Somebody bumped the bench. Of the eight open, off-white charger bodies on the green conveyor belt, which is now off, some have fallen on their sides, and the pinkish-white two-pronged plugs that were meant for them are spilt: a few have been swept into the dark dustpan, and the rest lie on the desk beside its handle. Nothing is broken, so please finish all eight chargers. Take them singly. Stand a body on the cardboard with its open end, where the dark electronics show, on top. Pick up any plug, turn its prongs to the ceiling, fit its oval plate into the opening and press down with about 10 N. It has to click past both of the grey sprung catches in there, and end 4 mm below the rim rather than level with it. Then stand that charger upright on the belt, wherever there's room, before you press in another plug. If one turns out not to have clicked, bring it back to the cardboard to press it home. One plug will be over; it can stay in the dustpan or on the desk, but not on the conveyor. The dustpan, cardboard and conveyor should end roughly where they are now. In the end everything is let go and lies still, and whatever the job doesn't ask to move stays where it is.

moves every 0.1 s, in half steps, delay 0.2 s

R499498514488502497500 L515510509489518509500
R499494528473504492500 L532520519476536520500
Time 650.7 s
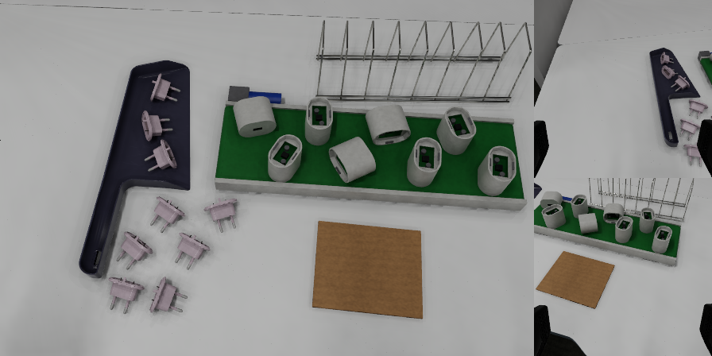C563 R568617267485555582598497521100 L422606279503540592599509493100

R499492554459506490500 L555538529461560536500
R499488574453508488500 L571546532452576549500
R499500597449508491500 L579556531449582559461
R504510608449508491500 L581564531448582563461
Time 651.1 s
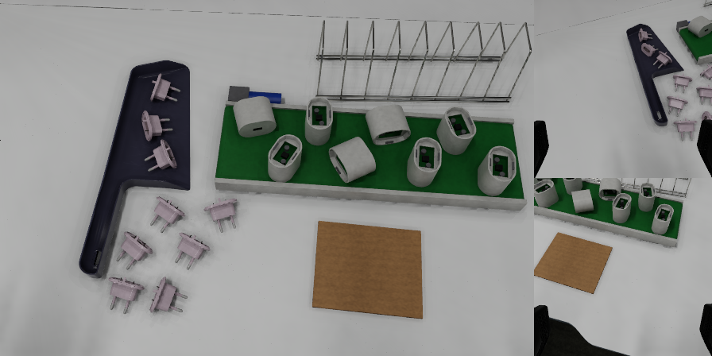C563 R567618272489570570598497519100 L428611282516555582594518470100

R503524626453506492460 L581572531448578567475
R501534639457502496460 L585574532450576567494
R500542655466500497464 L586576536456574566500
R501546663474498498483 L588578540460574564500
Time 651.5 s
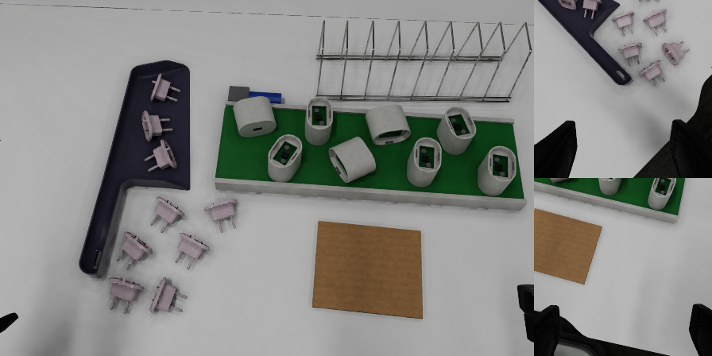C563 R568621288496589545599497516076 L440623286521585548560528425062

R501548669486496501494 L594588544465574559500
R502548671494494503500 L599596545467576555500
R502550671502494502500 L592608542470570547500
R502554671506492501500 L586608540474566541500
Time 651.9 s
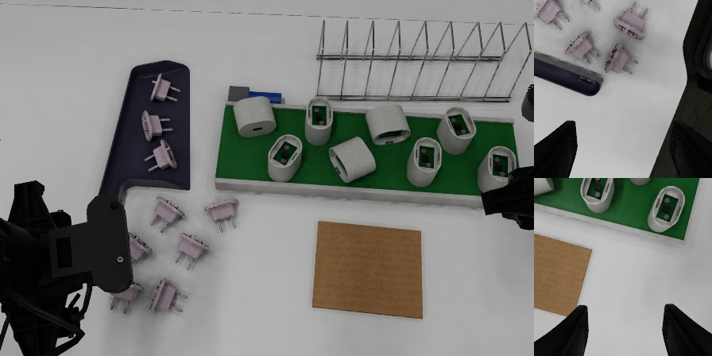C563 R568631314496596528599499517049 L454638292499598519514518403062

R502560652508494501500 L561594529480548528500
R502564636508494501500 L540578518488534517500
R501556598506496499500 L519546508495518509500
R502546568506498499500 L512522505498510502500
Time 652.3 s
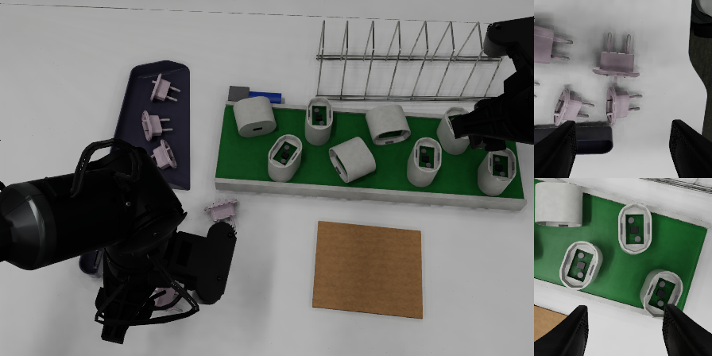C563 R568641340494596528598501520049 L466655298482598506479502402062

R501524538 L508506501
R502506522 L508502501
R501496514 L506502501
R501492512 L506502501
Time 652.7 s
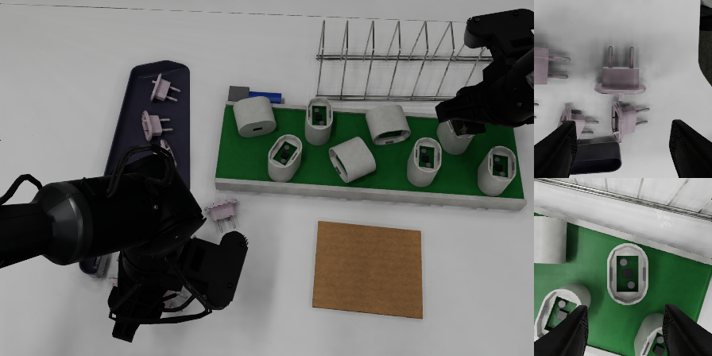C563 R568650349494596528598500521049 L467659298480598505475500403062

R501494512 L506502499
R501494512 L504502500
R501496508
R502498504
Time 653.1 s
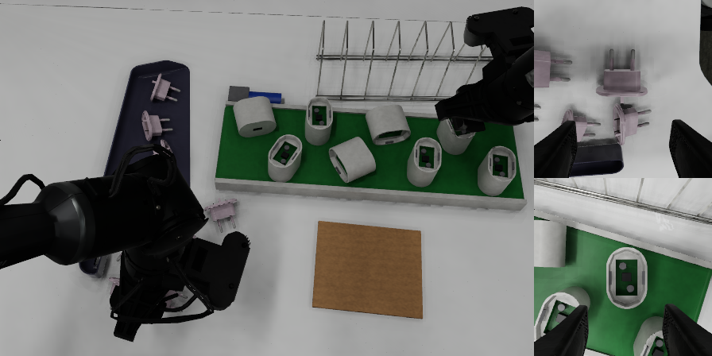C563 R568649350494595529598500521049 L468660298481598506474500403062

hold
hold
hold
hold
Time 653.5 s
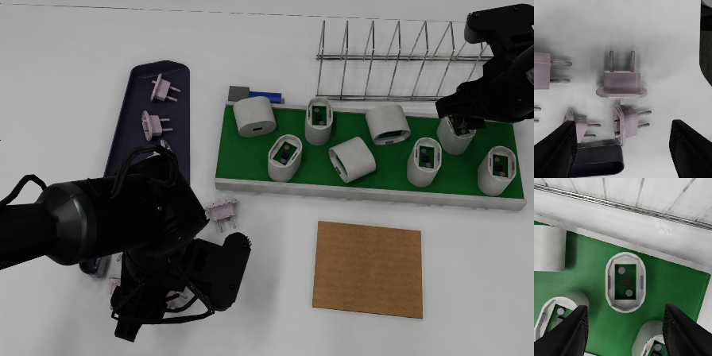C563 R568649351494595530598500521049 L468660298481598506474500404062

hold
R499514506 L502514500
R497528512504500500500 L502530500502502498500
R495542516 L500544500504504496500
R495550516504500500500 L496554498504504496500
R493554511 L492552499
R493552507 L490548499
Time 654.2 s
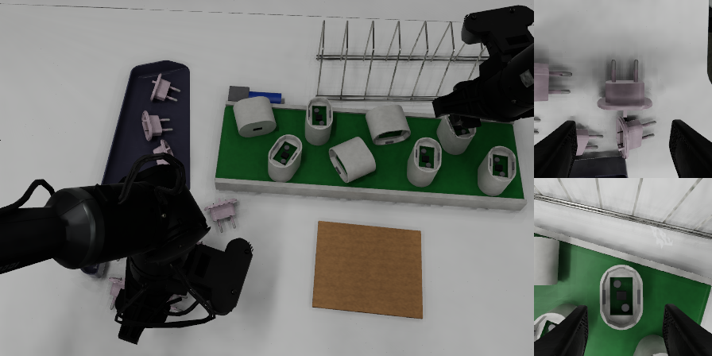C563 R568652354494594533598499521049 L468664299482598507471502404062

R492544505 L488540499
R492538503 L486536499
R492530503 L486528499
R492524503 L486522499
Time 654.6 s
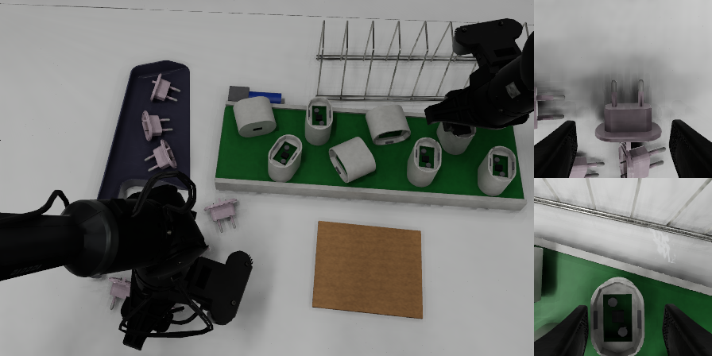C563 R568660356494594533598499520049 L469671299484598508469503405062

R492514501 L488514499
R492506499 L488508497
R492502499 L488504497
R492500499 L488504497
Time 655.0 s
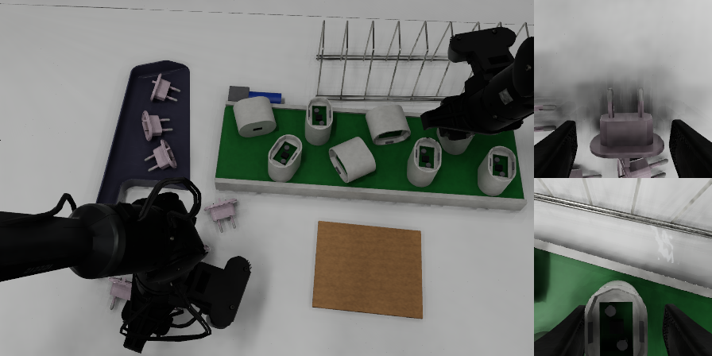C563 R568664357494594533598499520049 L468674299484598508469503405062

R492500499 L488504497
R492502497 L488504497
R494500499 L490502497
L494502499
hold
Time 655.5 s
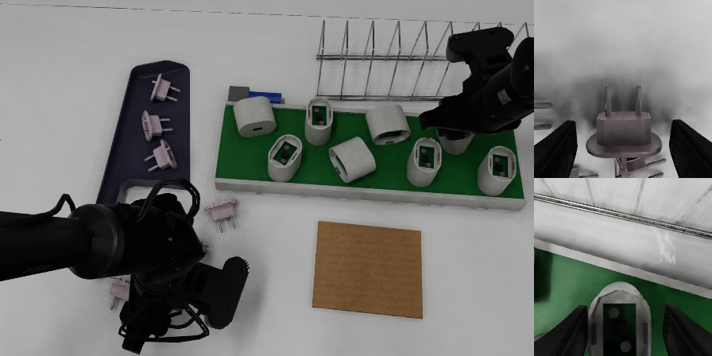C563 R567664357494594533598499520049 L467675298483598508470503405062

hold
hold
hold
R500502498500500500480 L500500500500500500480
R500502498500500500480 L500500500500500500480
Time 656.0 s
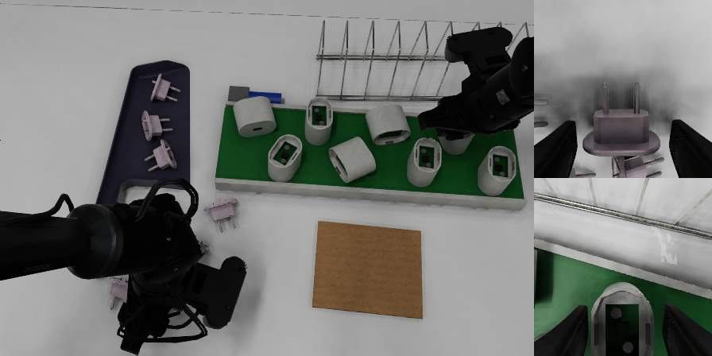C563 R567664357494594533598499521049 L467675298483598508471502404062

R500502498500500500490 L500500500500500500489
R500502498500500500494 L500500500500500500495
R500468498500500500494 L505478491487500491495
R500434500500500500494 L513458485474500482495
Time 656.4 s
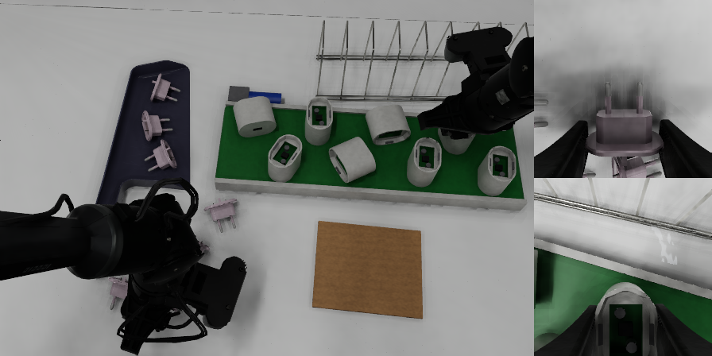C563 R567664357494594533598499521036 L467675298483598508471502404046

R478398484500496500504 L546428478460506455505
R457368474502494500500 L574404475452512434500
R422398437502488500500 L597384489462518413500
R399438407502484500500 L609372504473522404500
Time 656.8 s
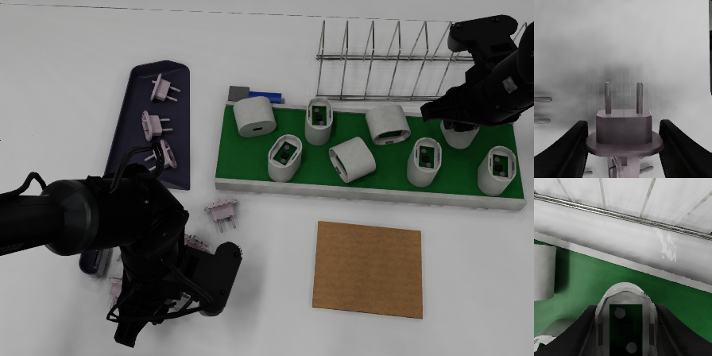C563 R565655355493595532598500522036 L469669297496600494471493405046

R392484377500480498500 L596382515490520415500
R397508365498480498500 L580394521499516428500
R413522363502480500500 L549428514502510456500
R425530364506480499500 L529456505502506476500
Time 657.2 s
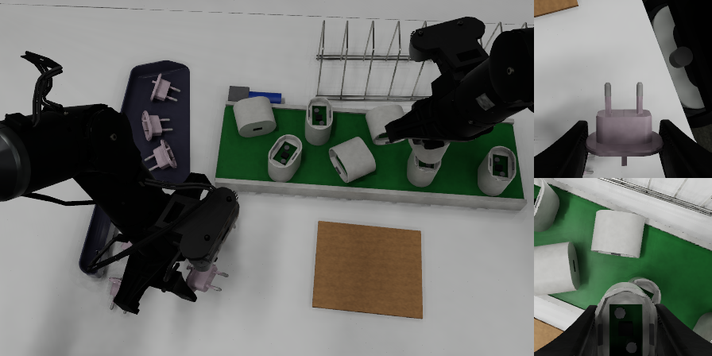C563 R548645339489595531595500532036 L484652299539589479460496408046

R445558381508482501500 L516474499501504488500
R458580397510484503500 L512480495499504492500
R478590440509490505500 L510480495499504492500
R490586475506496503500 L508480495499504494500
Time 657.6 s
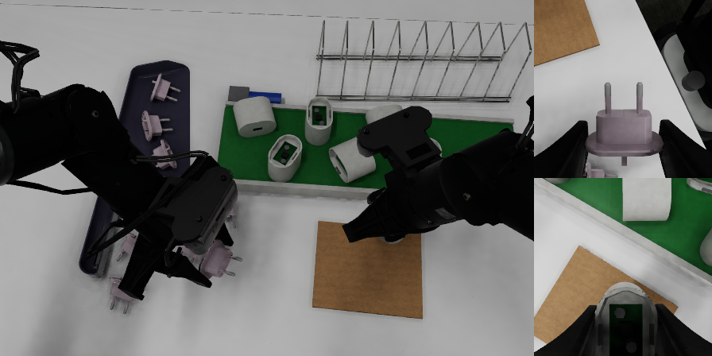C563 R536653316486594530590499544036 L487648300550584479458502409046

R494564499 L508484497
R496546502500500500500 L506490499
R498526502 L504494500
R500516502
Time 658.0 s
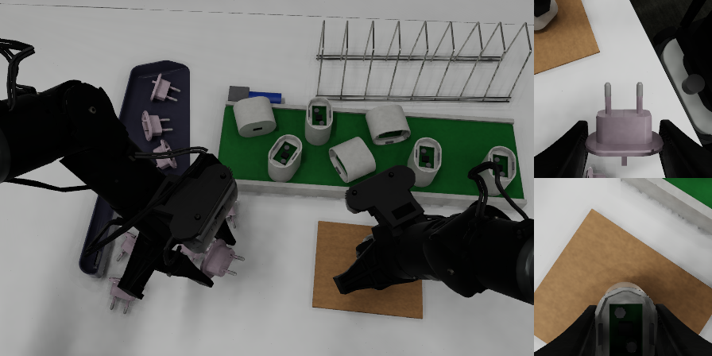C563 R534666310484594532589499546036 L488646300551583478457502410046

R500508502
R500504502
hold
hold
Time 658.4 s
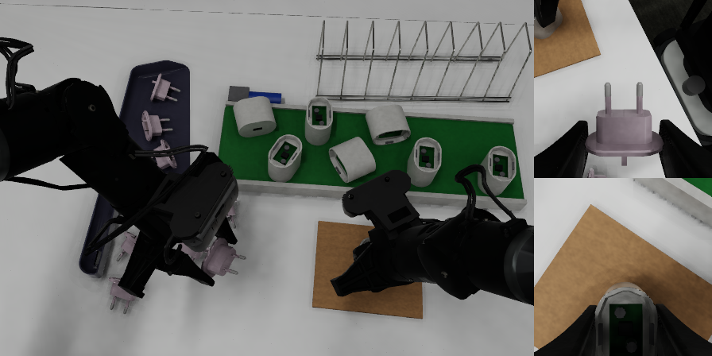C563 R534669310484594531589500546036 L488645300552583478457503410046

hold
R502502500500500500516
R502502500500500500516
R500502500498500498510
hold
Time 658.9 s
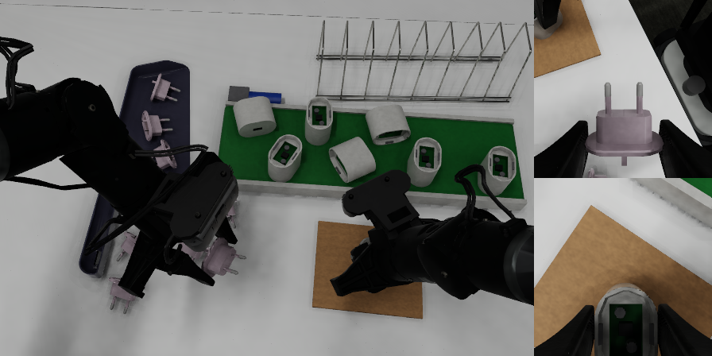C563 R534669310484594531589500546046 L488645300552583478457503410046

hold
hold
R499470494512488501500
R499440490526476504500
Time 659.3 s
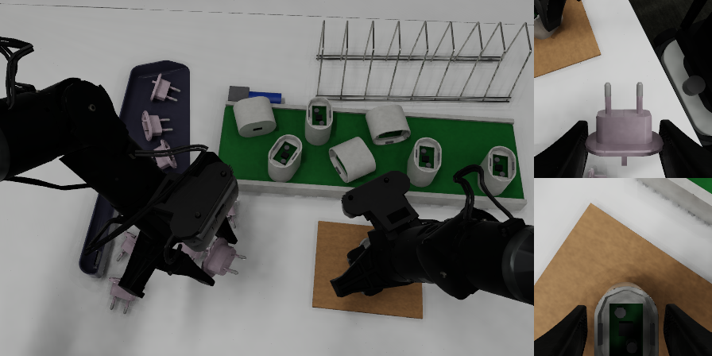C563 R534669310485594531589499546051 L488645300552583478457503410046

R483424488546446500500
R465424487558422495500
R449430487565406490500
R440434485567400490500
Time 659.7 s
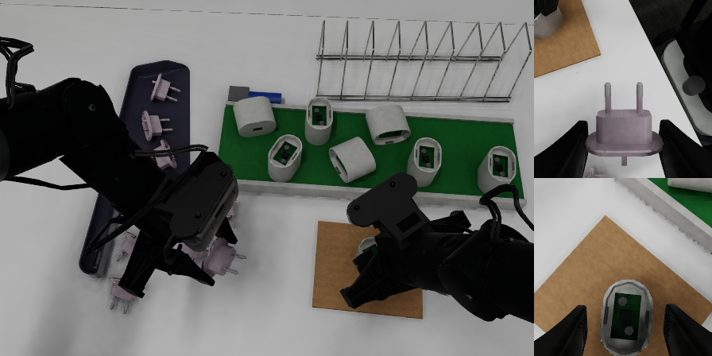C563 R533661309478589541580492560051 L488645300552583478457503410046

R434440482567398490482
R430442480567398490482
R430442476570398492490
R430442476570400494500
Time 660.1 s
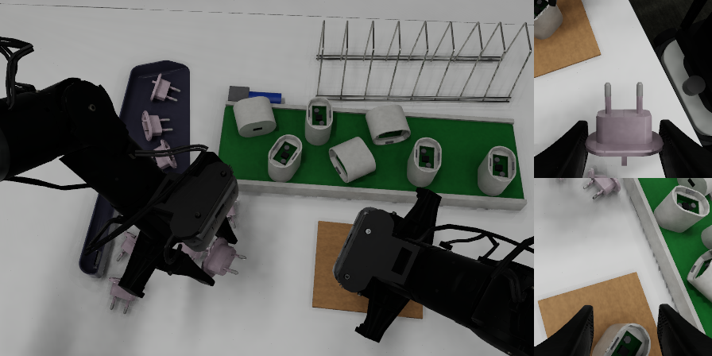C563 R524652307457574552536461585038 L488645300552583478457503410046

R429442472570400496500
R429444470568400498500
R429452472564400502500
R431458472561402506500
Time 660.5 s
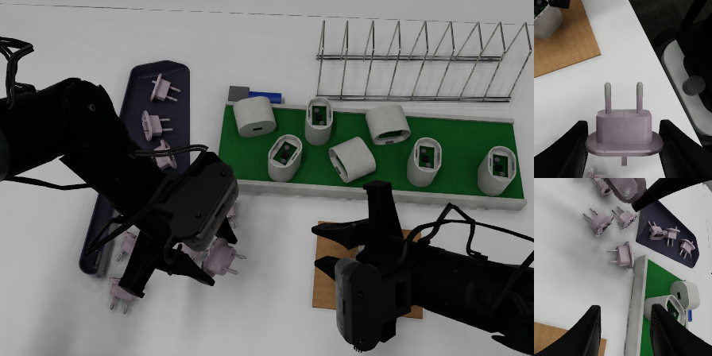C563 R513643305431557545487430570033 L488645300552583478457503410046

R439474473549416508500
R446486477539430508500
R463496485523456506500
R475498492512476505500
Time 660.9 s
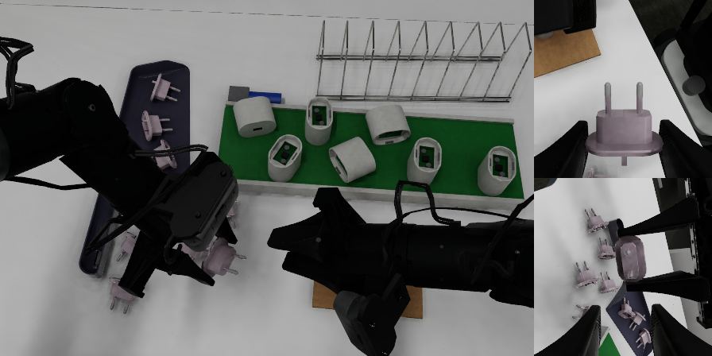C563 R502638301413546519461413530033 L488645300552583478457503410046

R486496495504492504500
R492494497
R494494497
R496494498
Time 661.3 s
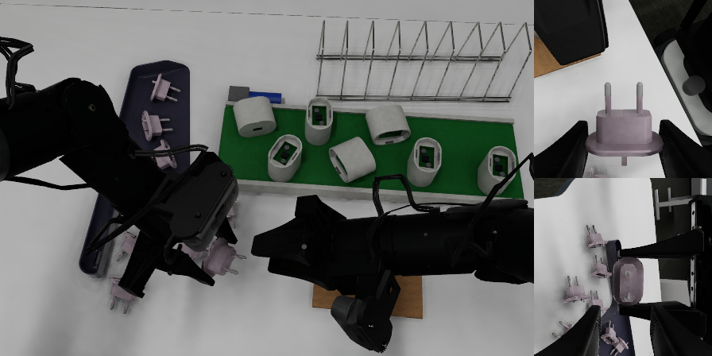C563 R499639300411544510458411517033 L488645300552583478457503410046

R496494498
R496494498
R496494498
R496496498
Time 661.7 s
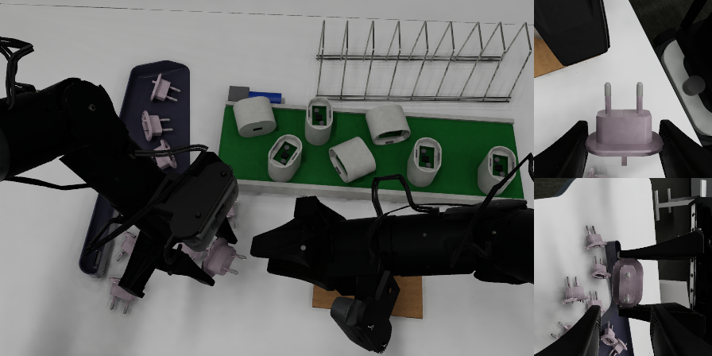C563 R498638300411543510459411517033 L488645300552583478457503410046

hold
hold
hold
hold
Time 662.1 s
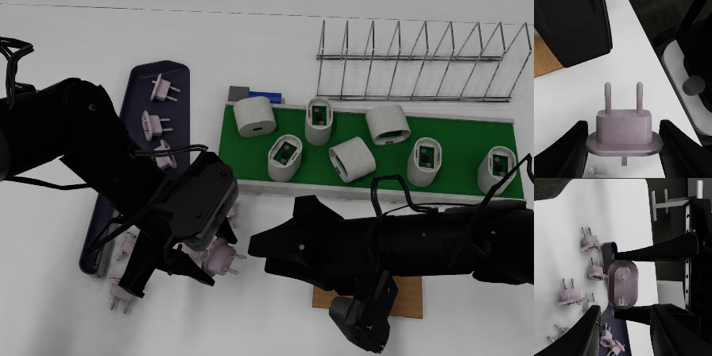C563 R498638300410542510460410517033 L488645300552583478457503410046

R488508499500498504500
R476514498501496510500
R466518499501496510500
R460518502501498510500
R462514503503500506500
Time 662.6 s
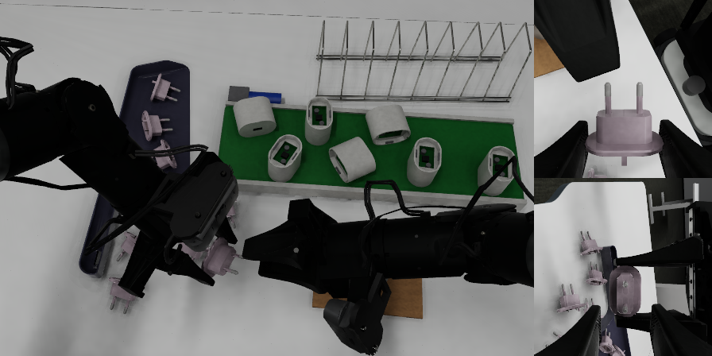C563 R496640299409540509462409518033 L488645300552583478457503410046

R465510507
R470506507
R477506508
R485506507
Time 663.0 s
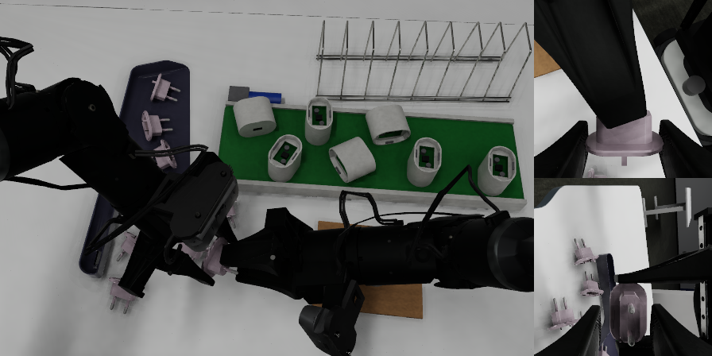C563 R489642299407537508465408517033 L488645300552583478457503410046

R491506507
R497504506
R501504506
R501502506
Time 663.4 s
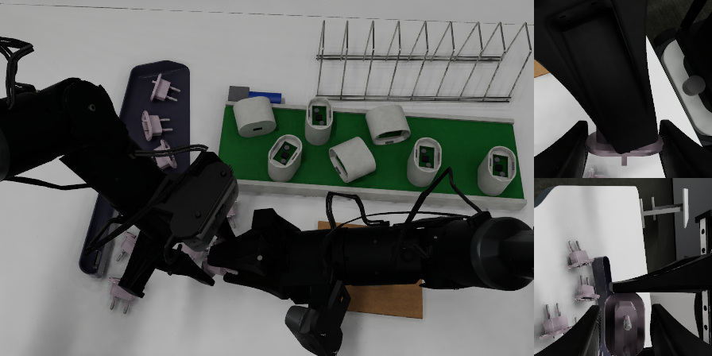C563 R487643299407536508466408517033 L488645300552583478457503410046

R501502506
R501504506
R501502506
hold
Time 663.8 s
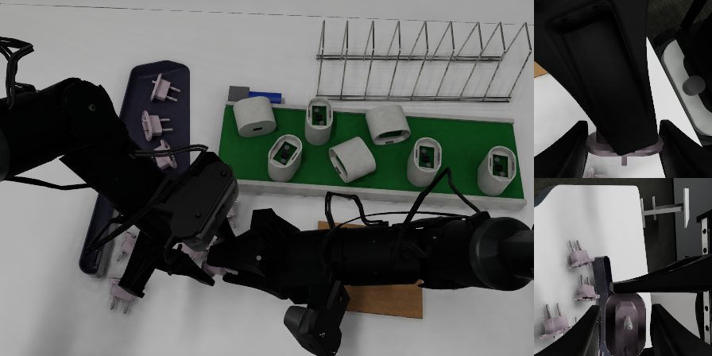C563 R487643299407536508465408517033 L488645300552583478457503410046

hold
hold
hold
hold
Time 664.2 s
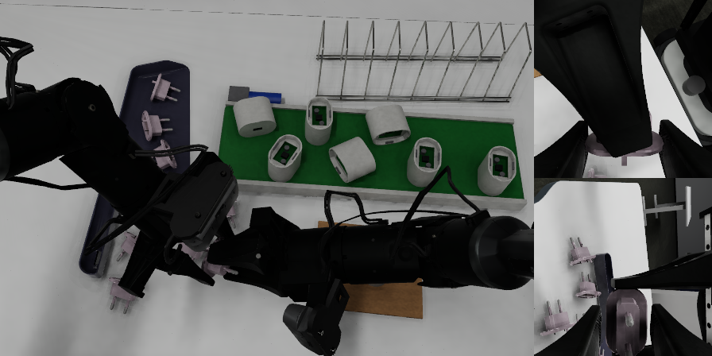C563 R487643300408537509465408516033 L488645300552583478457503410046

R504498498498500498500
R508496495495502494500
R506496495495502494500
R504496496
R501498494
R502496496
R502496496
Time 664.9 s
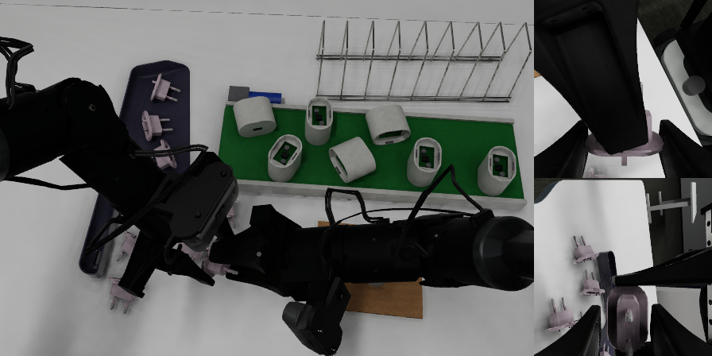C563 R487643300409539509463409519033 L488645300552583478457503410046

R502496496
R502496496
hold
hold
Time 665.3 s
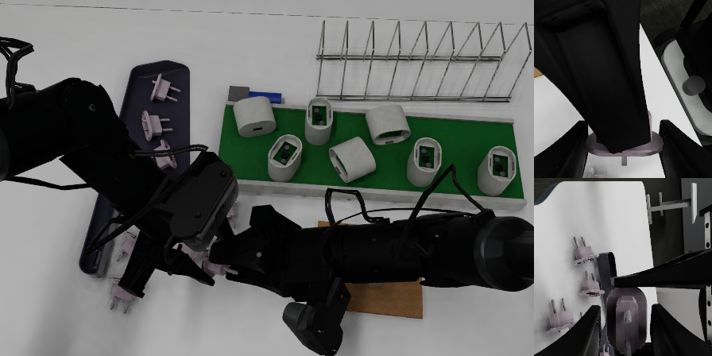C563 R487643300409539509463409518033 L488645300552583478457503410046

hold
hold
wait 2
R502502500500500500474
R502504500500500500474
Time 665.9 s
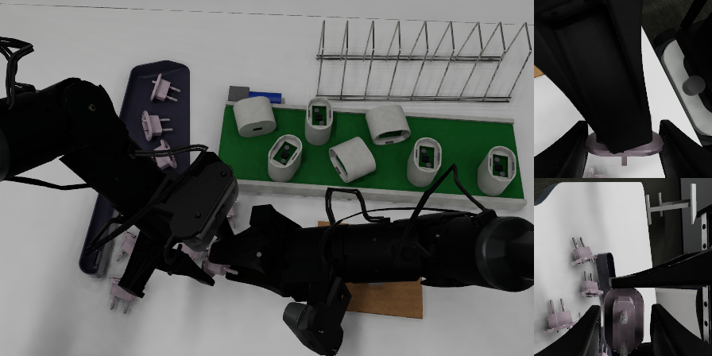C563 R487643300408539509463409518033 L488645300552583478457503410046

R500504498500500500487
R500502498500500500495
R500502498500500500495 L500502500500500500516
R500502500500500500495 L500502500500500500516
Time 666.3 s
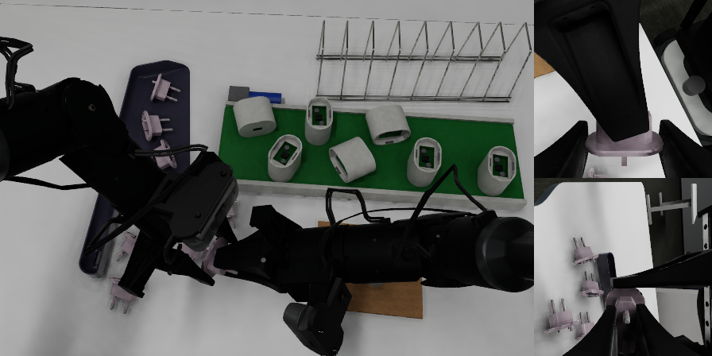C563 R487643300409540509462409518012 L488645300552583478457503410046

L500502500500500500510
hold
hold
hold
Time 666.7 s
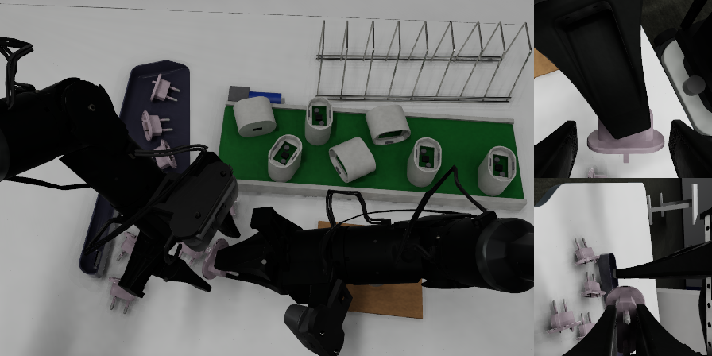C563 R488643299409540509462409518012 L488645300552583478457503410061

R513494511491520495490 L482474506500498500500
R528490520483542488490 L463448513498496502500
R559492527468570483490 L441454511492464521500
R581496529456590480490 L424474505484432540500
R593506532444602485490 L416494504482404548500
R597514531439604490490 L414506504484390548500
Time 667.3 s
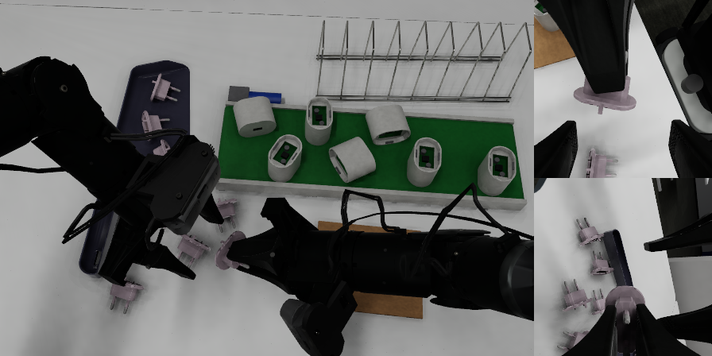C563 R493642302416548526463415536012 L483639302550585482466500406061

R597518529437606496490 L417504512493384539500
R595520525436606500490 L421500519503382532500
R590520520434604504490 L428494523508384519500
R582514521436604508490 L432490524513386513500
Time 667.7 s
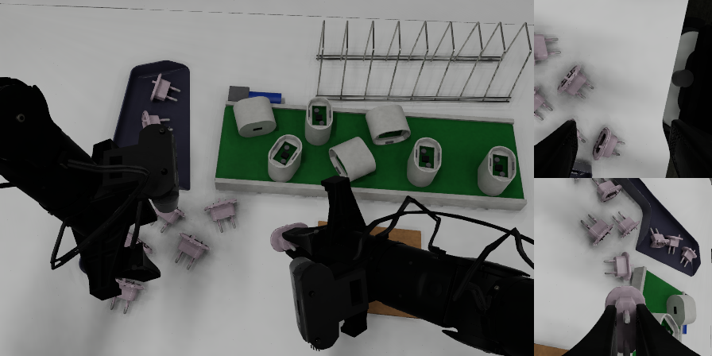C563 R509644306443565549491435575012 L469638302532595498525490404061

R574508519439602512490 L446488523514404505500
R570510518439602512490 L458488522516418499500
R566518514439602512490 L476490518514450497500
R563528512435602510490 L487494513510472497500
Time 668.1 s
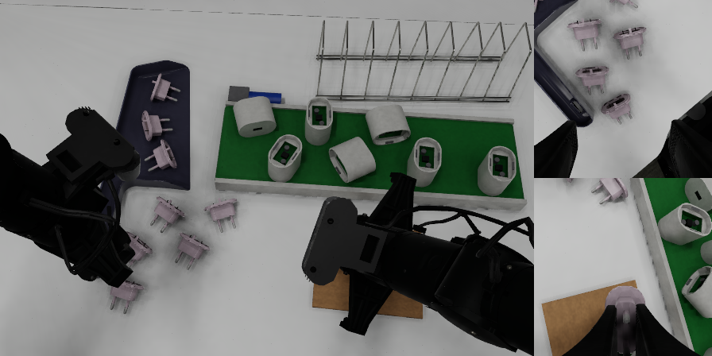C563 R522648308470583548540465585012 L459636305517597519575499434061

R551536505443586509490 L497498510506490497500
R540540502453570508490 L501500508506498499500
R522542500472542505490 L501500506
R510540503486522501490 L501498506
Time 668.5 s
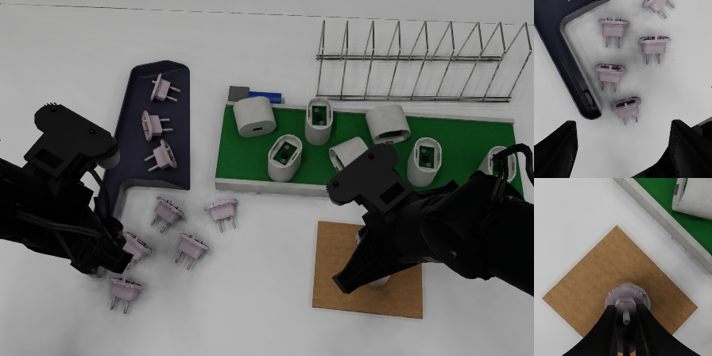C563 R532653309487595529581493559012 L456636306514596524585500448061

R503526506496508500490 L503498506
R501516508 L502498504
R503508506
R502504504
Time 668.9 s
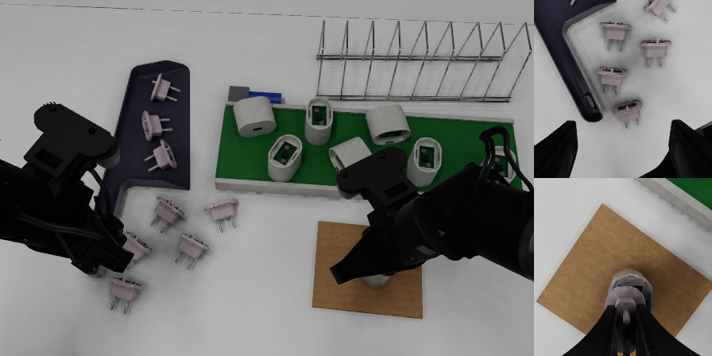C563 R533659309489597521588499548012 L456636307515595526585501448061

R504502502
R504502502
R504502502
R502502504
R502500504
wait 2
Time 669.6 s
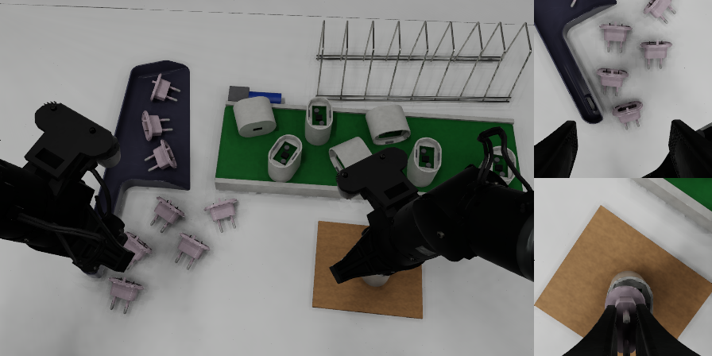C563 R534660309489597522588499548012 L457635307515595527585501448061

hold
hold
R500502502
R502506502
R502506502
R502504500
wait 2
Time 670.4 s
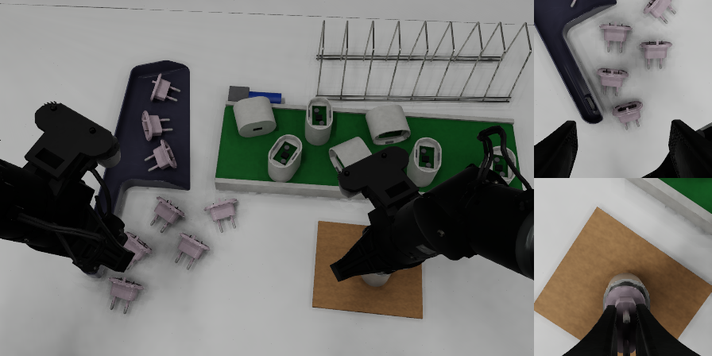C563 R534660310489597522588500547012 L457635307515595527585501448061

R502502498
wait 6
R500502500
R502502500
R502504500
R500506500
R498508502
R498508502
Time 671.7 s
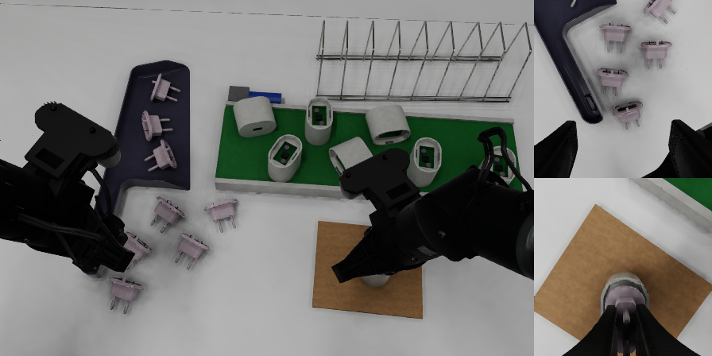C563 R534661310489597522588499547012 L457635307515595527585501448061

R498508504
R498506504
R498506502506500503490
R498504502512500505490
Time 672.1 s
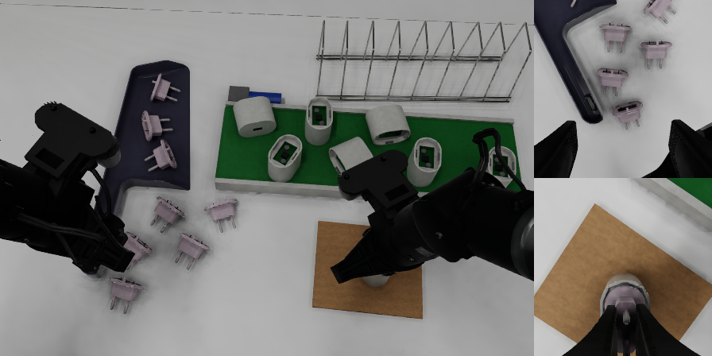C563 R534662310489597522588499547012 L457635307515595527585502448061

R500504500515502507490
R500504500513500507490
R503512492506500503490
R507518483498500498490
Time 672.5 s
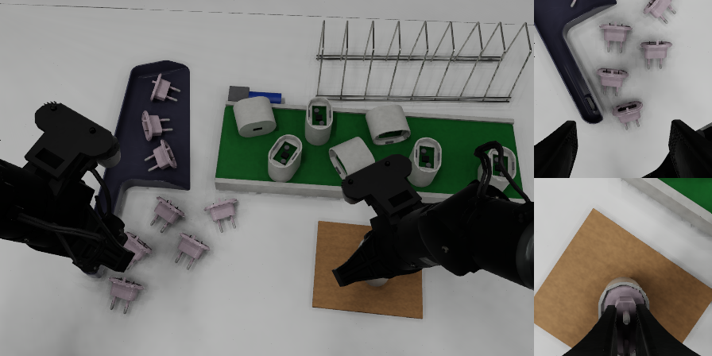C563 R534663310487595527588499547012 L457635307515595527585502448061

R510522479494500497490
R514530473489500495490
R514530473491500495490
R512528475491500495490
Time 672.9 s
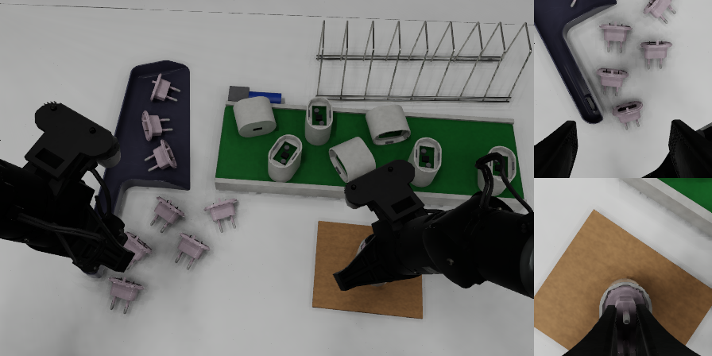C563 R534664310485594530589499547012 L457635307515595527585502448061

R512528475489500495490
R512528475489500493490
R512528475489500493490
R512528475489500493490
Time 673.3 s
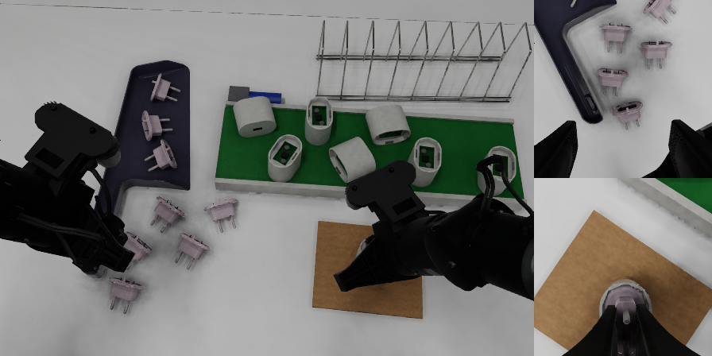C563 R534664310485594530589499547012 L457635307515595527585502448061

R512528475489500493490
R512528475489500493490
R507508487494500497490
R500488500500500500490
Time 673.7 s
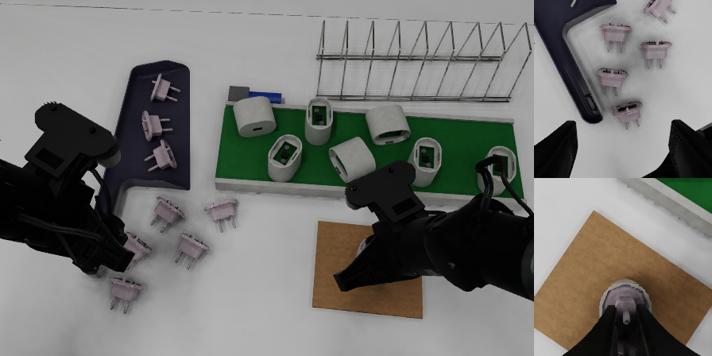C563 R534664310485594530589499546012 L457635307515595527585502448061

R500448500
R500410502
R510382541500516500490
R521372580500532502490
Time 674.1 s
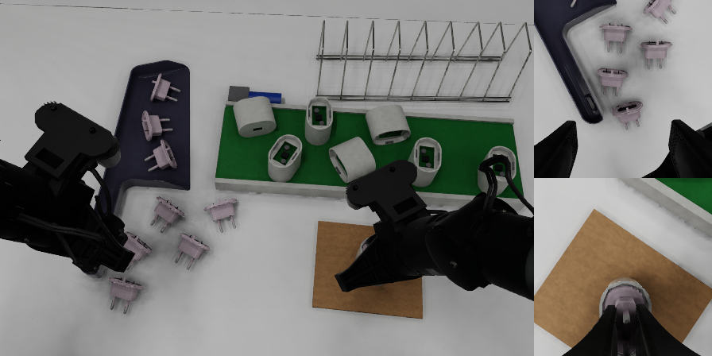C563 R535661309486595529588499547012 L457635307515595527585502448061

R545394618500550504490
R565420637500560502490
R587454639500566500490
R601470637500568498490
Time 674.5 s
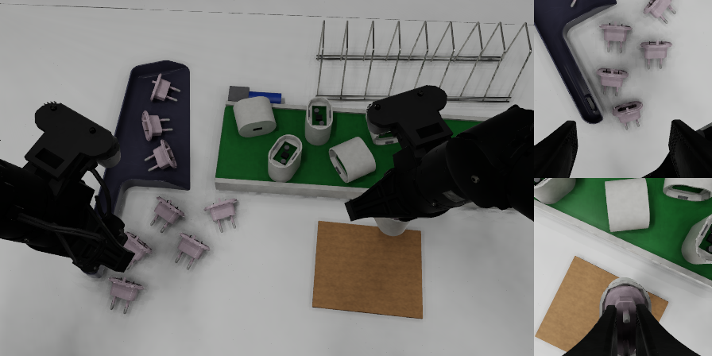C563 R539643323490594531595500530012 L457635307515595527585502448061

R616484628500570500490
R624494621502570500490
R607532593502556500490
R584566567502544498490
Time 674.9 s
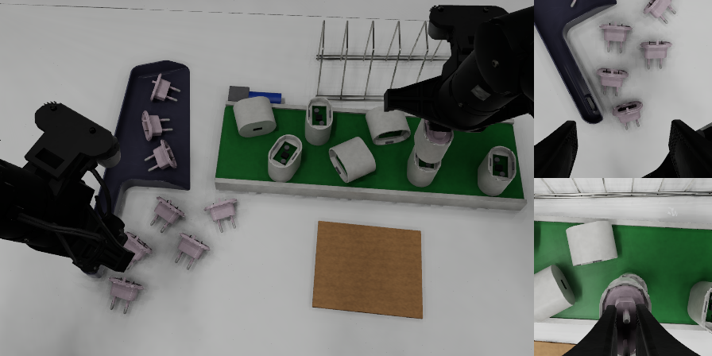C563 R555641346503595532600500492012 L457635307515595527585502448061

R547578536502524498490
R520570522506512499490
R503544514508504499490
R499528508506502499490
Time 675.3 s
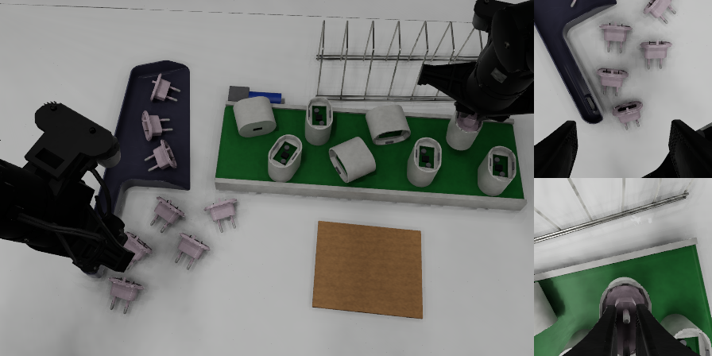C563 R568653355511595528595498469012 L457635307515595527585502448061

R499508508
R499498508
R498498504
R498498502
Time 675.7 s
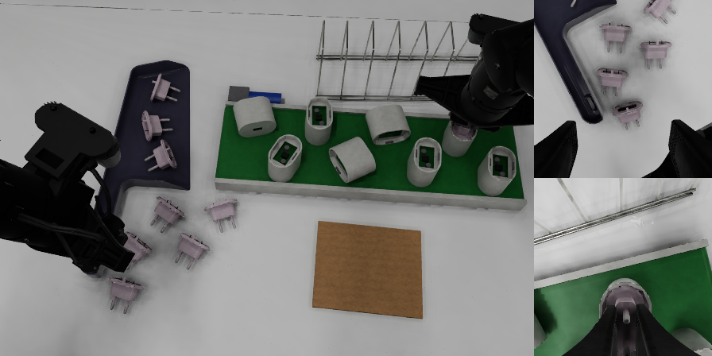C563 R568658356511595530595499468012 L457635307515595527585502448061

hold
hold
hold
hold
hold
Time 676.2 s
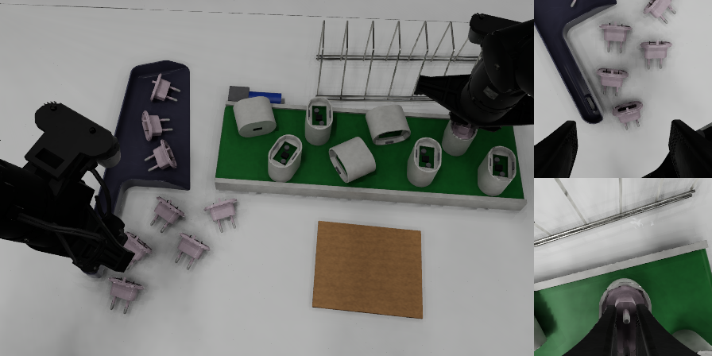C563 R569658356511595531595499468012 L457635307515595527585502448061

hold
R500498500500498500514 L521526514500496500500
R500498500500498500514 L541552530
R500498500500498500511 L570592540498494500500
L588616544500494500500
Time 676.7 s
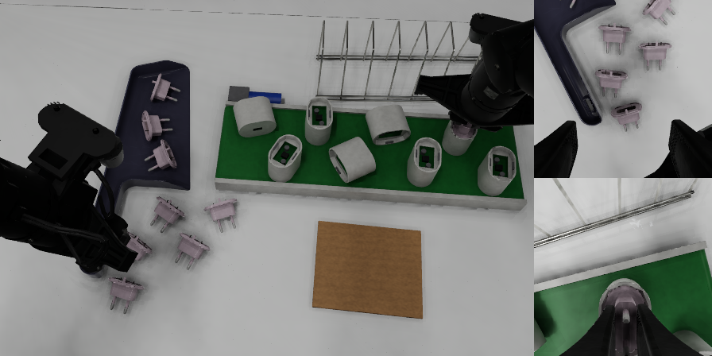C563 R569658356511594531595499468019 L458637308514595527586502448061

R491472487 L587616532
R481446472496496500500 L579606525502496498500
R448448440484486503500 L554574517
R418464415472474507500 L535550513
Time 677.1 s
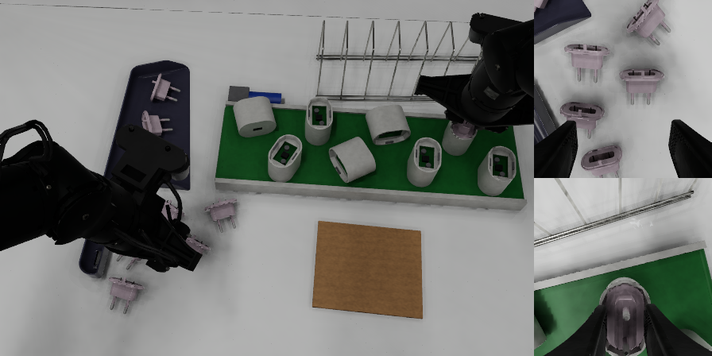C563 R568657355511594531595499469025 L470655313512596526587502450061

R418494419471474509524 L519524508
R434516432475478508524 L511512505
R464516459484488505511 L506506503
R486508479490494503500 L504504504
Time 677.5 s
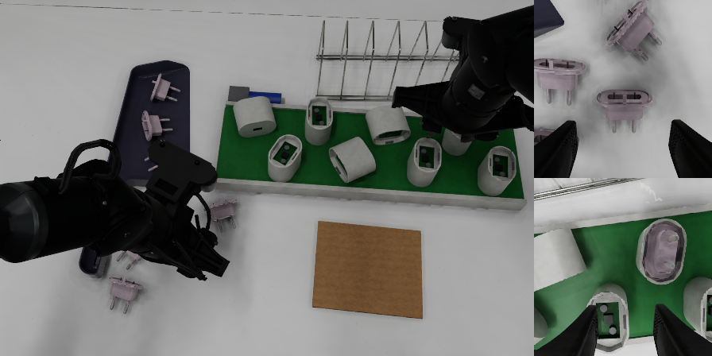C563 R557652345505597522598499481042 L475663314513596526587502451061

R495498490 L502504504
R497498492 L502504504
R497498494 L502502502
R498496496
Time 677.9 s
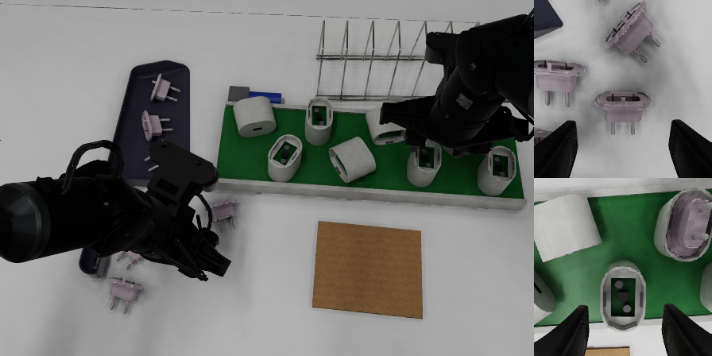C563 R554653342503598517599500485048 L476663314513596527587502451061

R498496498
hold
R498496502
R500498504
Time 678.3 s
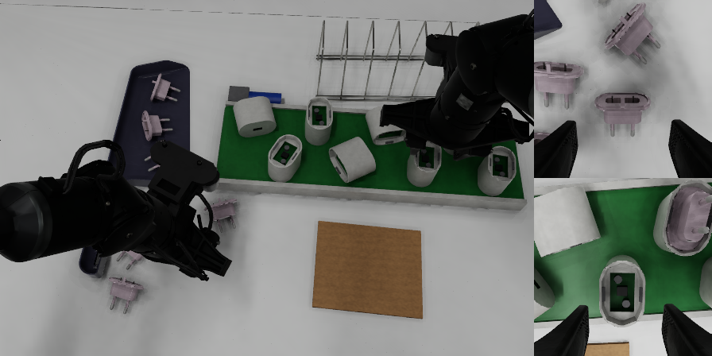C563 R554653341503599516599500485048 L476664315513595527587502451061

hold
hold
hold
hold
hold
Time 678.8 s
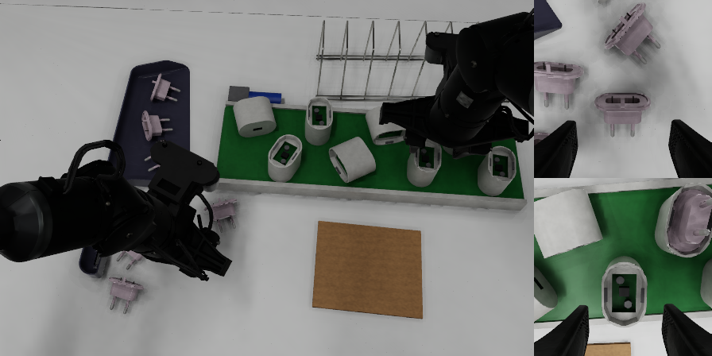C563 R554653341503599516599500485048 L476664315513595527587502451061

R500514504 L505514508
R501528508500502498500 L507526513
R501540510 L510536517
R499546514 L508538517
R501542514 L505536516
R503538510 L505532514
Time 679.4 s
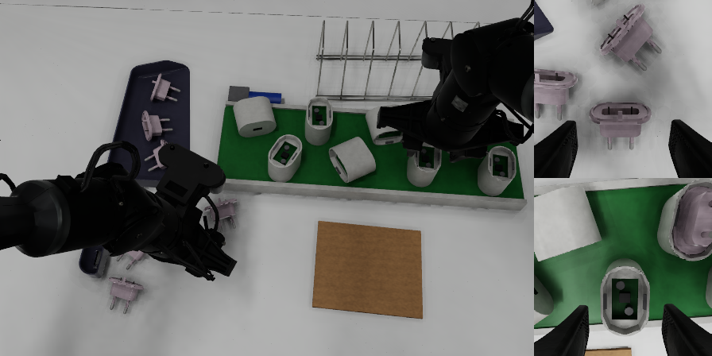C563 R554657342503599515599500485048 L477668316513596526587502450061

R503532506 L503526512
R504530504 L501520512
R506522499 L499512508
R506516497 L497506506
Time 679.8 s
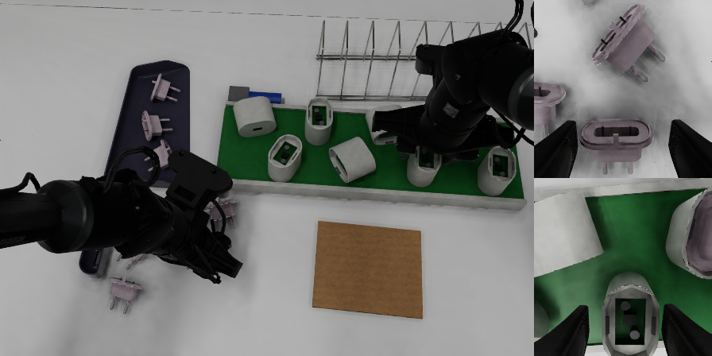C563 R553661344503599516599500485048 L479673317513596526587502450061

R506512495 L494502505
R506512497 L494500505
R506510497 L494500505
R506508497 L496500502
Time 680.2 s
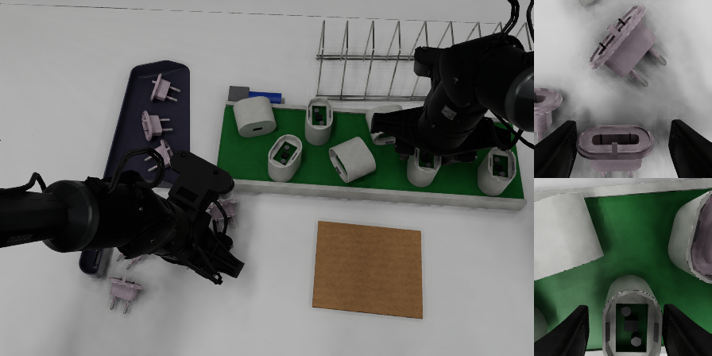C563 R553662344503599516599500485048 L479674318513595527587502450061

R504506498
R502504498
R502502500
hold
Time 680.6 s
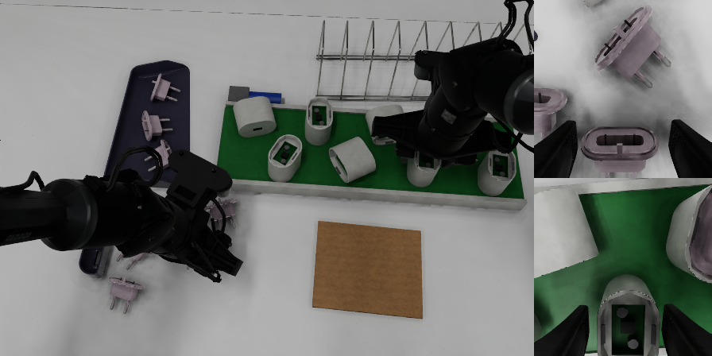C563 R554664344503599516599499485048 L479674318513595527587502451061

hold
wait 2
R500498500500500500481 L498500500500500500480
R500498500500500500481 L498500500500500500480
R500498500500500500490 L500500500500500500489
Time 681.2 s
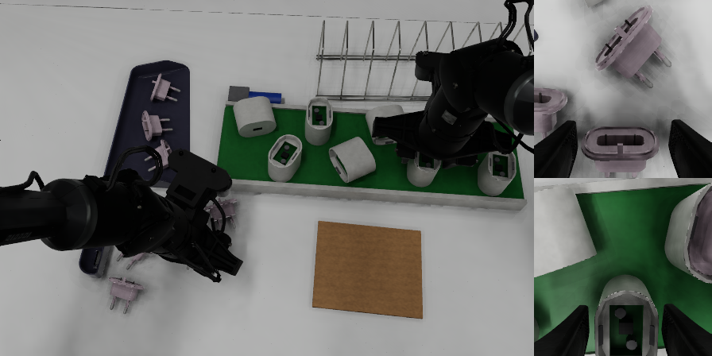C563 R554664343503599516599499484044 L479674318513595527587502451057

R500500500500500500494
R500466500500500500494 L488480501494480497500
R498432500500500500494 L478458504487460493500
R462430457500474500504 L466436499472428484506
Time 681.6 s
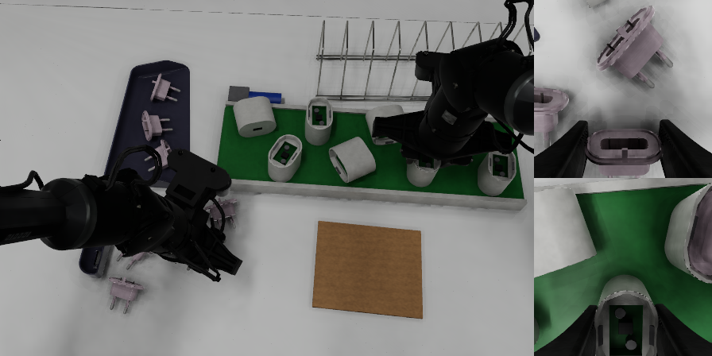C563 R554664344503599516599499484036 L478674318513595527587502451046

R422440419502448502500 L463422493462408477500
R398472377502426502500 L470414479451398470500
R395496357500418502500 L481410466445398467500
R415520361502422502500 L498398456440402461500
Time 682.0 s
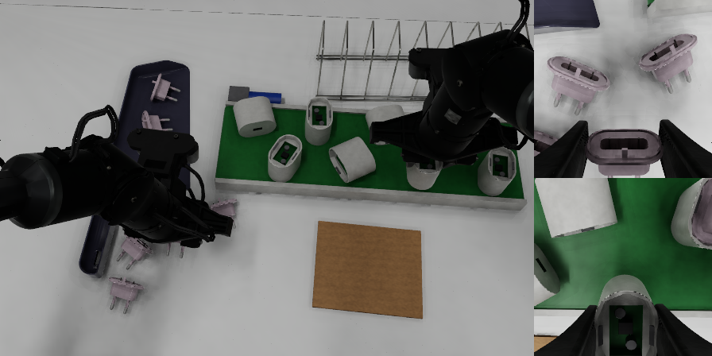C563 R549655335502599516600498500036 L473665320512597519599490488046

R432536372504428504500 L512388453438406455500
R457554422506454503500 L524386454440420455500
R475562466507478505500 L528386453444434457500
R486552497507494505500 L527406461457454464500
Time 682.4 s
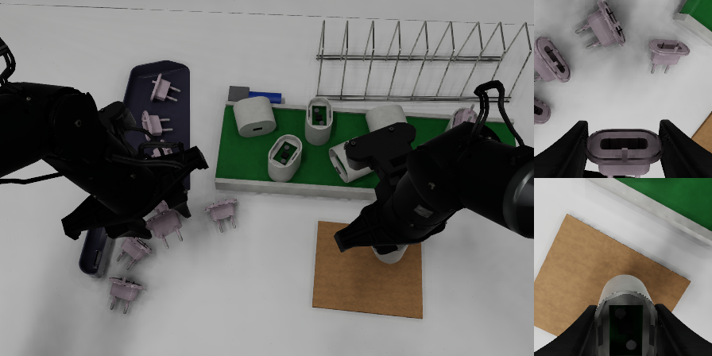C563 R537660312496599514591498541036 L472649316527596501585476547046

R488542503 L523424468467468471500
R492524503 L516454478480484482500
R494510501 L509474485489494491500
R496502500 L505484489493498495500
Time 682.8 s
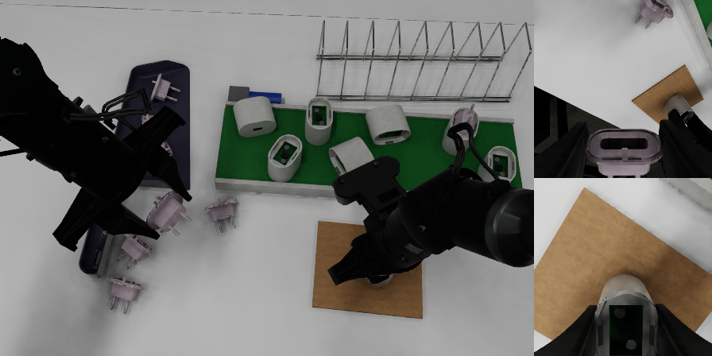C563 R535668310493599515589499546036 L475636312545589491563476574046

R496500500 L503488492
R496502498 L505488491
R496500498 L505488491
L503490494
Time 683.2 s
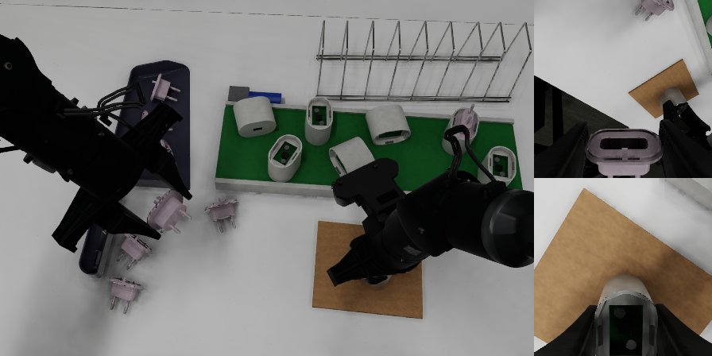C563 R535669310493598516589499546036 L475635311547588490561476576046

L504494496
hold
hold
hold
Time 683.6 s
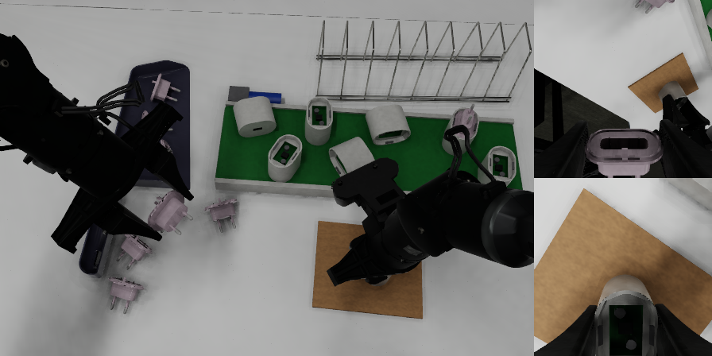C563 R535669310493598516589499546036 L476633310548587489561476576046

R498500500500500500516
R498500500500500500516
R500500500498500500510
hold
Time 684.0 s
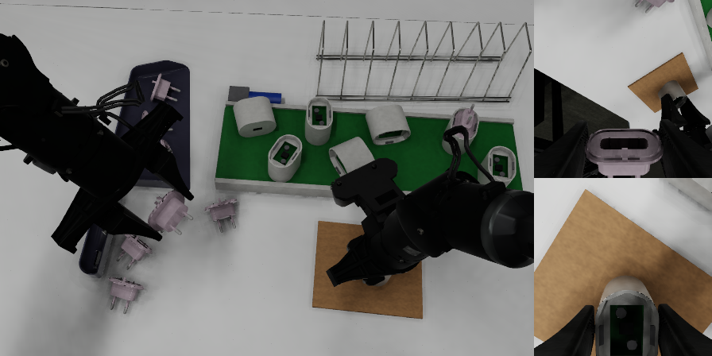C563 R534669310492598516588499547046 L476633310548587489561476576046

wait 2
R495478511510484497500
R490456521522466496500
R474432543541438492500
R457420556557416489500
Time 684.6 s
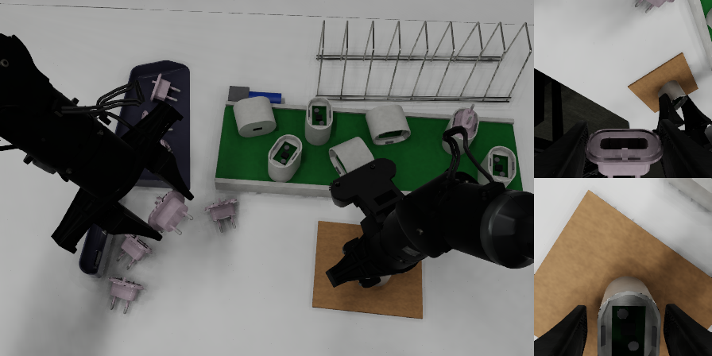C563 R534668310492598518587498550051 L476633310548587489561476576046

R439416558565404488482
R428414551569400488482
R417414534569400486490
R408412522569400486500
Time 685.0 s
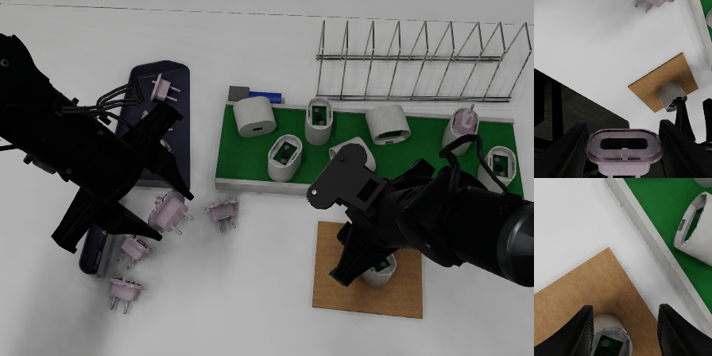C563 R528657319485591540557476578038 L476633310548587489561476576046

R400412501569398486500
R396412487569398488500
R392414464571398487500
R391414448569398490500
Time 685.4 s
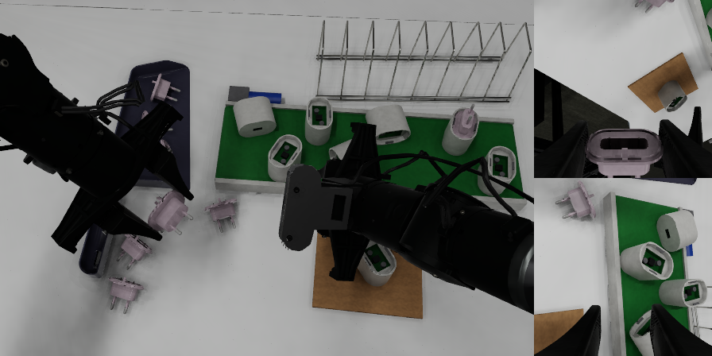C563 R513644322464575556507442581033 L476633310548587489561476576046

R395420429569400490500
R400426415568404492500
R416442417558418495500
R429454426548432498500
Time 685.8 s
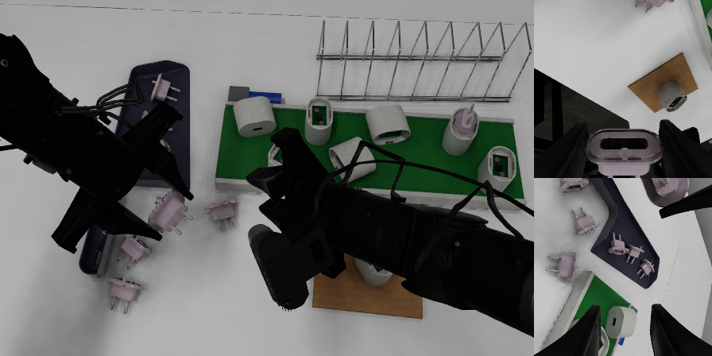C563 R496632315437558552464419546033 L476633310548587489561476576046

R453470450530456499500
R471482469518474500500
R485486485508488503500
R491488493504494504500
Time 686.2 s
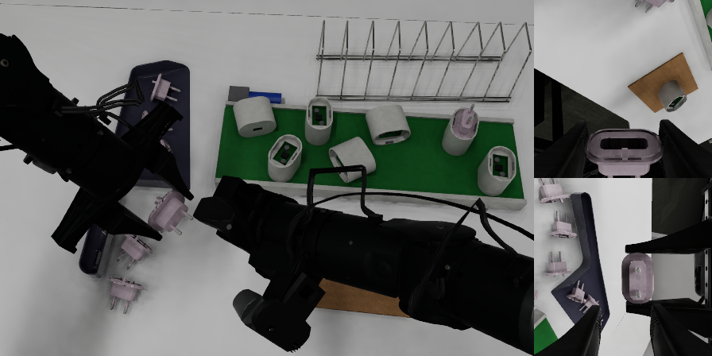C563 R486627305422549540451413510033 L476633310548587489561476576046

R494490497
R494490497
R494492497
R494492497
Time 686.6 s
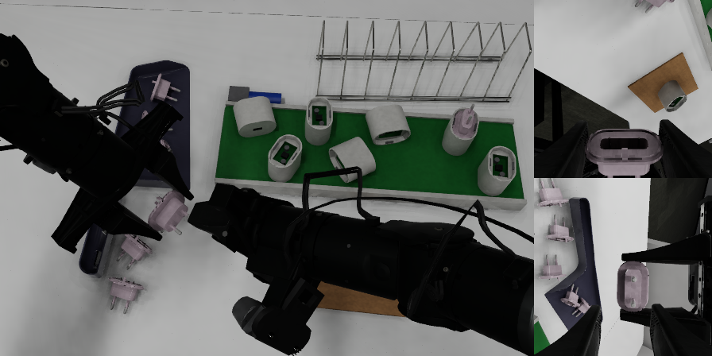C563 R485626304421548538451413507033 L476633310548587489561476576046

R496492498
R496494498
R498494500
R498496500
hold
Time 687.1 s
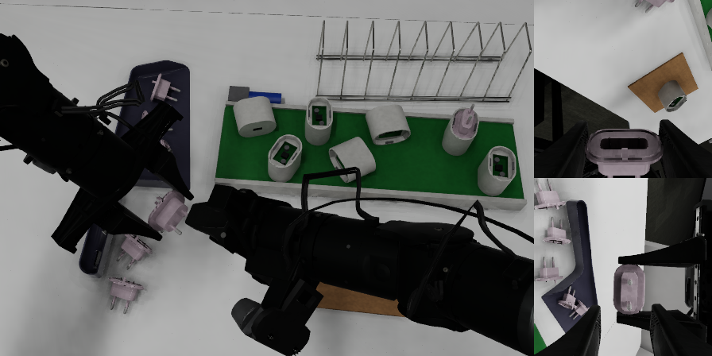C563 R484626304420547538451413506033 L476633310548587489561476576046

R500496502
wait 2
R488502503500500502500
R476508506501498506500
R467516511
R465522513
R469522513
R473520513
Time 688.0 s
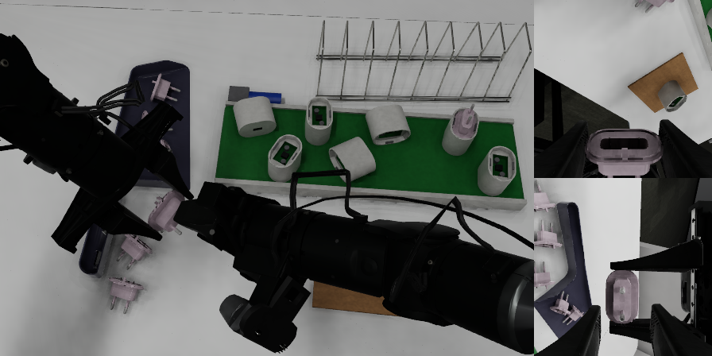C563 R480626305419545537454411506033 L476633310548587489561476576046

R479516510
R483514508
R488510503
R494508501
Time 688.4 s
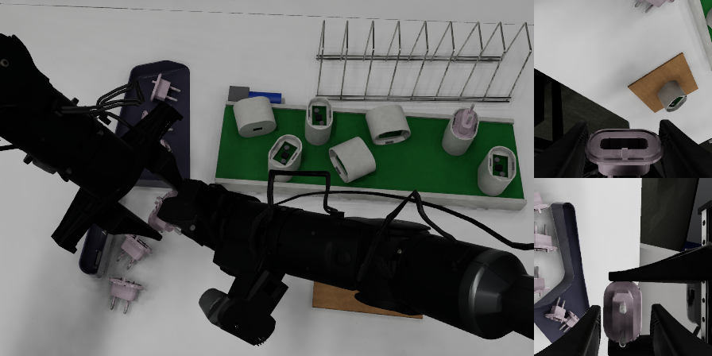C563 R476629307419545537454411506033 L476633310548587489561476576046

R498506500
R498508500
R500508500
R500506500
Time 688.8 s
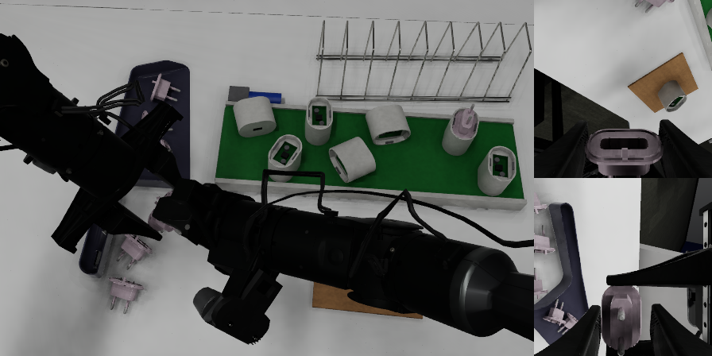C563 R475629307419544537454411506033 L476633310548587489561476576046

R500504500
hold
hold
hold
hold
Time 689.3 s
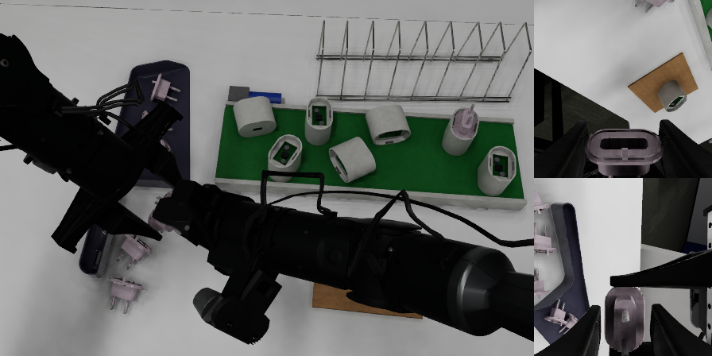C563 R475630307419545537454412506033 L476633310548587489561476576046

hold
R500500500500500500474
R500500500500500500474
R500500500500500500487
R500500500500500500495
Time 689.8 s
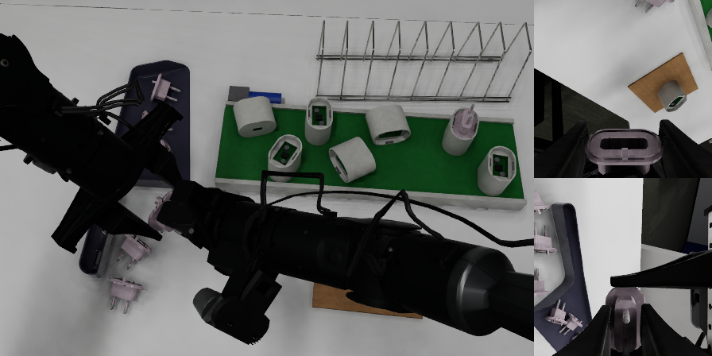C563 R475630307419545537454412506016 L476633310548587489561476576046

R500500500500500500495
R500500500500500500495
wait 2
L500500500500500500516
L500500500500500500516
L500500500500500500510
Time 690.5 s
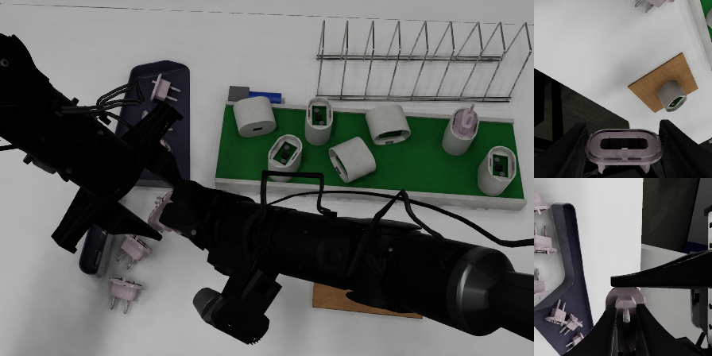C563 R475630307419545537454412506012 L476633310548587489561476576049

hold
hold
hold
R529514530480526502490 L482472504506500495500
R557526557460550502490 L467442507513500491500
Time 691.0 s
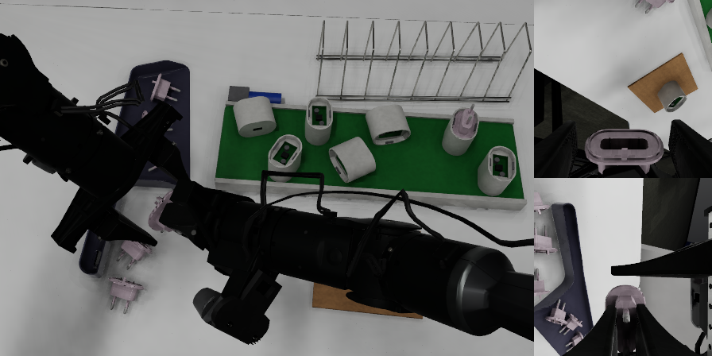C563 R475630307419545537454412506012 L476633310548587489561476576061

R589540576442576503490 L460436498534524495500
R612550582432590502490 L461444488551546503500
R625550571428598507490 L460474480560572521500
R630548556427600511490 L456500476563584534500
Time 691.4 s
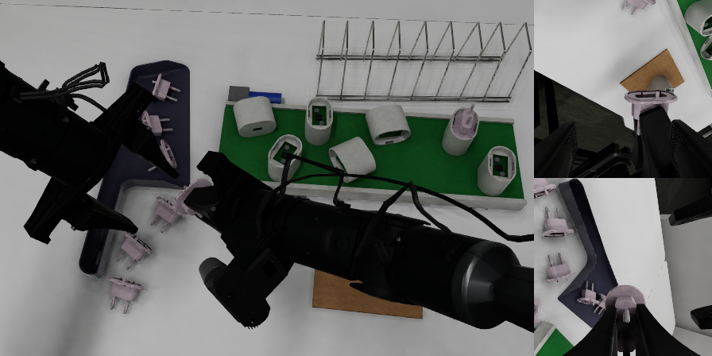C563 R483634315429553547460415535012 L471625311551586496563466570061

R628544537429602515490 L452518478560592545500
R627544523431602516490 L450520484561596549500
R623542503433604518490 L449522495559596551500
R620542489433604518490 L450524505559596551500
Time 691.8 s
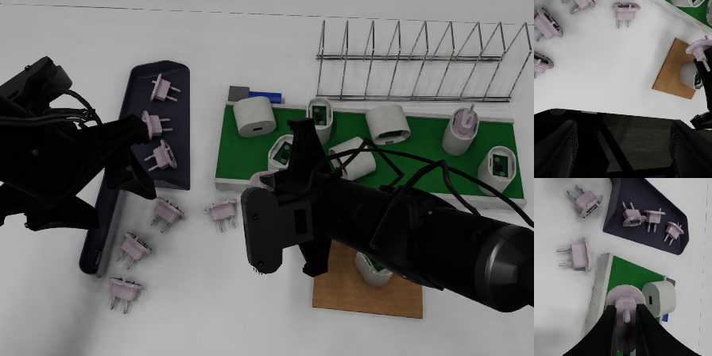C563 R503643323455571555495437578012 L465622307537593506590462522061

R612538470433604518490 L459548512555586547500
R604536456433604518490 L465568515548576542500
R589532444437602518490 L477570514533550527500
R579528437441598515490 L487560511520530516500
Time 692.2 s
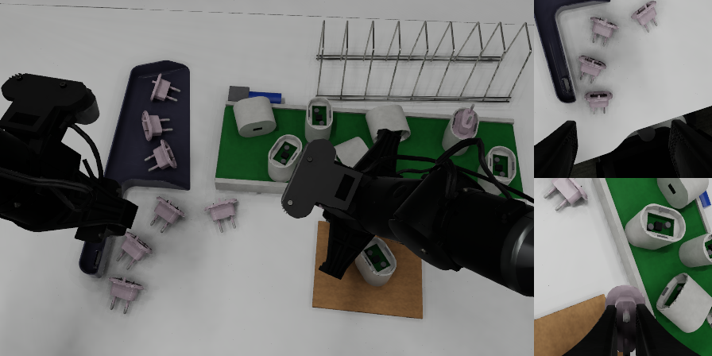C563 R521650321477586545547469583012 L459627306519596519593488465061

R555530447455576512490 L497534508511514507500
R538534456467554509490 L501516508506508503500
R522536472480530504490 L501508506504504502500
R518542476488514499490 L499508506
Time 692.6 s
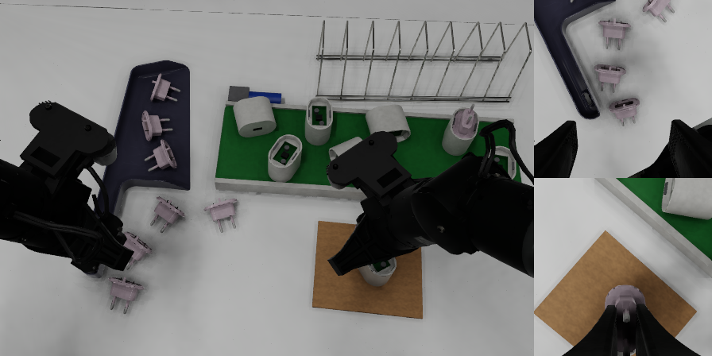C563 R532655313488595528584495554012 L457635306515596525587500450061

R514532483492506499490 L499508506
R511520489496504498490 L498508504
R509510491 L498508504
R509510491 L498506502
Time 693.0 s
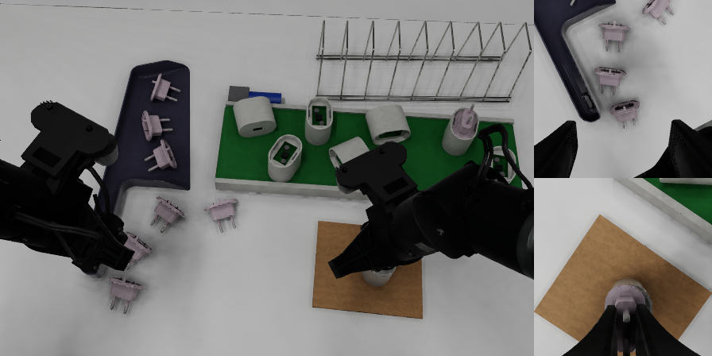C563 R533659311488596524588499548012 L457635307515595526586500450061

R509508489 L500504500
R509508489
R509508491
R507506493
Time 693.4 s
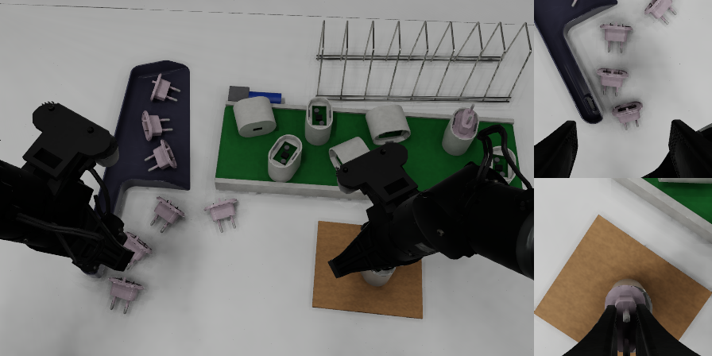C563 R533659311488596524588499547012 L456635307515595527586501449061

R504502498
hold
hold
hold
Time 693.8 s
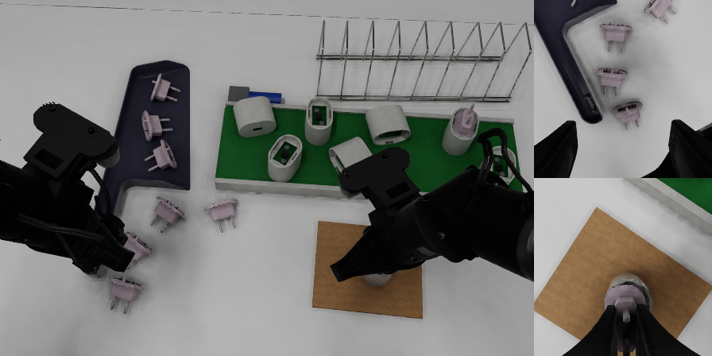C563 R534660310489597523589499546012 L457636307515595527586501449061

R504500500
R506502501
R506504501
R502504500
R500506498
R500508498
R498508500
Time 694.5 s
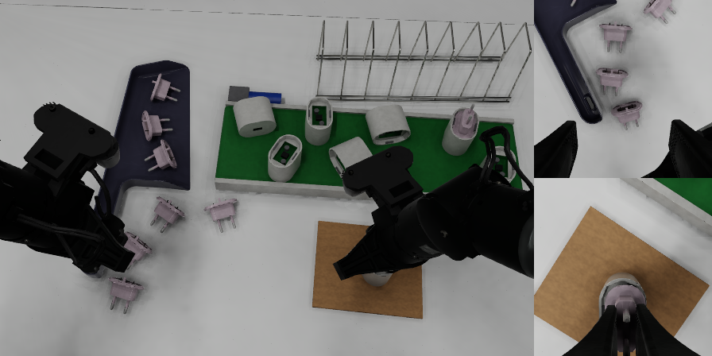C563 R535660310490597523589499545012 L457636307515595527586501449061

R496508502
R496506504
R496506504
R496506504506498503490
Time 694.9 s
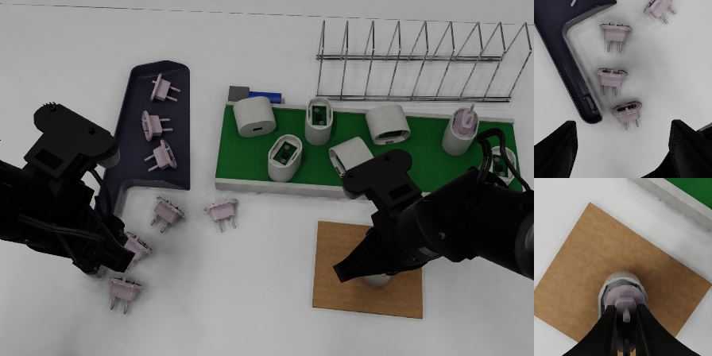C563 R535662310490597522589499545012 L457636307515595527586501449061

R496504502511498507490
R498504502515498509490
R498504500515498507490
R503512492506498503490
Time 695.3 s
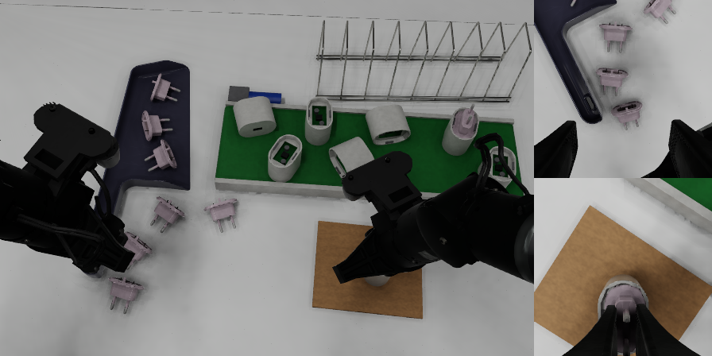C563 R535663310488596525589499546012 L457636307515595527586501449061

R507518485500500500490
R510524477494500499490
R512528475492500497490
R512526475491500495490
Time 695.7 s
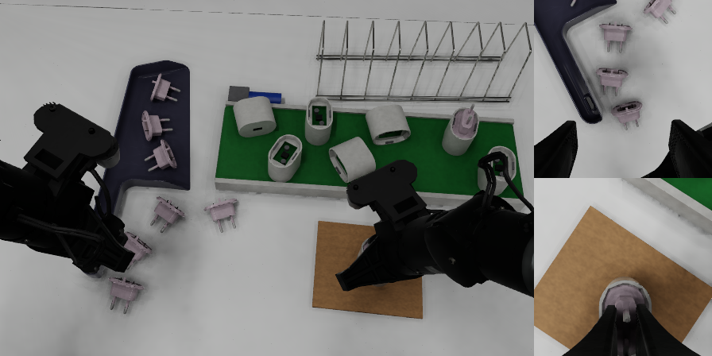C563 R535664310486595529589499546012 L457636307515595527586501449061

R512526475491500495490
R512526475491500495490
R512526475491500495490
R512526475491500495490
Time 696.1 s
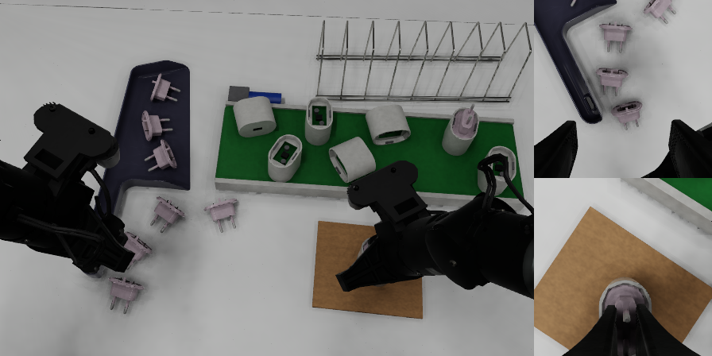C563 R535664310486594530589499546012 L457636307515595527586501449061

R512526475489498495490
R512526475489498495490
R512526475489498495490
R507506487496500498490
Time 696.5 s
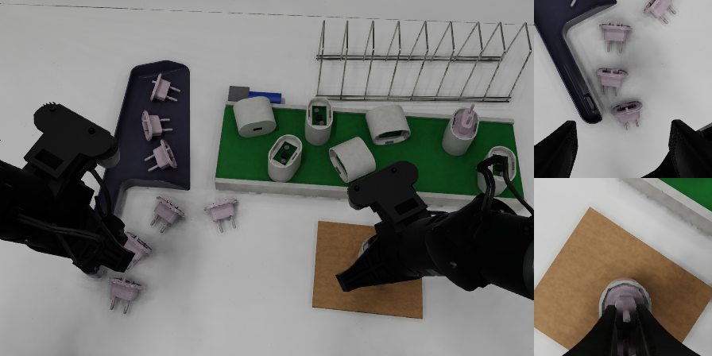C563 R535664310486594530589499546012 L457636307515595527586501449061

R500486500500500500490
R507456515498508500490
R513426531498518500490
R532422583500542502490
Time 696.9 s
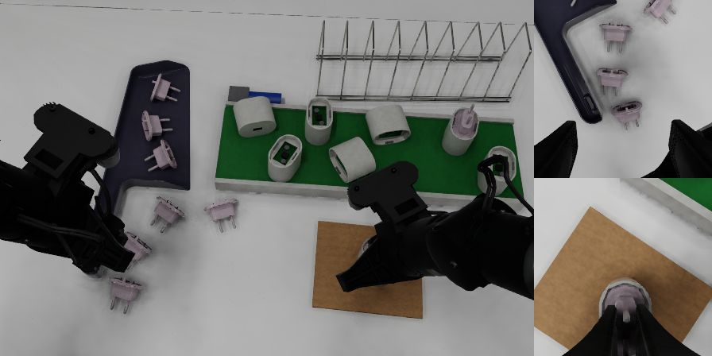C563 R536663310486595529589499546012 L457636307515595527586501449061

R548430628502564504490
R574448648502578504490
R591464644502582502490
R589488614502570500490
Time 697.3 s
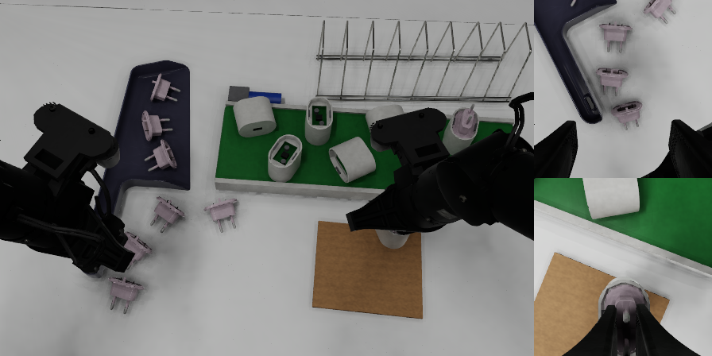C563 R542654323493595530597500522012 L457636307515595527586501449061

R579504591504558500490
R547522552504534500490
R520530526502516500490
R501522514
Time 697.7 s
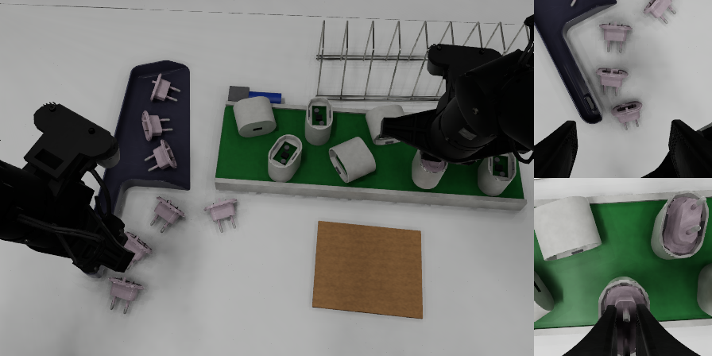C563 R556654341506595530599499484012 L457636307515595527586501449061

R495512512
R495502511506500501490
R495498509
R496498504
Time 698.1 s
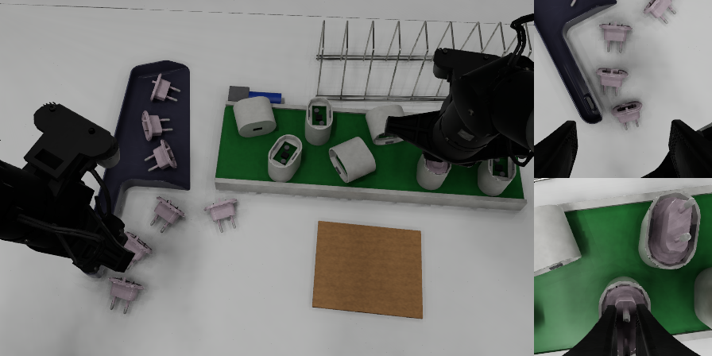C563 R557658343508595529598498479012 L457636307515595527586501449061

R496498504
R496498502
R496498502
R496498502
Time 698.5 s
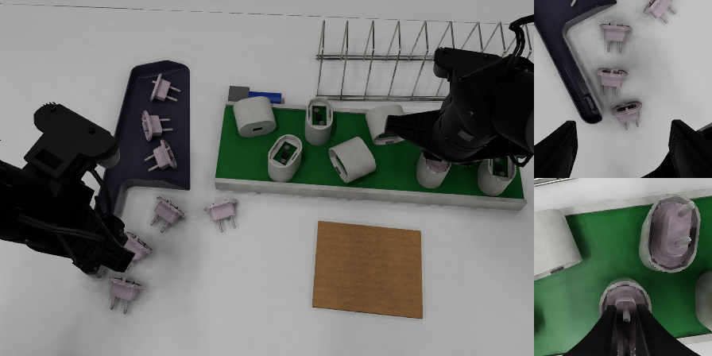C563 R557658343508595530598499479012 L457636307515595527586501449061

R496498502
R496498502
hold
hold
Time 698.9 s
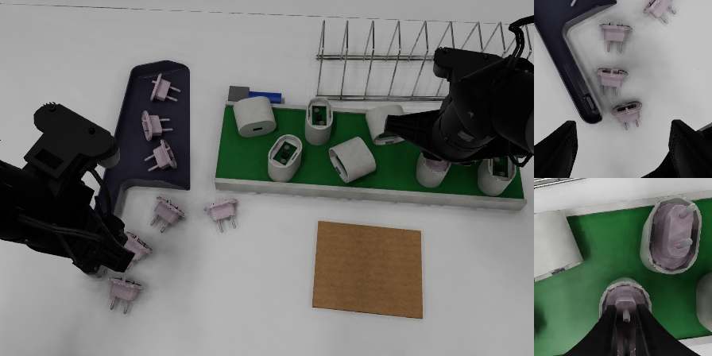C563 R557658343508595531598499479012 L457636307515595527586501449061

R500498500500500500514 L511504515503530512500
R500498500500500500514 L525508528506560524500
R500498500500500500511 L540512543511588531500
L547514548511602535500
R497466490 L551520548510608539500
R496436480 L553526547510612539500
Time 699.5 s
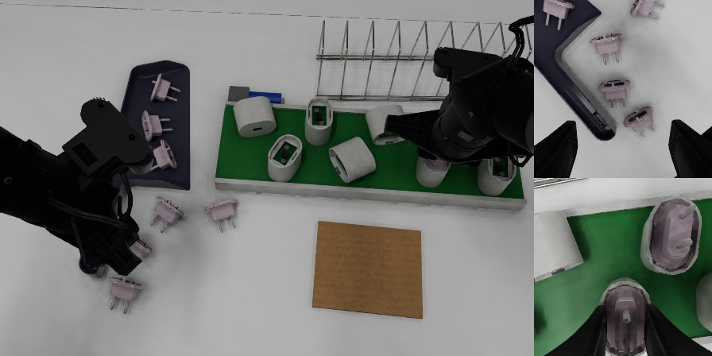C563 R557658343508595531598499479025 L461638311512596525564512424061

R453432508500492500500 L552532543508614539500
R407442541500486500500 L552536541506614540500
R363470563500480502524 L554542539504614540500
R345498560498478500524 L554546537504614540500
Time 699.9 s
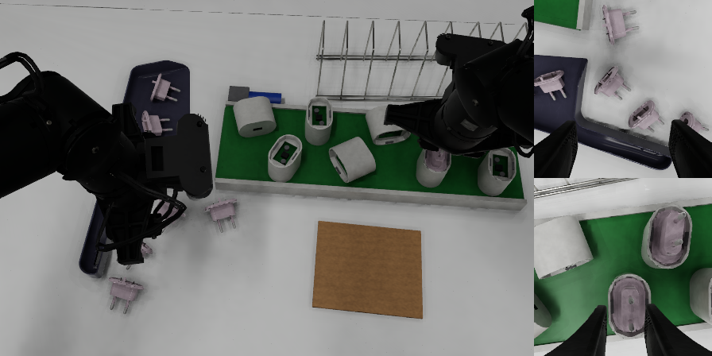C563 R554650344508594532598499480025 L470644319508597523503523403061

R355520543496482500512 L553552531502614540500
R368528530496484500500 L553556529499612538500
R409528518496492500500 L548556524497602536500
R441528513496496500500 L542554520497592532500
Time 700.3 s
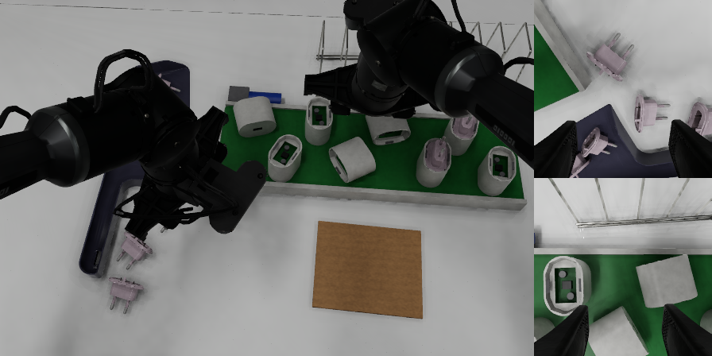C563 R529649355503594535600499494049 L479653325502598522440518422061

R472518505 L527542514498566524500
R490508501 L515530509497544516500
L507514505499522508500
L503502506500510504500
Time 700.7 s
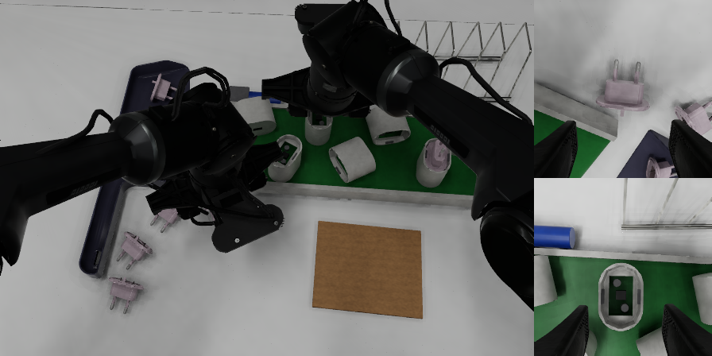C563 R519653357502594534600499498049 L485663328497598520409505460061

L502496504
L502494504
L502494502
L502494502
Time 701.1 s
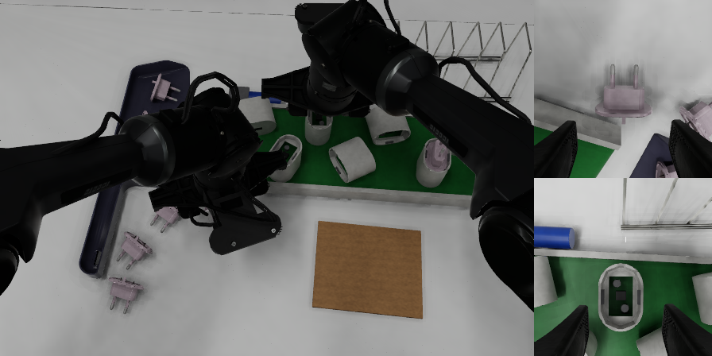C563 R519653357502594534600499497049 L485665328495598519406502466061

L502494502
L500496502
hold
hold
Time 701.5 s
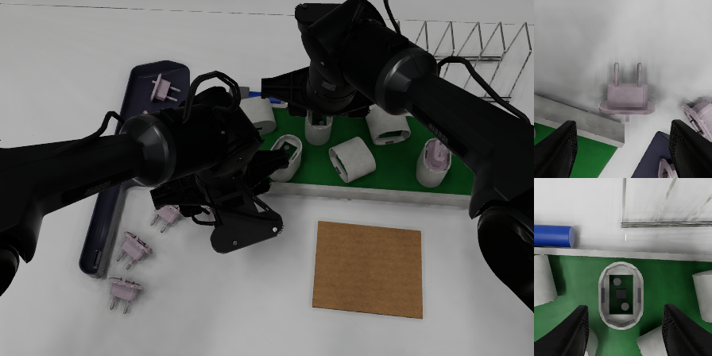C563 R519653357502594533600499496049 L486664329496598520406503466061

L496500498
hold
hold
hold
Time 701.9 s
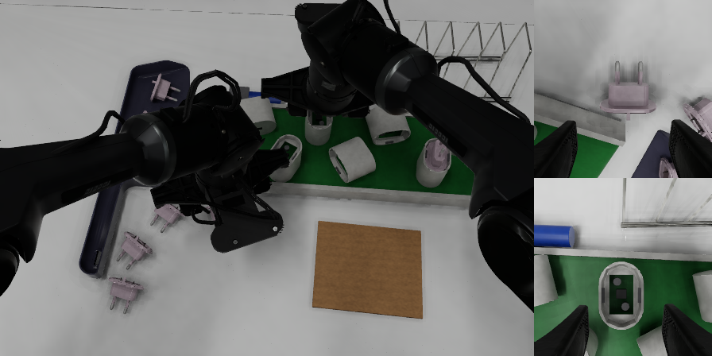C563 R519653357502594533600499496049 L486664329496598520406503466061

hold
R499514506 L496514500498500500500
R497528510 L494528503
R495538514 L492540505496502500500
R493540517 L495548507
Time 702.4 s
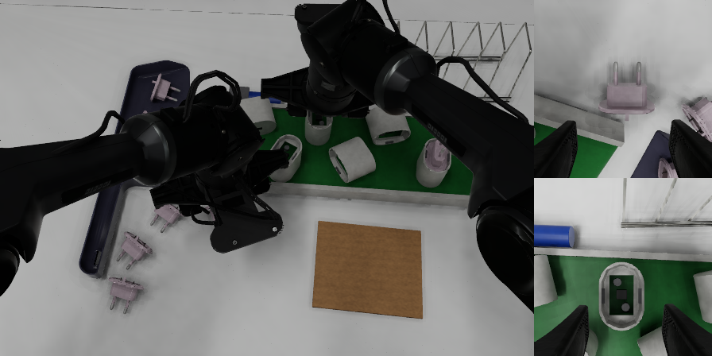C563 R519654357502595532600499496049 L486664328495598520406502466061

R494534519 L495546509
R498528520 L497542508
R500520520 L499534506
R502516520 L499528506
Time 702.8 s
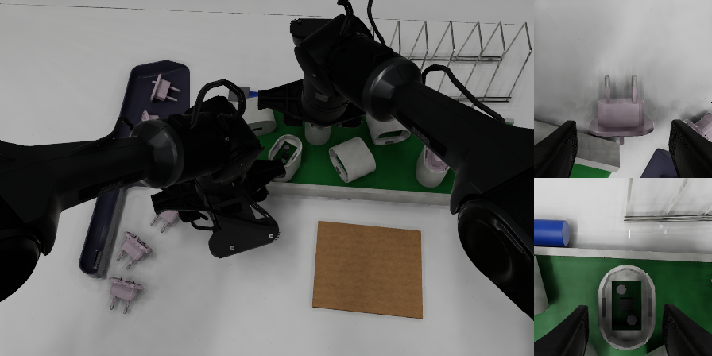C563 R518661358502595531600499496049 L485671328494598517405500468061

R503506516 L499518506
R503500512 L496512504
R503496510 L496508504
R503496510 L496506504
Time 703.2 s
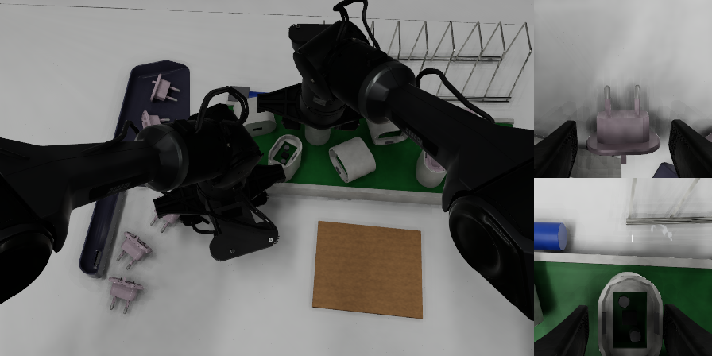C563 R518664359502595531600499496049 L485674329494598517405500468061

R503496510 L496506504
R503496510 L498506504
R503498508 L498506502
R503498506 L498504500
hold
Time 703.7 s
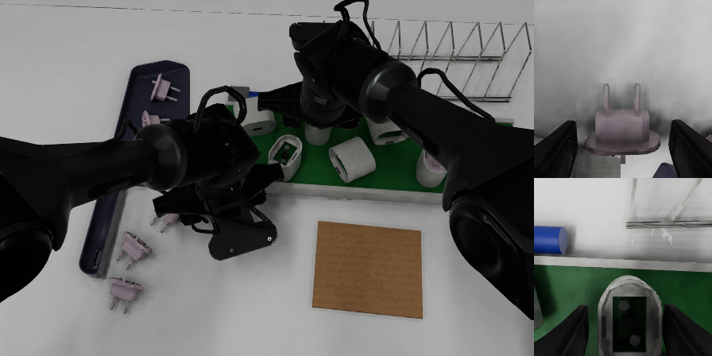C563 R518664360502595532600499497049 L485674329495598518405501468061

hold
hold
hold
R500500500500500500481 L502500500500500500480
R498500500500500500481 L502500502500500500480
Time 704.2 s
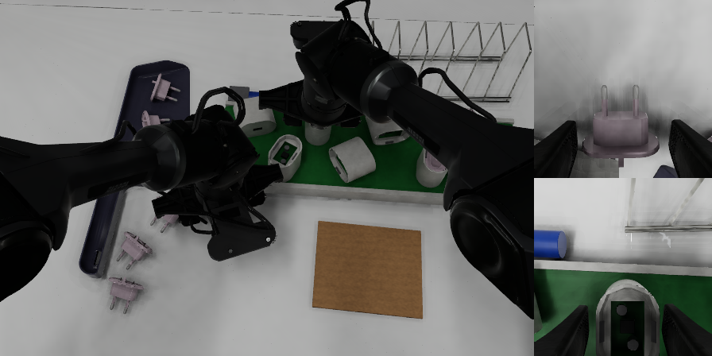C563 R519664360502594533600499497049 L484675329495598518405501468061

R498500500500500500490 L502500502500500500489
R500500498500500500494 L502500500500500500495
R500466500500500500494 L492478479489484491495
R498434500500500500494 L484460455478468484500
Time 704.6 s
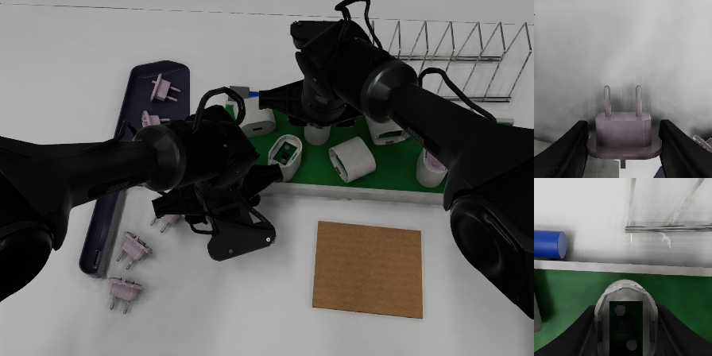C563 R519664360502594533600499497036 L484675329495598518405501468046

R507406463500486498504 L484434417459446468506
R511390427498472500500 L488418387444430457500
R522418384496458500500 L505404377435426446500
R529456357494452501500 L523396377432426440500
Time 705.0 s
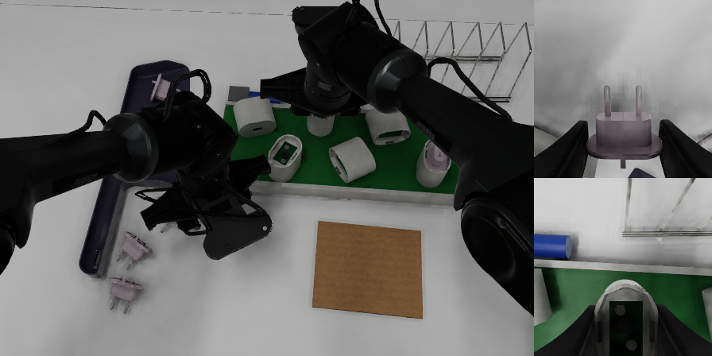C563 R519655359501594534600499499036 L483669323504600506414506449046

R538494342496450500500 L535400402443438443500
R542512340500452500500 L539406422453448446500
R544534345504456502500 L531428449468468461500
R544548349508460503500 L523448468479480472500
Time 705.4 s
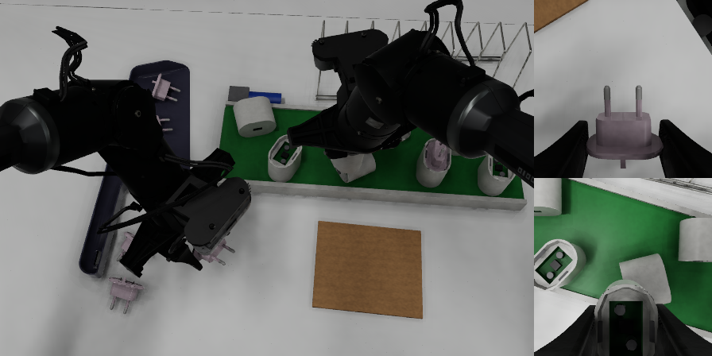C563 R526647336494595530597499524036 L485653306536592482445505416046

R532578389511470505500 L514468481489492485500
R519600426511480505500 L509480485493498491500
R503590466506488503500 L505486488495500494500
R497574484502492502500 L503488490
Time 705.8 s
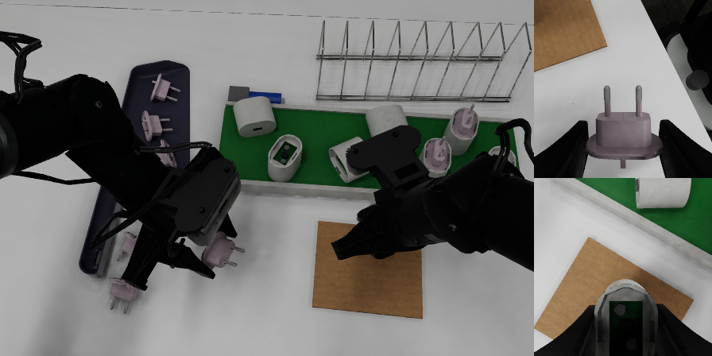C563 R534656313487594531590499543036 L488647302550584479457503410046

R495552492498496500500 L503488490
R495538492494498499500 L505488489
R499524490 L503490492
R499514492 L501494494
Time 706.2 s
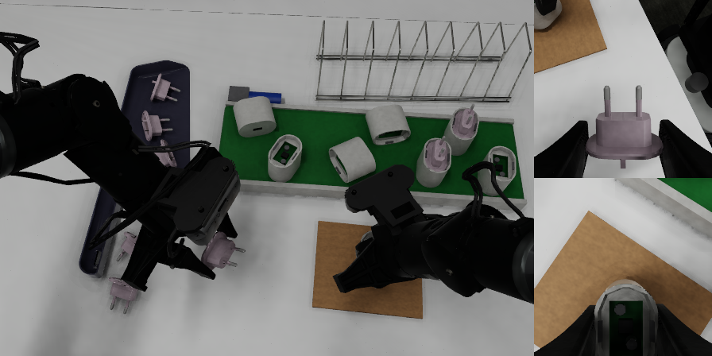C563 R535667311485594532589499546036 L488646302551583479458503409046

R497506494 L502498496
R497504494
R498504496
R498504496
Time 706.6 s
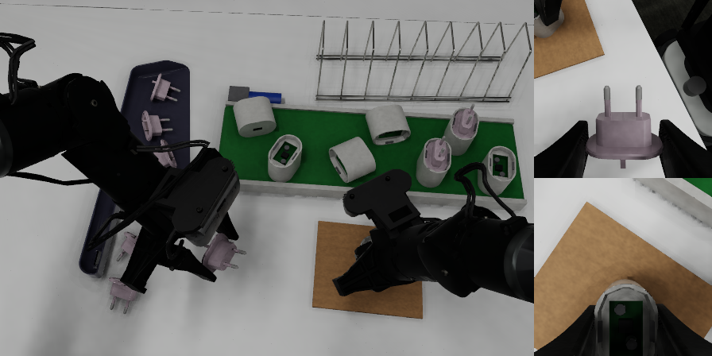C563 R535669310486594530589499546036 L489645301552583478457502410046

R498502496
hold
hold
hold
hold
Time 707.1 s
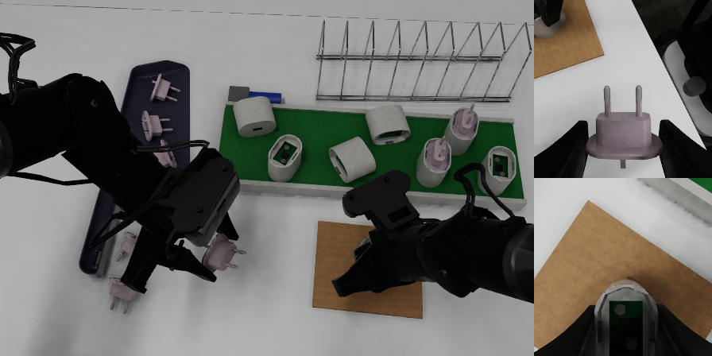C563 R535669310485594530589499547036 L489645301552583478457502410046

hold
R502502498500500500516
R502502498500500500516
R502502500500500500510
R502502500
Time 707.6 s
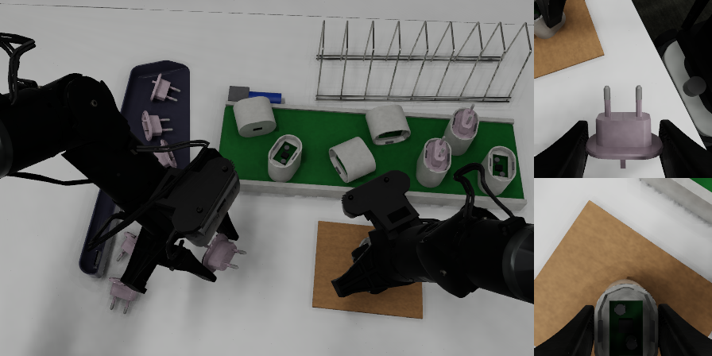C563 R534669310485594530588499547046 L489645301552583478457502410046

R502502498
R500500498
R500472498514490503500
R500444498528478503500
R483424512548448500500
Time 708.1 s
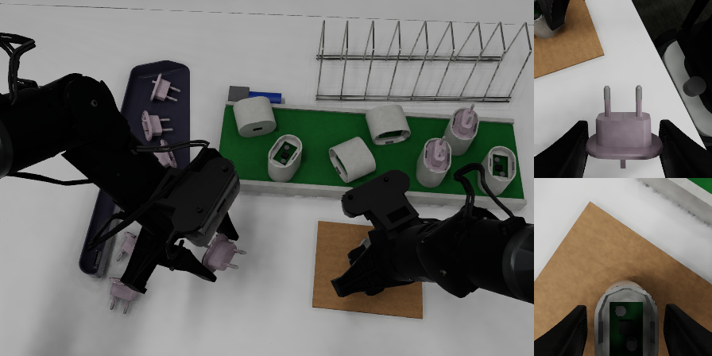C563 R534669310485594530588499547051 L489645301552583478457502410046

R466418525562426494500
R448424529567408490482
R438430526569402486482
R431436512569400484490
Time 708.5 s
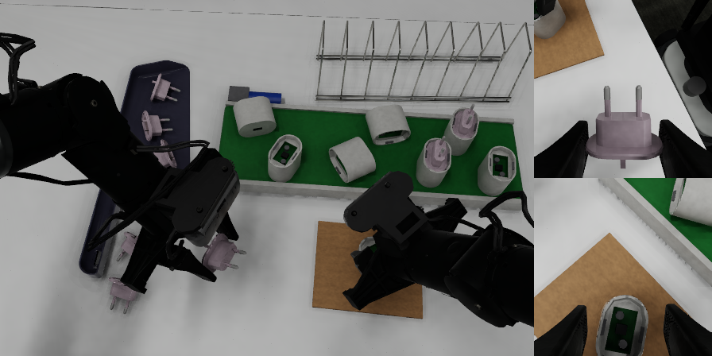C563 R532659312474584547572484568046 L489645301552583478457502410046

R428440505569400486500
R427442491569400488500
R424442481569400490500
R426448463568400494500
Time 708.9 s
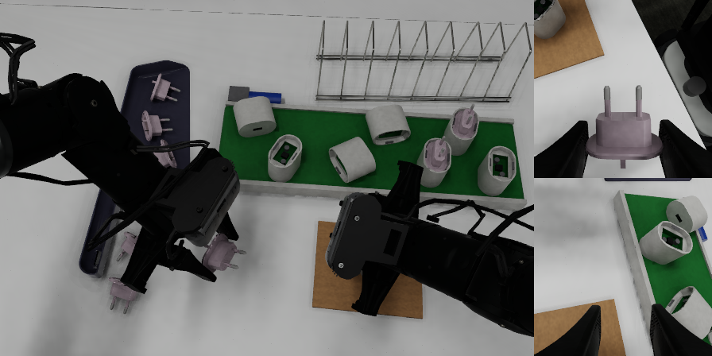C563 R520649315450567555525451583033 L489645301552583478457502410046

R427452452566398496500
R435458444562400498500
R438464441558402503500
R449478446547416504500
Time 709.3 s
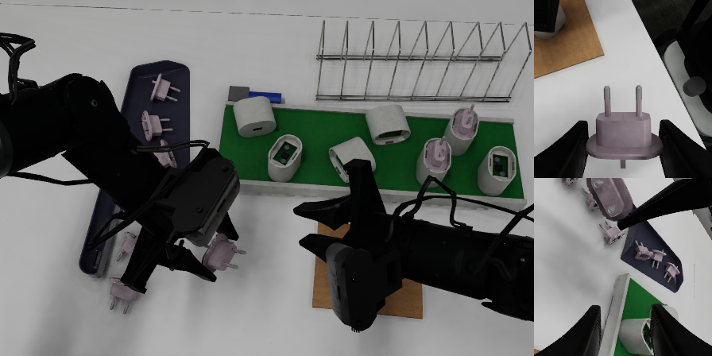C563 R508641309424551540480423561033 L489645301552583478457502410046

R456490454537432505500
R469498473522458504500
R481500488512480503500
R490498499504492502500
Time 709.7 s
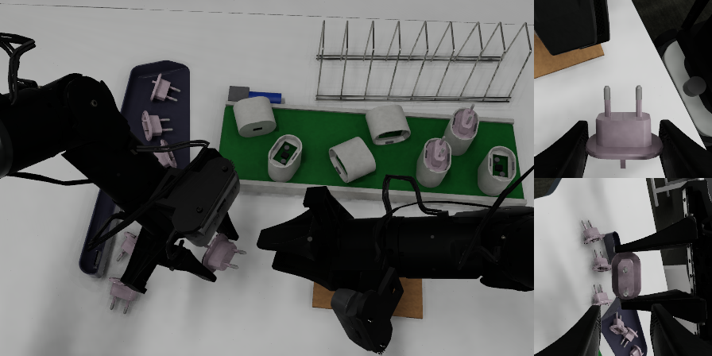C563 R500638301411543514462412526033 L489645301552583478457502410046

R494496503
R494496505
R496496502
R496496502
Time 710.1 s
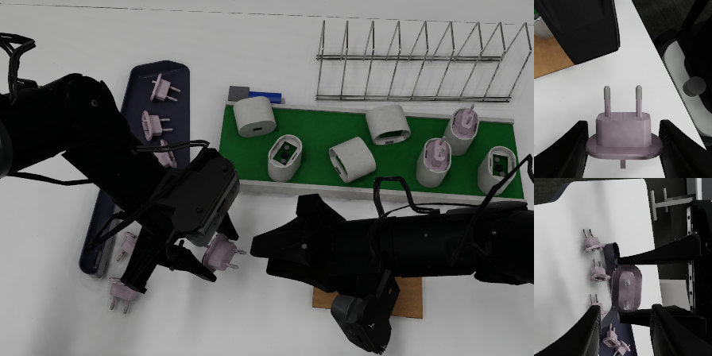C563 R498638300410542510461411521033 L489645301552583478457502410046

R496496502
hold
hold
hold
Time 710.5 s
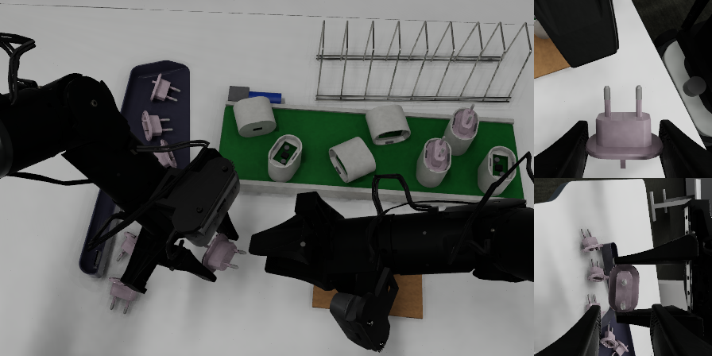C563 R498638300410542510461410521033 L489645301552583478457502410046

hold
R488508501496498502500
R474514502495496507500
R464518503495496507500
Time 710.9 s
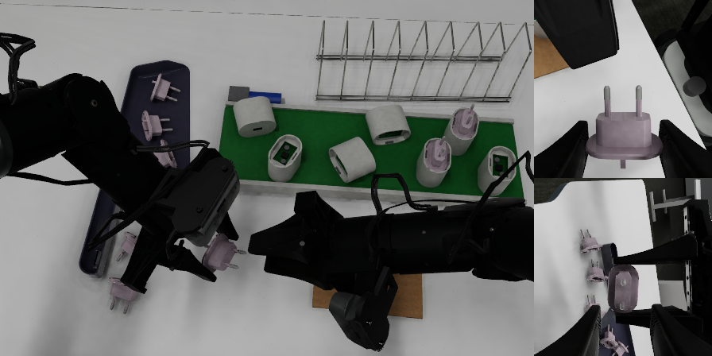C563 R498638300409542509461410521033 L489645301552583478457502410046

R460516506497498506500
R464512505
R468510507
R474508506
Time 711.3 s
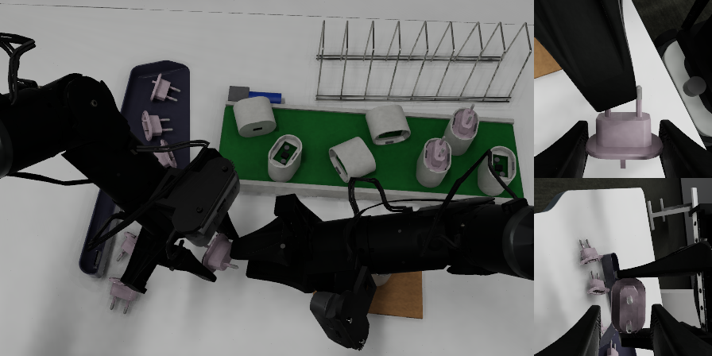C563 R492641300408540505463410524033 L489645301552583478457502410046

R479508508
R489506507
R497504508
R501504508
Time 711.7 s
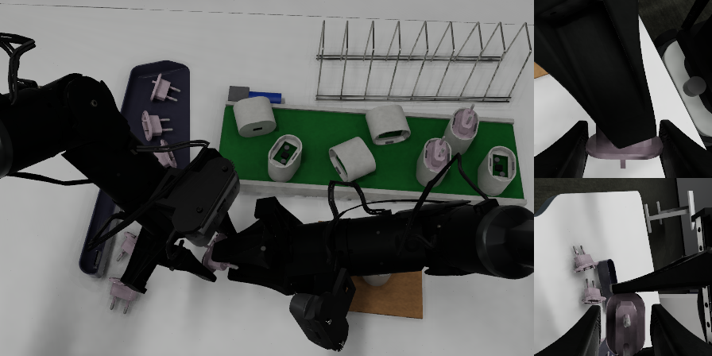C563 R488643300408538504464410524033 L489645301552583478457502410046

R501504508
R501504508
R503504508
R503504508
R503502506
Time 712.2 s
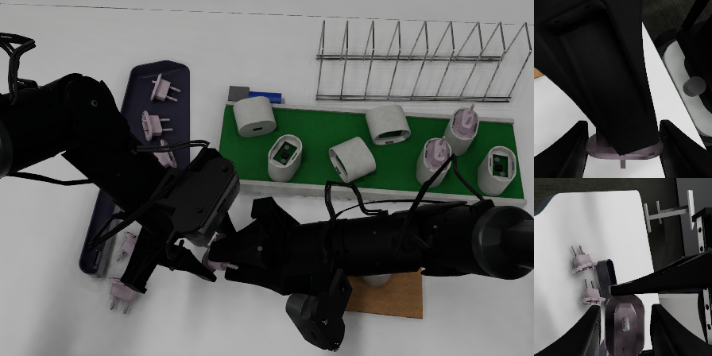C563 R487643300408538504464410524033 L489645301552583478457502410046

hold
hold
hold
R500500500500500500474
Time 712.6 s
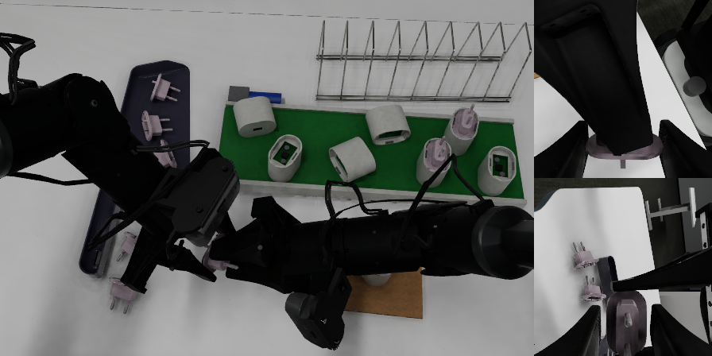C563 R487643300408539505463410523033 L489645301552583478457502410046

R500500500500500500474
R500500500500500500487
R500502500500500500495
R500500500500500500495 L500500500500500500516
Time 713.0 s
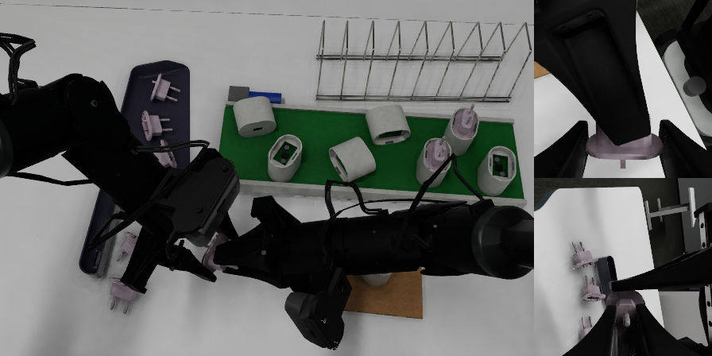C563 R487643300408539505464410523012 L489645301552583478457502410046

R500500498500500500495 L500500500500500500516
L500500500500500500510
hold
hold
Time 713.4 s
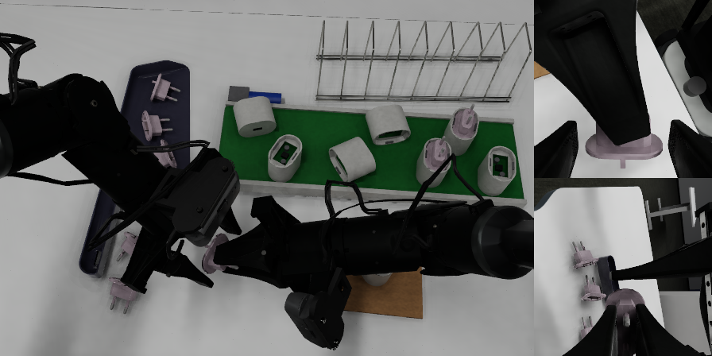C563 R487643300408539505463410523012 L489645301552583478457503410061

hold
R515496509491522493490 L483474508
R530492517485542487490 L463448513500498502500
R558494523470572481490 L441454511492466521500
R581496525458590480490 L424472503486432539500
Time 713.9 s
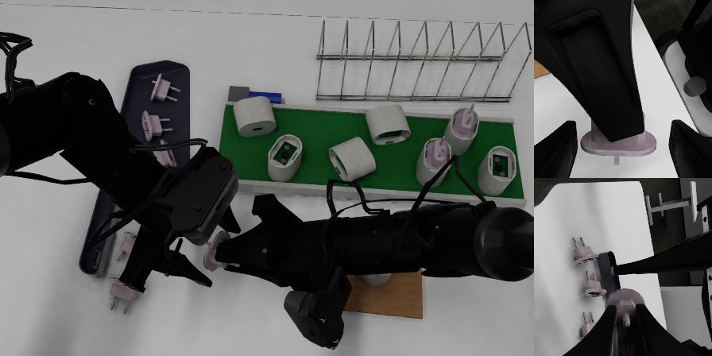C563 R488643302409541510463411526012 L488643301552582478458503409061

R597508527446602483490 L416492500482406548500
R603516527441606487490 L412504500484392548500
R601522523437606494490 L417504510493386539500
R598524519438604498490 L421500517501384532500
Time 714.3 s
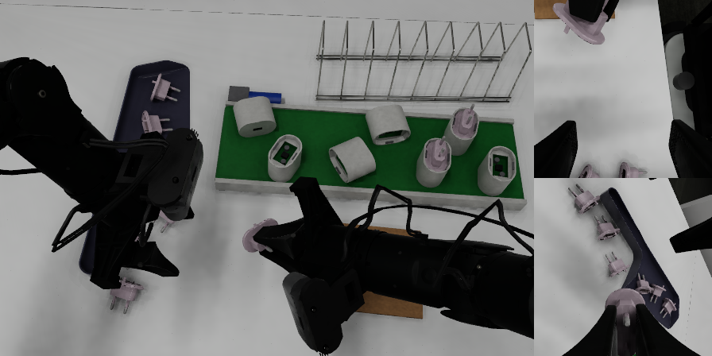C563 R501642306427556540475424560012 L477638302541590489493491401061

R594524516436604504490 L426492521508386521500
R588518516436602506490 L432488522513388513500
R578514517437604510490 L444486523514404505500
R572516514437602512490 L456486522516420499500
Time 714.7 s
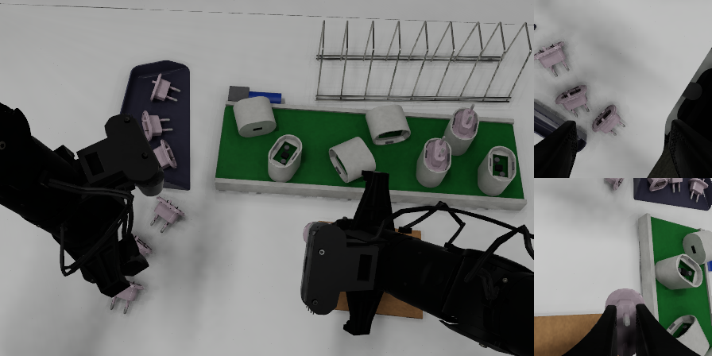C563 R517647309458575552517451585012 L464638304524597510555495417061

R569524510437602512490 L473490516512450499500
R567534506437598510490 L487494513510474499500
R550542501447580509490 L497496510506490499500
R536548499457564508490 L501496508506498499500
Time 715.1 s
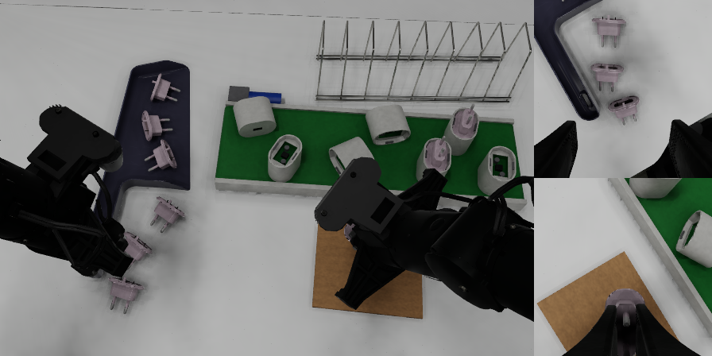C563 R529650311481590540566482573012 L457636306515596524584500446061

R520544498474536506490 L501496508
R510540501488518503490 L501496508
R504526504498506500490 L501498506
R502516504 L500498504
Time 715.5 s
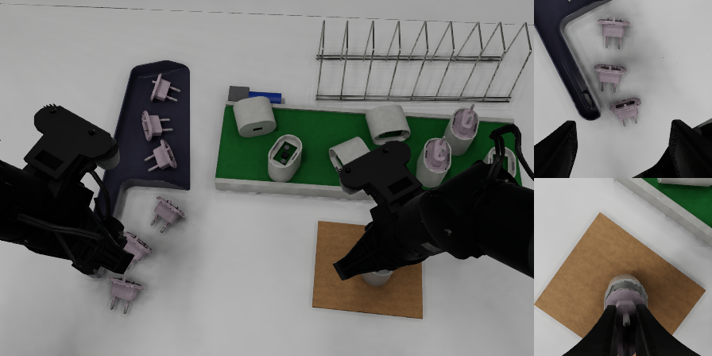C563 R534658310488597523587499549012 L456636306515596525586500449061

R504510502
R504506500
R504504500
R504504500
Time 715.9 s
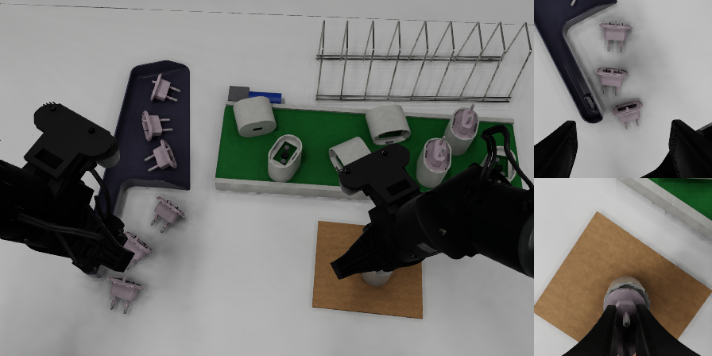C563 R534660311488597523588500547012 L456636307515595526586501448061

R504504500
R502504500
hold
hold
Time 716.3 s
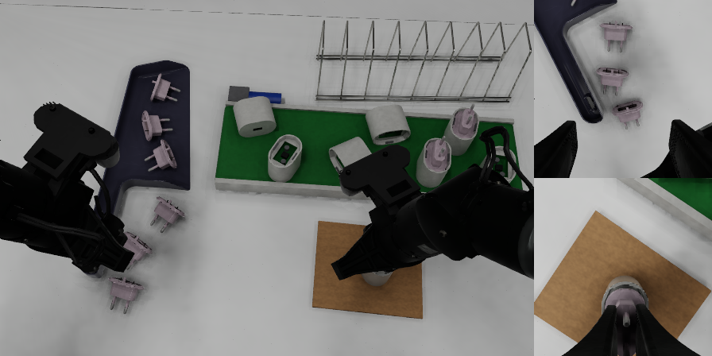C563 R534660311488597523588499547012 L456636307515595527586501448061

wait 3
R498502498
R498506498
R500510498
R498510500
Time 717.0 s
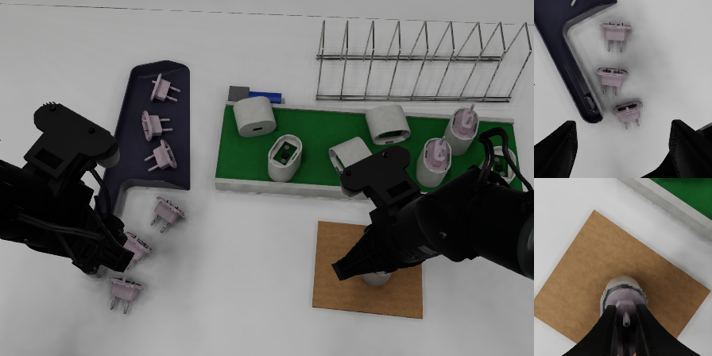C563 R534661311489597524588499547012 L456636307515595527586501448061

R498508502
R496506502
R496506502
R498504502504500504490
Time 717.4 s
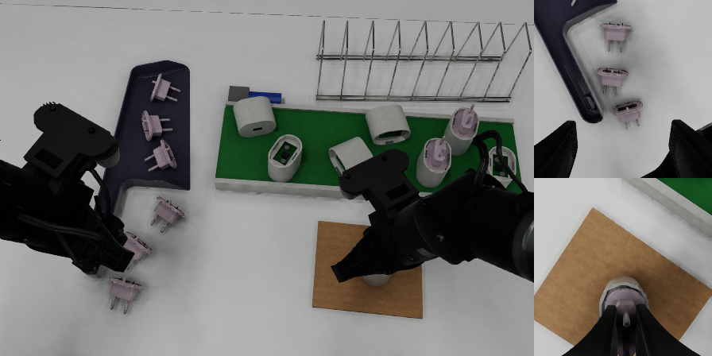C563 R534662311489597523588499547012 L456636307515595527586501448061

R498504500511500507490
R500504500513500507490
R500504498513500507490
R505512491504500504490
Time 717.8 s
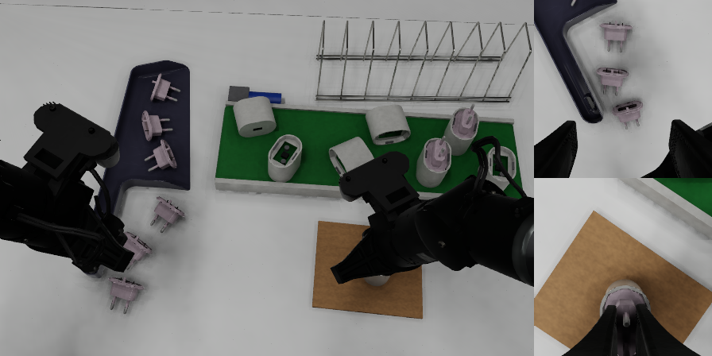C563 R534663311487596527588499547012 L456636307515595527586501448061

R509520483498500500490
R512526477494500497490
R516528472489500495490
R514528473489500495490
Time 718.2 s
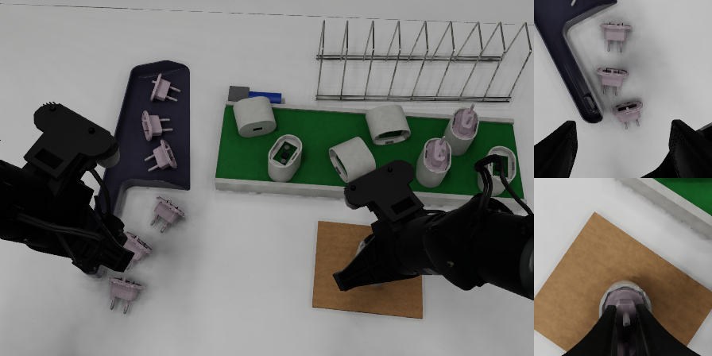C563 R534664310485594531588499547012 L456636307515595527586501448061

R514526475489500495490
R514526475489500495490
R514526475489500495490
R514526475489500495490
R514526475489500495490
R514526475489500495490
R514526475489500495490
R507508487494500497490
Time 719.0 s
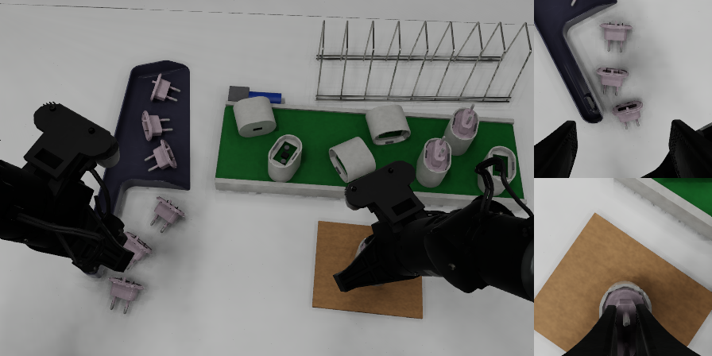C563 R534664310484594531588499547012 L456636307515595527586501448061

R500488500500500500490
R500448502
R500410502
R484382542
R465374581502504502490
R451404623502506502490
R449438645500508502490
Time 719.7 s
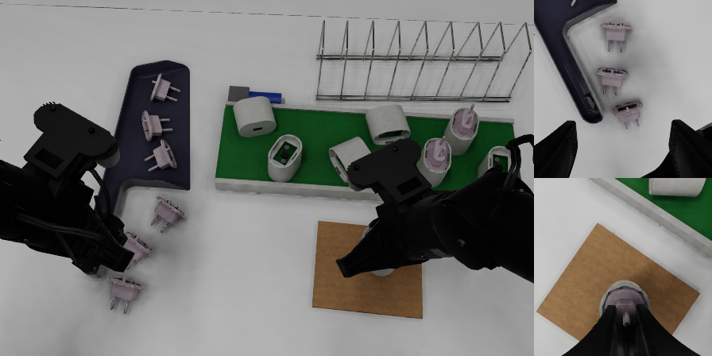C563 R533652313485594530588499547012 L456636307515595527586501448061

R452480655498508500490
R456502659498508500490
R462522652498508502490
R467534644500508502490
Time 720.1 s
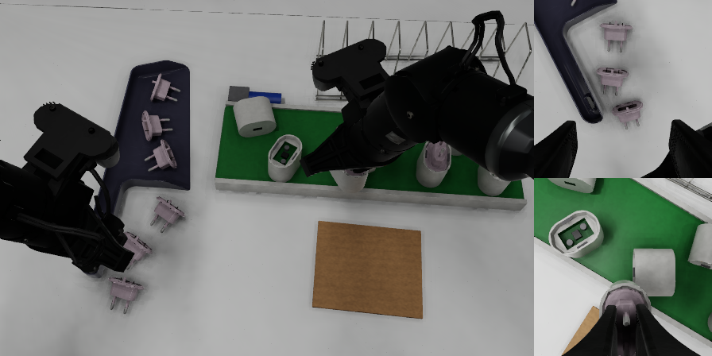C563 R524644338486594532590498544012 L456636307515595527586501448061

R481546598
R491550555
R498540522
R495524516
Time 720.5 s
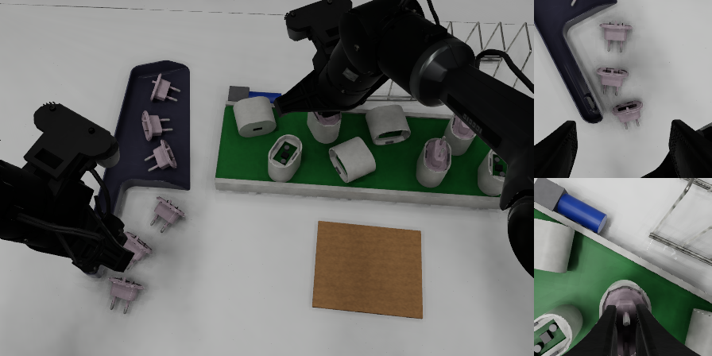C563 R519654358488594531592499540012 L456636307515595527586501448061

R495502514504500504490
R499498510
R501496506
R501496506
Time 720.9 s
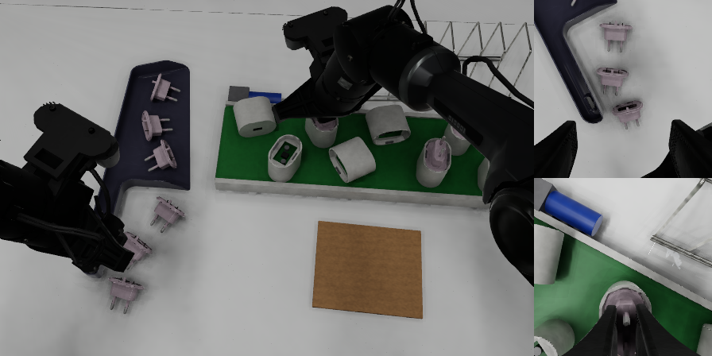C563 R519658360488594531592499540012 L456636307515595527586501448061

R501496506
R501496506
R500496504
R500496502
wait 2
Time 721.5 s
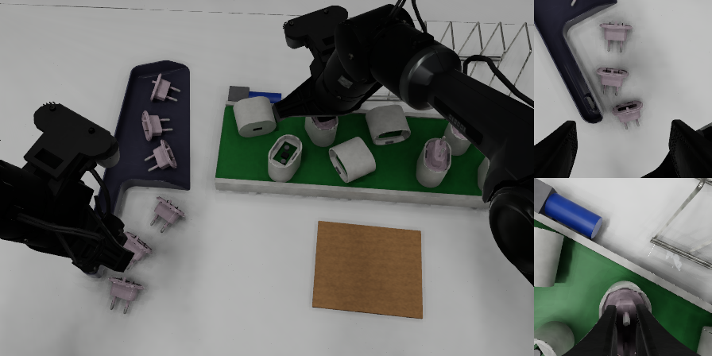C563 R519658360487594531592499540012 L456636307515595527586501448061

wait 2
R500498500500500500514 L493524535512494503500
R500498500500500500514 L484546568523490506500
R500498500500500500511 L489580597534490503500
L496602611542494500500
R505468488 L524612584535508487500
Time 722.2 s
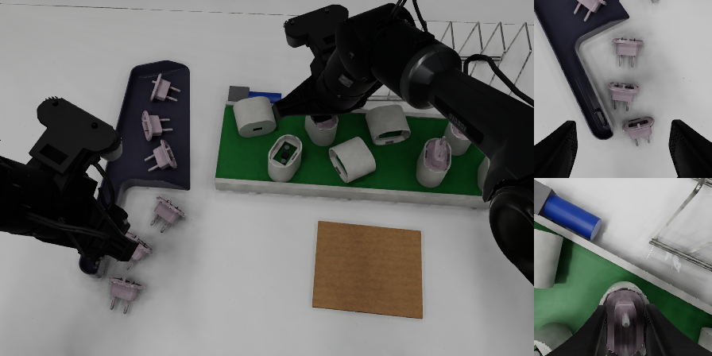C563 R519658360487594531592499540024 L456639313513593535587507450061

R508436479 L551610554526520474500
R484436453493466491500 L558590517511524471500
R457454430484434483500 L554574497502520474500
R440488419480414480500 L535546489494512482500
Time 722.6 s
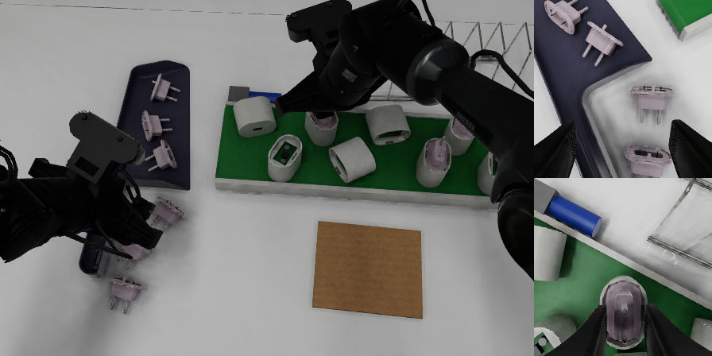C563 R520653359488594530591499541025 L460657326521584551585510448061

R434506414480410482500 L517528490493506491500
R448522434485432487540 L501516494
R466532455487454493540 L495512494
R480524478494478497527 L493510495
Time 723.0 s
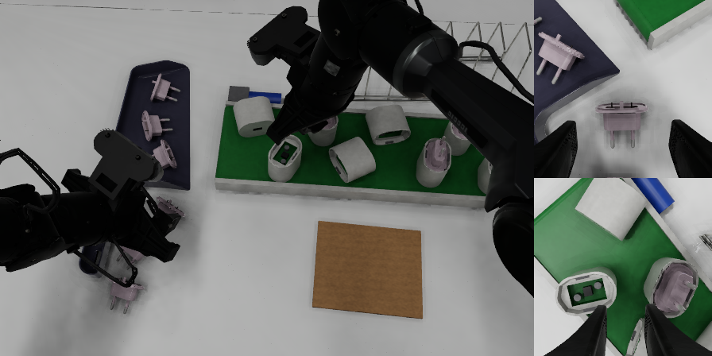C563 R512649348486598516566497575032 L466663326533581549581503441061

R491512491496490498508 L496510496
R493504495 L496510496
R496502496 L495508494
R495502494 L498504496
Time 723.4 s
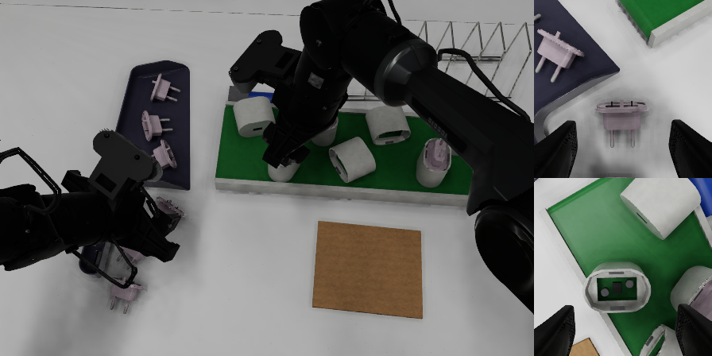C563 R509653344486599510554499584067 L466663326533581548581502442061

R495502494
R496502496
R496502496
R498502496
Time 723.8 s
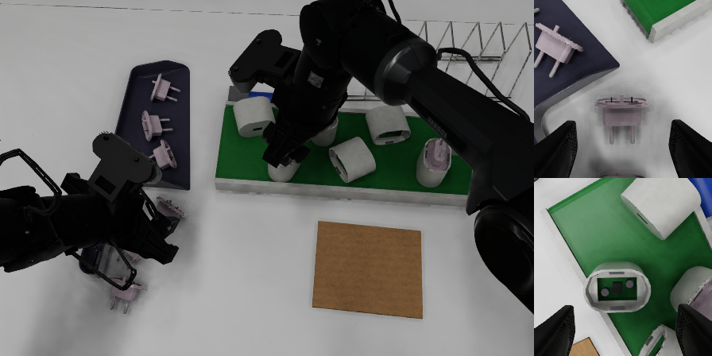C563 R509653344486599510554499584067 L465664325533582548581502442061

hold
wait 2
R494514501 L504504504502500498500
R488526501500498500500 L509510505504500496500
R484538503 L509516511504498496500
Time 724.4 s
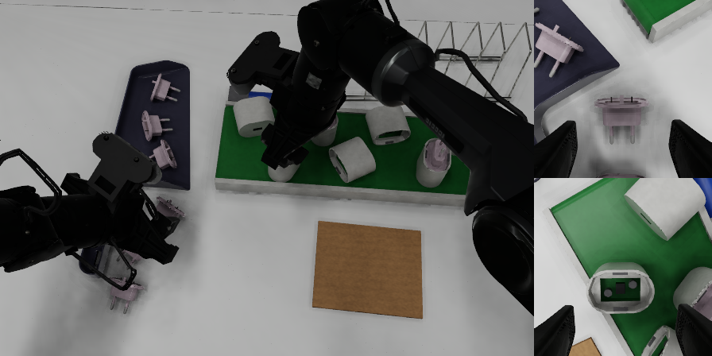C563 R509653344487599509554500584067 L465664325533582548581501442061

R484546505 L510518517506498495500
R489542507 L512522521502498498500
R493538507 L514524525500498500500
R494532505 L514522527
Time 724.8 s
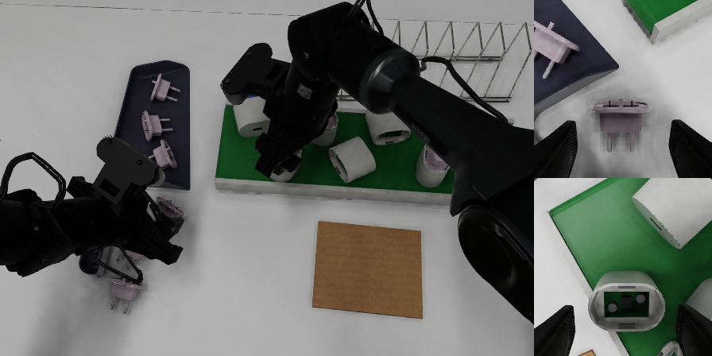C563 R507658344487599508553500585067 L466668327534581548582500442061

R496528504 L516518527500498502500
R498520502 L516514521
R498514502 L516510517
R500508502 L509504511
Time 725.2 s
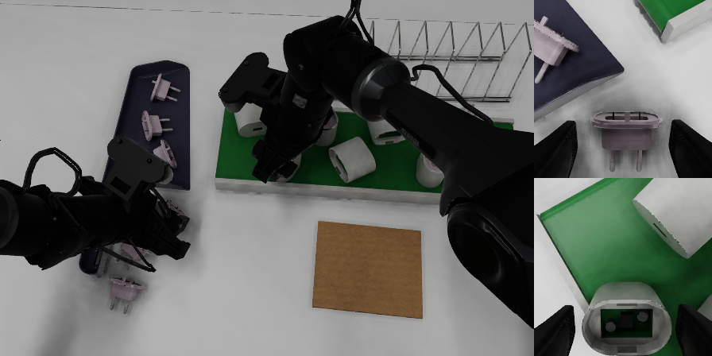C563 R506663344487599509553500585067 L468673330532582547583500444061

R500506500 L509498509
R500506500 L509494507
R500506500 L509494507
R500504502 L509494507
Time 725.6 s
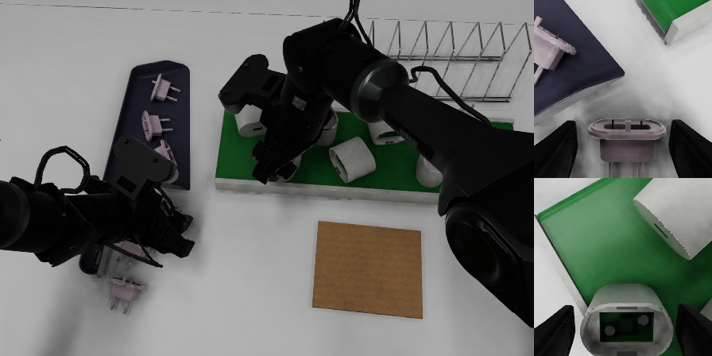C563 R506663344487599509553500585067 L468674330531582547583501444061

L509494507
L507494505
L502496504
L502498502
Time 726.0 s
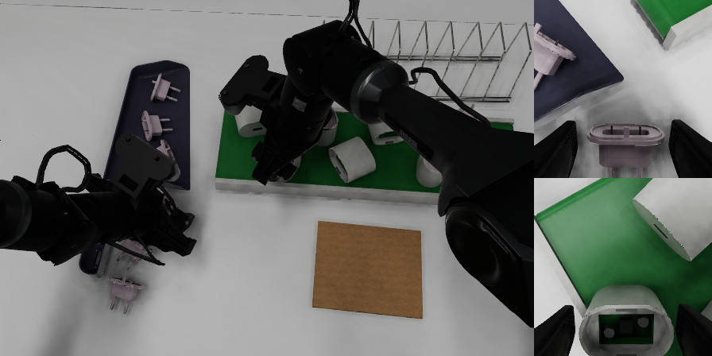C563 R506664345486599509553499585067 L469674331532582548583501444061

L500500500
L500500500
hold
R500500500500498500481 L500500500498500500480
R500500500500498500481 L500500500498500500480
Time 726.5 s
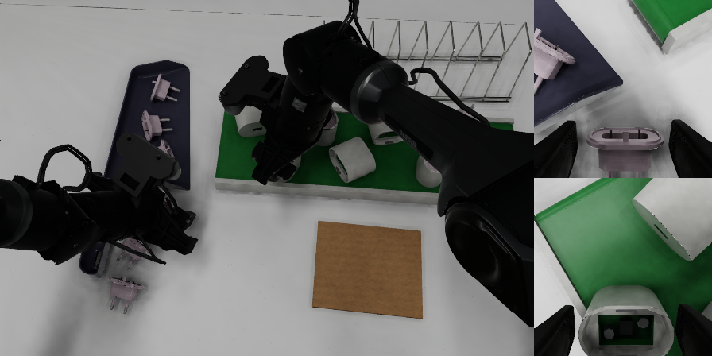C563 R506664345486599509553499585067 L469673331532582548583501443061

R500500500500498500490 L500500500498500500489
R500500500500500500494 L498502498498500502495
R509476491500490498494 L498472500504496496495
R519452484500482498494 L498442504509492491495
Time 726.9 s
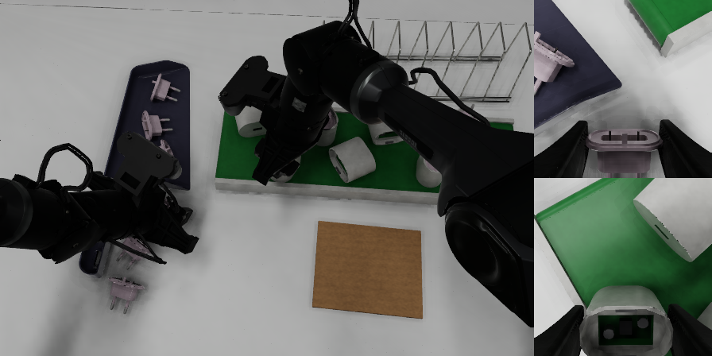C563 R506664345486599509552499585054 L469673332532581548583500444046

R553448445500446496504 L501432516497460472505
R586450412497414492500 L502438526482430457500
R608470384499392494500 L505450528469410445500
R613482373502386496500 L511450531464404437500
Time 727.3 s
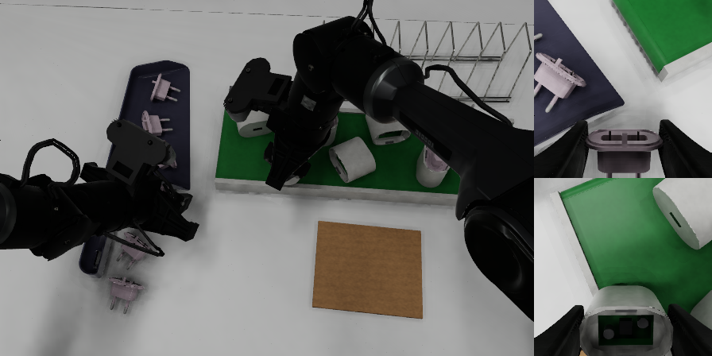C563 R510659339486599506536499593054 L470665334534578553588495452046

R603500370504390502500 L516450527462404433500
R591512375505398506500 L520450520460406431500
R559540416505430506500 L527450514459408429500
R530560457505460506500 L531450509457410428500
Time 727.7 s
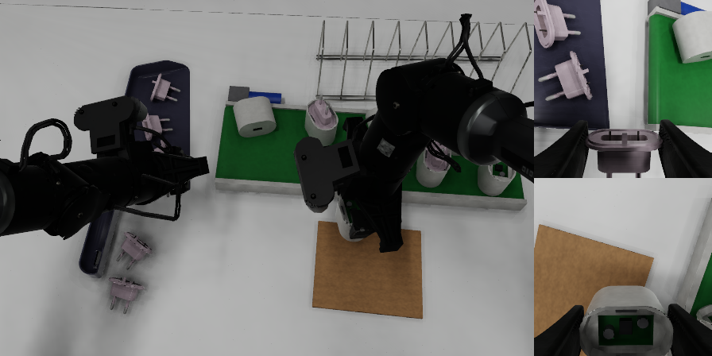C563 R528658317487599495475502597054 L471658339530577556592460506046

R509556491504486504500 L538448503455414426500
R502546504504496504500 L542446498455416424500
R502530504 L550442493451420422500
R502518500 L553440489449422420500
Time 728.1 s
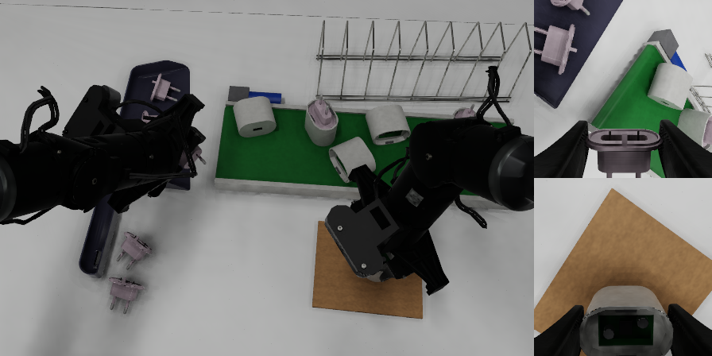C563 R533666309485599494453498588054 L476651342532578554554438557046

R504508500 L555440487449430424500
R504504500 L555442483449436428500
R504502498 L551446481454446436500
R504502498 L549448482457454442500
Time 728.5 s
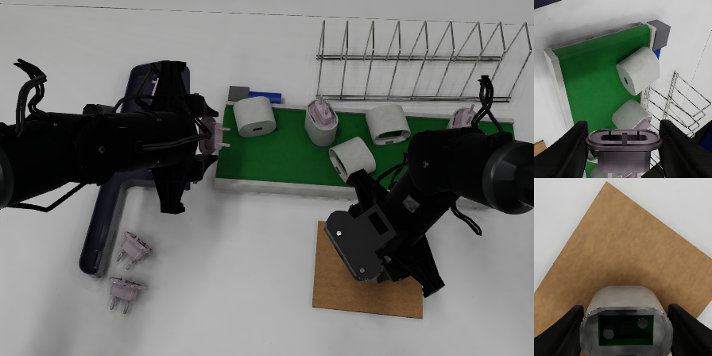C563 R533669310484599495452497588054 L484642341542576550497447584046

R504500498 L533462485472470462500
L517476490484486481500
L507488491493496493500
L503492494
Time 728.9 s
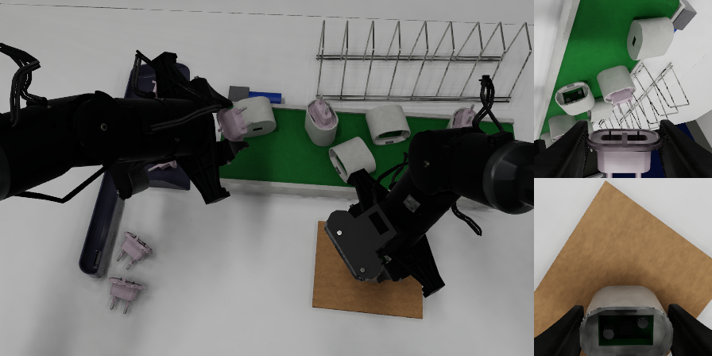C563 R533669310484599495453497588054 L491636339550573547463470588046

L502494496
L502492496
L502494496
L502496498
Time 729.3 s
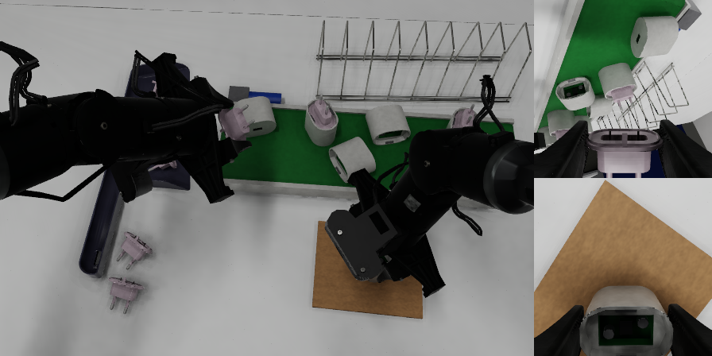C563 R534669310484599495453497588054 L491636338551573546461472588046

hold
hold
hold
R500500498500500498516
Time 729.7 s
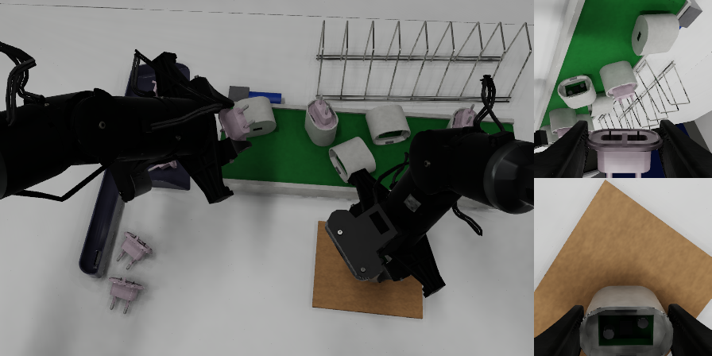C563 R534669310484599495453497588054 L491635338551573546462472588046

R500502498500500498516
R500500498500500500511
hold
hold
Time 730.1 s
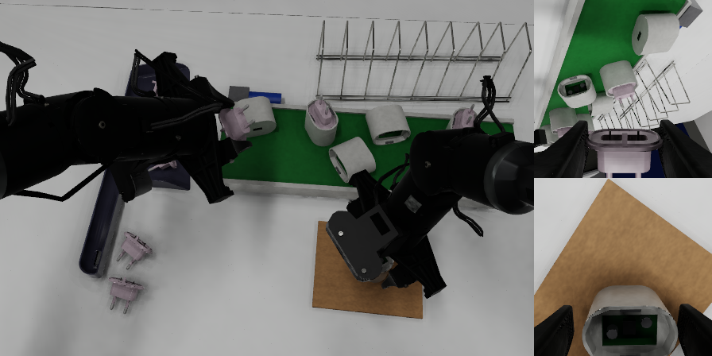C563 R534669309484599494453498588069 L491635338551573546462472588046

R496498502
hold
R500466504
R505434506
R472414525501538514500
R438410546501574528500
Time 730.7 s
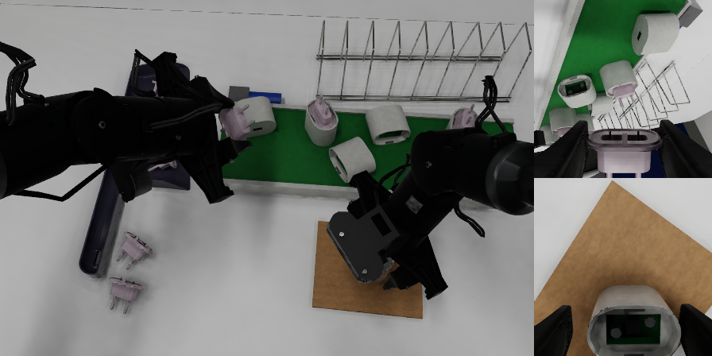C563 R534667309484599494453498588070 L491635338551573546462472588046

R413412558496602541462
R403412563492610549462
R404406565487608553477
R408400569485608556500
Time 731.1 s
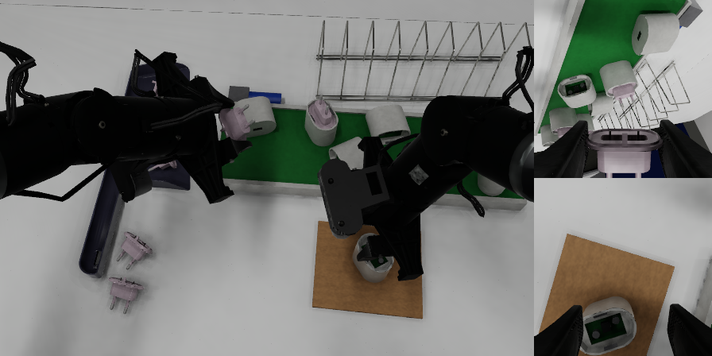C563 R526655314471596500489497599046 L491635338551573546462472588046

R412392570479604560500
R414386570476602562500
R424390567474592563500
R431394562473584561500
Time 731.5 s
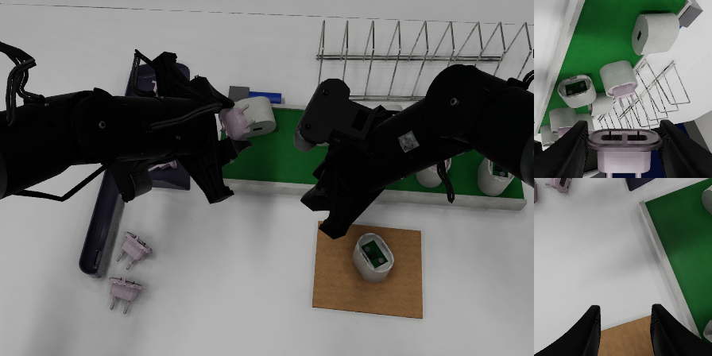C563 R512641322449585513546514588033 L491635338551573546462472588046

R445416553478564550500
R454434544484548540500
R471456531494528525500
R484472522499516514500
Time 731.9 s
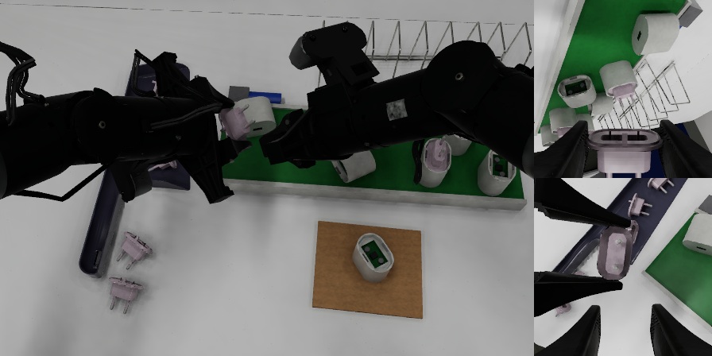C563 R502629330435572526570543556033 L491635338551573546462472588046

R491482517503508506500
R495486514504504504500
R495486514506504503500
R495486514506502501500
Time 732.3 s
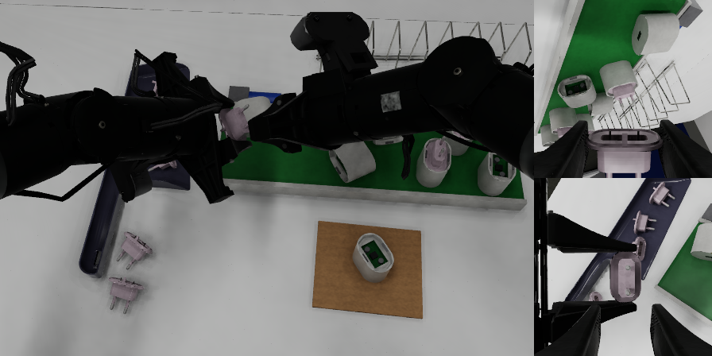C563 R499626332433568529572550548033 L491635338551573546462472588046

R495488512506502501500
R497492506
hold
hold
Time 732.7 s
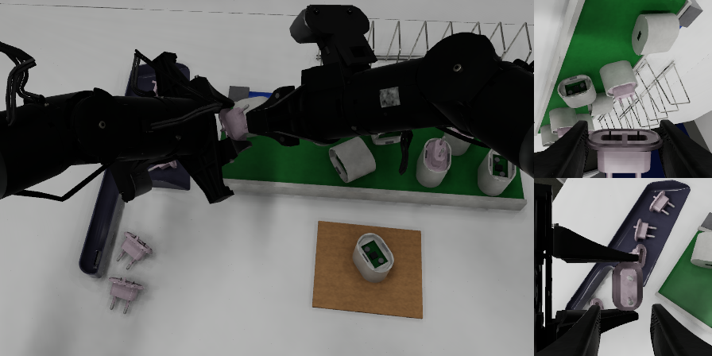C563 R499624333433567531572550549033 L491635338551573546462472588046

hold
hold
R493510507498498502500
R483520516496498504500
R476526520496498504500
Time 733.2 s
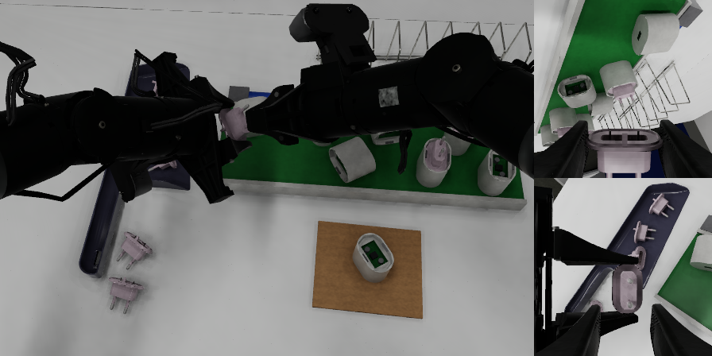C563 R499624334433567532572549549033 L491635338551573546462472588046

R474530518
R473526516
R475522512
R479516510
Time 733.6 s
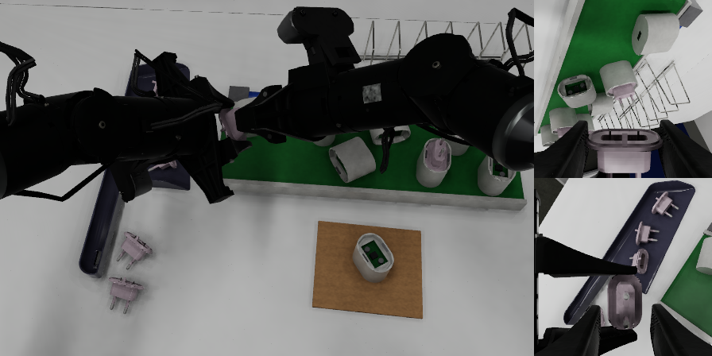C563 R495628336431566530571552549033 L491635338551573546462472588046

R483512510
R491508507
R496504504
hold
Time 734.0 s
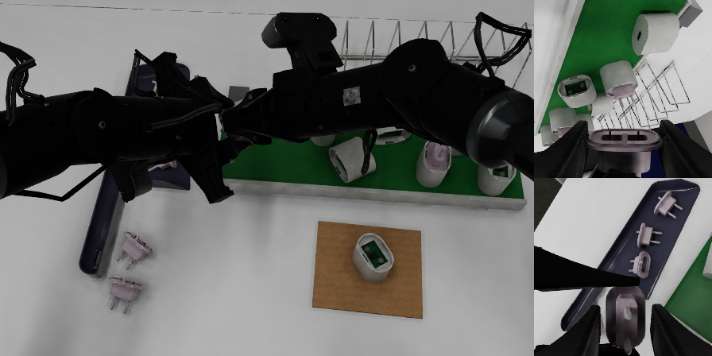C563 R492631338431566530570552549033 L491635338551573546462472588046

hold
hold
R498500502500500502473
R498500500498500502473
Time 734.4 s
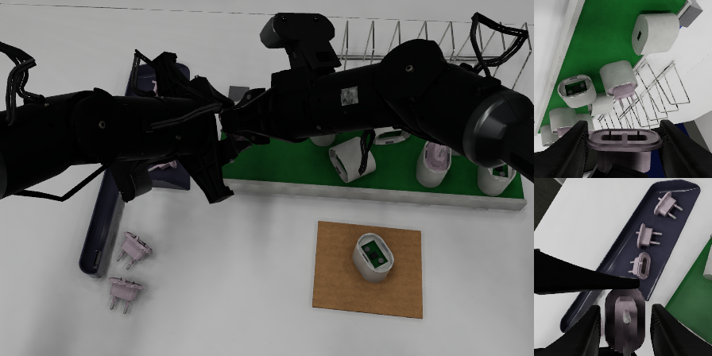C563 R491632338431566530570552549033 L491635338551573546462472588046

R500500500498500500487
R500500500500500500495
R500500500498500500495 L500500500500500500516
R500500500498500500495 L500500500500500500516
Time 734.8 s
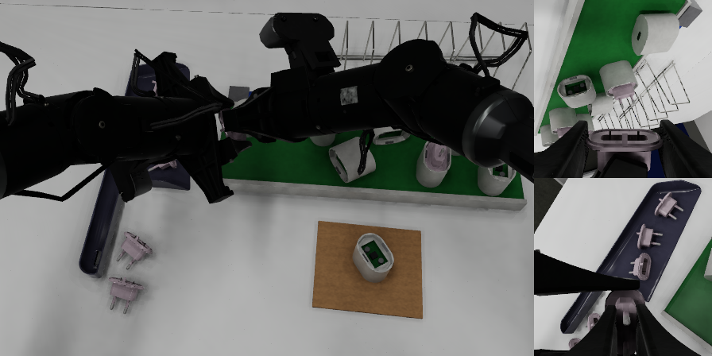C563 R491632338431565530570552549012 L491635338551573546462472588046

L500500500500500500510
hold
hold
hold
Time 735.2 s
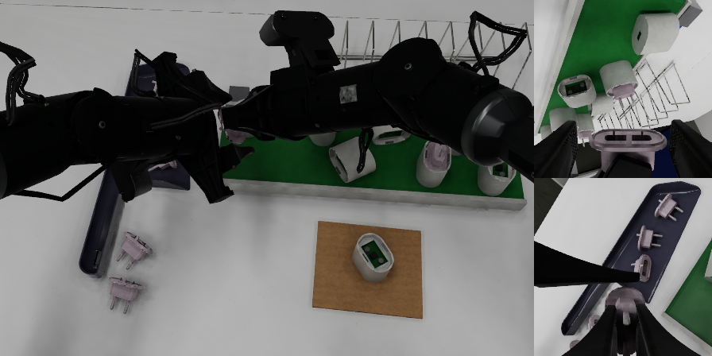C563 R491631339431565531570552548012 L491635338551573546462472588061

L482478484504500500500
L467454469510500497500
R524524476497498486490 L458466454522528520500
R548550453491498473490 L457490446532556545500
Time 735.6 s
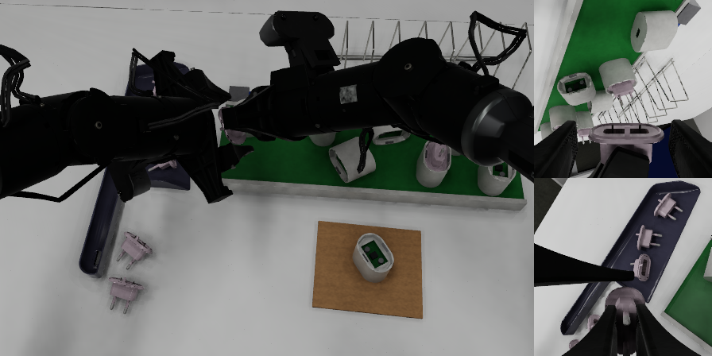C563 R491632339431565530570552548012 L490633337552572547461471588061

R584578428486498455490 L457514444540580565500
R606592412485498445490 L453524446541588571500
R626590408488498439490 L451526448541590571500
R635586411490500437490 L447526449541592571500
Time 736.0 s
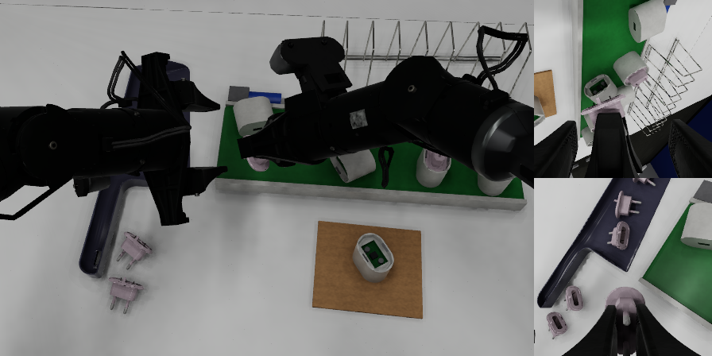C563 R500640331442577526577543547012 L486628329551574544497451587061

R634572424497500442490 L441528451539594571500
R629562434501500446490 L438528453536594569500
R602546453504498459490 L434528454534596569500
R575536469507498469490 L432528456532596567500
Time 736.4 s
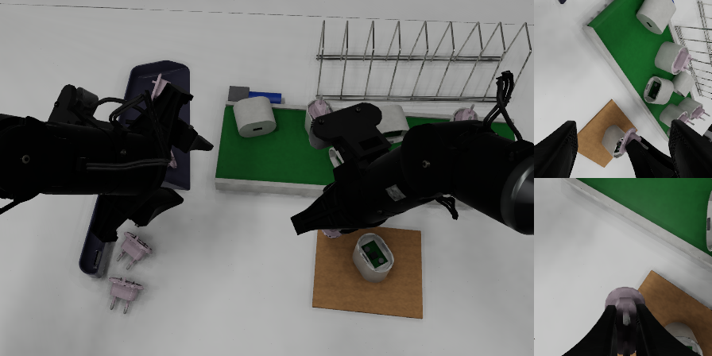C563 R521653316472594519587517546012 L479630321544582536557443560061

R545524484507498483490 L426526457530598568500
R525520490507500489490 L422524459526600568500
R512510495506500495490 L424522461522594562500
R504504498 L426520465517588557500
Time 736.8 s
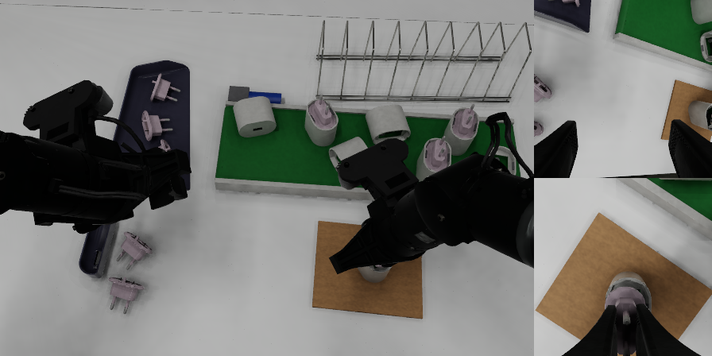C563 R534659311488597520588501547012 L470633314532589531593464508061

L433518470513574549500
L440514475510564543500
L456512484505538528500
L471510493501518516500
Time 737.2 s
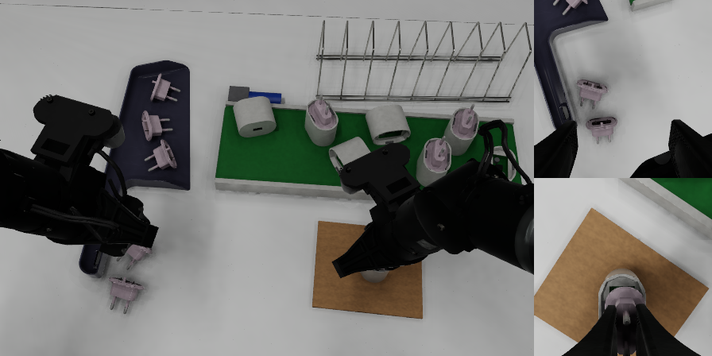C563 R535660311490597522588499547012 L461634309520594528591492459061

L482510496499504508500
L486508497
L488508497
L488508497
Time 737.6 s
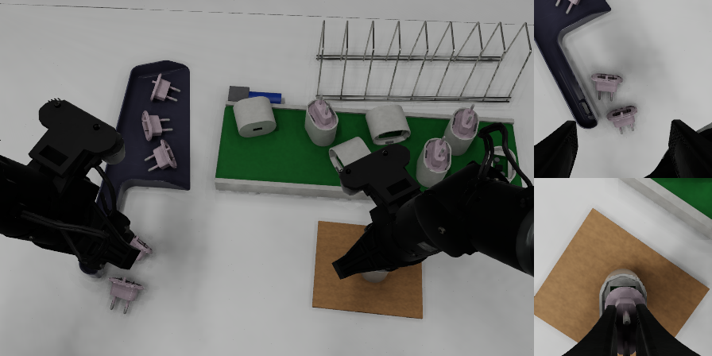C563 R535660311490597522588499547012 L458635307517595527585500448061

L490506497
L492504499
L496502498
hold
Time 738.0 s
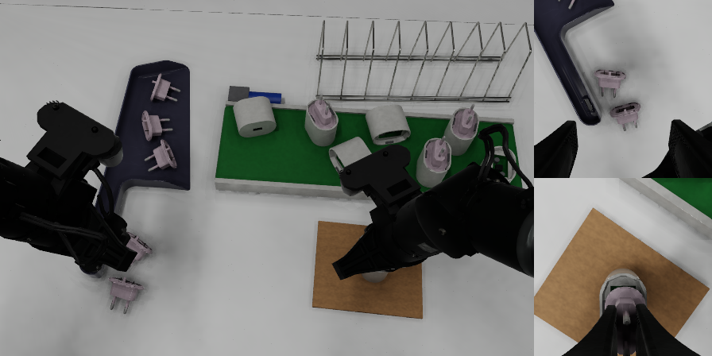C563 R535660310489597523588499547012 L457635307515595527585501448061

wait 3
R498494504
R497488508498500498490
R497490508
R497490506
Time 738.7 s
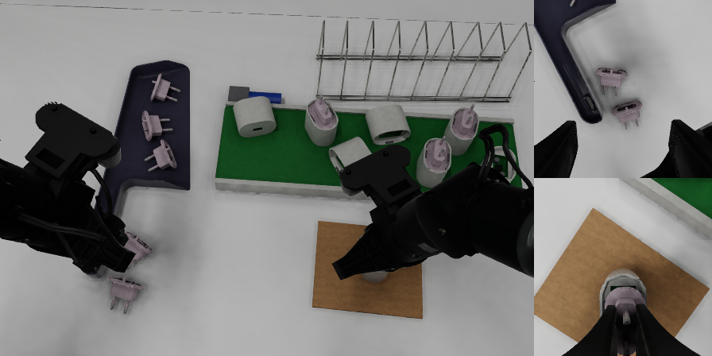C563 R535660311489597522588499547012 L457636307515595526585501448061

R498502504
R498512502
R498510502
R498508502
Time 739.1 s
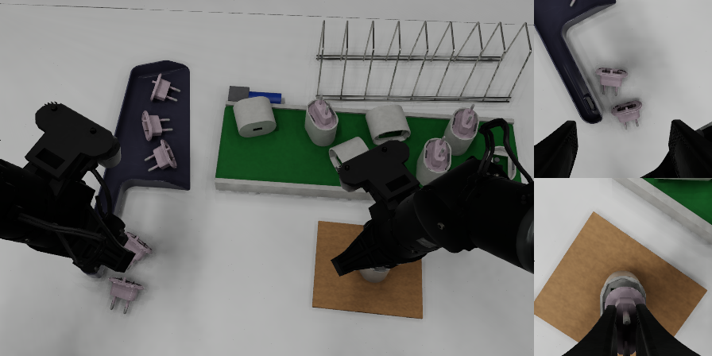C563 R534659311490597522588499547012 L457636307515595526585501448061

R498506502
R500506502
R500506502
R500504502
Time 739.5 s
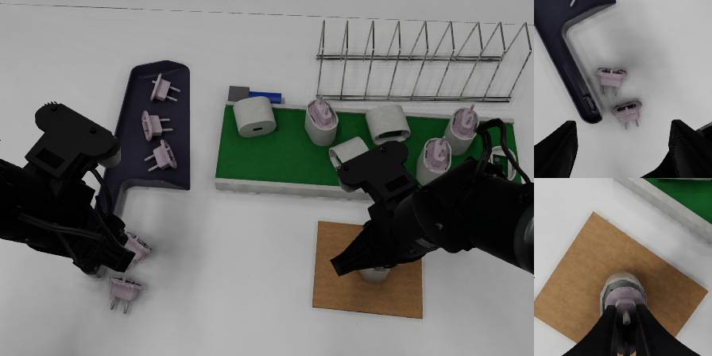C563 R534660311490597522588498547012 L457636307515595526585501448061

hold
hold
hold
hold
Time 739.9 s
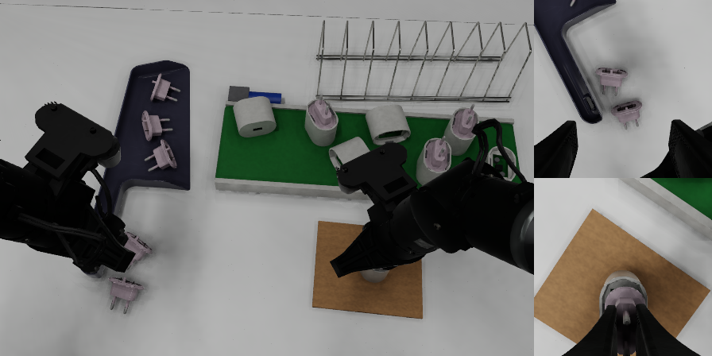C563 R534661311490597521588498547012 L457636307515595526585501448061

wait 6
R498502500
R496502500
R498504500
R498506500
R498508502
R498508500
R498508500
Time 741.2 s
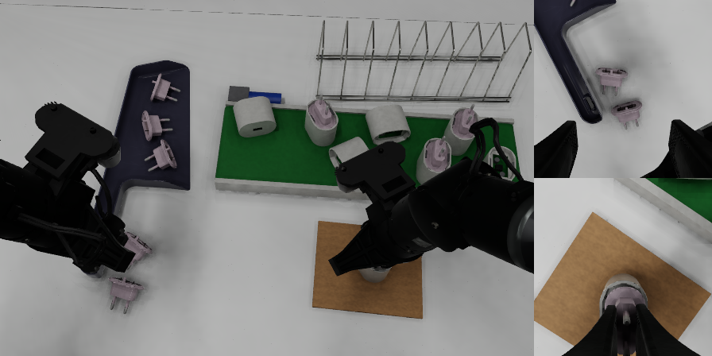C563 R534661312490597522588499547012 L457636307515595526585501448061

R498508500
R500506500504500504490
R500506500511500507490
R502506496513500507490
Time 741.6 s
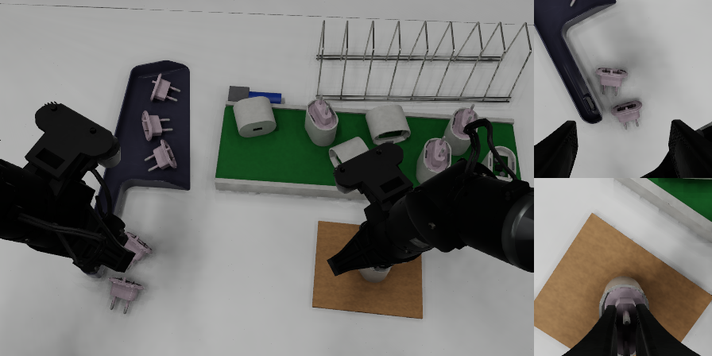C563 R533662312490597522588499547012 L457636307515595526585501448061

R503506492511500507490
R509512485504500502490
R512520477498500498490
R515528470492500497490
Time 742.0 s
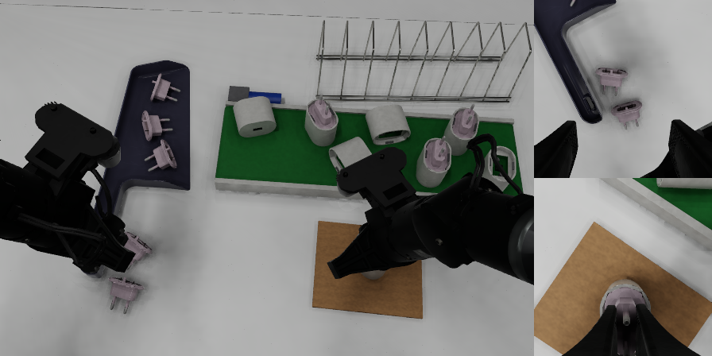C563 R533663313486595528588499547012 L457636307515595526585501448061

R521534464487500493490
R519532464487500493490
R519532464487500493490
R519532464487500493490
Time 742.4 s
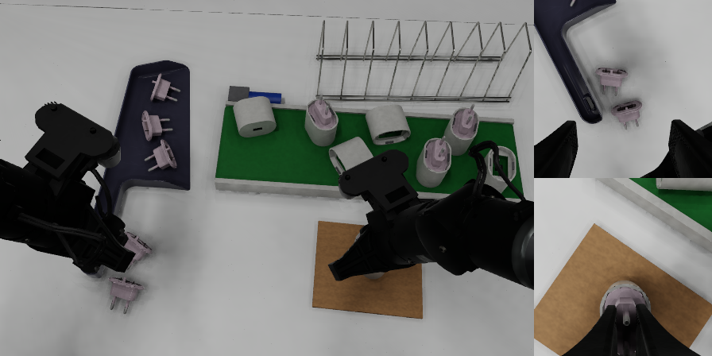C563 R533663313485594530588499547012 L457636307515595526585501448061

R519532464487500493490
R519532464487500493490
R519532464487500493490
R519532466487500493490
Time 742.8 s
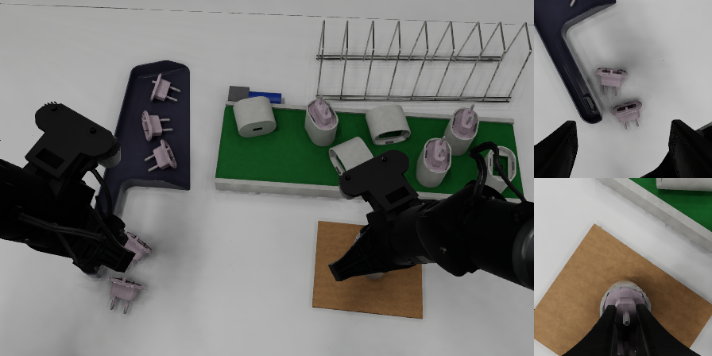C563 R533663313485594530588499547012 L457636307515595526585501448061

R519532466485500493490
R521534462485500491490
R522536460483500491490
R522536460483502491490
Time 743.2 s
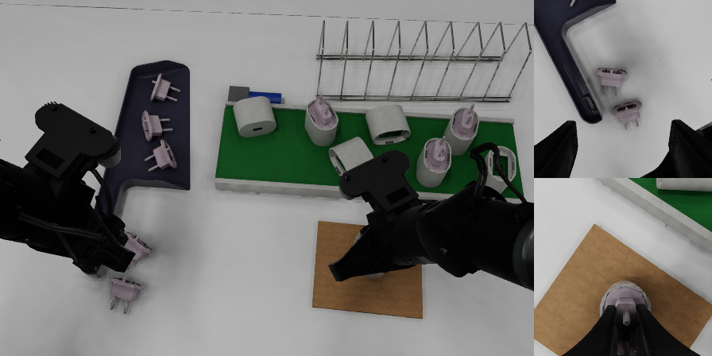C563 R533663313485594530588499547012 L457636307515595526585501448061

R520536460483500491490
R522536460485500491490
R522536460485500491490
R520536460483502491490
R520536460483500491490
R522536460483500491490
R522536460483502491490
R524540456483500491490
R526542451481500490490
R524542452481500490490
R522536458483502491490
R522536458483502491490
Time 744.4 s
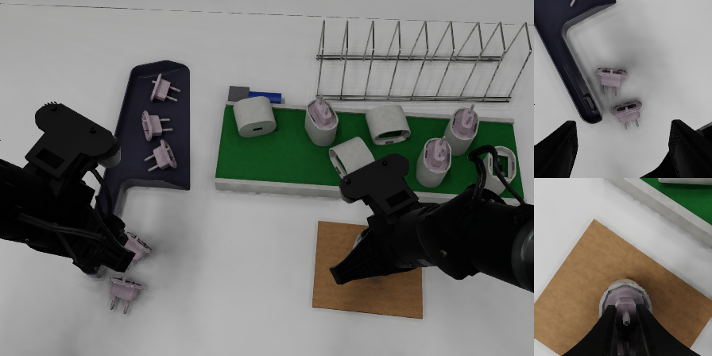C563 R533664312485594530588499548012 L457636307515595526585501448061

R524536458483502491490
R522536458483502491490
R522536458483502491490
R522536458483502491490
R522536458483502491490
R512516479491500495490
R500498500500500500490
R502468500
R502438498
R477416532
R450410569498498500490
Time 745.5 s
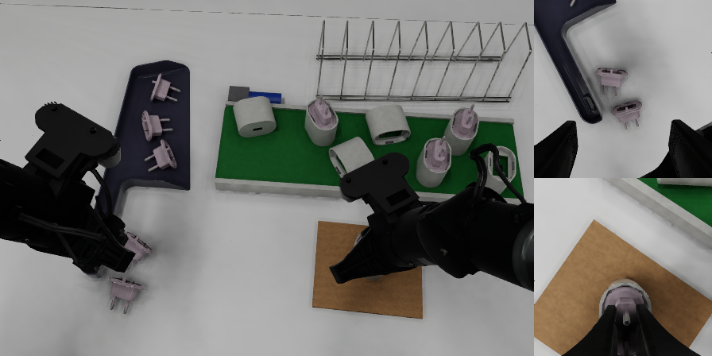C563 R533662312486594530588499548012 L457636307515595526585501448061

R423434603
R408466617498494500490
R406500613496494498490
R407518607496494498490
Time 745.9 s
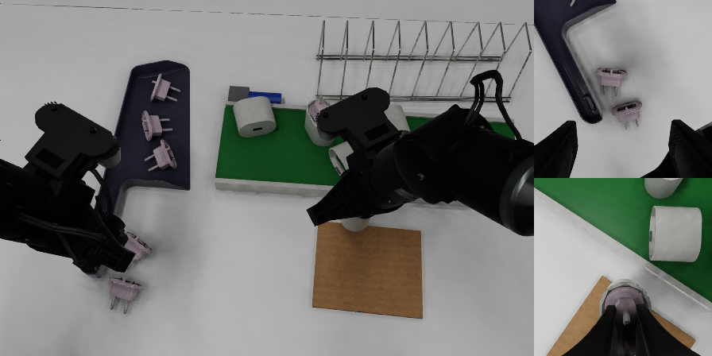C563 R525649326485594531588498548012 L457636307515595526585501448061

R423530581496496498490
R439536560496496498490
R465534529
R479530514
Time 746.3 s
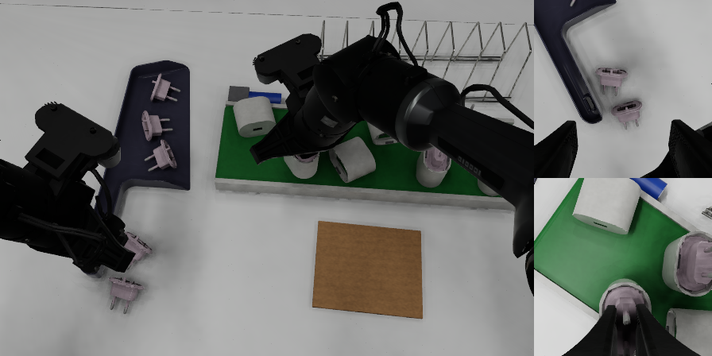C563 R510653345485594530586498550012 L457636307515595526585501448061

R490516503
R494502501
R496498498
R496498496
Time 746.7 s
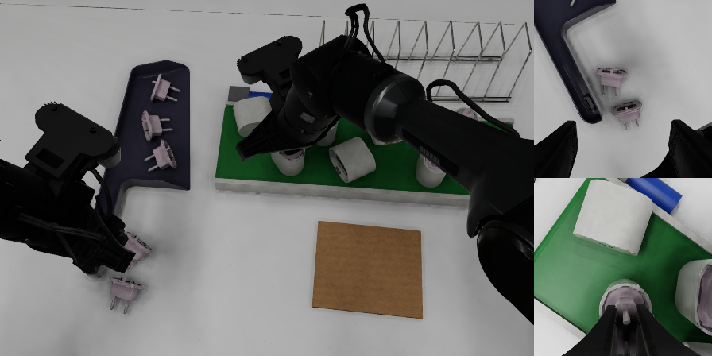C563 R507658348485595528586498551012 L457636307515595526585501448061

R496498496
R496498496
R498498498
R498498498
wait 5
R502498498500500500514 L508530517493504509500
R502498498500500500514 L513560535484506518500
R502500498500500500511 L519600551474510526500
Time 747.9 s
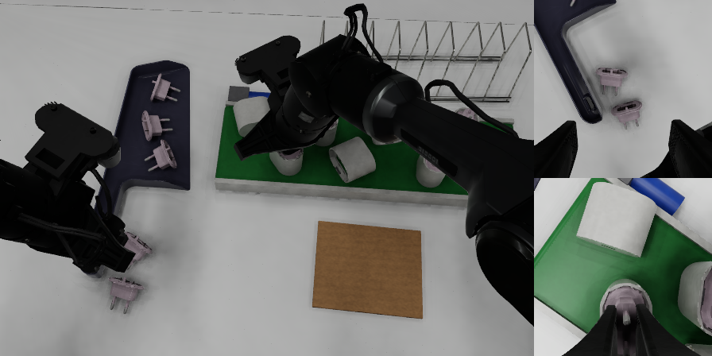C563 R506658348485595528586499551013 L457636307514596526585501448061

L522624560471512531500
R507468491 L516618549476512526495
R510436483 L513604537482512520495
R549420491496510498500 L510564523493510509500
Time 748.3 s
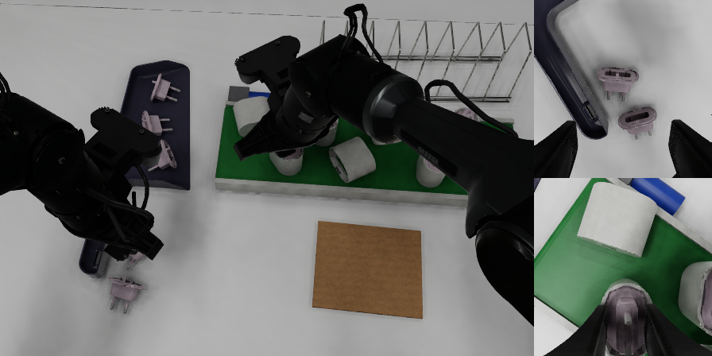C563 R506658348485595528586499551025 L458653313500600509584505445060

R587418504494520499500 L510534517498508504500
R632448514492534497524 L509512513
R665474521492546497524 L509504511
R680498510490550497512 L509504509
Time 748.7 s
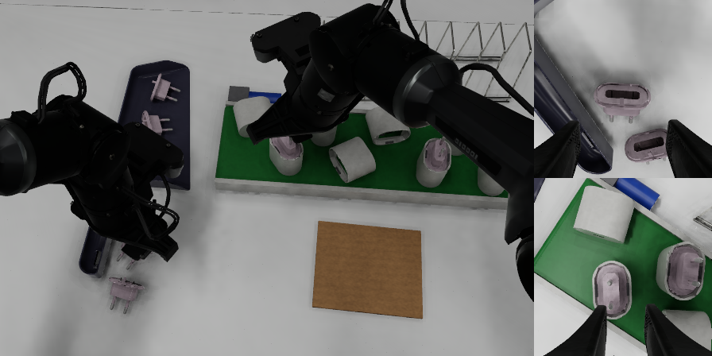C563 R513646347486595527589499546031 L458663315494600503581507442057

R684512495486552497500 L509504509
R683516479486554497500 L509502507
R680516470486554497500 L504500504
R673520454486554497500
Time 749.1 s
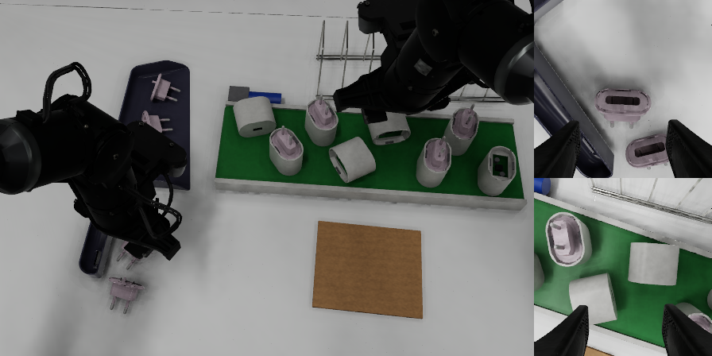C563 R541643348494597525598500521049 L459664316494600503581507441057

R668522447486554497500
R630536450490542499500
R595548461492530499500
R553544481496516498500
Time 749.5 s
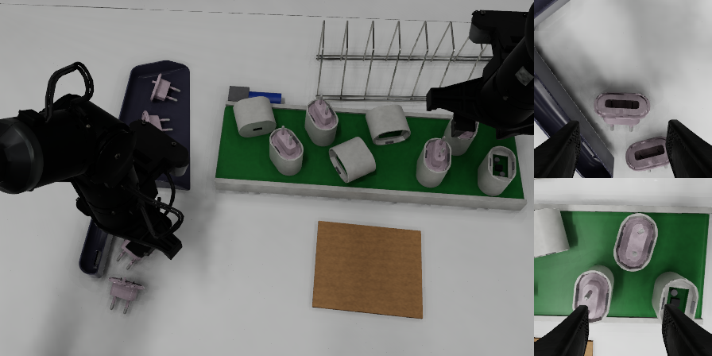C563 R568646342501598519600501491049 L459664317494600504580507441057

R526534496500508498500
R512522501
R510518499
R510516499
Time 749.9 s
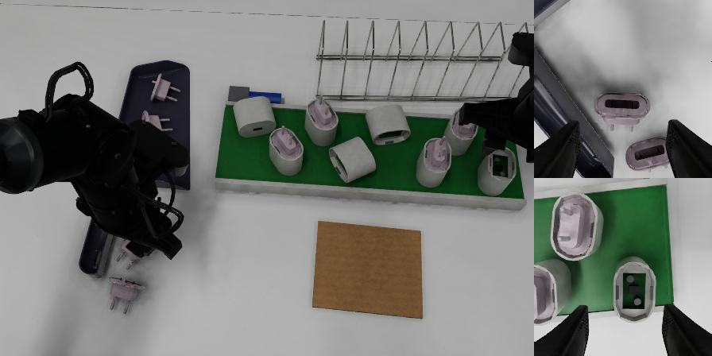C563 R576650338502599516598501482049 L459664317494600504580507441057

R510514497
R510514497
R510514497
R508512497
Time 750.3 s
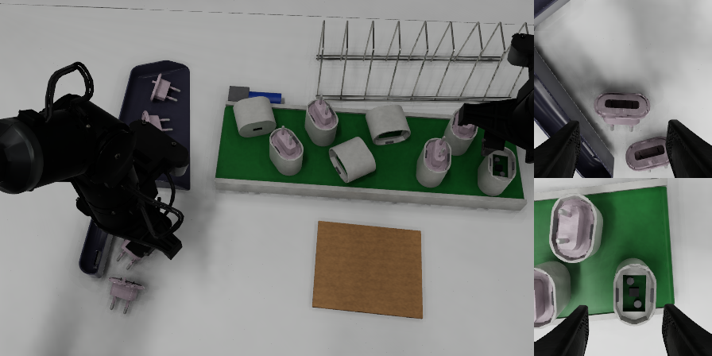C563 R576651339503599517598501481049 L459664317494600504580507441057

R506506499
R504502500
hold
hold
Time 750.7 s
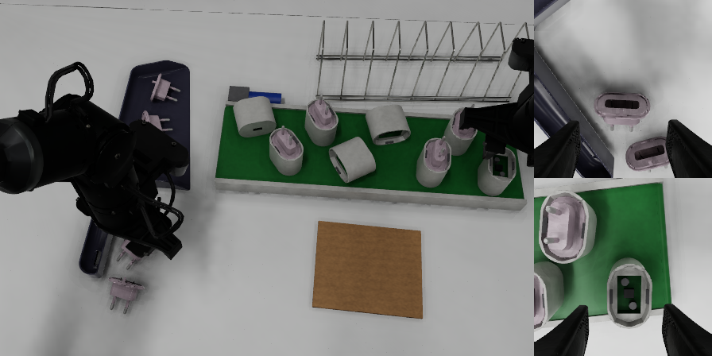C563 R577653338504599516598500481049 L459664317494600504580507441057

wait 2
R502514502 L500512504494500505500
R504528504 L503524506487500509500
R505540506 L501534506485500509500
R505544506 L496540500485502511500
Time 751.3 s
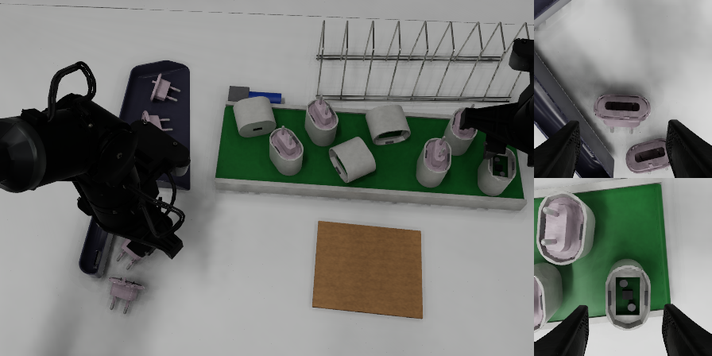C563 R577654338504599516598500480049 L460665318493600503580507441057

R503540506 L493538495489502509500
R503534508 L491534495492500505500
R501526506 L493526495
R501520506 L496522498
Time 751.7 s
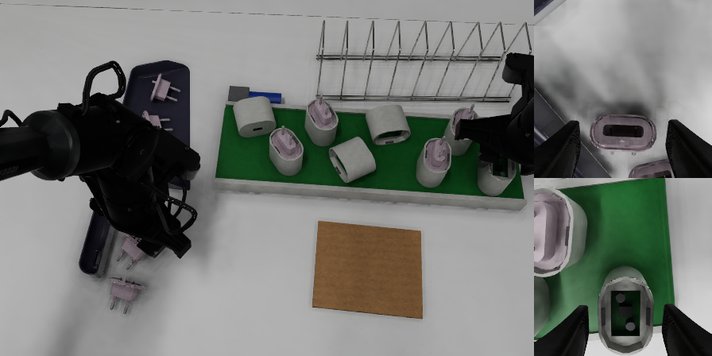C563 R578660339504599516598500480049 L460671318489599497579507439057

R500512502 L496516498
R500508502 L496510496
L495506494
L495504494
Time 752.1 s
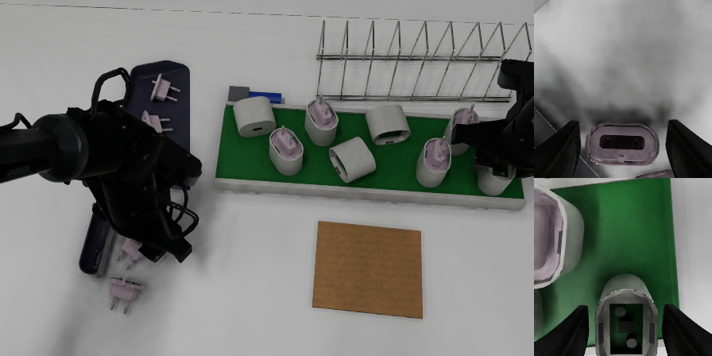C563 R578664340504599516598500480049 L460674318488599496579507439057

L493504495
L493504495
L495504494
L498502498
hold
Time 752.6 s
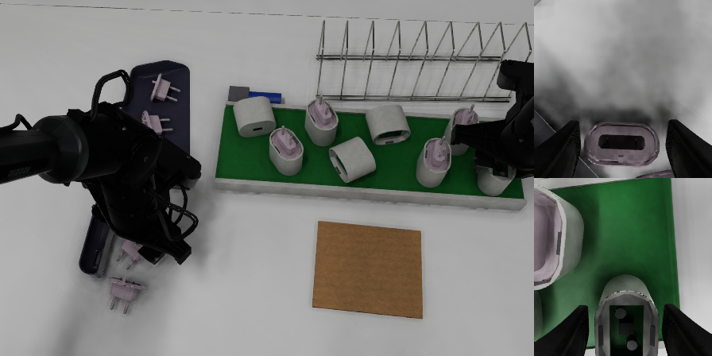C563 R578664340504599516598500480049 L460675318488599496579507439057

hold
hold
R500498500500500500481 L498500500500500500484
R500498500500500500481 L498500500500500500484
R500498500500500500490 L500500500500500500492
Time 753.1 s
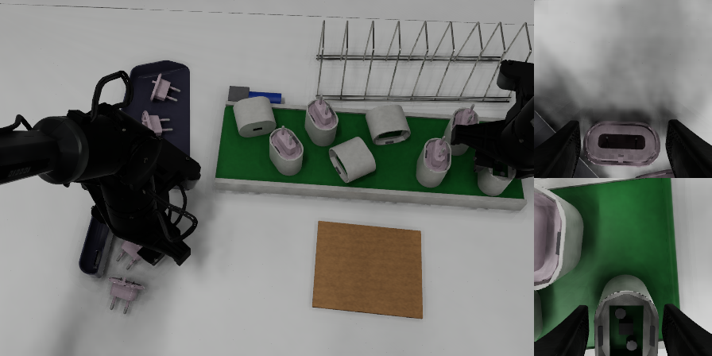C563 R578664340504599516598500480044 L459675317488599495579507439053

R500498500500500500494
R500466502500500500494 L502466502502500500500
R500432502500500500494 L505434506506500497500
R494380503500498500504 L507382507511498493506
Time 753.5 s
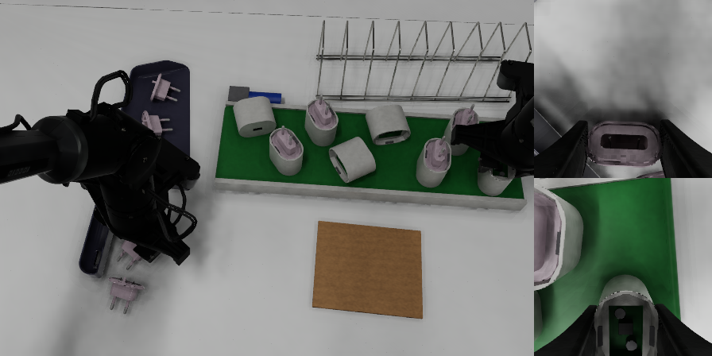C563 R578664340504599516598500480036 L459675318488599496579507439046

R486342503502496500500 L507344505515496489500
R434360482504476500500 L510366473498462478500
R386396458502460502500 L512404439479428468500
R349448433500444502500 L521446420462404461500
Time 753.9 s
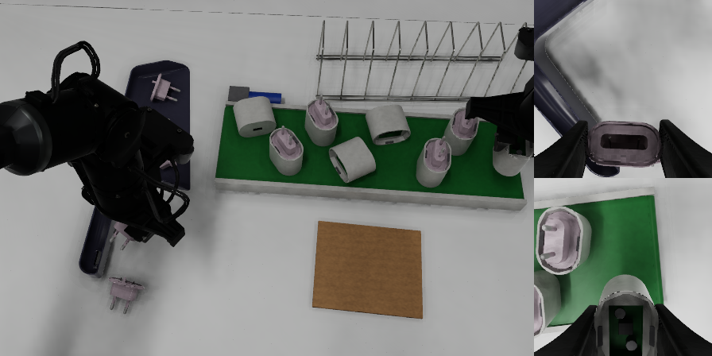C563 R578648340504599515598499481036 L460658319493600502581507441046

R342484416498438502500 L529466417452396460500
R350512399498438502500 L537474426448396461500
R358524396500438502500 L545472438446396461500
R374552401504442504500 L548466453444398461500
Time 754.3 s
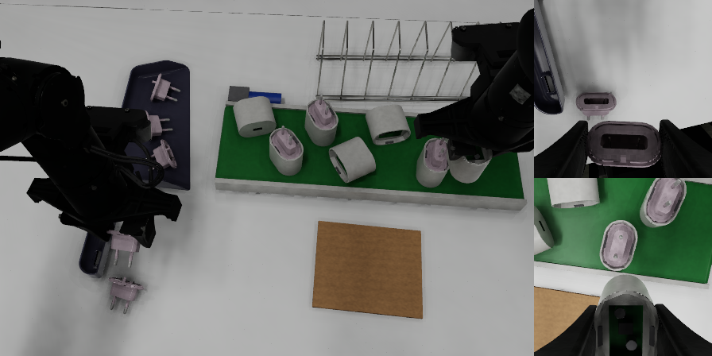C563 R556639330500599516599498511036 L463649309515598487598483488046

R391576406504444504500 L549460465442398461500
R430602438504464504500 L548454480442400461500
R461616469504480504500 L547450492440402461500
R483602493504494504500 L541446506438402459500
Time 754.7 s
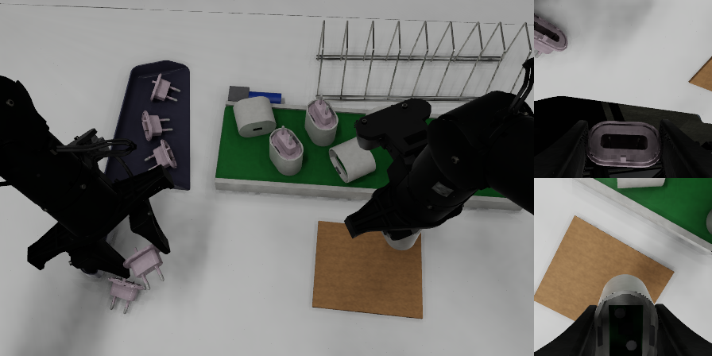C563 R537650313495599514591499542036 L468646302545586478582470550046

R490582499 L536444519438404457500
R492552501 L527442530438406455500
R492534503 L520442540438406453500
R494516501 L508444545442414455500
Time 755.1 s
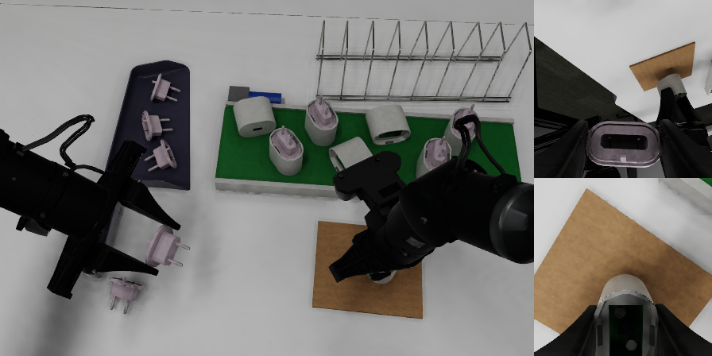C563 R535666309494599514589499546036 L473640304572568486535482592046

R494506501 L500448548446424457500
R496502498 L494456543457438464500
R496502498 L493462537465450467500
R496502498 L496470522480470478500
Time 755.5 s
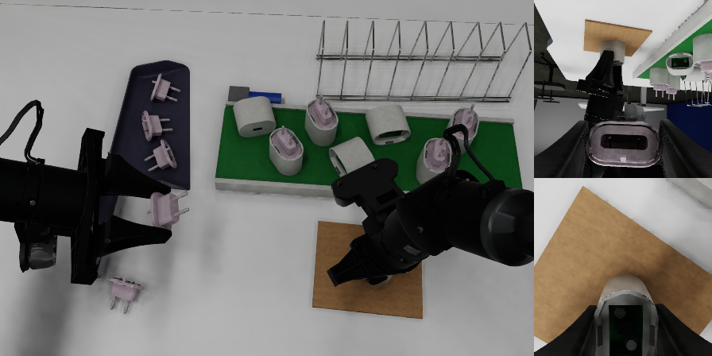C563 R535669310493599515589499546036 L474634311586550507486510598046

R496500498 L501478510491486487500
R496500498 L504482502497496492500
R496500498 L504484500499498492500
L504484498499498494500
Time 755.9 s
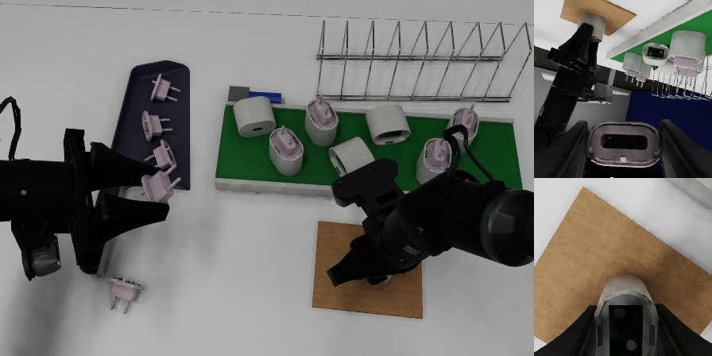C563 R535669310493599515589499546036 L473632314588544517471523593046

L504484498499498494500
L506486497
L506492497
L504496498
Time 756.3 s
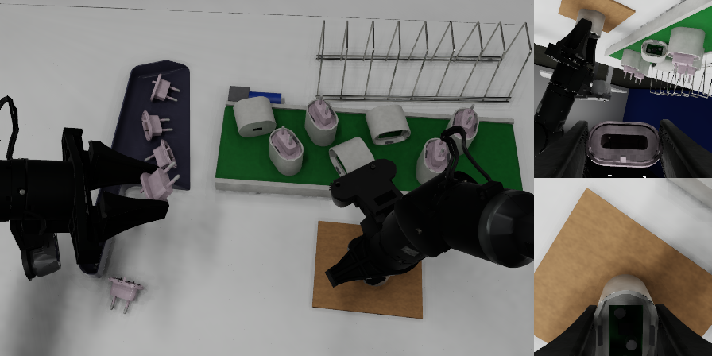C563 R534669310493598516588499547036 L473631315589543518470523593046

L502498498
hold
hold
hold
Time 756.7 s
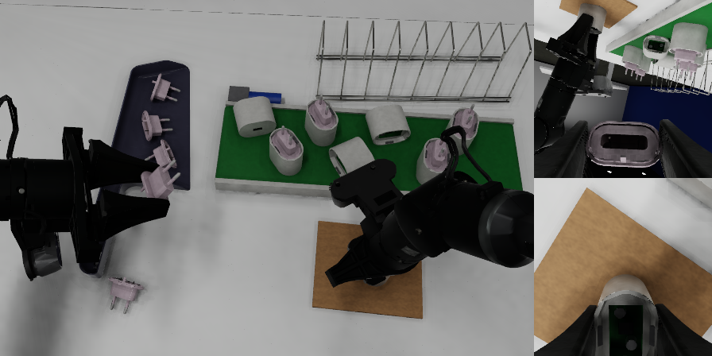C563 R534669310493598516588499547036 L473630315589542518470524592046

R500500500500500500516
R500500500500500500516
R500500500500500500510
hold
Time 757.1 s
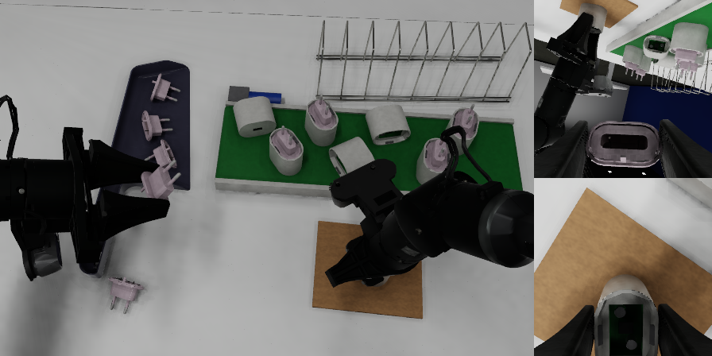C563 R534669310493598516588499547046 L473630314589542518470524592046

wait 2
R502468496
R503434494
R466402501493510515500
R427382513487522529500
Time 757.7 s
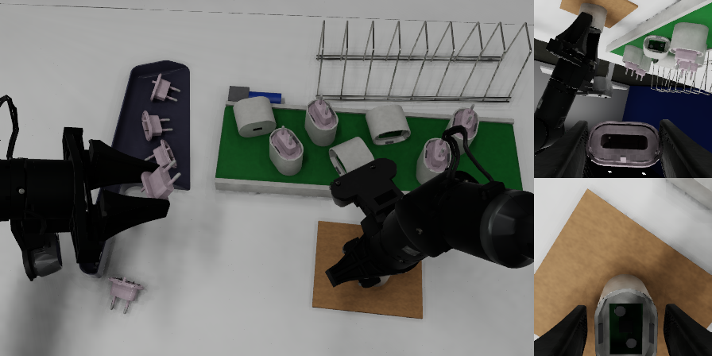C563 R534668309493598516588499547051 L473630314589542518470524592046

R382382523480528548482
R358388523477530556482
R349392518473526561490
R349396514471522561500
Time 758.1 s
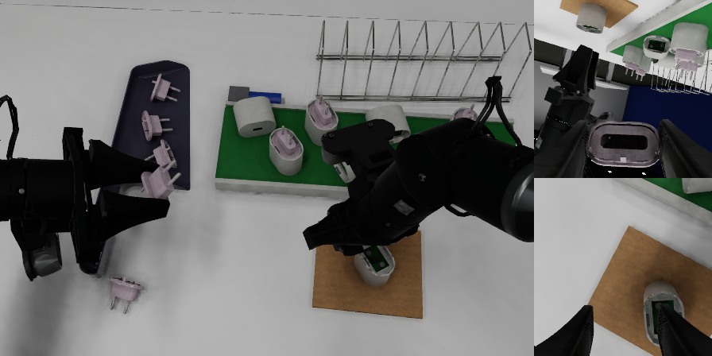C563 R522651312478597511592517535038 L473630314589542518470524592046

R354390507471516561500
R360384505474510563500
R378394501477506554500
R396404499480502548500
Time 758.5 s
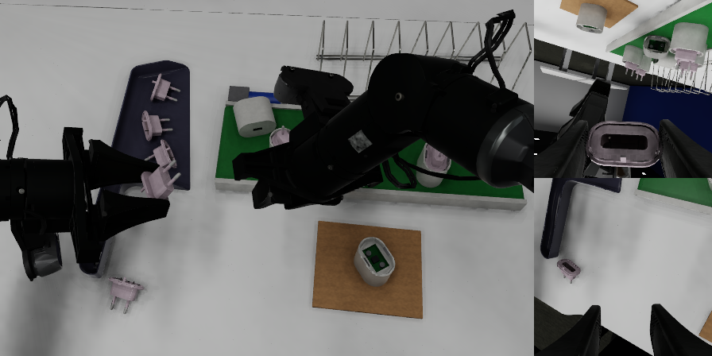C563 R498635315448586503585550518033 L473630314589542518470524592046

R425436497487498531500
R449460497492498521500
R473478494495498511500
R488484495499498506500
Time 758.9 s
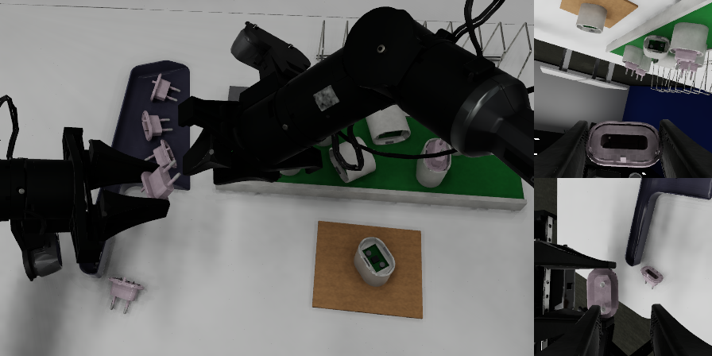C563 R482622317430571498571570509033 L473630314589542518470524592046

R492486499
R494486499
R494486499
R494486499
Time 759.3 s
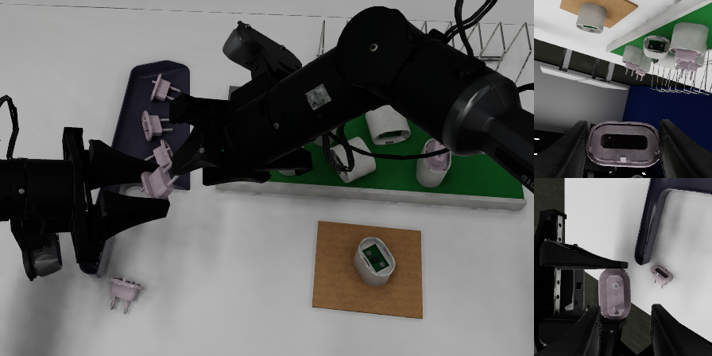C563 R481622316428570497569572508033 L473630314589542518470524592046

R496488498
R498492498
R500496498
hold
hold
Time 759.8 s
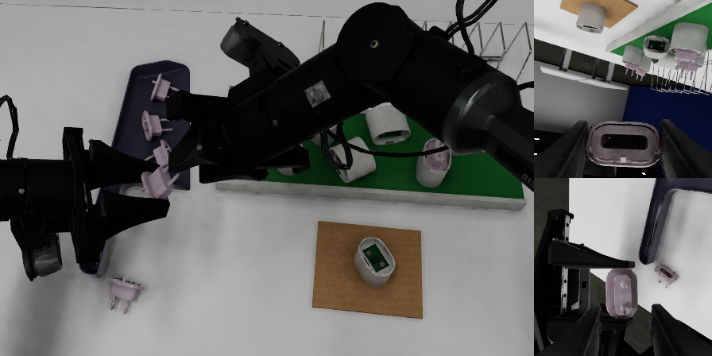C563 R480621316427569497568573508033 L473630314589542518470524592046

hold
R490508501497498506500
R480518502495498512500
R472526503495498512500
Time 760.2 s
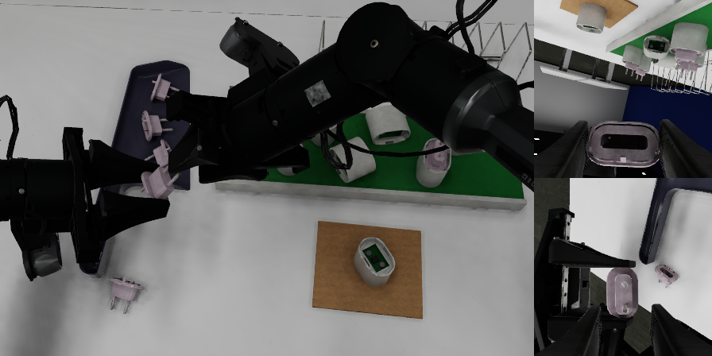C563 R480620316427568496568573509033 L473630314589542518470524592046

R472534501495500509500
R476536502
R478534502
R484528501
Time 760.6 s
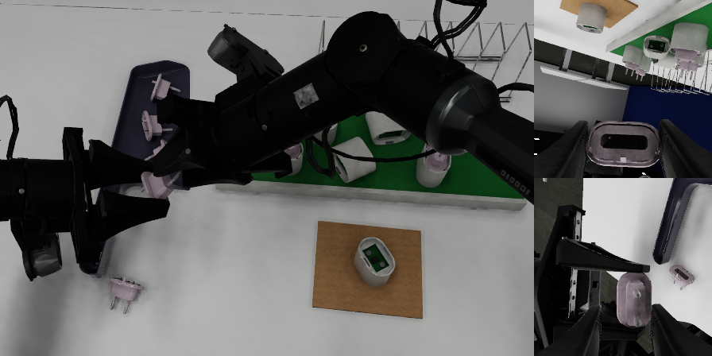C563 R475622316423563493562578509033 L473630314589542518470524592046

R488524503
R494518505
R498514504
R500510504
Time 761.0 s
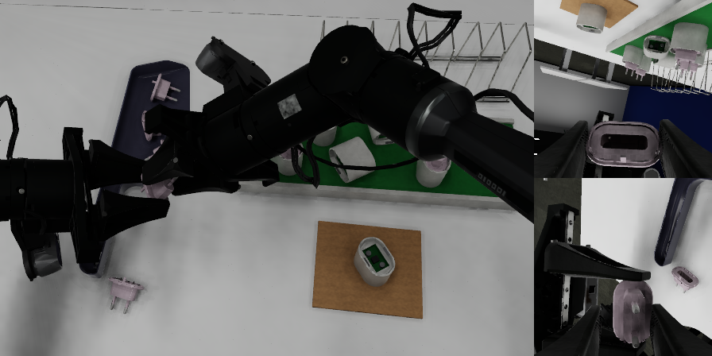C563 R472625315423563492562578508033 L473630314589542518470524592046

R502510504
R502510504
R502510504
R502510502
R502508500
R502506500
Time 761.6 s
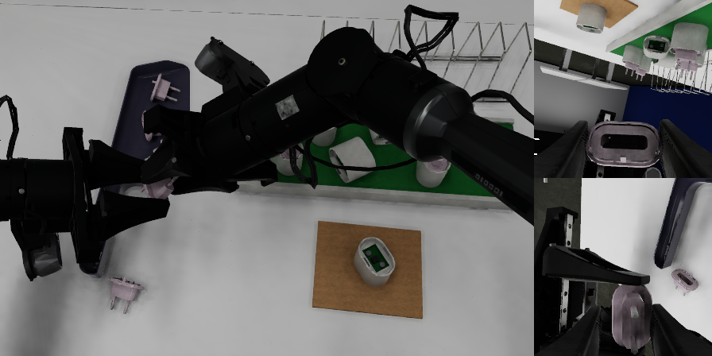C563 R472626316423563493562578508033 L473630314589542518470524592046

R500504500
hold
hold
hold
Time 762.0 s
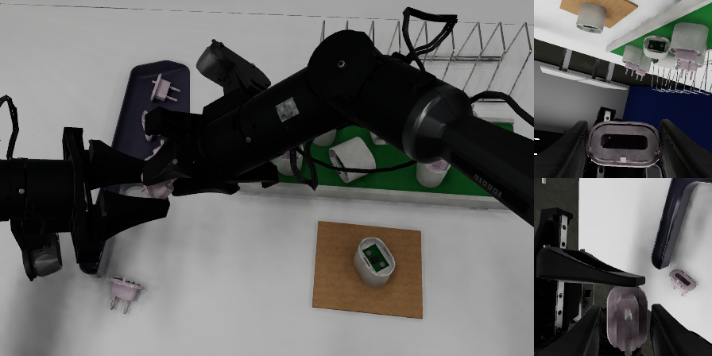C563 R472627316423563493563577508033 L473630314589542518470524592046

hold
R500500500500500500474
R500500500500500500474
R500500500500500500487
R500500500500500500495
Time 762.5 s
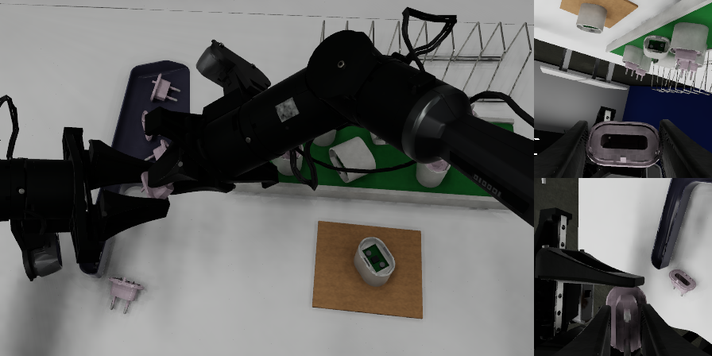C563 R472627316423563493563577508016 L473630314589541518470524592046

R500500500500500500495
R500500500500500500495
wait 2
L500500500500500500516
L500500500500500500516
L500500500500500500510
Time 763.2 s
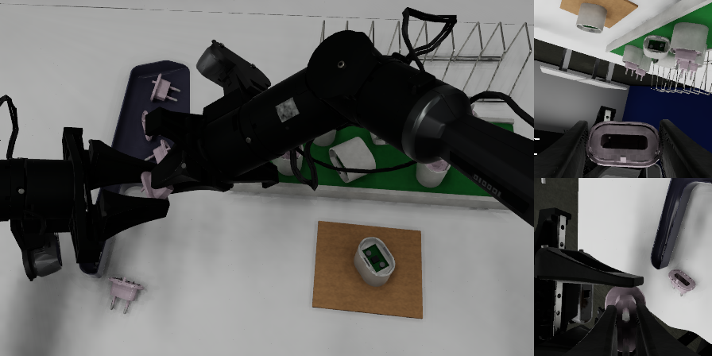C563 R472627316423563493563577508012 L473630314589541518470524592049

hold
hold
hold
hold
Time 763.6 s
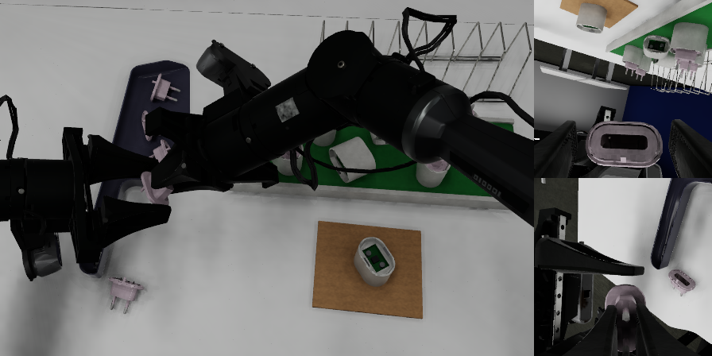C563 R472627316423563493563577508012 L473630314589541518470524592061

R532526499507500485490 L479510494511512513500
R566554498513500469490 L459522486522524526500
R610580498522498452490 L436546484540546547500
R636588498529496443490 L426564483552562560500
R655584502535492441490 L415574490558574567500
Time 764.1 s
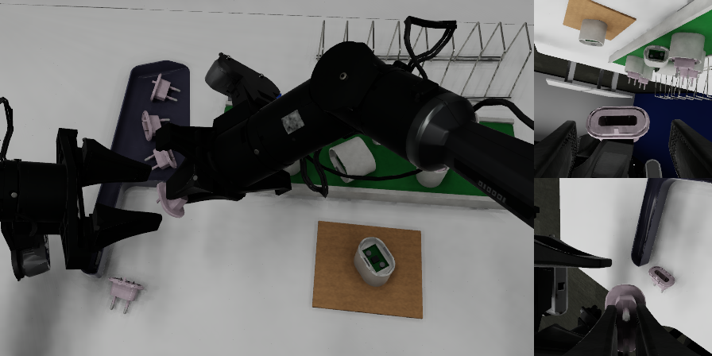C563 R478633314430571495570570510012 L469633313587548514476516596061

R663578503537490440490 L405580499559580571500
R669570501537484442490 L403574511559584569500
R671562498537480442490 L403564517558586567500
R654552496535478447490 L419546517558590561500
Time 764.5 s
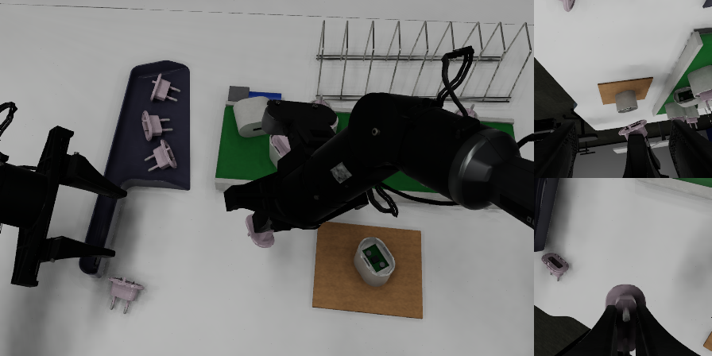C563 R502648312456590504588541524012 L457643310569572499517485597061

R636542496534476453490 L435530516555594557500
R598530499527480465490 L459510516555598551500
R571520504520484476490 L475494516555600547500
R541512506513490487490 L497474516558602543500
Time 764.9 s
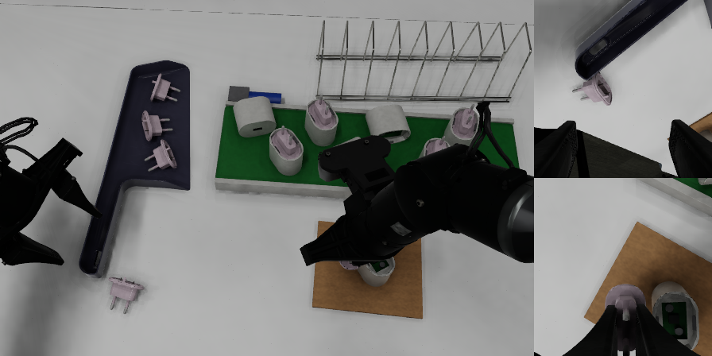C563 R526658309482597516591510541012 L445650311541591494568474568061

R525508508509494493490 L511462515558604539500
R515502509508496497490 L531450509559602535500
R509498509 L545442504561602529500
R507494507 L550442497554590521500
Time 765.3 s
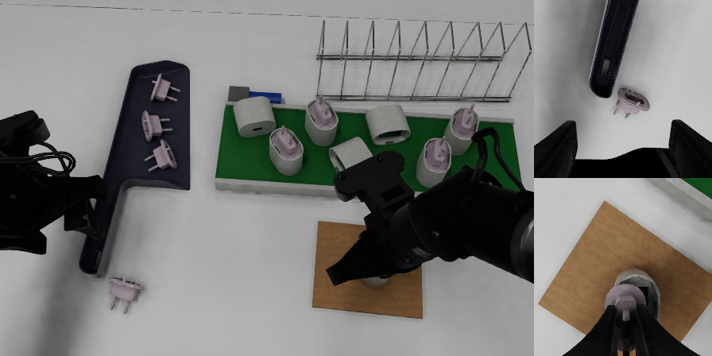C563 R533661308489597520588501547012 L446647310519598502597481512061

R507494507 L549448491548578516500
R507494507 L535462493535556511500
R507494507 L526472498527538506500
R505496506 L515482507518520502500
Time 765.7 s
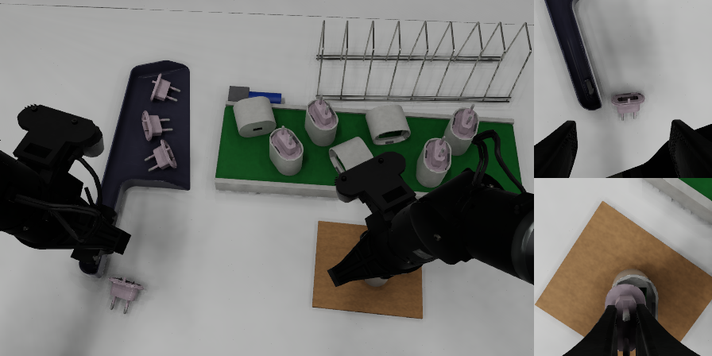C563 R533661309489597521588500547012 L454639307513597519592495460061

R502496504 L509488511512510501500
L507492513510504499500
L505492514510504499500
L505492514510502497500
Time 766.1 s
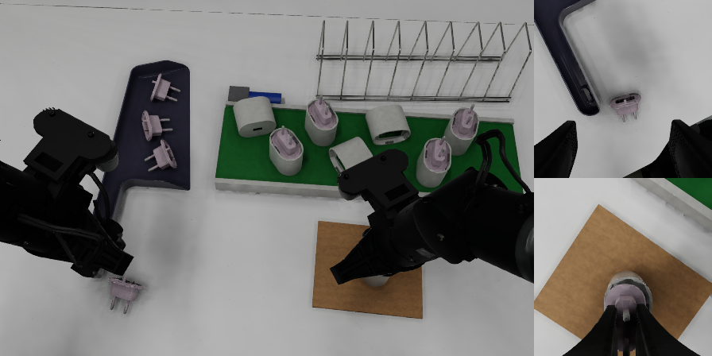C563 R534661309489597522588499547012 L456637305514596523586500450061

L505492514508502497500
L505494510506502499500
L503496506
L502496504
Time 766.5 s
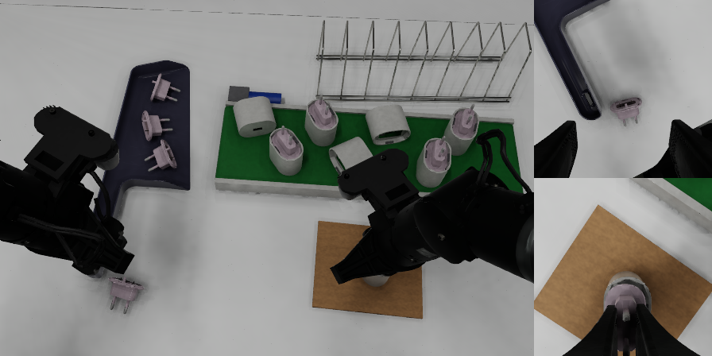C563 R534660309489597522588499547012 L456636306514596525586500449061

L502496504
L502496502
L502496502
hold
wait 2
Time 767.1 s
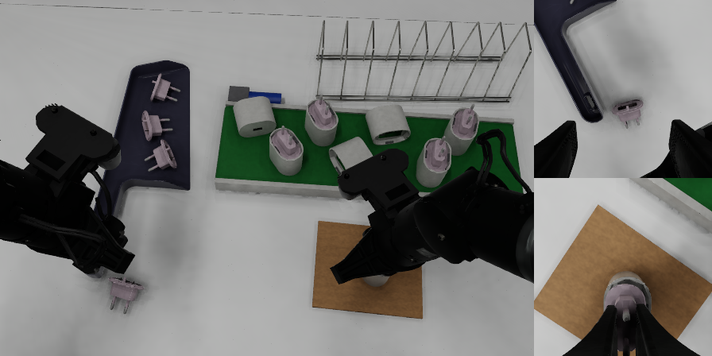C563 R534660309489597522588499547012 L456636307514595526585501448061

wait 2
R502502500
R504502502
R504506502
R502508502
R500510502
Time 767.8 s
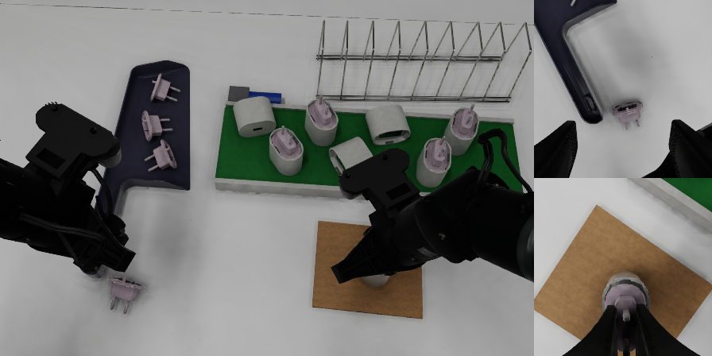C563 R534660310489597522588499547012 L457636307514595526586501448061

R498514500
R498516500
R498516500
R500516498502500502490
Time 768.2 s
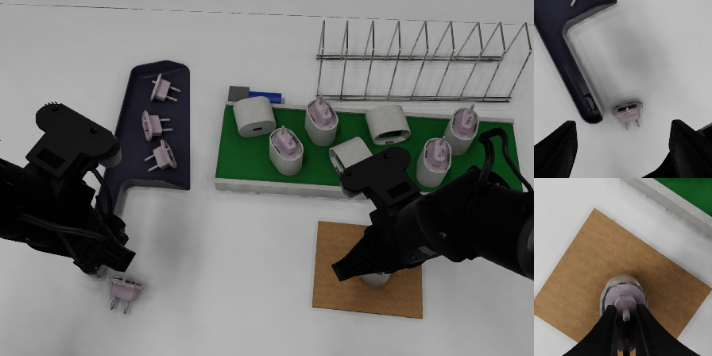C563 R534661310489597523588499547012 L457636307514595526586501448061

R500514498509500505490
R502512496511500507490
R502510498513500507490
R505516489504500502490
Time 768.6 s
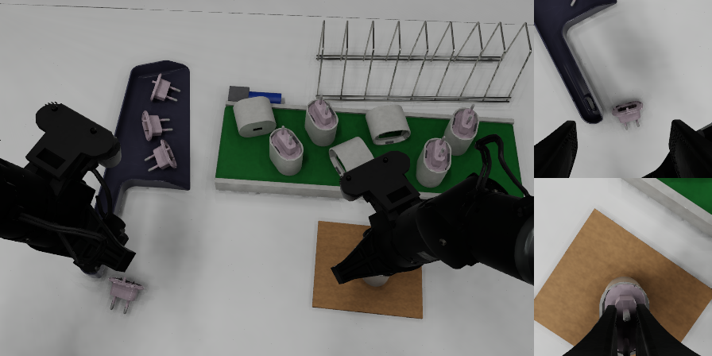C563 R534662310487596526588499547012 L457636307514595526586501448061

R509524483498500498490
R512530475492500497490
R515536466488500495490
R515536468487500493490
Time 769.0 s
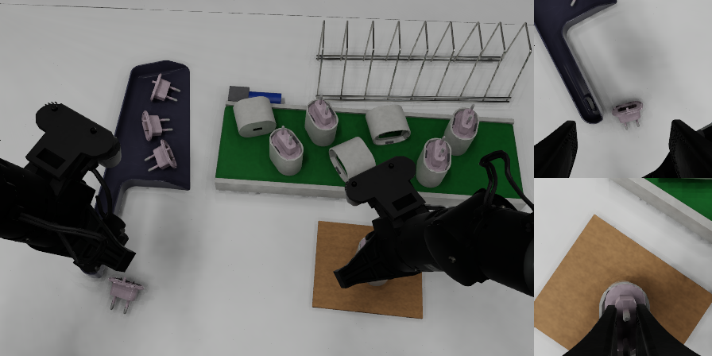C563 R534662311485594530588499547012 L457636307514595526586501448061

R515536468487500493490
R515534468487500493490
R515534468487500493490
R515534468485500493490
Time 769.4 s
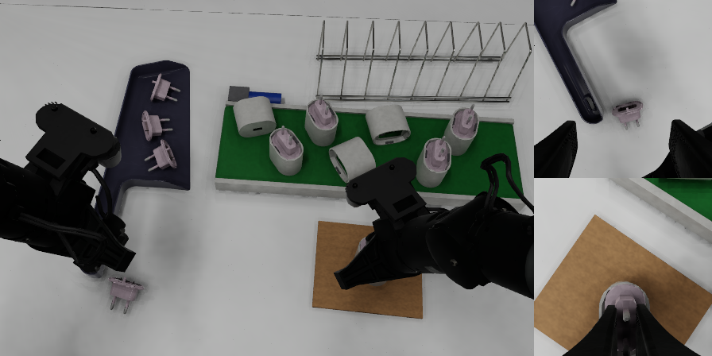C563 R534662310484594531588499547012 L457636307514595526586501448061

R515534468485500493490
R515534470485500493490
R515534470485502493490
R512514479493502493490
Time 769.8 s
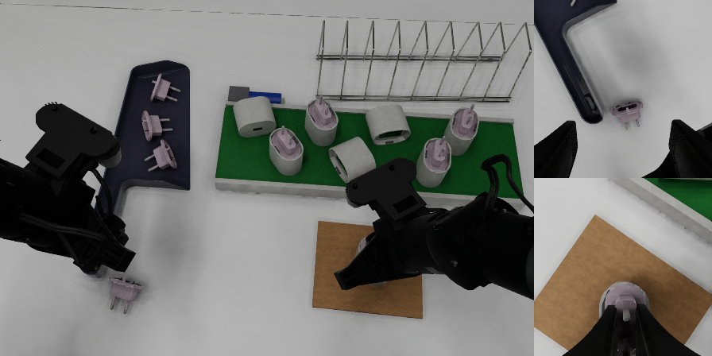C563 R534662310484594531588499547012 L457636307514595526586501448061

R511494487499502494490
R511488491503502492490
R510482495509500493490
R504484500514500495490
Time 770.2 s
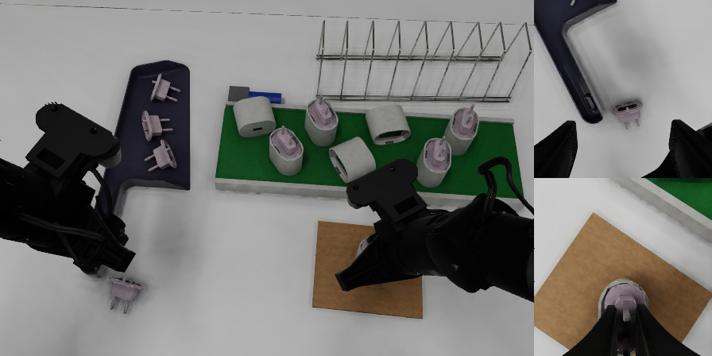C563 R535662310486594532589498546012 L457636307514595526586501448061

R502488498514498495490
R496492498514498499490
R490494497514496501490
R486496495512496503490
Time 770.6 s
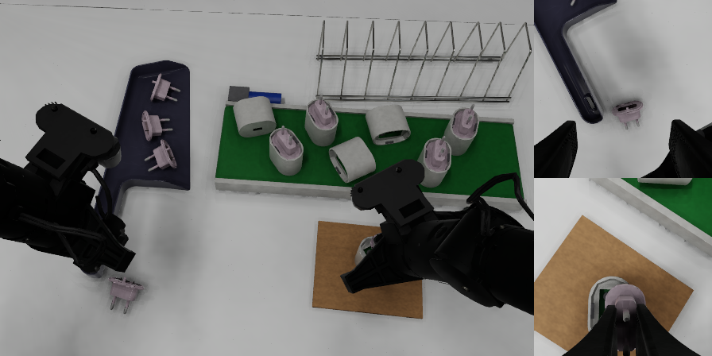C563 R537659310490592538589491546012 L457636307514595526586501448061

R485498493510496503490
R488498495506496503490
R491500495
R494506497
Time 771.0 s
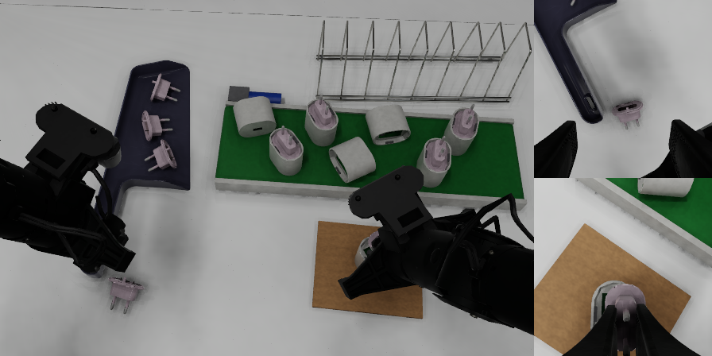C563 R536658310489589544588488546012 L457636307514595526586501448061

R493514495
R495518494
R495520494
R495518492
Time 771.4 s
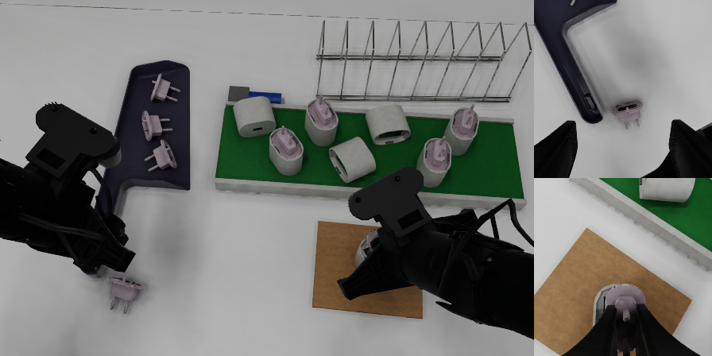C563 R535658311488588546588488546012 L457636307514595526586501448061

R495516492
R497514492
R497512492
R497512492
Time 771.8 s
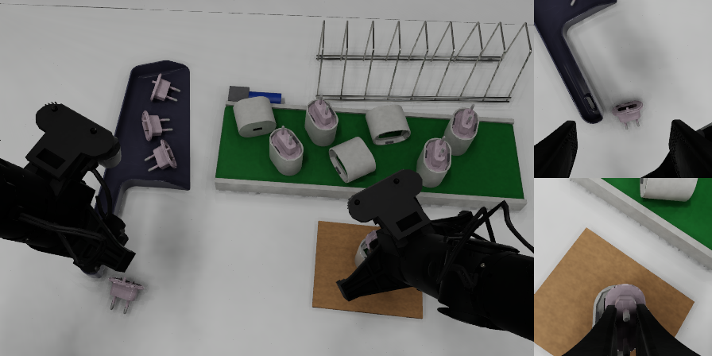C563 R535659311488588546588488546012 L457636307514595526586501448061

R497512492
R497510492
R497508494
R498504496
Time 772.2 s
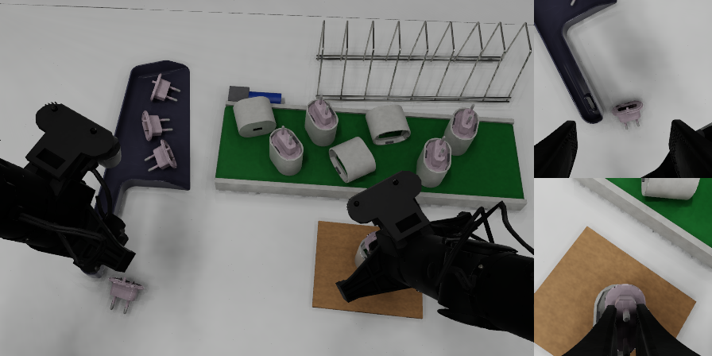C563 R535660310487588546588488546012 L457636307514595526586501448061

R498502498
hold
hold
hold
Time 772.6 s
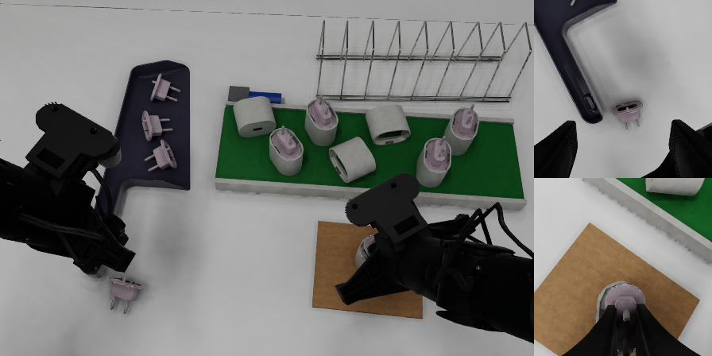C563 R535661310487588545588488547012 L457636307514595526586501448061

R511486511499504494490
R522472520499510490490
R524464520485512489490
R521460514473512490490
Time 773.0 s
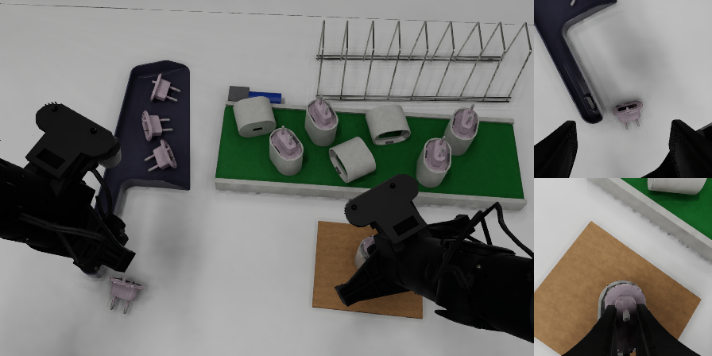C563 R535661310488589544587488547012 L457636307514595526586501448061

R498468496464502501490
R476478482461494510490
R476504484475492510490
R487526491486496505490
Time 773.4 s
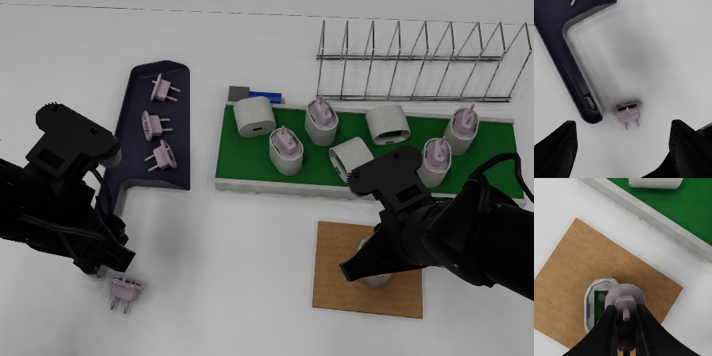C563 R537656311493595532589492545012 L457636307514595526586501448061

R500528500
R505522506
R505510506
R504504504
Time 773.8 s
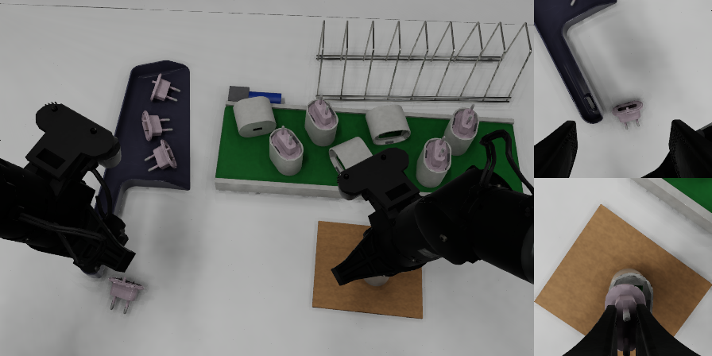C563 R534659309489597523588498548012 L457636307514595526586501448061

R504500504
R504500504
R504500504
R504500504
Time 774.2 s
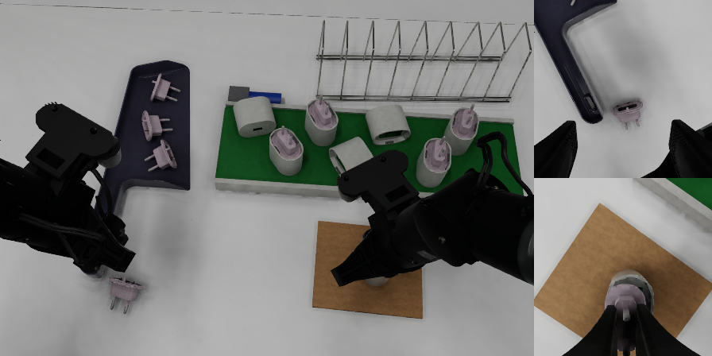C563 R534660309489597523588499548012 L457636307514595526586501448061

R502500504
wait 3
R502500502
R502502502
R502506502
R500510502
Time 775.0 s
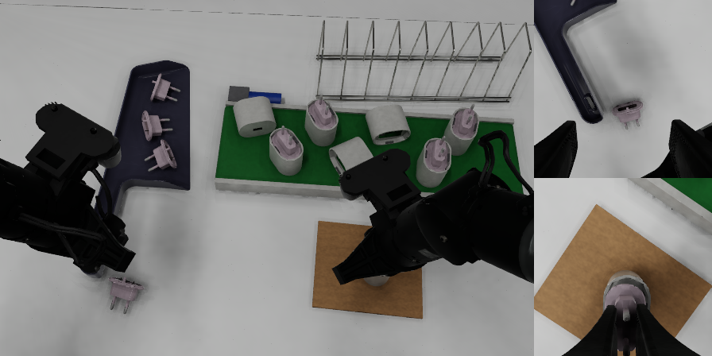C563 R534660309489597523588499547012 L457636307514595526586501448061

R500510500
R500510500
R500508502
R500508502
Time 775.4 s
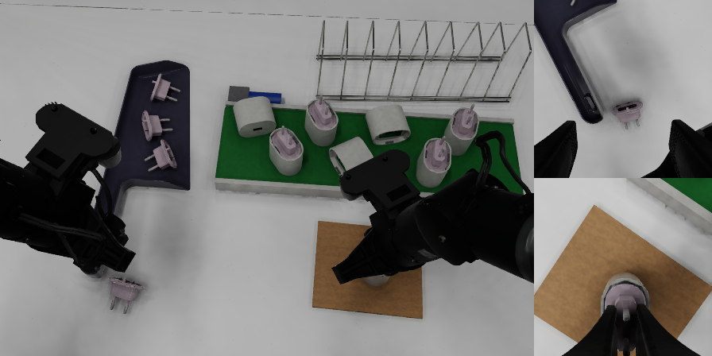C563 R534661310489597523588499547012 L457636307514595526586501448061

R500506502504498502490
R500504500511498505490
R500504498513498507490
R500504498515500507490
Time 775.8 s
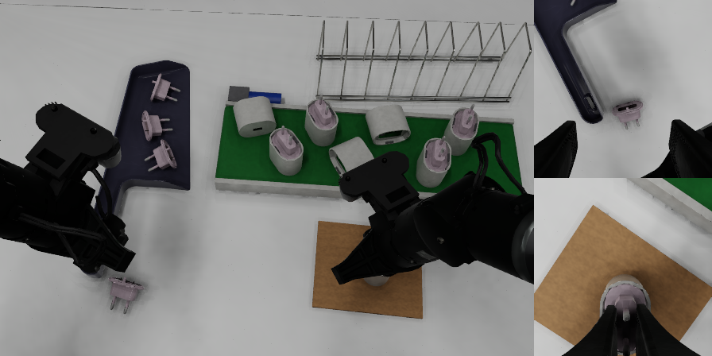C563 R534663310488596524588499547012 L457636307514595526586501448061

R505512491506500501490
R509520483500500498490
R512526477493498495490
R515532470489498493490
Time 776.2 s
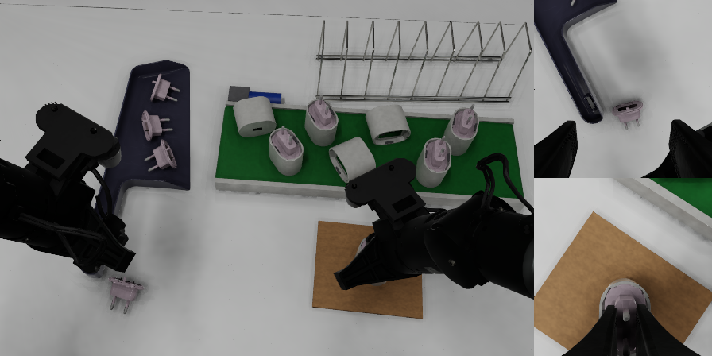C563 R535663310485594531588499547012 L457636307514595526586501448061

R515532470487498493490
R513530471487498493490
R512524475489498495490
R514524475489498493490
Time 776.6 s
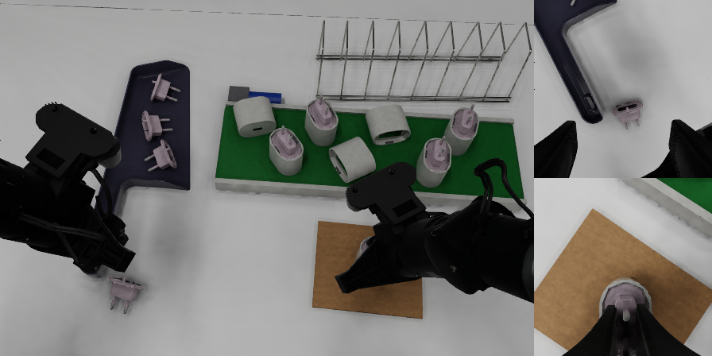C563 R535664310485594531588498547012 L457636307514595526586501448061

R514524475489498493490
R512524475489500493490
R512524475489500493490
R514524475489498493490
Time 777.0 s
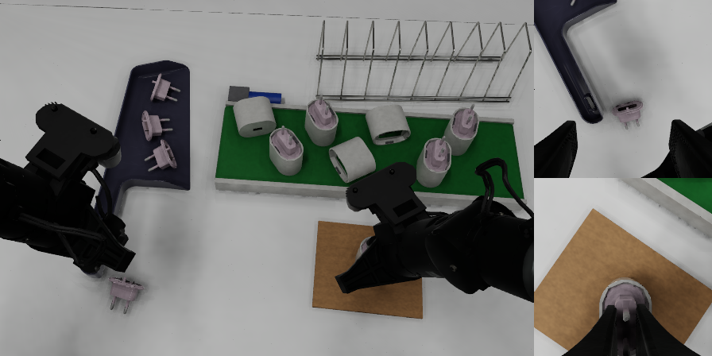C563 R535664310485594531588498547012 L457636307514595526586501448061

R507506487496500496490
R500486500500500500490
R499446506
R497406510
R498358518500502500490
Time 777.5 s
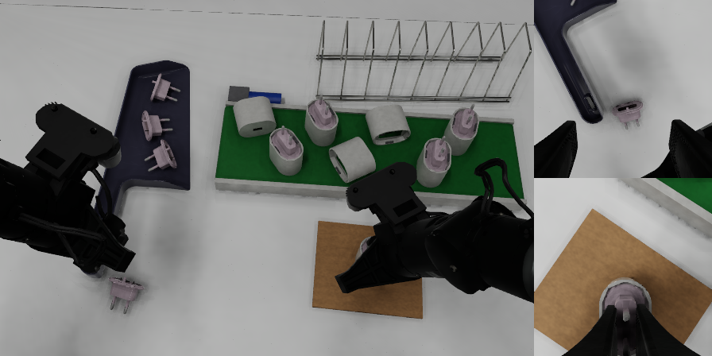C563 R535663310485594531588498547012 L457636307514595526586501448061

R498330520502504502490
R534348545500528502490
R568376568500550500490
R603432593498570500490
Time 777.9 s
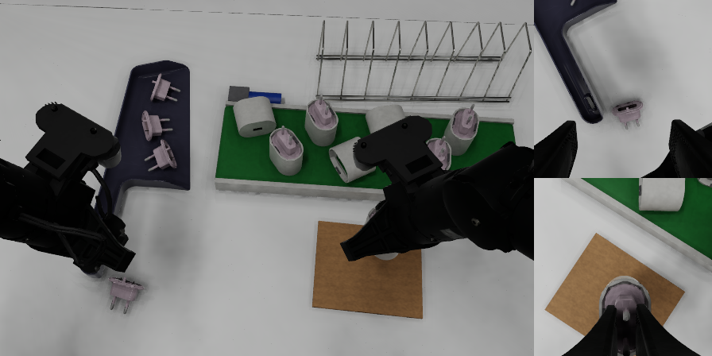C563 R535643313487594531590498545012 L457636307514595526586501448061

R620472606500576500490
R634510604500578500490
R638526600500576500490
R639544588502572500490
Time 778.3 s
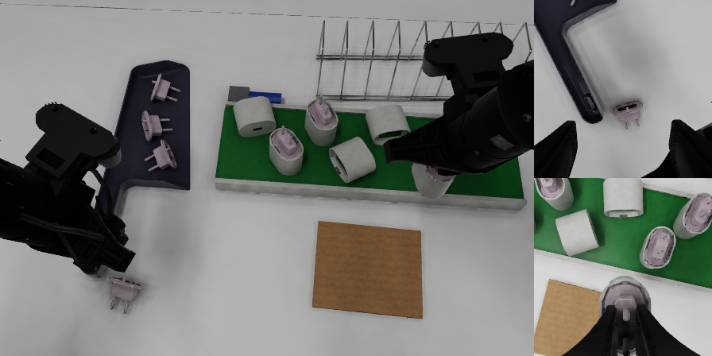C563 R551633328498594533600499509012 L457636307514595526586501448061

R636556580506566499490
R593576556508544499490
R551590535508524499490
R516576519506508499490
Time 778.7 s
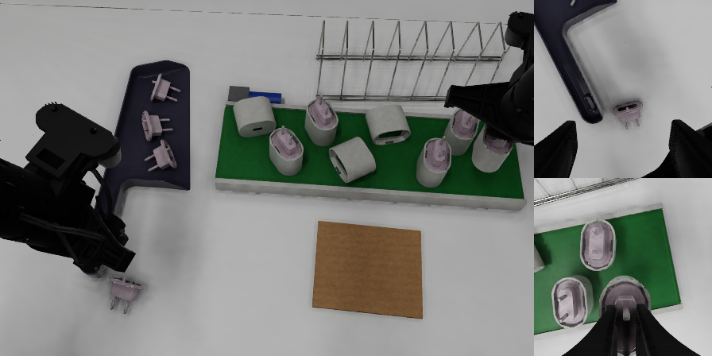C563 R573643341512595529595498469012 L457636307514595526586501448061

R501562508
R498534504
R499516506
R499504506
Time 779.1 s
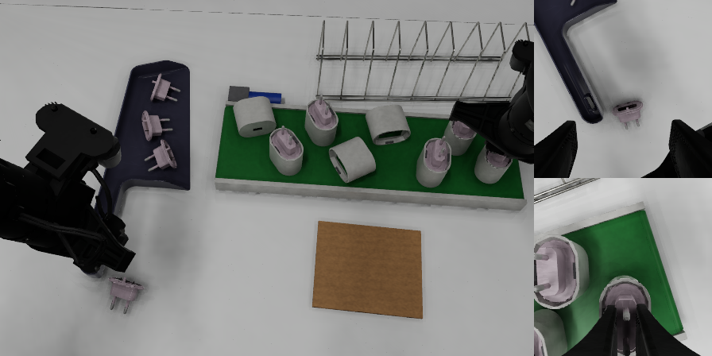C563 R577657343514595529592498462012 L457636307514595526586501448061

R498498504
hold
hold
hold
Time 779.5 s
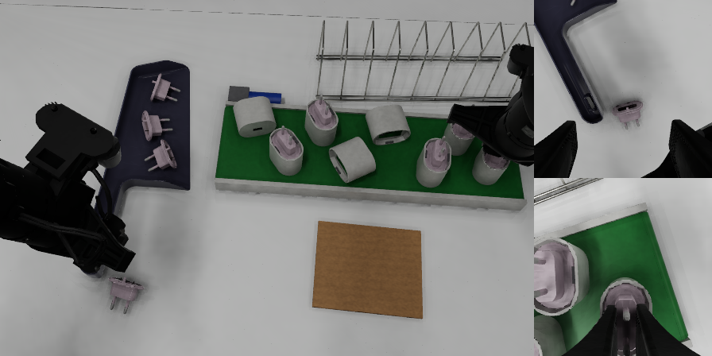C563 R577658344514594531592499462012 L457636307514595526586501448061

R500500500502498498514
R500500500502498498514
R498498500500500500511
hold
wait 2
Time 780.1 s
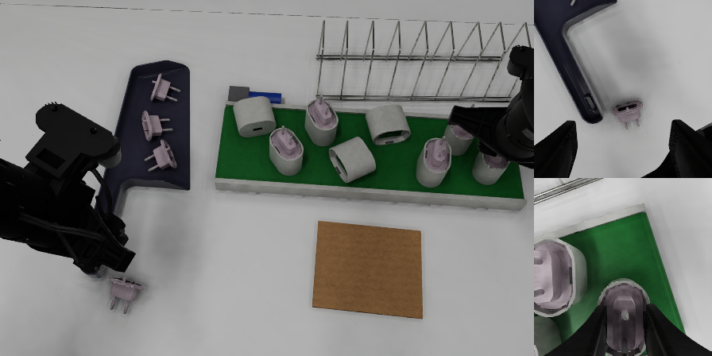C563 R578659344514594531592498462025 L457636307514595526586501448061

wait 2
R495466490
R492434483
R449424515494476503500
R408432551488454505500
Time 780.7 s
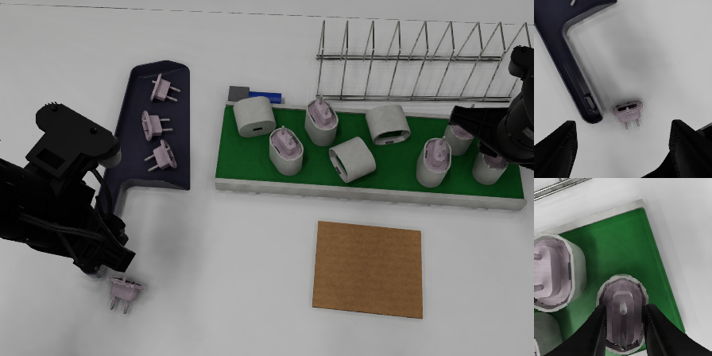C563 R578657343514594530592498461025 L457636307514595526586501448061

R365458567483432510537
R345484562479422514537
R359524541481428514522
R380550527485438513500
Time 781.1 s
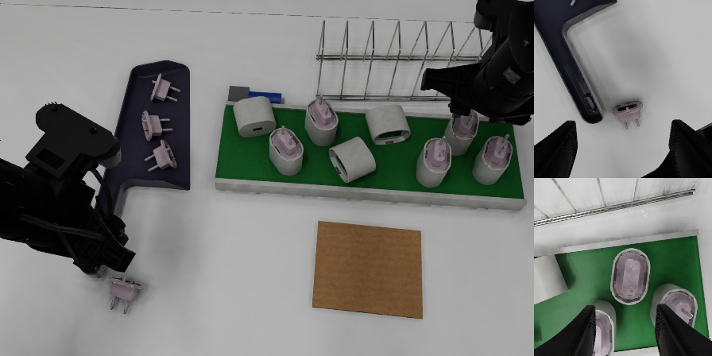C563 R563645351504596528599501485049 L457636307514595526586501448061

R429564513491462507500
R467568509496480502500
R489542507500492500500
R497522508
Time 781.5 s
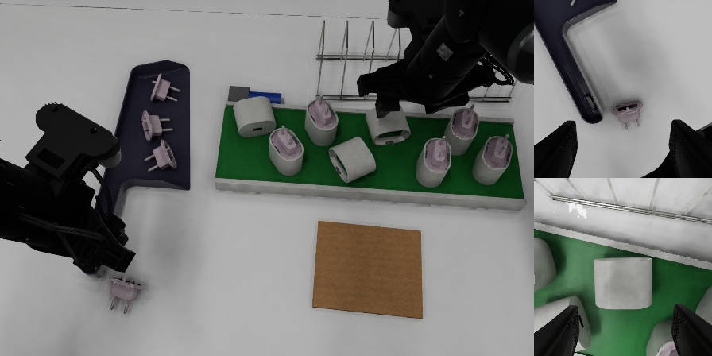C563 R545653355490598518599508515061 L457636307514595526586501448061

R500510504
R500508502
R502508502
R500508500
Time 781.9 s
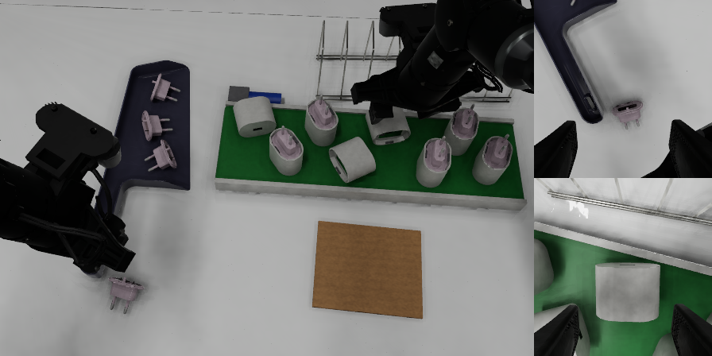C563 R544656356489598518598508517061 L457636307514595526586501448061

R500506500
R500504500
hold
hold
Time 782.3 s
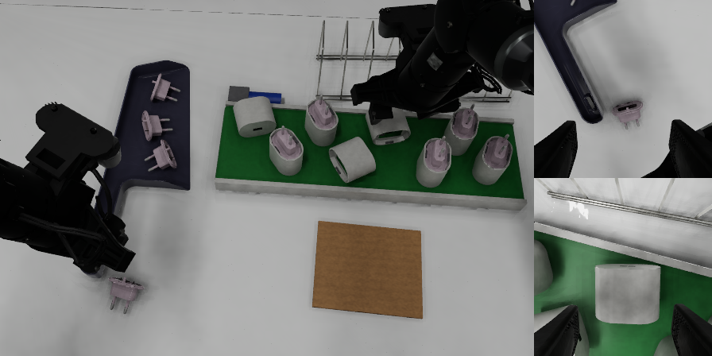C563 R544657356489598519598507518061 L457636307514595526586501448061

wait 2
R500516502498502500506
R501530506498502500506
R499540508
R499540510
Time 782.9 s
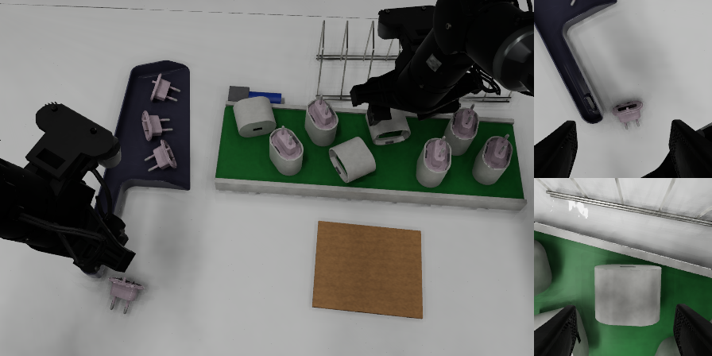C563 R544658356489598518598508518065 L457636307514595526586501448061

R499536510
R497530510
R497524508
R499518506
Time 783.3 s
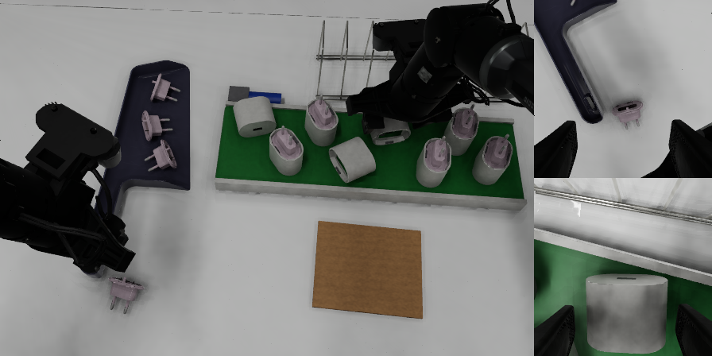C563 R543665358489598518598508517067 L457636307514595526586501448061

R499508506
R498502504
R498498504
R500498502
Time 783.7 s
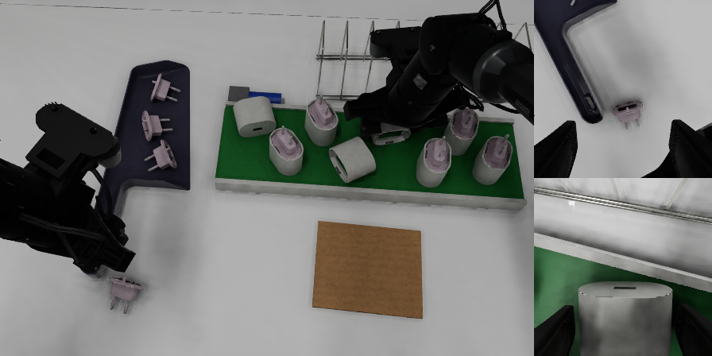C563 R543668358489598518598508517067 L457636307514595526586501448061

R500498502
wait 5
R498498502500500502481
R498496502500500502481
R500498502500500500490
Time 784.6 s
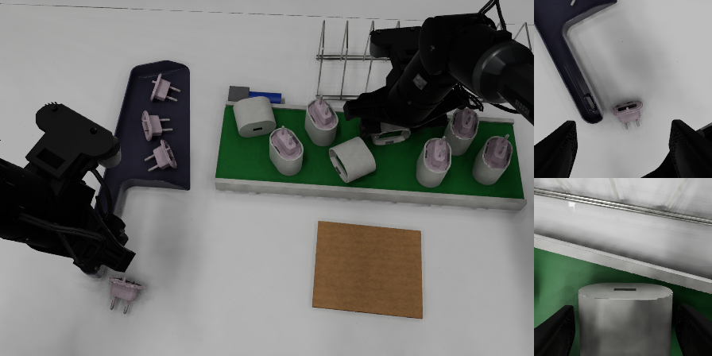C563 R543668358489598518598508517062 L457636307514595526586501448061

R500498502500500500494
R500464502500500500494
R500432502500500500494
R483408463500500500504
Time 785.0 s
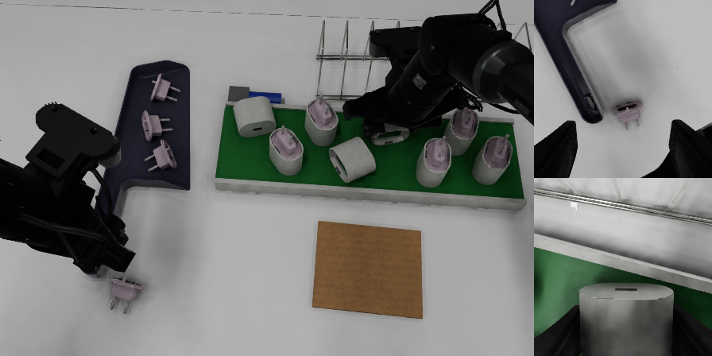C563 R543668358489598518598508517054 L457636307514595526586501448061

R465396427
R455424380
R450460346
R462496331
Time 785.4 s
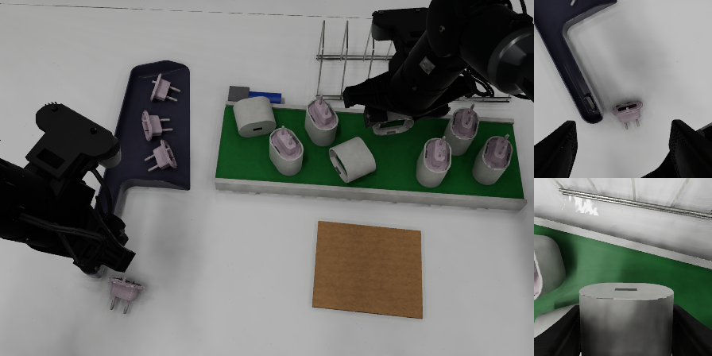C563 R540655352488598519598509517054 L457636307514595526586501448061

R475514334500498498500
R490538346
R499560356
R504584407
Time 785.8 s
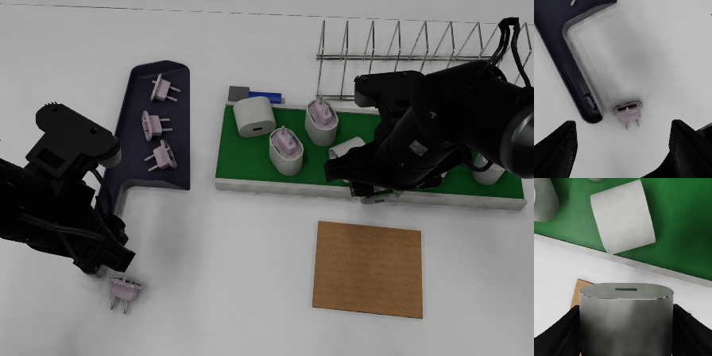C563 R534653324489598516598508518054 L457636307514595526586501448061

R504596455
R501580492506500503500
R500562500
R500540498
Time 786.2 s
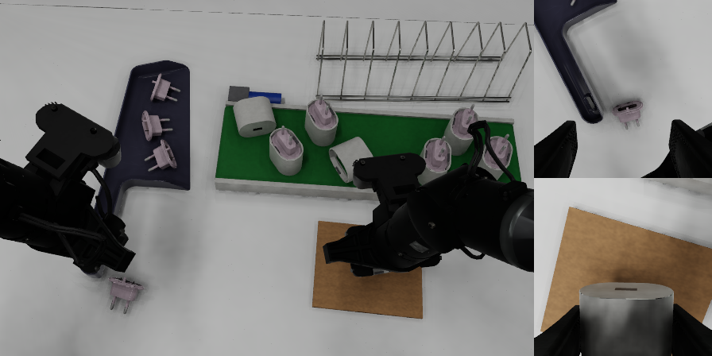C563 R534666309489598516598508518054 L457636307514595526586501448061

R502526498
R504514496
R503508494
R505506493
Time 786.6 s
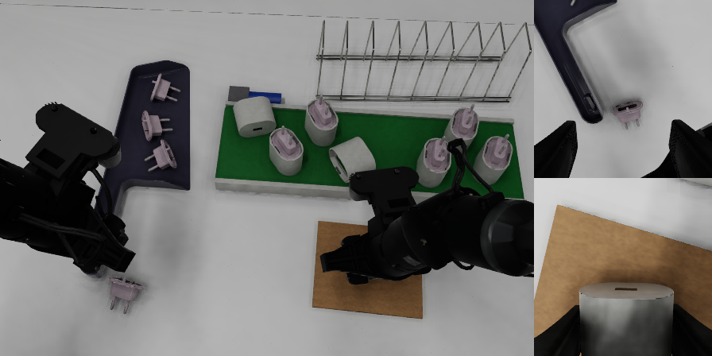C563 R533672310488597519598509518054 L457636307514595526586501448061

R505506491
R505506491
R503506494
R502502498
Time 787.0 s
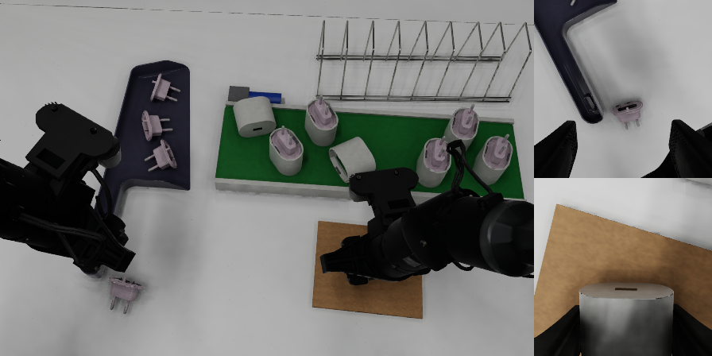C563 R534673309488598519598509519054 L457636307514595526586501448061

hold
hold
R502500500500500500525 L503506494510490481500
R502500500500500500525 L507512487519480462500
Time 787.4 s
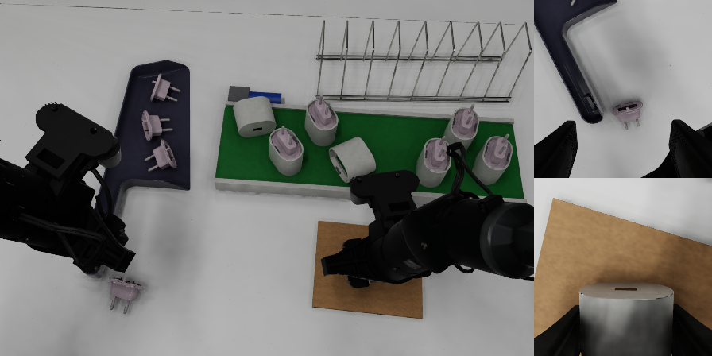C563 R534673309488598518598508519054 L457636307514595526586501448061

R503468494500500500515 L506532481529464443500
R507436489 L504546482534452433500
R482402482503496508500 L498562482535452443500
R456384478505492516500 L493568487534454459500
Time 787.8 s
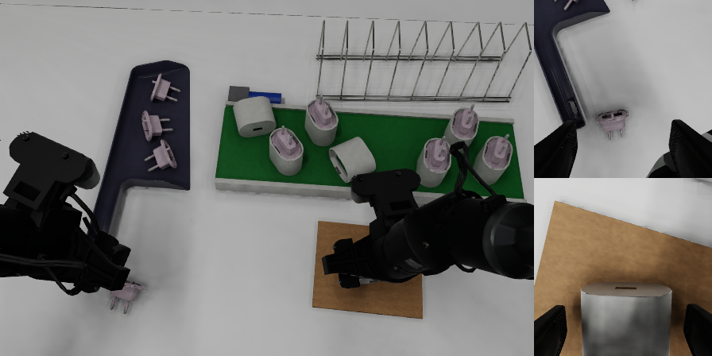C563 R534671309488597519598509519078 L457640303529588537590488458061

R409416468519486534489 L491570489529470487494
R422452477519488530489 L488546499520480500494
R405484471528488538494 L480552498518488518500
R442502477543500528500 L480564496511496533500
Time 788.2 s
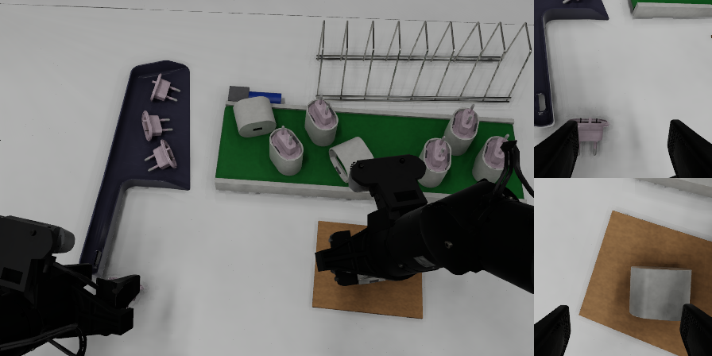C563 R527657305477594523596518523070 L458651298537573557593474472058

R462504483550506524500 L480568498512502541500
R496500498543514510500 L480546504509500529500
R555500507547522488500 L483528510504500520500
R607504508553530467500 L487518511499498512500
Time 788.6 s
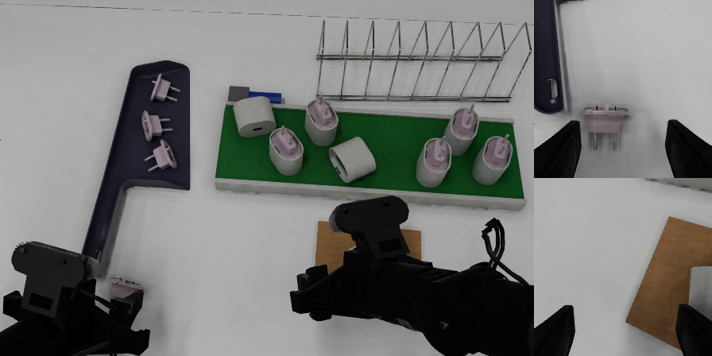C563 R518659300463584541592526529067 L457661297525576561595491472056

R609520510541524462500 L491512509499500508500
R586528516523518466500 L495508507
R540524516510508481500 L496506502
R511518513503502492500 L496504502
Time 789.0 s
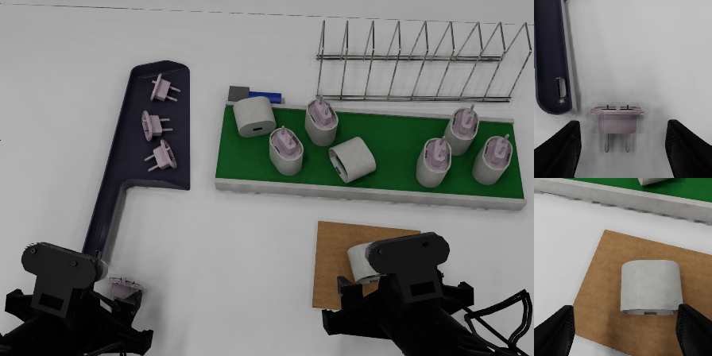C563 R532661301482575564598506520067 L456663298521577561596496472056

R501510506 L494504503
R498504504 L494504503
R496500502 L496504500
R496500502
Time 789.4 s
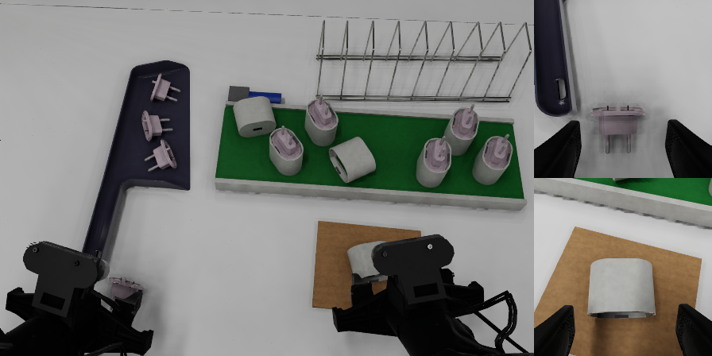C563 R536664303489575565598499518067 L456664299521577561596497471056

R496500502
R496500502
R496498502
hold
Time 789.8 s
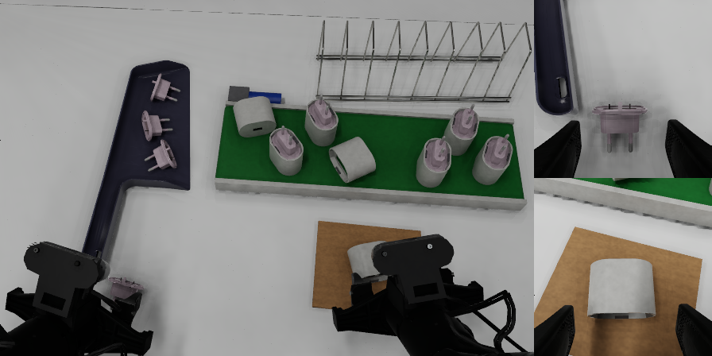C563 R536664303489575566598500518067 L455664299520577560596498471056

hold
R497504508504500500500 L501506506500498502500
R495510514506500501500 L501514512
R492518521 L506524520494498503500
R490524525 L510528525492498503500
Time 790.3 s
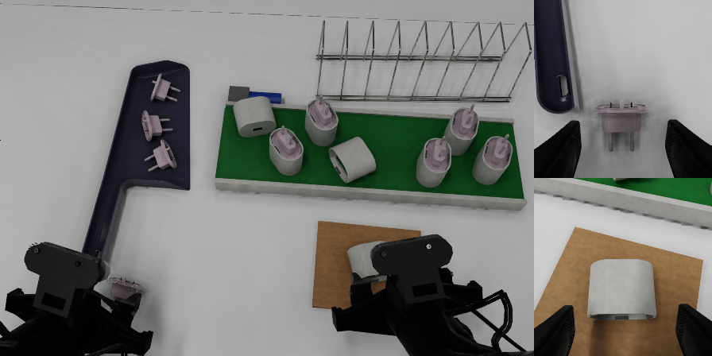C563 R536665304489574566598499518067 L455665299519578560596499471056

R488524527500498502500 L512528525492500503500
R487522529496498500500 L510528521492500505500
R488518527 L507524515494500503500
R490518521 L507520511
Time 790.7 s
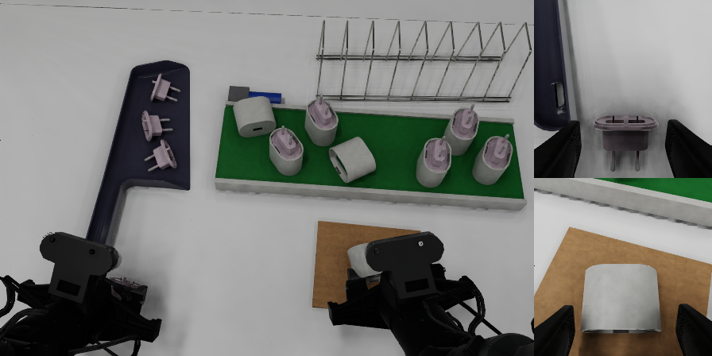C563 R535669307489574567598499518067 L456670303516580558596500473056

R493516511 L505514508
R495510507 L505506508
R497504506 L505500508
R497500506 L503498506
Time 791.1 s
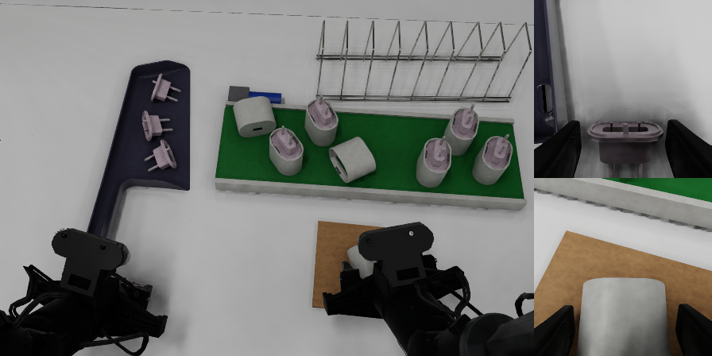C563 R534672310489575565598498519067 L456673304515582555596501472056

R497498506 L503498506
R494498505 L503498506
R496498504 L503496506
R496498502 L502496504
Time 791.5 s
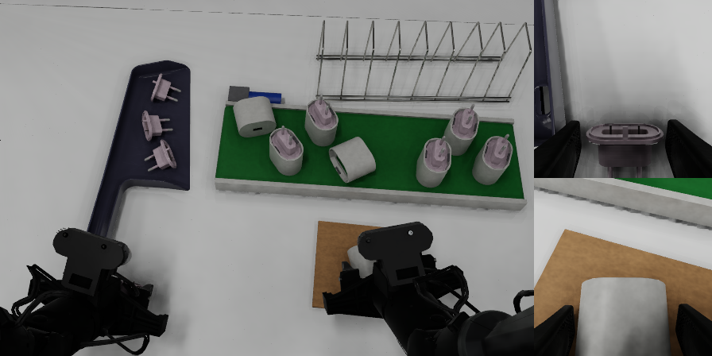C563 R534673310488575565598499519067 L456674304515582555596501472056

hold
hold
hold
hold
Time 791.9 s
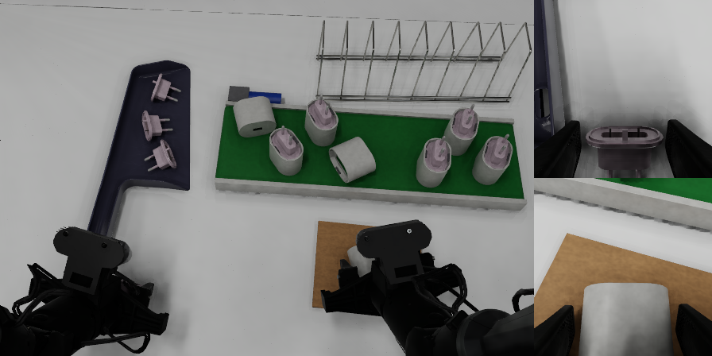C563 R534672310488575566598499519067 L457674304515582555596501473056

R500500500500502500481 L502498502500502500485
R500500500500500500481 L502498502500500500485
R500500500500500500490 L500498500500500500492
R500500500500500500494 L500500498500500500495
R498466500509500505494 L508474499503498492500
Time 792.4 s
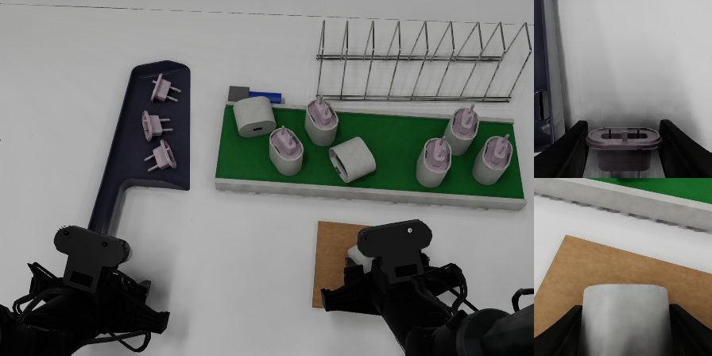C563 R534672311489575566598499518054 L457673305516581556596500473046

R496434504517500509494 L514450501509496483500
R498400504518508520504 L563462504479478466506
R504386502515514529500 L607492502445462453500
R504446498478530542500 L637498506417450449500
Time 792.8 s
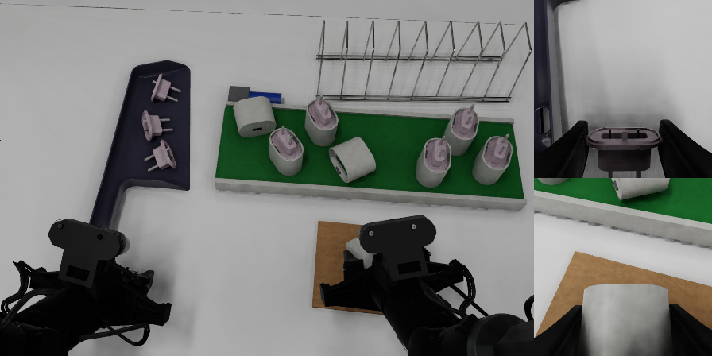C563 R533666312486570570598503518054 L460668307520578559597494474046

R501512492444542551500 L639490505405444452500
R493554489421550557500 L619470503400444465500
R485558487415554560500 L597458501396440477500
R482552484411554558500 L555446503401444497500
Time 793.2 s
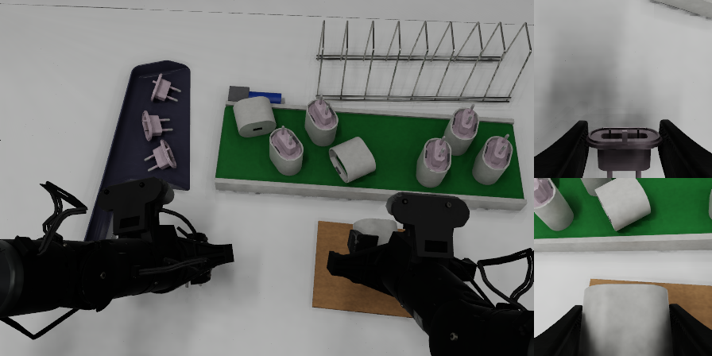C563 R533658312481575563596526497054 L482664310533588533592463508046

R482542482409554559500 L526442502410450508500
R486526481409556557500 L500448498429460517500
R488512481409552555500 L484456495442466519500
R494490482407552557500 L481478490463480515500
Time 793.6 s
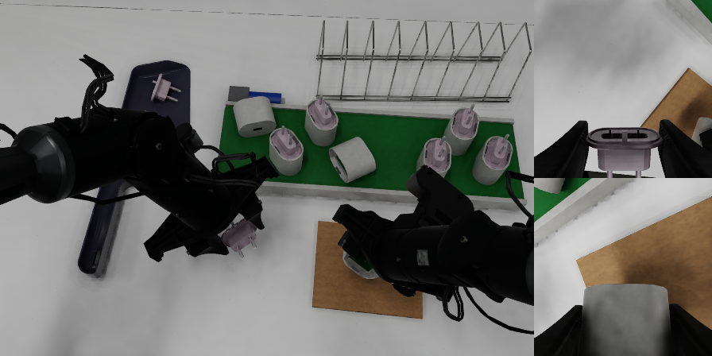C563 R530666311468590530575543450054 L493654314534594498580472553046

R501476486407550557500 L485496487479490510500
R509464487407546557500 L489508487489498507500
R515456491409542557500 L493510491492500505500
R511492491436528542500 L493508493494500505500
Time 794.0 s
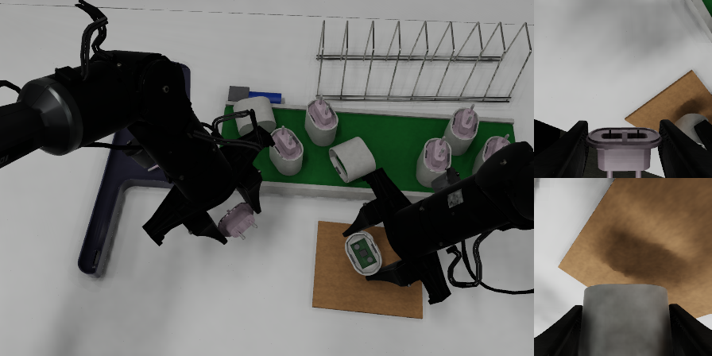C563 R530666310445584499542526413054 L492649315530594486574486566046

R505528489462516526500 L493506493494500505500
R499544490483506514500 L493504495494500505500
R497538492493500509500 L496504496
R498522496
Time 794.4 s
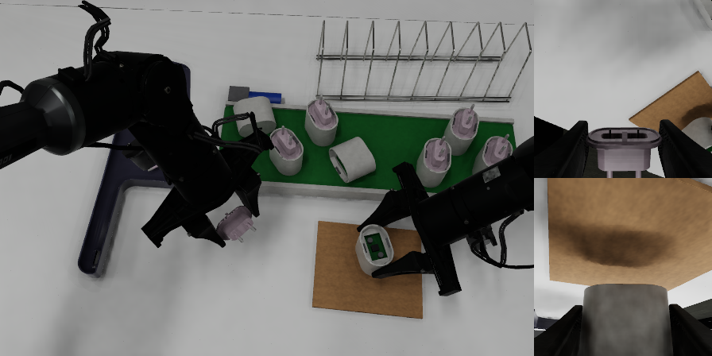C563 R532667310429568484523502403054 L492650314529594484574489566046

R500510498
hold
hold
hold
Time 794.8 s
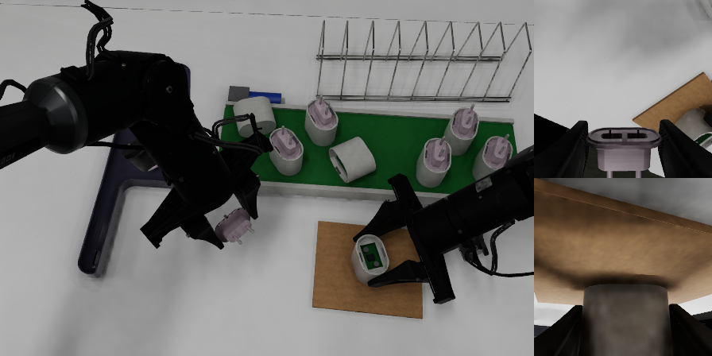C563 R532671309428567483524501403054 L491651314528594483574490566046

hold
hold
hold
R498498496
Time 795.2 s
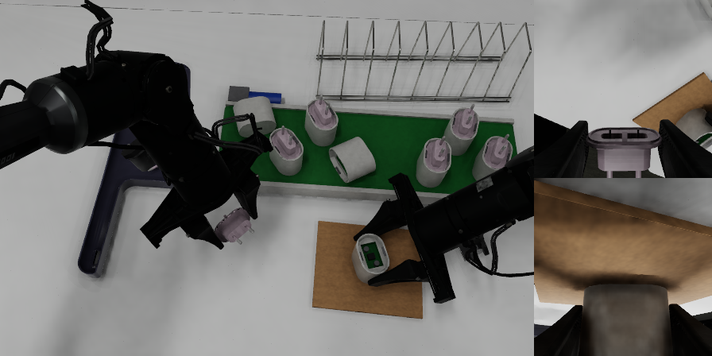C563 R532671310427567483523501403054 L491651314528594483574490566046

R498498496
R498498496498500500525
R498498498498500500525
R500500498500500500515
hold
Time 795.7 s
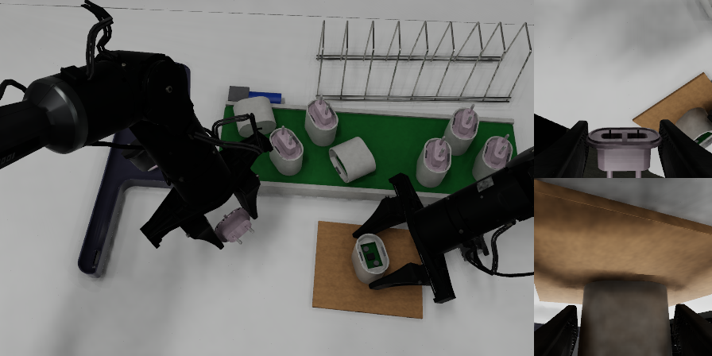C563 R532671309427566483523501403070 L491651314528594483574490566046

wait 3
R520476504
R543452508
R532442501523476486500
R511444491546450474500
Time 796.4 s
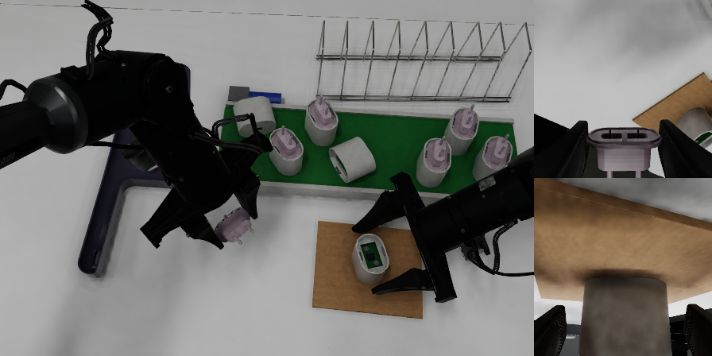C563 R533669310426566484523501403078 L491651314528594483574490566046

R489454489565428464500
R483466493575420461500
R484472501579416463500
R486474505581416464500
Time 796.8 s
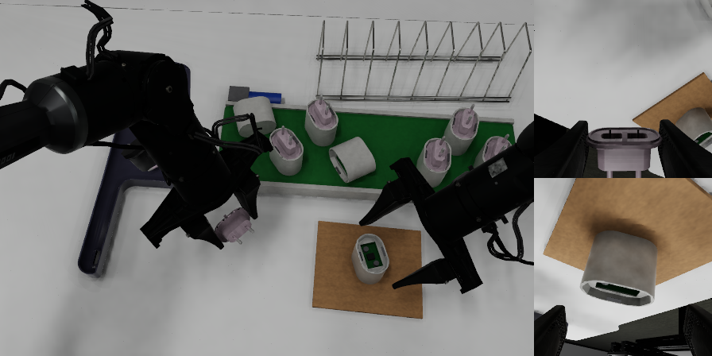C563 R534660308440578483548518414078 L491651314528594483574490566046

R485474507581414466460
R483472510579412467460
R479472512577410467469
R477472514577408469489
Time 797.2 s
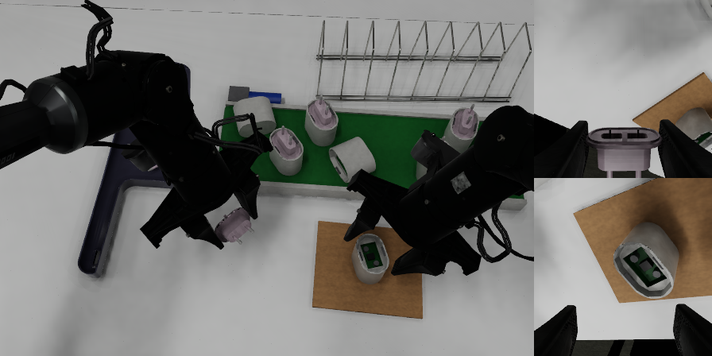C563 R531655307461592496585534459054 L491651314528594483574490566046

R473470516578406471500
R469468517578406471500
R465464517578404473500
R461460518578404473500
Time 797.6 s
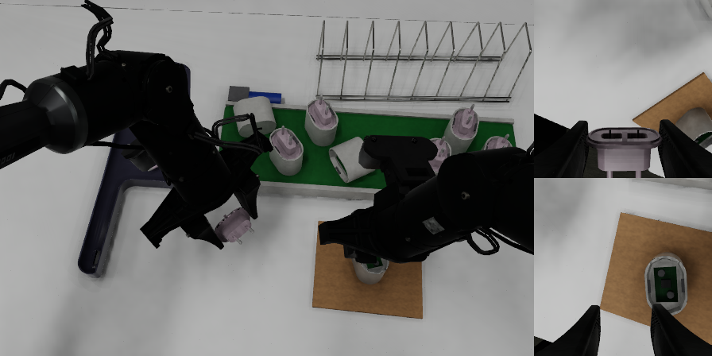C563 R527652307474595517595523520033 L491651314528594483574490566046

R457458516576404475500
R453456512576404475500
R449454511576402475500
R444452507576402477500
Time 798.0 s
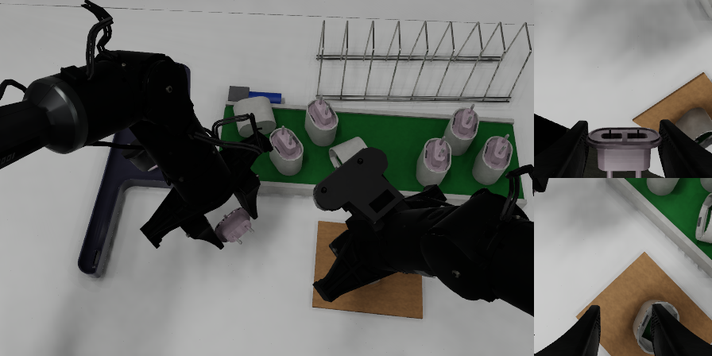C563 R522648308473588538572492569033 L491651314528594483574490566046

R440452503578400477500
R438450500578400477500
R435452494576400479500
R433454490576400479500
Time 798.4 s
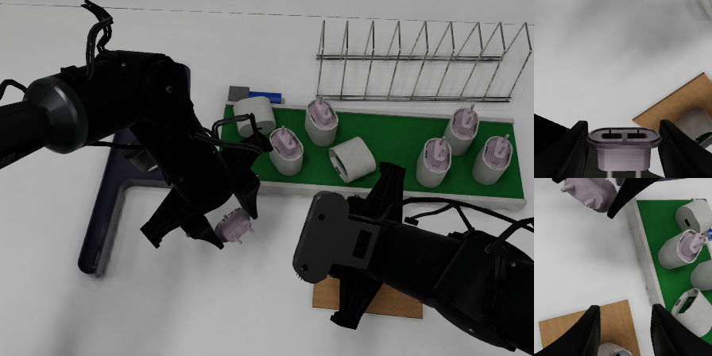C563 R516642309460575552524454585033 L491651314528594483574490566046

R432464484572402479500
R436476482568402480500
R444506483547424482500
R453530486527444484500
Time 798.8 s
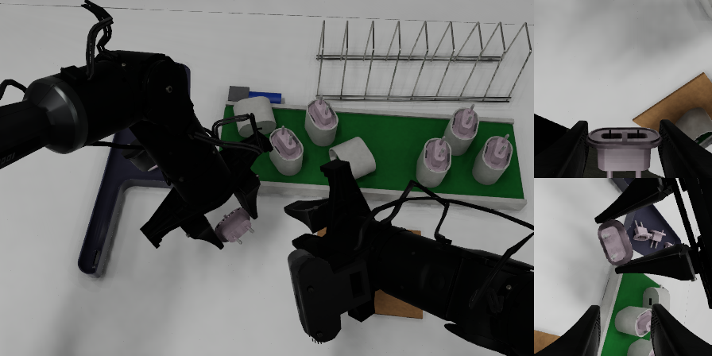C563 R507637309440561552474424559033 L491651314528594483574490566046

R463524495511470493500
R472508505506486499500
R478492504505492506500
R482486504503496506500
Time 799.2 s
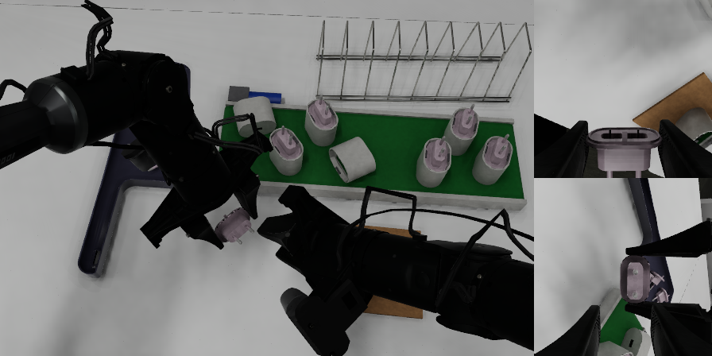C563 R501642306433561542452421538033 L491651314528594483574490566046

R482484502503496508500
R484486503503496508500
R484486503503496506500
R486488501503496506500
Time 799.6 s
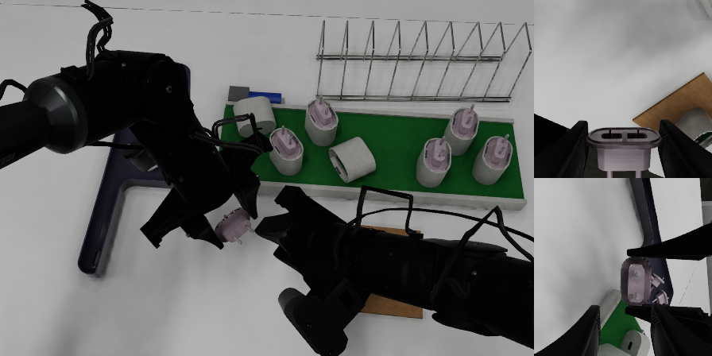C563 R501642307433561542451421537033 L491651314528594483574490566046

R492492501
R496498498
hold
hold
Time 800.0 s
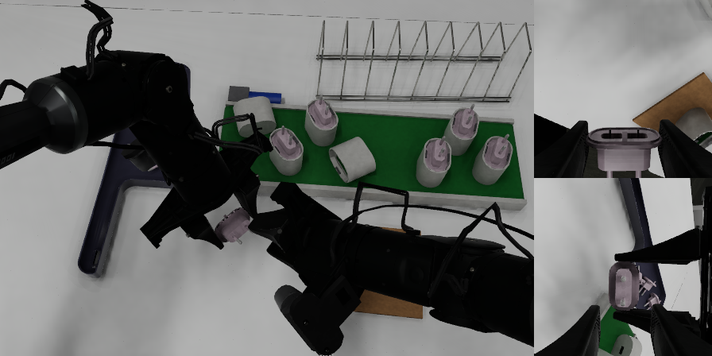C563 R499641307431559542453419536033 L491651314528594483574490566046

hold
R492508503500500502500
R482514506499498506500
R475520510501500506500
R469520513501500508500
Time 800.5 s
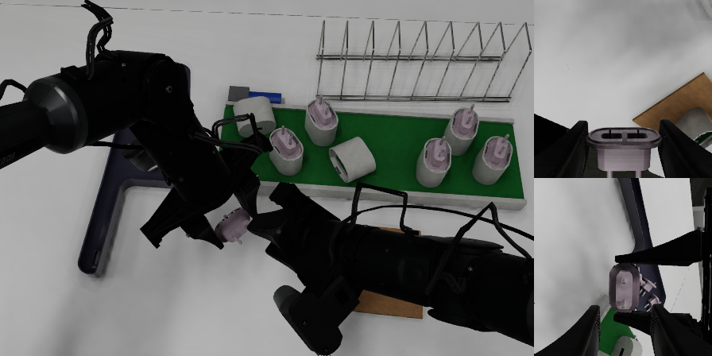C563 R498642307430559541453419536033 L491651314528594483574490566046

R471520515
R471516517
R475512514
R479510512
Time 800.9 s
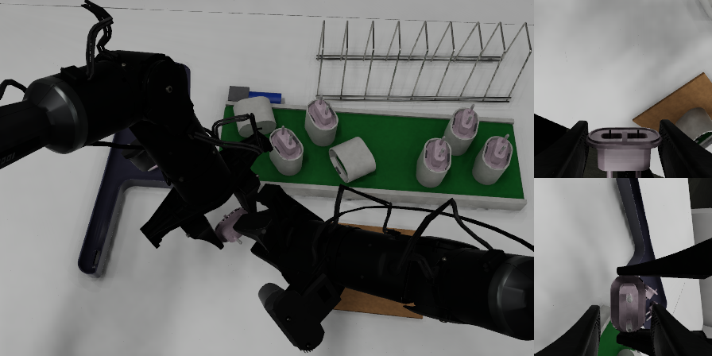C563 R494646309429557541455418535033 L491651314528594483574490566046

R487508507
R490504503
R494500501
R496498500
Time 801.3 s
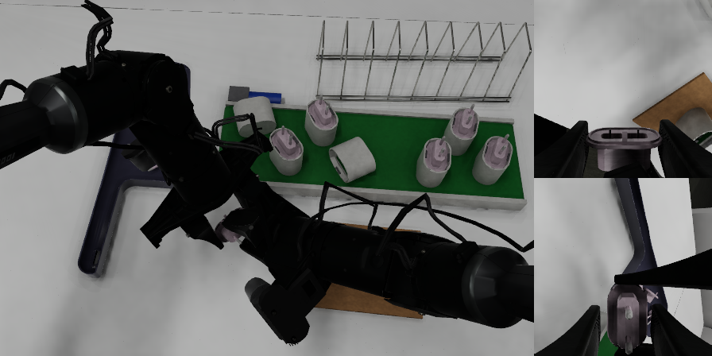C563 R491648311428556541455418535033 L491651314528594483574490566046

hold
hold
R498498500500500500473
R498498500500500500473
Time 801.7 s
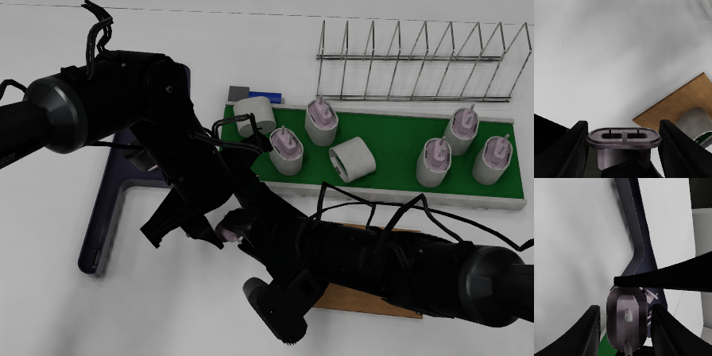C563 R491648311428556541456418535033 L491651314528594483574490566046

R500500500500500500487
R500500500500500500495
R500500500500500500495 L500500500500500500516
R500500500500500500495 L500500500502500500516
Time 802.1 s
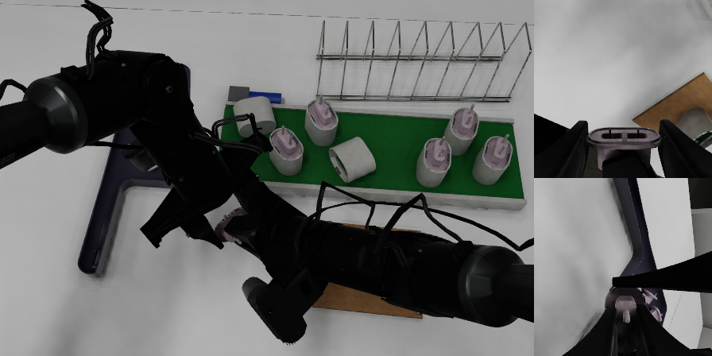C563 R491648311428556541456418535012 L491651314528594483574490566046

L500500500500500500510
hold
hold
hold
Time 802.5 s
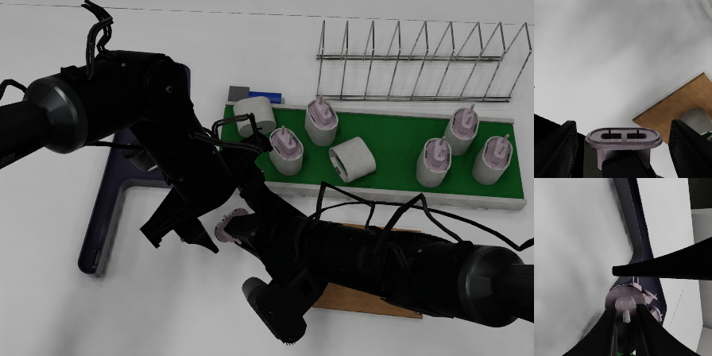C563 R491648311428556541456418535012 L491651314528595483574490566061

R522506518482526502490 L490468505502502500500
R543514536462550501490 L479438510
R569520548444576505490 L444430505524534500500
R583520549436590508490 L417436497546564502500
R594518544435598512490 L400458487561590506500
R598516535437602514490 L398474483565600512500
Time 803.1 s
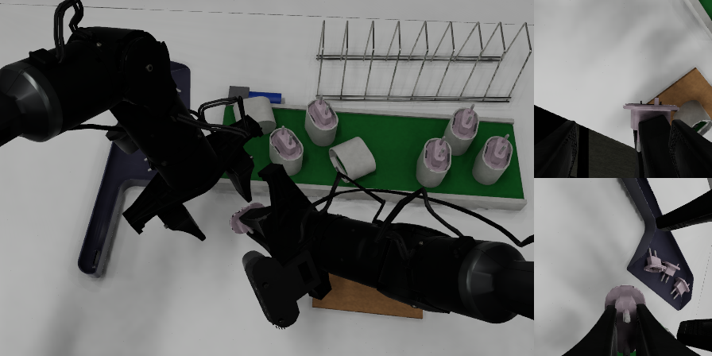C563 R496651316439564547470427561012 L486643315527595486579486559061

R598514521439606516490 L402482485566602516500
R597512509439606516490 L406484486566604518500
R594510495441608517490 L417490488558594521500
R589508486445608517490 L429494488552586521500
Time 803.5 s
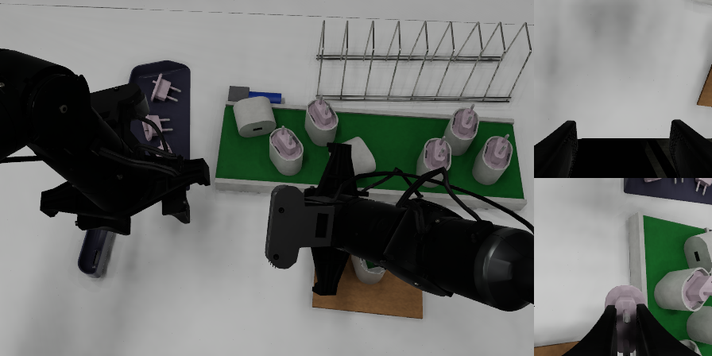C563 R511654320462578550517453587012 L470637310518598505598481504061

R584504472447610517490 L447496493540566518500
R581502464449610517490 L461496495532552515500
R572498455453606514490 L480496502519530508500
R566498452455600512490 L492498505512514503500
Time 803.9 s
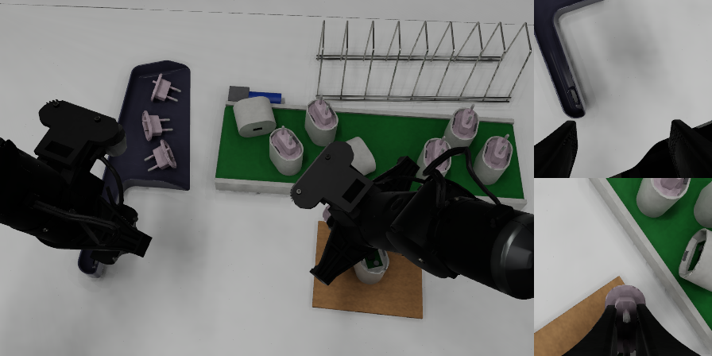C563 R524655318482590541569482570012 L458636307514597522590496457061

R547512462468572507490 L499498506506506499500
R532526475480546504490 L501498506506504497500
R519530486490522501490 L502498504
R517534488494510499490 L502498504
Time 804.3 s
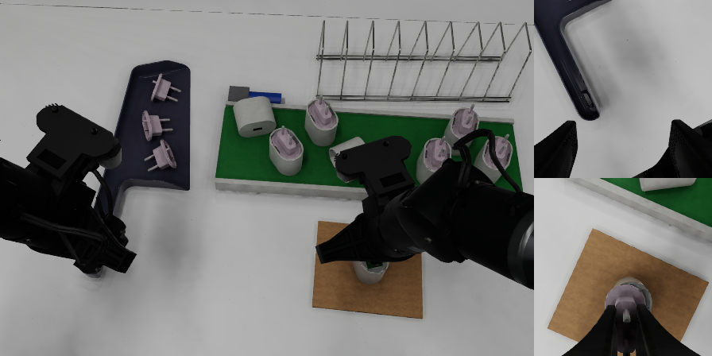C563 R532656311493596527596499529012 L456636306514596525586501449061

R513526491496504498490 L502498504
R511516493
R513510493
R513508493
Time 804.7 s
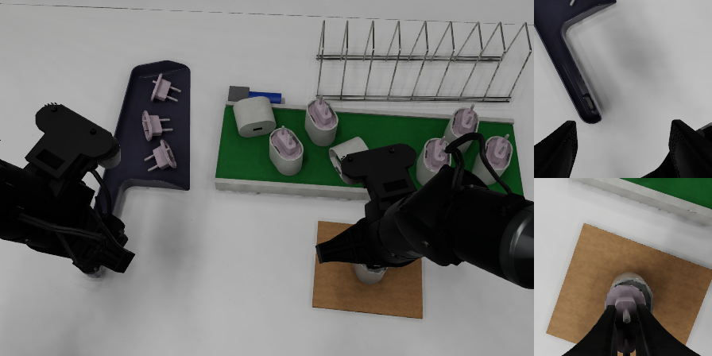C563 R532659311493596525597501524012 L457636307515595526585501448061

R513510493
R513508493
R511506493
R506504495
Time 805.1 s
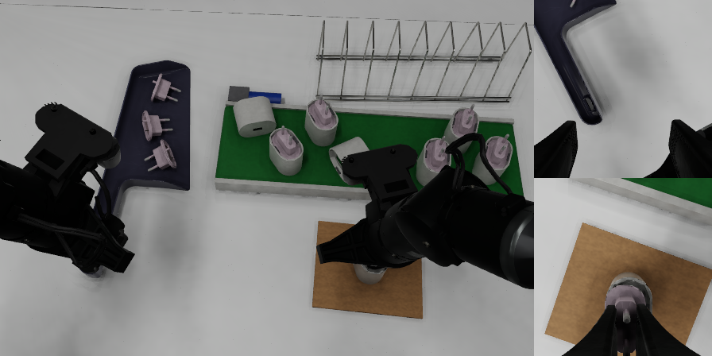C563 R533660310493597525597501523012 L456636307515595527585501448061

R504502498
hold
hold
hold
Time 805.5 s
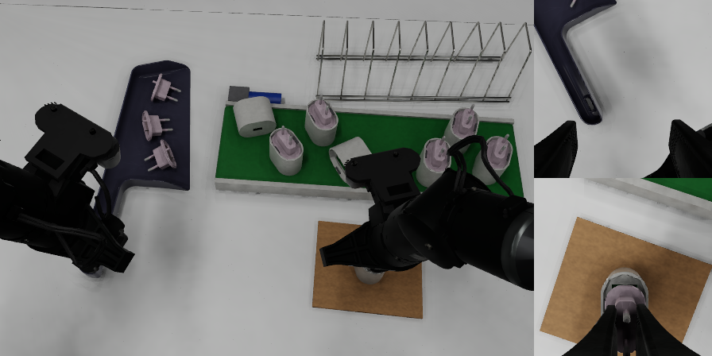C563 R534660310494597524597500523012 L456636307515595527585501448061

hold
R496494502
R493488507498500498490
R493488507
R492490505
R494502503
R494510503
R494508503
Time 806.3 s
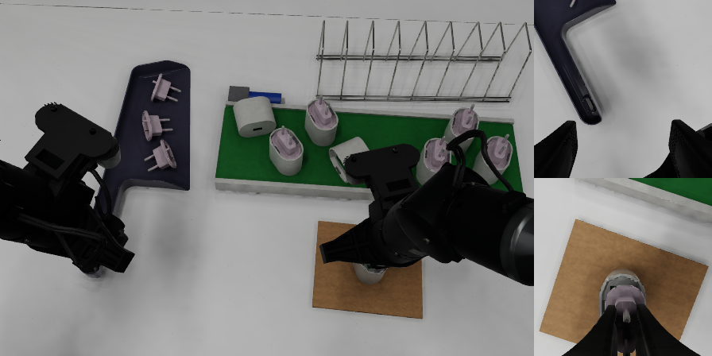C563 R534660310495597524597499523012 L457636307515595527585501448061

R492504503
R492500503
R494500503
R494500503
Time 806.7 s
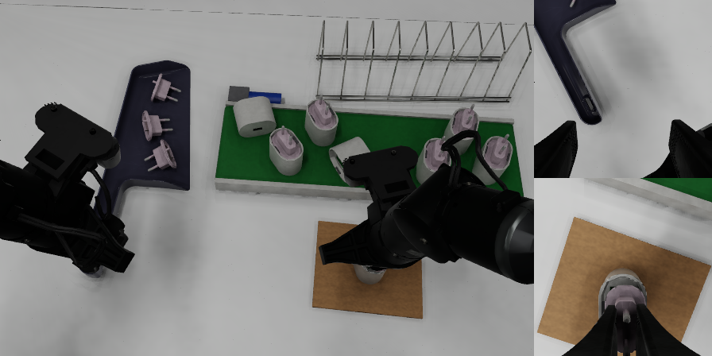C563 R534661310496597523597499523012 L457636307515595527585501448061

R494500501
R494498501
R496498502
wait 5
R498500502
R496502504
R498502502
R498504502
R500504502
R500506502
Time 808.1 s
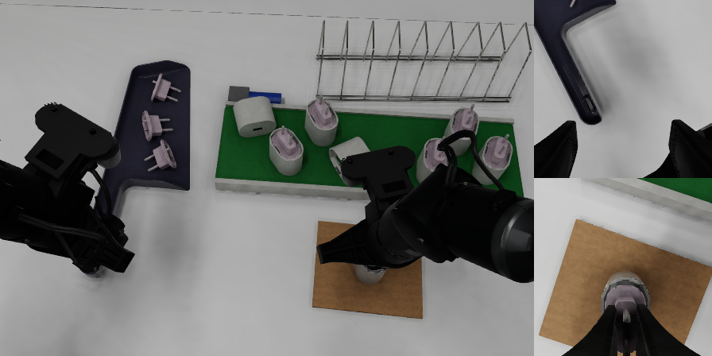C563 R533661311495597523597499523012 L457636307515595527585501448061

R500508502
R500508502
R502506502506502501490
R502506500512502503490
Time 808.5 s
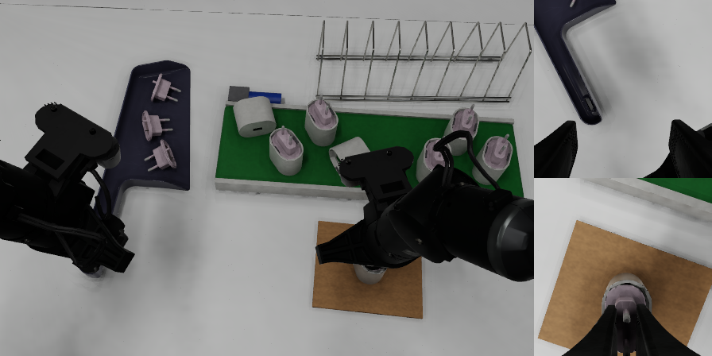C563 R533662311495597523597499523012 L457636307515595527585501448061

R504506498514502503490
R503504494512500503490
R509514485504500500490
R514522477498500498490
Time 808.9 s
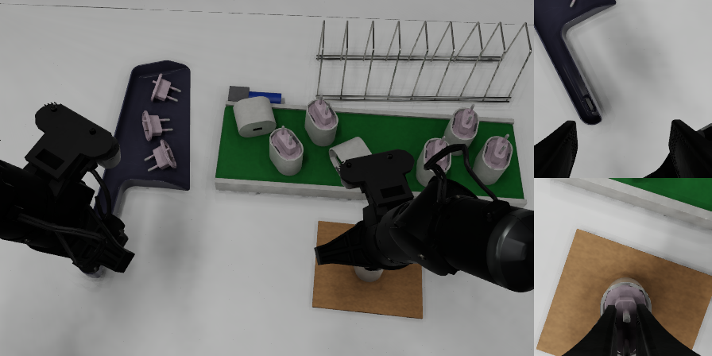C563 R532663312494595530597499522012 L457636307515595527585501448061

R517528470493500495490
R521536462489500493490
R521534464487502493490
R521532464487502493490
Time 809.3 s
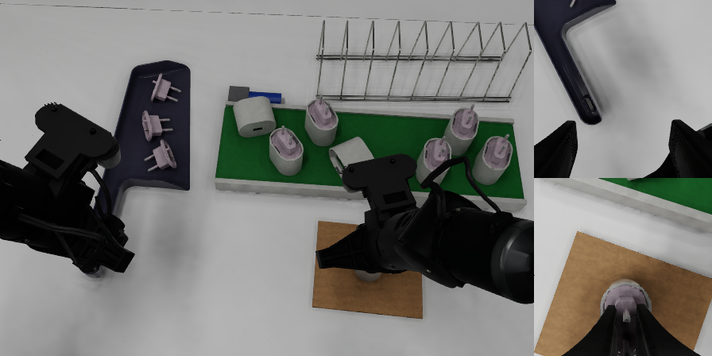C563 R533663312493594533597499523012 L457636307515595527585501448061

R519526470489502493490
R519526470489502493490
R519526470489502493490
R519526470489502493490
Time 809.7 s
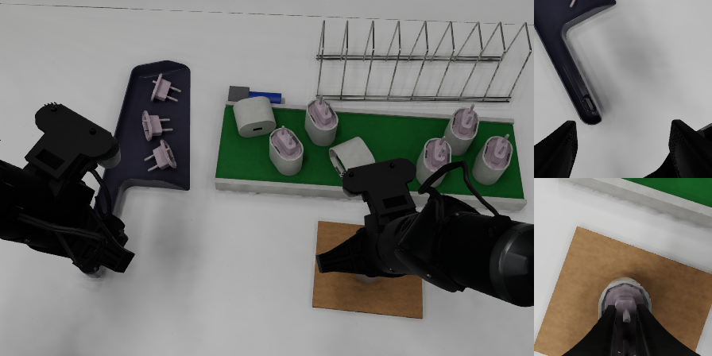C563 R533664311493594532597499523012 L457636307515595527585501448061

R519526470489502493490
R519526470489502493490
R511508485496500496490
R500490500502500500490
R500454502509500505490
R500416502515502509490
R509400549512514505490
R517404595508524499490
R530418636500532496490
R544434649493538495490
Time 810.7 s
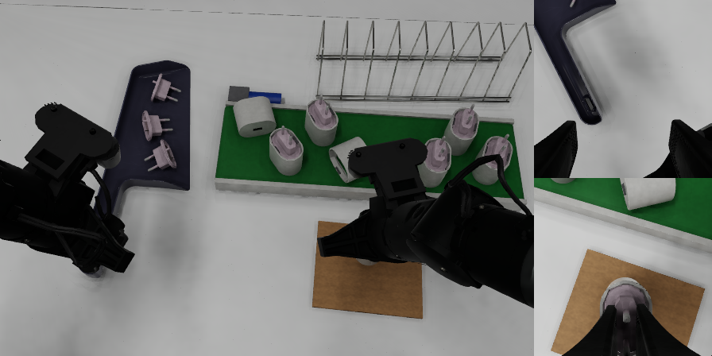C563 R532653316491592539598501520012 L457636307515595527585501448061

R564456647488538495490
R575470642486540497490
R579510619484534499490
R578544601486530501490
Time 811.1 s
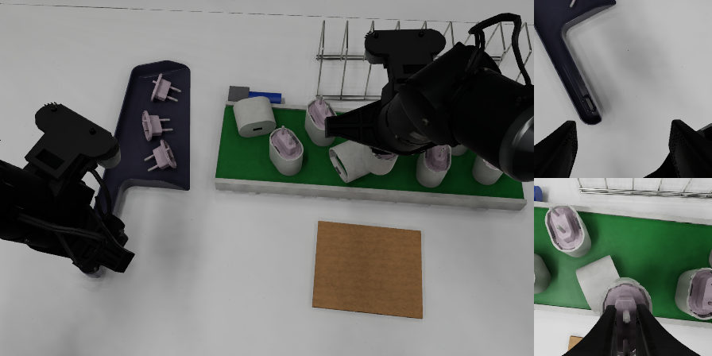C563 R538642342501592539600499500012 L457636307515595527585501448061

R551576554488518501490
R528588518492510501490
R510568501
R502548498
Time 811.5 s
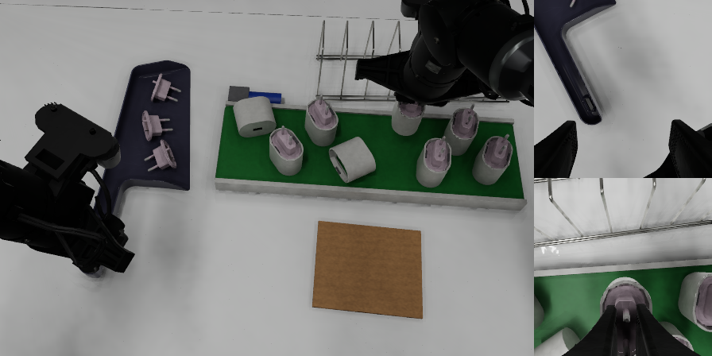C563 R548650358506594532599498485012 L457636307515595527585501448061

R502524500
R504512498
R504504498
R506502497
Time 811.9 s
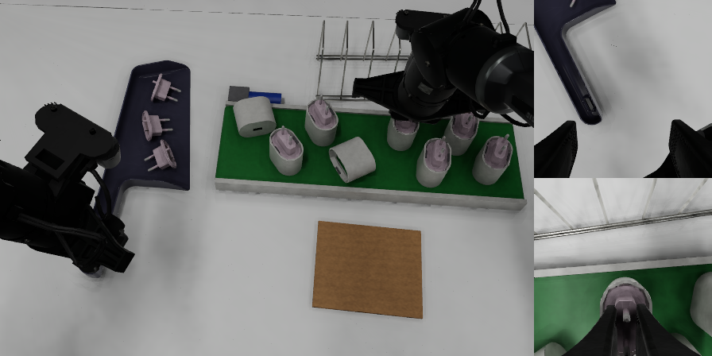C563 R548658358506595531599499484012 L457636307515595527585501448061

R506500495
R506500495
R506500495
R506500495
R504500496
R502498498
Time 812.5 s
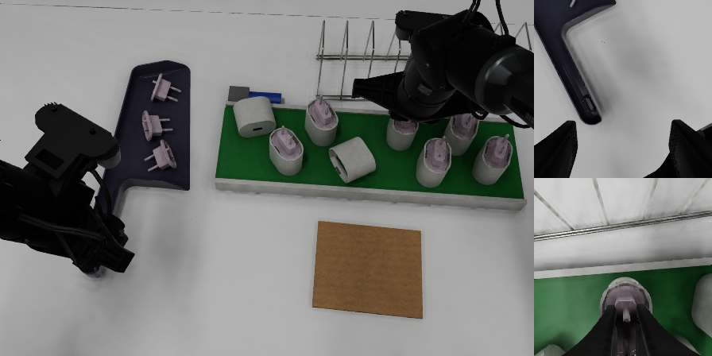C563 R548658358506595532599499484012 L457636307515595527585501448061

hold
hold
R502498498500500500514
R502498498500500500514
R500500500500500500511
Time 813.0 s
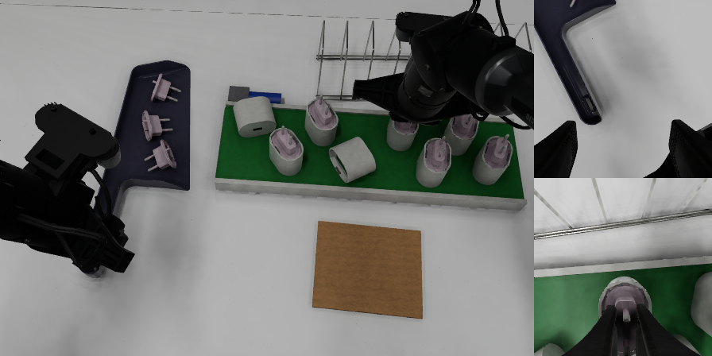C563 R549658358506595532599499484013 L457636307515595527585501448061

hold
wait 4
R499468490
R498438480
R464444459486468495500
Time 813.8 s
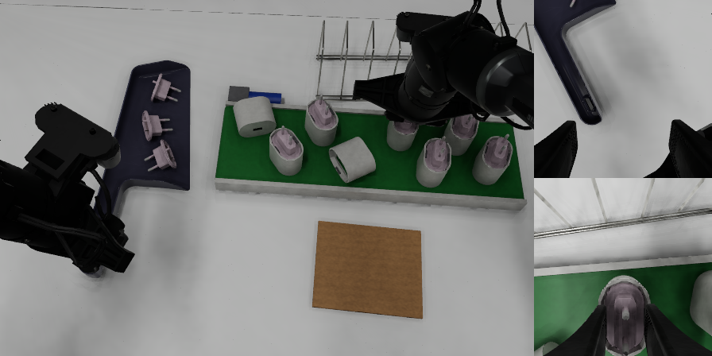C563 R549658357506595532599499484025 L457636307515595527585501448061

R429468444471436493500
R404502436463414493500
R400522435463408495500
R425536449472428497530
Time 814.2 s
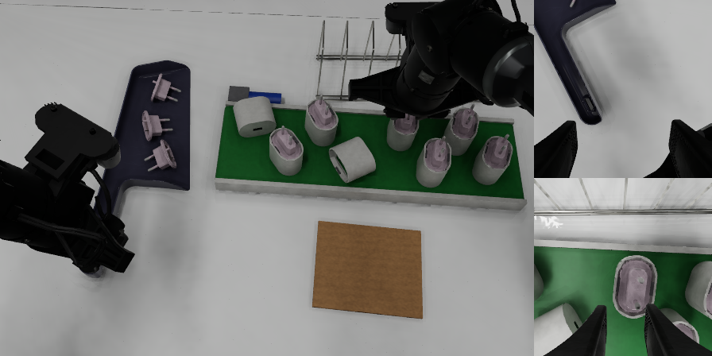C563 R543650352503597526600496503025 L457636307515595527585501448061

R446538463478448500530
R470526479488474501516
R485512489494488501500
R491504495
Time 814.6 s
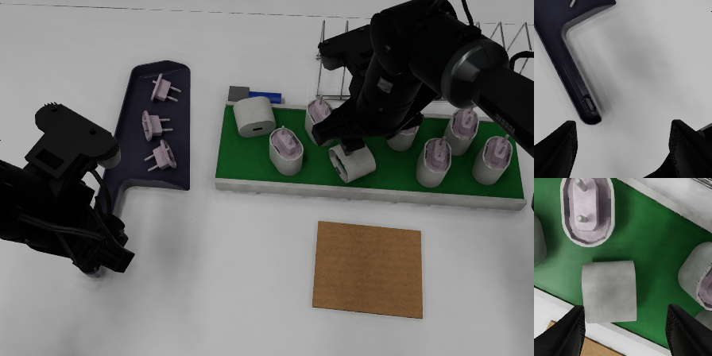C563 R532655345498599511591497541054 L457636307515595527585501448061

R494502497
R494502497
R494502497
R494502497
R496502498
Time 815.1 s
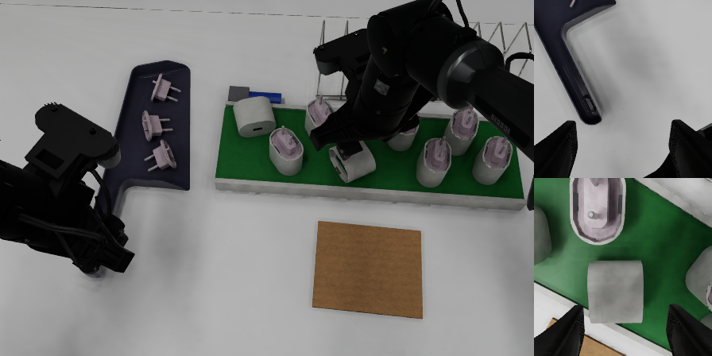C563 R531656344497599510590498543054 L457636307515595527585501448061

hold
hold
hold
hold
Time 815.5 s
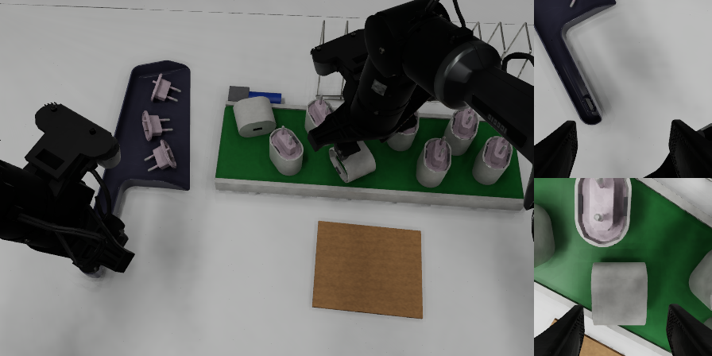C563 R531656344497599510590498544054 L457636307515595527585501448061

R496514500
R494528499
R492540499
R494546501
R496546502
R498542502
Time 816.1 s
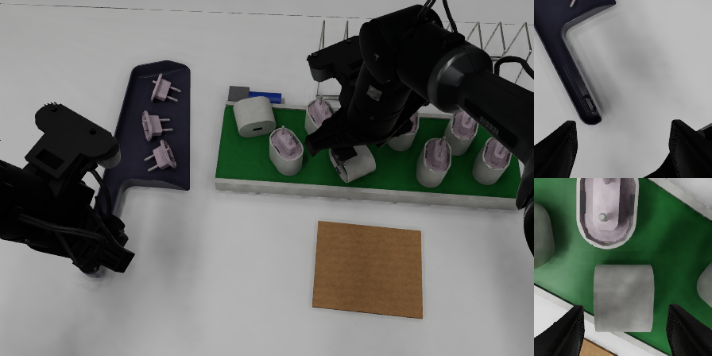C563 R530659344497600509589499545054 L457636307515595527585501448061

R498534502
R500528500
R500520500
R500514498
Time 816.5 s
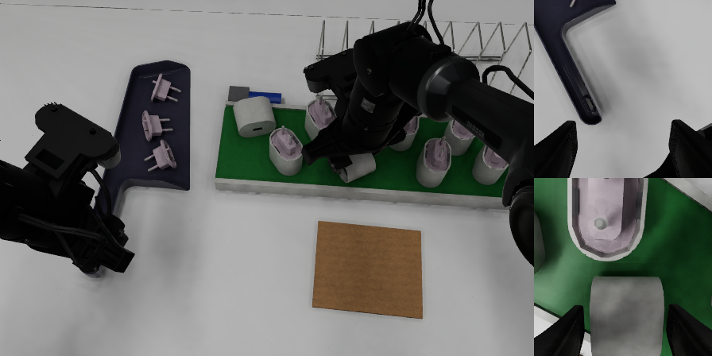C563 R529665344497600509589499545054 L457636307515595527585501448061

R502508498
R502506498
R502506498
R502506498
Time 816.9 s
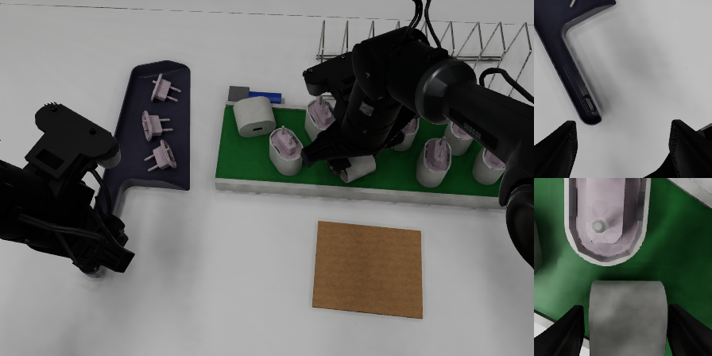C563 R529666345497600509589499545054 L457636307515595527585501448061

R502506498
R500502500
hold
hold
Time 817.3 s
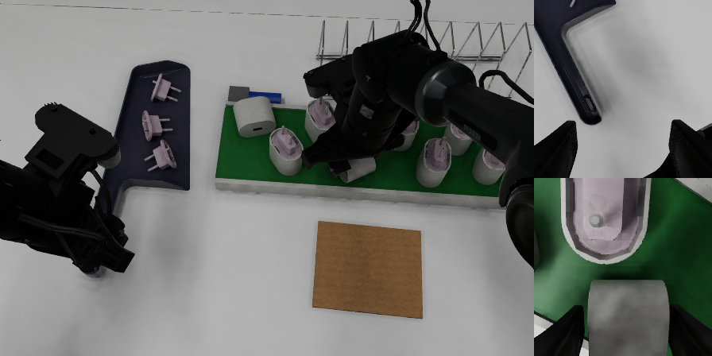C563 R529667344497600509590499544054 L457636307515595527585501448061

hold
R500500500498500500481
R500500502500500500481
R500500502500500500491
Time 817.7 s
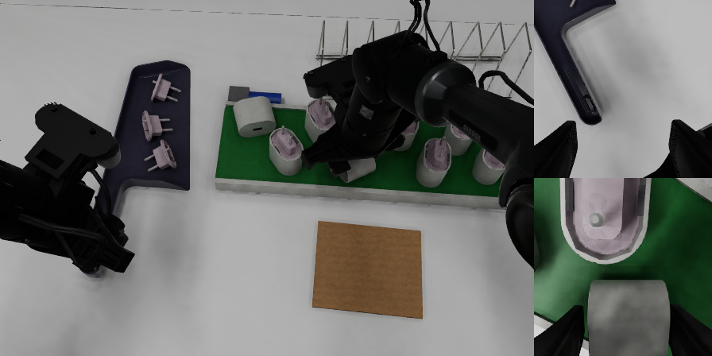C563 R529667344497600509590499544050 L457636307515595527585501448061

R500500502500498500495
R500500500500500500495
R500500500500500500495
R500500500500500500505
hold
R499478494498490500500
R501456486498480498500
R504458453498444498500
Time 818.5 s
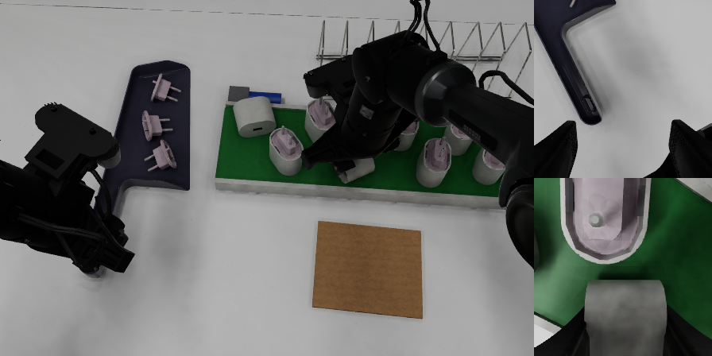C563 R529667344497600509590499544041 L457636307515595527585501448061

R505466425498412498500
R509486401500390498500
R510500391500382498500
R512506388502380502500
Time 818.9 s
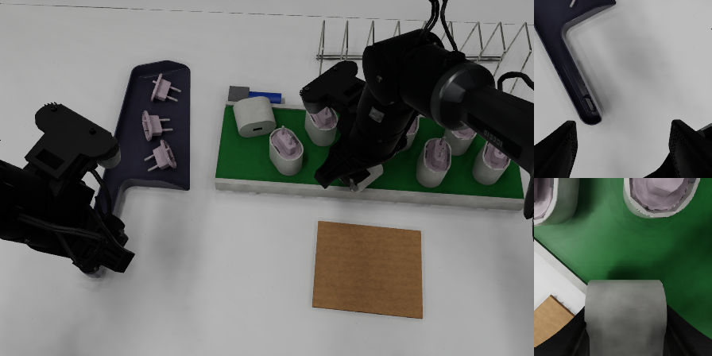C563 R531663336496600505571499570041 L457636307515595527585501448061

R514508388504378504500
R513518404506394503500
R513530419506410503500
R508538451504446504500
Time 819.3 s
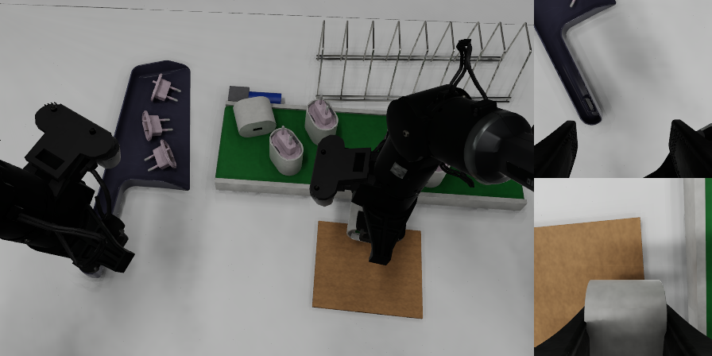C563 R534664318493600500512501599041 L457636307515595527585501448061

R502542478504474504500
R500530496504492502500
R500526498
R502516496
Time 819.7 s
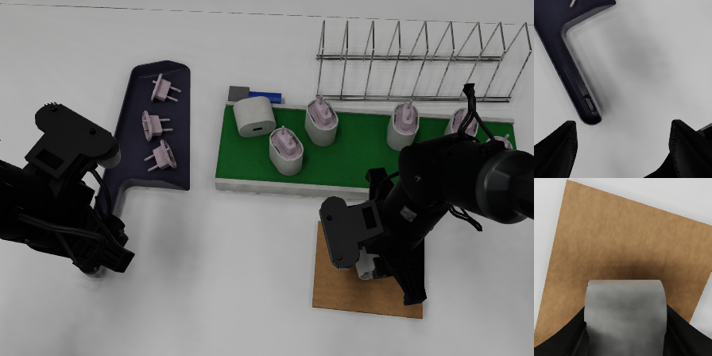C563 R535670310491600499482499598041 L457636307515595527585501448061

R501510492
R501506492
R501504492
R501504492
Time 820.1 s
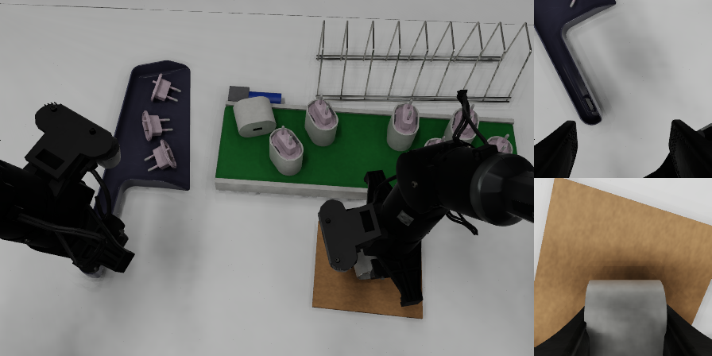C563 R535672311491600501482498598041 L457636307515595527585501448061

R501504492
R501502494
R500502496
hold
hold
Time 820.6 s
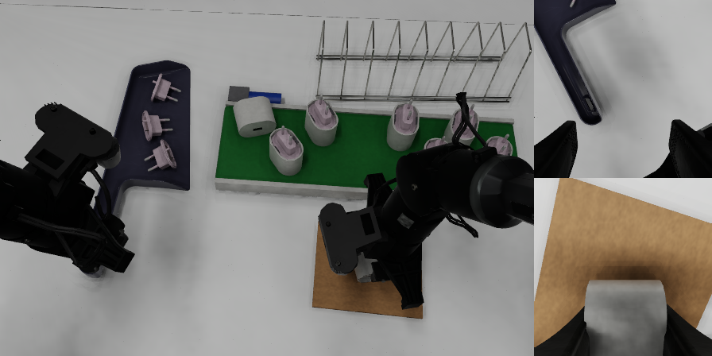C563 R535672310491600500481498598041 L457636307515595527585501448061

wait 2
R500500500500500500526 L512492541495472494500
R500500500500500500526 L526484582489444489500
R494472499500506504515 L534486627484414481500
R486446495503510508500 L534494650480398480500
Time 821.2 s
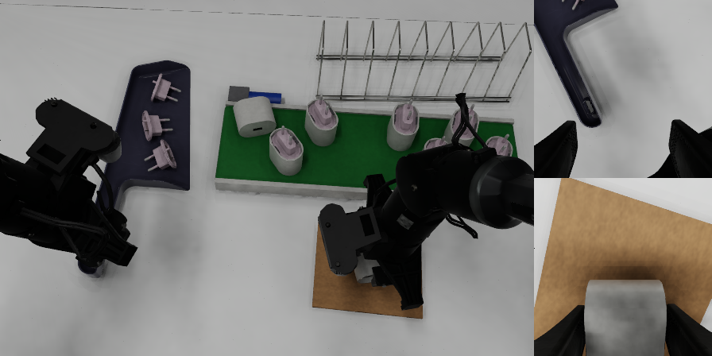C563 R535672310491600500481498598058 L458635310515595527588499453061

R438442486513540529500 L525514658478390478494
R397450475518566547500 L519528661478386478494
R393460472521590558500 L506546658478384478500
R408460482522602560500 L498560655478384478500
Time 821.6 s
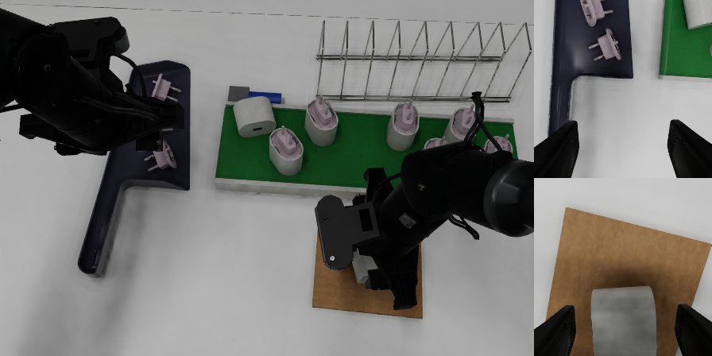C563 R529666308483598505492493599066 L464635336512596526599486508058

R453458490521608558500 L485578648480384478500
R484456495519612556500 L477590641480386480500
R534462499519614551500 L471594617482396482500
R568466502518616547500 L467594595484408483500
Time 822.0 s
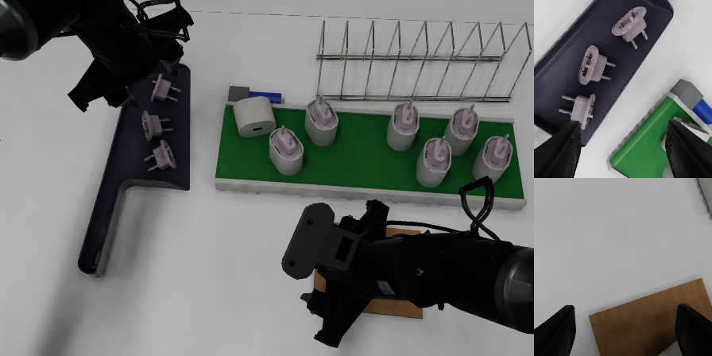C563 R516661303464588532547488587066 L464645363509597523570478568056

R604480501520612538500 L471574561489434489500
R629492500521608530500 L479556538491456495500
R591522510509572515500 L487530515494478499500
R546546522500538504500 L492512505496490502500
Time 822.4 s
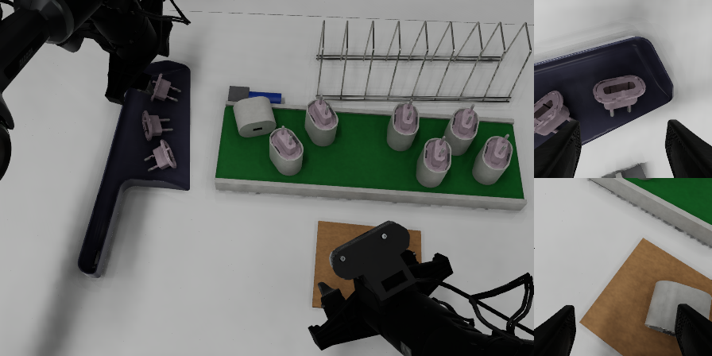C563 R527658301476576560591496541066 L459660379507598521528478593056

R510538519496512500500 L494502499
R497518512 L494500499
R491498513 L494502497
R493494513 L494504497
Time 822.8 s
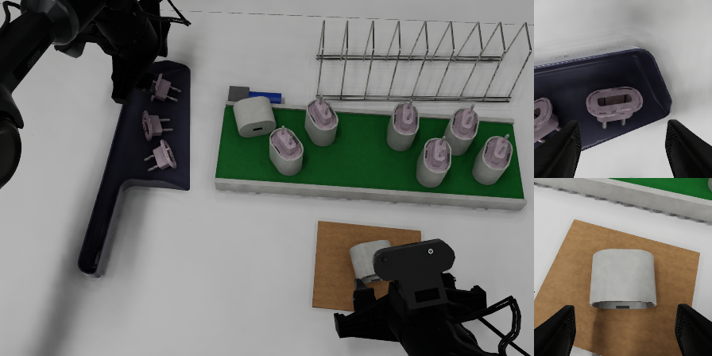C563 R536665301489576565598498518066 L459662380507598520522479595056

R493494513 L496504496
R493494513 L498504496
R495494511
R497496506
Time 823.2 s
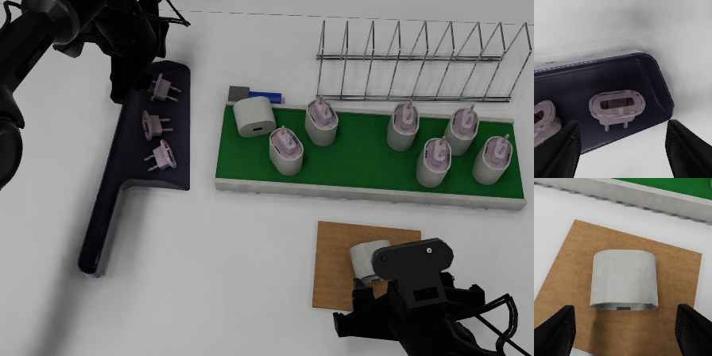C563 R536665302489575565598498519066 L458663380505598519522480596056

hold
hold
hold
hold
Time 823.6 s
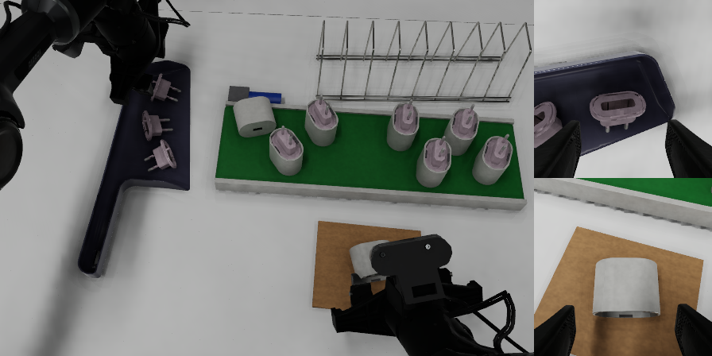C563 R536664303489575566598499518066 L458663380505598519522480596056

R501506508502500502500 L500516502498502502500
R499512514504502502500 L498530504496502504500
R498520522 L499536506495502507500
R494524527504502504500 L499534508493502507500
R494526527500500502500 L503528508492502505500
R492526527496500500500 L505526506494502503500
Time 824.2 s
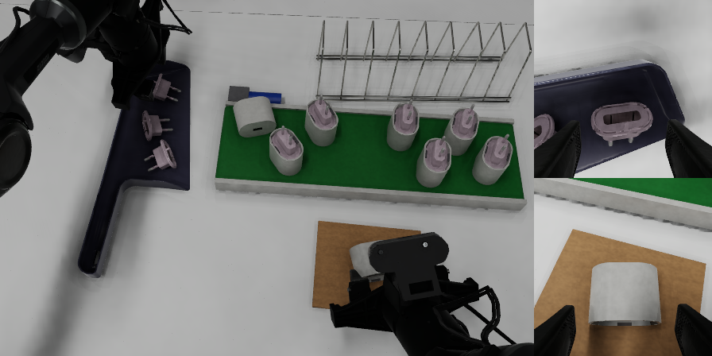C563 R536667305489574567598499518066 L457667380503599517523483596056

R494522523 L504524504
R495520516 L504520504
R499518506 L504512504
R500514504 L507504505
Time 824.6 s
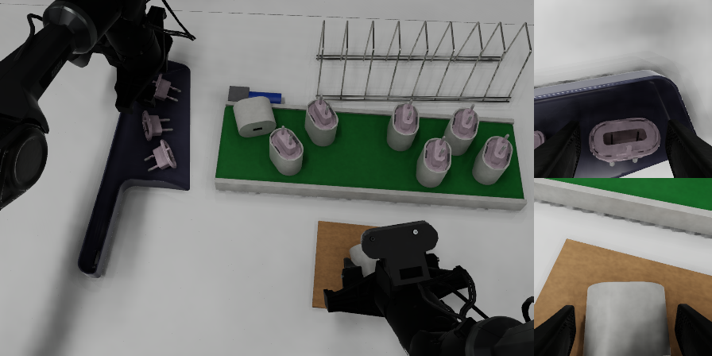C563 R534670310489574567599499517066 L457672381501599513523487597056

R500506502 L507500505
L505498506
L507498505
L507498505
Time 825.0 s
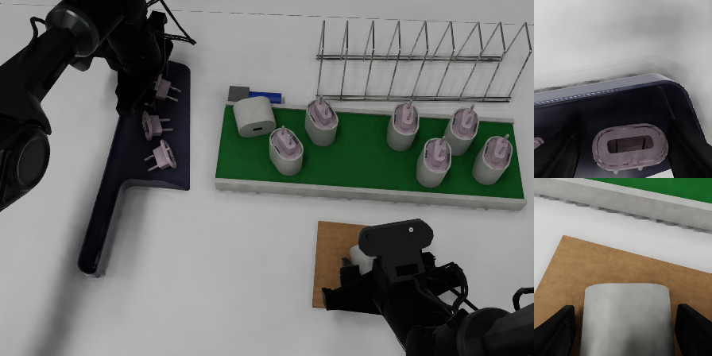C563 R534672311489575566598499518066 L457674380501599512523488597056

L505496506
L504498504
L504498502
hold
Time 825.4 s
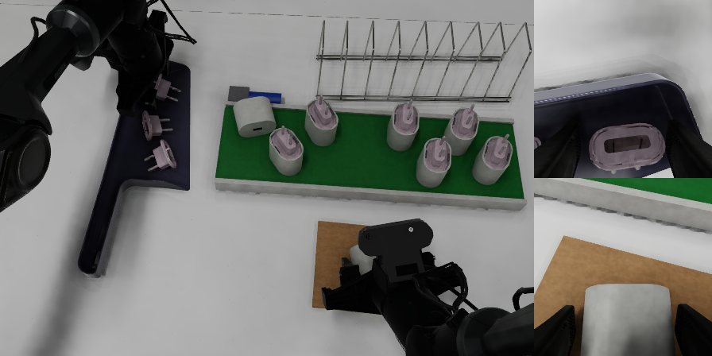C563 R534672311489575566598499518066 L457674381501599512523488597056

hold
hold
hold
hold
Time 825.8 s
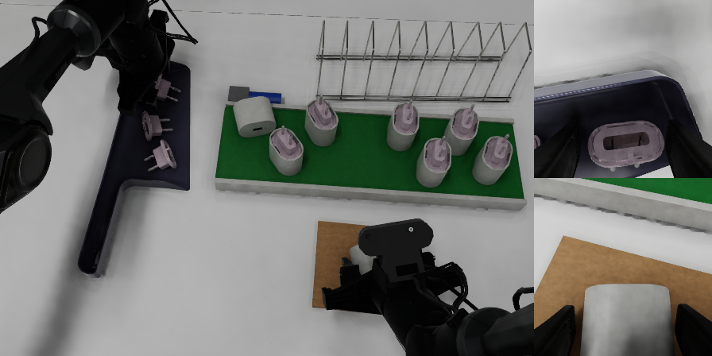C563 R534672311489575566598499517066 L457674381501599513523487596056

R502500500500500498482 L500500500500500500485
R502500498500500498482 L500500500500500500485
R500500500500500500490 L500500500500500500492
R500500498500500500494
R496466502508498503494 L500474500506500497500
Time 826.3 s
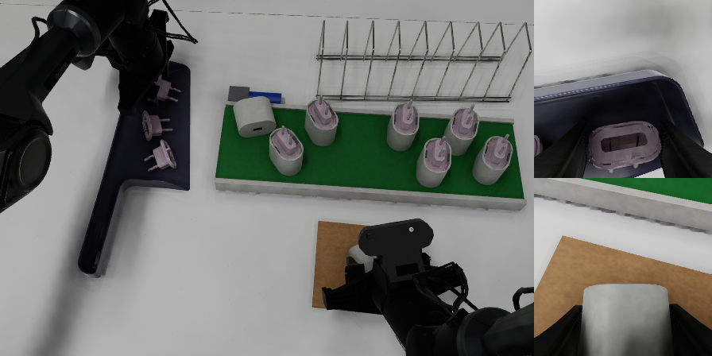C563 R534672311489575566598499517054 L457673381501599513523487596046

R496434504517498509494 L500446502512500497500
R498402504518506520504 L519414484507498487506
R502388500513514531500 L537388468502494478500
R499448494478532542500 L571416423482488461500
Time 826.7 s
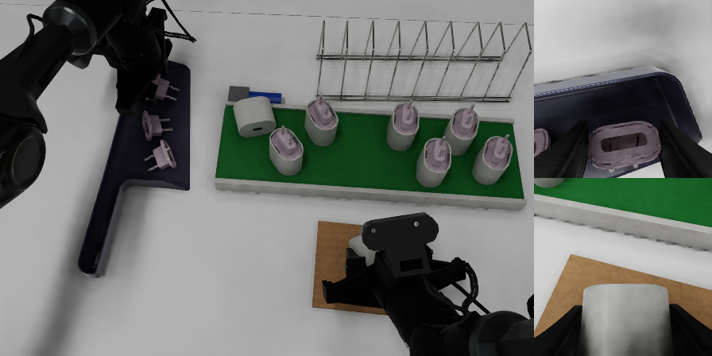C563 R534666312486570570599502517054 L457670380502599514523486596046

R497514490444542551500 L598454383465484449500
R489554487421548557500 L611484353449480444500
R481560486413552562500 L614490345443476443500
R478552482411554560500 L613474347440468441500
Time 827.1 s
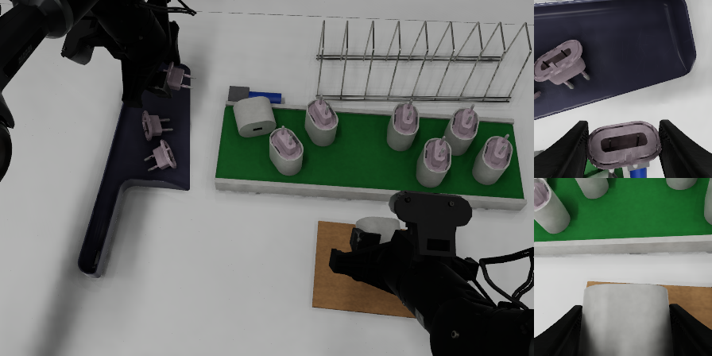C563 R533658313482575564596526496054 L468657370521598508515488598046

R478544480409554559500 L609460347440464441500
R482528478409554557500 L598450363441460443500
R486514477409552557500 L589446377441456447500
R492494481407550557500 L570450407450460458500
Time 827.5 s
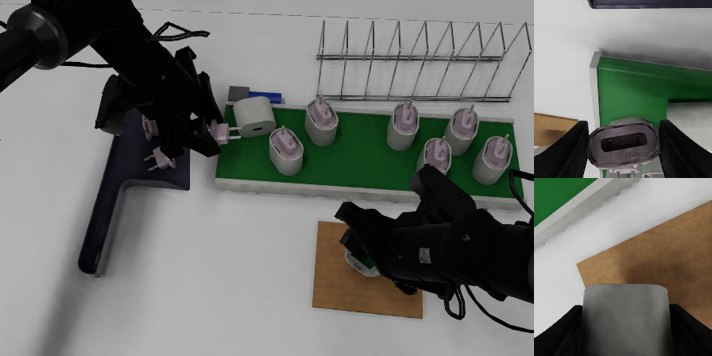C563 R530666311468590530574543449054 L485655344550585483500519598046

R496478482405550557500 L554456431459464468500
R505464486405546559500 L531470463474476480500
R513458487409542557500 L515482485487484489500
R509494489436526542500 L506488497493490495500
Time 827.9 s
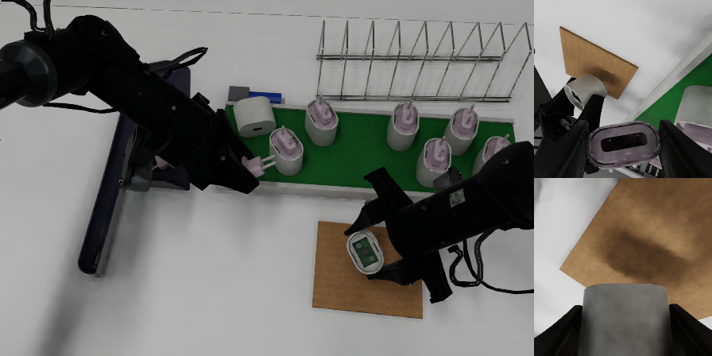C563 R530666311445584500541527413054 L496649328570567476489544589046

R501532488462514526500 L504492500496494496500
R495544488483504512500 L502492500498494498500
R493538489493500507500 L502492500498496498500
R495522494 L502494500
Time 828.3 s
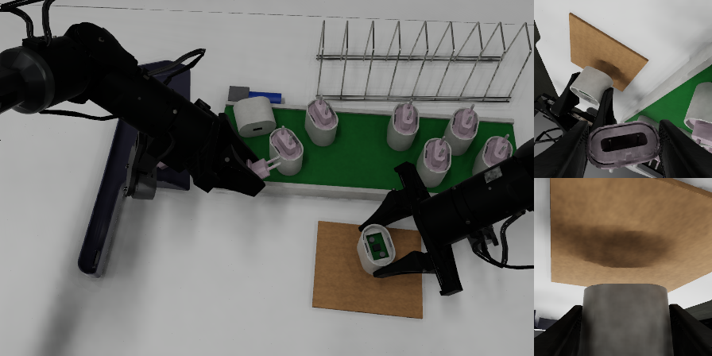C563 R532667310429569485523502403054 L497648327572565476487547587046

R495512494
R497504494
R497500494
R497500492
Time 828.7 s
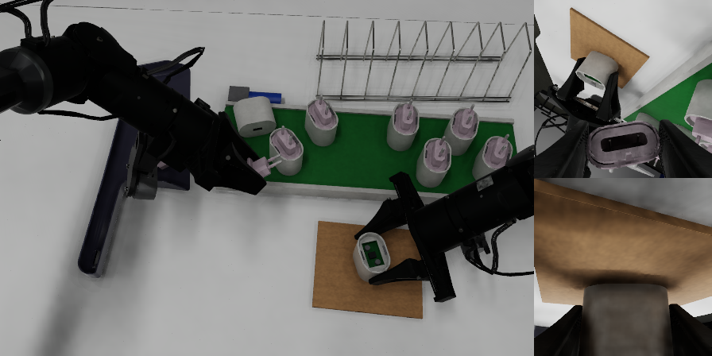C563 R532671310428568484523502403054 L497647327573564477486548587046

R497500492
R497500494
R497498494
R497498492
R497498494
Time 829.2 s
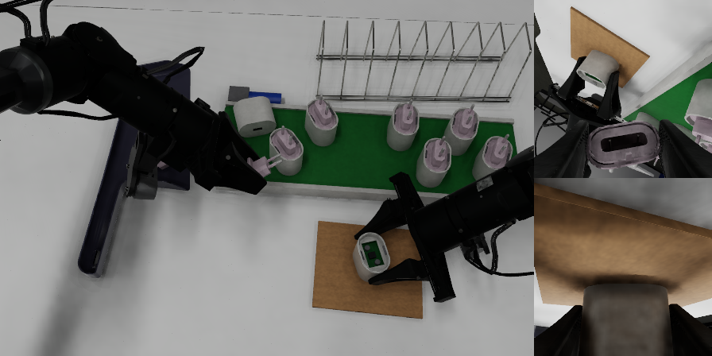C563 R532671310428567484523502403054 L497647327573564477485548587046

R497498494
R497498494
R498498496
R498500496
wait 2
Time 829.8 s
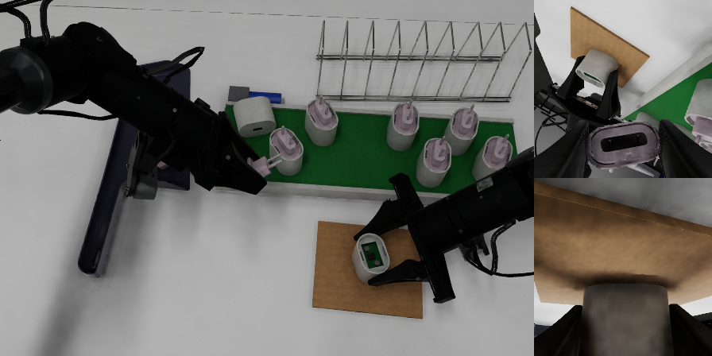C563 R532671310427567484523501403054 L497647327573564477485548587046

hold
hold
R500500500500500500525
R500500500500500500524
R500500500500500500515
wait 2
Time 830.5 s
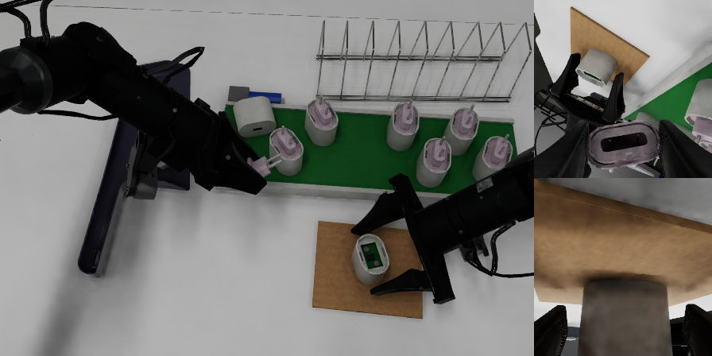C563 R532671309427566483523501403077 L497647327573564477485548587046

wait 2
R521476506
R539450510
R535398515511500505500
R524356522521498506500
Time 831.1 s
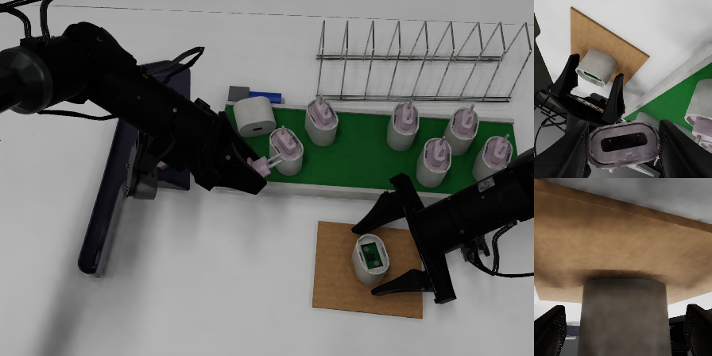C563 R533670309427566483523500403078 L497647327573564477485548587046

R480346544545480512460
R444356565566464516460
R405388581584448520469
R379408587595440524488
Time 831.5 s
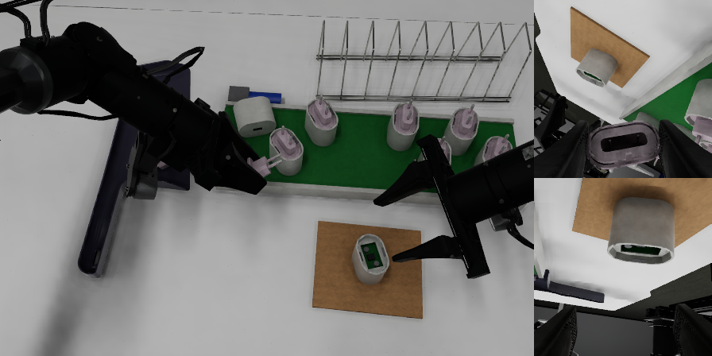C563 R534649314424564489527515405054 L497647327573564477485548587046

R378434575588446522500
R385458563576454521500
R419492541549474512500
R446512529529488505500
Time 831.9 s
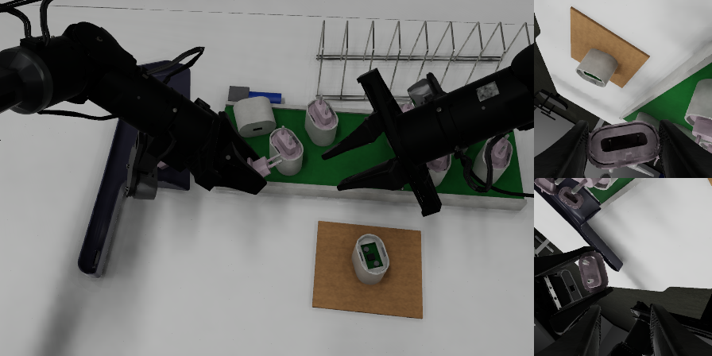C563 R516636325419558492548559435033 L497647327573564477485548587046

R474512520514498501500
R490504519508502499500
R496496518508502499500
R497492516508502499500
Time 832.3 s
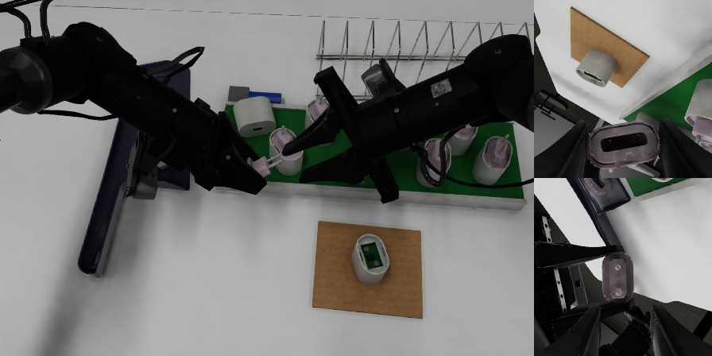C563 R508638327417556492551568448033 L497647327573564477485548587046

R500492518508502499500
R499492516508502501500
R499494514506502499500
R499498508
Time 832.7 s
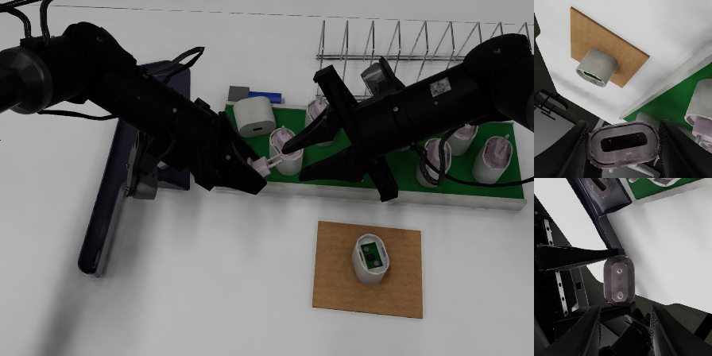C563 R507638328417556493551569449033 L497647327573564477485548587046

R498498504
hold
hold
hold
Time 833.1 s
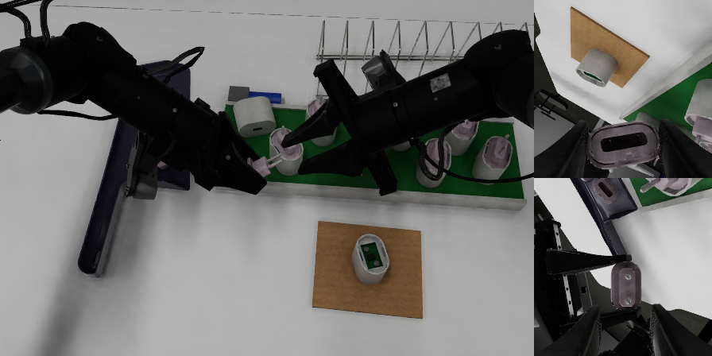C563 R507637330417556495551570450033 L497647327573564477485548587046

R490510501498500502500
R480520504499500506500
R470528505499500506500
R466530503
R466524501
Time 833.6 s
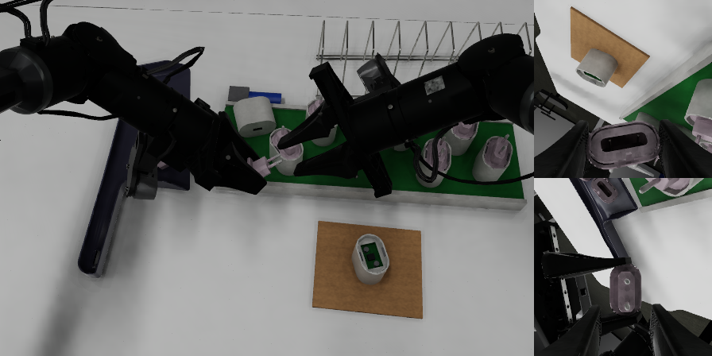C563 R506639330417555495550570449033 L497647327573564477485548587046

R470520501
R474514500
R480512502
R488506501
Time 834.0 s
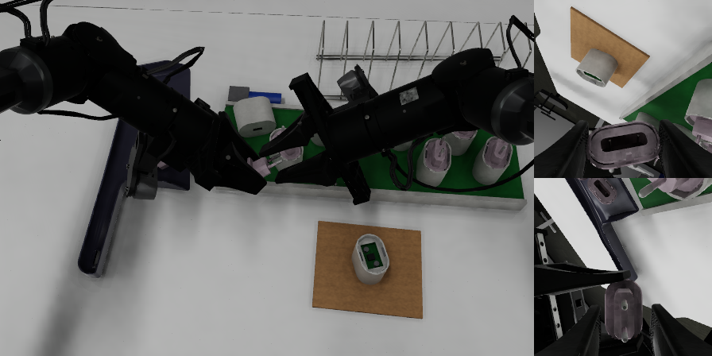C563 R500643330416554494549570449033 L497647327573564477485548587046

R494502503
hold
hold
hold
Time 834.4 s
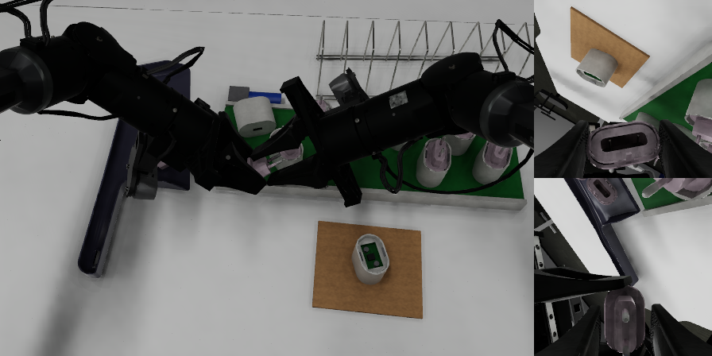C563 R499644330416554495549571449033 L497647327573564477485548587046

hold
R498500500500498502474
R498500500500498502474
R500500498500498500487
R500500498500500500495
R500500498500500500495
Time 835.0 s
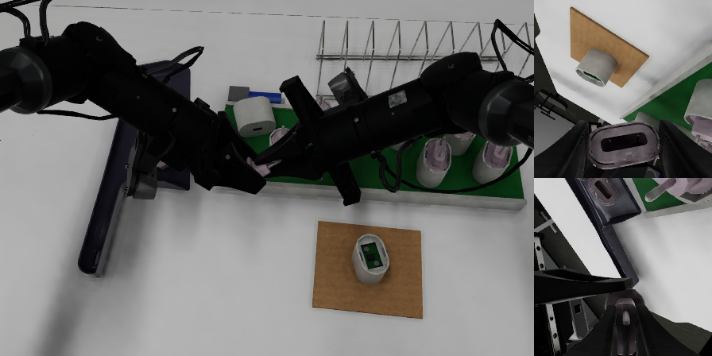C563 R498644330416554495549571449012 L497647328573564477485548587046

R500500498500500500495
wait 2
L500500498500500500516
L500500498500500500516
L500500498500500500510
hold
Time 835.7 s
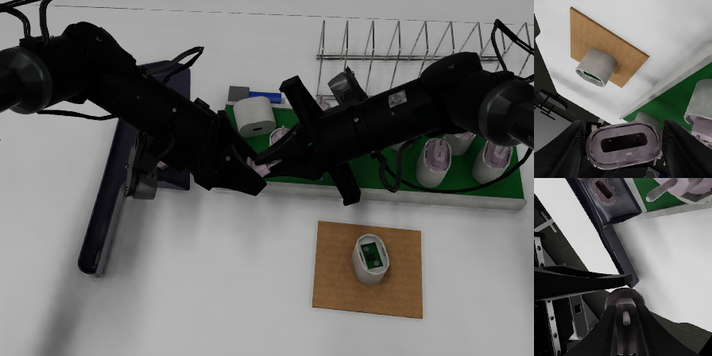C563 R498644330416554495549571450012 L497647327573564477485548587055

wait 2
R517520464502488478490 L476480506506500495500
R534542433508478457490 L453460512511502491500
R570558405520464428490 L443464489540528498500
R601568396530458411490 L441478467565552506500
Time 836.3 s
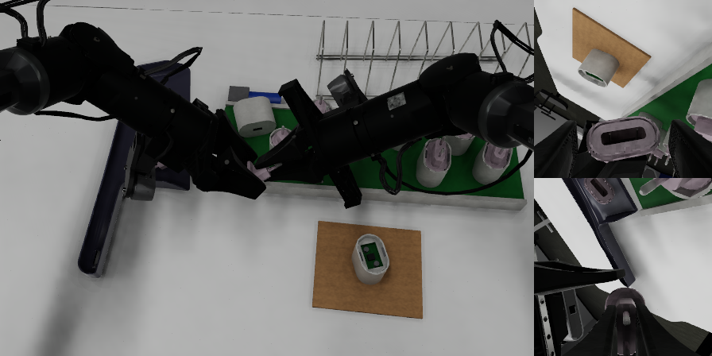C563 R499646327419558493554569451012 L496645327574564477486547587061

R625554422548454407490 L443498449580572517500
R638538447558452408490 L445508445584580522500
R631510486569450419490 L443512453585584524500
R620490511576448429490 L440510459583586525500
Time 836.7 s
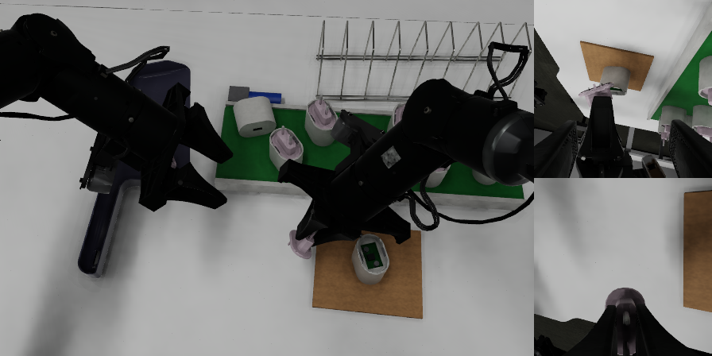C563 R514655310456589489589541480012 L487640321567572479512517598061

R585492524564458450490 L437508468581590525500
R553504527551466465490 L435506472579592527500
R524518522531482483490 L436504480577594527500
R510526517517490492490 L436502486575594529500
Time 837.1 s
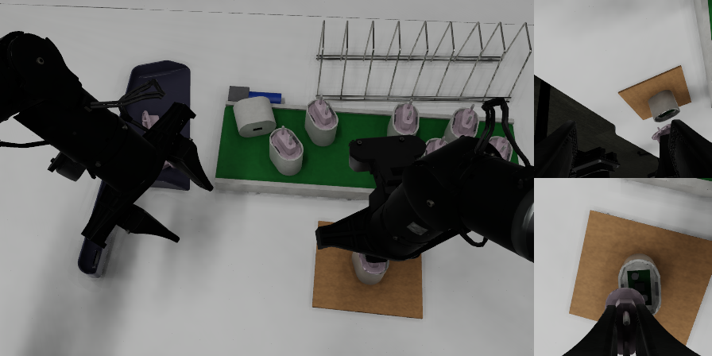C563 R532655308492598515599506516012 L478640313548586485558482579061

R501520514508496499490 L437498494573596529500
R499516510 L438494498571598532500
R501510506 L440490501567596532500
R503506506 L442488505563594532500
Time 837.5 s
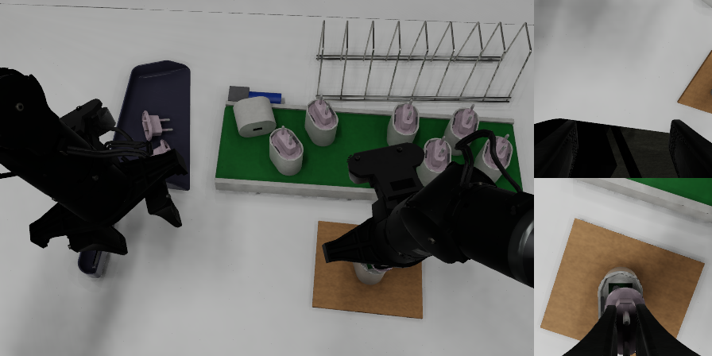C563 R534658310495597524598500522012 L468639307530595498592472528061

R503504506 L451486511557586531500
R501504506 L457484514553580529500
R501504506 L471486517540560522500
R501504506 L481488516530542517500
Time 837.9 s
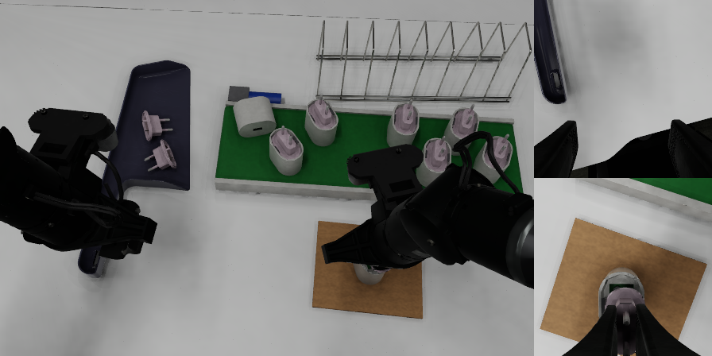C563 R534659310495597524597500522012 L459637305518597516595487471061

R500502504 L493492517519522508500
L499494516512510503500
L501496516508504501500
L503496514508504501500
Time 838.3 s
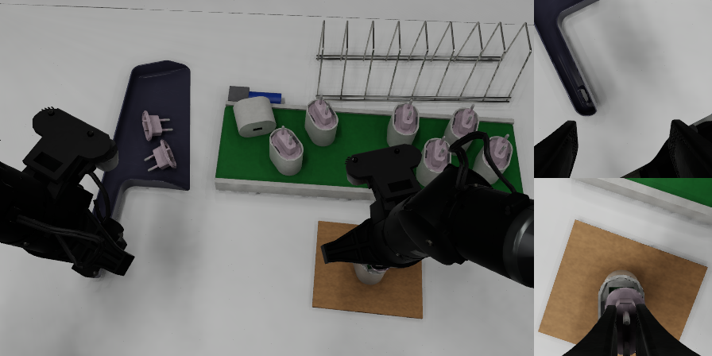C563 R534659310495597525597499523012 L456636305514596524587499450061

L503496514508502499500
L503496514506502499500
L501496512
L501498508
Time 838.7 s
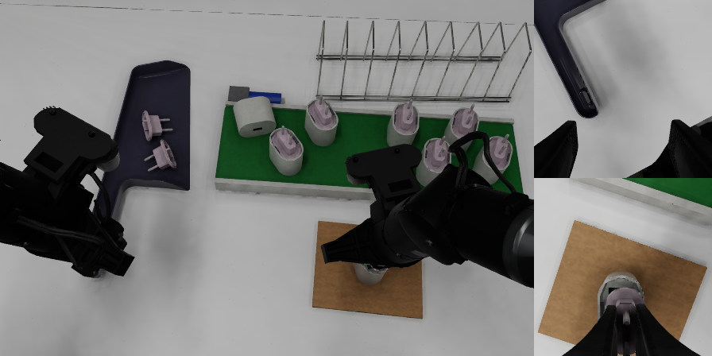C563 R534660310495597525597499523012 L456636306514596525586500449061

L501498506
L501498506
L500500504
hold
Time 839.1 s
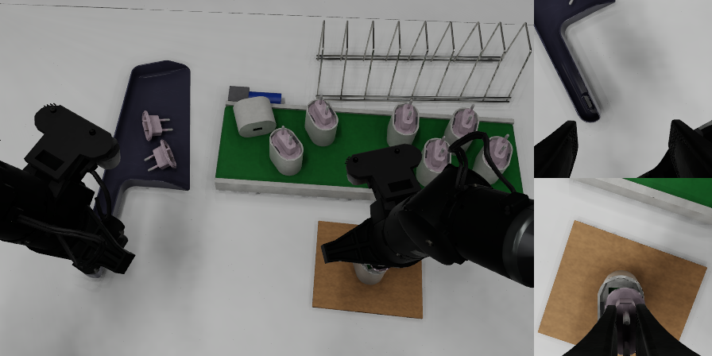C563 R534660310495597525597499523012 L457636306515595526586501448061

R498494504494502499490
R495488507488502497490
R494488505490502497490
R496492500492500499490
R500504498
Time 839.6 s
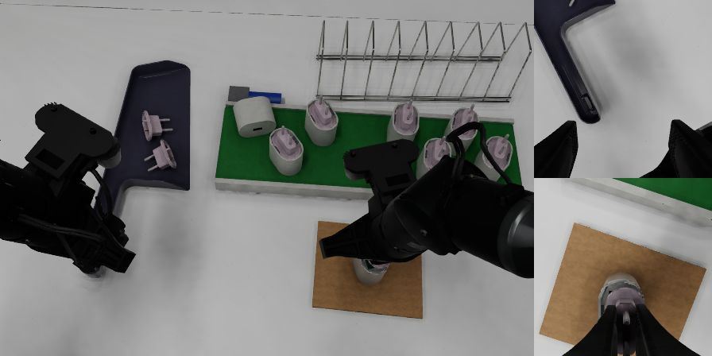C563 R534659311496597522598499522012 L457636307515595526586501448061

R500512498
R500510500
hold
hold
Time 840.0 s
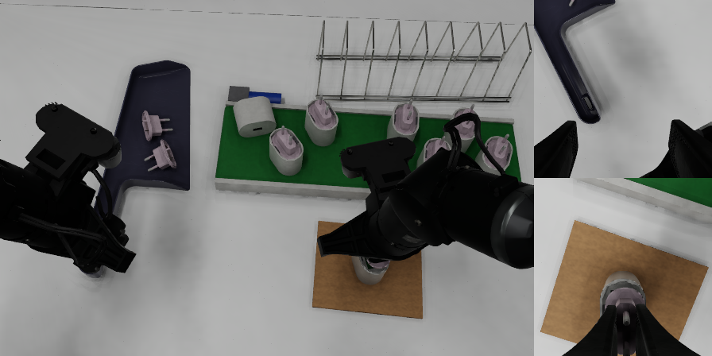C563 R533660311497598520597499522012 L457636307515595526585501448061

hold
hold
R498498498
R496498498
R496498498
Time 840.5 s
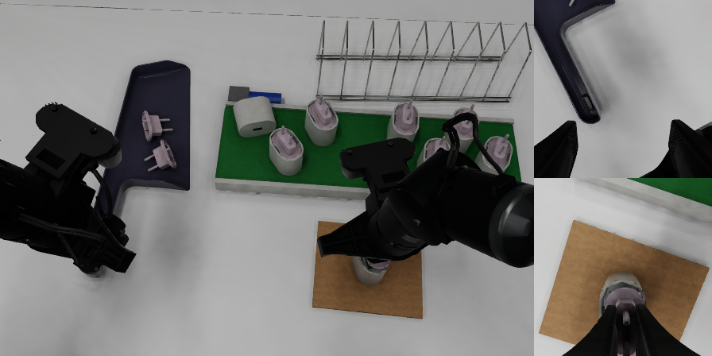C563 R534660311497598519597499522012 L457636307515595526585501448061

R496498498
R496498498
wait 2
R498500500
R498502500
R498504500
R498506500
R498508500
R498510500
R498510500
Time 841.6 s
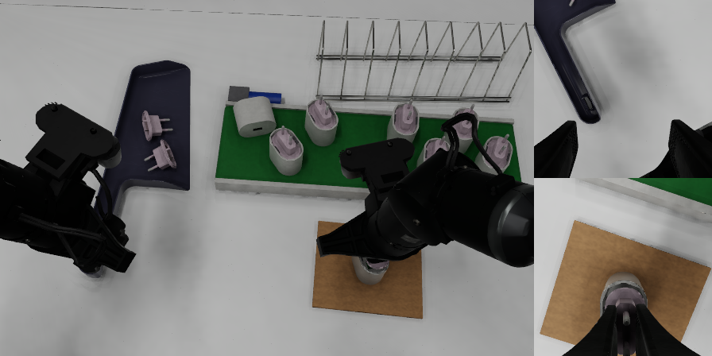C563 R533660311496598519597499522012 L457636307515595526586501448061

R498512500
R500510500506500499490
R500508498512500501490
R502508496514500501490
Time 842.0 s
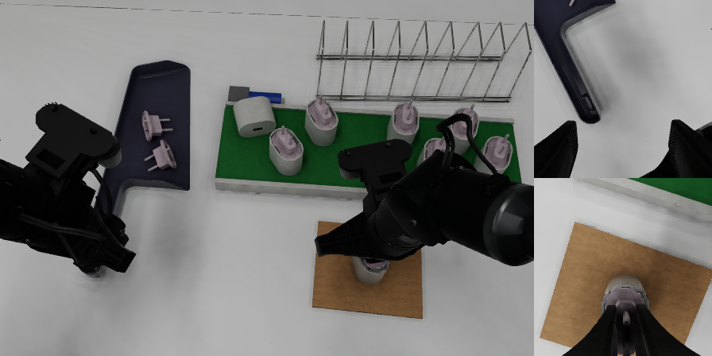C563 R533661312496598520598500522012 L457636307515595526586501448061

R505508493514500501490
R511516485506500499490
R514526477498498496490
R519534468491498495490
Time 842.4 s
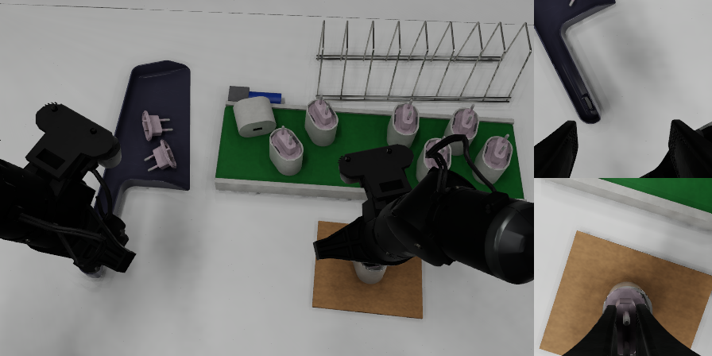C563 R532662312495596528598499521012 L457636307515595526586501448061

R524542460487498491490
R525540462487498491490
R525540462487500489490
R523538464487500489490
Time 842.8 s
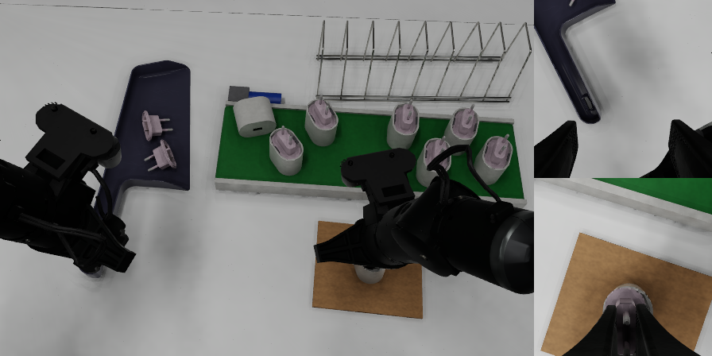C563 R532662312493595530598500521012 L457636307515595526586501448061

R523536466487500489490
R523538466485500489490
R525538464485500489490
R525538464485500489490
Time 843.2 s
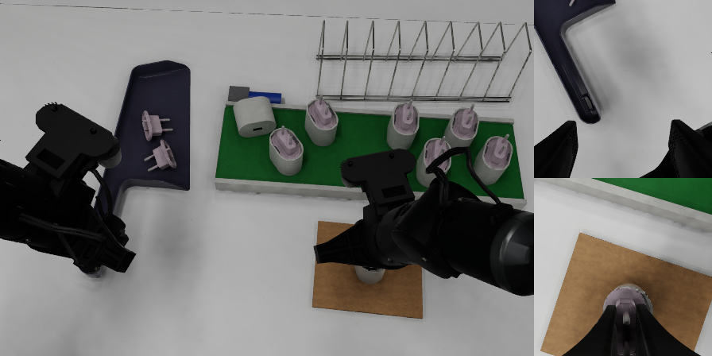C563 R532662312493595530598500521012 L457636307515595526586501448061

R525538464485500489490
R520518474487500491490
R512498483491500493490
R509480491487500493490
R504464500486500495490
R500464504488500497490
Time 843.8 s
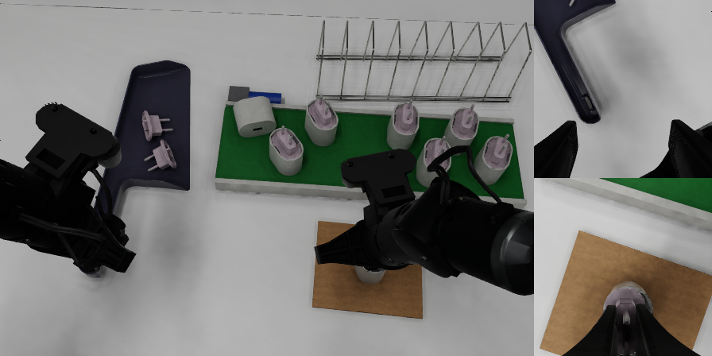C563 R532662312494596529598500522012 L457636307515595526586501448061

R500472504488500497490
R504486500492500497490
R508494499
R508510497
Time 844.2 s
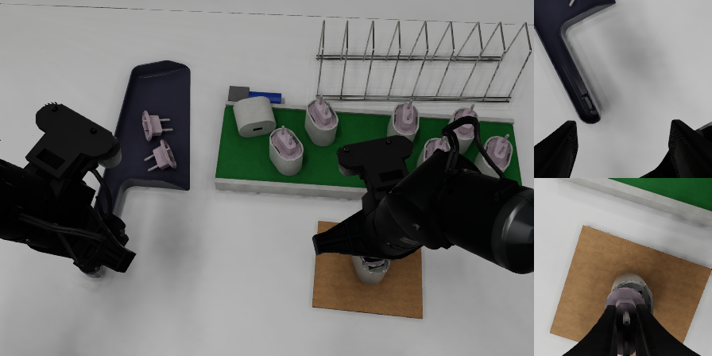C563 R532657311496598521598500522012 L457636307515595526586501448061

R508522499
R506520499
R506514499
R508508499
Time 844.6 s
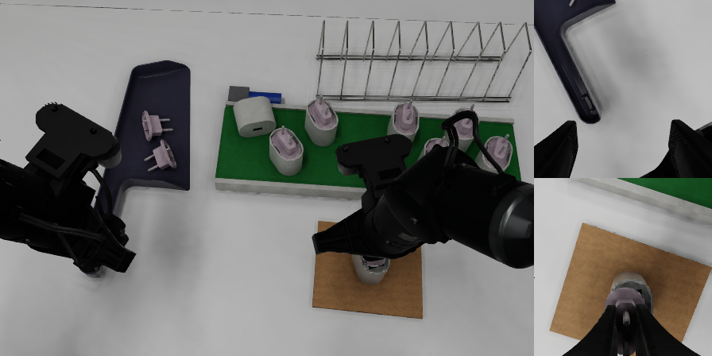C563 R532658311496598520598499522012 L457636307515595526586501448061

R508508497
R508508497
R508506497
R508506497
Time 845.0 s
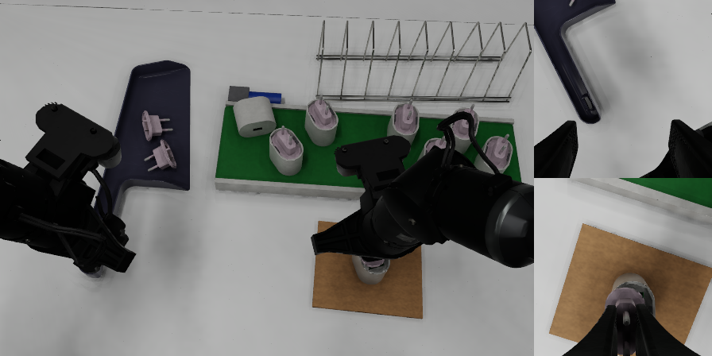C563 R532659311496598520598500522012 L457636307515595526586501448061

R506504499
hold
hold
hold
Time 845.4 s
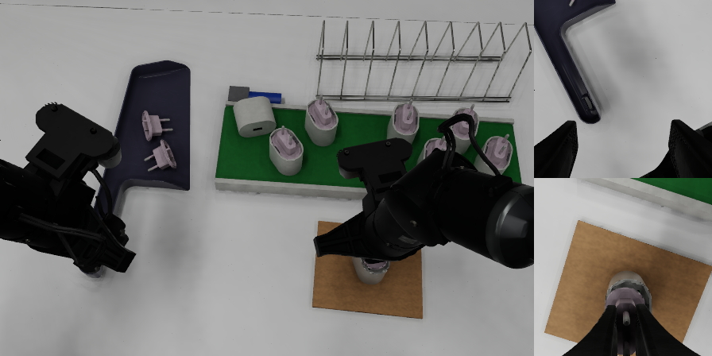C563 R533660311497598519598499522012 L457636307515595526586501448061

hold
R502500500
R504502502
R504504502
R502508500
R500508500
R500508502
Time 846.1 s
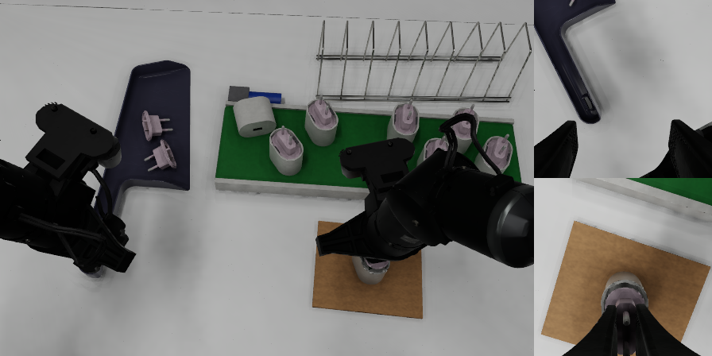C563 R533660311497598520598499521012 L457636307515595526586501448061

R500508502
R498506504
R500506502506498501490
R500504500512498503490
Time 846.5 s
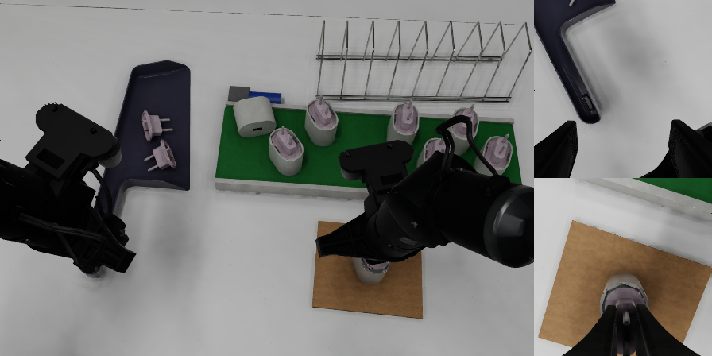C563 R533662311497598519598499521012 L457636307515595526586501448061

R500502500514500505490
R498500498514500505490
R501510488506500501490
R506520479500500498490
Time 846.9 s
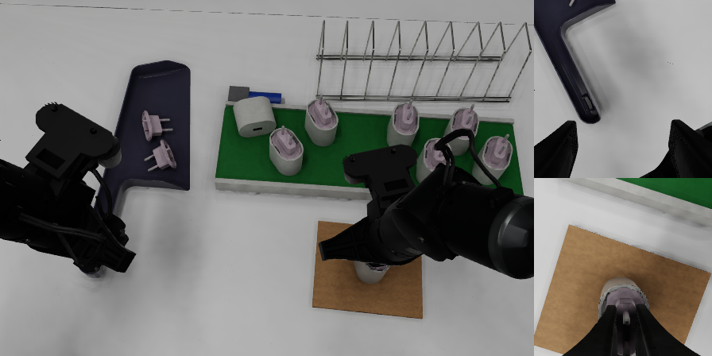C563 R534662312496597525598499522012 L457636307515595526586501448061

R510526473494500497490
R515532466489500493490
R515528468489500493490
R513526471489500493490
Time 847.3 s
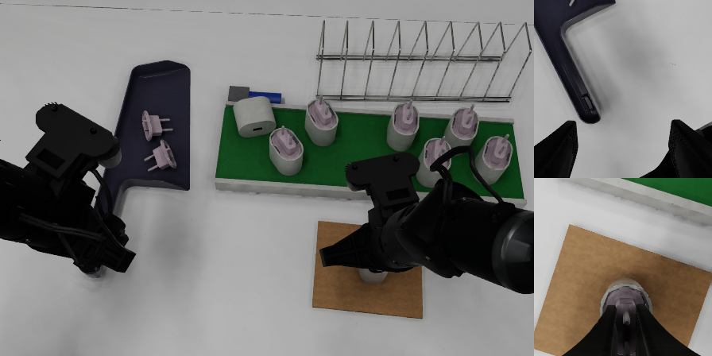C563 R534664311494596528598499522012 L457636307515595526586501448061

R513526471489500493490
R513526471489500493490
R513526471489500493490
R513526471487500493490
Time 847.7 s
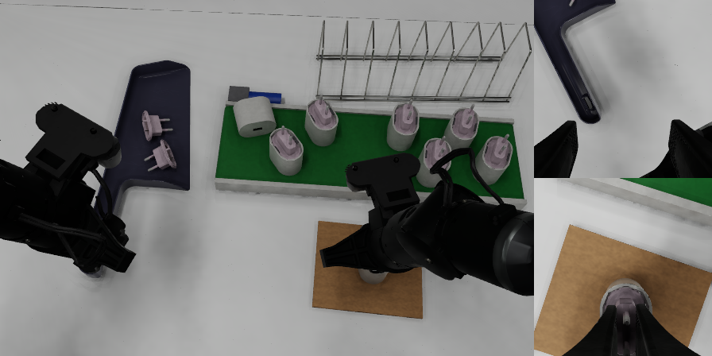C563 R534664311494596529598499522012 L457636307515595526586501448061

R513526471487500493490
R513526471487500493490
R507508485494500497490
R500488500500500500490
R500452502
R498414504
R494406561500512500490
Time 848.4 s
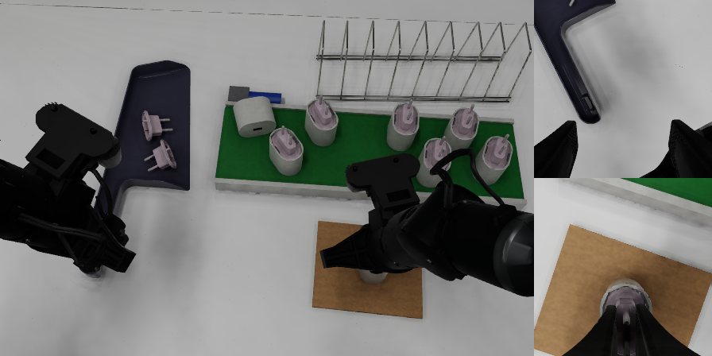C563 R534663311494596529597499522012 L457636307515595526586501448061

R488420616502522502490
R494454653502530502490
R503486660500532502490
R512512631498528500490
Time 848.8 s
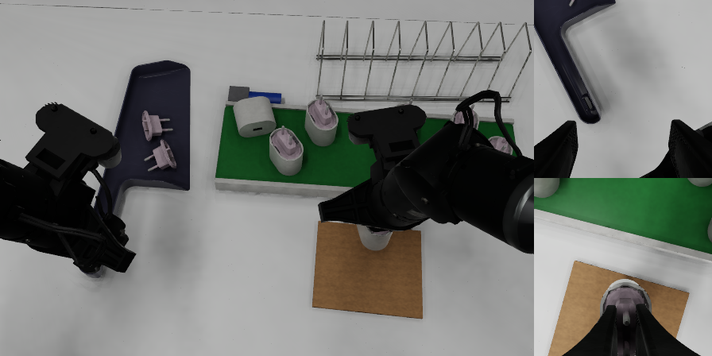C563 R533652323497596529599499515012 L457636307515595526586501448061

R516524605498524500490
R512524565498516502490
R506520542500510502490
R502508522502506502490
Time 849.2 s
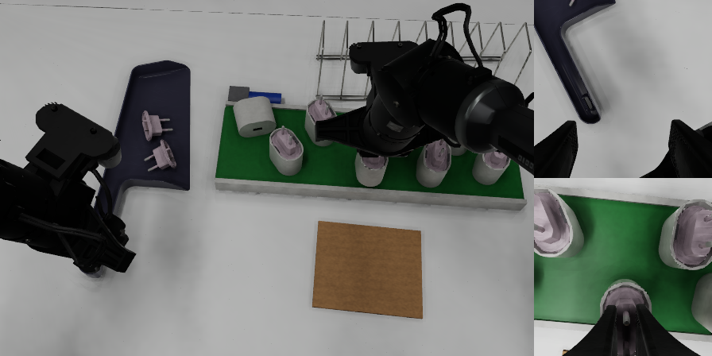C563 R535655344502596528600498501012 L457636307515595526586501448061

R495500514
R493496511
R493494511
R495494509
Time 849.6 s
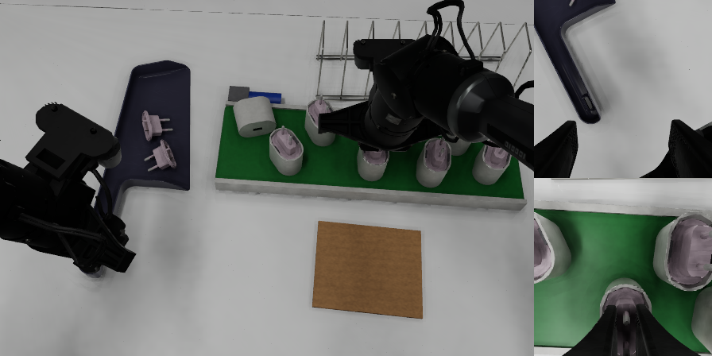C563 R537658347503596528600498497012 L457636307515595526586501448061

R495494509
R495496507
R496496504
R496496502
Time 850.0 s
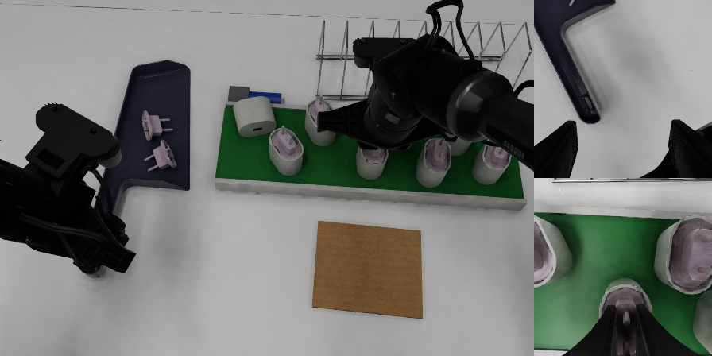C563 R536658347502596528600498497012 L457636307515595526586501448061

R498496502
R498496502
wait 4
R500498500500500500514
R500498500500500500514
R500498500500500500511
hold
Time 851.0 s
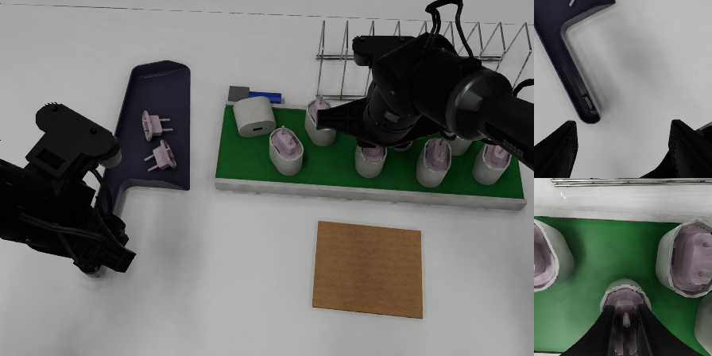C563 R536658348502596529600499497019 L457636307515595526586501448061

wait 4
R501468488
R500438478
R456426506500492500500
R409432538502484502500
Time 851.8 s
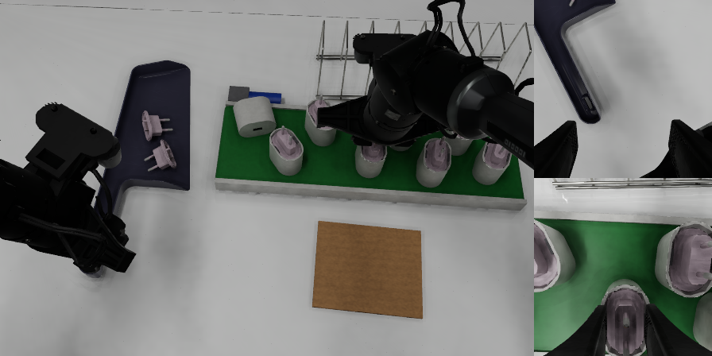C563 R536655348502596529600499496025 L457636307515595526586501448061

R364458555504476502540
R346488550502472502540
R340518531498470500527
R341532517496468500508
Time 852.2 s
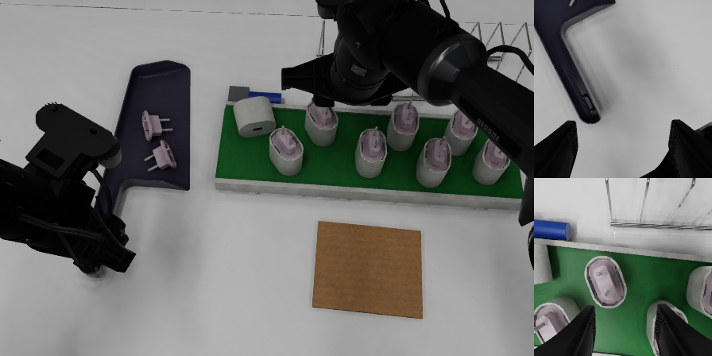C563 R521644356498594534600500505049 L457636307515595526586501448061

R388560502492478497500
R435582496488486495500
R475574494488494495500
R498554500491498495500
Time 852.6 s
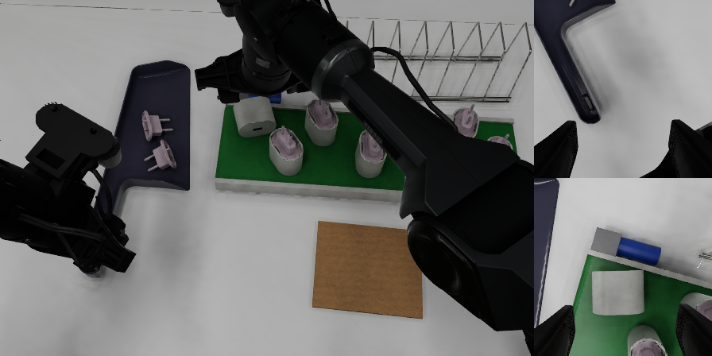C563 R497649360492594533598501520067 L457636307515595526586501448061

R502526500
R502508500
R502504500
R504504500
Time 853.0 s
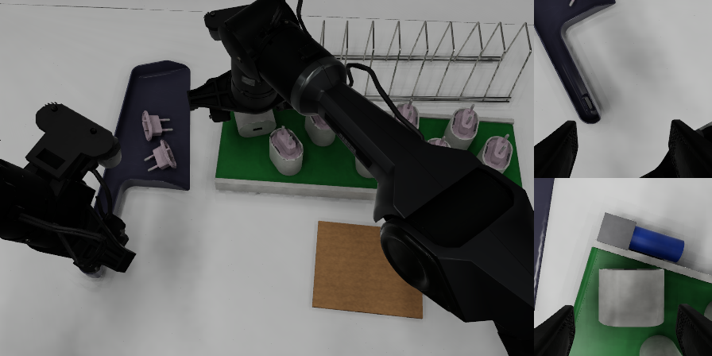C563 R495657360494595530598499522067 L457636307515595526586501448061

R504504498
R504506498
R504506500
R504504500
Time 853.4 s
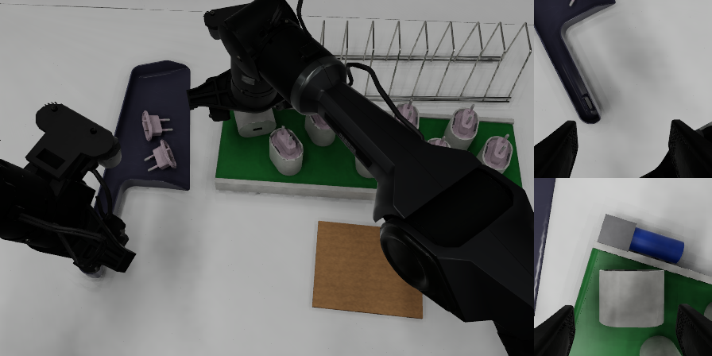C563 R495657360494595530598499522067 L457636307515595526586501448061

hold
hold
hold
hold
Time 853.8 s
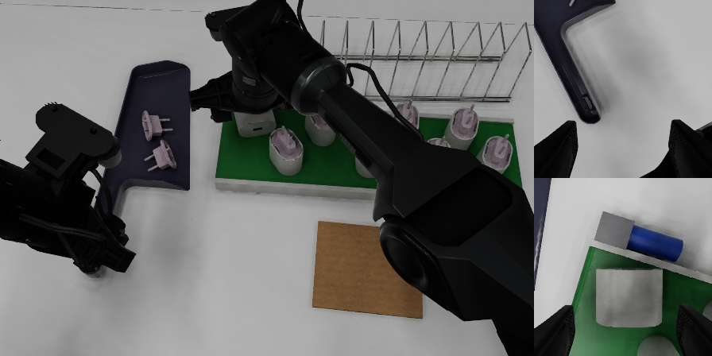C563 R496658360495596529598499522067 L457636307515595526586501448061

hold
R501512506
R501526512
R500536518
R498540520
R496534520
R494530519
R491522517
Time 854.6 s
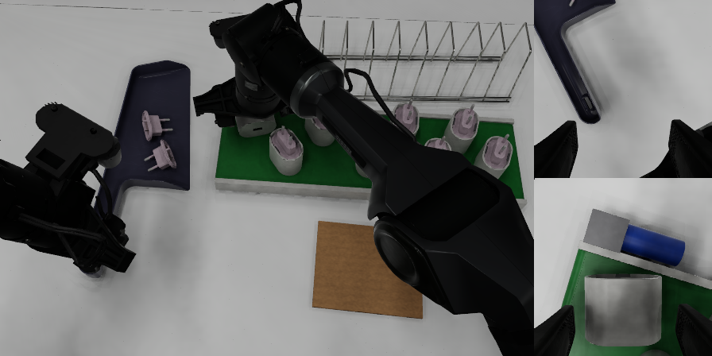C563 R497664361496596527598498522067 L457636307515595526586501448061

R491516515
R493508511
R493502509
R495498507
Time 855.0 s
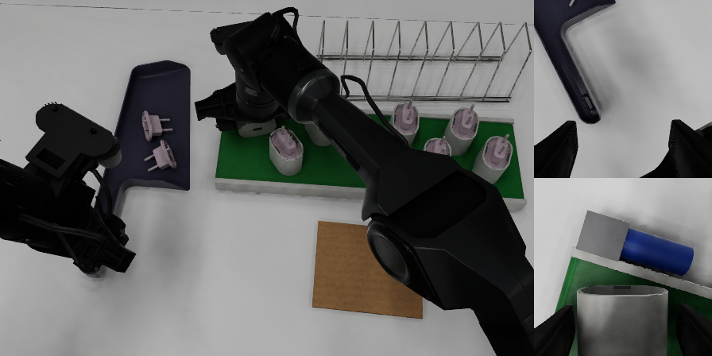C563 R496668363496596527598498522067 L457636307515595526586501448061

R495498507
R495498507
R494498505
R496498504
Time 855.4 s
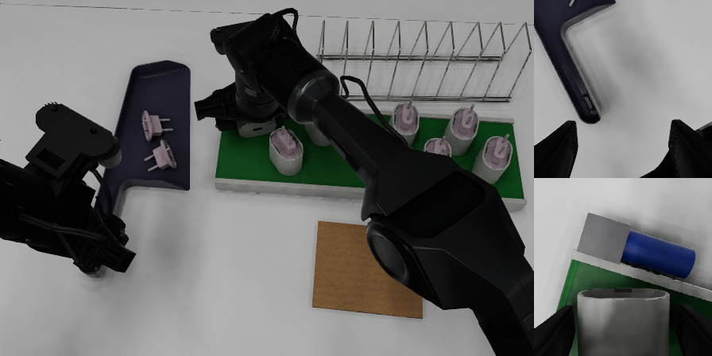C563 R496668363495596528598498522067 L457636307515595526586501448061

R496498504
hold
hold
hold
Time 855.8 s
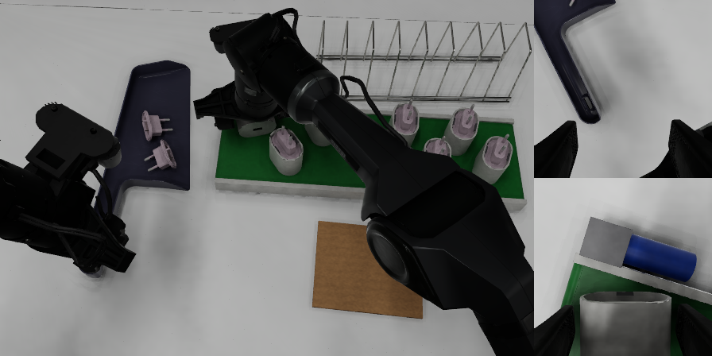C563 R496668364495596529598499522067 L457636307515595526586501448061

hold
R500502498500500500481
R500502498500500500481
R500502498500500500490
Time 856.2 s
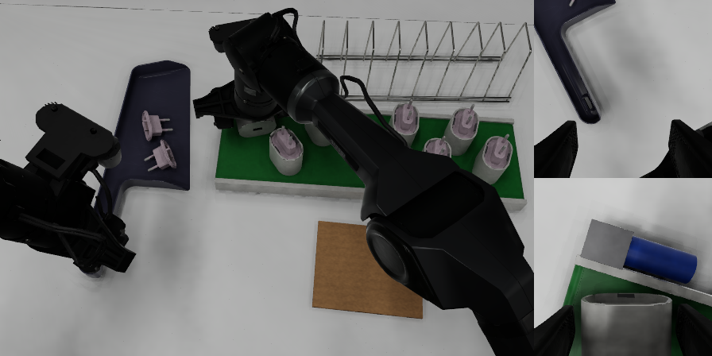C563 R496668364494596529598499522062 L457636307515595526586501448061

R502502498498500500494
R502478498504500502494
R500454500511500505494
R498400504515502509504
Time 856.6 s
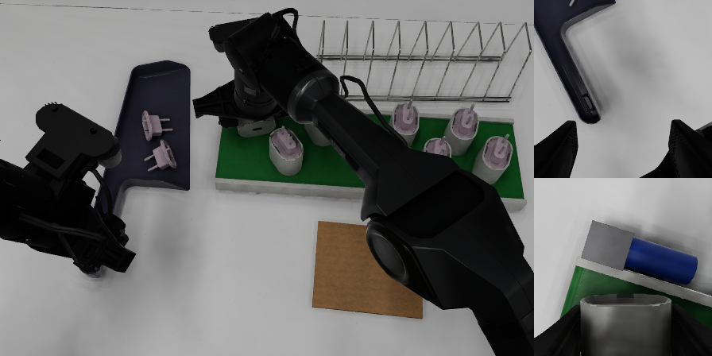C563 R496668364494596529598499522054 L457636307515595526586501448061

R493348513521502512500
R510334497519478506500
R532340475514454499500
R559402442505424486500
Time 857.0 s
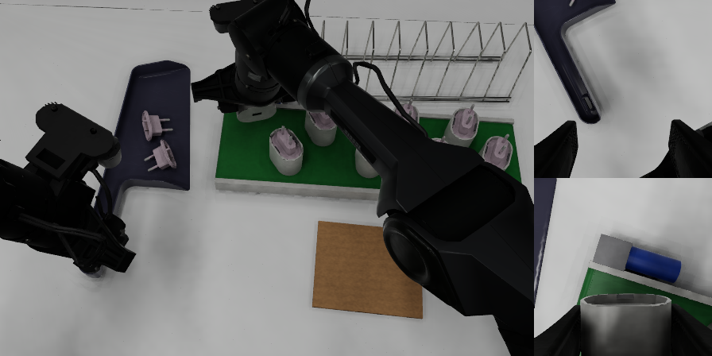C563 R495654364490593535597502523054 L457636307515595526586501448061

R579464420496404478500
R588516404494396476500
R587536394494392480500
R582542384499394488500
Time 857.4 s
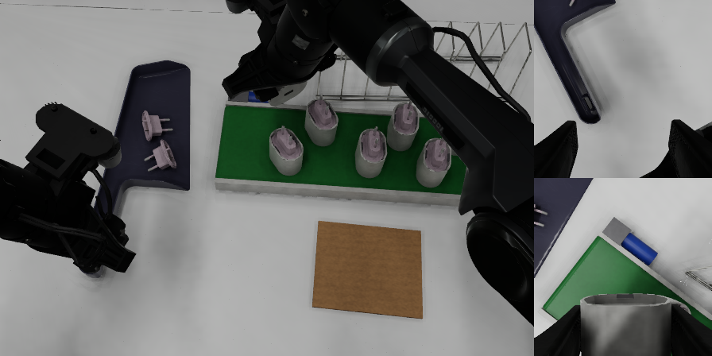C563 R505639355482594530580496560054 L457636307515595526586501448061

R579542376502396496500
R573548371506404501500
R570552367508408503500
R562566370509418505500
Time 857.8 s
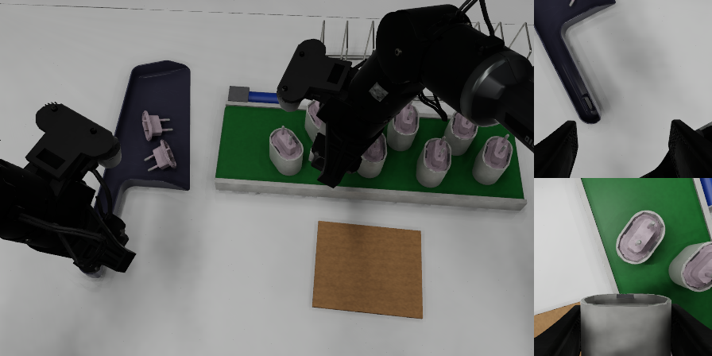C563 R520647334475596512532496595054 L457636307515595526586501448061

R557576374507426505500
R535590419498452502500
R516598458494476499500
R503580490494494497500
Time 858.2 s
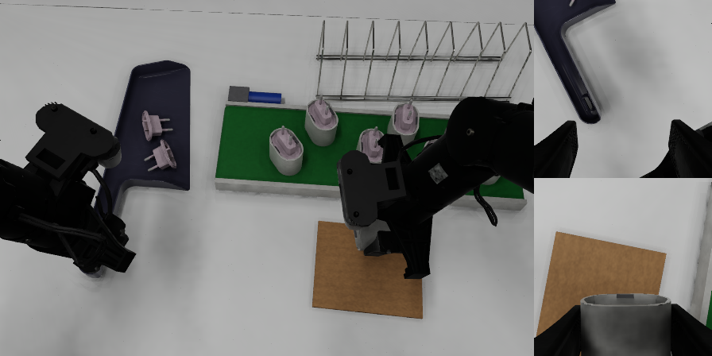C563 R531658312469595501488495599054 L457636307515595526586501448061

R500564496494500499500
R500540496
R499526490
R499516490
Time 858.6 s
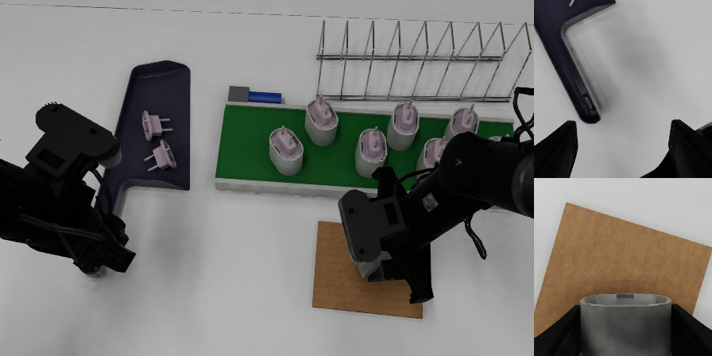C563 R533670311470595498482496598054 L457636307515595526586501448061

R499510490
R499506492
R499506490
R501504490
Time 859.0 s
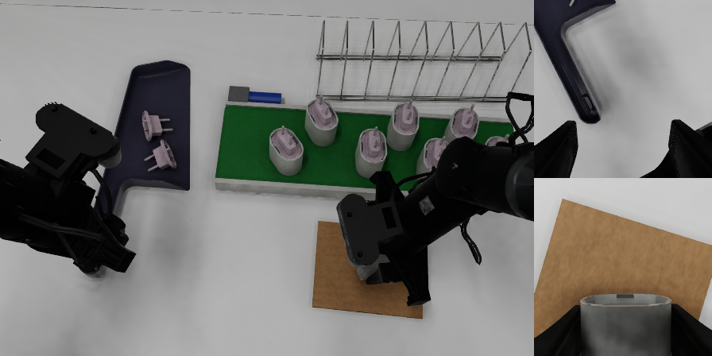C563 R533672311470595498482496598054 L457636307515595526586501448061

R501504492
R499502494
R499502494
R500502496
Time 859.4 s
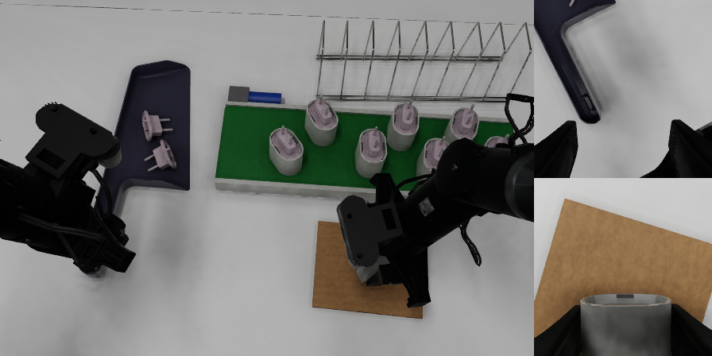C563 R533673310470595497482497598054 L457636307515595526586501448061

R500500496
R500500496
R500502496
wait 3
R500500498500498498525 L510498539501514506500
R500500498500498498525 L517498579501528514500
R508468501500500500515 L521510623502544520500
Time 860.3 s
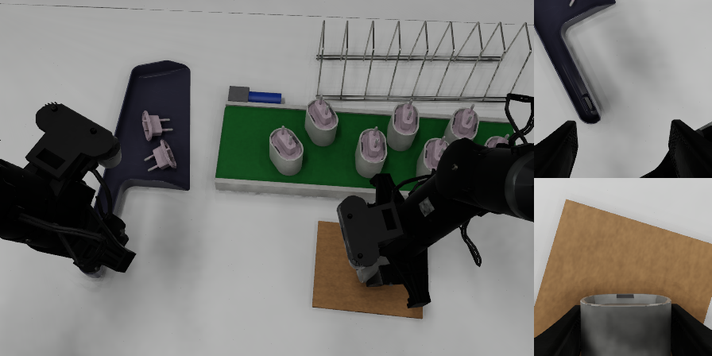C563 R533673310470595497482498598059 L457636308515595526585501448061

R517434507 L519522643498554524500
R510402497497498488500 L510546650496558524495
R503384490494496476500 L501560646494560525495
R498430478493496440489 L490578635492560521500
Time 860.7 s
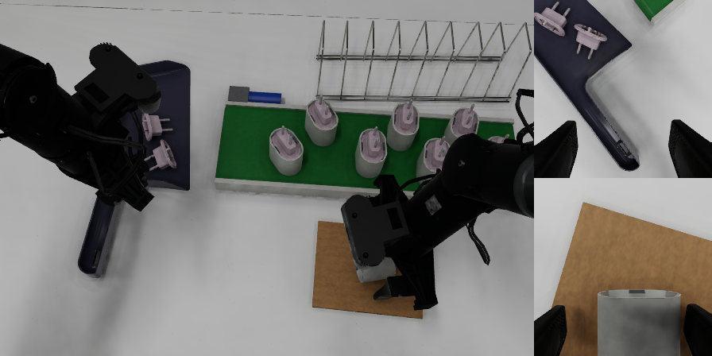C563 R534668308470595493481501598078 L461638329511596525571510430060

R499482468494496412489 L483588626492558519500
R495512488519502400494 L477588601491550515500
R491520513541504400500 L479584578491542511500
R481510536555502425500 L486558543493526507500
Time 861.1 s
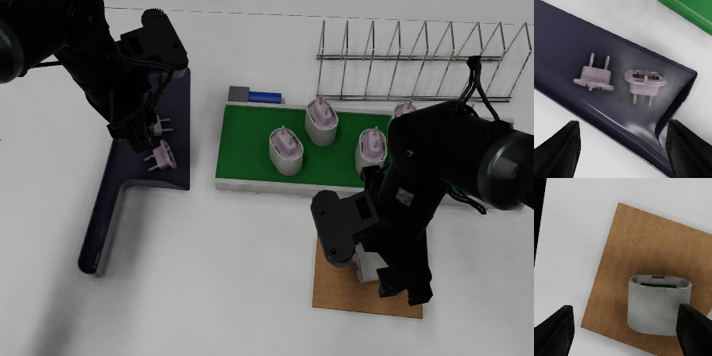C563 R533659303503599486479514597068 L459652354507598520543515411057

R472502547559498446500 L494538521494516503500
R478498540546498472500 L500516502494508501500
R485496532529498487500 L502504496
R490494521516500497500 L501498494
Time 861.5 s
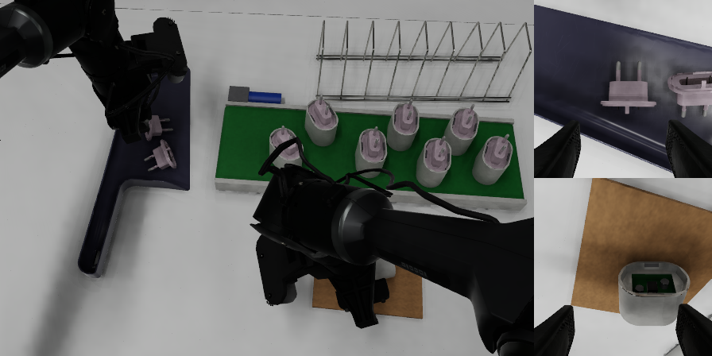C563 R531663305545589509482499598067 L457662362506599516528514405057

R491492515510500501500 L503498492
R491492513508498503500 L503498490
R491492511506498503500 L503498490
R489494511504498504500 L501498492
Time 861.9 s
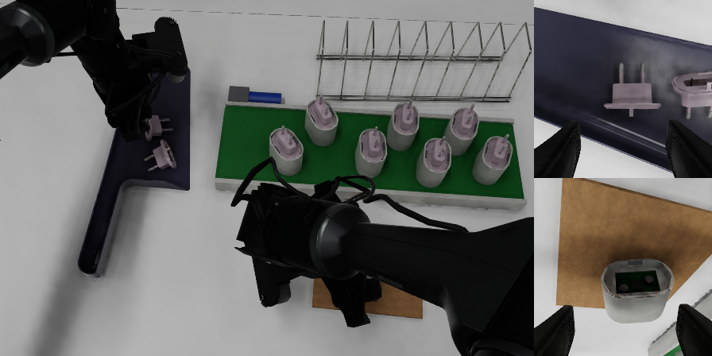C563 R531663307550586515482493598067 L457662363506599516527514405057

R491494509 L501498494
R491494507
R492496505
R494498505
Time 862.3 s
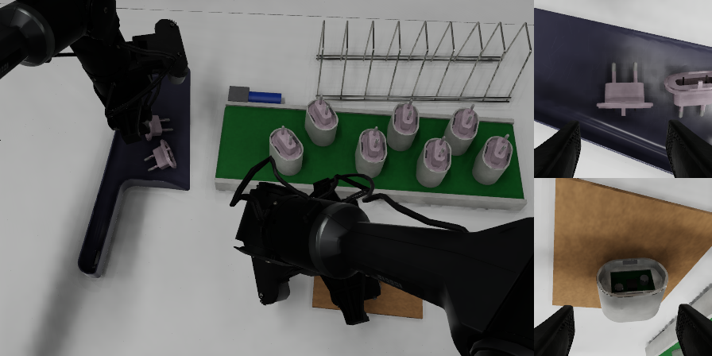C563 R531663308549585517482492598067 L457663362506599514527512404057

R496498502
hold
hold
hold
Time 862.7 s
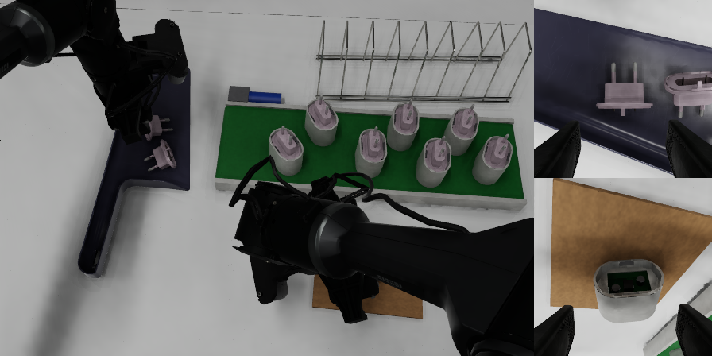C563 R530663308548586517481491598067 L457663362506599514527512404057

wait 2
R506514503 L502514502502498498500
R511526509 L504528502504498496500
R517538509 L504540504
R527546508 L507546509504500496500
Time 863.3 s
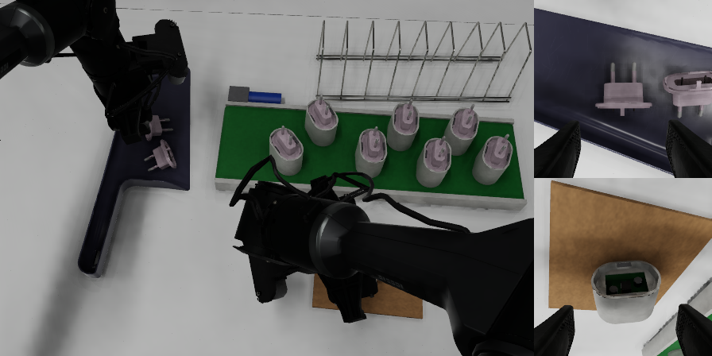C563 R529663309547586518481490598067 L457663361506599514527511404057

R530546503496502496500 L505546512
R528540501496502496500 L503546510
R526534500496500496500 L501540508
R524528498496500496500 L501534508
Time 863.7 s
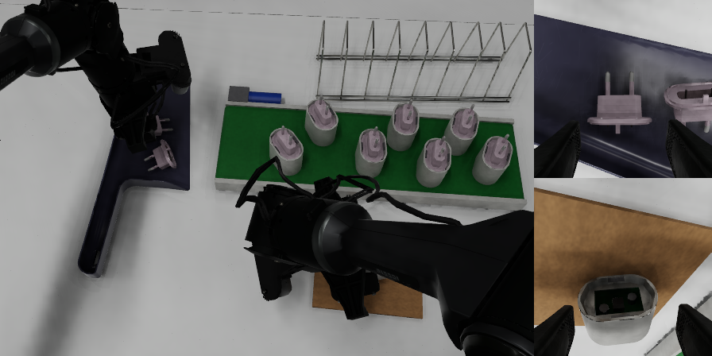C563 R531668311546587519481489598067 L458668361508599514527512405057

R520522494495500494500 L501524506
R516516495495502494500 L500518504
R513512493496502496500 L500512504
R513510493 L500512504
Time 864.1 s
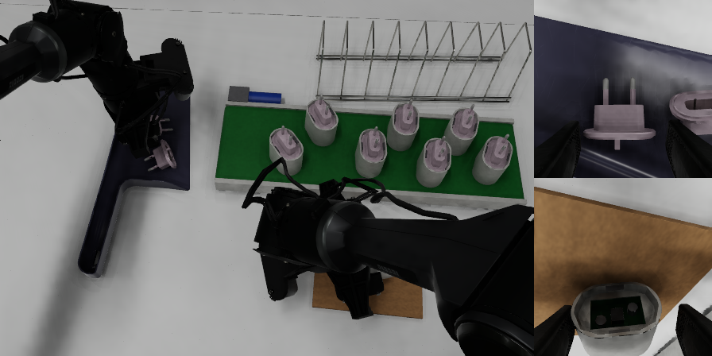C563 R533671311546587519480489597067 L458672362508599514527511404057

R513510493 L500512504
R513510493 L500512502
R511508493 L500510502
R508506495 L500506500
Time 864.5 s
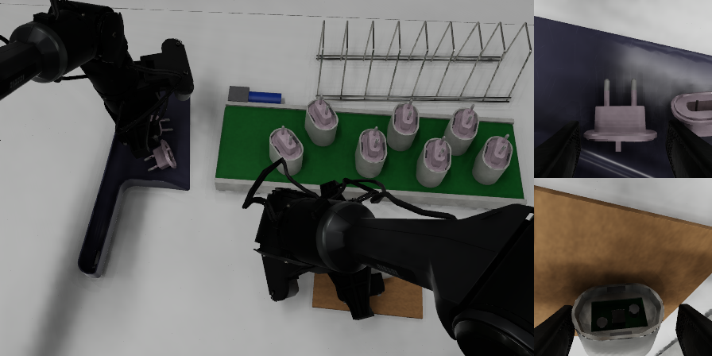C563 R533671311547587518481490598067 L458672362509599515527512405057

R504504498
hold
hold
hold
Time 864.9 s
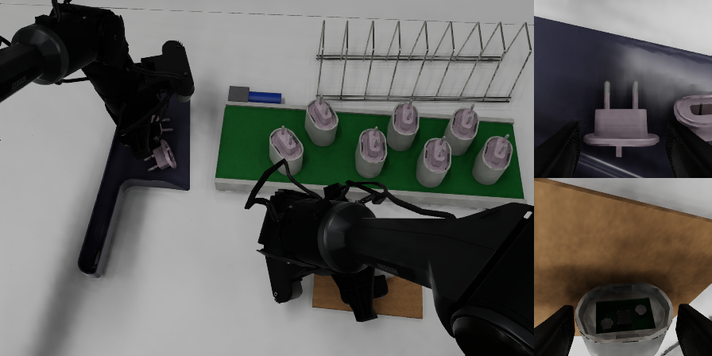C563 R534672311548586517481491598067 L458673362509599515527512405057

hold
R500500500500500500480 L498500500500500500484
R500500498500500500480 L498500500500500500484
R500500498500500500490 L498500500500500500492
R500500498500500500494
R500476504509494511494 L506470497506500499500
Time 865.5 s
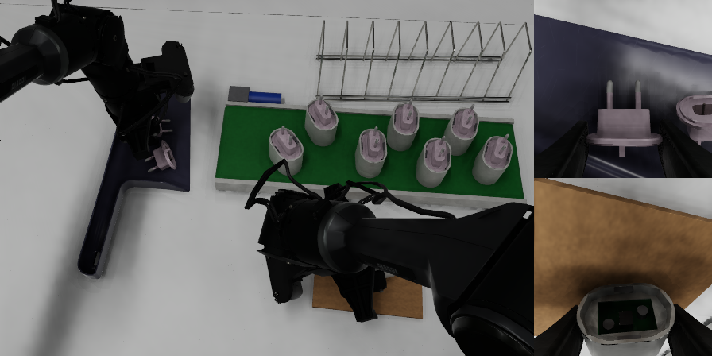C563 R535672310548586517481491598054 L458673362509598515528512405046

R501454510518490524494 L511440493510502499500
R499448512531482551504 L536416475534510497506
R493450517541476573500 L561402460556518495500
R491466513538480587500 L589404442573528485500
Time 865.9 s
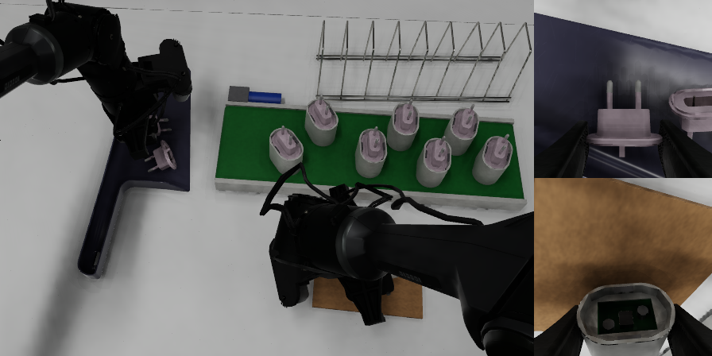C563 R535669310540589522479485597054 L458669361509598517527514405046

R481478512531486596500 L600408435580534477500
R477482508519496599500 L608410430579540463500
R474480506509504600500 L614410425576542453500
R474478504497512603500 L615408423567546440500
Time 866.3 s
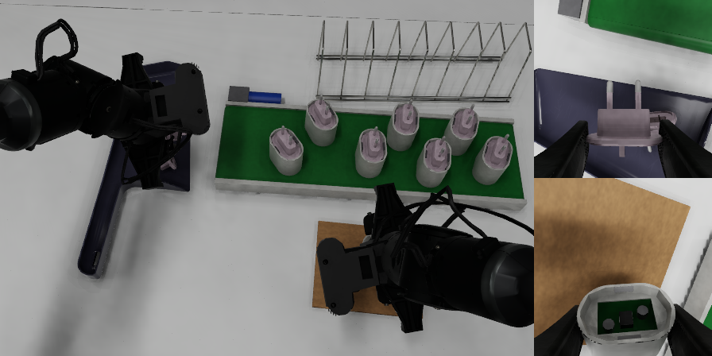C563 R537666310496592540486460591054 L470656350521585548516546413046

R474478502486514608500 L621406417558548430500
R474488498473514605500 L621416413541550426500
R478496496463516602500 L614424411531550425500
R482502496467512583500 L591442423516542436500
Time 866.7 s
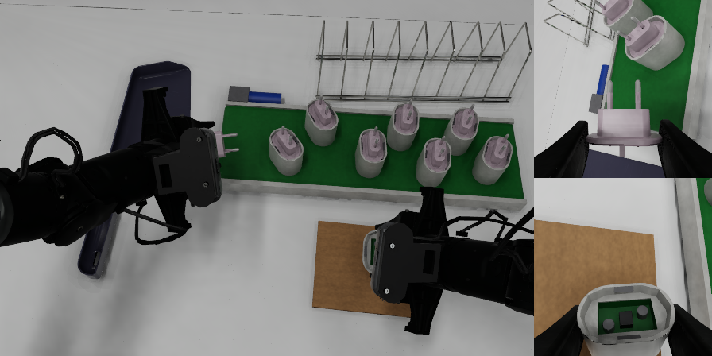C563 R535666311451578540517464592054 L487645337556553564515569430046

R488502501476510568500 L570458431507534449500
R493502509488506545500 L542474454503522468500
R495506512497504528500 L526484472500514482500
R495504512503500516500 L515492485499508492500
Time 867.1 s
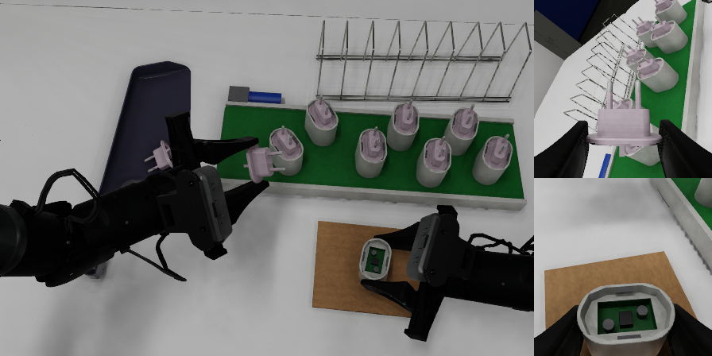C563 R533669309425557533537495593054 L500637326581524554524570433046

R497504512505500508500 L511496489500506496500
R499504510 L509496491
R499502510 L509496491
R501502508 L507496493
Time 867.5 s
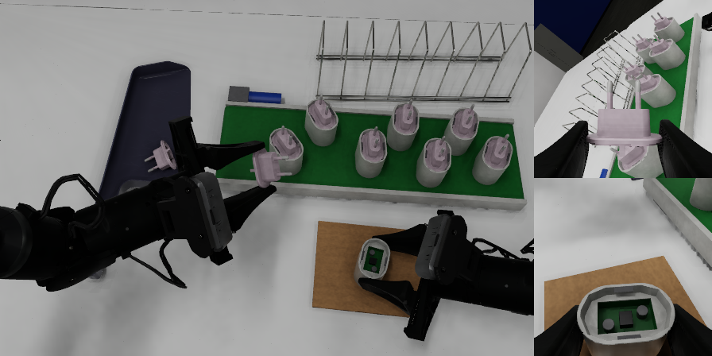C563 R532670309420550533538500592054 L502636325583520552525570433046

R501502508 L506498495
R501502508 L504498498
R501502508
R501502508
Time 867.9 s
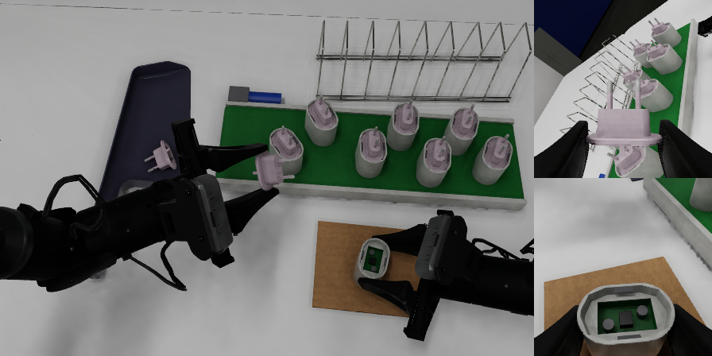C563 R532670309420549533538500592054 L502635324584519551525569432046

R501502506
R502502504
hold
hold
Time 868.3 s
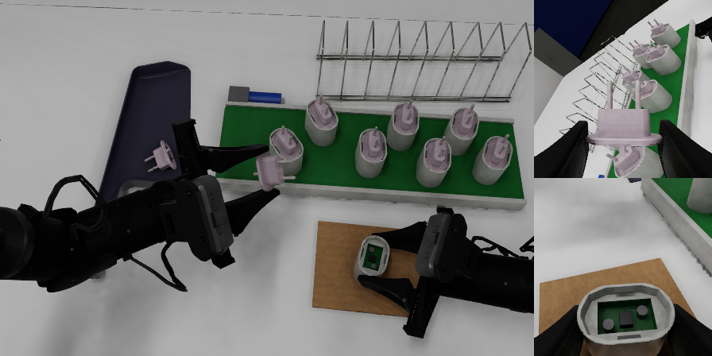C563 R532670310420549533538500592054 L502635324584519550525569432046

hold
R500502500500500500525
R500502500500500500525
R500500498500498500515
R498494498
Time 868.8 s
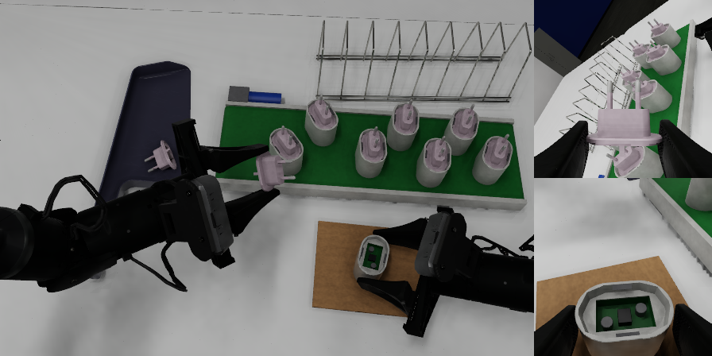C563 R533670310420550534539500592070 L502635324584519550525569432046

R496494498
R496494496
R496494496
R514476495498502502500
R533456491496506504500
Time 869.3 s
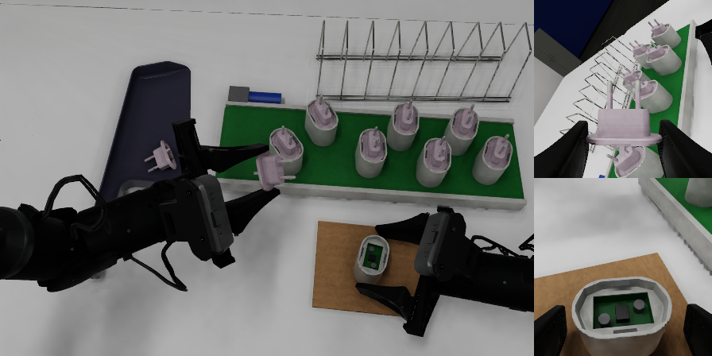C563 R533671310420550534539500592078 L503635324584519550525569432046

R501420514479524514500
R459394536464540525500
R419374538455548538460
R409366532452550549460
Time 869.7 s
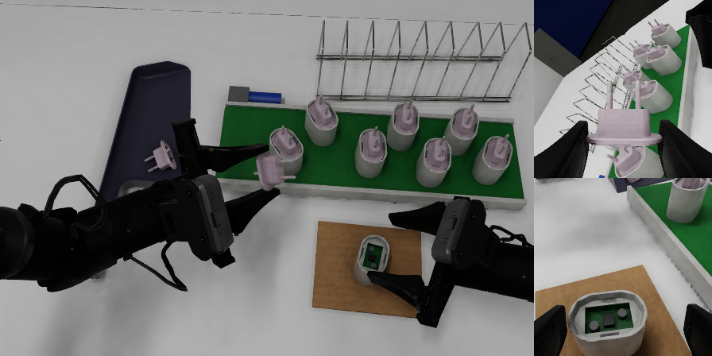C563 R534662313421548537544503590078 L503635324584519550525569432046

R413374518454542550469
R419382509457536552489
R434412508468526541500
R447434511477520532500
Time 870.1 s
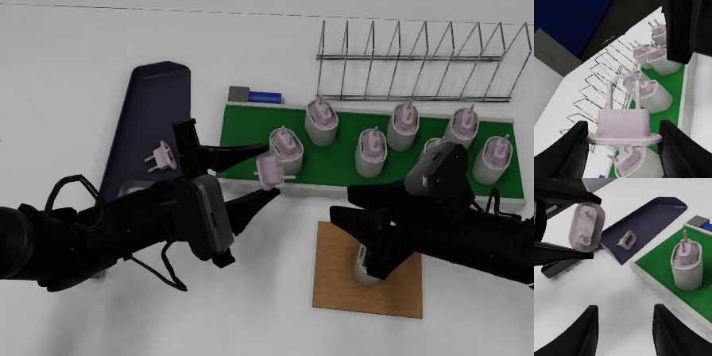C563 R519640317419538545558536573035 L503635324584519550525569432046

R471464511488512517500
R491482509493508509500
R501492508498504502500
R501494508
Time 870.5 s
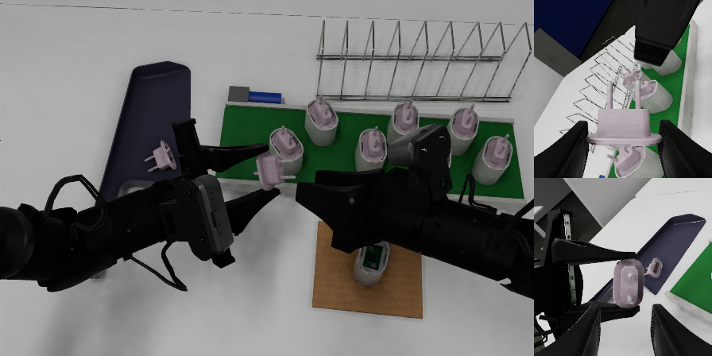C563 R511631317418531548556554562033 L503635324584519550525569432046

R501494508
R501494506
R503496506
R502496504
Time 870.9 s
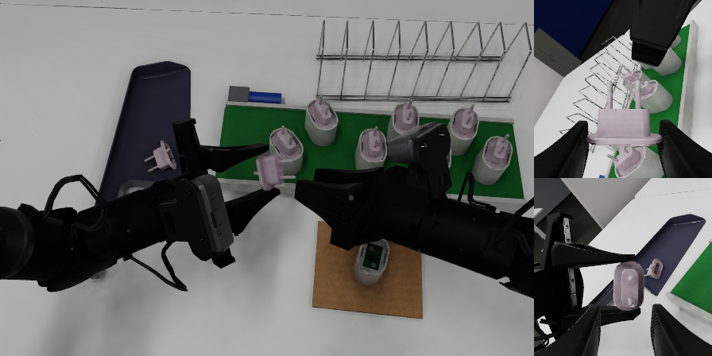C563 R510630317418531548557555562033 L503635324584519550525569432046

hold
hold
hold
hold
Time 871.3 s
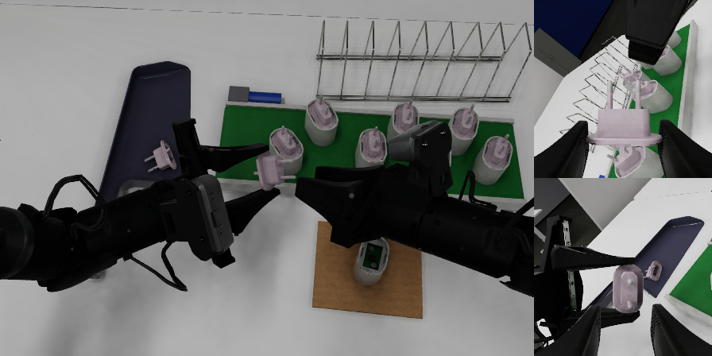C563 R511630318418531549557555561033 L503635324584519550525569432046

R489506509498500504500
R480512518499498508500
R470516523499498508500
R464516521499496508500
R463512517501498506500
R465510515
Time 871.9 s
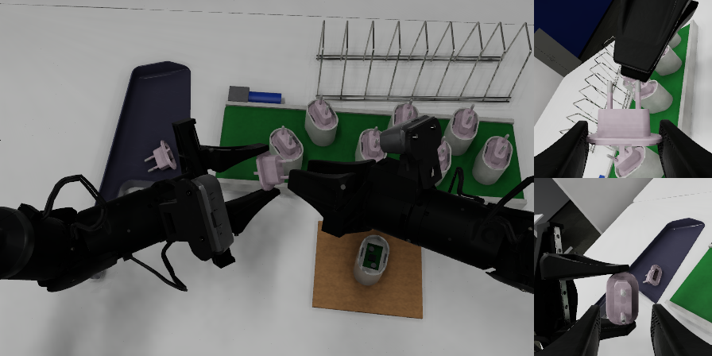C563 R508632321418529549556557560033 L503635324584519550525569432046

R471510511
R475510508
R484508503
R492506501
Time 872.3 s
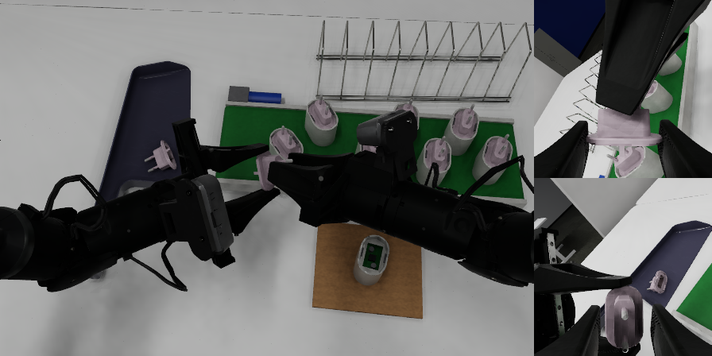C563 R503633324417527549555558560033 L503635324584519550525569432046

R496506498
R498508498
R498508498
R498508498
R498506498
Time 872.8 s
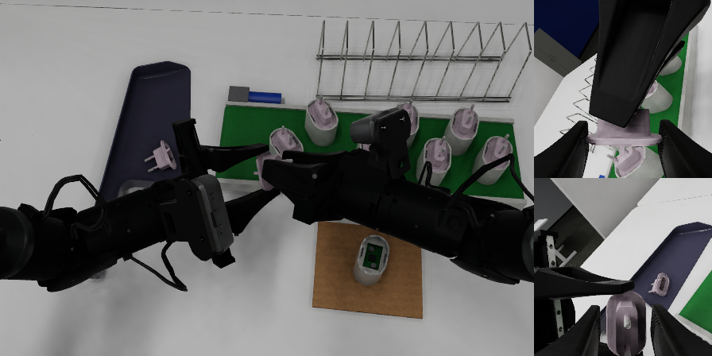C563 R502633325417527549554558560033 L503635324584519550525569432046

hold
hold
R498498498
R498496498
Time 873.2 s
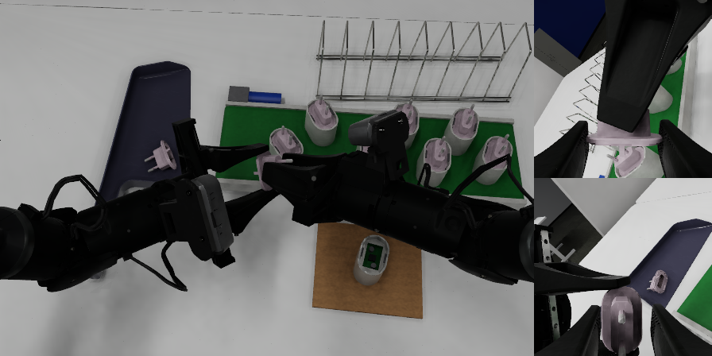C563 R502634325417528549555558560033 L503635324584519550525569432046

hold
hold
hold
R500498500500498500473
R500498500500498500473
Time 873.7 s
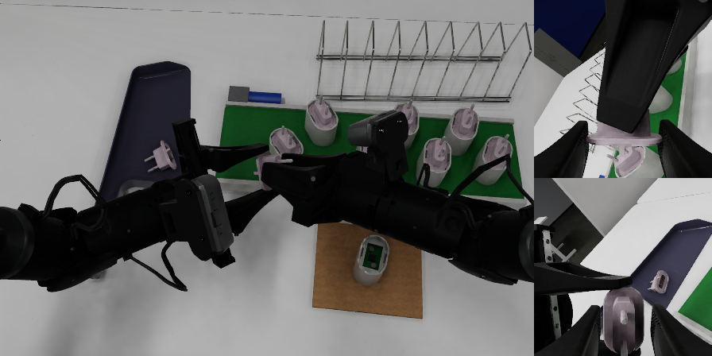C563 R502634324417527548554558561033 L503635324584519550525569432046

R500500500500500500487
R500500500500500500495
R500500500500500500495 L500500500500500500516
R502500500500500500495 L500500500500500500516
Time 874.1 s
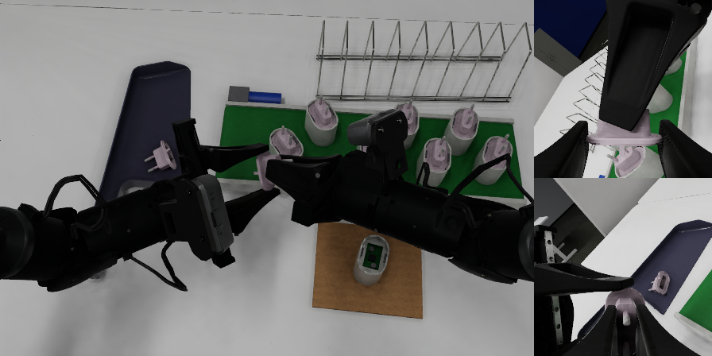C563 R501634324417527548554558561012 L503635324584519550525569432046

L500500500500500500510
hold
hold
hold
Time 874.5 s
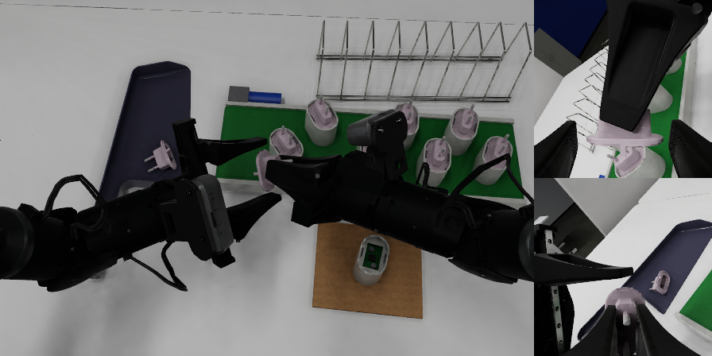C563 R501634324417527548554558561012 L503635324584519550525569432061

R514526521488516483490 L472494482
R528554542479530466490 L445488467
R557578551465548447490 L418478459487484509500
R581588551456560438490 L404470465474466520500
R600582521448566434490 L399484473456450524500
R610574494442570437490 L396506477442442525500
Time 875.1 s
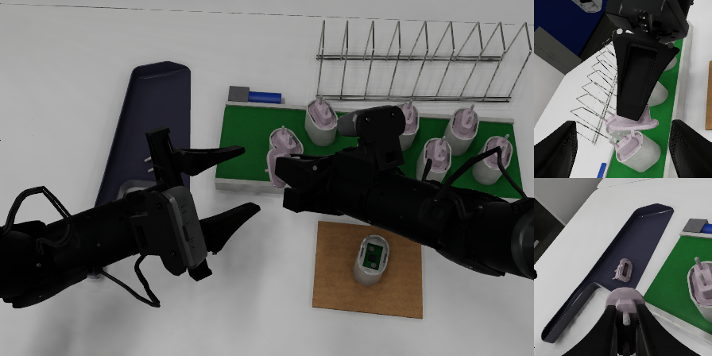C563 R506642330432548555573552545012 L495631319582521552525569432061

R612558450436568440490 L395524475428436521500
R609544418432566442490 L395530473421434515500
R594526389433556450490 L399528471413428512500
R583512376436548454490 L401524469408426508500
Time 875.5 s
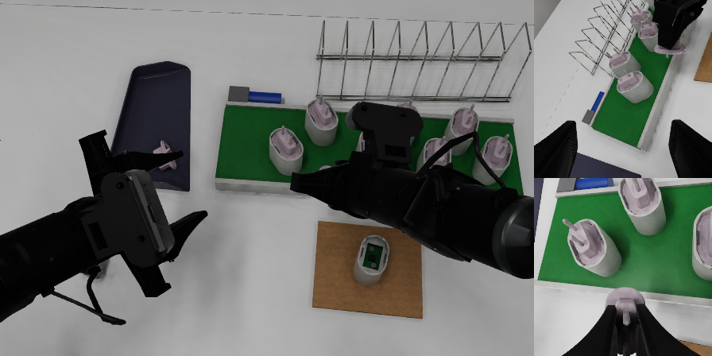C563 R522653328475582552596529501012 L480629315560547565539553425061

R554520409455532470490 L408528464407424511500
R533532443474520482490 L416534461407428511500
R516532472487510493490 L432532462419438509500
R510532483491504495490 L448530463431450510500
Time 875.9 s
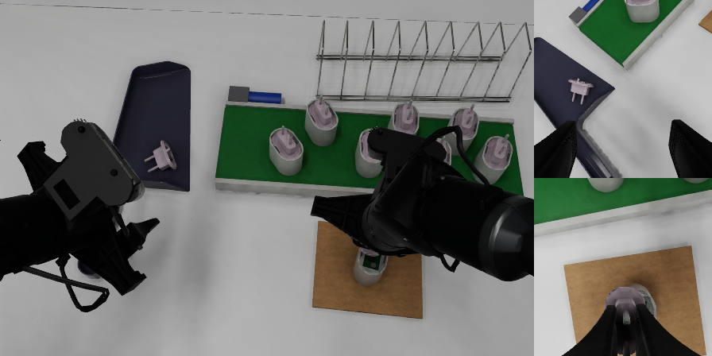C563 R533656313504596528596503473012 L465631312532578553567521429061

R511524487493502495490 L467522469454468506500
R509518487495500494490 L480514478470480505500
R511512487495500494490 L489510485484490503500
R511512487495500494490 L493508491490494503500
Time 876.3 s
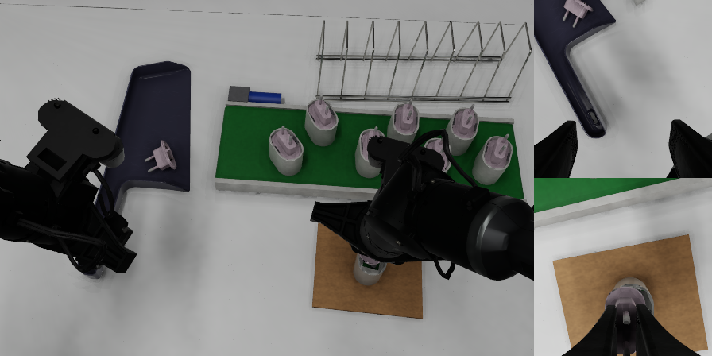C563 R533659312506597525595502470012 L458634308517593532583504445061

R511512487495500494490 L493506493492496501500
R511510487495500494490 L493506493492496501500
R509508489 L493506493494498503500
R507506491 L495506494
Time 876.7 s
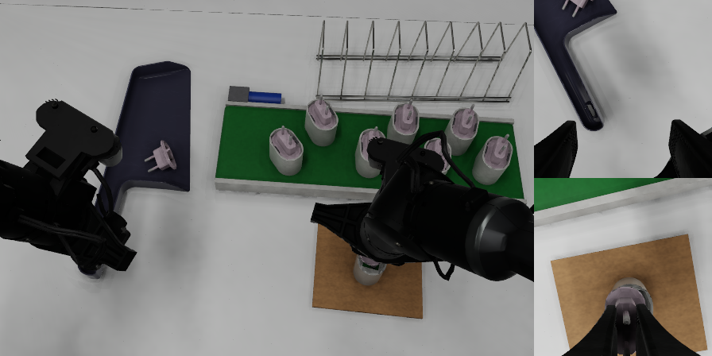C563 R534660312506597525596501470012 L457635308516594529585502447061

R505504493 L498504496
R504502496
hold
hold
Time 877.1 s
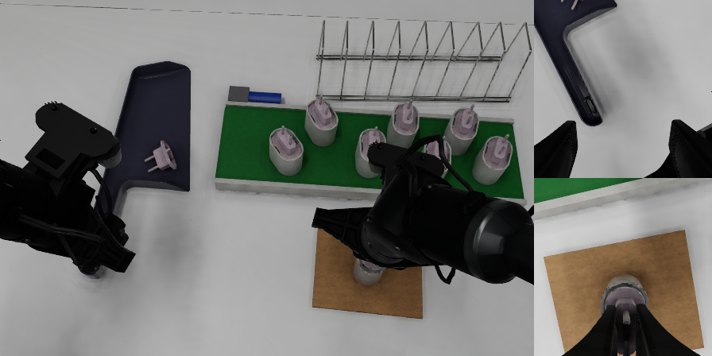C563 R534660311507597524596500471012 L457635307515595527585502448061

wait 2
R498502498
R498506498
R498508500
R500510502
R500508504
R500508504
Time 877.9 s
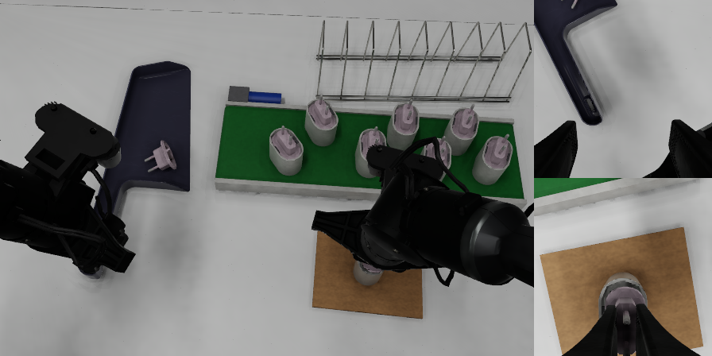C563 R534661310508597524596499470012 L457635307515595527585502448061

R497506506
R497506506508500501490
R494508505512500501490
R494508505514500499490
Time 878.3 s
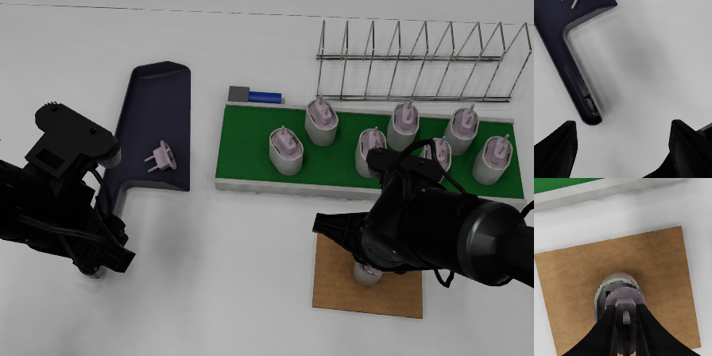C563 R535662310509597523595498470012 L457635307515595527585502448061

R494508503514500501490
R499518494508498499490
R505526486500498500490
R510534477494500499490
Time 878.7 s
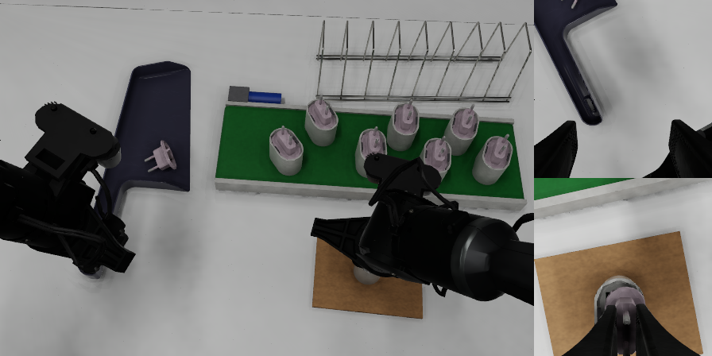C563 R535662310512595530595498470012 L457635307515595527585502448061

R513542471490500497490
R514540473490500497490
R512538475490500499490
R510538475490500497490
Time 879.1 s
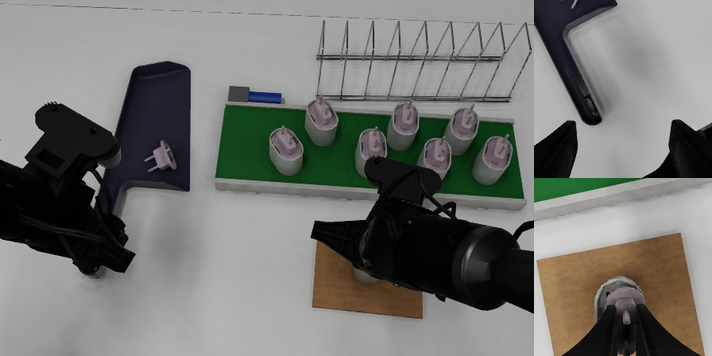C563 R535662310511594532596499470012 L457635307515595527585502448061

R512538475490500497490
R512538475490500497490
R512538475490500497490
R512538475490500497490
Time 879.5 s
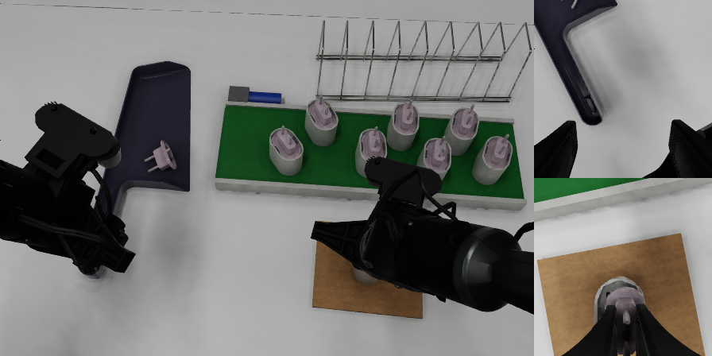C563 R535662310511594533596499471012 L457635307515595527585502448061

R512538475490500497490
R509516483492500499490
R505494491494500499490
R500478498490502501490
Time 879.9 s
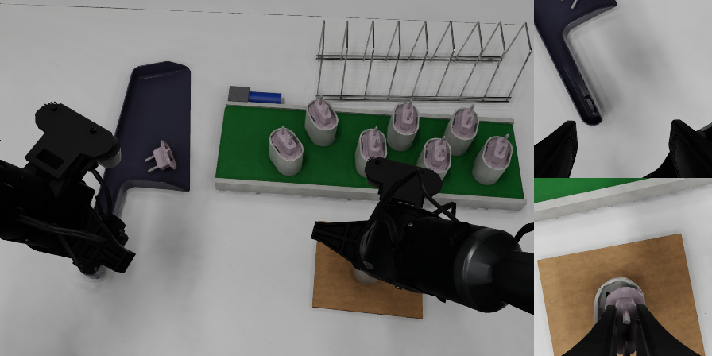C563 R535662310511594533596499471012 L457635307515595527585502448061

R496464504486502505490
R493464511487502507490
R489470515491502511490
R491482511497500508490
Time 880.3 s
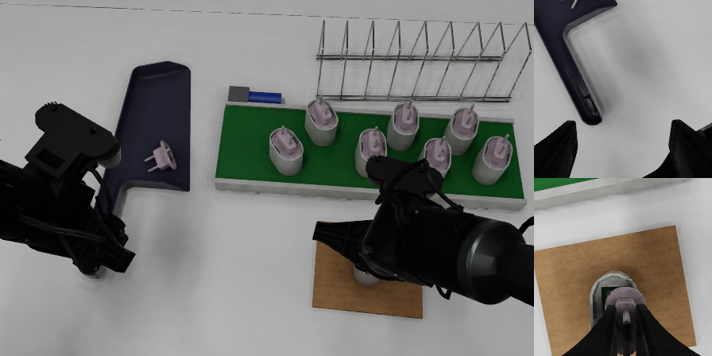C563 R535661309511596527596497471012 L457635307515595527585502448061

R493486509
R493498509
R495510511
R495508511
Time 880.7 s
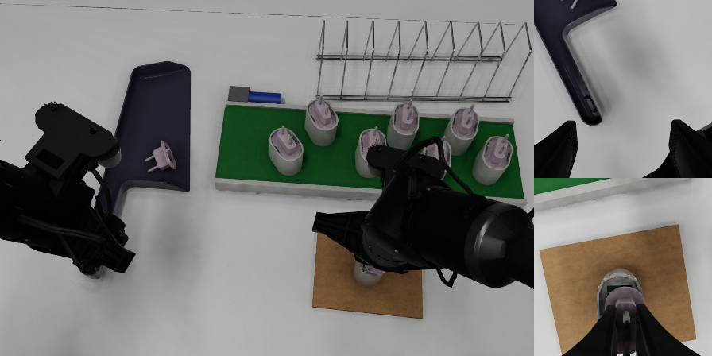C563 R535659309509597523596498471012 L457635307515595527585502448061

R497506508
R497502508
R499500506
R499500506
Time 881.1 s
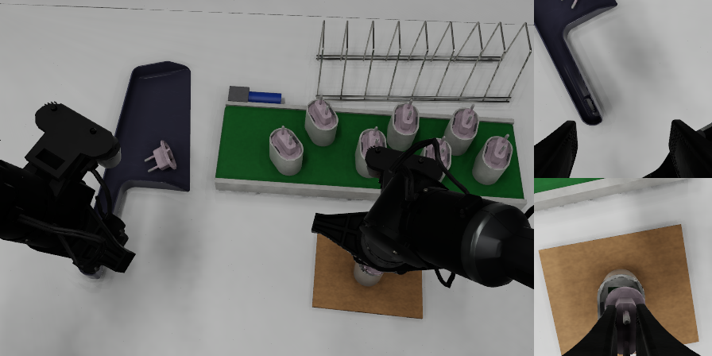C563 R534660309509597523596498471012 L457635307515595527585502448061

R499500506
R498500504
hold
hold
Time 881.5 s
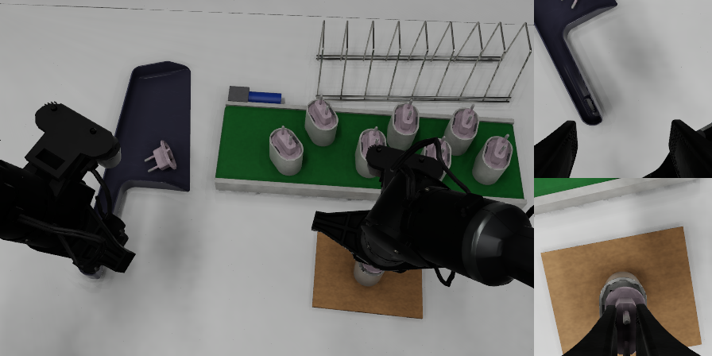C563 R534660310508597524596499471012 L457635307515595527585502448061

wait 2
R498502502
R498504502
R498508502
R498508502
R500508502
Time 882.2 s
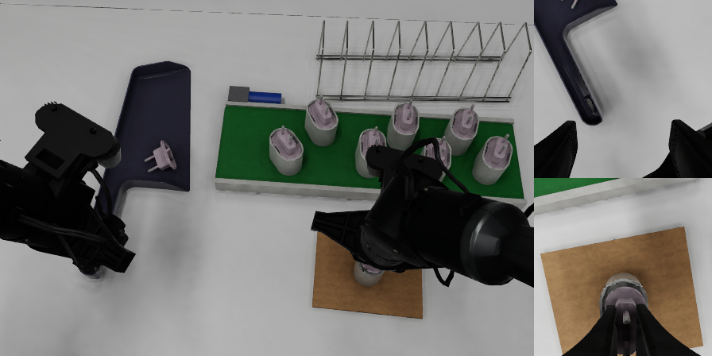C563 R534661310508597524596499471012 L457635307515595527585502448061

R502508502
R502508502
R502506500504500498490
R500504500510500495490
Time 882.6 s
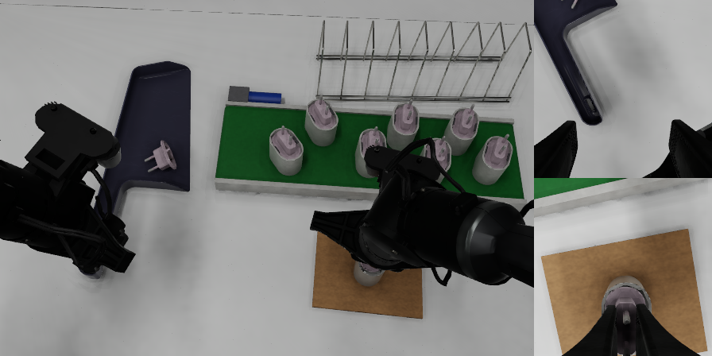C563 R534662311508597524596500471012 L457635307515595527585502448061

R500504498514500495490
R498506496514500495490
R503514488506500495490
R510522479498500496490
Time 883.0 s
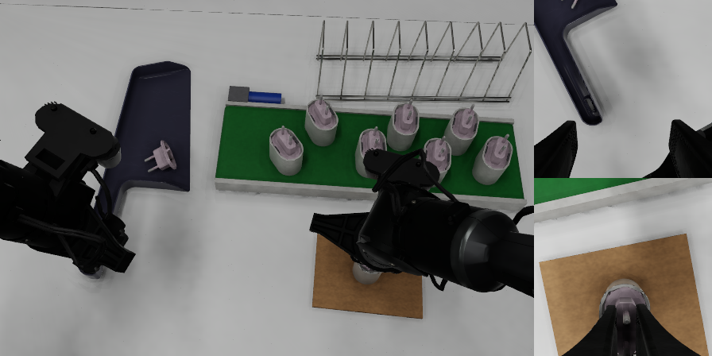C563 R534663311510595529595499470012 L457635307515595527585502448061

R513530471492500497490
R519538462489498495490
R517536464489500495490
R515528470489500493490
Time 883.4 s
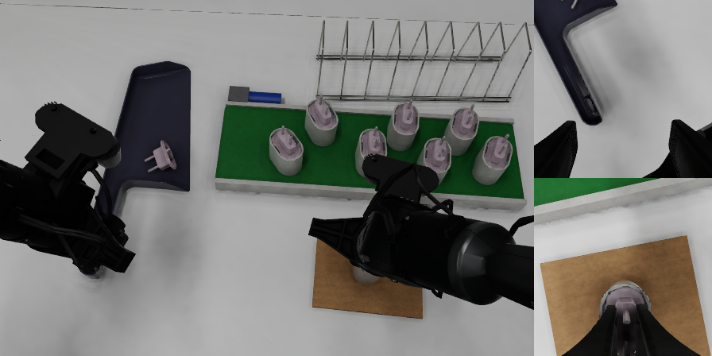C563 R534664311510594532596500471012 L457635307515595527585502448061

R514526473489500495490
R514526473489500495490
R516528472489502493490
R514526473489502493490
R514526473489502495490
R515528470489500493490
R507508485496500496490
R498488502502500502490
R500452500509500505490
R498416500517500509490
R478384528519494508490
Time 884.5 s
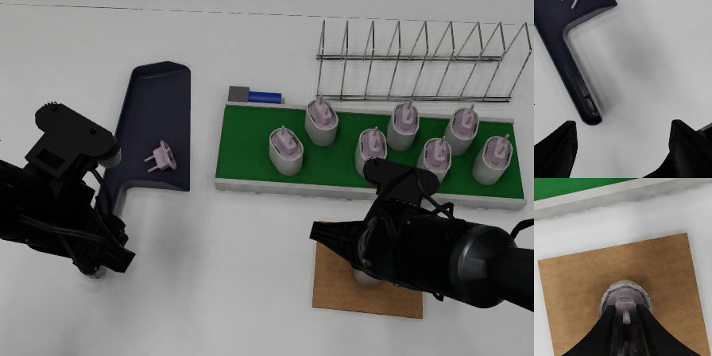C563 R534663311509594533596501471012 L457635307515595527585502448061

R461374554516486503490
R432384589510474497490
R413396608506466495490
R406420619499456492490
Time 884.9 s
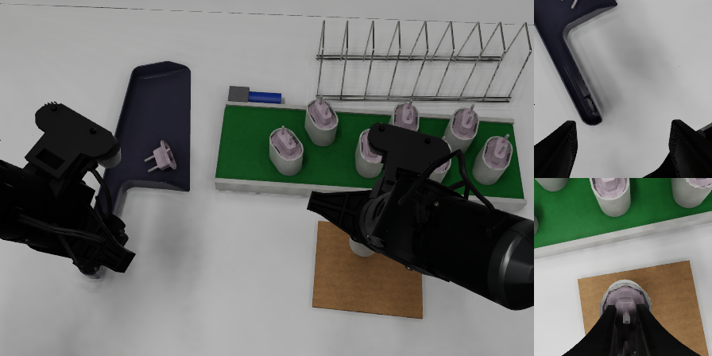C563 R530647317505591542597506475012 L457635307515595527585502448061

R407438621495452490490
R410454617495446490490
R412464612495442492490
R417480604497436492490
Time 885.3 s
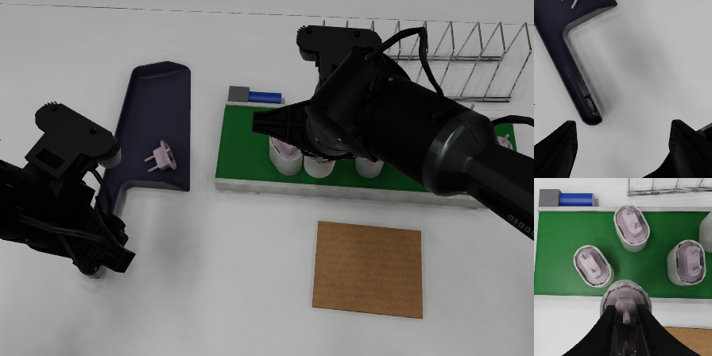C563 R515635338498591542600503498012 L457635307515595527585502448061

R421492598497432494490
R433536578495434494490
R441574562493438495490
R465598531491458495490
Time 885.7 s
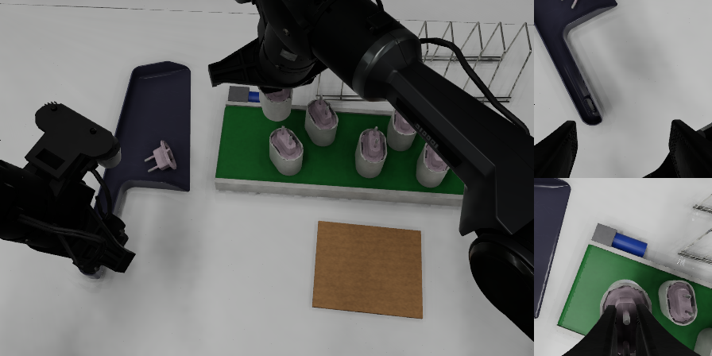C563 R501635357488592538595499532012 L457635307515595527585502448061

R481604510489476495490
R490572499494492499490
R490544501
R490518503502498504490
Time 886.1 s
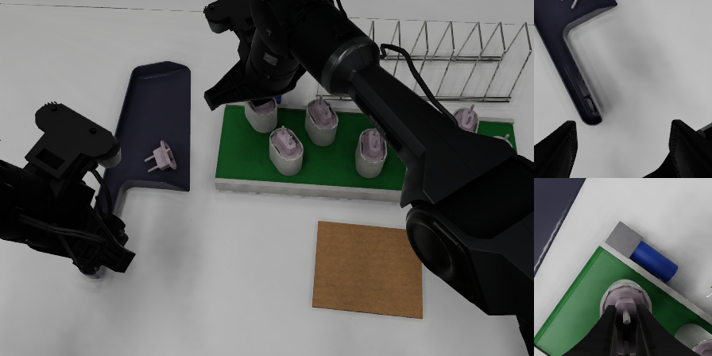C563 R498654361486595528586498551012 L457635307515595527585502448061

R488504505505498506490
R492500501
R494500499
R494500497
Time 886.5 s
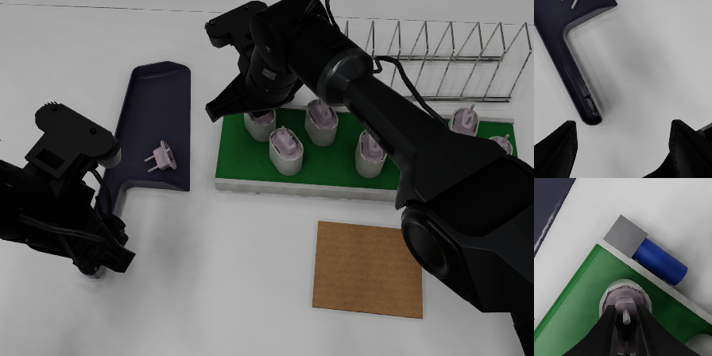C563 R497659362485595528586498551012 L457635307515595527585502448061

R496500496
R496498496
R496498496
R496498496
R496498496
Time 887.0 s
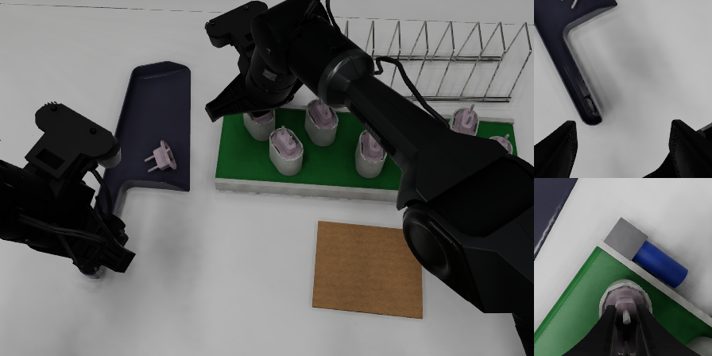C563 R497659362484594529586498552012 L457635307514595527585502448061

R496498496
R496500498
hold
hold
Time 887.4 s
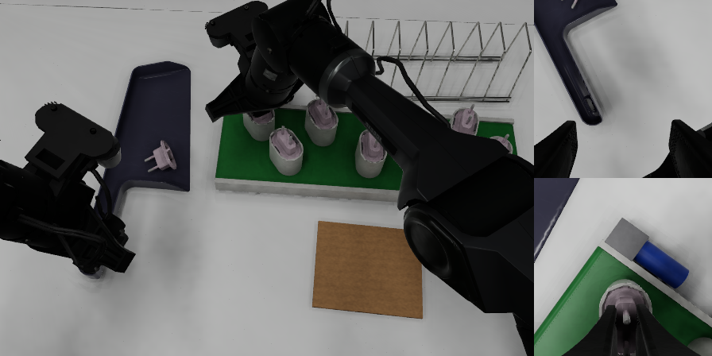C563 R497659362484594529585499552012 L457635307514595527585502448061

R500498500500500500514
R500498500500500500514
R500500500500500500511
hold
hold
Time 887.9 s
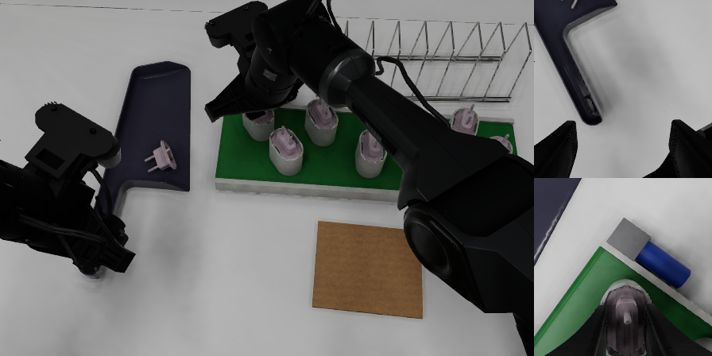C563 R497659362483594529585499552025 L457635307514595527585502448061

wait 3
R513470491
R524442482500502500500
R565414466500508500500
R601396461500514500500
R630400448500520500500
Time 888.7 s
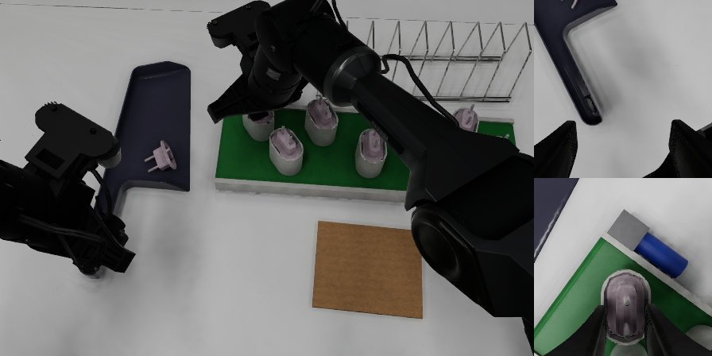C563 R499655359484595528585499552025 L457635307514595527585502448061

R639410439500522500500
R637426421502522500500
R633438412502522502500
R626454402502522502500
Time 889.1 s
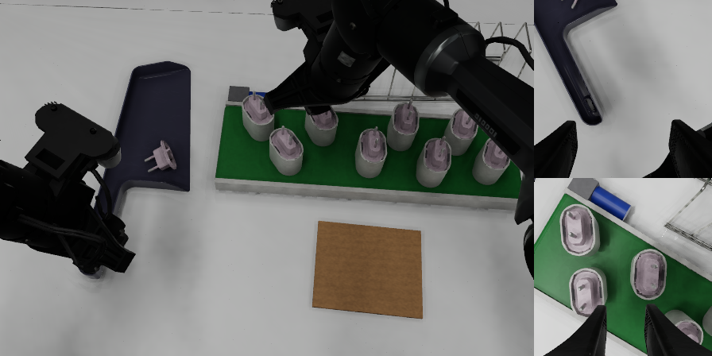C563 R519639349488596527590499544025 L457635307514595527585502448061

R621464395502522502500
R612480383502522502500
R607492376504522502500
R593506379504522502500
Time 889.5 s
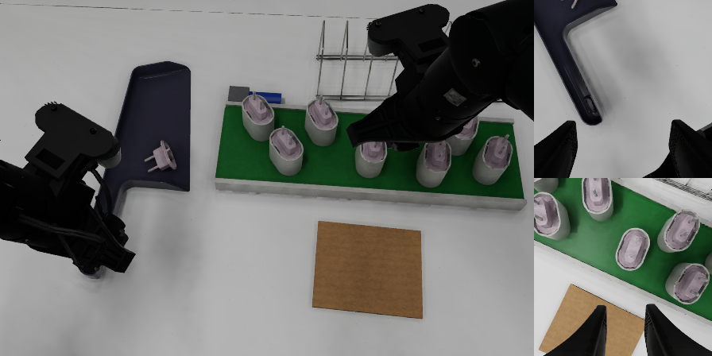C563 R540632331491596527594499533025 L457635307514595527585502448061

R584516384502520502500
R567522397502518502500
R558526406504516502500
R533518445504510502500
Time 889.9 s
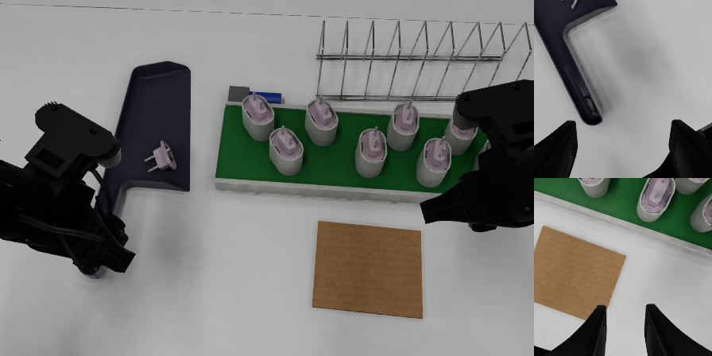C563 R556633309494596527597499523025 L457635307514595527585502448061

R516506478504506502500
R504498502
R501496506
R501496506
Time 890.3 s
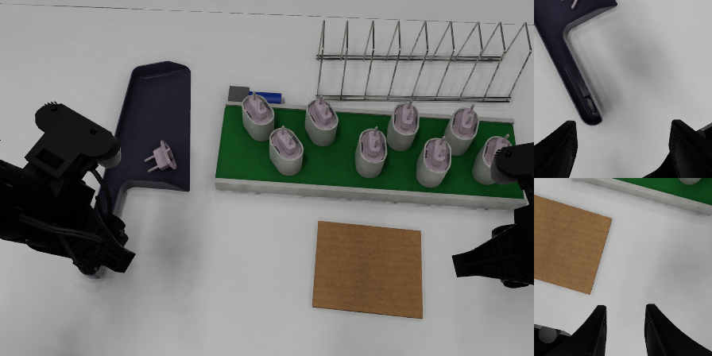C563 R561636299496596527598499518025 L457635307514595527585502448061

R500498504
R500498504
hold
hold
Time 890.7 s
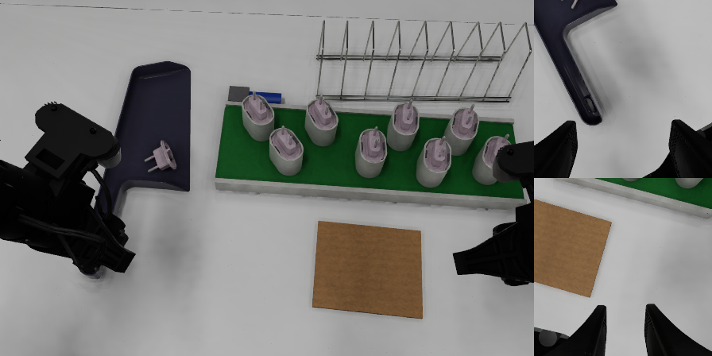C563 R561636299495596529598500517025 L457635307514595527585502448061

hold
hold
hold
hold
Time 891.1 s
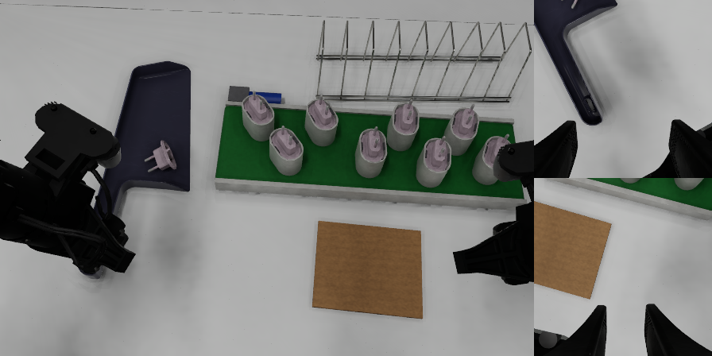C563 R561636300495596529599500517025 L457635307514595527585502448061

hold
hold
hold
hold
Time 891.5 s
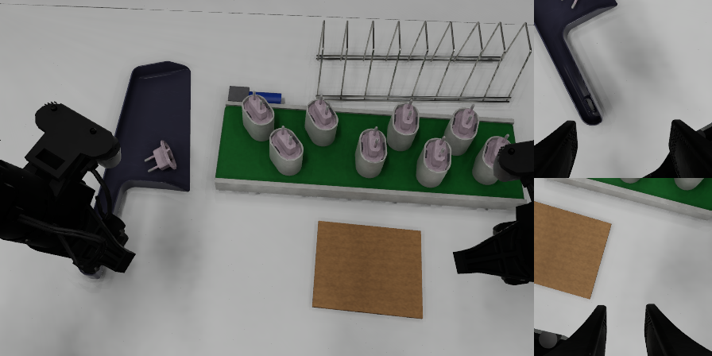C563 R561636300495596529599500517025 L457635307514595527585502448061

hold
hold
hold
hold
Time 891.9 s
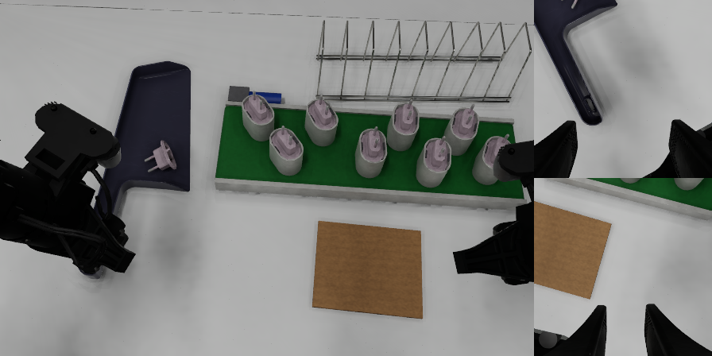C563 R561636300495596529599500517025 L457635307514595527585502448061

done
